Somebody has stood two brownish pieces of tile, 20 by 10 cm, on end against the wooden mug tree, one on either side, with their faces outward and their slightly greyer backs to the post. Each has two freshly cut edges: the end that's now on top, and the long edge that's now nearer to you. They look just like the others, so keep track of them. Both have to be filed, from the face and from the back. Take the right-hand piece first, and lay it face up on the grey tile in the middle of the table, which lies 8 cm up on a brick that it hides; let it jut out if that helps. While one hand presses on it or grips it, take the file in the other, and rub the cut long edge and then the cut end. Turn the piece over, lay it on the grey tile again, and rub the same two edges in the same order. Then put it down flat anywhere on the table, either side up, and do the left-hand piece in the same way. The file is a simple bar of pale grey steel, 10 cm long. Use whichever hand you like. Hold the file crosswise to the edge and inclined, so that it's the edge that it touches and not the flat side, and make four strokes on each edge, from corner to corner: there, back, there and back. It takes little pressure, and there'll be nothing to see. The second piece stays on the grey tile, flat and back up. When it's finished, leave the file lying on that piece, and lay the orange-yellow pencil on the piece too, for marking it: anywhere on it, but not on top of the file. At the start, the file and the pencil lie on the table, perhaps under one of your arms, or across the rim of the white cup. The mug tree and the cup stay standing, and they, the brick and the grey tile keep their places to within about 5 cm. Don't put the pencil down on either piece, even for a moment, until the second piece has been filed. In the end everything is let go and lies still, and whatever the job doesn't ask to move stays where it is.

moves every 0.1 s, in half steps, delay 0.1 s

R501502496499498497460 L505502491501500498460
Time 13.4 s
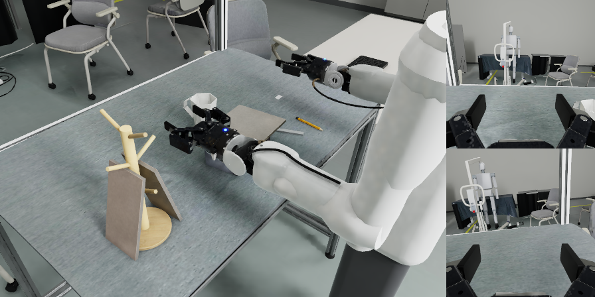C537 R550620531427501569568508573090e628611447 L472617437426491567433505426089e560617355

R503502492497496497460 L510504482501500498460
R508506482494490494460 L525510460500500494460
R511508474491488488469e544500507 L535514442499500491471e516506425
R510506482494492492481e540498512 L526514456500498494483e495504428
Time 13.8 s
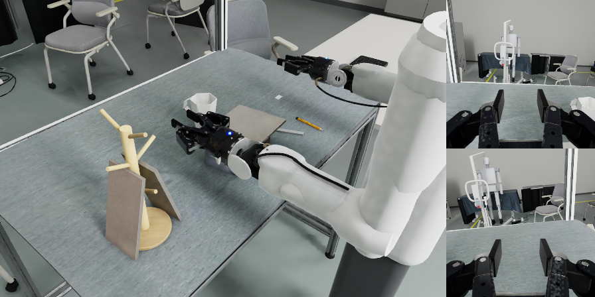C537 R550621529424506565565508575042e631611446 L476617432426492566433508426042e563617351

R510508482494490492492 L527514459497500497493
R511510474489486488500 L534510451500500494500
R514508471490484486500 L541518438500500489500
R511506481494492492500 L527514459498500493500e508492441
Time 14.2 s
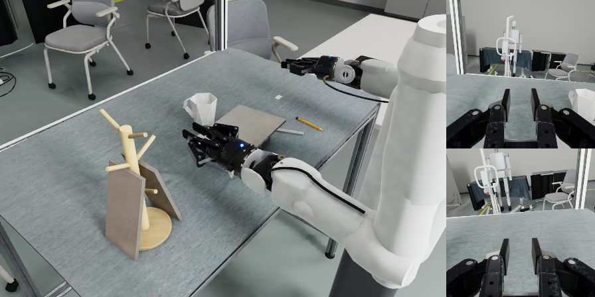C537 R552622525420516557559509580029e638610448 L482619422425496566434511426030e566617338

R511508481494492492500 L526514456498500495500e501490437
R510510472489486488500e533494509 L533512448500502494500
R513510469489484488500e538492513 L538518435501500492500
R511506481494490492500 L524512455500500494500
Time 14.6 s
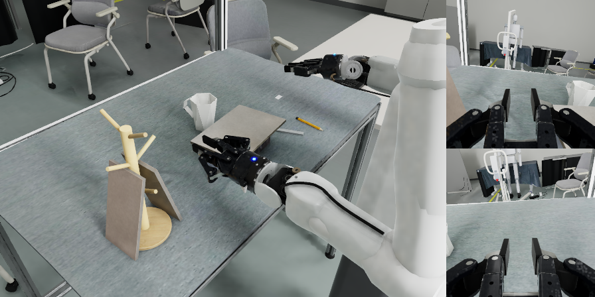C537 R554623520416525549553510584029e643610448 L488622412425499566435515426030e569615327

R510510476495490490500 L510518453499498491500
R510514465492486487500 L504522440500498489500
R512518460491486484500 L504530429500498487500e507476439
R509512475495492490500 L503518455498500493500e500482458
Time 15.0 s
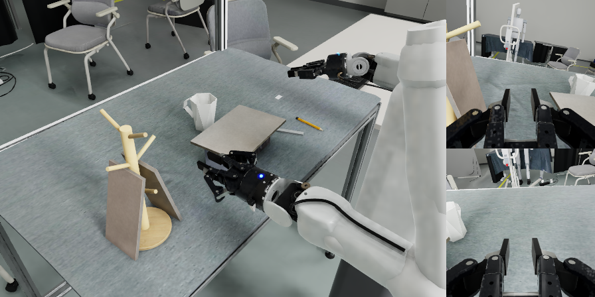C537 R556625514415534540546511588029e647609449 L490626401424504565437520425030e573612319

R508516471496490488500 L483520462498500493500
R509526456495488483500 L465526456501500490500
R511528449494486481500 L455532446500498489500
R507520467496492488500 L472518465498498493500
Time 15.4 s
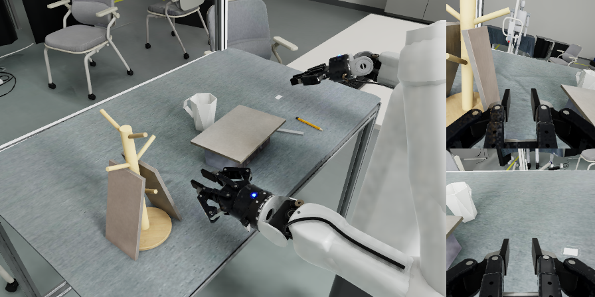C537 R557629507416544532540510591029e650608449 L486631392425510565438525425030e571609312

R506522464498492489500 L473516476499500496500
R506536447498490482500 L466520475501500492500
R508540441499490478500 L457520470500498494500
R506540441500492481500 L471512479499500496500
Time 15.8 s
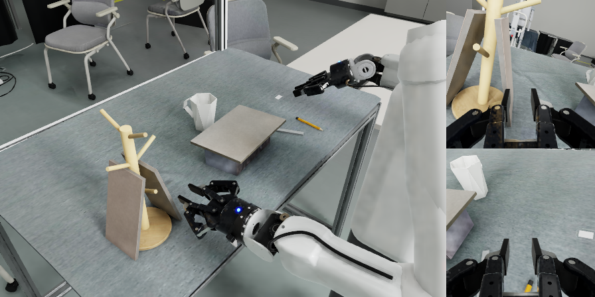C537 R558634498420554526535507593029e652608447 L480635386425514565441529425030e567608310

R503540442500492481500 L481506487
R504536446500494483500 L486504491
R502522465500496489500 L489504494501500498500
R502520471499496491500 L494500498
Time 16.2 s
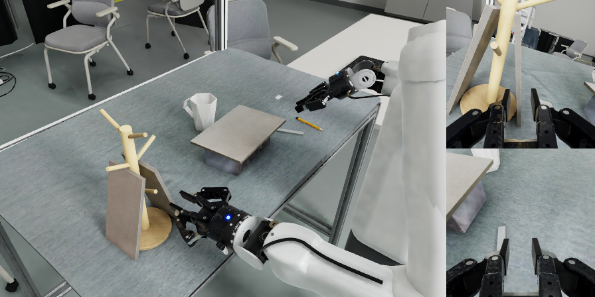C537 R559641488426564522531502595029e653608443 L477637384425515565441530425030e565608309

R502520475501498492500
R500518475500498494500
R502514477500498494500
R501512484
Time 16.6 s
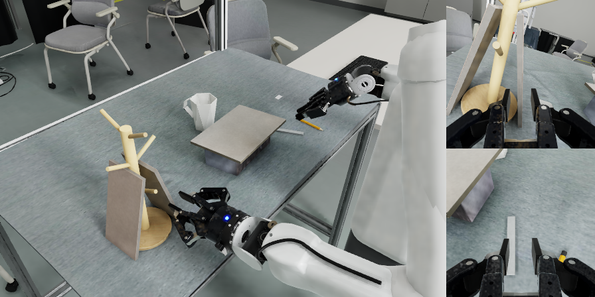C537 R559645483429567521529500596029e653609441 L476637384425516565441530425030e564608309

R501510485499498496500
R503510486
R503510486499498496500
R501510485
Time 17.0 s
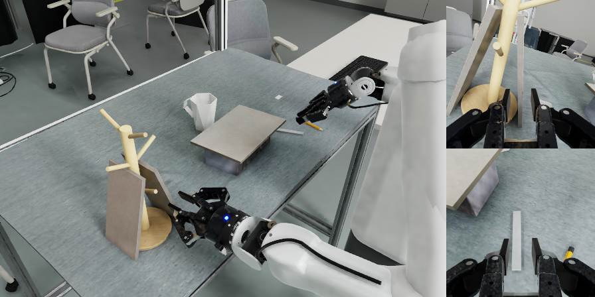C537 R559646481431569520527499596029e653609440 L476637384425516565441530425030e564608309

R501508492499500496500
R501504496
hold
hold
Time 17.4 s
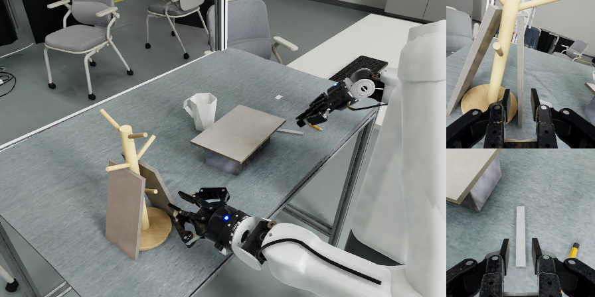C537 R559647479432571520527499596029e652609439 L476637384425516565441530425030e564608309

hold
R491506501
R486514504
R475526506
R467532510
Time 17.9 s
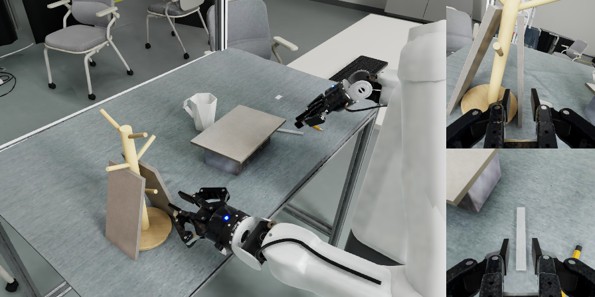C537 R557650480433571520527499596029e650609440 L476637384425516565441530425030e564608309

R474528508
R485522505
R495520502
R498516499
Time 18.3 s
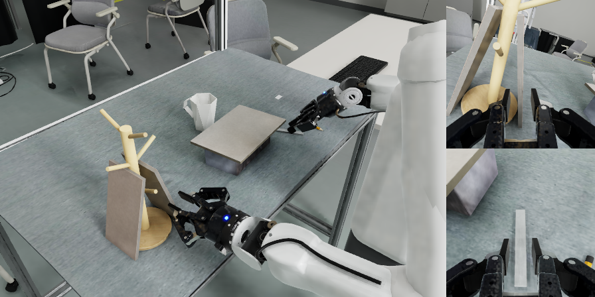C537 R553655481432571520527499596029e646610441 L476637384425516565441530425030e564608309

R500510500500500500472
R500504500500500500472
R500502500500500500483
R500502500500500500487
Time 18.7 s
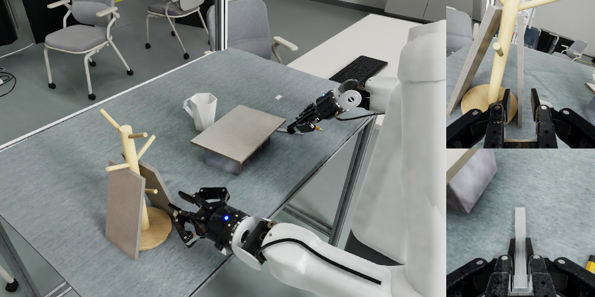C537 R553656481432571520527499596014e646610441 L476637384425516565441530425030e564608309

R500502500500500500487
R500502500500500500487
R501490498
R501480498
R502460488501494503490e519496511
R505446479501488503490e528494512
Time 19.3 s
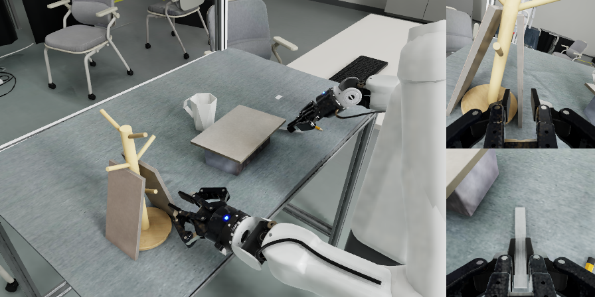C537 R553653480432571520526499596014e646610441 L476637384425516565441530425030e564608309

R513466456503476503490
R512488434502466505490
R519502426502464505490
R517500427502464505490
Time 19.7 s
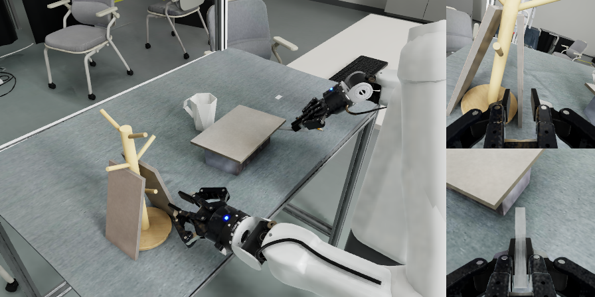C537 R555648470427568508508498600014e653608443 L476637384425516565441530425030e564608309

R513504456502478501490
R511500457501478503490
R511498438502468505490
R511500455501478503490
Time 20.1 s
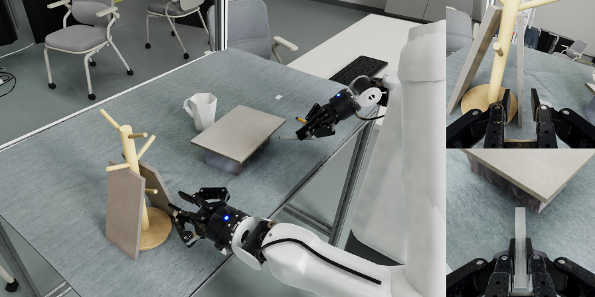C537 R557648459425566493488496599014e657607445 L476637384425516565441530425030e564608309

R502500456502480501490
R495498437501470503490e499494534
R492496451501476503490e499492540
R485498459504478501490
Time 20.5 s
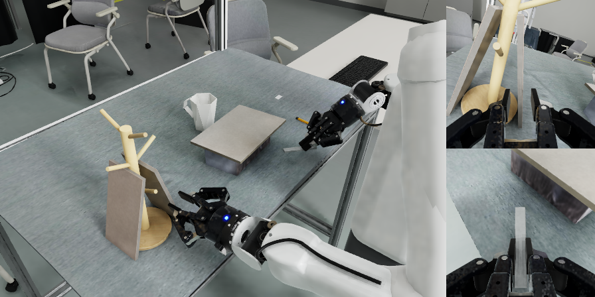C537 R557648448427565480471495595014e658606448 L476637384425516565441530425030e564608309

R475498443502474501490
R473496444500476500490
R467496448501478498490e455504531
R460498444501478498490e445504536
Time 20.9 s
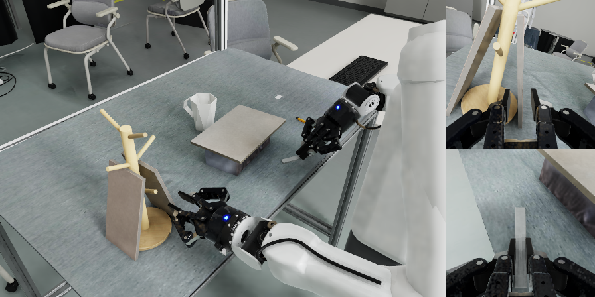C537 R553648437431566469455495589014e653607452 L476637384425516565441530425030e564608309

R455496446503476499490
R469494466501486498490
R466494465501486498490
R459498454501482496490e437500523
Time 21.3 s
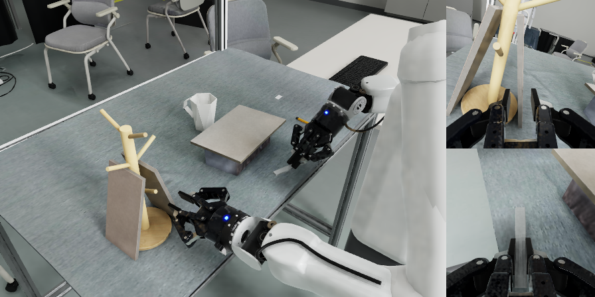C537 R547648428437568461443495582014e642608456 L476637384425516565441530425030e564608309

R448492444499480497490e421496525
R466494471502486501490
R465494467500486500490
R463500455501482496490
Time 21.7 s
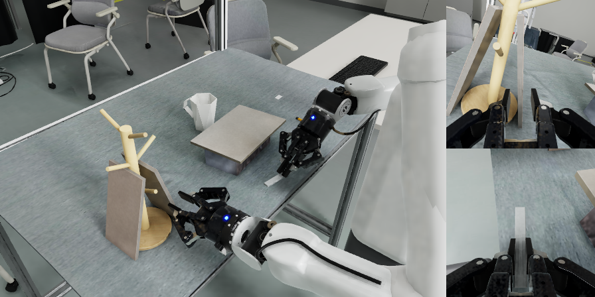C537 R539648420444569454434497575014e630607459 L476637384425516565441530425030e564608309

R456492451501482498490e426488512
R466492465500488500490e440484521
R473504480502490501490
R479512480501492498490
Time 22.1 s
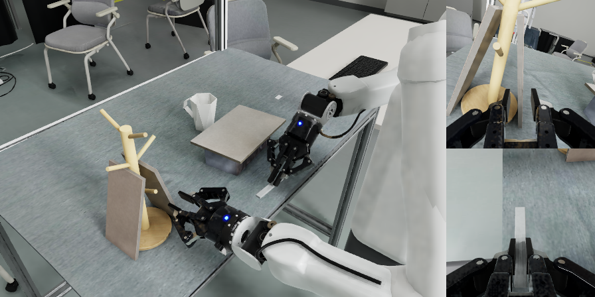C537 R532648412450570449427498568014e619606460 L476637384425516565441530425030e564608309

R485512482501494498490
R486508485500494500490e469486515
R489508488e471484522
R490506499
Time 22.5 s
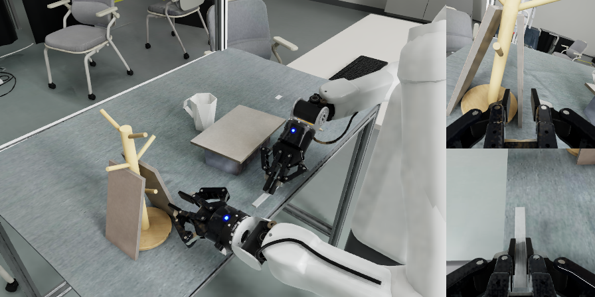C537 R530651408453570446424499565014e613604460 L476637384425516565441530425030e564608309

R497508501
R498510499
R500514500e488492511
R501510498e487490514
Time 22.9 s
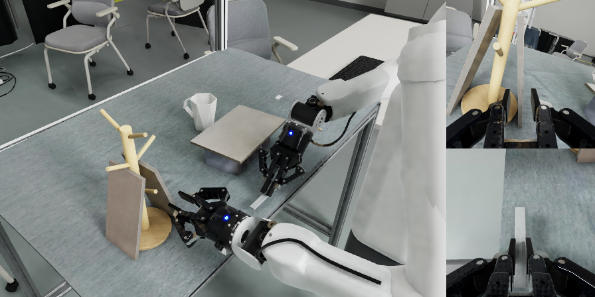C537 R529653408454571447423498564014e610603461 L476637384425516565441530425030e564608309

R499504504
hold
hold
hold
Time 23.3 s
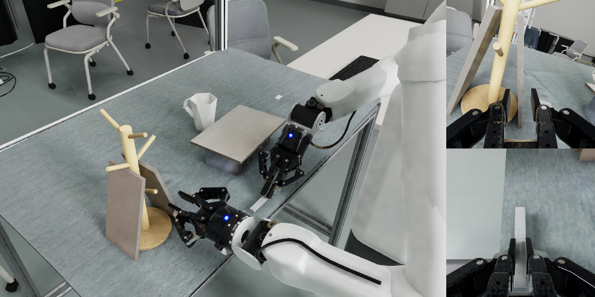C537 R529654408454571447423498564014e609602463 L476637384425516565441530425030e564608309

R499502502
R499506502
R500508500 L494502504
R500510500 L488502509
R501508498e489494507 L478506520
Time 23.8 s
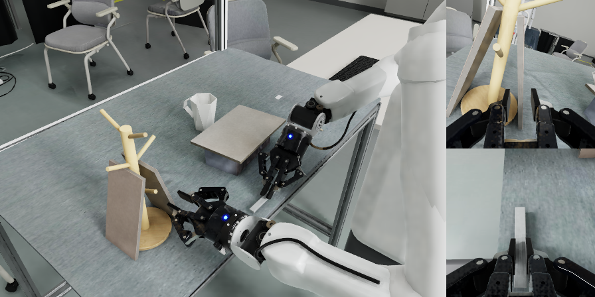C537 R529655408453571447424498565014e609602463 L475637384425515565441530425030e563609310

R501508498e488492509 L469508527
R499504504 L469506527
R501502503 L477506524500498500500
R501502503500498500517 L485506518
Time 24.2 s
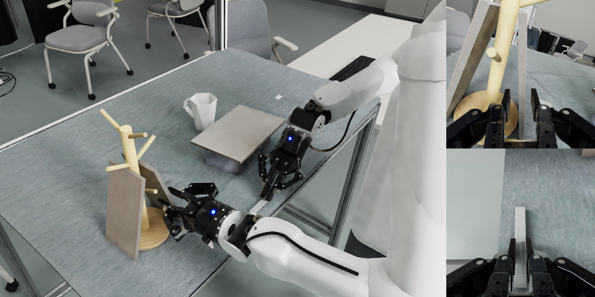C537 R529656408454571447423498564014e608601464 L470638389425515564441530425030e559610314

R500500500500498500517 L489504513
R499500502500500500515 L494504506498500499469
L499504504498500499469
L500504500500500500482
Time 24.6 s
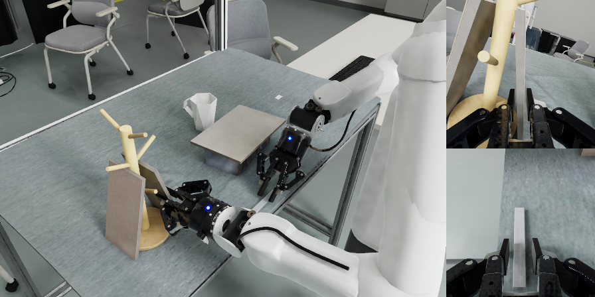C537 R529656408454571446423498564030e607601464 L468638391425516564442530424014e557611316

L500504500500500500491
L502504501500500500491
L502504501498500499491
R502490501 L508500507
R503480503 L512498515
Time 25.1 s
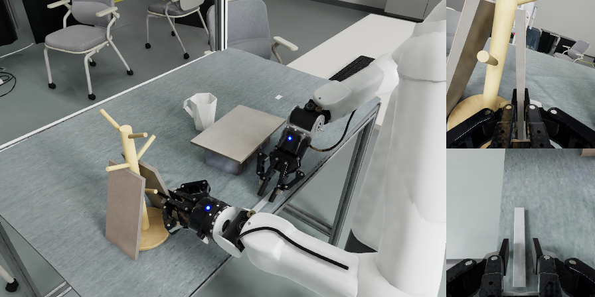C537 R529656408454571446423498564030e608601464 L468638391425516564442529424009e557611316

R507458511501500503500 L533492528502504494491
R509442518504498506500 L549486536503508492491
R509452524512496519500 L564486524505518485491
R508468530517496529500 L566488506507526479491
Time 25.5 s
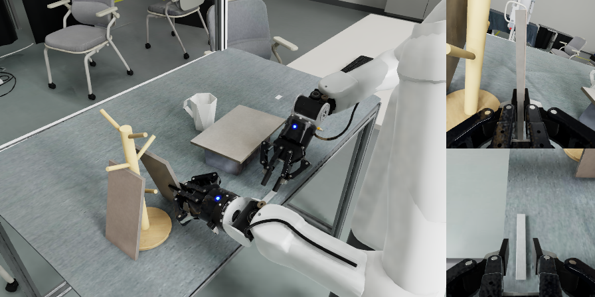C537 R530647410452570447422493563030e611600468 L475637396429519568440533427009e559611316

R515480529519496530500 L561484494506526477491
R516484527519494530500 L554478491506524477491
R515484524519494530500 L544468494509524475491
R514484526519496530500 L535464495507522475491
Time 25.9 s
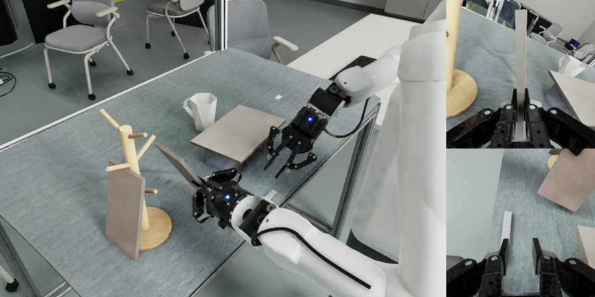C537 R533642416438564455425467557030e618599474 L488634396447528580435549441009e561607307

R515482524519494532500 L530456498507520475491
R515482524519494530500 L529454497507520473491
R515484524519494530500 L527454497507520473491
R515482524519494530500 L527456497507520475491
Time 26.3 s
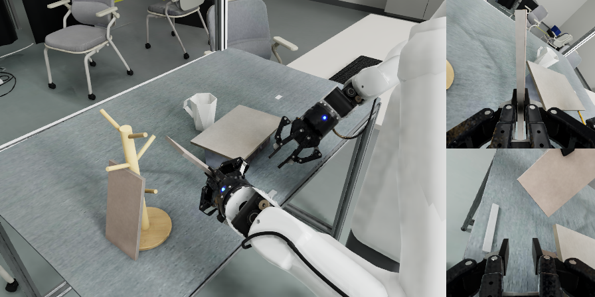C537 R535639421425553461434442548030e625597478 L495627396467533589440565454009e556603301

R517484525519494530500 L525458500507520473491
R515482524519494530500 L525462502507520473491
R515484524519496530500 L521470514509518474491
R515482524519496530500 L519480524510518472491
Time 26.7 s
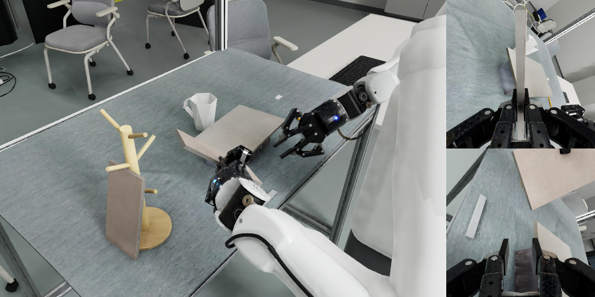C537 R538635426415540465448422536030e631595481 L502619396488533594450580466009e551600298

R517484525519494530500 L517492536510518472491
R514484526519494530500 L515500543512516472491
R514486526520494528500 L513508553514514471491
R515486524519494530500 L513512560515514469491
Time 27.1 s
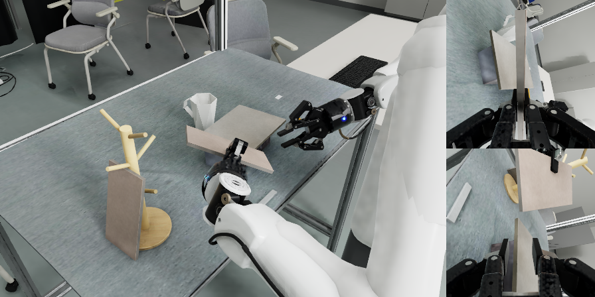C537 R540631431409524465467408522030e636593483 L506619403506527596466591477009e544602303

R514486526519496530500e524500498 L512512562517514470491
R515488524520496528500 L511510561516514472491
R509494516511498517500 L506504538510508482491
R506498513507498509500 L503500533509506486491
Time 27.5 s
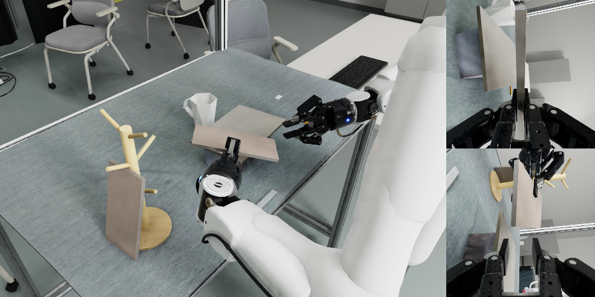C537 R542628436407509464487401508030e640593484 L508623414520516597484598488009e540607315

R505494510509498512500 L507506534508508482491
R504494512509498512500 L506504536510508482491
R502498507504500508500 L502500524508504490491
R502500507502500505500 L504500520507504492491
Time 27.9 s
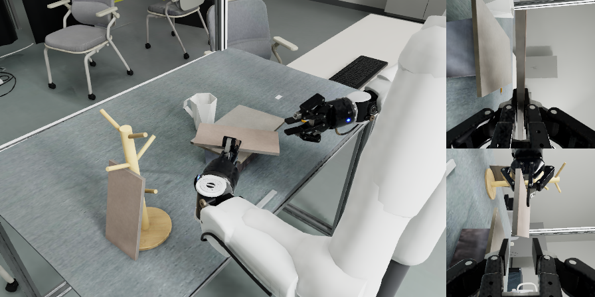C537 R543627438407504463495400503030e641592484 L510625419526508596495600493009e538609322

L504500518505504491491
R499498502503500503500 L502498520505504491491
R501498503 L502498518505504491491
L503498516506502494491
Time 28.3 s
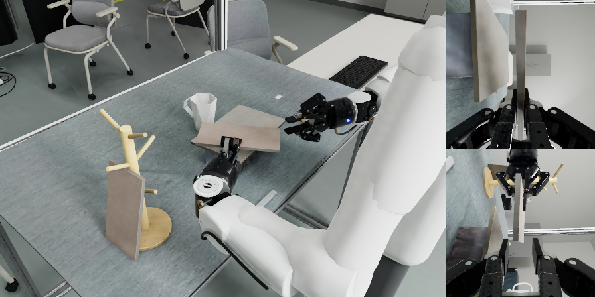C537 R543627439407502463497400502030e641592484 L510626422530504595501600495009e538610326

L503498516506502496491
L503500516505502493491
L500496511
L501494504
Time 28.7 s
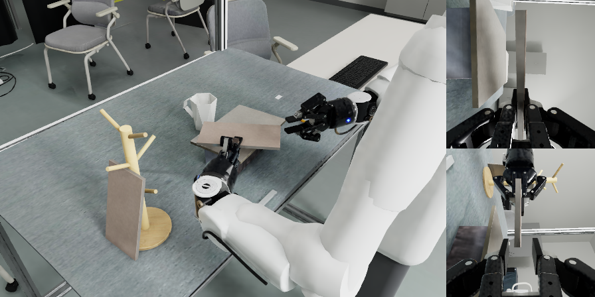C537 R543627439407502463497400502030e641592484 L511627425531501595506600497009e537611329

L499494502
L499494502
L499494502
L499494502
L500496500
hold
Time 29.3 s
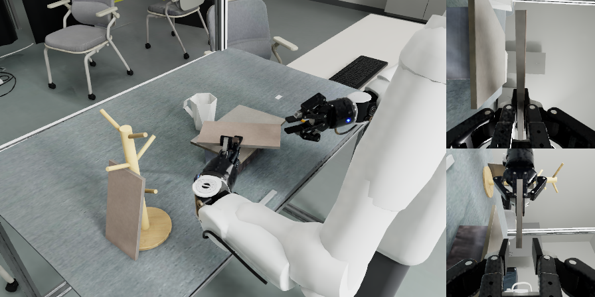C537 R543627439407502464497400502030e641592484 L511627425531500595506600498009e537611329

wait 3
R491500497499498502500
R483500494
R459498484
R443500476
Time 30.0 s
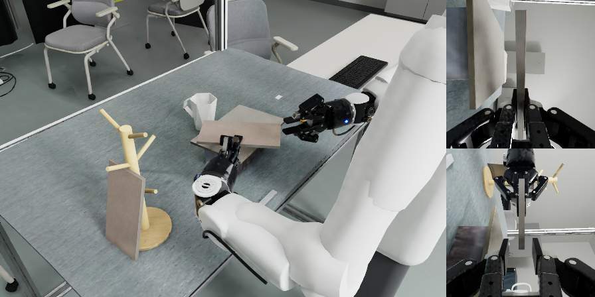C537 R541628439407502463498400502030e639593483 L511626425531500595506600498009e537611329

R442496473
R448494478
R464496483
R473496486
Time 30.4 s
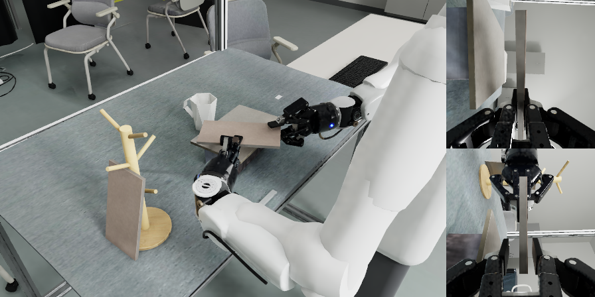C537 R531628435407501463498400502030e631596480 L511626425531500595506600498009e537611329

R486498493500498500470
R493496495500498500470
R496498499500498500482
R499498497500498500492
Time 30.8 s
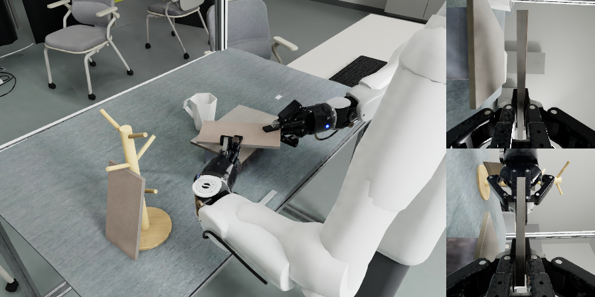C537 R529628434407501463498400502010e628597479 L511626425531500595506600498009e537611329

R499498497500500500492
R499498497500500500492
L500500500500500500521
L500500500500500500521
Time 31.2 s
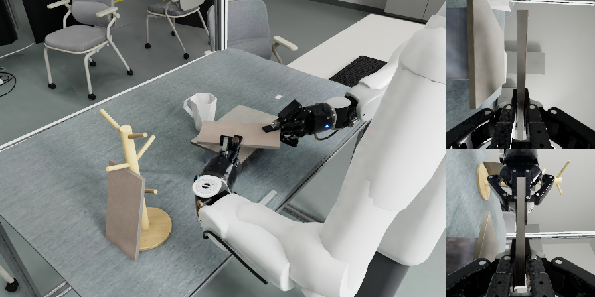C537 R529628434407502463498400502009e628597479 L511626425531500595506600498010e537611329

L500500500500500500517
R498496499
R498496499
hold
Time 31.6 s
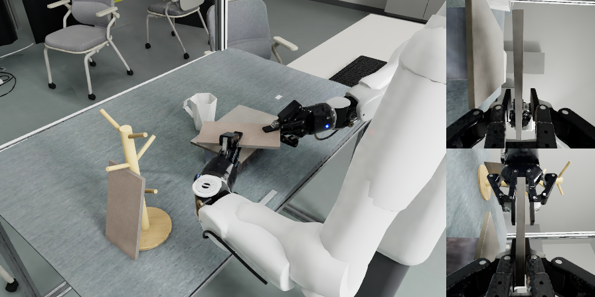C537 R529628434407502463498400501009e628597479 L511626425531499595506600499028e537611329

hold
L497502490
L492502480
L484502454499502504500
L478504435
L482504454
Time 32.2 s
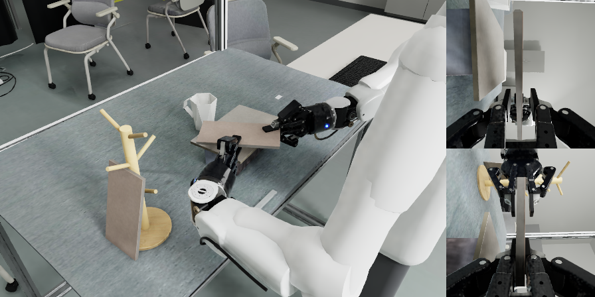C537 R529628433407502463498400502009e628597479 L509626419532499595505600499028e537610326

R500508500 L500510475495506515500
R498518499 L512512483494514530500
R498542499501502496492 L513514486494516536500
R499556497 L514512490494518536500
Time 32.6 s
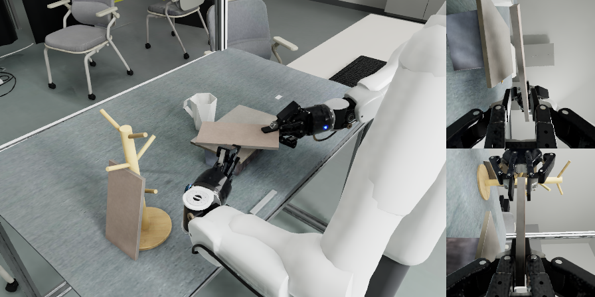C537 R528630434407501463498400502009e627597478 L509628414537507592490599496028e535608322

R501550496 L515512493494518534500
R501538496501500496492 L513512492494516534500
R501528496 L516512491494516534500
R503520497 L516512491494518536500
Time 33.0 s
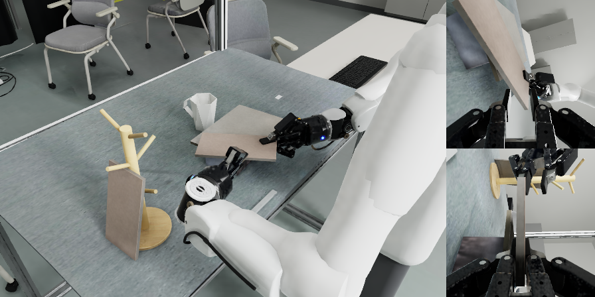C537 R528638434407503463497400501009e625600474 L513631412545522587465594495028e533607321

R503512497 L516512491494518536500
R504508499 L513512492494516534500
R504506499 L513512492494516534500
R504506499 L516512491494516534500
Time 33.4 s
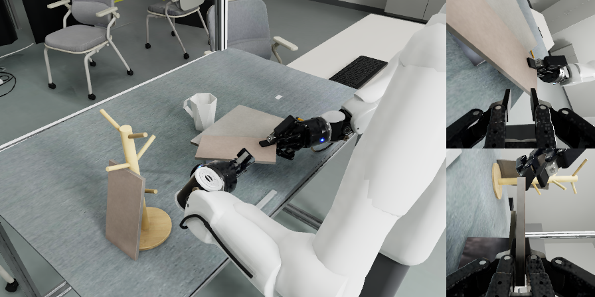C537 R528639433407503463496400501009e625600473 L516634410548537580442581497028e531605319

R504508499 L516512491494516534500
R504506499 L516514491494518534500
R502504501 L516514491494518534500
L514514490497518533500
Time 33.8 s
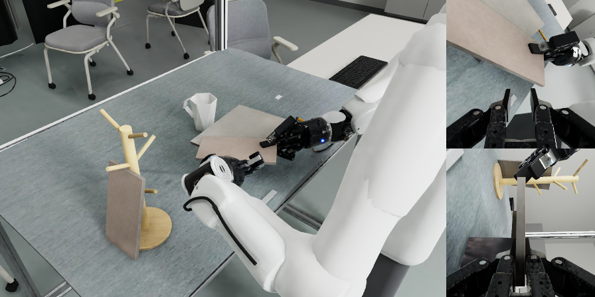C537 R528639433407503463496400501009e625600473 L518637408546553572423564502028e531604317

L513516488504520531500
L510518484509520529500
L506522483515522524500
L504524482521524520500e411418458
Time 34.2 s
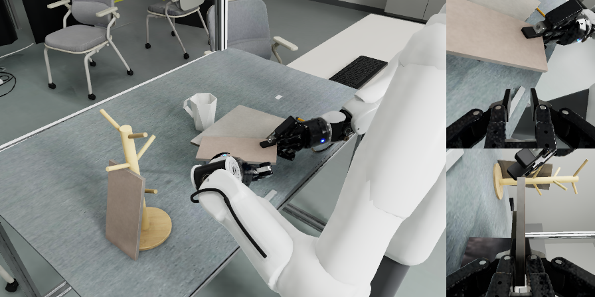C537 R528639433407503463496400501009e625600473 L520640406543559568412544517028e529602315

L495528477522524516500e366376466
L488530466523526519500e362368494
L483532462527528520500e395394516
L482532462529530521500e428428526
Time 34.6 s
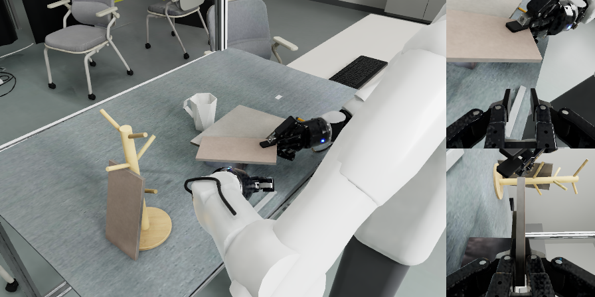C537 R528639433407503463496400501009e625600473 L522645405548552571412532536029e513588312

L483520471518520515500e457456521
L488516481515516512500
L491514488516516510500
L498516489513514506500
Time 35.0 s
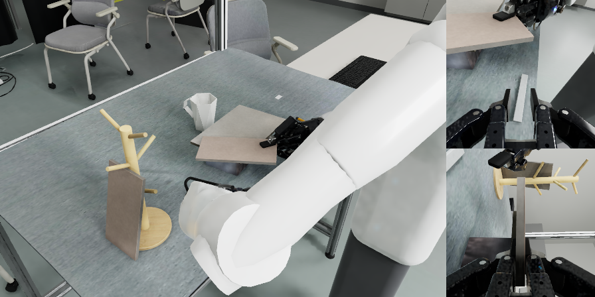C537 R528639433407503463496400501009e625600473 L519649400553546571416516552029e505580315

L500510494509508503500e486490516
L499508496509506503500e483486519
L494508494512510508500
L494510492512510508500
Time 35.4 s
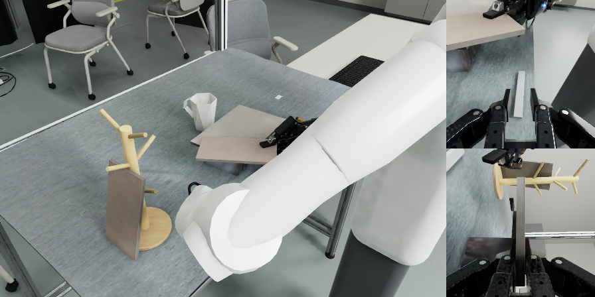C537 R528640433407503463496400501009e625600473 L519651399557542571420509559029e504580318

L499508496509508505500
L499508496506506502500e487492519
L498504499e488490517
L496500501
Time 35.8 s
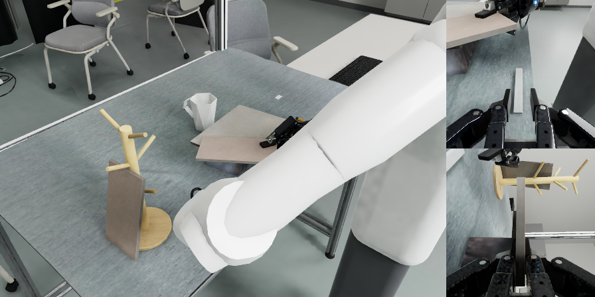C537 R528640433407503463496400501009e625600473 L519653398559540570423503564029e503580321

hold
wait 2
L503506503
L506514508
L509526510
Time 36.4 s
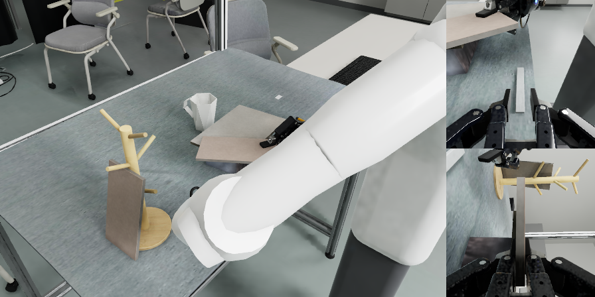C537 R528640433407503463496400501009e625600473 L519654398559540570423503564029e502580322

L511532510
L509526505e497508527
L506520502e492500523
L499508502499502502471
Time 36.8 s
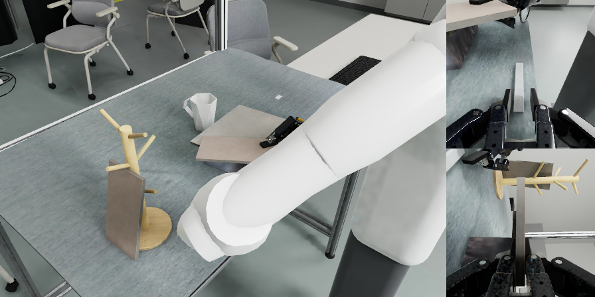C537 R528640433407503463496400501009e625600473 L521659400559540570423503564029e503583326

L499502502499500502471
L500500500500500500483
L499502497500500500487
L499502497500500500487
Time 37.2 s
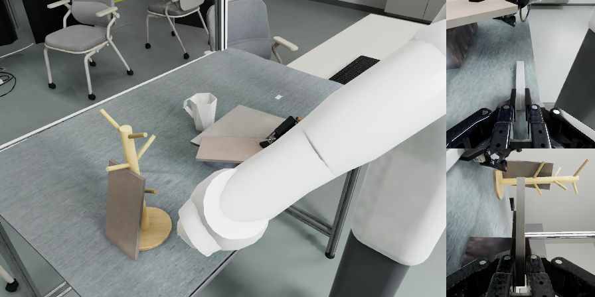C537 R528640433407503463496400501009e625600473 L521660400559540570423503564013e502582327

L501500498500500500487
L501490498
L500480500
L486458497505494498490
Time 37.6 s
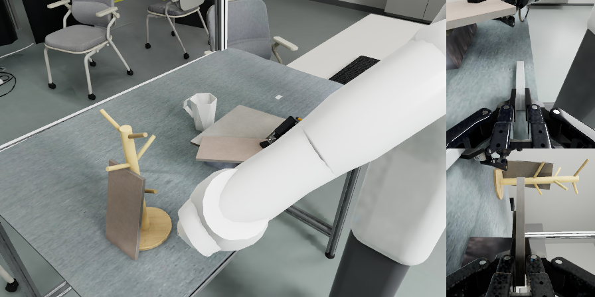C537 R528640433407504463496400501009e625600473 L521659400560540570423503564013e502581326

L474442495508490496490
L452450485513480494490e492468470
L437460480518472490490e498482474
L458484481511482493490
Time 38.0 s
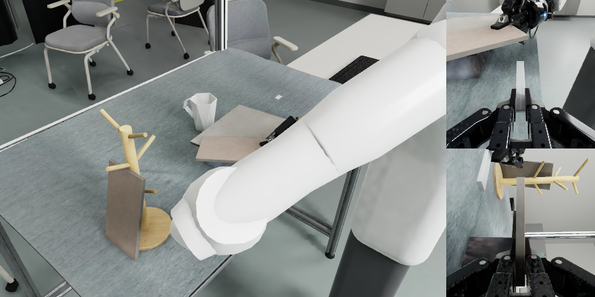C537 R528640433407504463496400501009e625600473 L515649398554531578417502556013e501577321

L460486486511482493490
L446474490517474489490
L439478492517468489490
L444482497517466489490
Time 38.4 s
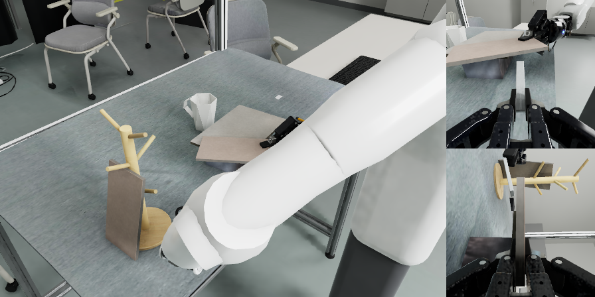C537 R528640433407504463496400501009e625600473 L505644396541519589409503542013e502577318

L453486507515466488490
L457490515513466488490
L460492522513468486490
L460492522513468488490
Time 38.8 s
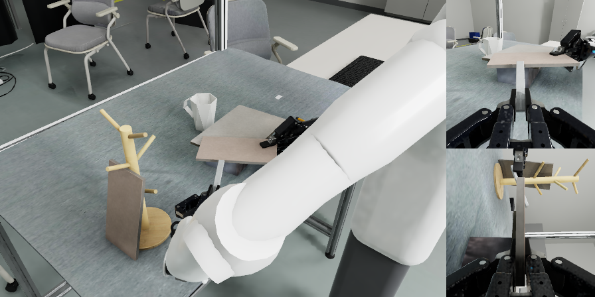C537 R528640433407504463496400501009e625600473 L495642398519507598402508518013e504579317

L478494514509480493490
L483496511506484494490
L476494515509480493490
L481494512507484492490e517520495
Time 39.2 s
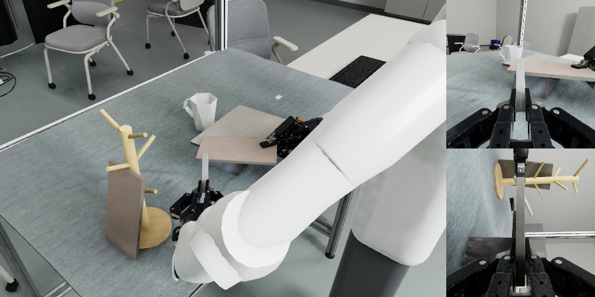C537 R528640433407504463496400501009e625600473 L490640401503500600401513503013e506583317

L488504511504488495490e518522498
L491510507503490497490
L493512508503492497490
L492504506503494497490
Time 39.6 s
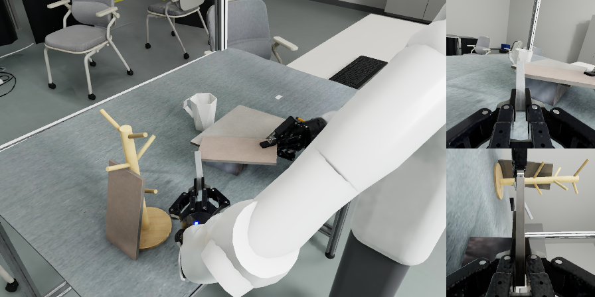C537 R528640433407504463496400501009e625600473 L487641403495497600402517495013e509586318

L497506503
L499510504
L501514504
L501508503
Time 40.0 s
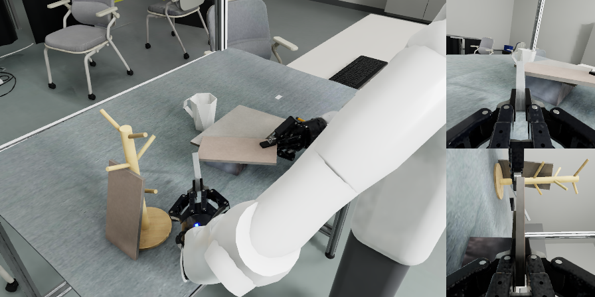C537 R528640433407504463496400501009e625600473 L487643404493496600402518493013e509588319

hold
Le508506496
Le508506496
hold
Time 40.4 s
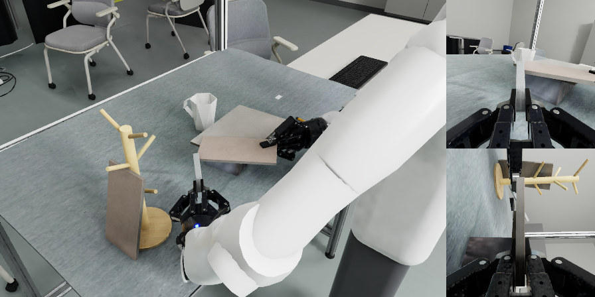C537 R528640433407504463496400501009e625600473 L487644404493496600402518494013e510589320

hold
hold
hold
hold
hold
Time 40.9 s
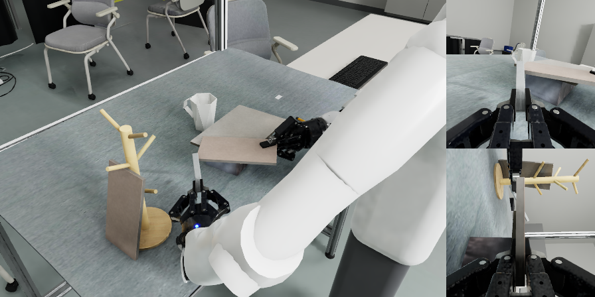C537 R528640433407504463496400501009e625600473 L487644404492496600402518493013e510590319

hold
L501506503
L501510504
L502506505496502501490
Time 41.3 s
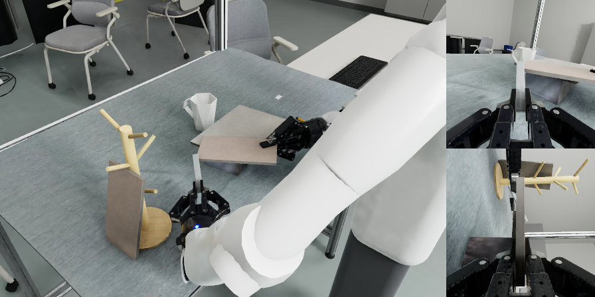C537 R528640433407504463496400501009e625600473 L487645405493496600402518493013e511590320

L501502503489502500490
L506498500489502500490
L514500496494500500490
L534500495494502498490
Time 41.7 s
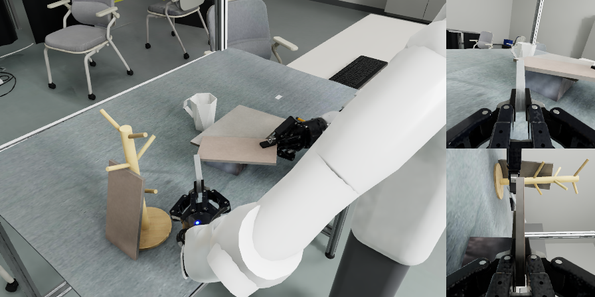C537 R528640433407504463496400501009e625600473 L488645405493501600402517493014e510588318

L548502491
L562500488496500499490
L570500486496500501490
L551502488
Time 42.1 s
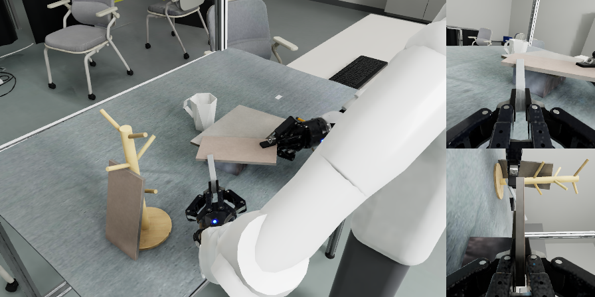C537 R528640433407504463496400501009e625600473 L498645404494504600402517493013e512587314

L548502489496502499490e517502474
L562500488
L560500487
L559498489496500499490
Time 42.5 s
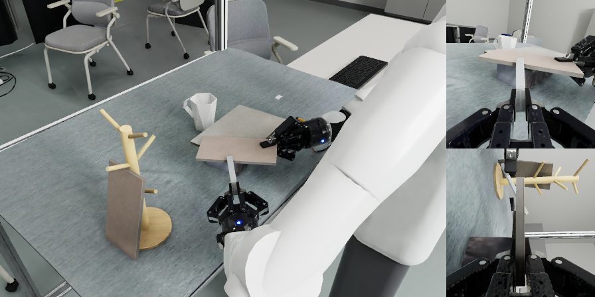C537 R528640433407504463496400501009e625600473 L509644402495506600402517494013e515587309

L568498488
L562498488
L562500488497500497490
L568498488494500498490
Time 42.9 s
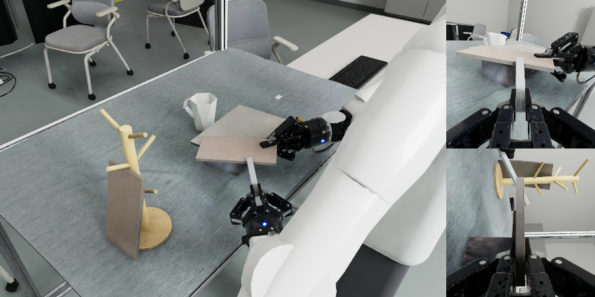C537 R528640433407504463496400501009e625600473 L521644401494507600402517493013e518588305

L550500490
L539500490
L545498492496502501490
L542498494
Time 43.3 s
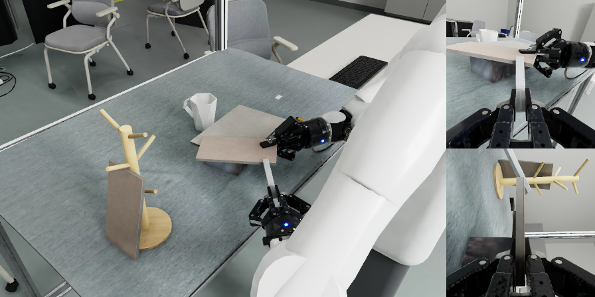C537 R528640433407504463496400501009e625600473 L531644399495510599402517493014e520588303

L527498495496500499490
L505498498492500499490
L492498499490502499490
L465502503492502499490
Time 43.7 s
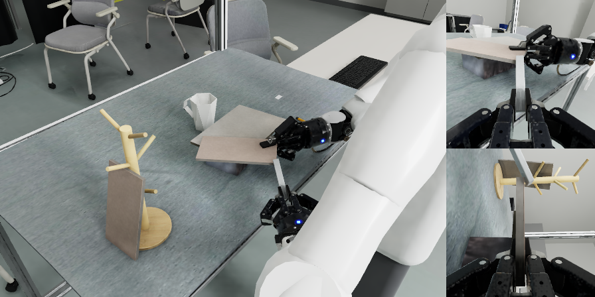C537 R528640433407504463496400501009e625600473 L535643398496514599402518493014e521587302

L449504506
L433502509496500501490
L426500510
L444498508e491492501
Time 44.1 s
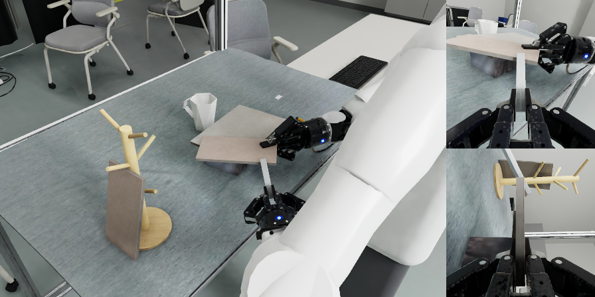C537 R528640433407504463496400501009e625600473 L525644399497518598402519494013e517585303

L445498506497498503490e493494502
L439502506
L436500507
L435500509499500502490
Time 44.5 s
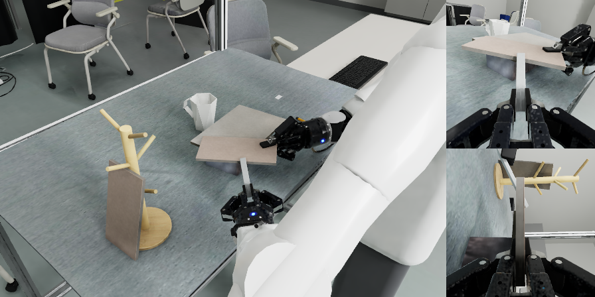C537 R528640433407504463496400501009e625600473 L514644401497520598402518493013e515583304

L428500511497500501490
L434498513
L437498512497500501490
L432500512
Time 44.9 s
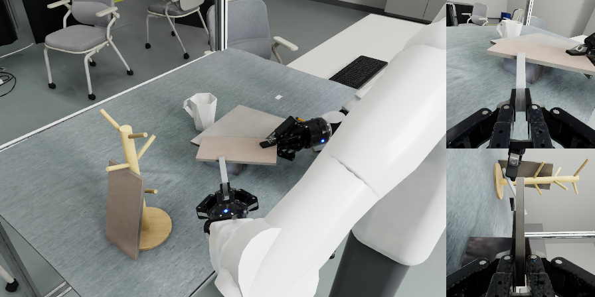C537 R528640433407504463496400501009e625600473 L501645402497522597402518493013e512582308

L445496511
L456496510499500502490
L454500509498500499490
L457498508496500501490
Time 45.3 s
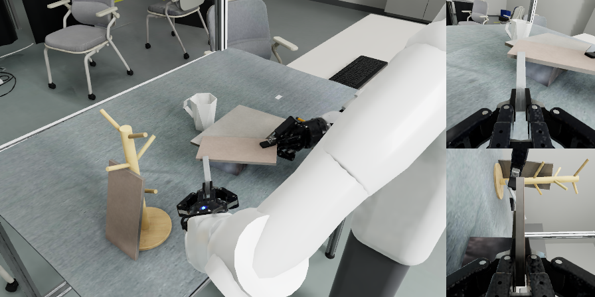C537 R528640433407504463496400501009e625600473 L491646404498524597402518493013e509582311

L472498507
L492498504494500500490
L510498501492500499490
L533498497494502500490
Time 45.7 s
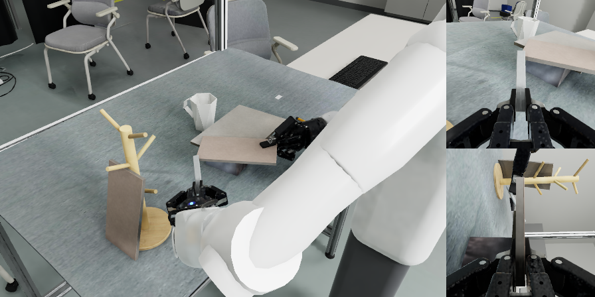C537 R528640433407504463496400501009e625600473 L487646405498528596402518493013e508582313

L547500493494502500490
L563502490
L572500487e521500469
L553502489497500497490e519502477
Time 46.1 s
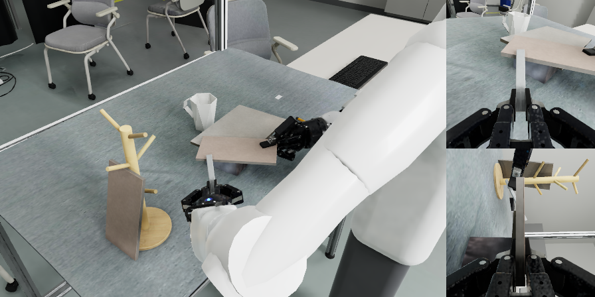C537 R528640433407504463496400501009e625600473 L497645404498531595402517493013e509580309

L551502488
L562498488496500501490
L562500488
L562498488
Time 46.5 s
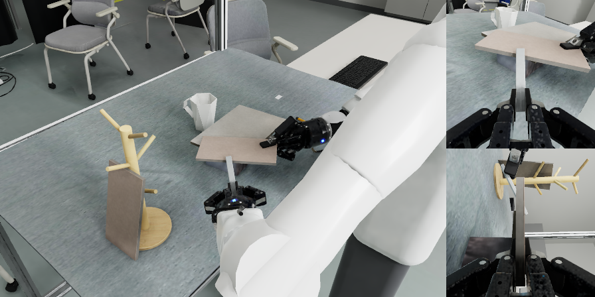C537 R528640433407504463496400501009e625600473 L508645402499533594402517493013e512580305

L568498488496500499490
L563500488
L563498488496502499490
L570498488
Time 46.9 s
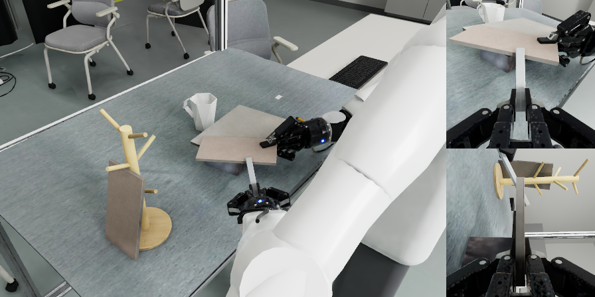C537 R528640433407504463496400501009e625600473 L520644401499535594402517492013e515581302

L552498491
L543500492497500497490
L548498491
L545498492494502498490
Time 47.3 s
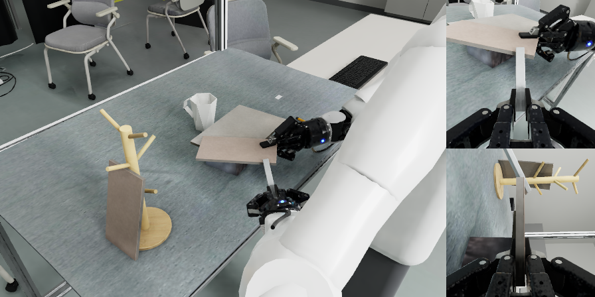C537 R528640433407504463496400501009e625600473 L530644399499536593402517492013e517582300

L529498495
L505496498494502498490
L490496499490502499490
L465500503492500499490
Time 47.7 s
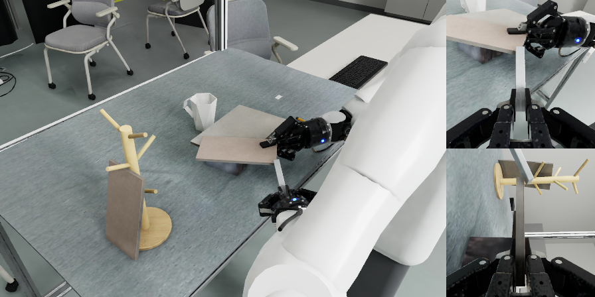C537 R528640433407504463496400501009e625600473 L535643398501540591402518493013e518582300

L449502508496500501490
L433502509495500502490
L425500510e486488504
L447498507e493494502
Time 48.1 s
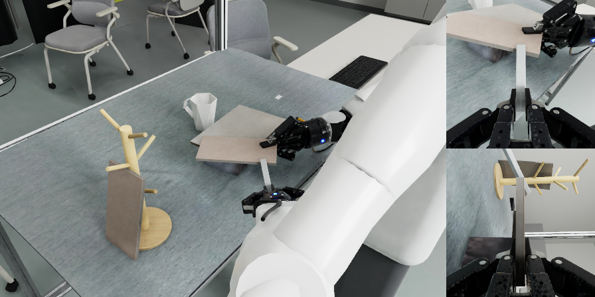C537 R528640433407504463496400501009e625600473 L525644399502544590402519493013e515579301

L449500506
L438502508496500499490
L433498509
L433496510
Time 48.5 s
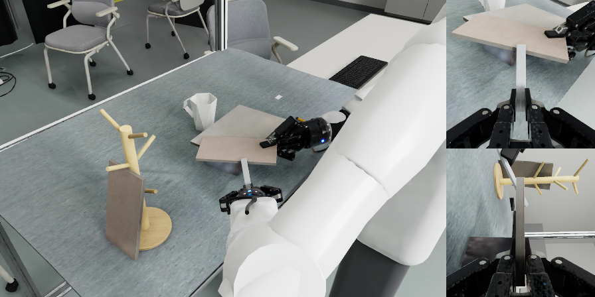C537 R528640433407504463496400501009e625600473 L514644401502546589402519493013e512578302

L429500509497500501490
L435498511
L438498512497500501490
L437500512
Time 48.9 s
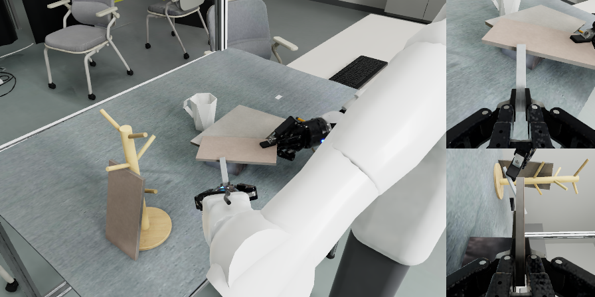C537 R528640433407504463496400501009e625600473 L501645402502548588402518493013e509577305

L447498511
L458498511499500502490
L461498508
L464498506497500501490
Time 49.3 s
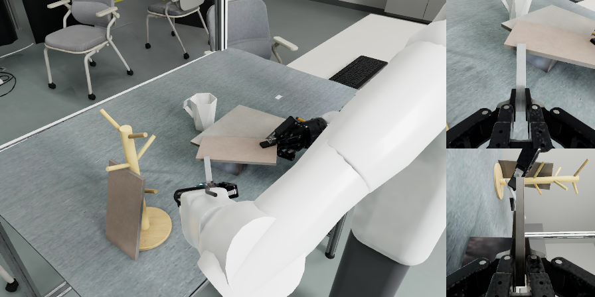C537 R528640433407504463496400501009e625600473 L492645404503549587402518493014e507577309

L474498508
L478498507498500499490
L486492504
L494486500
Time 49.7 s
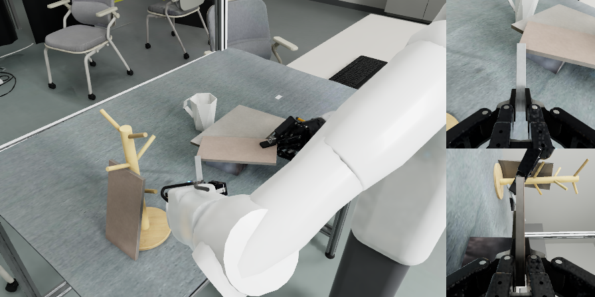C537 R528640433407504463496400501009e625600473 L487646404503551586402518493014e506577311

L497476497
L494472494
L493480495
L496492499
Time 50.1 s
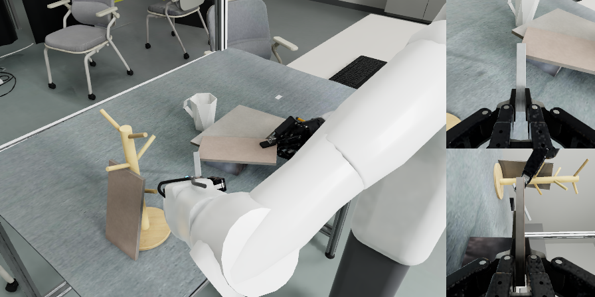C537 R528640433407504463496400501009e625600473 L487642404503551586402518493014e505575310

L497496501
L497496501
L497496501
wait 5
L502498501499498497490
L502494501498496493490
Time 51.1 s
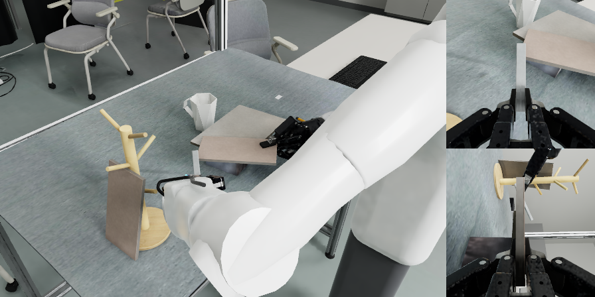C537 R528640433407504463496400501009e625600473 L486641404503551586402518492013e505574309

L503488503496494486490
L504482506495492479490
L505474510495488473490
L505470510494486468490
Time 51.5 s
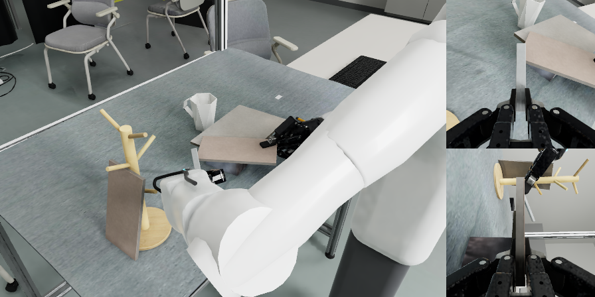C537 R528640433407504463496400501009e625600473 L487638405504553585406530486013e505573309

L504470508490484469490
L502472505486482472490
L501474503483480475490
L500478500481478476490
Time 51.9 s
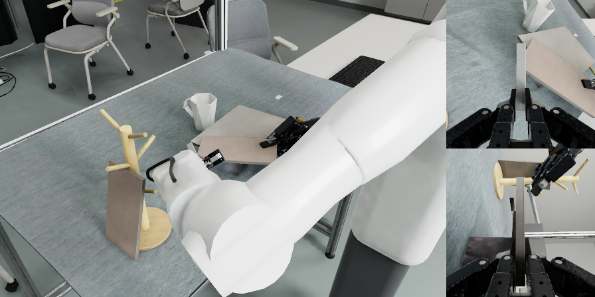C537 R528640433407504463496400501009e625600473 L488633406506559580418548470013e503570309

L499478497478478479490
L498480495477480481490
L497480497476480483490
L497482497474478483490
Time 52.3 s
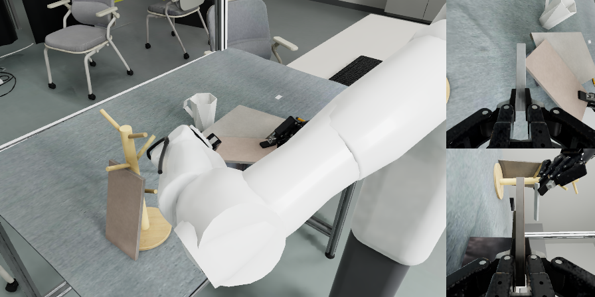C537 R528640433407504463496400501009e625600473 L488629404503572570432553449013e501567310

L504480506476480485490
L509482512475480487490
L516484522472482488490
L520486528471482492490
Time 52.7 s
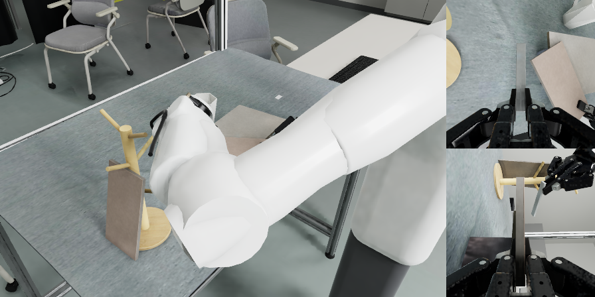C537 R528640433407504463496400501009e625600473 L488626404501585553448546428013e498566316

L525488536470484494490
L530490542468486495490
L529490544469486498490
L526490541475488498490
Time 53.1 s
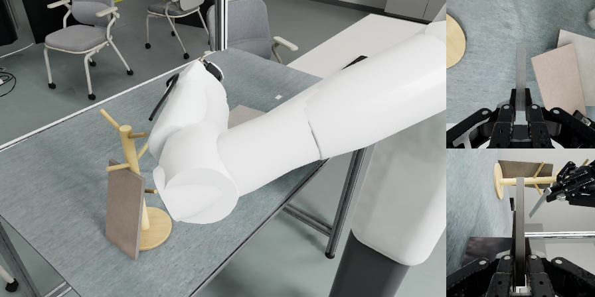C537 R528640433407504463496400501009e625600473 L493625410500594533461530413013e493566332

L503486522475488504490e469378595
L499484521478490507490e484402588
L501486522483494505490
L506494519487496502490
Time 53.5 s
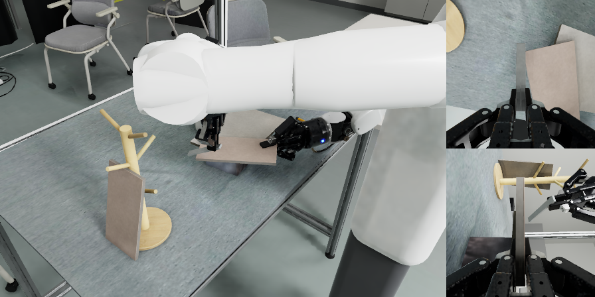C537 R528640433407504463496400501009e625600473 L496624415498598518468516406013e488548348

L504498512491498501490
L504506506
L506512500e502482520
L508518496496498499490e504478520
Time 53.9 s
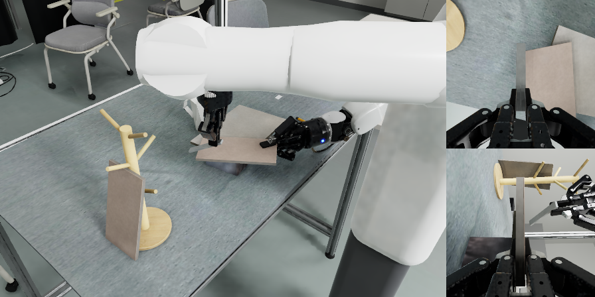C537 R528640433407504463496400501009e625600473 L497624417497599513470512405013e489544355

L500510500
L502506501
L502502501
hold
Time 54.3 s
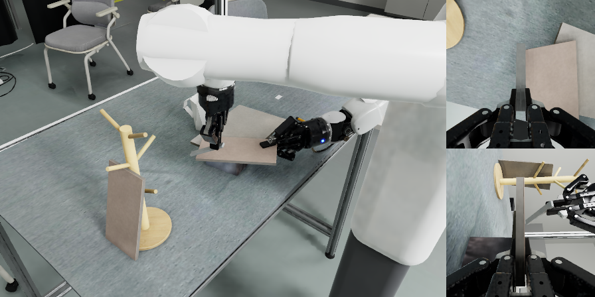C537 R528640433407504463496400501009e625600473 L497626417497599512470510405013e489542358

L503502499
L503502499
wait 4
L503506499
L504510499
L504512499
L504510499e503478516
L503508499498500495490e505468521
L498500499496502492490
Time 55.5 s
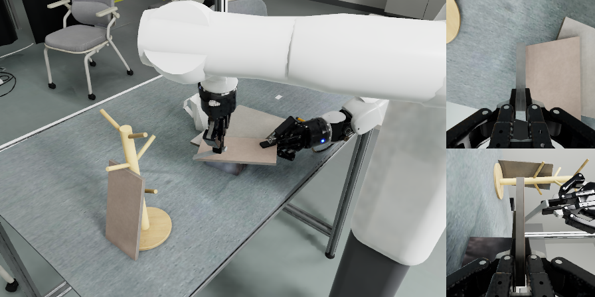C537 R528640433407504463496400501009e625600473 L499628417499599512471511405013e489541360

L499500508496502492490
L502500518498502493490e508480532
L508502539e516482552
L509500554499502497490
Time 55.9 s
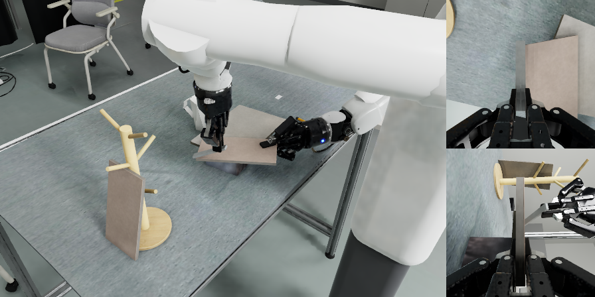C537 R528640433407503463496400501009e625600473 L499628420504599510471511405013e491538365

L511502565497502497490
L514504570
L512502544
L510502539499500496490
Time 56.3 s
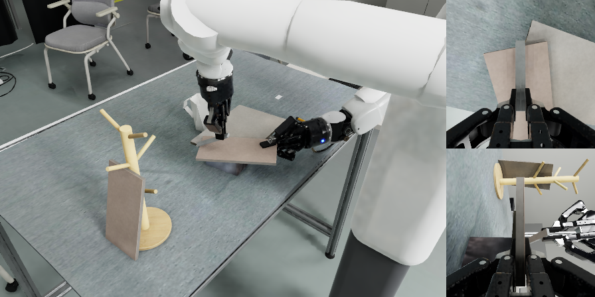C537 R528640433407503463496400501009e625600473 L501628432506599509470510405013e495538377

L509502548e528498552
L509502546499502497490e531496551
L506498532499504497490
L498498506498502495490
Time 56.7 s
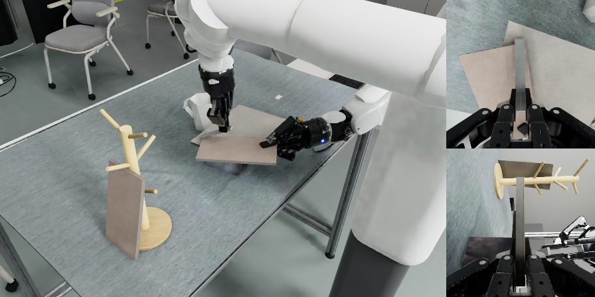C537 R528640433407504463496400501009e625600473 L502628440509599508471510405013e499538385

L495498483496500492490
L489498460
L486496442499500497490
L486496431499500497490
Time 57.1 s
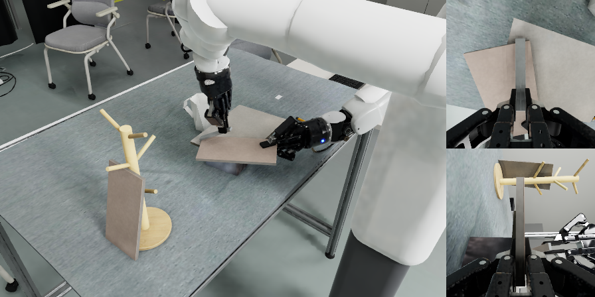C537 R528640433407504463496400501009e625600473 L502628436514599506471510405013e498538383

L485496427499500497490
L489498452
L490498456501500498490
L491500448499500497490e488484462
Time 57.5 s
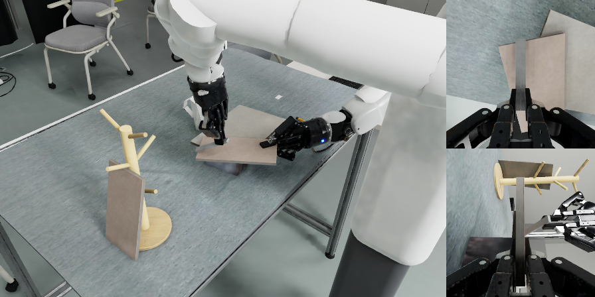C537 R528640433407504463496400501009e625600473 L500628424516599505470510405013e494535373

L489502452497498497490e490486467
L494500468499500497490
L500502494500502494490
L502502511497502490490
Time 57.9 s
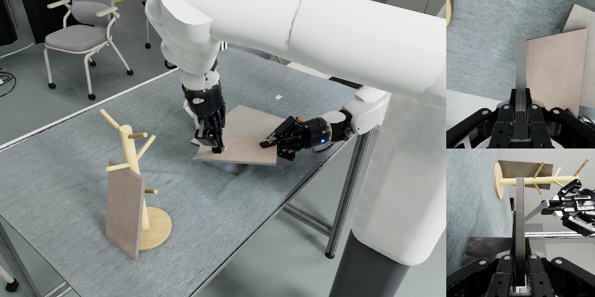C537 R528640433407504463496400501009e625600473 L499628417518598505471510405013e492533369

L508504537498500495490
L511506555499500497490
L515504567499502496490
L515504571
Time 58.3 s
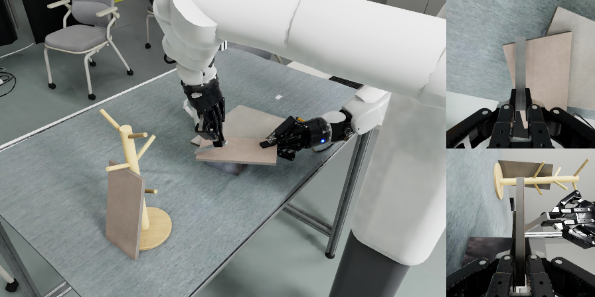C537 R528640433407504463496400501009e625600473 L500628425522597504471510405013e495536375

L511504546499502497490
L511504542
L509504552497500497490
L509502546
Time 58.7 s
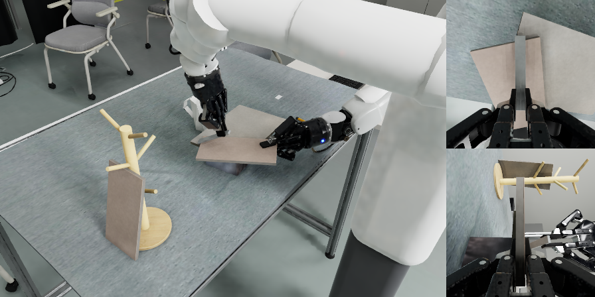C537 R528640433407504463496400501009e625600473 L501628436525597503471510405013e499539385

L507502530499502497490
L499502502498500493490
L497502484496500492490
L492500457496500494490
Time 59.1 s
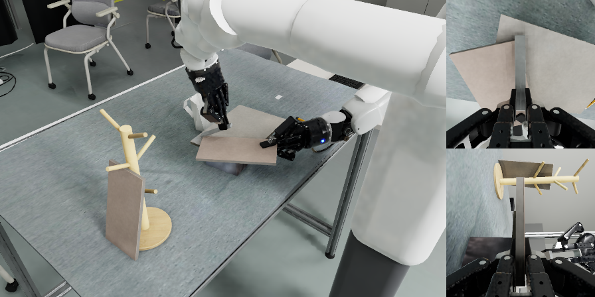C537 R528640433407504463496400501009e625600473 L502628441528596502471510405013e502542389

L488498443498500495490
L484496431
L484496431499500497490
L489496454
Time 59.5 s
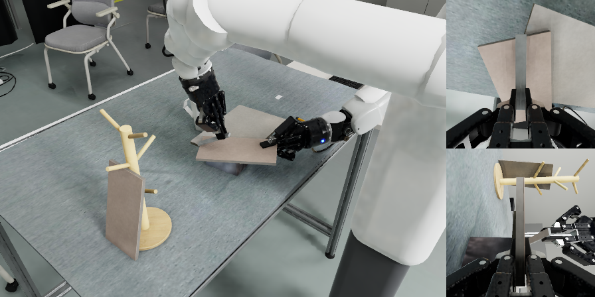C537 R528640433407504463496400501009e625600473 L501628429532595500471510405013e498539382

L490498461e480500459
L493500459501500498490e481502457
L493500459
L496502469499500497490
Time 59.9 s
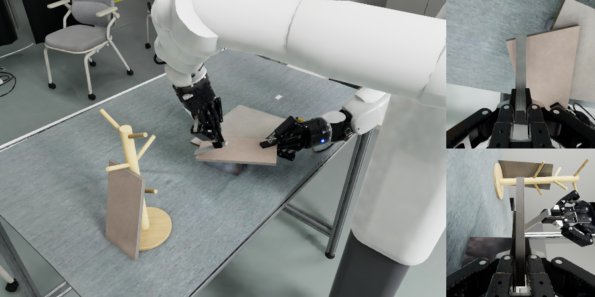C537 R528640433407504463496400501009e625600473 L499627421533594500471510405013e494538374

L496504475497500497490
L499502485
L499496491
L498490495
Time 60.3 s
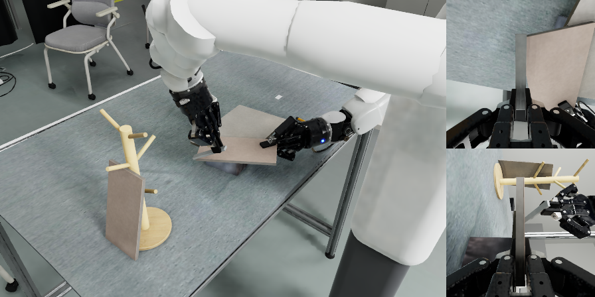C537 R528640433407504463496400501009e625600473 L499628417535594499471510405013e493538371

L492480497
L490474499
L492482499
L496494499
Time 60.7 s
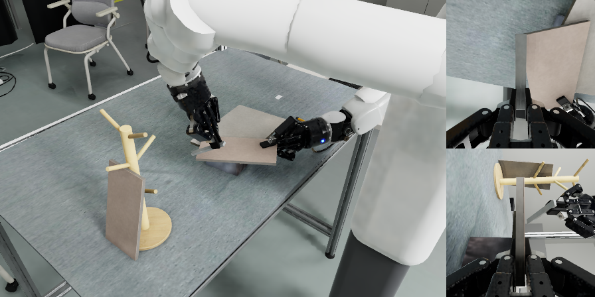C537 R528640433407504463496400501009e625600473 L498624417535594499471510405013e493536370

hold
hold
L500500494501504503490
L501500490502506505490
L501498484506514508490
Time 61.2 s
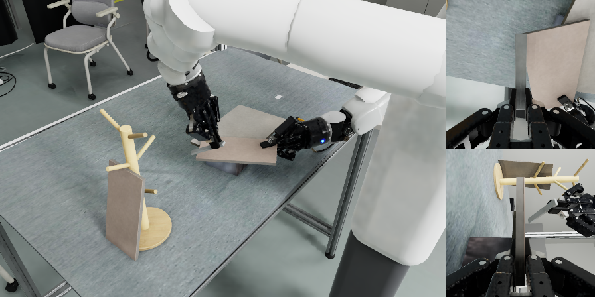C537 R528640433407504463496400501009e625600473 L498624416534594498469510405013e492534369

L503498478507520511490
R500488500 L506496470510524514490
R500476500500504500492 L508494465514530515490
R502450505496508499492 L509494463514532515490
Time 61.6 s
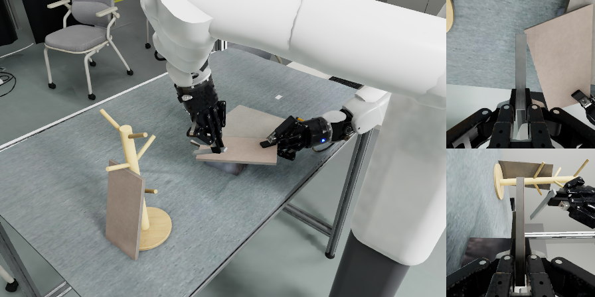C537 R528639433407504464495400501009e626600474 L499624411525597499454511412013e491531364

R506430508492508499492 L509494463513530517490
R504452508494504500492 L506496477507516509490
R507454511490506499492 L505500480506514508490
R512440515485508495492 L503506478509522512490
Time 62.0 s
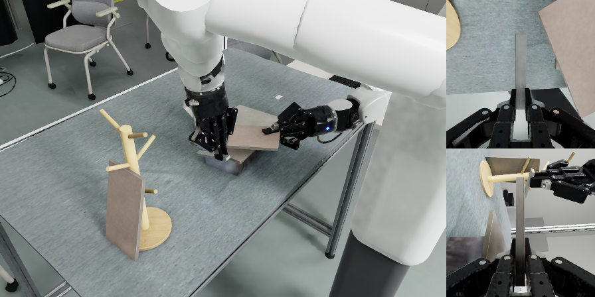C537 R529629434405504468494400506009e630597478 L500623404516599503438512423013e490527357

R514438515484508497492 L507506475507520509490e496502469
R517440519480508495492 L504518472509522512490e494510468
R522436521473508493492 L505532468512526515490
R518456515482506496492 L507526475507518509490
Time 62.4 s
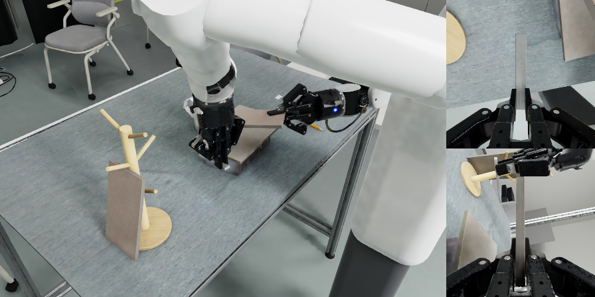C537 R532616437404504473490403521009e635594482 L501626399507599507424510435013e490527352

R511474510480504497492e524500498 L507536475506518508490
R509476510470504494492e523502495 L502554471510526514490
R510480508479504495492 L508544471506518506490
R506490502470502494492 L507544473504516506490
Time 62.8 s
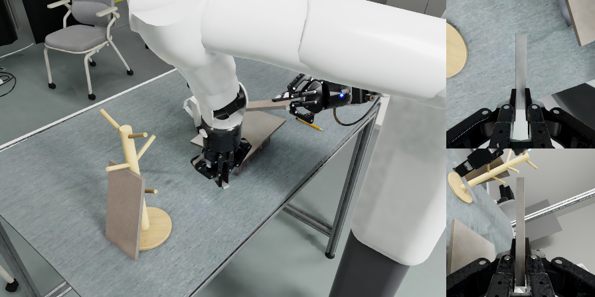C537 R534610439403504476487408537009e639593483 L501634394500599513414506449013e489531350

R502498501455502489492 L500556475509522512490
R501496498461502491492 L508554471506520508490e495542490
R499494496448502490492 L509558480502512505490e498550495
R499494497429504486492 L505568487503508503490
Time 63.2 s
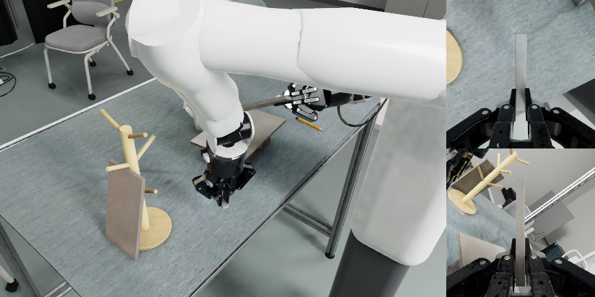C537 R535609439403505476481424562009e641594482 L501644389495598518408502461013e488538349

R501496498441504488492 L504560489501506503490
R501494496432504487492 L505546493
R499496496412504480492 L503542499
R499494496404504479492 L504534501
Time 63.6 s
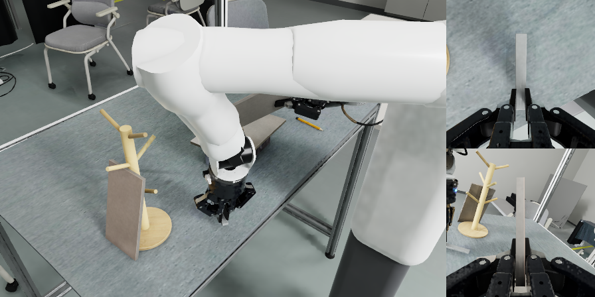C537 R535609439403505477477469592009e644597478 L501655387494598519407501464013e488546350

R501492496404504479492e520524456 L506522502
R501494498404506479492e521526452 L502510505503500499517
R501496498404506479492 L501504504503500499517
R501496496404504479492 L501500504502500501514
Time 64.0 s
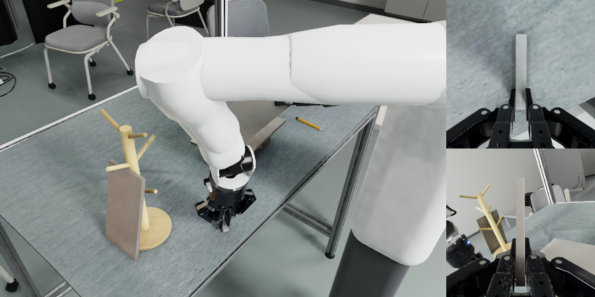C537 R535607440403505477481542589009e647601470 L501659387494598519407501464020e489550351

R501496498404506479492 L499500502
R501496498419506482492 L502498501504500501500
R499496496433504485492 L502496501508500503500
R500504500449504489492 L501490498515500505500
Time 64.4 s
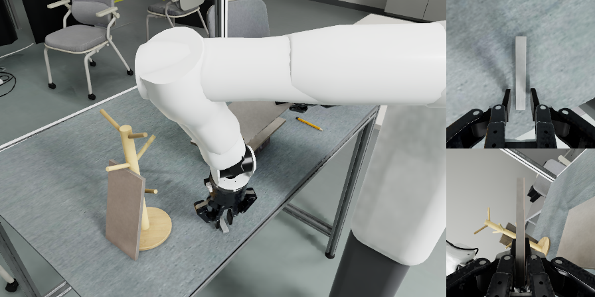C537 R534607441403506477495589545009e649604463 L501659387493598521407501464029e488550350

R501514503460504492492 L501484496521500507500
R504538508464508494492e508512458 L503484491526500509500
R502554511466512494492e506514453 L503486492532500511500
R503568510472512495492 L504492489532498511500e507526437
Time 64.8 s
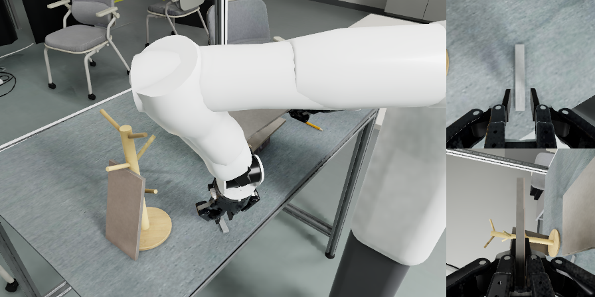C537 R535613443402505480502598517009e650606457 L501656388487591539406501465029e488550343

R503568510479512495492 L504498489530498511500e510530442
R502548507484508497492 L504502489520498505500
R501538504490506499492 L503500491520498505500
R499536504494506500492 L499496496523498508500
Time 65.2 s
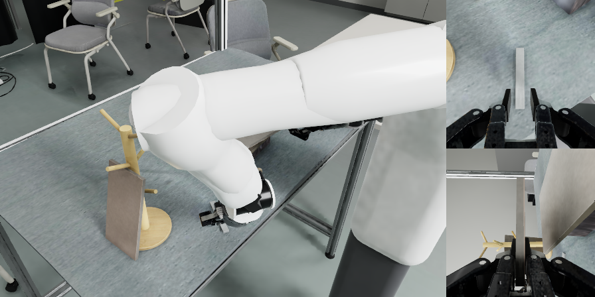C537 R535625445401506486506600503009e650608451 L501655387481581556406502465029e490555334

R499536502494506500492 L501502490518498508500
R500520500496504501492 L502502494511500504500
R500516500 L502500494513500505500
R500516500499504502492 L499496497521500507500
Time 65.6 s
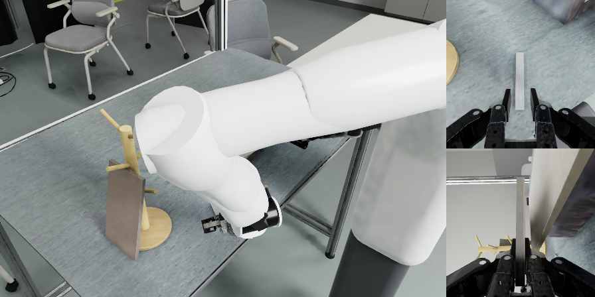C537 R535631445401507489507600500009e648609449 L502654387478572566406502465029e491558330

R498516499e493504485 L500502494519498507500
R499510497 L502502494513498505500
R500510500 L502498494521500507500
R500512500 L499496496530500512500
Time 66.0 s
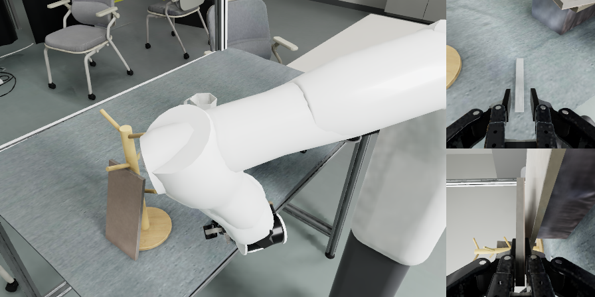C537 R535635445401506490506600500009e647609447 L502653387474561575406503466029e493563327

R498506499 L503504491519498507500
R498504499 L505504491515500505500
R498506499 L503496499521500507500
R498504499 L504502495515500505500
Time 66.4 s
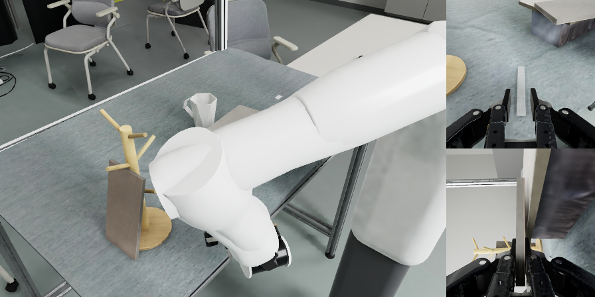C537 R536636445401506491506600500009e647609447 L501653386470546584406502466029e496568324

L505502498509500503500
hold
Le506504489
Le503502491
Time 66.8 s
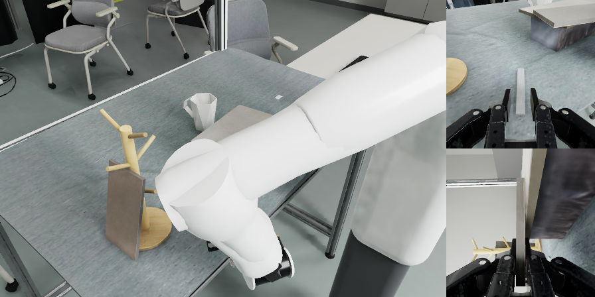C537 R536636445401506491506600500009e647609446 L502653386470540586406502466029e497571323

L499502497
hold
hold
hold
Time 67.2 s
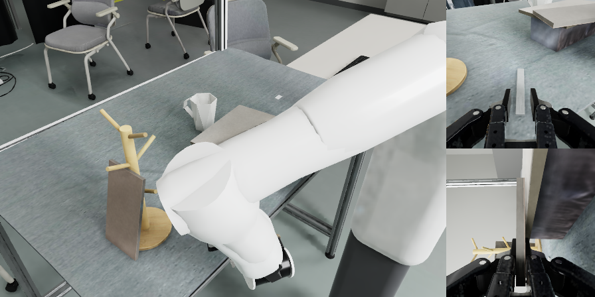C537 R535636445401506491506600500009e646609446 L502653385469540586406502466029e497571322

hold
hold
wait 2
L497508501
L497516503
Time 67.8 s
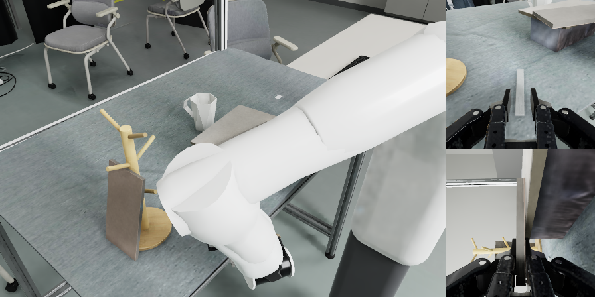C537 R535637445401506490506600500009e646609446 L502653385469540586406502466029e498572322

L499526508501502498500
L501530509
L502524507
L503518503
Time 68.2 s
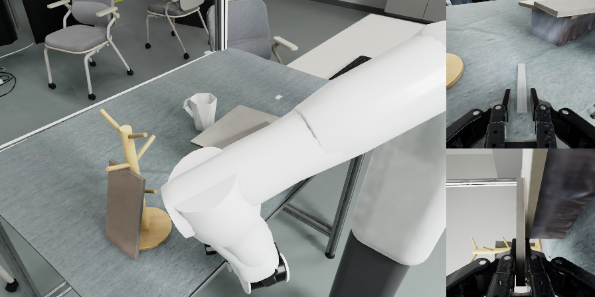C537 R535637445401506490506600500009e646609446 L501658386470540587406502466029e498575324

L503508503500500500471
L503502503500500500471
L502500501500500500482e503502491
L502500501500500500487e503502491
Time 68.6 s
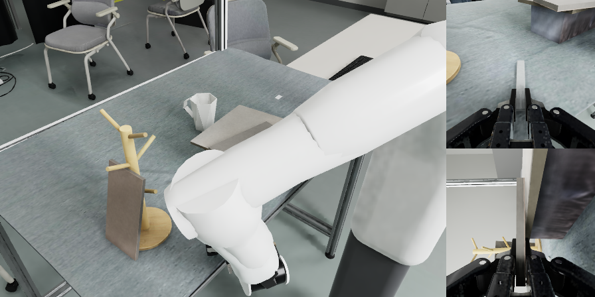C537 R535637445401506490506600500009e646609446 L501660387470540587406502467013e499576325

L501500498501500498487
L500500500500500500487
L500490500
L500482500
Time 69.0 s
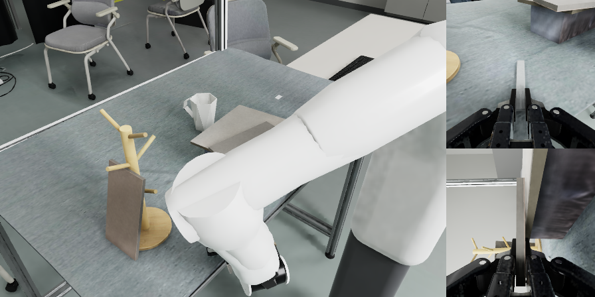C537 R535637445401506490506600500009e646609446 L501659387470540587406502466013e499575324

L495456507499502497490
L492436512496502494490
L477416530490504486490
L468410544484508478490
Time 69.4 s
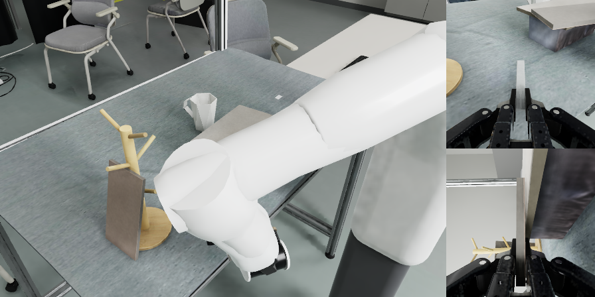C537 R535636445401506490506600500009e646609446 L502651388474546585406506467013e496567321

L459398558485508476490e488398468
L458396560484506478490e497412471
L468404574483500483490
L478412588479496488490
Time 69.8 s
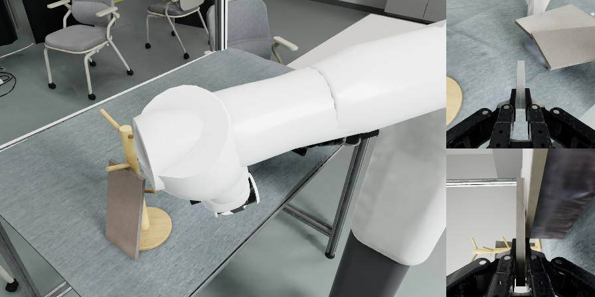C537 R535636445401506490506600500009e646609446 L496634397487563577407520468013e493549318

L496434590480494495490
L503452584484492503490
L512468570485494501490
L510478544493500502490
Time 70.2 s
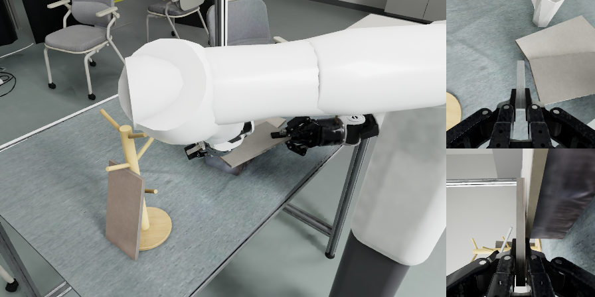C537 R535636445401506490506600500009e646609446 L495624412485575565411518458013e490542329

L508486537495498502490e494506534
L506494536491494501490e494510540
L510494539492496499490
L507504522
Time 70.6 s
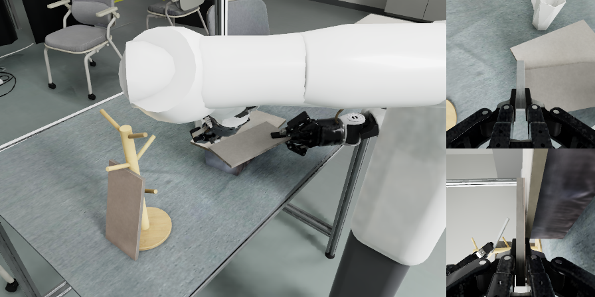C537 R535636445401506490506600500009e646609446 L496622419482579559412514454013e488542338

L505510510
L503516503
L502516501
L502508501
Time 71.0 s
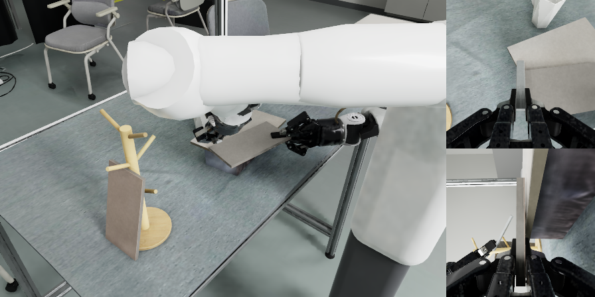C537 R535636445401506490506600500009e646609446 L497624421482579558412514454013e488544342

L502508501
L502510501
L501514498
L500508500
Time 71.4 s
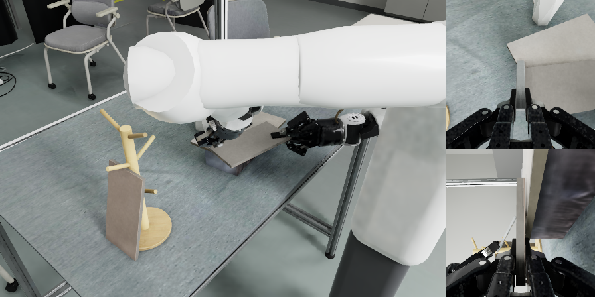C537 R535636445401506490506600500009e646609446 L497626420482580558412514454013e488545342

hold
L501498504
L501498504
L501496504
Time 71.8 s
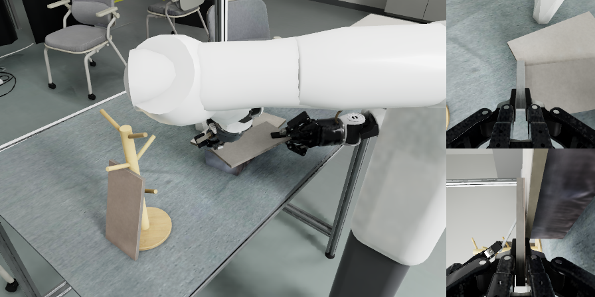C537 R535636445401506490506600500009e646609446 L498627420482580558412514454013e488546342

hold
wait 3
L501504498
L503510497
L502510494494500498490
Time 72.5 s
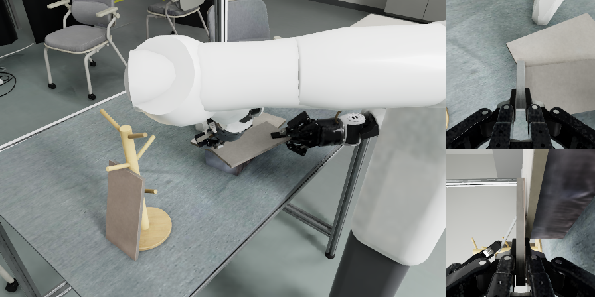C537 R535636445401506490506600500009e646609446 L498627421482579558412514454013e488546342

L501506496489500496490
L505500504489500496490
L513500506492500497490
L528502516495500496490
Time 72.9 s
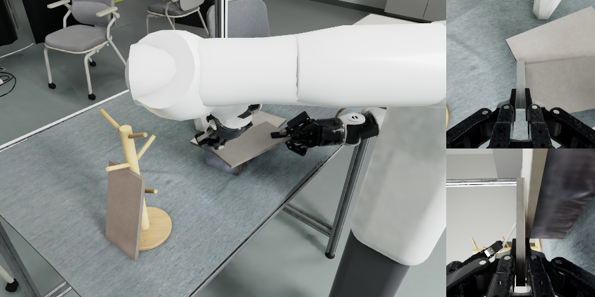C537 R535636445401506490506600500009e646609446 L498628421483583554412513453013e488546345

L543504523495502496490
L556504534
L563504539497502497490
L546502527
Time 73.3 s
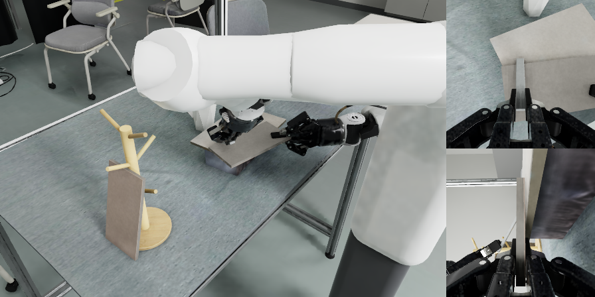C537 R535636445401506490506600500009e646609446 L506628426485584552413513453013e489548353

L546502527497502497490
L552500533
L553500536
L551502535496500499490
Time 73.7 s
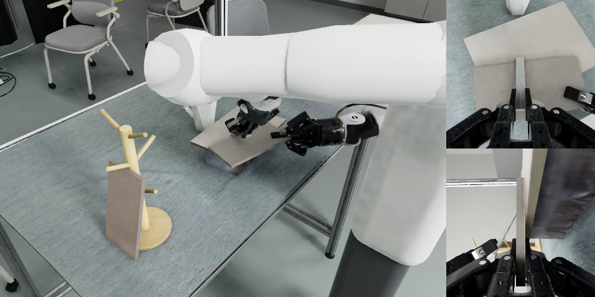C537 R535636445401506490506600500009e646609446 L516628433486585551412513454013e491551362

L556502539
L553500536e521500560
L551498535497502497490e523492561
L552494539
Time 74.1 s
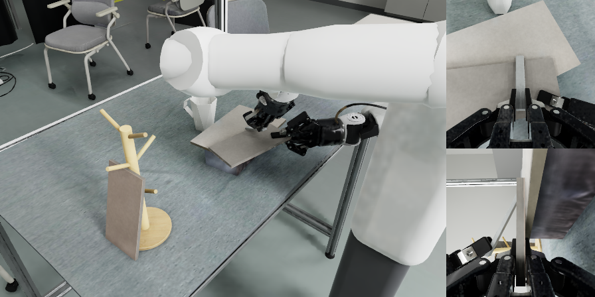C537 R535636445401506490506600500009e646609446 L526628440487586549413513453014e494554373

L538496530
L534500523498502499490
L536500525496500499490e526484547
L534498523497500497490e524474547
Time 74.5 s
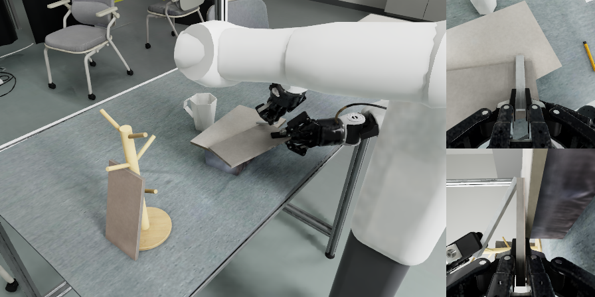C537 R535636445401506490506600500009e646609446 L534627446488587547413513453014e499554382

L517496517496502501490
L499498504494502500490
L489500494491502497490
L469500481492500497490e492452493
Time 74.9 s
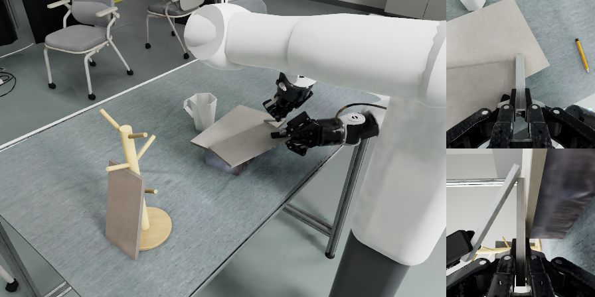C537 R535637445401506490506600500009e646609446 L538627448491589544412513454014e501549387

L456504470e485448482
L440502458496498501490
L437500457
L454500469496498501490
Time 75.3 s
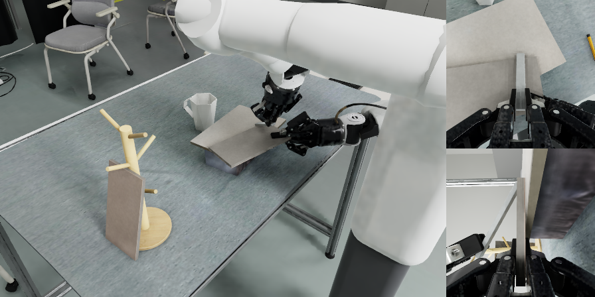C537 R535637445401506490506600500009e646609446 L529627443493591542412514454013e499542383

L456500470
L445500462498500499490e482470460
L444502459e482472460
L444500461496500501490
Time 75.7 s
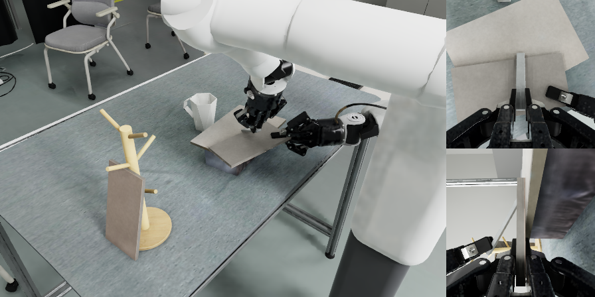C537 R535637445401506490506600500009e646609446 L520627436493591540412514454013e495537376

L442500459
L444500461
L445500462496498499490
L441502456
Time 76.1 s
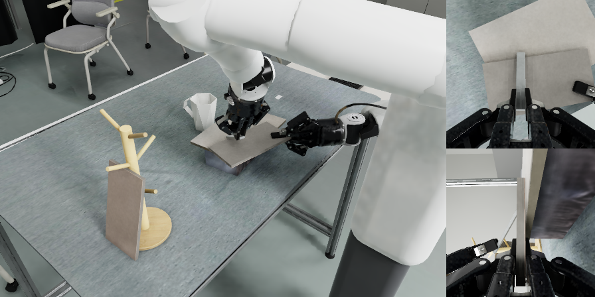C537 R535636445401506490506600500009e646609446 L510627429494592538412513454013e492533368

L452502466e489500458
L461502472496496501490e492504463
L461502472
L466502475496498499490
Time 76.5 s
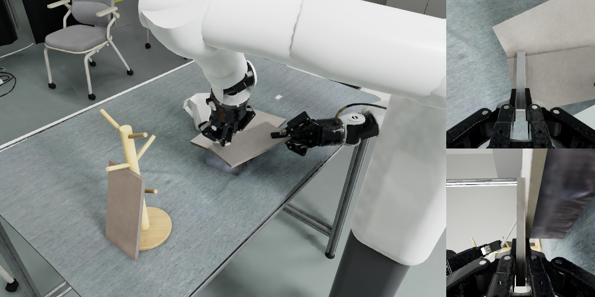C537 R535636445401506490506600500009e646609446 L501628422495593536412513454013e490533360

L477502481
L494502494492500497490
L506502502489500494490
L526504516493500495490
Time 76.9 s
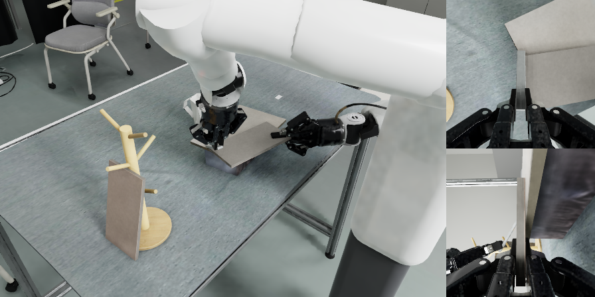C537 R535636445401506490506600500009e646609446 L498628420496594533413513453013e490532359

L542504525495500496490
L556504532
L561502538496502499490
L544502526
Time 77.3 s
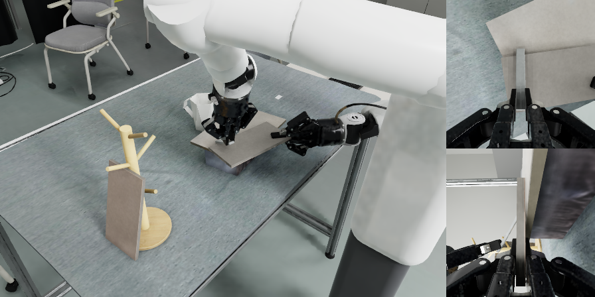C537 R535636445401506490506600500009e646609446 L506628426498595530413513452013e491533366

L543500528497502497490e508520530
L551500535e512524538
L553502536
L551502535498500499490
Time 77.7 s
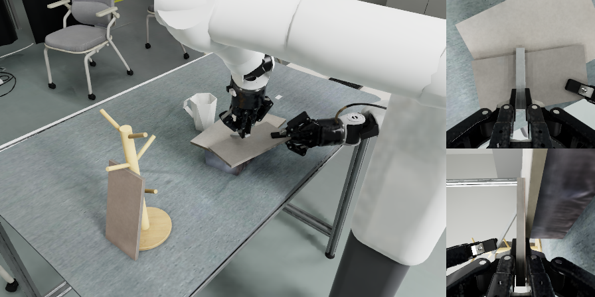C537 R535636445401506490506600500009e646609446 L515628432499596528413513453013e494536374

L556500539496500499490
L553500536
L551500535496502499490
L555500538
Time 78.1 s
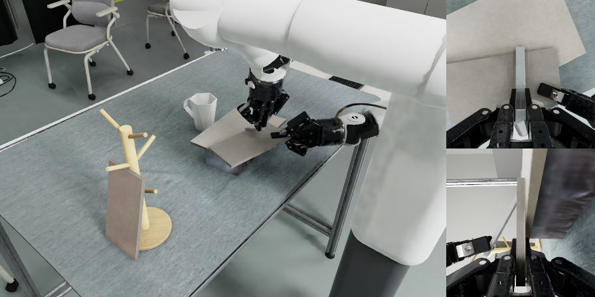C537 R535636445401506490506600500009e646609446 L526627440500596527413513453014e498538383

L543500528
L534500523498500499490
L536500525496498499490
L534500523495500496490
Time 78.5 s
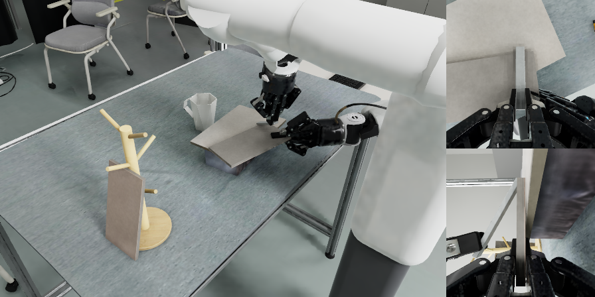C537 R535636445401506490506600500009e646609446 L534627446500597525413512453014e503540390

L523498514
L504498501493502495490e511482512
L490498492489502494490e506478506
L469500479492500499490
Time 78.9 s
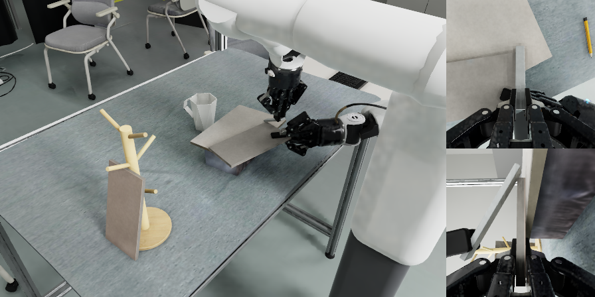C537 R535637445401506490506600500009e646609446 L537627448504598521413514453013e506539393

L459504471496500501490
L448504461496500499490
L439502456494498498490
L456502468
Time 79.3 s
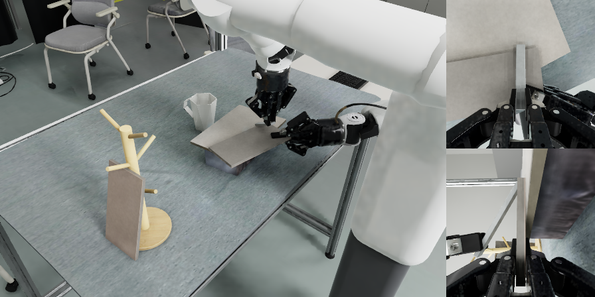C537 R535636445401506490506600500009e646609446 L529627443505598518412513454013e502536389

L456502468
L448502461498500499490
L446502460
L447500463496500499490e475502455
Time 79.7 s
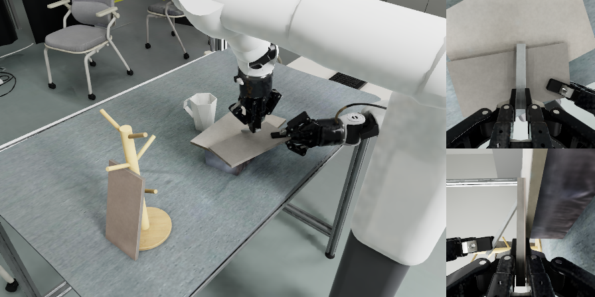C537 R535636445401506490506600500009e646609446 L520627436506598517413513453013e498535382

L442500459e475502451
L449502463
L448502461496498499490
L446502460
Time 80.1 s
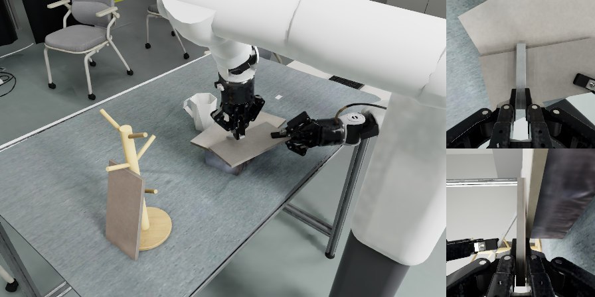C537 R535636445401506490506600500009e646609446 L510627429507599515412513454013e494534373

L454502467
L465502473496498501490
L469502474
L470502477e491506476
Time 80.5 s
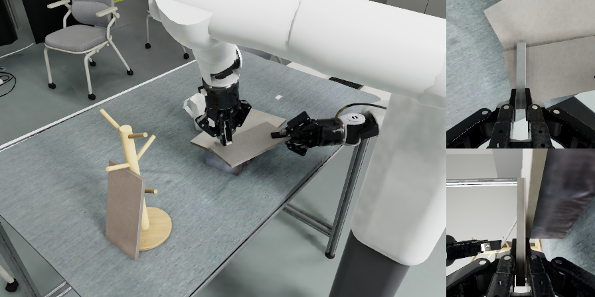C537 R535636445401506490506600500009e646609446 L502628423507599513412513454014e492533368

L477502481496498499490e494508481
L484504486
L490498492
L493492495
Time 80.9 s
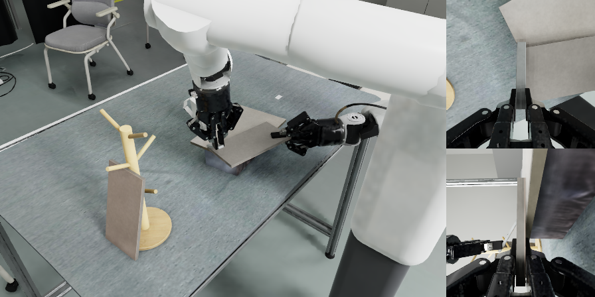C537 R535636445401506490506600500009e646609446 L498628420508599512412512453014e491534365

L494480500
L494472504
L496482505
L499494502
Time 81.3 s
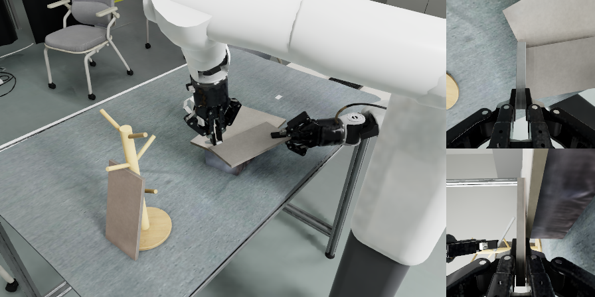C537 R535636445401506490506600500009e646609446 L497624420508599511412512453014e491532365

hold
hold
L500498500498496499490
L499498502498492499490
L502496507500484500490
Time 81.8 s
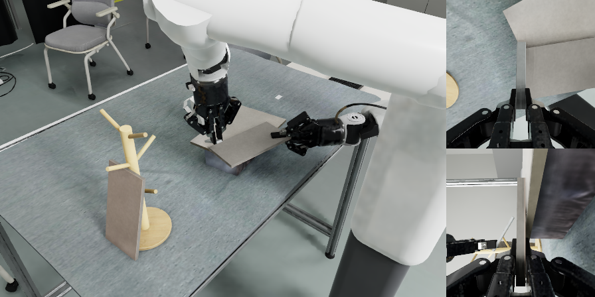C537 R535636445401506490506600500009e646609446 L497624420508599511413512452014e491532365

L505496510500476500490
L508496513498468499490
L507496515497464501490
L507496515499464502490
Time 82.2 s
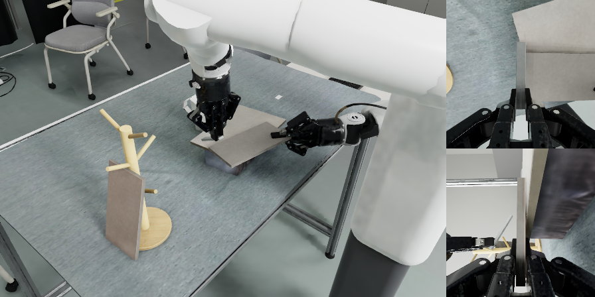C537 R535636445401506490506600500009e646609446 L498623423505599511425511435014e491532366

L509496516500462500490
L509496516498462499490
L509496516497462501490
L509496516497462501490
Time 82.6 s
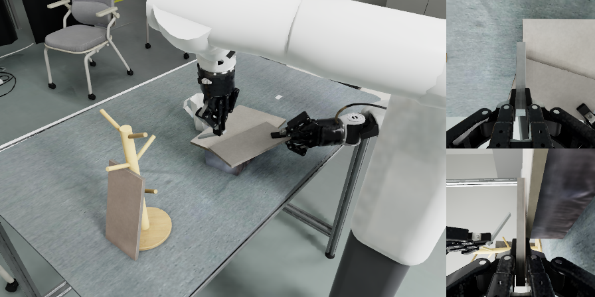C537 R535636445401506490506600500009e646609446 L499621426501599511446510417014e492535368

L510498514498462499490
L507500515498462499490
L510502514498464499490e507504522
L510504514498464499490e510492527
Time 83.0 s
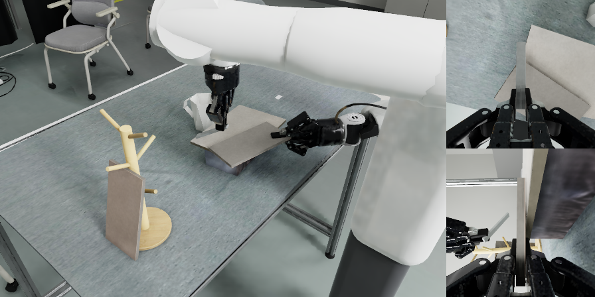C537 R535636445401506490506600500009e646609446 L501621430498599510471509405014e492540370

L503500516497462503490
L503502516497462503490
L509506516497464501490
L509508516498464499490e515480531
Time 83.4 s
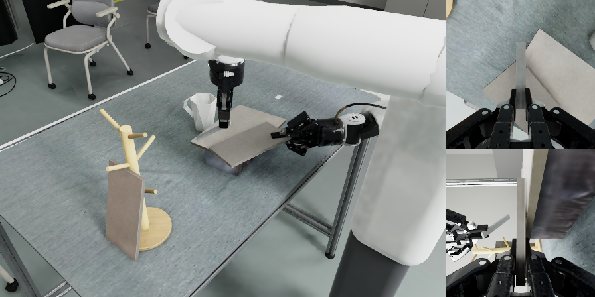C537 R535636445401506490506600500009e646609446 L502621433494600507499507400014e494540375

L507506515498462499490e519470536
L499500515498462506490
L503502516499464504490
L506504513497466501490
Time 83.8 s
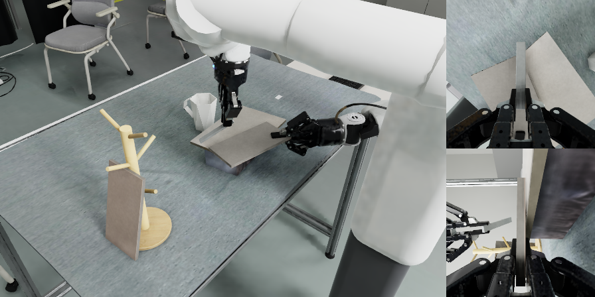C537 R535636445401506490506600500009e646609446 L504622437492600505528507404014e497537380

L504504512497468501490
L505516510497478501490e514504522
L507526509497486501490e512514521
L509526505497494501490
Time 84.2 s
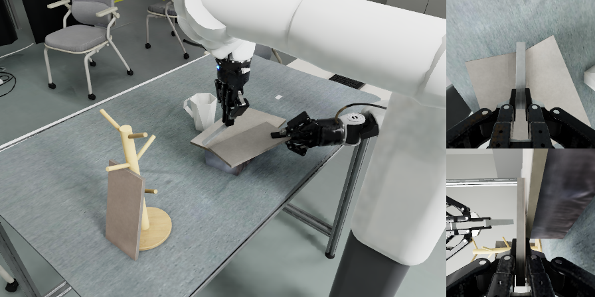C537 R535636445401506490506600500009e646609446 L505624440490600502546506411014e499538384

L509526503
L506516502502500494490
L504508499506500489490
L508502490505500491490
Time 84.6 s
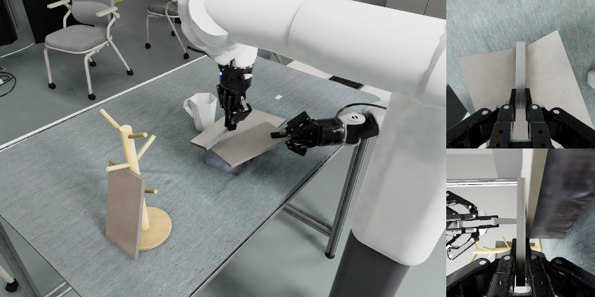C537 R535636445401506490506600500009e646609446 L506628441492600503547506412014e500540385

L513502481503500492490
L525500466501502492490
L533498454502500494490
L539498444
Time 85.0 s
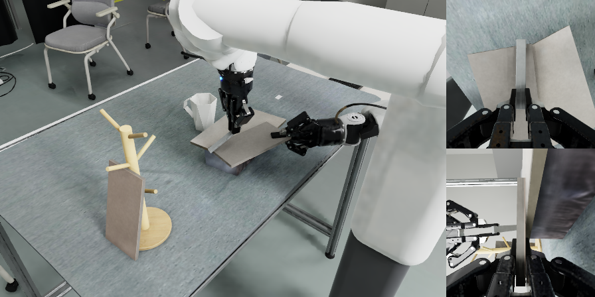C537 R535636445401506490506600500009e646609446 L509628436497600506547506412013e497540380

L542498440499500496490e475506449
L525498460e485512465
L523502466502500494490
L529500459
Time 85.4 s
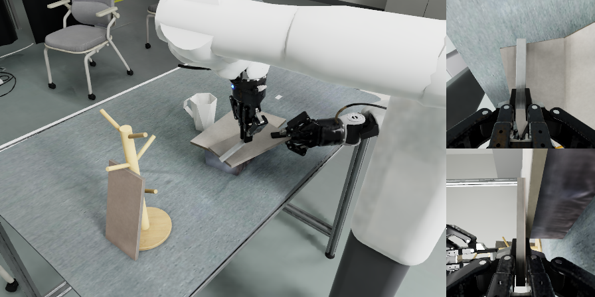C537 R535636445401506490506600500009e646609446 L516627427499600506547506412013e493540372

L528502461499500496490
L518502472499500496490
L503502492502500494490
L493502508503500492490
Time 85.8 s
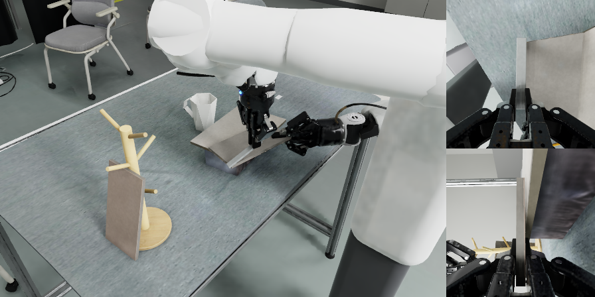C537 R535636445401506490506600500009e646609446 L520627422502600508547506412014e492541368

L477504528503500492490
L468504544e505520517
L464504555501500496490
L465506558
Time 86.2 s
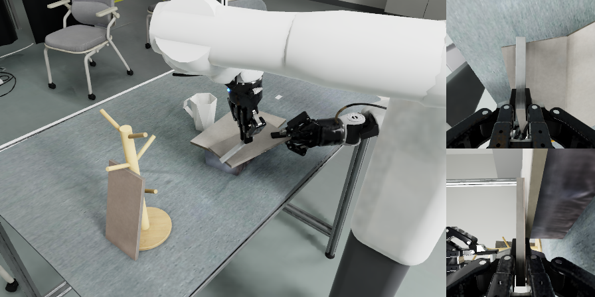C537 R535636445401506490506600500009e646609446 L515627428506599510547506412013e492543370

L477504536
L480504533501500496490
L473504541
L476502538501500496490
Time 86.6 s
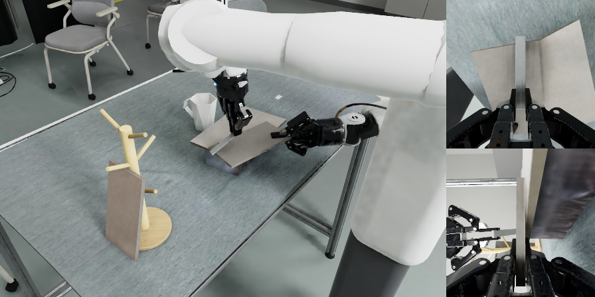C537 R535636445401506490506600500009e646609446 L508628437508599511548506412013e494545375

L487502525502502494490
L499500502503500492490
L512498485503500492490e492486487
L525498464503500492490e485480469
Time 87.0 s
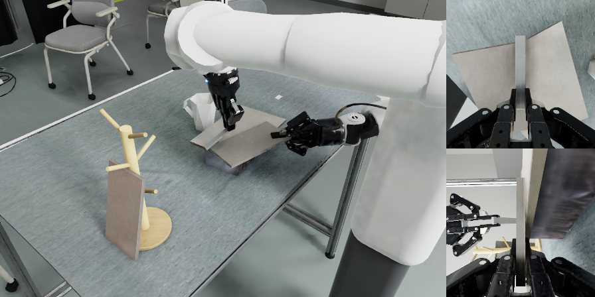C537 R535636445401506490506600500009e646609446 L506628441511599513548506412013e495546377

L534498452
L537498441501500496490
L541498438
L525500458
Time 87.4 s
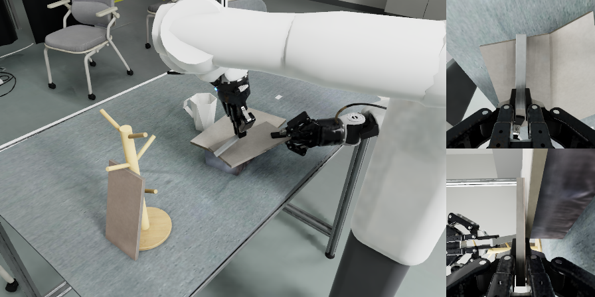C537 R535636445401506490506600500009e646609446 L513627431514598515547506412013e492543370

L523500464499500496490
L532500456
L527500459499500496490
L519502471500500494490
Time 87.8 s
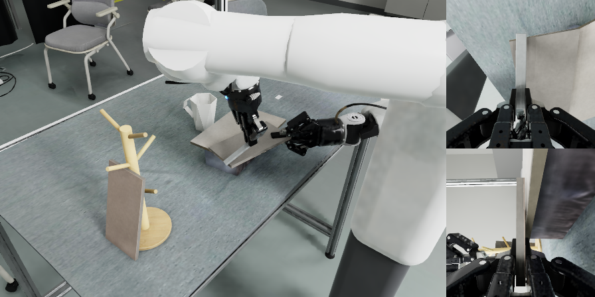C537 R535636445401506490506600500009e646609446 L519627423516598515547506412013e490543363

L505502493503500492490
L495504507503500491490
L479504529503500492490
L468504542
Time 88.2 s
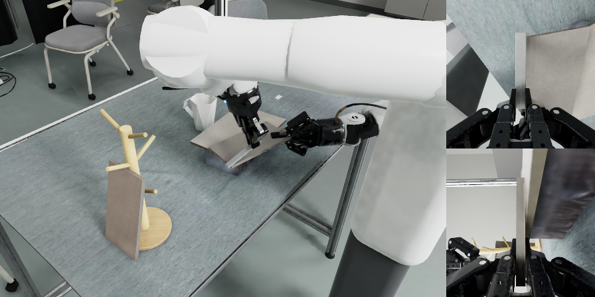C537 R535636445401506490506600500009e646609446 L519627423521596517548505412013e490544361

L464504553501500496490e511520536
L464504555e511520540
L479506537
L484502533501502498490
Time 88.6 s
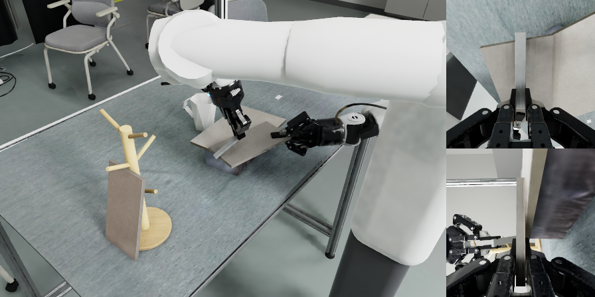C537 R535636445401506490506600500009e646609446 L511628433523596518548505412013e491546368

L481502531501502496490
L481502531
L486502523501500496490
L490500518e510488525
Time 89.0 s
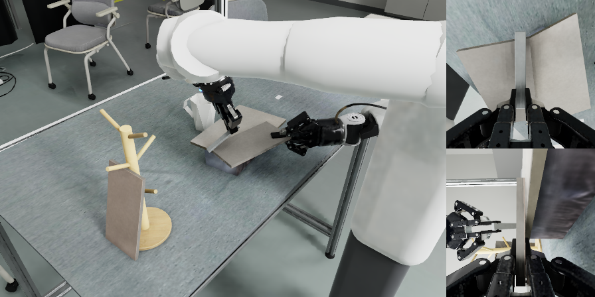C537 R535636445401506490506600500009e646609446 L507628439524595519548505412013e493548373

L495500509e508482520
L497492503
L496488499
L495480496
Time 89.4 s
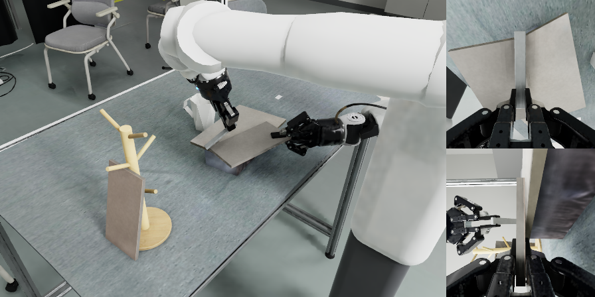C537 R535636445401506490506600500009e646609446 L506627441525595520548505412014e494545376

L494474494
L495482496e501472503
L499492497e502480505
hold
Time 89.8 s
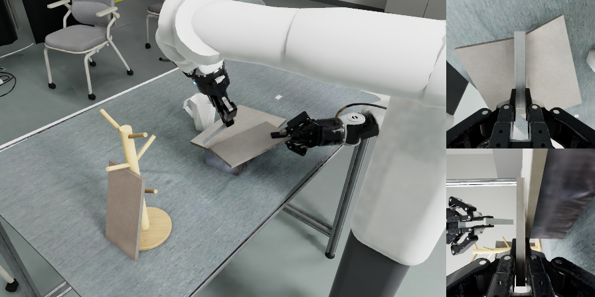C537 R535636445401506490506600500009e646609446 L505624440525595520548505412014e494542375

hold
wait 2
L499500496500504500490
L499500491502506501490
R502492501 L500500477501514504490
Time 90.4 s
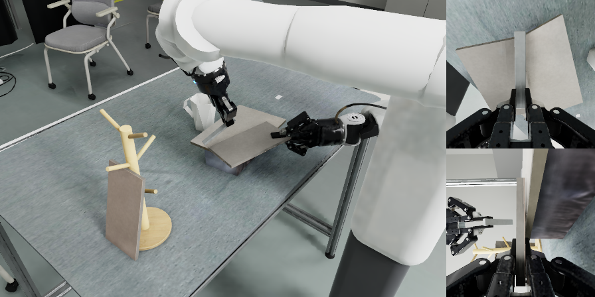C537 R535636445401506490506600500009e647609447 L505624440525595519546506411014e494541375

R504482501 L497498467502522507490e495476485
R517466512499504502492 L496498456503530510490e494468481
R527456524499508502492 L492496451504534512490
R540474544500514500492 L493496453503530510490
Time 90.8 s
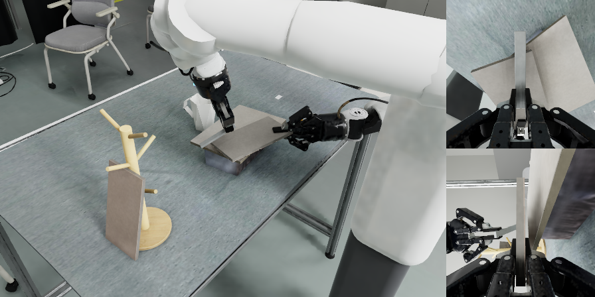C537 R537631446400505492505600500009e650609447 L505624432523596516528510405014e493537372

R547494554502520501492 L495496460503524510490
R546504556502520501492 L495498465504522508490
R545502554500520500492 L497498465502522507490e499472485
R547502559500522500492 L495498465501522509490e500470487
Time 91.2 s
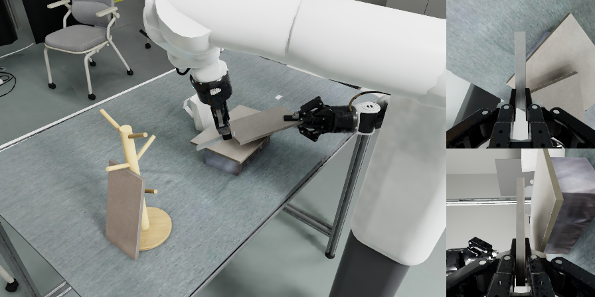C537 R545630457400505505505600500009e658606447 L504624424520597515509513401014e491534366

R548504557500520500492 L495496465501524509490
R548504557500520500492 L495496465502524507490
R547502559502520501492e529490485 L496498463504524508490
R548502557502520501492e525490483 L495498465504522508490
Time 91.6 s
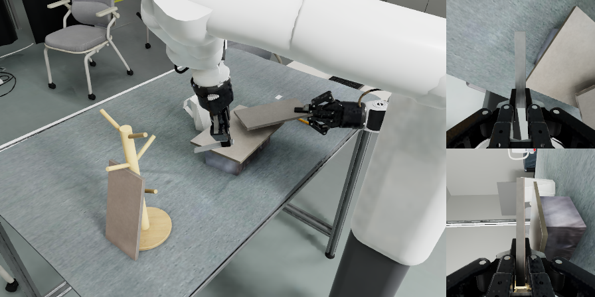C537 R555630468402505520505600499009e664604446 L503623417516598513490515402013e491530362

R547502554500520500492 L496498463502522507490
R548504557500520500492 L496496463501524509490
R547502559502520501492 L496496463503524510490
R547506559501520496492 L497500467504524508490
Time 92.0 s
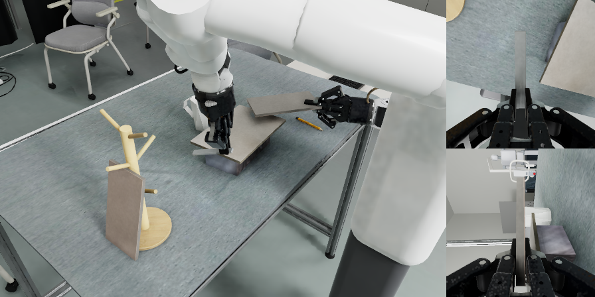C537 R564631480406504534504600499009e668602444 L503623409512599512472515405013e490527357

R550506558499518496492 L497502467502522507490
R548504557501518496492 L497504467502522507490
R548504557503516492492 L498508470502524507490
R548508557501514490492 L499512472501524509490
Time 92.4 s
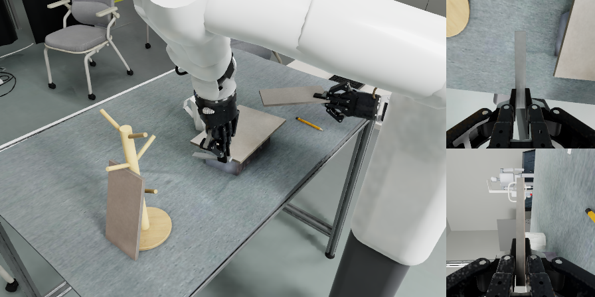C537 R573632491411507546507600499009e672600445 L502624403508599513455515412013e490525353

R548506557501514490492 L499514472501522509490
R548506557502514488492 L498520476504522508490
R550508558500512487492 L499524478504524508490
R548508557500510487492 L502528477502524507490
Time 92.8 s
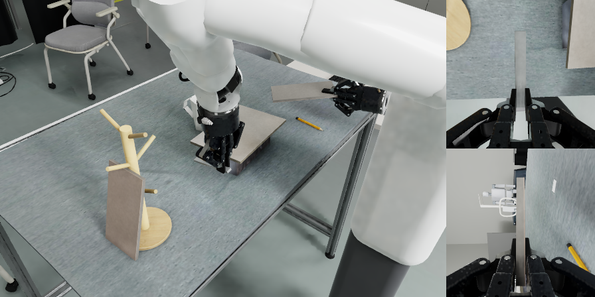C537 R582634502417514555515599498009e675597447 L501627398504599514439513422013e490525351

R548508557501510485492e513488506 L503530480502522507490
R550510558501512484492e511490506 L502534482501522509490
R548510557501512485492 L502534482499524508490
R540526548500508487492 L503540478501530509490e494528500
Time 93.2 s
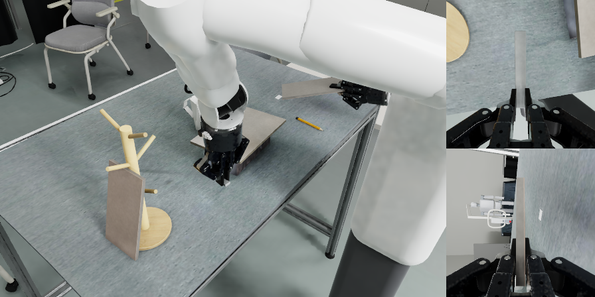C537 R591635513424522561525597496009e678595449 L501633394500599515426510433013e490528351

R533542539501508490492 L502546477502534511490e494534498
R516542522501504496492 L505550472501534509490
R502534507 L505550472502534511490
R496522501 L503560480501524509490
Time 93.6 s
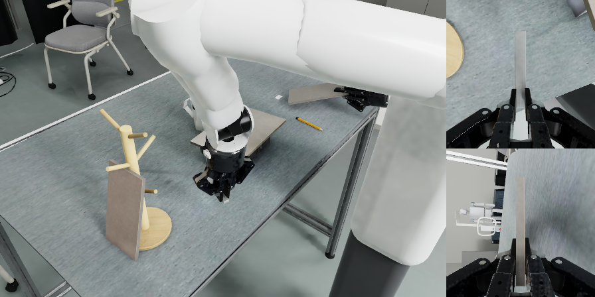C537 R597643519428526564530595495009e676595451 L501642390495598518411504454013e489534352

R496514501 L504572482499516504490
R497506501 L503556491499510502490e498554495
R497502501502500501522 L505542493e498548487
R497500501500500500522 L499540496
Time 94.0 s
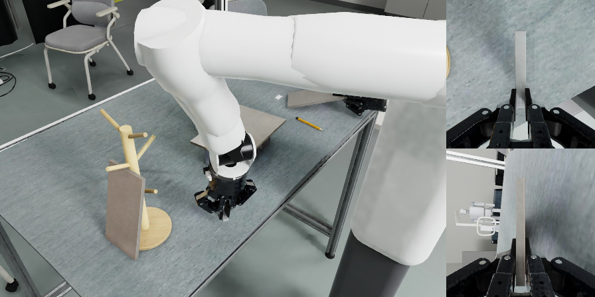C537 R597646519428526564530595495011e674597451 L501653388494598519406502465013e488543354

R500502500496500499518 L499534496
R503504499495500496500 L503524499
R506506496488502492500 L501510503500500500517
R512512491481504489500 L501504503500500500517
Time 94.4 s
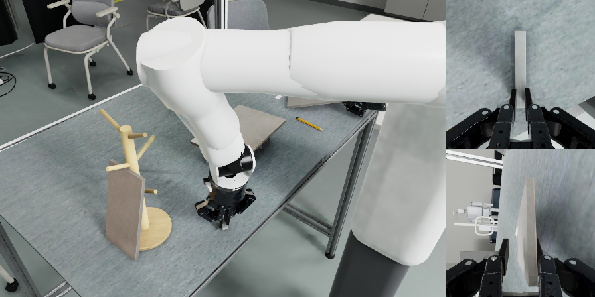C537 R597647519428529563532594492031e675596451 L501659387494598519407501464014e489548354

R516512491476504485500 L499502502500500500514
R518516490470504483500
R516512491472502484500 L500490500
R514512490474502484500 L500480500
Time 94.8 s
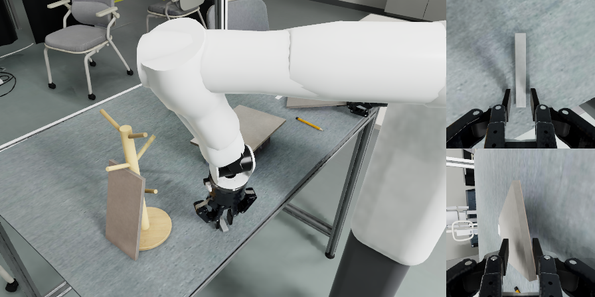C537 R599650517434548557541587473031e678593453 L501659387494598519407502464029e489548354

R522506486482502490500e512490496 L486458491502496505500e495472465
R528500480491502495500e519490483 L474444483506494508500e494460445
R531504473495502496500 L457448472508490513500
R528502476 L445460464509488518500
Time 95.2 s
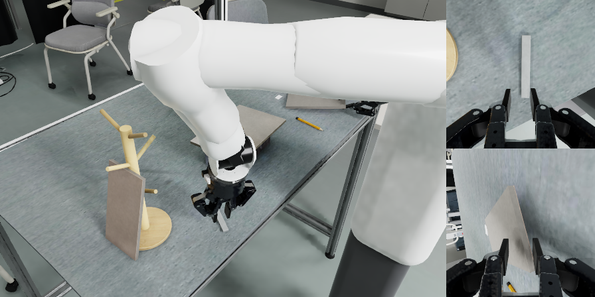C537 R603650515438558553546581464031e681591452 L498651385490597521408499462029e488543347

R527498478 L442466459510486518500
R519500488 L464480475507492511500e505496444
R516488491 L465480473506492513500e508500441
R513474492 L455474465509488516500
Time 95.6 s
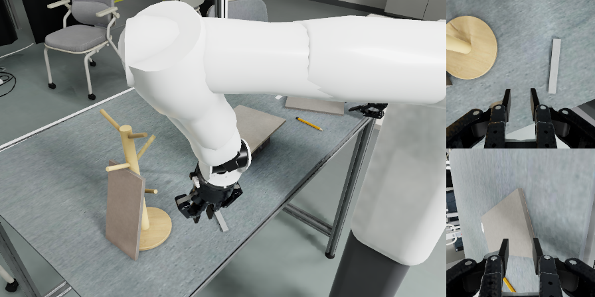C537 R606649511438559553546581463031e684589450 L489645379478594526411492456029e489538336

R517470489 L445470457510486518500
R511484493 L464480475506492513500
R508472496 L464480475508490513500e514504448
R503454499 L452474473512486519500e521508435
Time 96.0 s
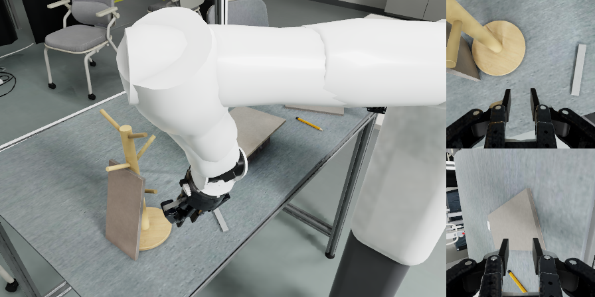C537 R608644510438559553546581463031e688585449 L481640373466589530415485449029e491537326

R503456499 L457480466511484517500
R505472498 L463482479511486517500
R505482498 L465482484512486519500
R503486499 L471486486511486517500
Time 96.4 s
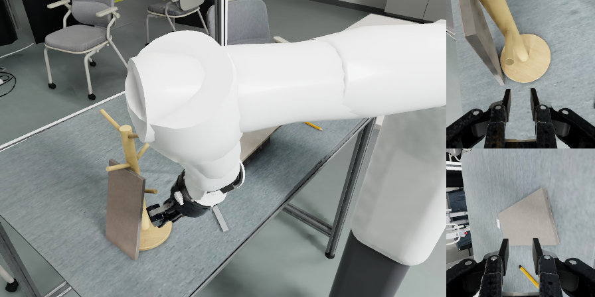C537 R608636510438559553546581463031e690582449 L472636369452581533423479439029e494539317

R503494499 L477490492509486516500
L479492499511488517500
R503502499 L487498502511490512500
L491500497506492508500
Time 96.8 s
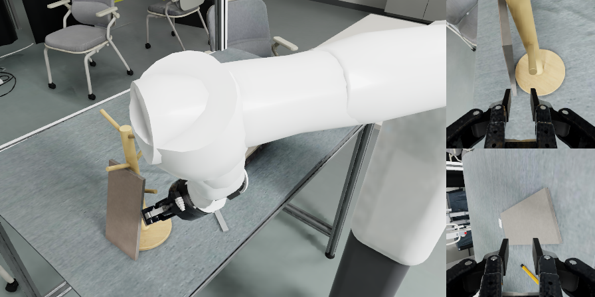C537 R608635510438559553546581463031e691581450 L467633368439571535432476431029e494542315

L490498499506492508500
L487498502507490511500
L489500502507490511500
L493500502506494508500
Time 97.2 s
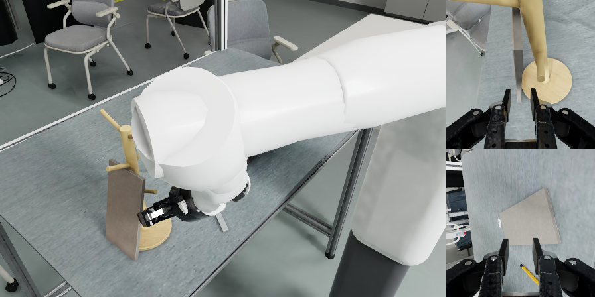C537 R608635510439559552546581463031e691581450 L464632369432565534438475425029e494545315

L494500500504496506500
L496502499
hold
hold
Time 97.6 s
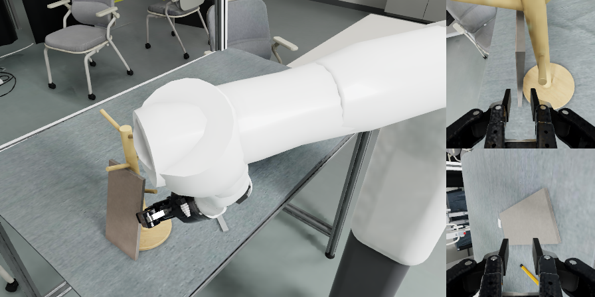C537 R608635510439559552546581463031e691581450 L463632369429562534441475423029e494547315

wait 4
L493504502
L488508504
L479520512
L471528515
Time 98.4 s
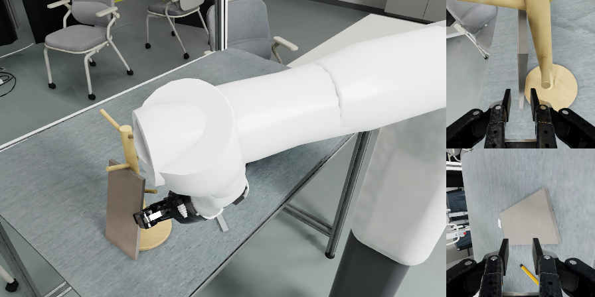C537 R608635510439559552546581463031e691581450 L461634370429561534441475423029e494548316

L474526514
L481522512
L487518508
L489514507
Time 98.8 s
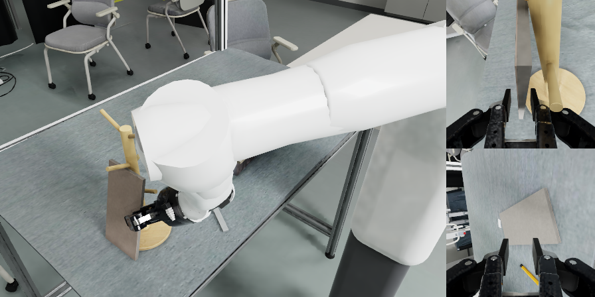C537 R608635510439559552546581463031e691581450 L456638372429561534441475423029e492551321

L495508502500500500471
L499502502500500500471
L502500501500500500482
L502500501500500500491
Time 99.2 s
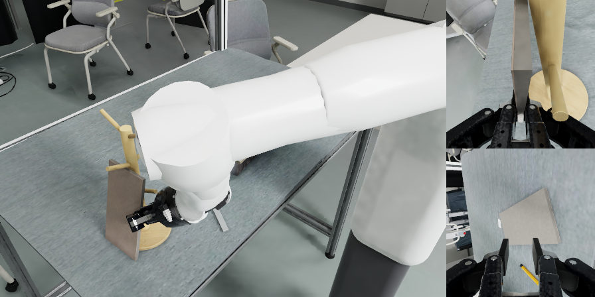C537 R608635510439559552546581463031e691581450 L455640373429561534441475423009e492552322

L502500501500500500491
L502500501500500500491
R499498497502498501500 L496496492
R496496494506496500500 L488492485
R488492485515494501500 L500484464501500492491
R484490480519492500500 L513474450501500485491
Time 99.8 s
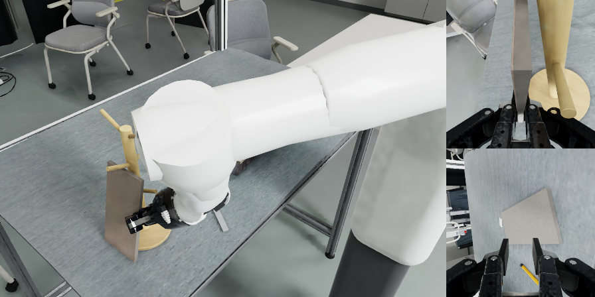C537 R608634509438557554547582467031e691581449 L455639371430562534441476423009e493550319

R481490474521492501500 L532472445501498479491
R481488476523492500500 L542472451503496478491
R481490474521492501500 L546472454503496478491
R481488474523490502500 L547468461504496476491
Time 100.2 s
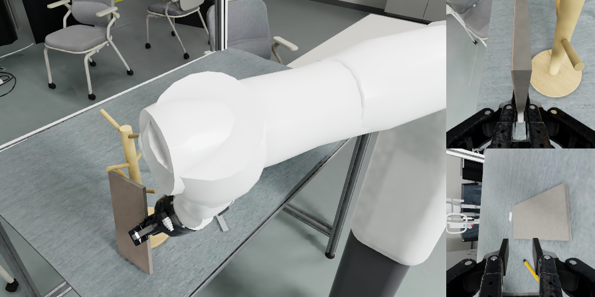C537 R604631505435548559549586485031e691582447 L463635361441573534438486423009e499542307

R479488474525490500500 L551464469505494474491
R483490477520492498500 L542468477505494480491
R481488476521492501500 L541462491505494480491
R477484475527488501500 L550456503507492475491
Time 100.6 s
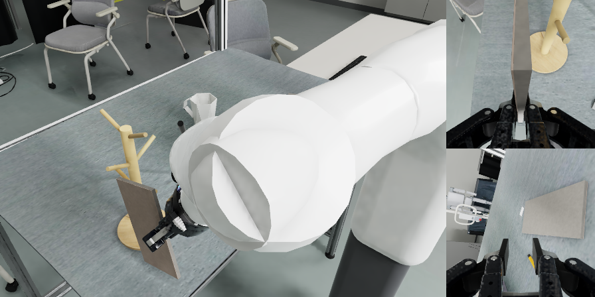C537 R601629500431538562550587503031e691583445 L474629354454582533440498420009e508539294

R483492477519492500500 L537458511508492482491
R481490481519492500500 L536460519507490481491
R478486478525490502500 L544456526506490477491
R480490478521492501500 L537456528507492481491
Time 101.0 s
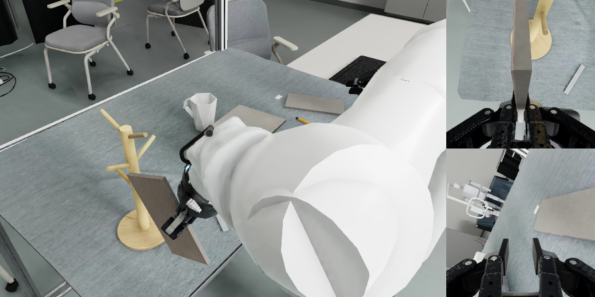C537 R597626495426527562549584522031e690584443 L484622356467588533446511417009e515539288

R480490478521492501500 L536456525506490483491
R478486478525490500500 L543454528505490479491
R482490479521492501500 L539456528507492481491
R480490478521492501500 L537456528507492481491
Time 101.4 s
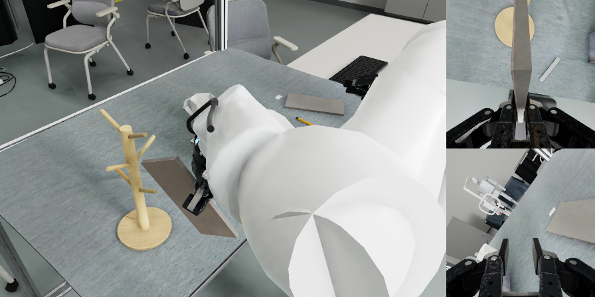C537 R594623491422516561547579539031e689586443 L493613362479592534455522413009e516539287

R477488475525490500500 L545454528506490477491
R479490480521492501500 L537458528505492480491
R478492478521492501500 L534464537505494480491
R473492474527488501500 L539466545504494476491
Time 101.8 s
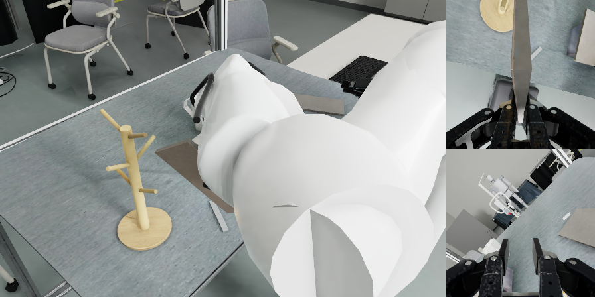C537 R590621486419506558544571555031e687587442 L502605367492593536466532411009e514538289

R478494478521490501500 L529472540502496482491
R478496479519492500500e484516490 L520482547500498481491
R473496476525490500500e481520489 L523488561500498477491
R476498479521492501500 L521490556498502480491
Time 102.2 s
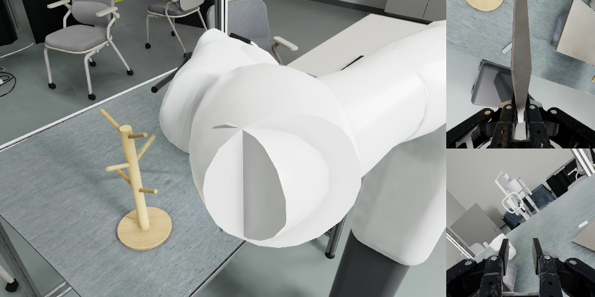C537 R586620481415497552540560569031e685590442 L509600376507593537476538411009e506533297

R476500479519492500500 L516500557498504480491e456490565
R473500476522492499500 L513508566498502476491e455496575
R473500476523492500500 L515514571497502473491
R473500476523492502500 L514514570496504475491
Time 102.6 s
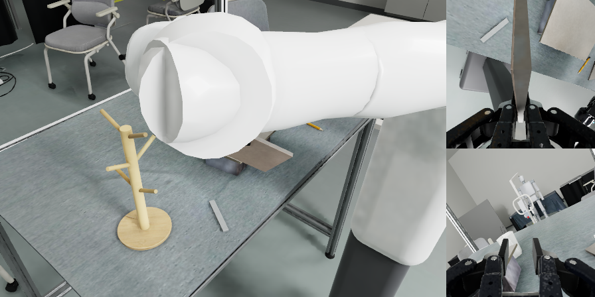C537 R581620476412489546536547581031e681593441 L512600389523591536482540410009e497530311

R474500476523492502500 L514514570497506478491
R472500477521490501500 L514514570497506478491
R481502487513494500500 L509510546499504485491
R482500485515494501500 L509510546499502485491
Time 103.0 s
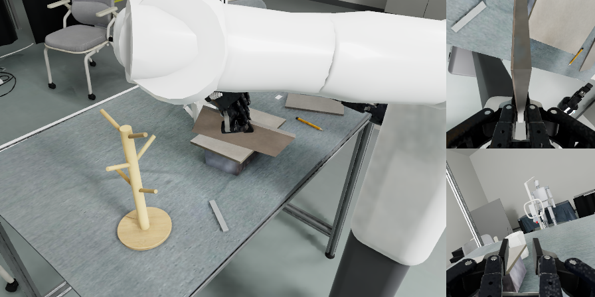C537 R577620472409482538531534589031e678596442 L515602402538586533486541410009e491530328

R478500478520492498500 L511510559497502478491
R473500476522492499500 L513512572498504476491
R482500485515494501500 L509508546498502487491
R482500485515494501500 L511508546499504485491
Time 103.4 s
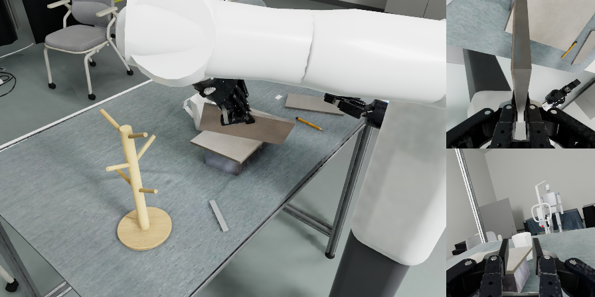C537 R573621468407478531526522594031e675598443 L517604413550581531490541409009e489533342

R478500479519492500500 L511510561497504478491
R473500476521492501500 L515514573498504476491
R482500485515494501500 L511508546498502487491
R482500485515494501500 L511508546499502485491
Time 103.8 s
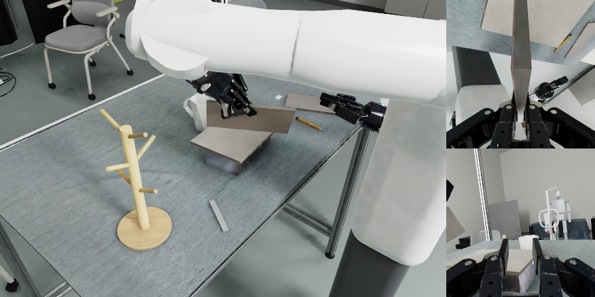C537 R570621464406475523522510597031e672599444 L518606425561574528493540409009e489537355

R476500479522492499500 L511508561497502478491
R473500476523492500500 L515514573498504476491
R482500485513494500500 L512508544498504487491
R479500482516492501500 L511510540498502487491
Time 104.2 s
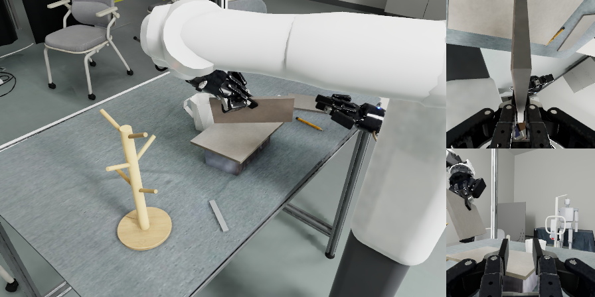C537 R566621460405472515517496599031e669601446 L520608436571565526497539408009e492543368

R471500473523490500500 L509508548498502482491e525544555
R474498478519492500500 L510510544499502485491
R476500479519492500500 L509506529500502489491
R474502476523492500500 L504504518
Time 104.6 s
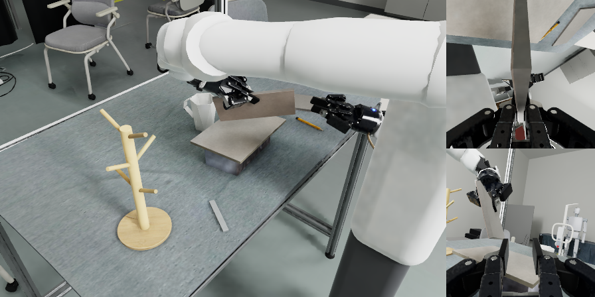C537 R562621456405471505511482598031e666602448 L521609444578558524500538408009e496550377

R476500479521492501500 L503502516499500496491
R481500487513494500500 L501502509
R484500490509496499500
R485500488511496500500
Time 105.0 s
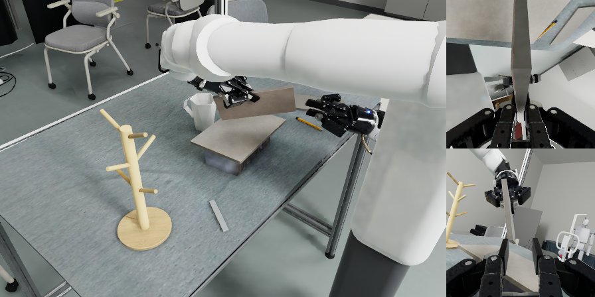C537 R558622453404471497506470595031e663603450 L522609447579556524501538408009e498552381

R486500487511496500500
R487500489511496500500
R490500492506496500500
R490502492506498500500
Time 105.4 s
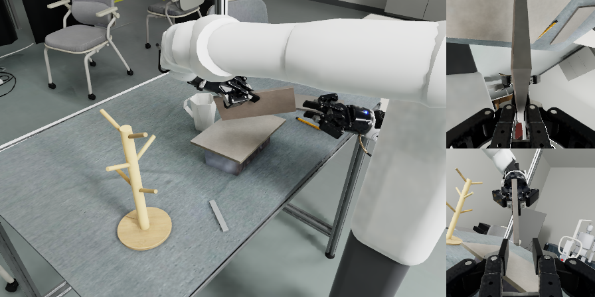C537 R556621451405471493504463593031e662604451 L522609447579556524501538408009e498552381

R491502490508498501500
R492500493
R494500498
R496502499
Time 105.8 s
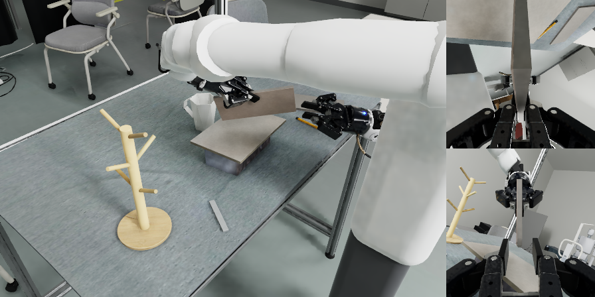C537 R555622450405471491503460592031e661604451 L522609447579556524501538408009e498552381

R496502499
R497500497
R497500497
hold
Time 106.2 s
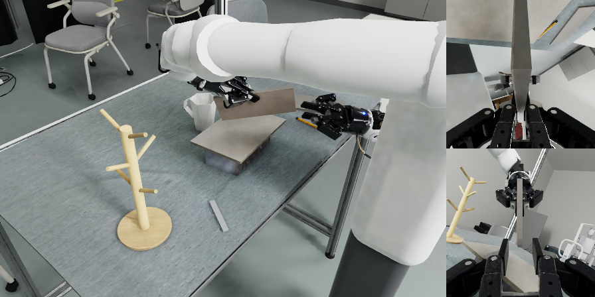C537 R555622450405471491503460592031e660604451 L522609447579556524501538408009e498552381

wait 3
R490496499
R482492498499498497500
R460484494
R443478493
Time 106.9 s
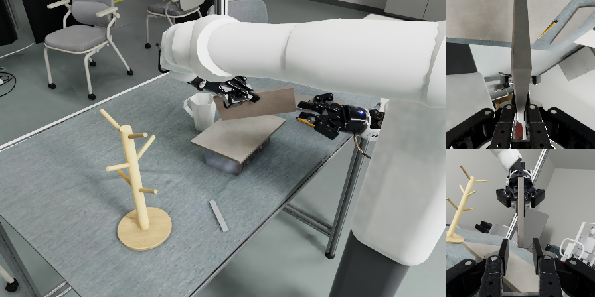C537 R552621450404473490502460592031e659605451 L522609447579556524501538408009e498552381

R442476490
R448478492
R461486495
R473490497
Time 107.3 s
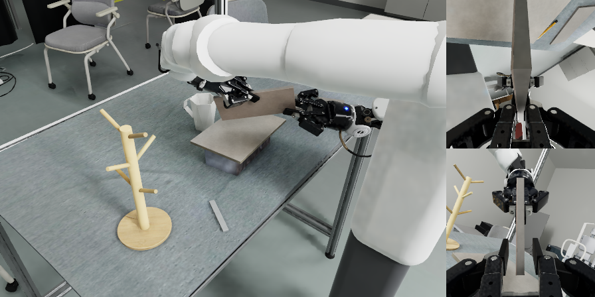C537 R541617448404472490502460592031e651607451 L522609447579556524501538408009e498552381

R488498498500500500470
R494498498500500500470
R498500499500500500482
R500500500500500500492
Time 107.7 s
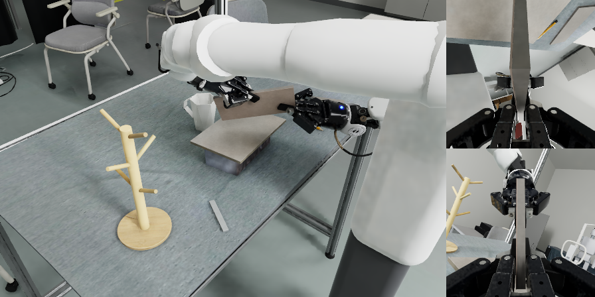C537 R539617448405472490502460592009e649608451 L522609447579556524501538408009e498552381

R500500500500500500492
R500500500500500500492
L502500501500502500521
L502500501500502500521
L500500500500500500517
hold
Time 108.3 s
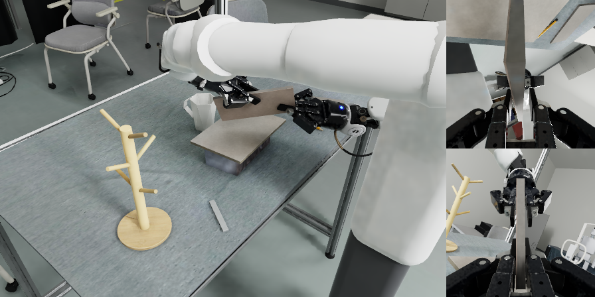C537 R539617448404472490502460592009e649608451 L522609447580556524501538408027e498552381

hold
hold
hold
L492494497
L483490494
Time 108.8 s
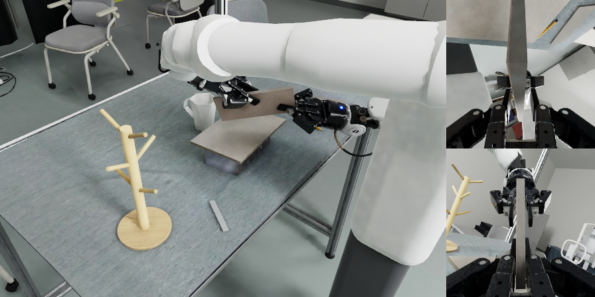C537 R539617448404472490502460592009e649608451 L522609447579556524501538408028e498552381

L462476487
L447464482501500503500
L462476489
R500500500478494497492 L479486469509502516500
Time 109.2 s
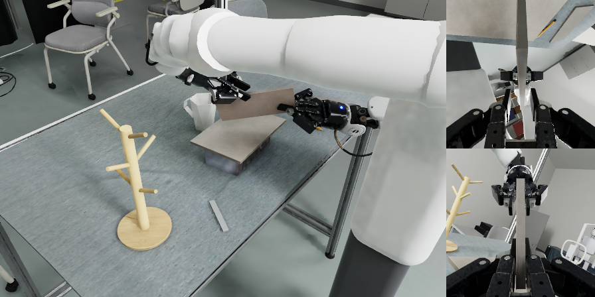C537 R539617448404472490502460592009e649608451 L515604444579556524500539408028e496548379

R500500500457488496492 L484490442514506526500
R501500503472492496492 L482482455511502517500
R502502501457488496492 L488486456513502517500
R502502501429480492492 L495492441518506527500
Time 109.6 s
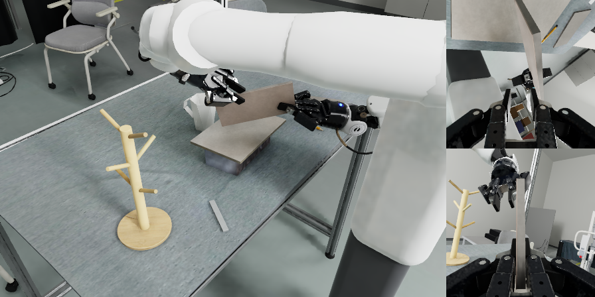C537 R539616448405472490494484598009e649608451 L512603435572565526492545411028e491542367

R501504503456488493492 L492490455513504517500e485488429
R501504503456488493492 L492488457513504517500e491492429
R501504503429480490492 L495494441517504525500
R500504500456488493492 L494492456511502517500
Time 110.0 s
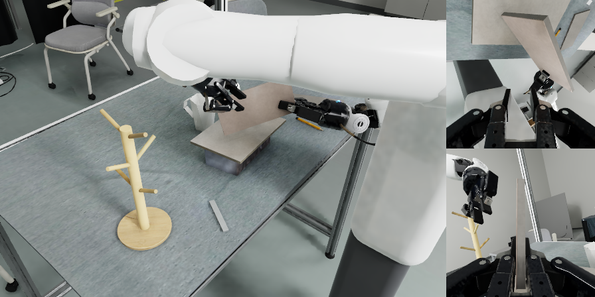C537 R539615448404472490482527595009e649608451 L512602425561573531481552417028e488539352

R500504500456488493492 L494490456513504517500
R500504500431480493492 L493492442518506527500
R502504501455488495492 L492492457510502518500
R500504500468490495492 L494492456510502518500
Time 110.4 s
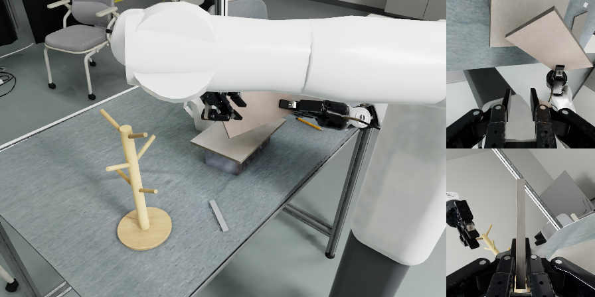C537 R539615449404473491475563574009e649608451 L510601415551578537470556423028e489535337

R501500498455486495492 L493494440516506527500
R501502498472490496492e498494523 L494494456511502517500
R501506498479494493492e502492526 L494492458513502517500
R498510499472492488492 L493492440518506527500
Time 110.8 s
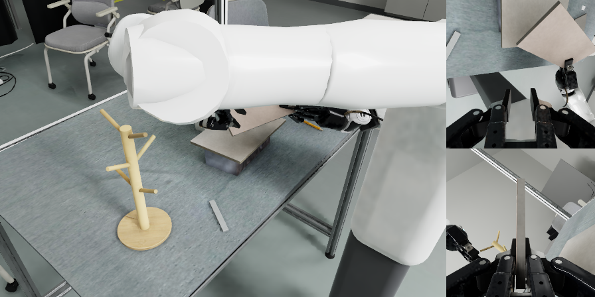C537 R539615449404474491473580554009e649608452 L509600406540581543459557429028e492534324

R499504496482492492492 L496494456511502517500
R498510495482494490492 L496494458511502517500
R496516494474494484492 L494494445516506527500
R494526487469494479492 L494504439519504530500
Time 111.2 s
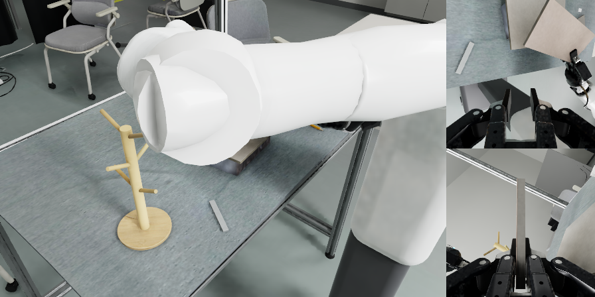C537 R538617449402480491478590538009e649607454 L508599396528582549447556437028e497534310

R493534485470494477492 L492516449521502531500
R493542483469496479492 L495534460517502529500
R491544482469498479492 L497546467515504529500
R493548483474498478492 L500560481515504529500
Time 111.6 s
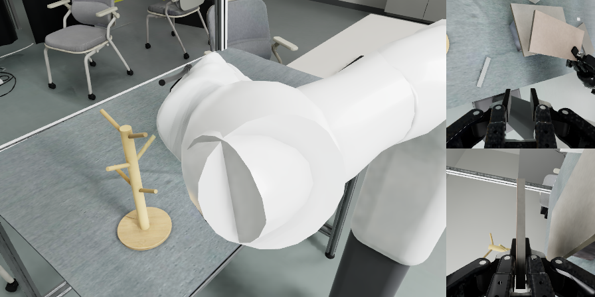C537 R536624447401494492493598516009e649607453 L506604387510579561432550447028e506537296

R496548486477498481492 L500572489515502529500
R498530493487500489492 L507550492507502515500
R499524496492500493492 L507552492505504515500
R499526496491500495492 L496562499512504525500
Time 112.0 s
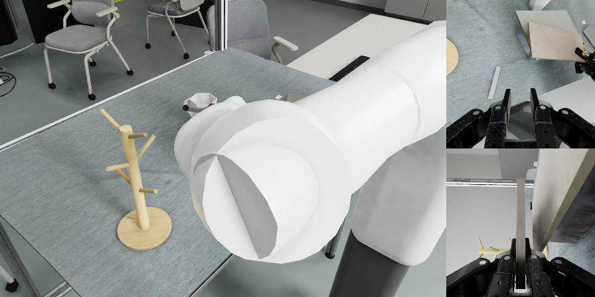C537 R535631446400504492503600503009e647608452 L505615385497573569422541453028e507540295

R499522496495500496492 L506554494505502515500
R499514496 L506556494505502515500e485534518
R501514498 L496566499514504526500e480548527
R501512498 L507560492505502515500
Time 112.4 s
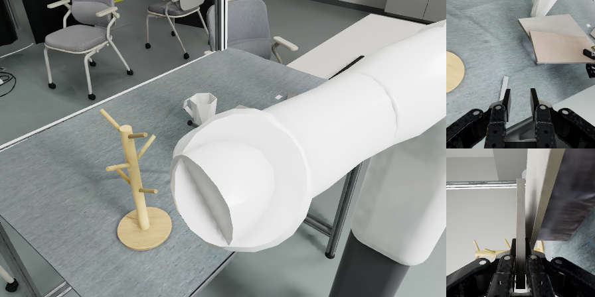C537 R535635445400506492506600500009e646609450 L503625386486564575415531458028e503544299

R499506497 L509558493505502517500
R499506497 L498562499514504528500
R499504497 L508556494505504515500
L510552497504504512500
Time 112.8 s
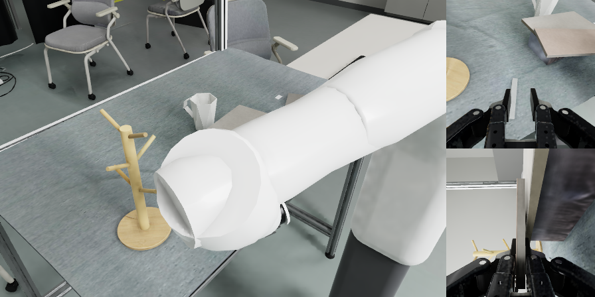C537 R535636445400505493505600500009e646609450 L503636385477556580410520461028e500554306

L498548499510502520500
L505552498507504517500
L507534498503502510500
L504526499504502508500
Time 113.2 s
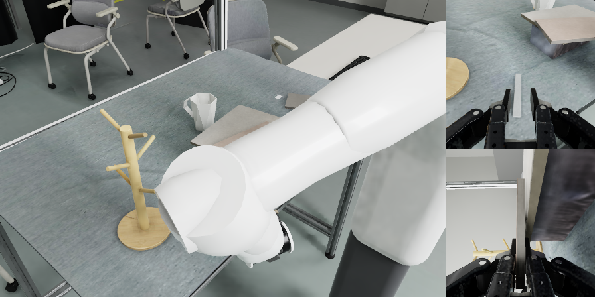C537 R535636445400505492505600500009e646609450 L502645385473548583408511463028e499563311

L500524500505502510500
L500524500503502510500
L502518501504500508500
L501516503504500506500e510522501
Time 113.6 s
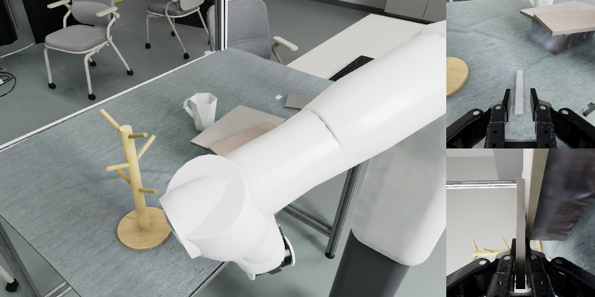C537 R535636445400505492505600500009e646609450 L502649385470544585407506464028e500568313

L502514501
L503514499501500503500
L500514500502502507500
L500512500502502505500
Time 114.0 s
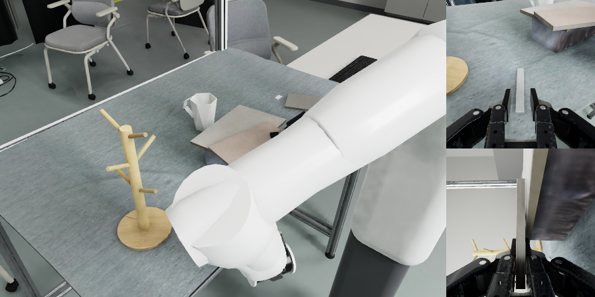C537 R535636445400505492505600500009e646609450 L502652385469541586407504464028e501571314

L502506501
hold
hold
hold
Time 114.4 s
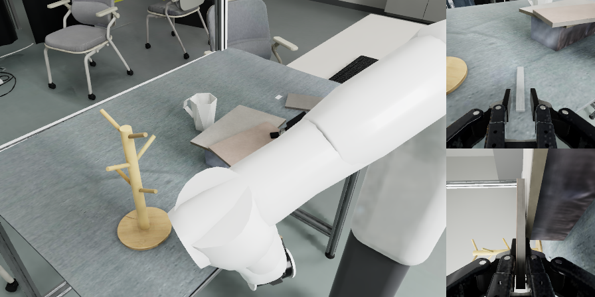C537 R535636445400505492505600500009e646609450 L502653385469540586406503465028e501573315

L498508506
L497516509
L495524513
L497530514
L499524510
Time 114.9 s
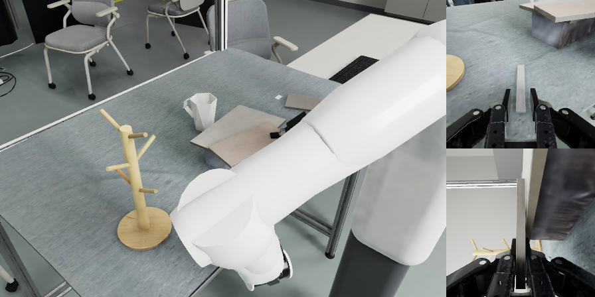C537 R535637445400505492505600500009e646609450 L501657387469540586406502465028e502575317

L501518504
L500510500500498500471
L502504501500498500471
L500502500500500500483
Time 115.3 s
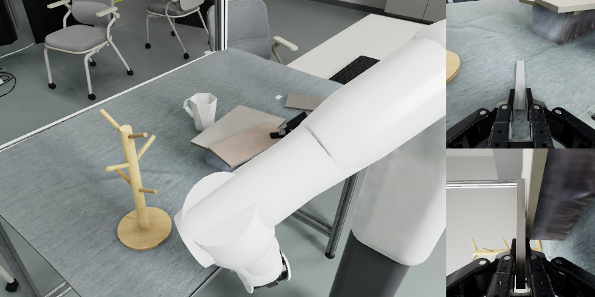C537 R535637445400506492506600500009e646609450 L501660388469540586406502465015e502578319

L500502500500500500487
L500500500500500500487
L500500500500500500487
L500490500
L500480500
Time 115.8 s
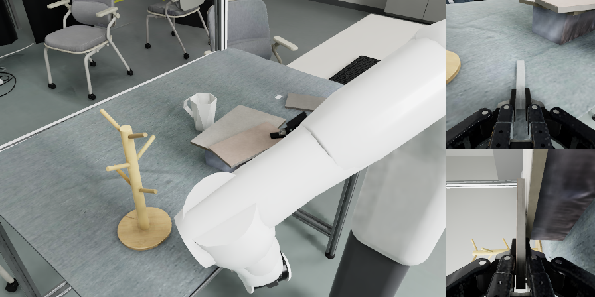C537 R535637445400505492505600500009e646609450 L501659388468540586407503465013e502577318

L497454509496500499490
L495434521493498495490
L485420550485498488490
L481420572476496483490
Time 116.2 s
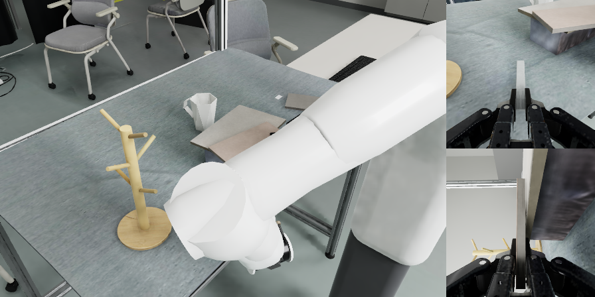C537 R535637445400505492505600500009e646609450 L502651391470547583407505464013e499570317

L477408590477496486490e471444522
L478406592478496484490e474452531
L479410590478496484490
L482408593480498485490
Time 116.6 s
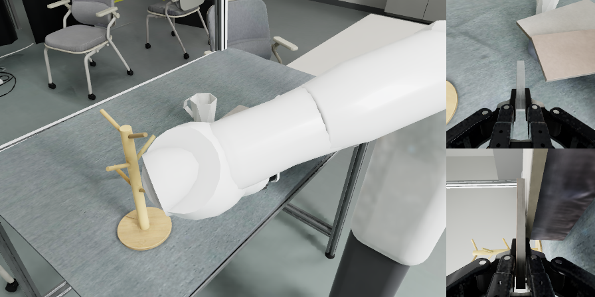C537 R535637445400505492505600500009e646609450 L499636406475567570410510458013e494559322

L486420584484498486490
L487430574485498488490
L492470542491498495490
L497496522
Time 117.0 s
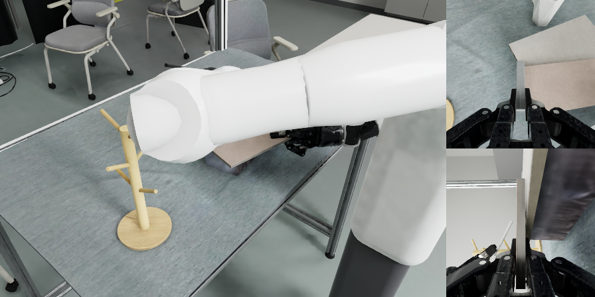C537 R535637445400505492505600500009e646609450 L497623420482579559412514455013e489552334

L501516503498500499490
L500514500
L501514498
L503516497
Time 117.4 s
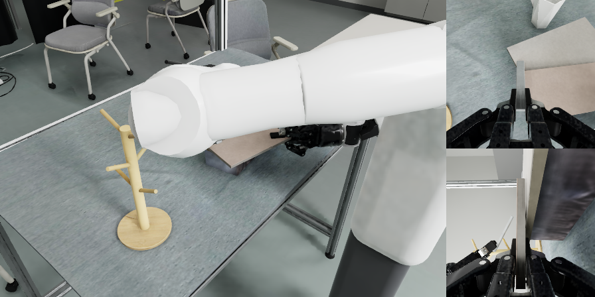C537 R535637445400505492505600500009e646609450 L497624421482579558412514455013e489553336

L503516497
L501510498
L500504500
hold
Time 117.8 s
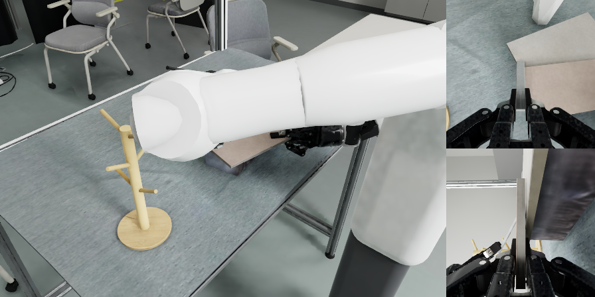C537 R535637445400505492505600500009e646609450 L497627420482579558412514454013e489554336

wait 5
L501504498
L503510497
L504508495494500498490
L501506496489500494490
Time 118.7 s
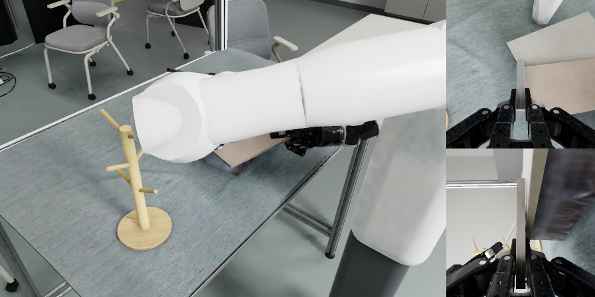C537 R535636445400505492505600500009e646609450 L498628420482579558412513455013e489554337

L505500504489500494490
L512498508491500497490
L529500519494502498490
L542502525497502497490
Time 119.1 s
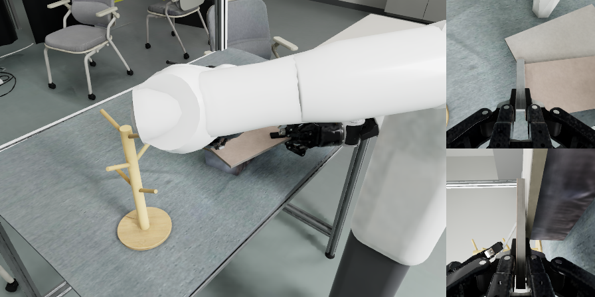C537 R535636445400505492505600500009e646609450 L499628421484583553412512454013e489554341

L556500534497502497490
L564500541497502497490
L547498529
L545498528499502497490
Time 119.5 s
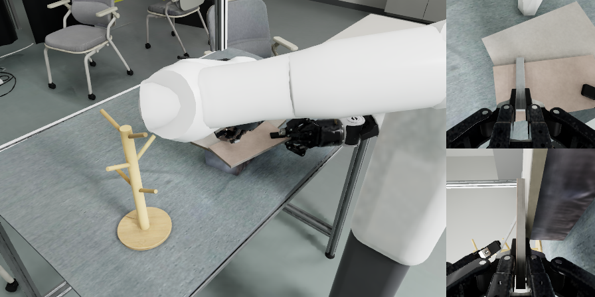C537 R535636445400505492505600500009e646609450 L509628428485585551412513454013e490557350

L551498535497500497490
L555498536
L551498535498500499490
L556498539496500499490
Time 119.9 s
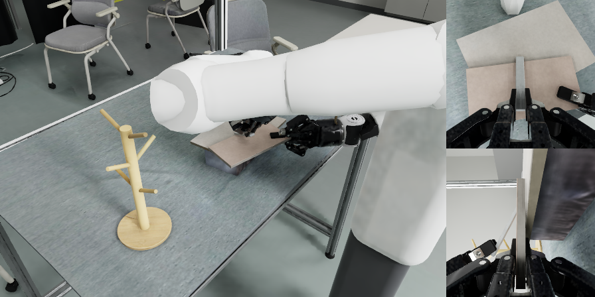C537 R535637445400505492505600500009e646609450 L518628434486585550412513454013e492560360

L555496538
L551498535
L555496538496502499490
L539494528
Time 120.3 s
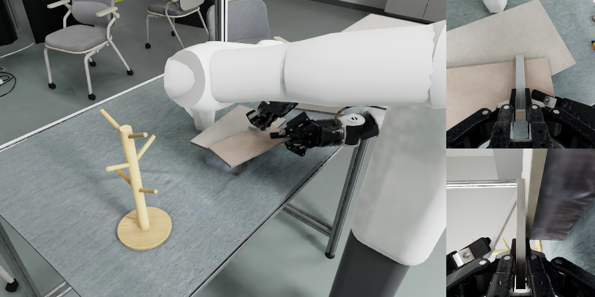C537 R535637445400505492505600500009e646609450 L529628441488587548413514453013e495559373

L531494526e519476549
L533498526497500501490e524474553
L531494528496502501490
L519494517
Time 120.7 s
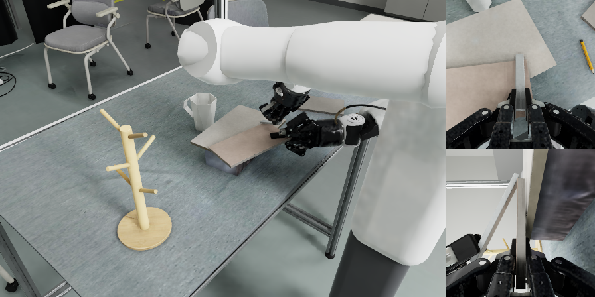C537 R535637445400505492506600500009e646609450 L536627447489588547412513454013e500554384

L501496503495500496490
L489496494491502495490e500450511
L468498482492500497490e492440497
L455498472493500502490
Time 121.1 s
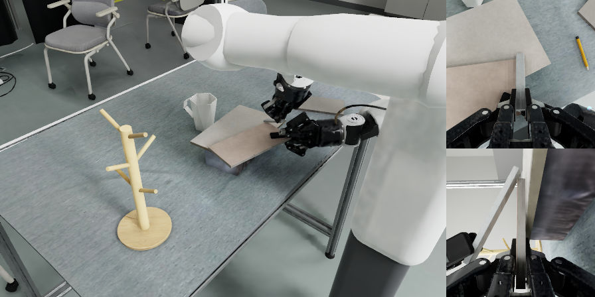C537 R535637445400505492506600500009e646609450 L536627447492590543412514455013e500549386

L445498462
L438498459496500499490
L454500469
L454498469e486468472
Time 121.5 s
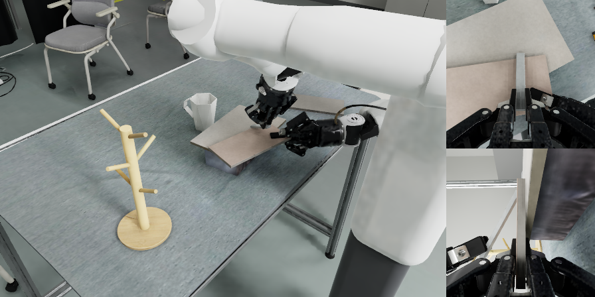C537 R535637445400505492505600500009e646609450 L526627441493591541412513454013e496542380

L450500461e485466465
L443498463496498501490
L447498464
L440498460
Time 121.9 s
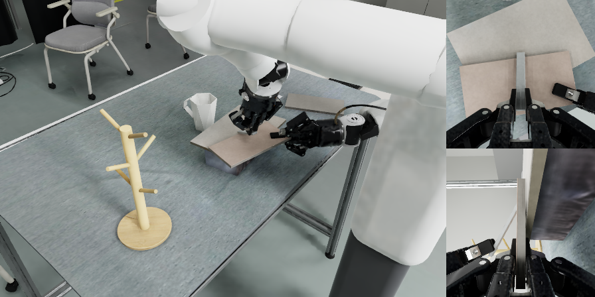C537 R535637445400505492505600500009e646609450 L517627434494592539412513455013e494537373

L445500462498498499490
L447500463496498499490
L442500461
L456500470498498499490e489498458
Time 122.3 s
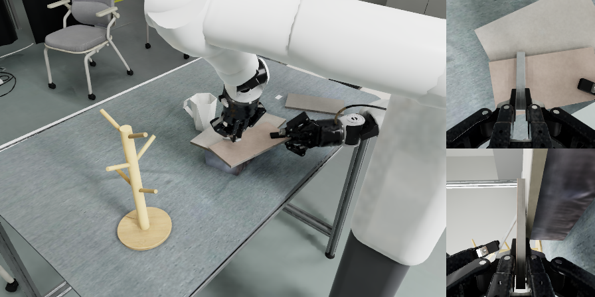C537 R535637445400505492505600500009e646609450 L507628427494592538412513455013e491534365

L462498474496498499490e492502463
L463500472
L466502475496498499490
L477502481
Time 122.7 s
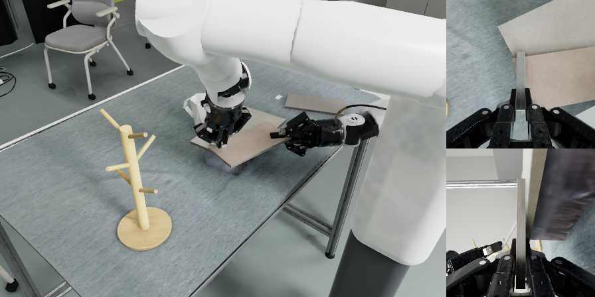C537 R535637445400505492505600500009e646609450 L499628421495593536412513454013e489534358

L496500494492500497490
L506500502489500494490
L528500516491502495490
L544502526
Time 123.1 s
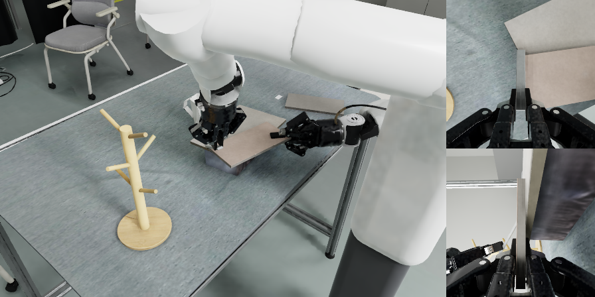C537 R535637445400505492505600500009e646609450 L498628421497595532412513453013e490533359

L558502535496502499490
L563500539497502497490
L547500529e507516530
L543500528496502499490e507520528
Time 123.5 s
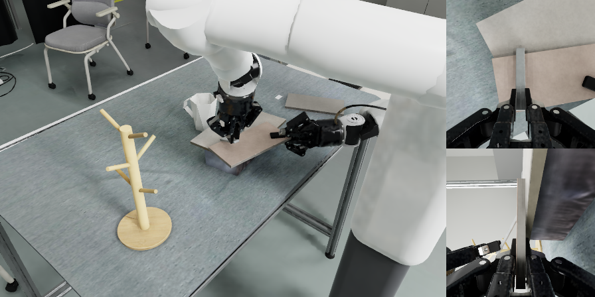C537 R535637445400505492505600500009e646609450 L508628427498595530412513454013e492535368

L554500534
L558498535
L553498536497500497490
L556498539
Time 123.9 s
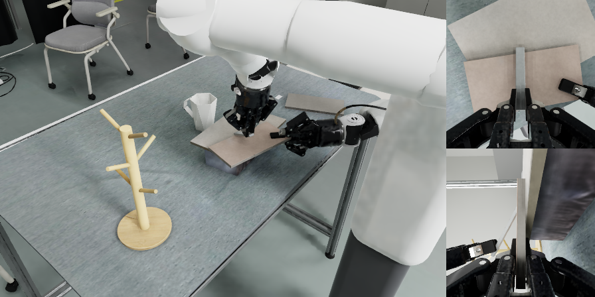C537 R535637445400505492505600500009e646609450 L518628434499596528412512454013e494538375

L553498536
L553500536499502497490
L556498539497502497490
L543498528
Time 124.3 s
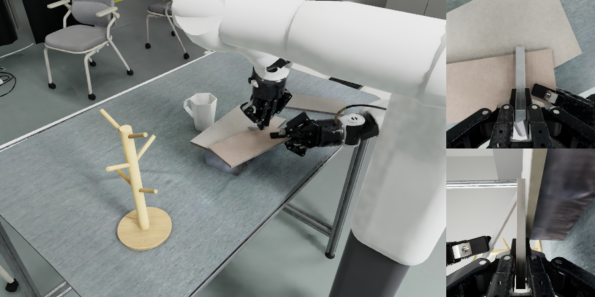C537 R535637445400505492506600500009e646609450 L528628441500596526412513454013e499540384

L536498523496500499490
L538498526
L536496523497502497490e528490535
L523496514495502496490e521484526
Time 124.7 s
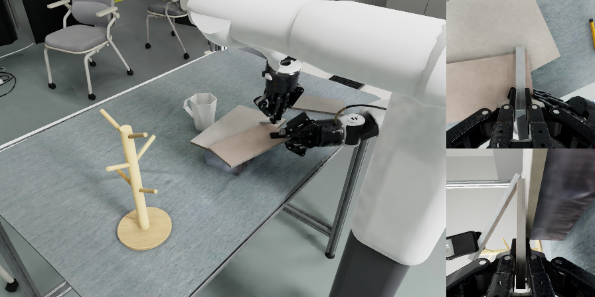C537 R535637445400506492506600500009e646609450 L536627447501597525412513454013e503542391

L501496503492502497490
L491496495491500497490
L471500479492500497490
L459502471
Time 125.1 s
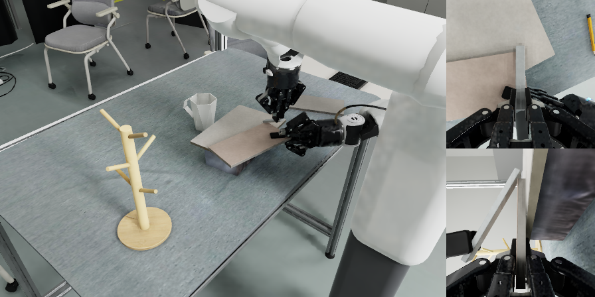C537 R535637445400506492506600500009e646609450 L536627447504598520412513454013e505539393

L446502460496498499490
L441500456494500498490
L457500470
L457500470
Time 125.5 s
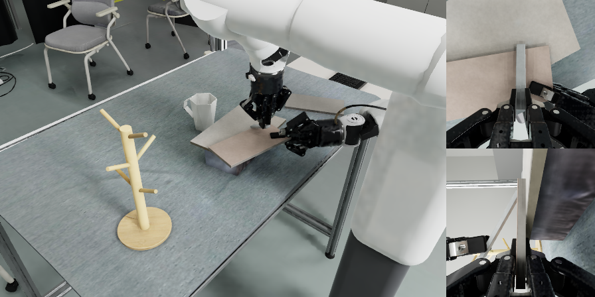C537 R535637445400505492505600500009e646609450 L526627440505598517412513454013e500537386

L450500461498500499490
L448500461
L449498463496498499490
L444498459
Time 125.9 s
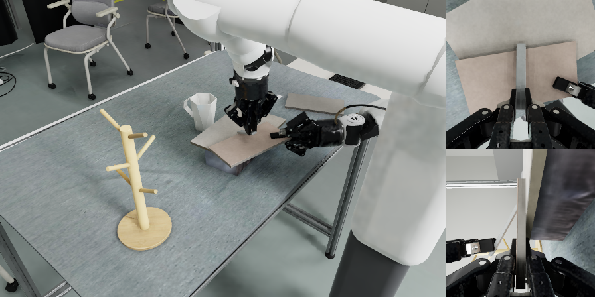C537 R535637445400505492505600500009e646609450 L518628434506599516412513454013e497535379

L445498464e480500455
L447500463496498499490e482504455
L449502463
L457502470
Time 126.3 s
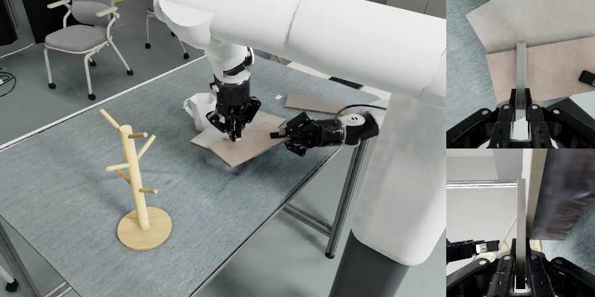C537 R535637445400505492505600500009e646609450 L507628427507599514412513454014e493534371

L467500474496498499490
L469500474
L470502477
L478502484496500499490
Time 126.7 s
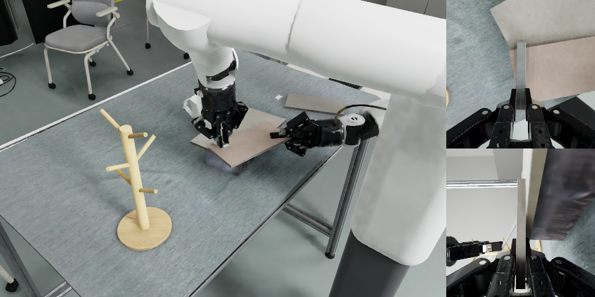C537 R535637445400505492505600500009e646609450 L500628422507599513412513454013e492534367

L484500486
L488494492
L492488497
L495478502
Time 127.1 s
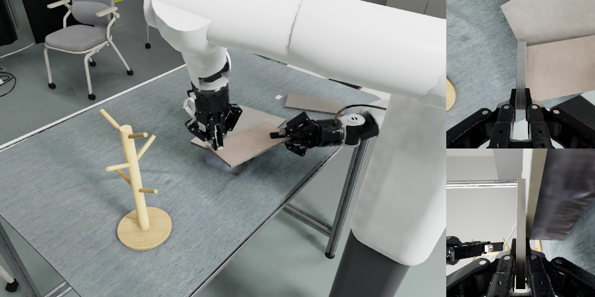C537 R535637445400505492505600500009e646609450 L498628420508599511412512454013e491533365

L494472504
L496480505
L499490504
L502496501
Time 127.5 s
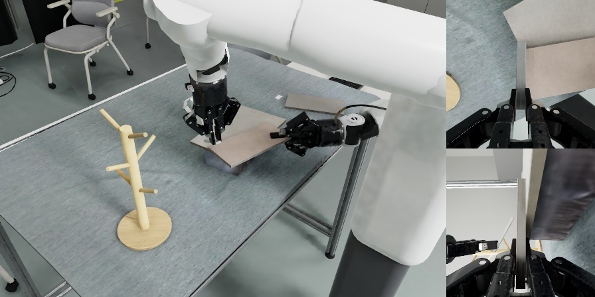C537 R535637445400505492505600500009e646609450 L497624420508599511412512454013e491532365

Le498508495
Le498508495
hold
hold
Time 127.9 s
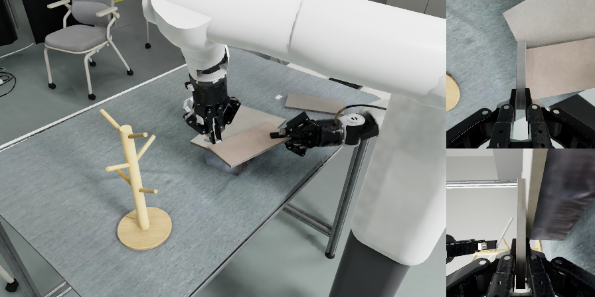C537 R535637445400505492505600500009e646609450 L497624420508599511412512454013e491532364

hold
hold
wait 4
L499500502498496499490
L501500503498492499490
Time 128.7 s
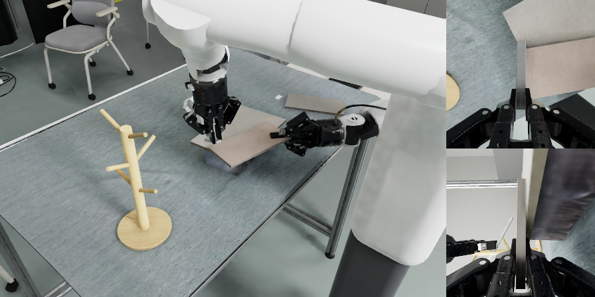C537 R535637445400505492505600500009e646609450 L497624420508599511413512453013e491532364

L504498508500484500490
L504496512500478500490
L507494515500470500490
L507494517499464502490
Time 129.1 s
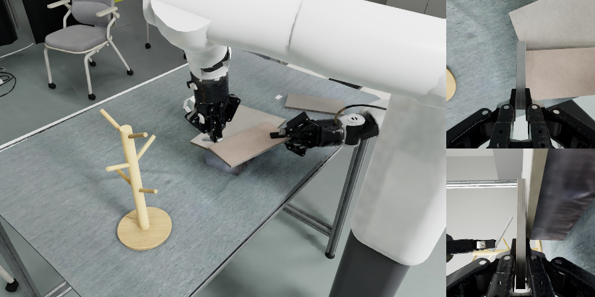C537 R535637445400505492505600500009e646609450 L497623422506599511420512441013e491533365

L509494516497462501490
L511496517498462499490
L509496518500464500490
L507496517500462500490
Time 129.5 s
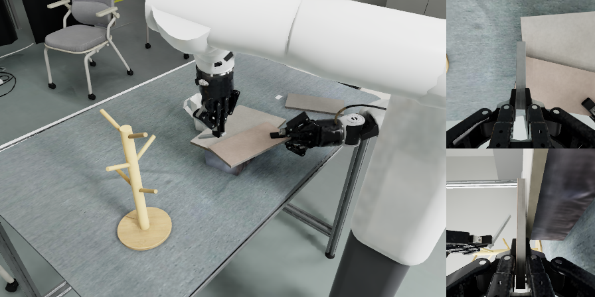C537 R535637445400505492505600500009e646609450 L499622425502599511439510421013e491535367

L509496518498462499490
L509496518497462501490
L509498518497462501490e505510521
L511500517498462499490e509500524
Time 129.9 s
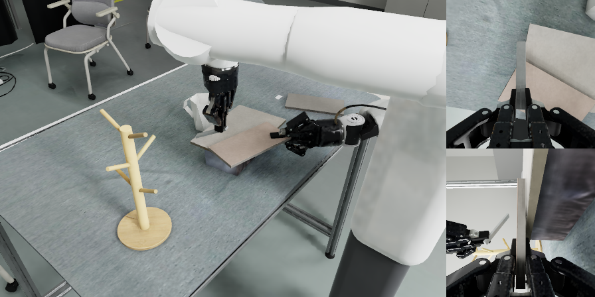C537 R535637445400505492505600500009e646609450 L500621429498599510464509407013e492539369

L505500517499464502490
L505500517499464502490
L507504515497462501490e512494527
L507504517497462501490e514488532
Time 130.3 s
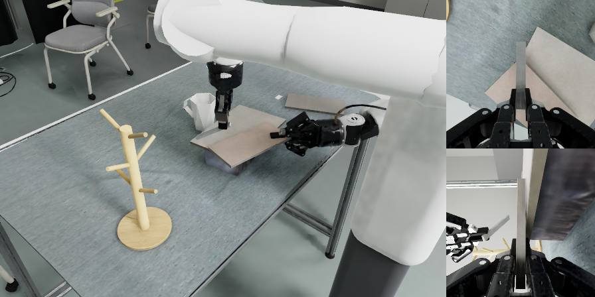C537 R535637445400505492505600500009e646609450 L502621432495600509491508401013e493540373

L504502518499464502490
L504504518499464502490
L505504517497462501490e518480534
L505504517497462503490e521478537
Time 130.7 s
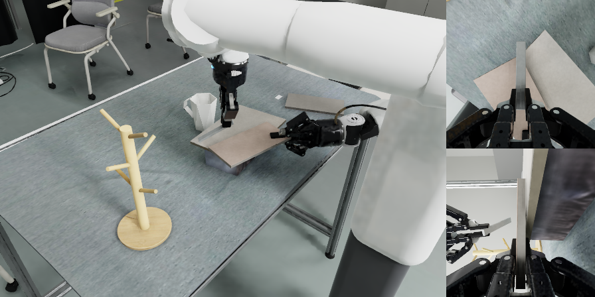C537 R535637445400505492505600500009e646609450 L504622435494600506520507402013e496539378

L500500517498466506490
L503502516499468502490
L504514512497476501490
L507526509497486501490
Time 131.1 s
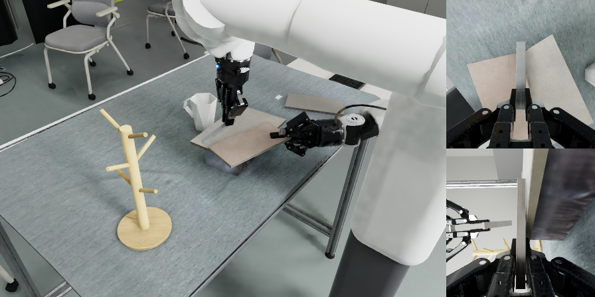C537 R535637445400505492505600500009e646609450 L504623439491600503543506410013e499537383

L511528506
L509524503
L505514504502500494490
L502508501505500491490
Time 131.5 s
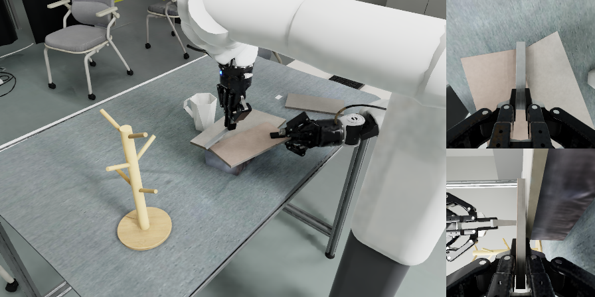C537 R535637445400505492505600500009e646609450 L506628440491600502546506411013e500540385

L505502493505498491490
L512500483503500492490
L524498468503500492490
L532496456
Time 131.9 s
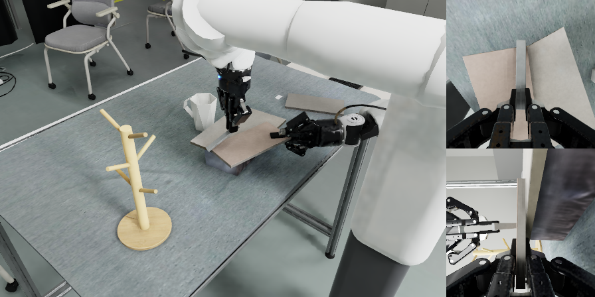C537 R535637445400505492505600500009e646609450 L508628438496600505546506412013e498540382

L538496445501500496490
L539496442501500496490
L522498461e485508465
L520498467499500497490e486514468
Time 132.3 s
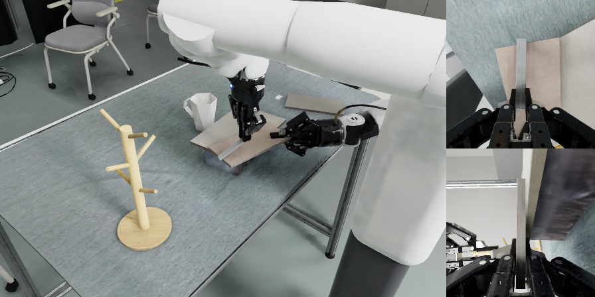C537 R535637445400505492505600500009e646609450 L515627428499600506546506412014e494539374

L531502460501500496490
L526502462502500494490
L516500474
L501500496502498494490
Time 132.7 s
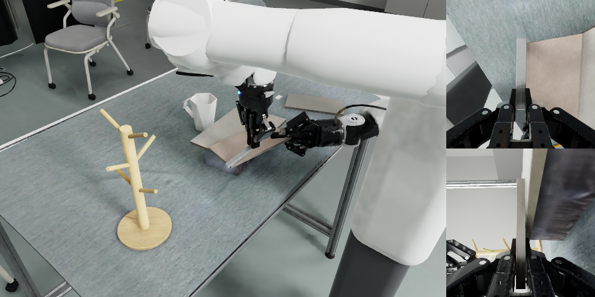C537 R535637445400505492505600500009e646609450 L520627421501600507546506412014e492541368

L492502512503500492490
L476504532505500493490
L469504546
L463504557501500496490
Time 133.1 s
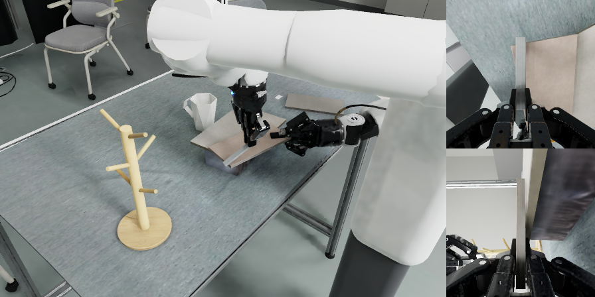C537 R535637445400505492505600500009e646609450 L517628425506599509547506412013e492542368

L462504561
L475502540
L479502535501500496490e509514522
L472502543e514516528
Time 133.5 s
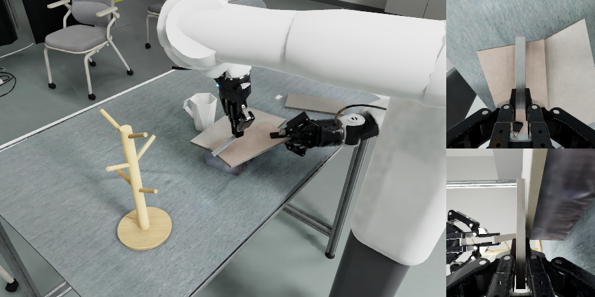C537 R535637445400505492505600500009e646609450 L510628435507599510546505412013e494543375

L475502540503498497490
L486500527
L499500504502500494490
L510498489503500491490
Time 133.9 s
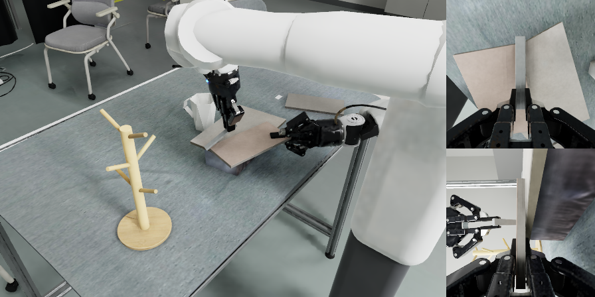C537 R535637445400505492505600500009e646609450 L506628441510599512547506412013e495545378

L525496466503500491490e485482469
L534498452e483478462
L539496444501502496490
L537496441
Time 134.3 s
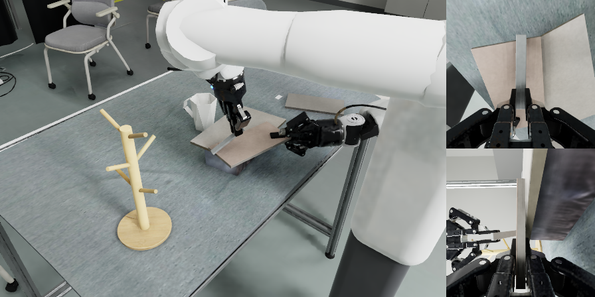C537 R535637445400505492505600500009e646609450 L511628434514598514546506412013e493543372

L523498459
L523498464499498496490
L530500457
L526502461501500496490
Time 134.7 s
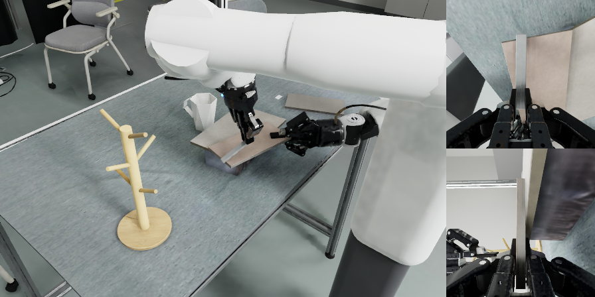C537 R535637445400505492505600500009e646609450 L517627425516598515547506412013e491542365

L518502472502500494490
L504502495503500492490
L492502510503500492490
L479502531502500494490
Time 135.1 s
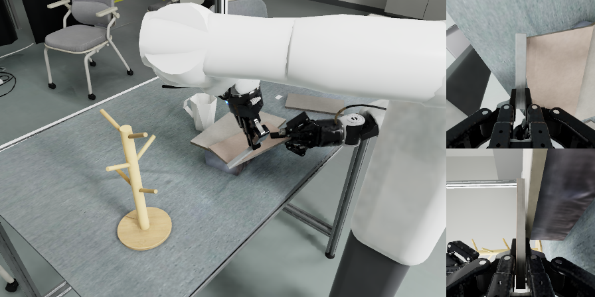C537 R535637445400505492505600500009e646609450 L520627421520597516546505412013e490543361

L470504544501500496490
L463504557501500496490e510520537
L463504559e513520543
L478504539501498496490
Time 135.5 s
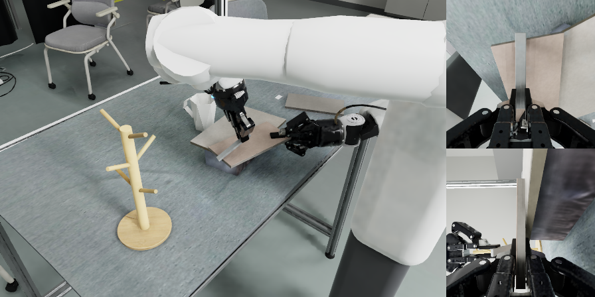C537 R535637445400505492505600500009e646609450 L513628430523596517546505412013e491545366

L484502533
L480502533501500496490
L482500534
L485500524501500498490e511492529
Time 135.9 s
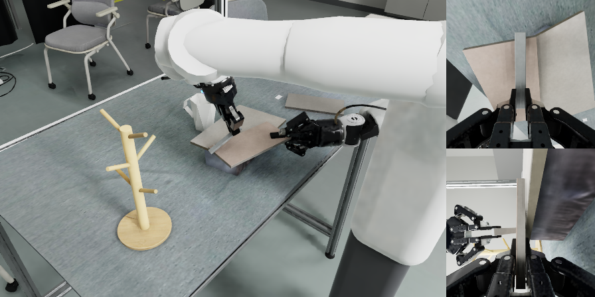C537 R535637445400505492505600500009e646609450 L508628437525595518547505412013e493547372

L488498521501500496490e512486527
L491498514
L494494504
L496488499
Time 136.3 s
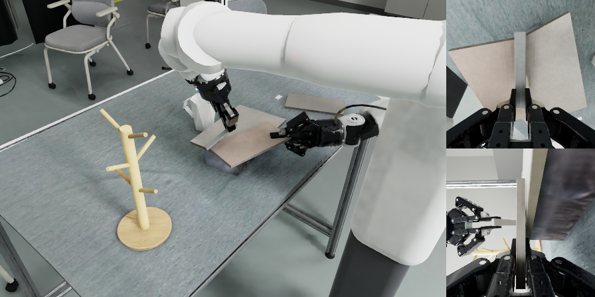C537 R535637445400505492505600500009e646609450 L506628441526595519547505412013e495546376

L494478498
L493472495e499462502
L494480498e501468504
L493490502
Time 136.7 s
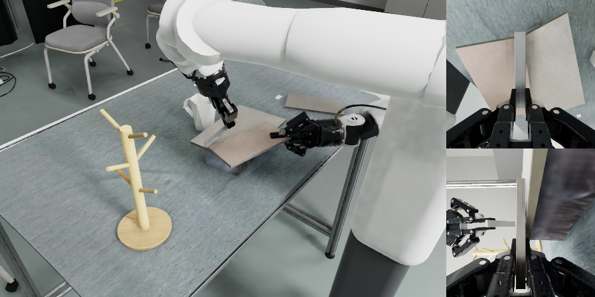C537 R535637445400505492505600500009e646609450 L505624440527594519547504412013e494542376

hold
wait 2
L499500496501504503490
L499500491501508503490
L499498478502514505490
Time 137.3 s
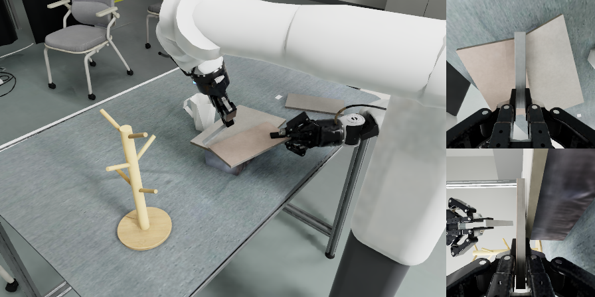C537 R535637445400505492505600500009e646609450 L505624440526595519545506411013e494540375

L499498468502520507490
L496496458503528510490e494468481
L494496451502534511490e495462477
L491494448504534514490
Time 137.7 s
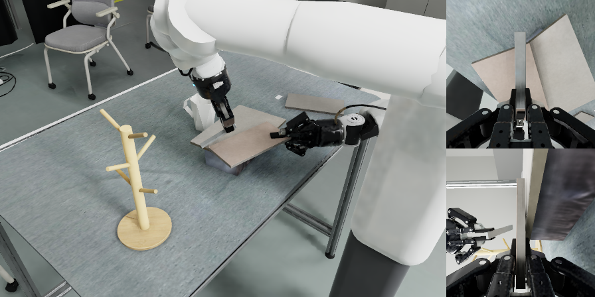C537 R535637445400505492505600500009e646609450 L505624432523596516528509404013e493537372

L493496447504534512490
L496496446504534512490
L495496447504534512490
L495496447504534512490e496470469
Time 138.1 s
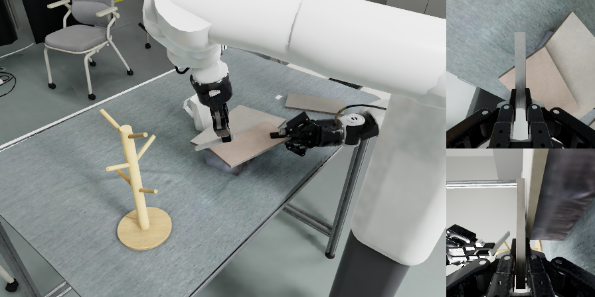C537 R535637445400505492505600500009e646609450 L504623421518598513501513401013e491532365

L495496447504534512490e499470468
L495494447504536512490
L495496447504534512490
R500488500500496500492 L496500450502534511490
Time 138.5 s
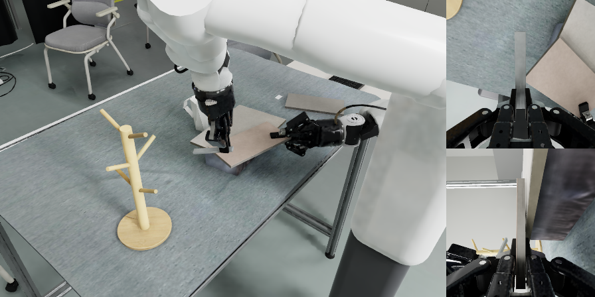C537 R535637445400505492505600500009e646609450 L503623410512599512473515405013e491527358

R500476500 L498504451502534511490
R500450500504490501492 L498512457504534512490
R499430497508486503492 L499518460505534510490
R500450500508490503492 L500512475502520505490
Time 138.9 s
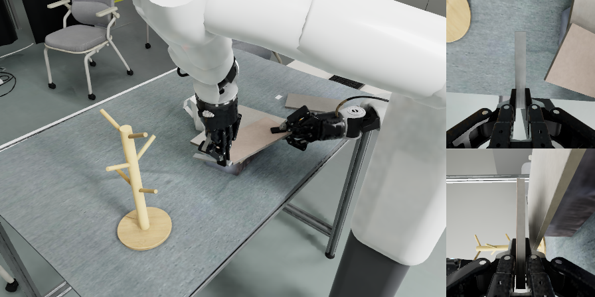C537 R535630444401506487506600502009e647608453 L502625401506599513448514416013e490525352

R499452497511490504492 L500516481501516504490
R500440494518488504492 L500524483503524510490
R498436493517488506492 L503526480502522507490e494518492
R499438491521488507492 L505534480502526507490e494524494
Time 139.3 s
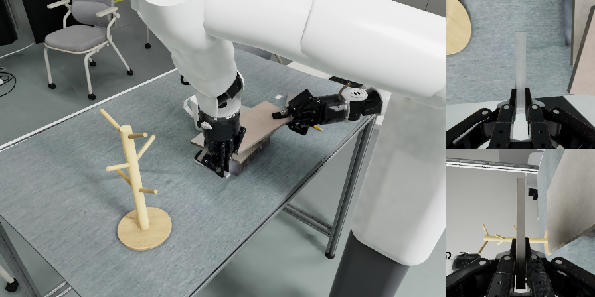C537 R534619443402506480504599511009e649606459 L501629396502599514435512425013e490526351

R498432489529486508492 L503544478503532510490
R497440490534488512492 L505550472502534511490
R498458493538490513492e495492520 L505548474502534511490
R499480496548494515492 L507548475501536509490
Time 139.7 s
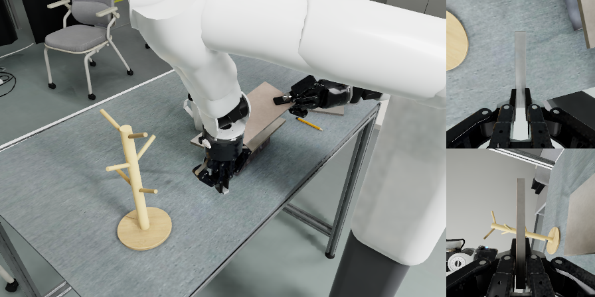C537 R534608441404505472496594533009e648603465 L501637392497599517418507443013e489531351

R500490500557496518492 L507550475501536509490
R500496500571496522492 L503560480501524509490e495552502
R500496500580496526492 L503572484501514504490e496566501
R500496500557496518492 L506556489500506500490
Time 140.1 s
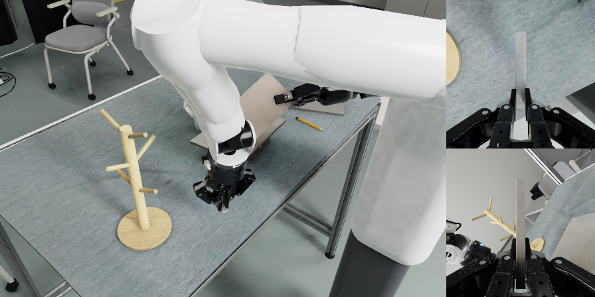C537 R534606440404505472483567572009e647601469 L500648388494598519407501462013e488538353

R499498502561496519492 L506542496
R499498502584496527492 L504538501
R499500502594496528492 L504532501
R499498504594494528492 L504522501e500526494
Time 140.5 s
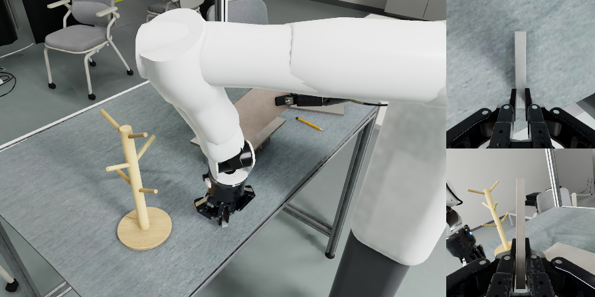C537 R535607439404504472473516595009e645599474 L501657387494598519407501464013e489546354

R499496504593494530492e494490517 L501510503502500501517e500516489
R499498504595496531492e494492513 L501504498500498500517
R499502502594496528492 L500500500500500500514
R499498502594496528492
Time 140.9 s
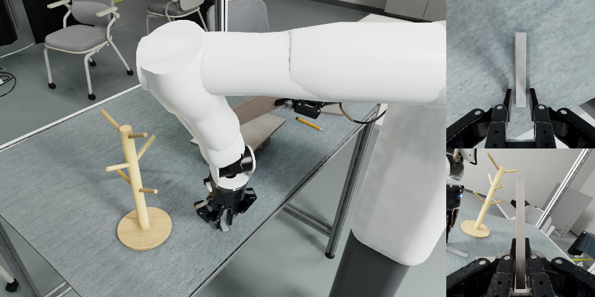C537 R535608438404504471474444579009e644596478 L501659387494598519407501464027e489549354

R498496506580496526492 L500498500504500501500
R499498504565496521492 L500496500508500503500
R497508503549496517492 L501490496515500505500
R496518499538494513492 L501484496521500507500
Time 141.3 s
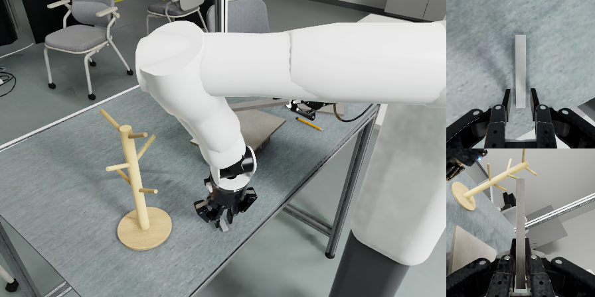C537 R535609439405504470485408536009e641594482 L501658388492597524407501464029e488549352

R491540495532490511492 L503484492528498510500
R484554490530484512492 L503486492534498512500
R484564490524484510492 L505494487530498511500
R486564491518484508492e472520477 L504496489528500510500e508530439
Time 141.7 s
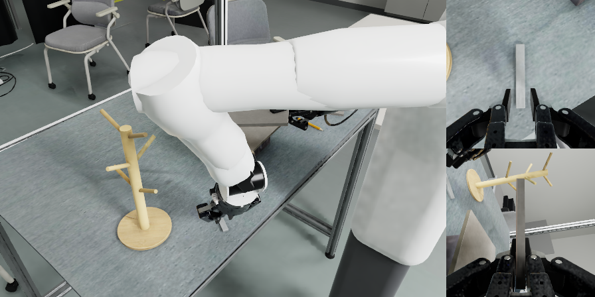C537 R533619438407504462491401512009e637595482 L501655388485588544406501465029e488550343

R490548492513488506492e480518478 L506500489521500507500e508526452
R493540495507492505492 L504500489521496505500
R495538496505490504492 L503496497523500506500
R495536496503490503492 L501500492519500507500
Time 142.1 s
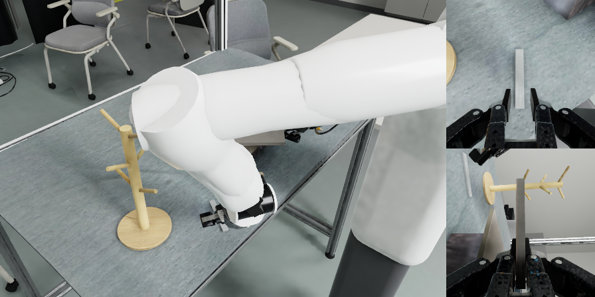C537 R532630437411504454494400502009e633598478 L501654387480578559406502465029e490555334

R494518498503496503492 L500500494513498505500
R497516497501498503492 L502500494515498505500
R499516497 L501496498520500509500
R499518497 L500500494519500507500
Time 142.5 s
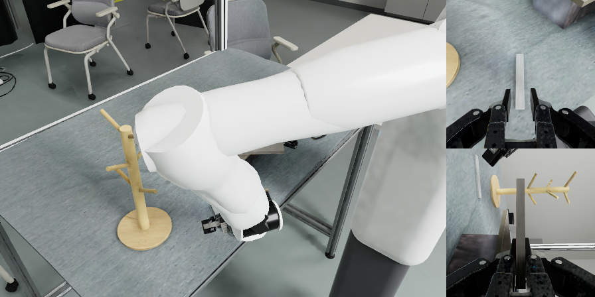C537 R531635437413504452496400500009e630599476 L502654387476569568406502465029e491559330

R499512497498498499492 L500500494513500505500
R501512496 L502498494521498507500
R501512498 L501494496530498511500
R499508497 L503502491519500507500
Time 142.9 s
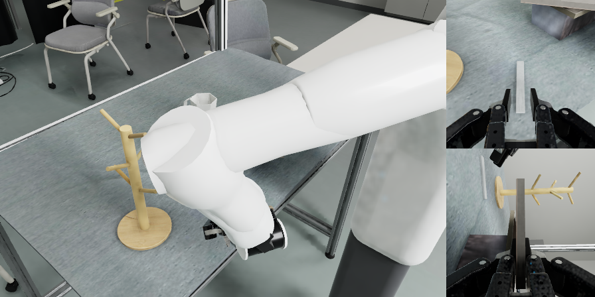C537 R531638437413504451495400500009e628600475 L501653387473556578406502465029e493563327

R499506497 L505502491517500506500
R501506498 L501494496523500508500
R501506498 L506500494515500505500
R501504498 L505502498509500503500
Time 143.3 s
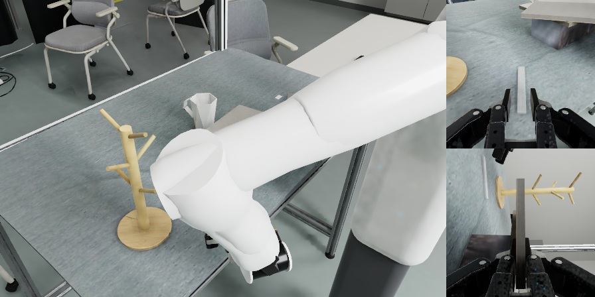C537 R531639437413503451496400501009e628600474 L501653385470543585406502466029e496569325

R503504499 L502500501506500502500e509510486
R503502499 Le506506487
R503502499
hold
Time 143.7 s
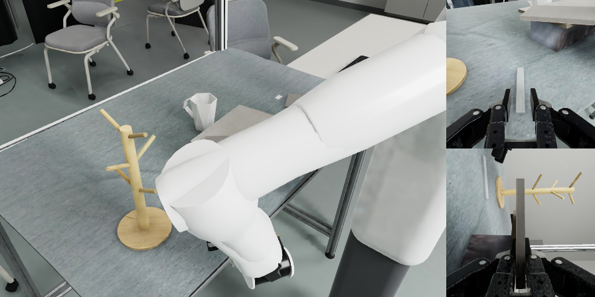C537 R530639437413503451496400501009e627600474 L502653385469540586406502466029e497571323

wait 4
L499508504
L499514510
L499524515
L499530515
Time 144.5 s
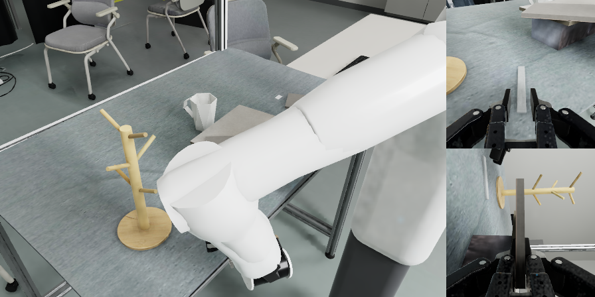C537 R531639437413503451496400501009e628600474 L501655386469540586406502465029e497572324

L501526509
L504518506
L503510503500500500471e507510492
L501504503500500500471e506506489
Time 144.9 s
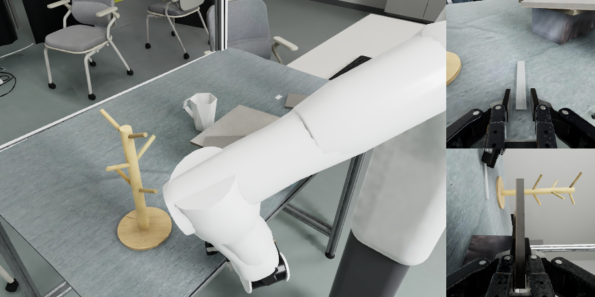C537 R531639437413503451496400501009e628600474 L501659388469540586406502466023e499576326

L501502496500500500483
L501502496500500500486
L501502498498500499487
L501502498498500499487
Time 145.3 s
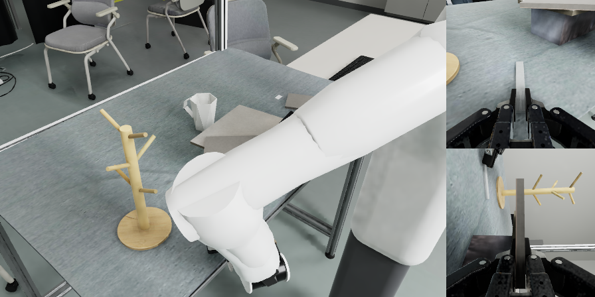C537 R531639437413503451496400501009e628600474 L501659388469539587406502466014e499577325

L501492498
L501482498
L495458507506502500490
L490440516513502500490
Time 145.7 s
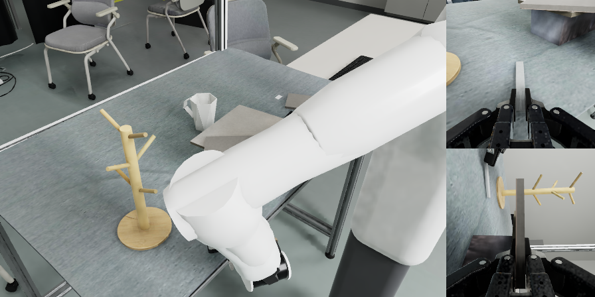C537 R531639437413503451496400501009e628600474 L501657388470540586406503466014e499575324

L484444528523504500490
L480454540534508499490
L475462542538510501490
L479464541536510500490e513526498
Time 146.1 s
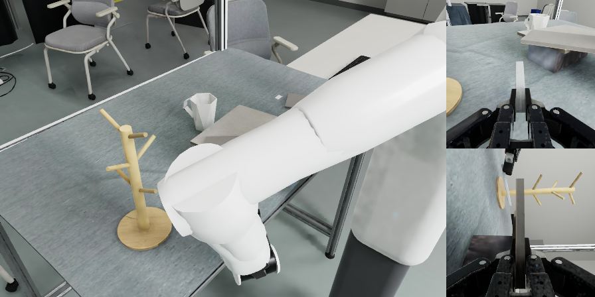C537 R531639437413503451496400501009e628600474 L498647393474524594405510471013e498572323

L482468540534508499490e517528495
L481472531532506499490
L491486526522506499490
L495498521513504500490
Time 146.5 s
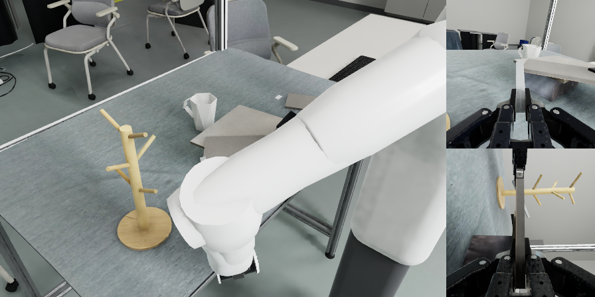C537 R531639437413503451496400501009e628600474 L494641400479502598403516479013e500577324

L498502518511502500490e518528496
L500506513506502500490e522528486
L501514503
L503514503
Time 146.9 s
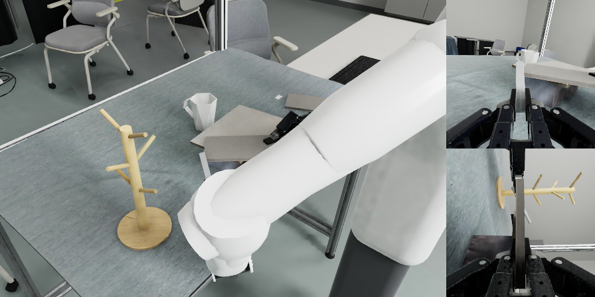C537 R531639437413503451496400501009e628600474 L493642403481497598403517482013e503582324

L502506505
L501500504e510510491
L501496504e510508489
hold
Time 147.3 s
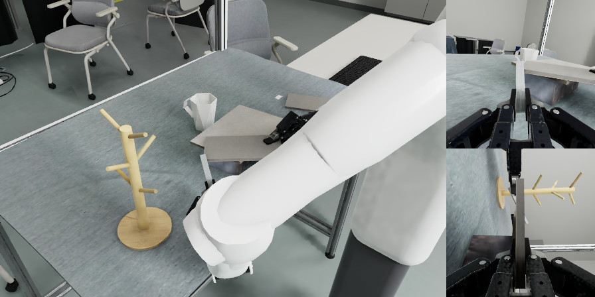C537 R531639437413503451496400501009e628600474 L493644404481497598403517482013e504584324

hold
hold
hold
hold
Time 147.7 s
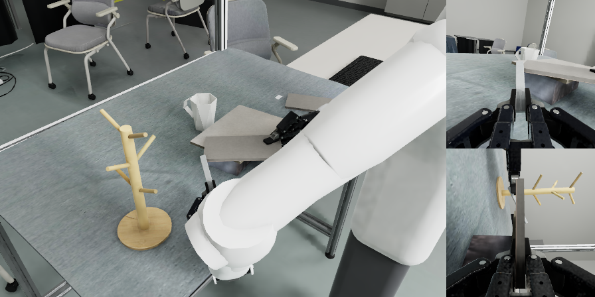C537 R531639437413503451496400501009e628600474 L493644404481497598403517482013e505584323

hold
hold
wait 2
L500506500
L501510503
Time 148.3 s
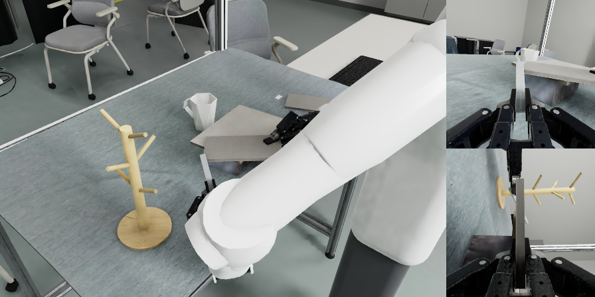C537 R531639437413503451496400501009e628600474 L493644404481496598403517482013e505584323

L502510505494500498490
L501506504491502497490e503496484
L504500501490502499490e503494478
L514500496492500497490
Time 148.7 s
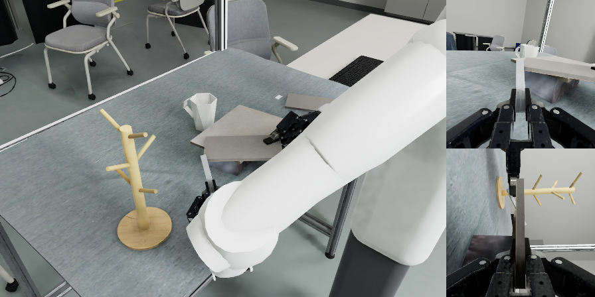C537 R531639437413503451496400501009e628600474 L494645405482500598403517482013e505584322

L535502497494500498490
L547502497
L563502496494502498490
L572502495494502498490
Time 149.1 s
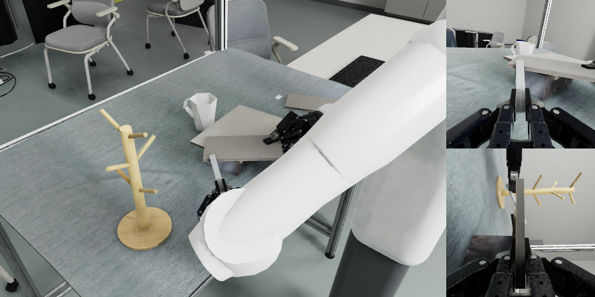C537 R531639437413503451496400501009e628600474 L501644405482503598403516481013e506584319

L550502496e515510482
L550504496497500497490e519512483
L563502495
L565502497497502497490
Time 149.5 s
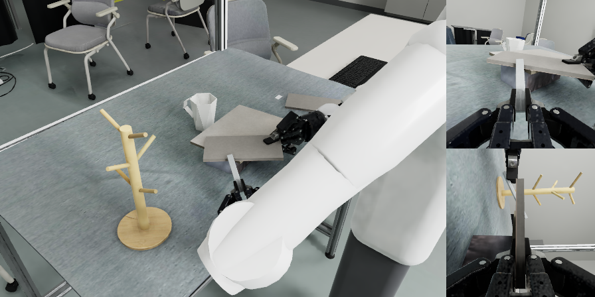C537 R531639437413503451496400501009e628600474 L512644404482505598403516481014e509586316

L564502499495502496490
L570502499
L565502497
L565502497497502497490
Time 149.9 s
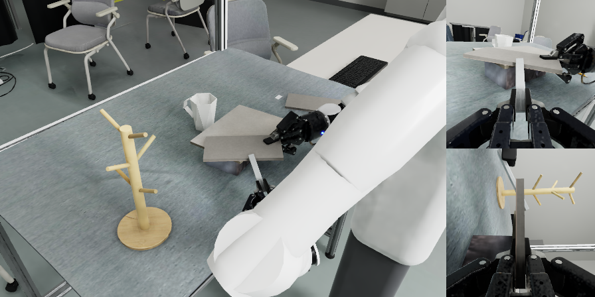C537 R531639437413503451496400501009e628600474 L524643404482507598403516481013e511588316

L571500497494502498490
L553500499
L545502499
L547502497496502499490
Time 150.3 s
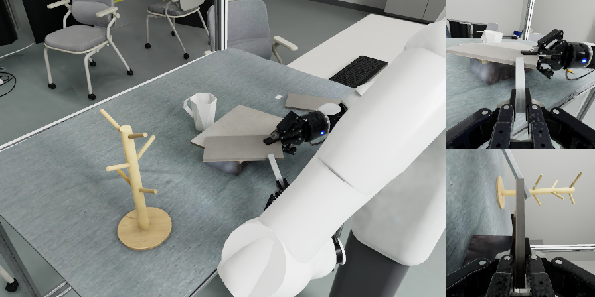C537 R531639437413503451496400501009e628600474 L535643404482509598403516481013e514591316

L545502499495502496490
L530502500495502496490e515510493
L509502499492502497490e503498491
L492502497489500496490
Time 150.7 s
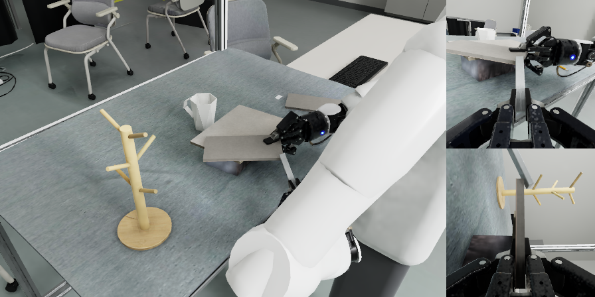C537 R531639437413503451496400501009e628600474 L542643404484512598403517482013e516593315

L466504499490500499490
L451506502494502500490
L434506502
L423506501496500501490
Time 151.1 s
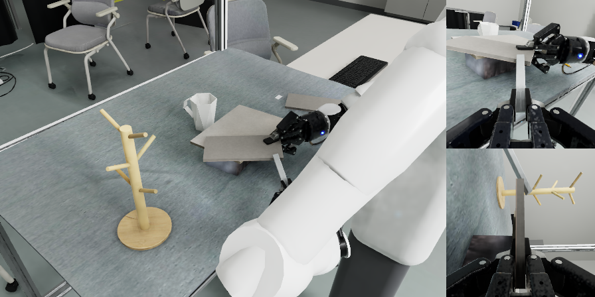C537 R531639437413503451496400501009e628600474 L536643404485517597403518482013e513589314

L445502500
L447502501
L436504501496500499490
L434502500
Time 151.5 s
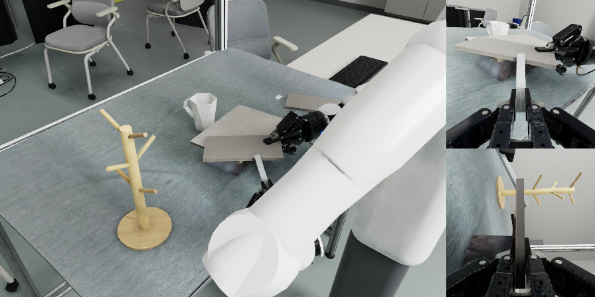C537 R531639437413503451496400501009e628600474 L524644404485519597403518482013e509584314

L434502500497500501490
L430504501496500501490
L432500502
L435500503e495488496
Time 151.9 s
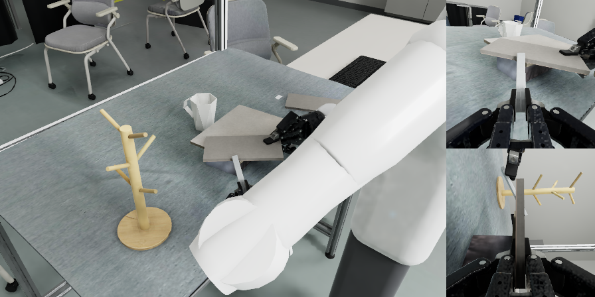C537 R531639437413503451496400501009e628600474 L511644404485522597403518481013e506580313

L429504503496500499490e494490498
L448504499
L456502499
L453504501496500501490
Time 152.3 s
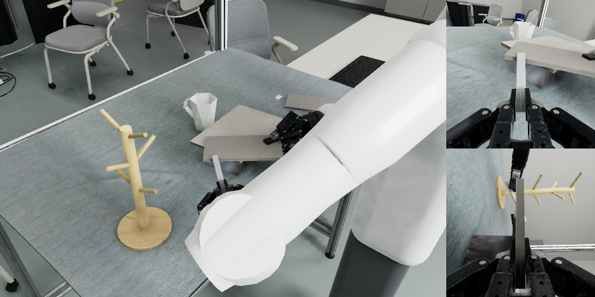C537 R531639437413503451496400501009e628600474 L500645404486523596403518481013e505578314

L457502502
L470500502496500501490
L494500500492502497490
L509498499490502499490
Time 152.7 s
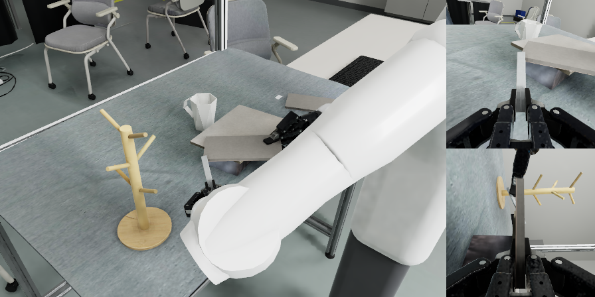C537 R531639437413503451496400501009e628600474 L493645404486526596403517481013e504577314

L532500500492502499490
L549504500494502498490
L564506499495502496490
L573504496495500496490
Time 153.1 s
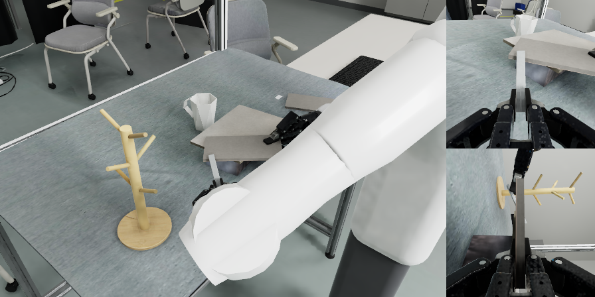C537 R531639437413503451496400501009e628600474 L500645405487530594403517481013e504576313

L554504496
L554504496497502497490
L566502498
L568502498497502497490
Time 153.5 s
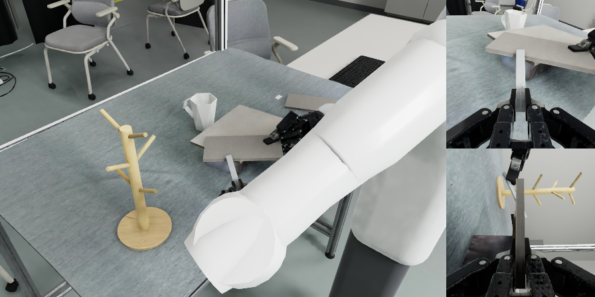C537 R531639437413503451496400501009e628600474 L511644404487532594403517480013e505577312

L566502498
L573500498496502499490
L568500498e522524493
L566500498495502496490e523526493
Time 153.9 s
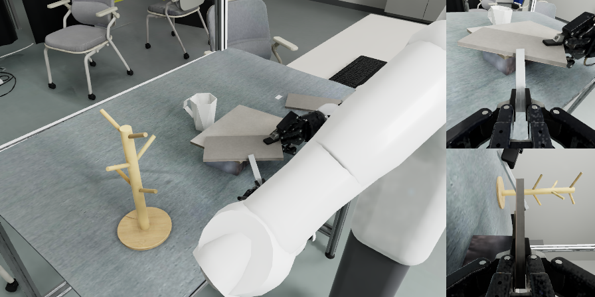C537 R531639437413503451496400501009e628600474 L524644404487534593403516481013e508581312

L572502495495500496490
L556500498
L547502497497502497490
L549500498
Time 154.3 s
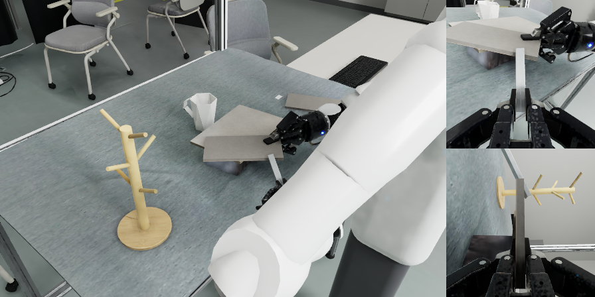C537 R531639437413503451496400501009e628600474 L535643404488536593403517481013e512585311

L547500499495502496490
L532502499495502496490
L507500498492502497490
L492500497489502496490
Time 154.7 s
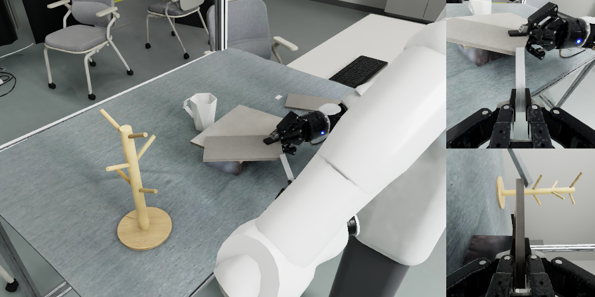C537 R531639437413503451496400501009e628600474 L542643403489539591403517481013e513587312

L468504500490500499490
L453506503
L436506501496500501490
L426504500
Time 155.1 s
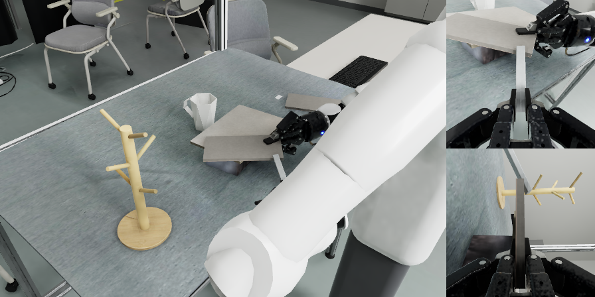C537 R531639437413503451496400501009e628600474 L536643403490544589404518481013e510584312

L443500499
L445500500497500501490
L436502501
L434502502497500503490e493480491
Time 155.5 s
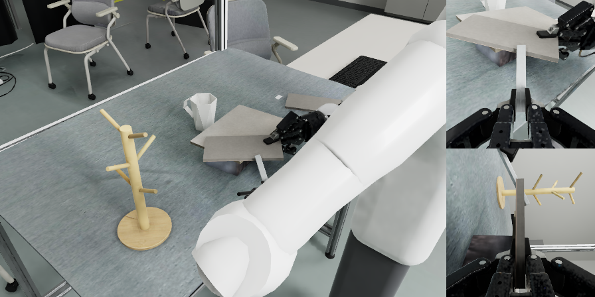C537 R531639437413503451496400501009e628600474 L524644403491545589404519481013e507578311

L435502503e494484492
L432504500496500499490
L435504498
L434502500497500501490
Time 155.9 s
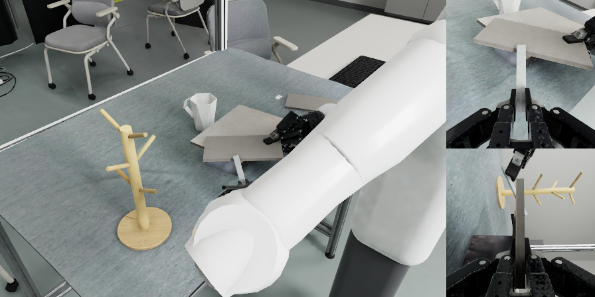C537 R531639437413503451496400501009e628600474 L511644404492547588404518481014e505574310

L434502500496500501490
L444500502
L457500502
L461504501496500499490
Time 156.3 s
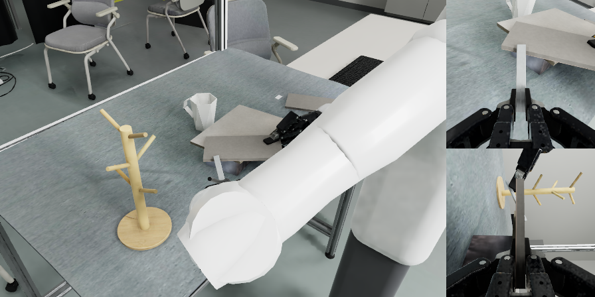C537 R531639437413503451496400501009e628600474 L500645404491549587403518481013e503572311

L463502502
L473500503
L480502502496500499490
L489496500
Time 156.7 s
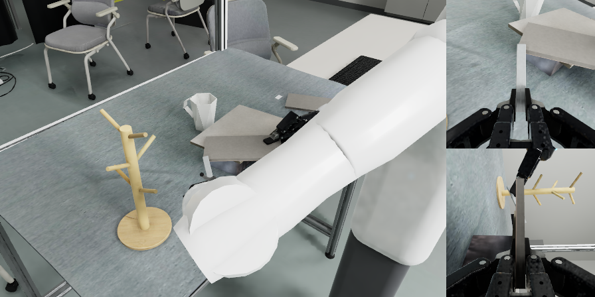C537 R531639437413503451496400501009e628600474 L494645404492550586404518480013e502571311

L494488500
L498480495
L496474492
L497482497
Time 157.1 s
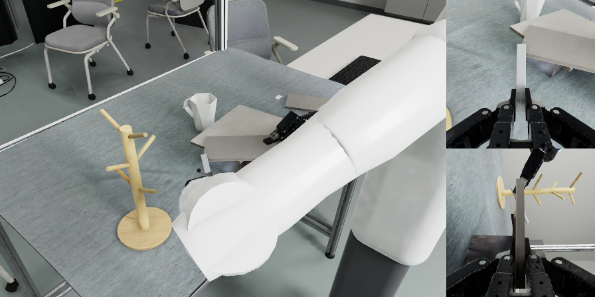C537 R531639437413503451496400501009e628600474 L493642403492551586404518480013e502569311

L498492499
L498500499
hold
hold
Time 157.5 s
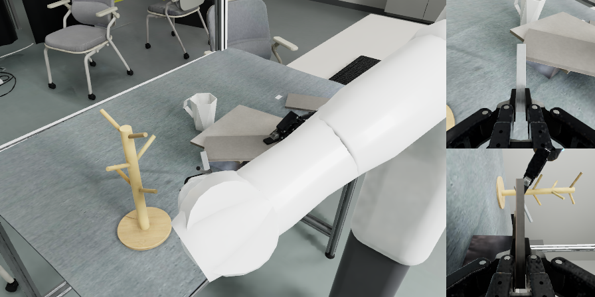C537 R531639437413503451496400501009e628600474 L493641403492551586404518480013e502568310

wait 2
L500500500498498499490
L500500500497496497490
L499498502492492493490
L496500501487486489490
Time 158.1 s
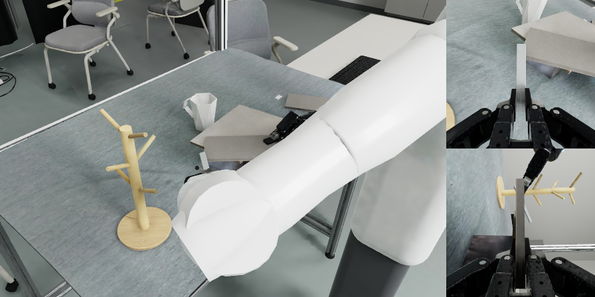C537 R531639437413503451496400501009e628600474 L493641403491553584405519477013e502568310

L497496503484480484490
L497498501481478481490
L499496504481478481490
L498496506481478481490
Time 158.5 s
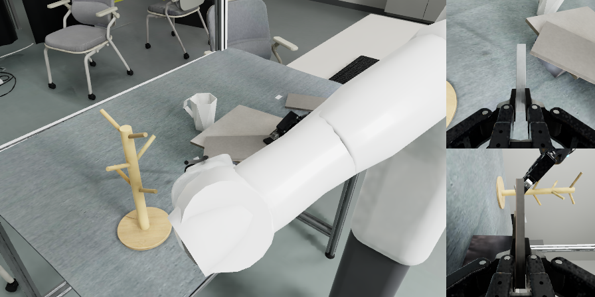C537 R531639437413503451496400501009e628600474 L492641402486565575412527461013e501567311

L500494506481478481490
L500496506481476481490
L500496506481476481490
L500496506481478481490
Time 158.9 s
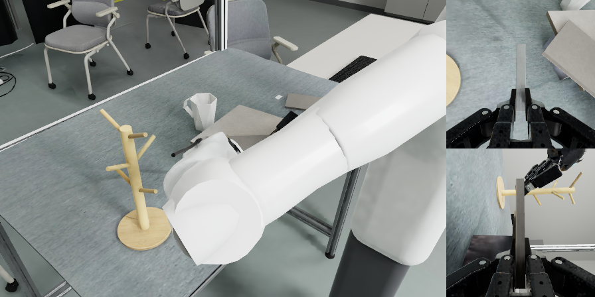C537 R531639437413503451496400501009e628600474 L492641402485578561425531441013e499567315

L500496506481478481490
L500496506479478480490
L498496506479478480490
L497496508481476481490
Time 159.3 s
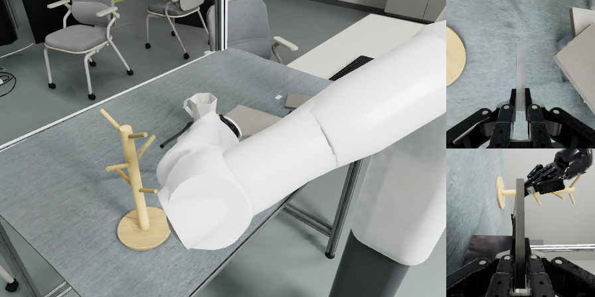C537 R531639437413503451496400501009e628600474 L492641403488588546442531425013e497568321

L504490514481476483490
L510482520481476483490
L521460537480476485490
L530446547479474488490
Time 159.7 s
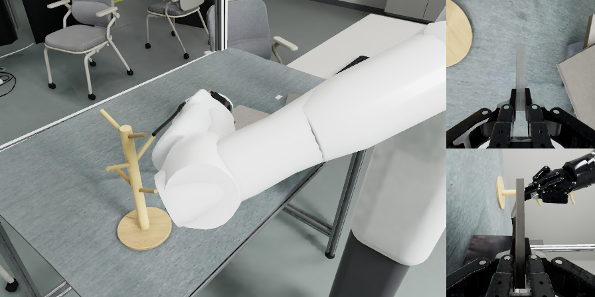C537 R531639437413503451496400501009e628600474 L493638405494595529462525411013e494567330

L532430560480478495490
L530422559475474498490e476346646
L526440552478480501490e492384626
L520464541482484504490e504424599
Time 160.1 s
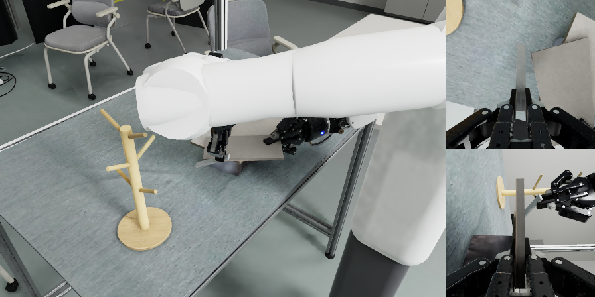C537 R531639437413503451496400501009e628600474 L501629414498599517478516404013e489552348

L510492525492494506490e508464556
L509514505
L505512498498502495490
L505508498496502488490
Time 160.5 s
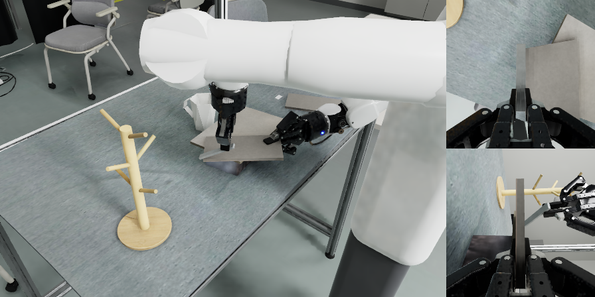C537 R531639437413503451496400501009e628600474 L503627418496599512482511402013e489543360

L502502507497502490490e506470525
L503502516496502492490e508462537
L502498537
L503502552499500497490
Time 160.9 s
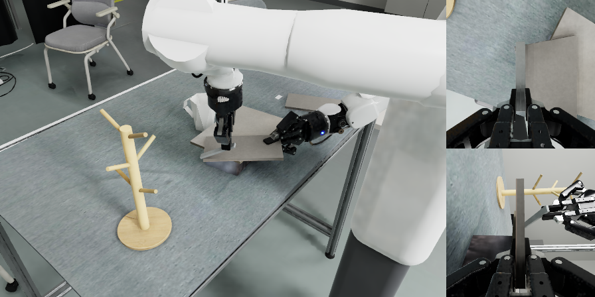C537 R531639437413503451496400501009e628600474 L503628421502599510482510402013e491540365

L507506564498500495490
L508506568498502495490e532492579
L506504542e526480558
L504500537498502499490
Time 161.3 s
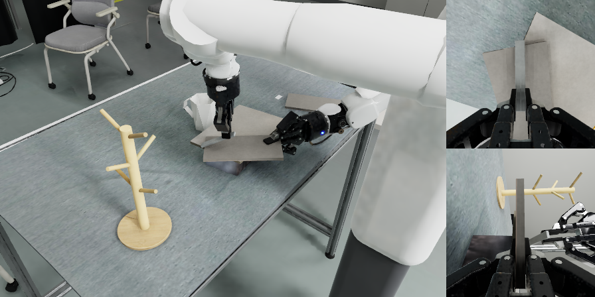C537 R531639437413503451496400501009e628600474 L504628433505599510482510402013e495540377

L501502547497500497490
L504502544
L503504527499502497490e525494538
L500502500498502493490e513484517
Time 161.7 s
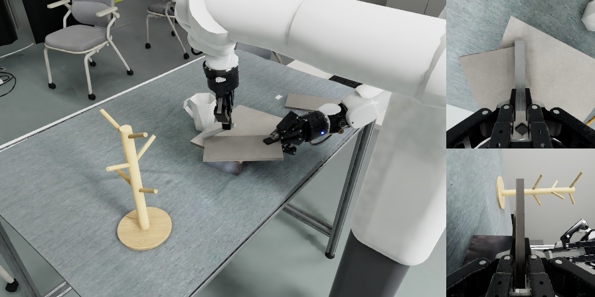C537 R531639437413503451496400501009e628600474 L504628442507599509482510402013e499539385

L498496482496502492490
L498498457496500494490
L497498442498500495490
L497498429
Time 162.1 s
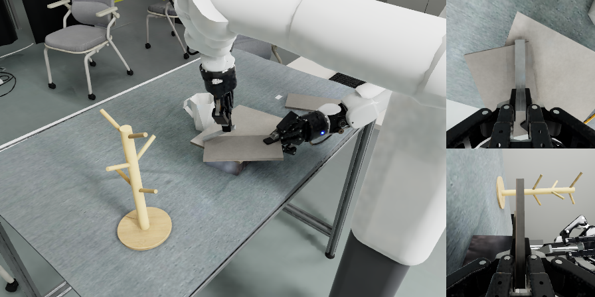C537 R531639437413503451496400501009e628600474 L504628437512599508482510402013e499536384

L495498424499500497490
L499500449
L497500454499500497490e490482473
L500500445498500495490e489480464
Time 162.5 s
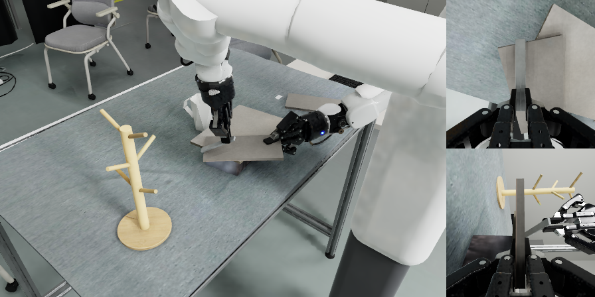C537 R531639437413503451496400501009e628600474 L504627425514599508482510402013e494533374

L498500446496500494490
L500504464
L503504492498500493490
L505504510497500490490
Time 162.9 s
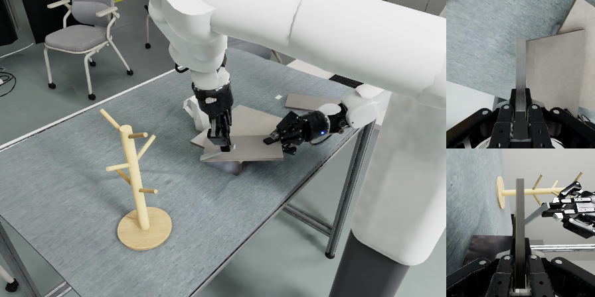C537 R531639437413503451496400501009e628600474 L503627418517598507482510402013e493531370

L506506536498500493490
L507506553498502495490
L509506565
L507506570497502497490
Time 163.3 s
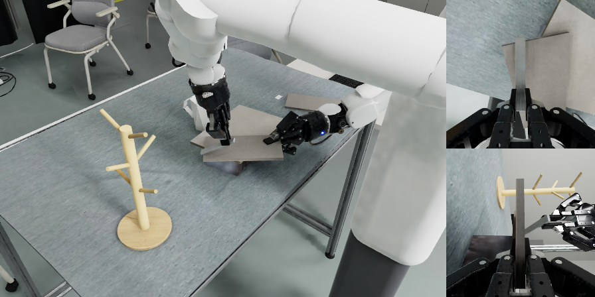C537 R531639437413503451496400501009e628600474 L503628426521597506483510402013e495534376

L508506545
L507506541499502497490
L506504549498500495490
L506504542
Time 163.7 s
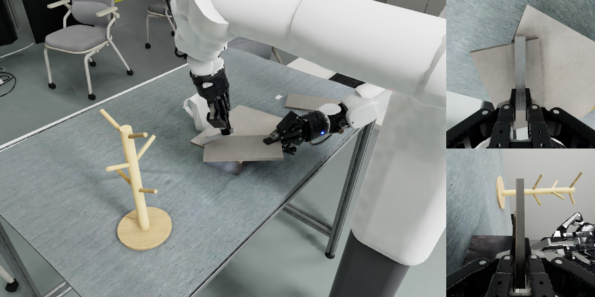C537 R531639437413503451496400501009e628600474 L504628437524597506483510402013e500538385

L505504527499502497490
L502502501498502493490
L501502484497502490490
L500502458496500492490
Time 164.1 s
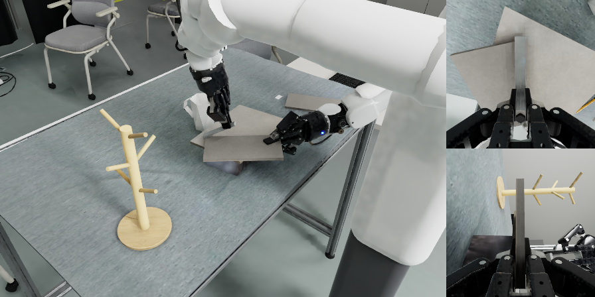C537 R531639437413503451496400501009e628600474 L504628442527596505482510402013e502540389

L498500440496500494490
L496496427498500495490
L495498428499498496490
L496498452
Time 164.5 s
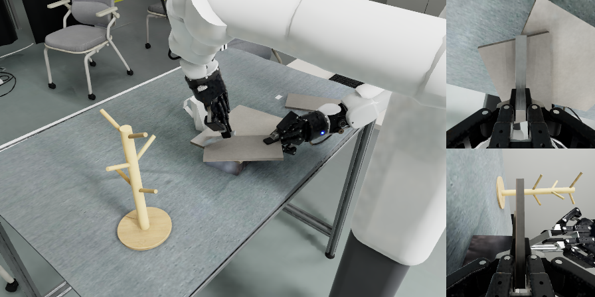C537 R531639437413503451496400501009e628600474 L504628430531595504482510402013e498537382

L497500459
L500500458499502497490
L498500457
L501502466497500497490
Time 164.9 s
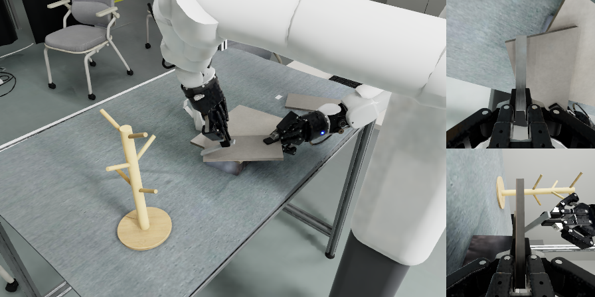C537 R531639437413503451496400501009e628600474 L504627422532595504482510402013e494535374

L502504471497500497490
L502504482
L501496490
L500490494
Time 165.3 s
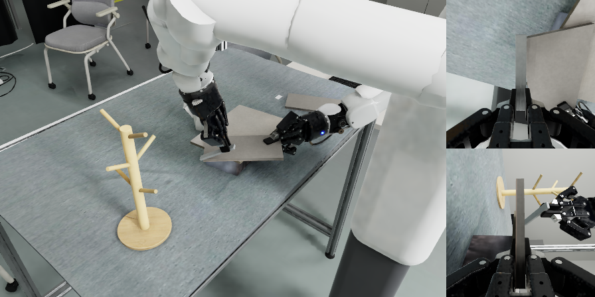C537 R531639437413503451496400501009e628600474 L504627418534594503482510402013e493534371

L495480496
L493474495
L495484496
L499496496
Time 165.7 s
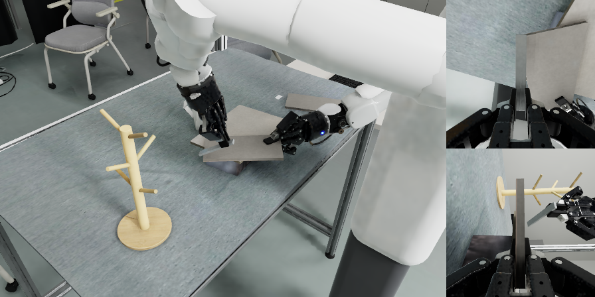C537 R531639437413503451496400501009e628600474 L503624418534594503482510402013e493532371

L502502494
L501502496
L499500496
L499500496
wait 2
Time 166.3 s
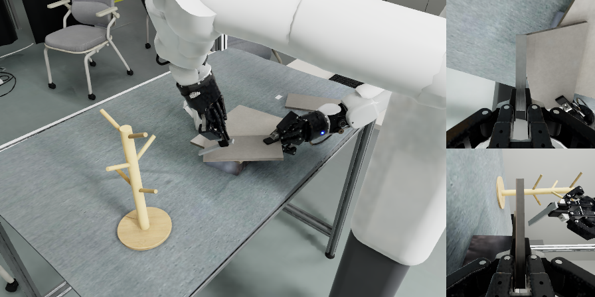C537 R531639437413503451496400501009e628600474 L503623418534594502482509402013e493531371

hold
R500500500500500500528 L503502503499498502490
R500500500500500500528 L506504508500498506490
R500500500500500500522 L516506522500496513490
R500500500500500500505 L522508533500496519490
R509500505 L530512547499494527490
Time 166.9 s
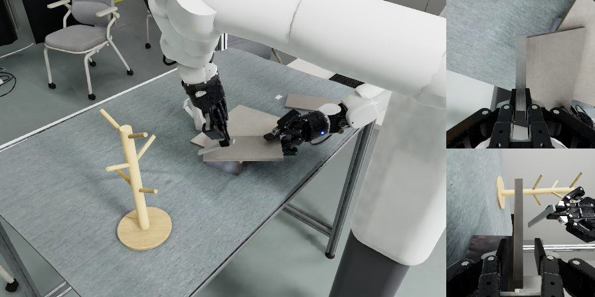C537 R531639437413503451496400501036e628600474 L504625420526596503485507401013e494531373

R518500510 L535516552498492531490
R543502523 L538516554498494531490
R560500534 L537518551498494531490e546498575
R546504527 L529512533498498518490e538490556
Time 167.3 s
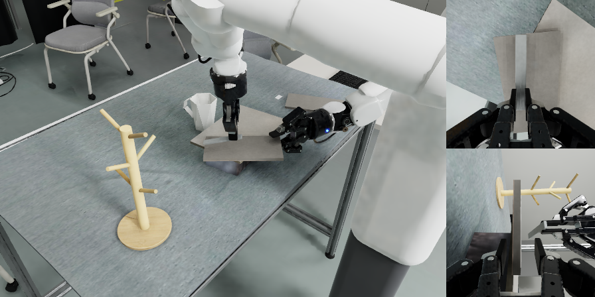C537 R536639440413503450496400501036e632599476 L509628430503600502491503400013e499532383

R536504525491510497493 L520508533499498521490
R538500530478520497493 L518510540499492527490
R536508530473526493495 L524524534498498518490
R526508524474526491500 L517534519499500510490
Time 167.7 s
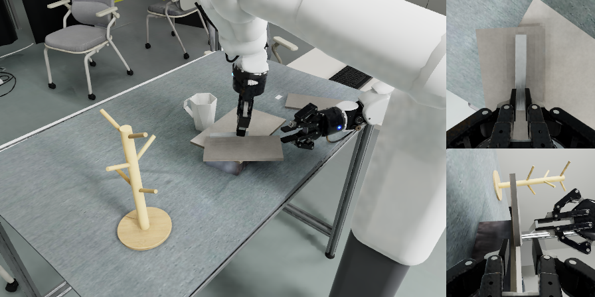C537 R543639446409500459495401511030e640598476 L513631438487599501494500400013e507532394

R519504519473526493500 L507532505
R518506521471526492500 L506522502
R519506517471526492500 L502512501500500500515
R519504519473526493500 L502506501501500498515e493510495
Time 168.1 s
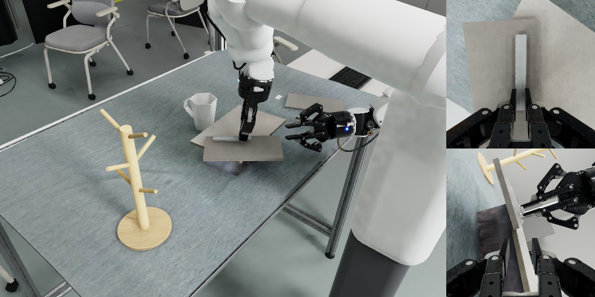C537 R547639449403498477494406533029e646599473 L514635439484599500494499400014e509536397

R519504519473526493500 L502502501503500499513e494508494
R519506519471526492500
R519506519471526492500 L502490501
R519506519473526493500 L501480503
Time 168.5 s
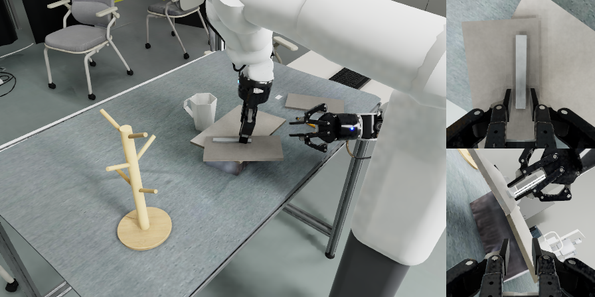C537 R550639453400501496497415552029e652600469 L514636439484599501494500400027e508536396

R519504519473526493500 L498462489501506503500
R519504517471526492500 L494450475504512508500
R517504517471526492500 L485458457508522513500
R517504519473526493500e523506470 L482474443511530517500
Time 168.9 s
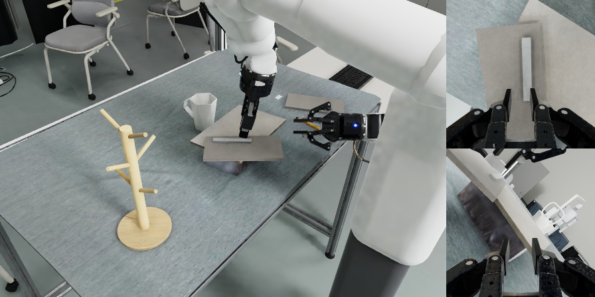C537 R553639457401508515504427568029e656601465 L514629435481598504487501401027e506530393

R517504519472526495500e521506469 L482484430509532516500
R519508517470526494500 L482484430509532516500
R521506520471526492500 L481484432509532518500e467486438
R521506524473526493500 L484486431509532518500e467492436
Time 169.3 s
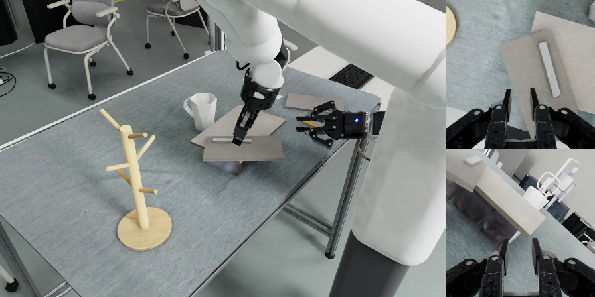C537 R556640461406517531515441580029e660601461 L510625422471594517463505407027e501524382

R522508527472526495500 L486488430509532516500
R522512527470526494500 L486486430510532514500
R524512529471526492500 L484484431509530516500
R525512532473526493500 L485486429509530516500
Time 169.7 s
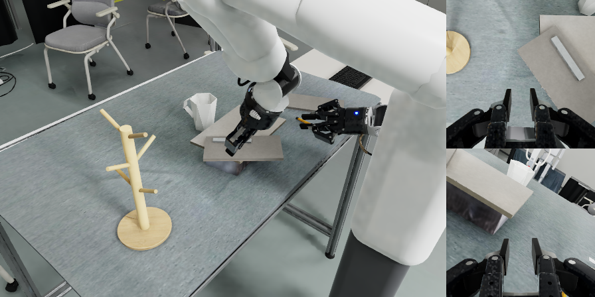C537 R559641467415530543529458586029e662601458 L507622408465588532440505420027e495522370

R527512533473526493500 L488488438508526513500
R527512533473526493500 L489490445507520511500e483506428
R525512532472526495500 L492492463506514508500e486512438
R525512532472526495500e507504479 L497498473503506503500
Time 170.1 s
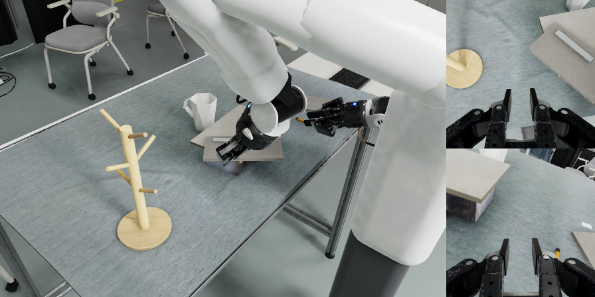C537 R564643474426544551543473586029e664601457 L504620397463582544426502433027e492521358

R525512532473526493500e505504479 L500500487
R526512528473526493500 L501500496
R515506518484516497500 Le494510481
R512506515486512497500 Le495512479
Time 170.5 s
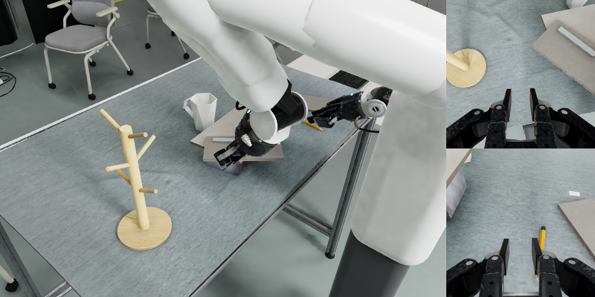C537 R568645481437556554557486581029e664602454 L503620395463581545424502435027e491522354

R517510519482514496500
R514506520484516497500e499506485
R508502513491510497500e498506482
R507504505492508499500
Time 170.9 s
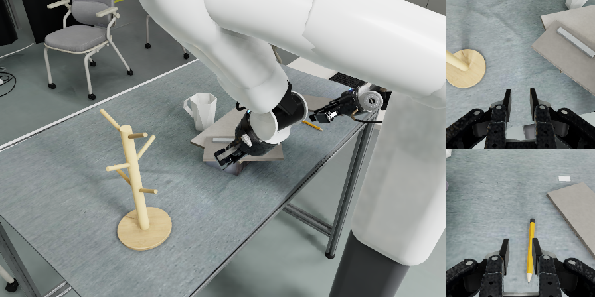C537 R571646485444564553564493576029e664602453 L503620395463581545424502435027e491523352

R510504508492508499500
R509506510491508497500
R509504512491508497500
R505500510492508499500
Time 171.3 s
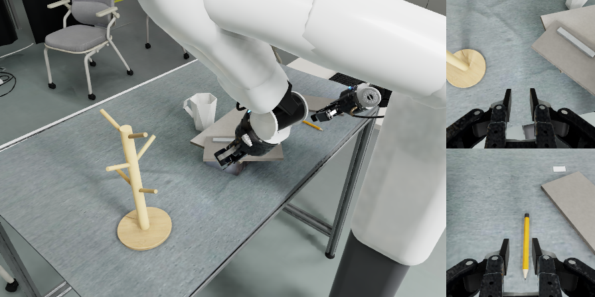C537 R572647486448568552568496573029e663603452 L503620395463581545424502434027e491523352

R506500508494508500500e495506485
R502500505e496506486 Le497504490
Le497504490
hold
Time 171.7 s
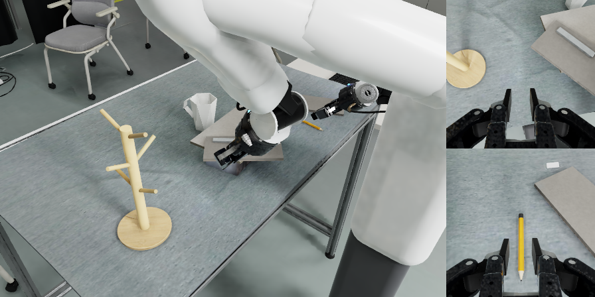C537 R573647488451570552571499570029e662604451 L503620395463581545424502435027e490524351

hold
hold
R495508502
R491514507
R481524519500504500500
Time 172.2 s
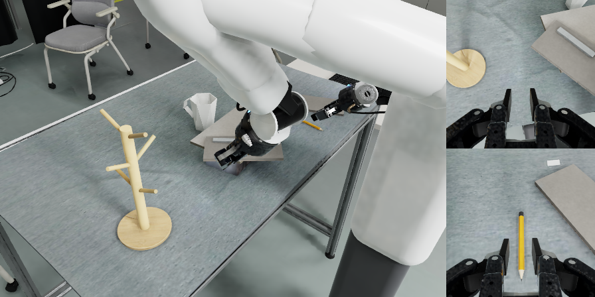C537 R573648488451570551571499570029e662604450 L503620395463581545424502435027e490524351

R474532525500506500500
R479528518
R487520512
R494516506
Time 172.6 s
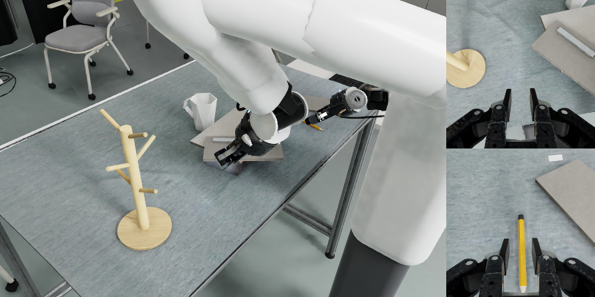C537 R569654491452571552573499568029e657606450 L503620395463581545424502435027e490524351

R497514503
R497508501502502501471
R499502502500502500471
R499500502500500500483
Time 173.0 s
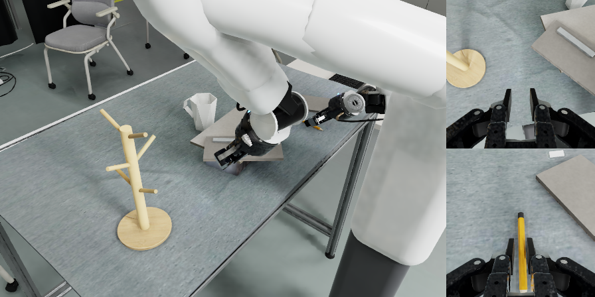C537 R569656492453570553573498568012e655606450 L503620395463581545424502435027e490524351

R499500502500500500494
R499500502500500500494
R499500502500500500494
R499488502
R499478502
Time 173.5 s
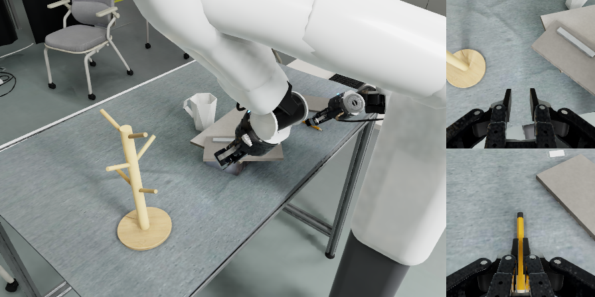C537 R569656492453571553574499568008e655606450 L503620395463581545424502435027e490524351

R493454495502496501494
R488438487502494501494
R466430463500486500494e494500506
R449432440498476499494e480506504
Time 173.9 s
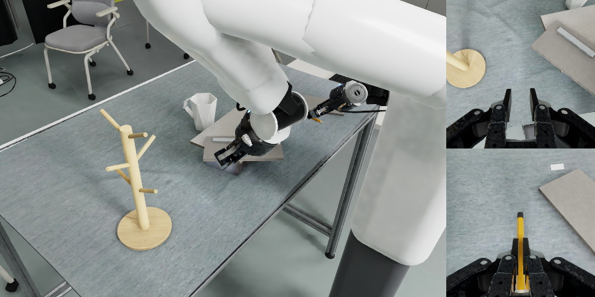C537 R567647489452571551571498570008e656606452 L503620395463581545424502435027e490524351

R437434425497472501494
R437436425500472500494
R443448433499474502494
R448458444499476502494
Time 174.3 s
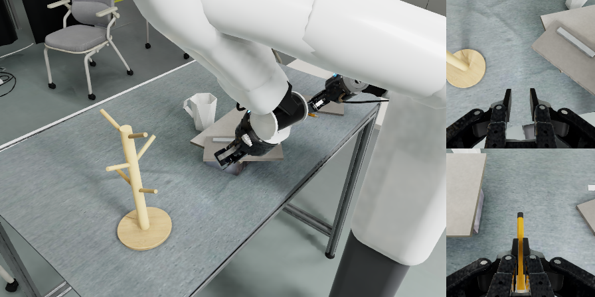C537 R557635475444573540557498582008e650607454 L503620395463581545424502435027e490524351

R453466447500478500494
R467476467499488502494
R468482465499486502494
R460482450499480502494
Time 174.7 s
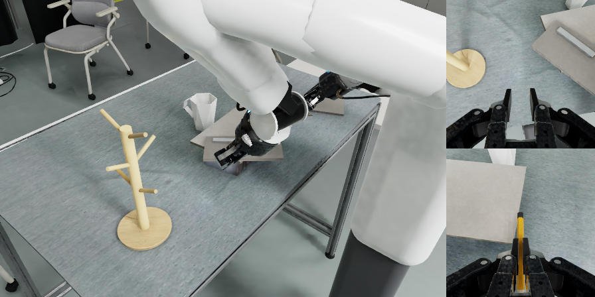C537 R549630466440573532546498589008e644608455 L503620395463581545424502435027e490524351

R452478443499476502494
R469486466500486500494
R468492465499486502494
R458494449499480502494
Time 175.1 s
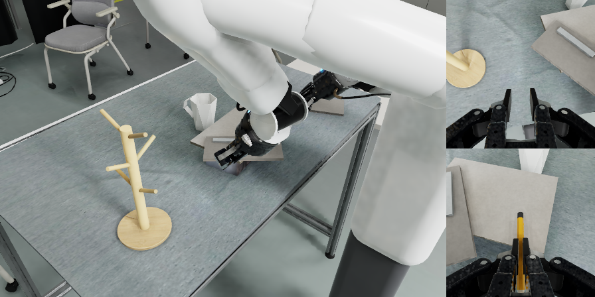C537 R542627458436573524534499594008e637608456 L503620395463581545424502435027e490524351

R451490440499476502494
R468492464500484500494
R468494464500484500494
R458494449498478499494e462502489
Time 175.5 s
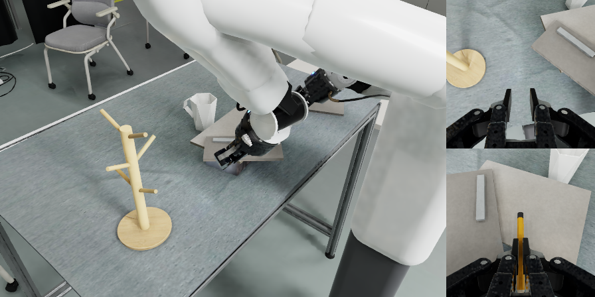C537 R535626449433573515521499598008e631609455 L503620395463581545424502435027e490524351

R451490440497476501494e453500488
R468492464499486502494
R468494465499484502494
R461494455499480502494
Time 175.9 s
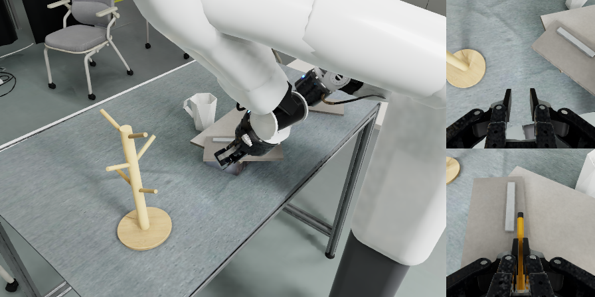C537 R528625440432573505507500600008e623608454 L503620395463581545424502435027e490524351

R460490452499480502494
R469492462499484502494
R476502472499488502494
R481510476500490500494e478492514
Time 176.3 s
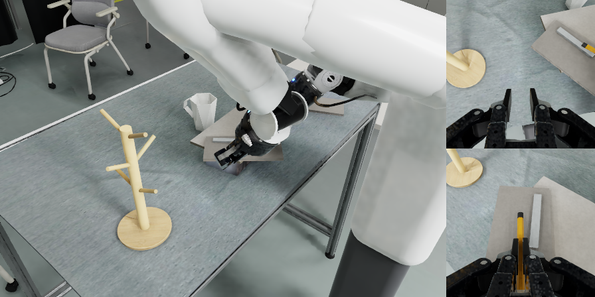C537 R522625432432573496494501600008e617607453 L503620395463581545424502435027e490524351

R484512480500492500494e480490516
R485508488
R491510490500496500494
R493504491
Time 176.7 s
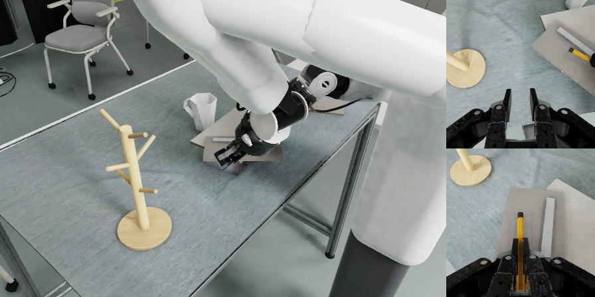C537 R519627428432573492490501599008e614606455 L503620395463581545424502435027e490524351

R495508496
R497510497e495494513
R499514496e497494516
R499510504
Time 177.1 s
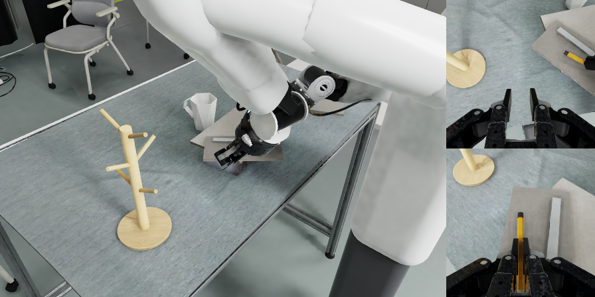C537 R518629427432573491488502599008e613606456 L503620395463581545424502435027e490524351

R499506502
R500502500
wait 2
R500502500
R500506500
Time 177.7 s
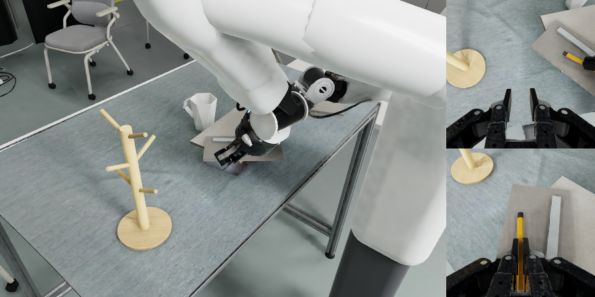C537 R518630427432573491488501599008e613606457 L503620395463581545424502435027e490524351

R502510501
R502512501
R503512499
R503510499e498496512
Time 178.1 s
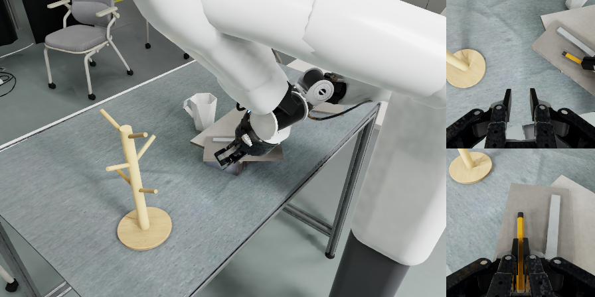C537 R518631428432573492489501599008e613606457 L503620395463581545424502435027e490524351

R503506499500498500518e498494512
R499500504502500501518
R500500500500500500514
hold
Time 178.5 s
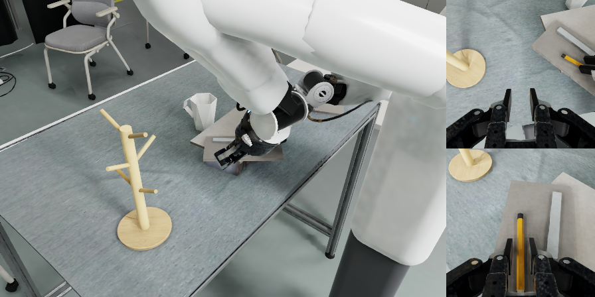C537 R518632428432573491488501599023e613605458 L503620395463581545424502435027e490524351

hold
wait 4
R501490498
R503480499
R514458507
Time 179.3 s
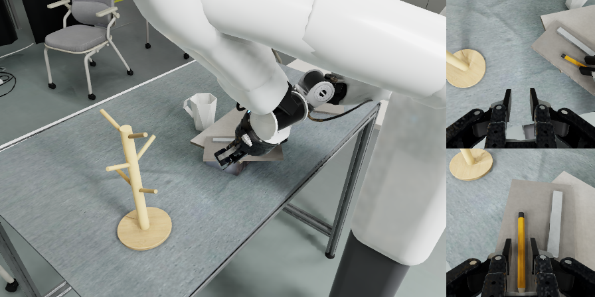C537 R519632427433573491488501599024e614605459 L503620395463581545424502435027e490524351

R526444516
R541454529
R553468537
R561482538
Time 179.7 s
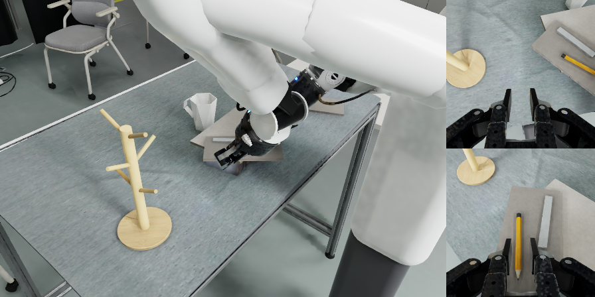C537 R525622430432573491488501599024e617604463 L503620395463581545424502435027e490524351

R563484539
R561484536
R556486534
R538490524
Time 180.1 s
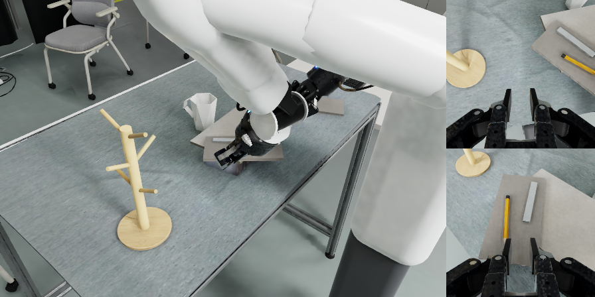C537 R537618437432573491488501599024e628603469 L503620395463581545424502435027e490524351

R531492519
R530492517
R528494516
R523496514
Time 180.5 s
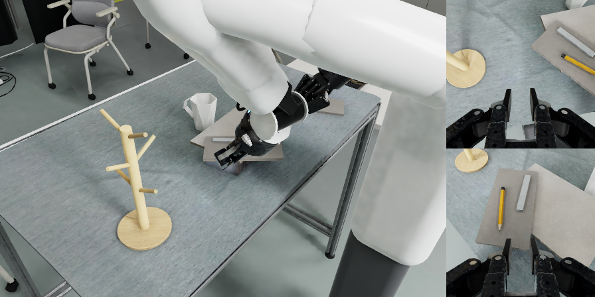C537 R543616441432573491488501599024e634601472 L503620395463581545424502435027e490524351

R518496510
R514496509
R509496505
R509496505
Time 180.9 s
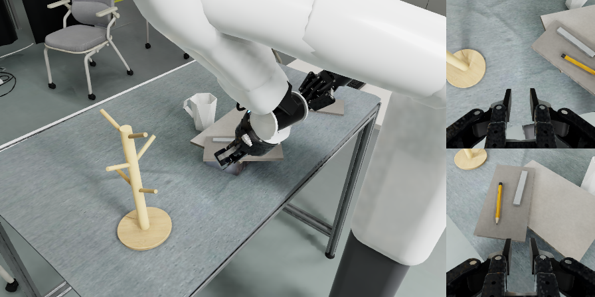C537 R546616443432573491488501599024e638600474 L503620395463581545424502435027e490524351

R511496506
R514496509
R510498508
R505498504
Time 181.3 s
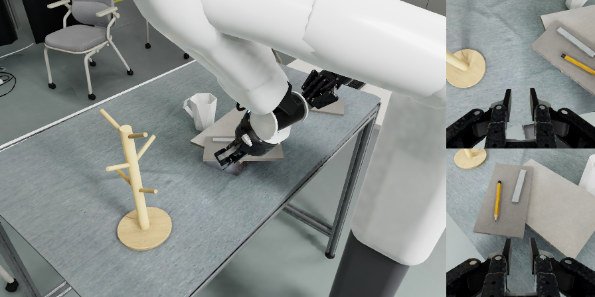C537 R548615444432573491488501599024e640599475 L503620395463581545424502435027e490524351

hold
hold
hold
hold
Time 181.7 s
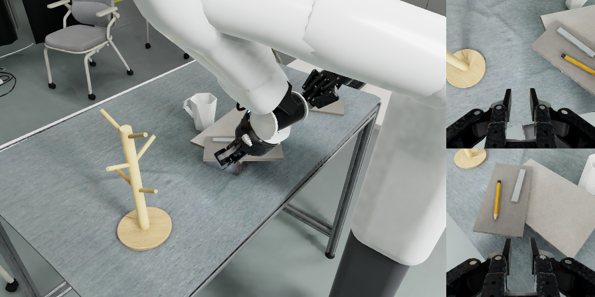C537 R549615444432573491488501599024e640599475 L503620395463581545424502435027e490524351

hold
hold
hold
hold
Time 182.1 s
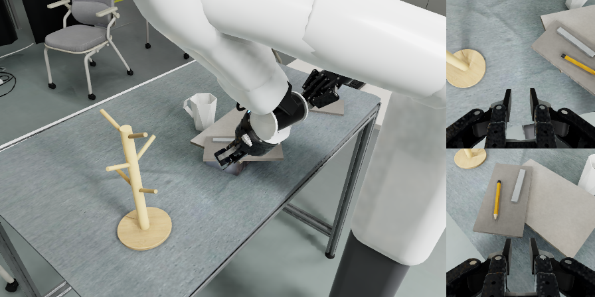C537 R549615444432573491488501599024e640599475 L503620395463581545424502435027e490524351

hold
hold
hold
hold
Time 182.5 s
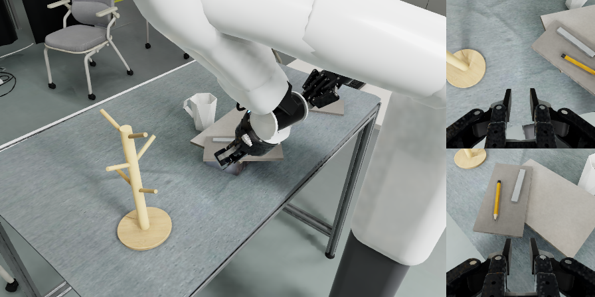C537 R549615444432573491488501599024e640599475 L503620395463581545424502435027e490524351

done
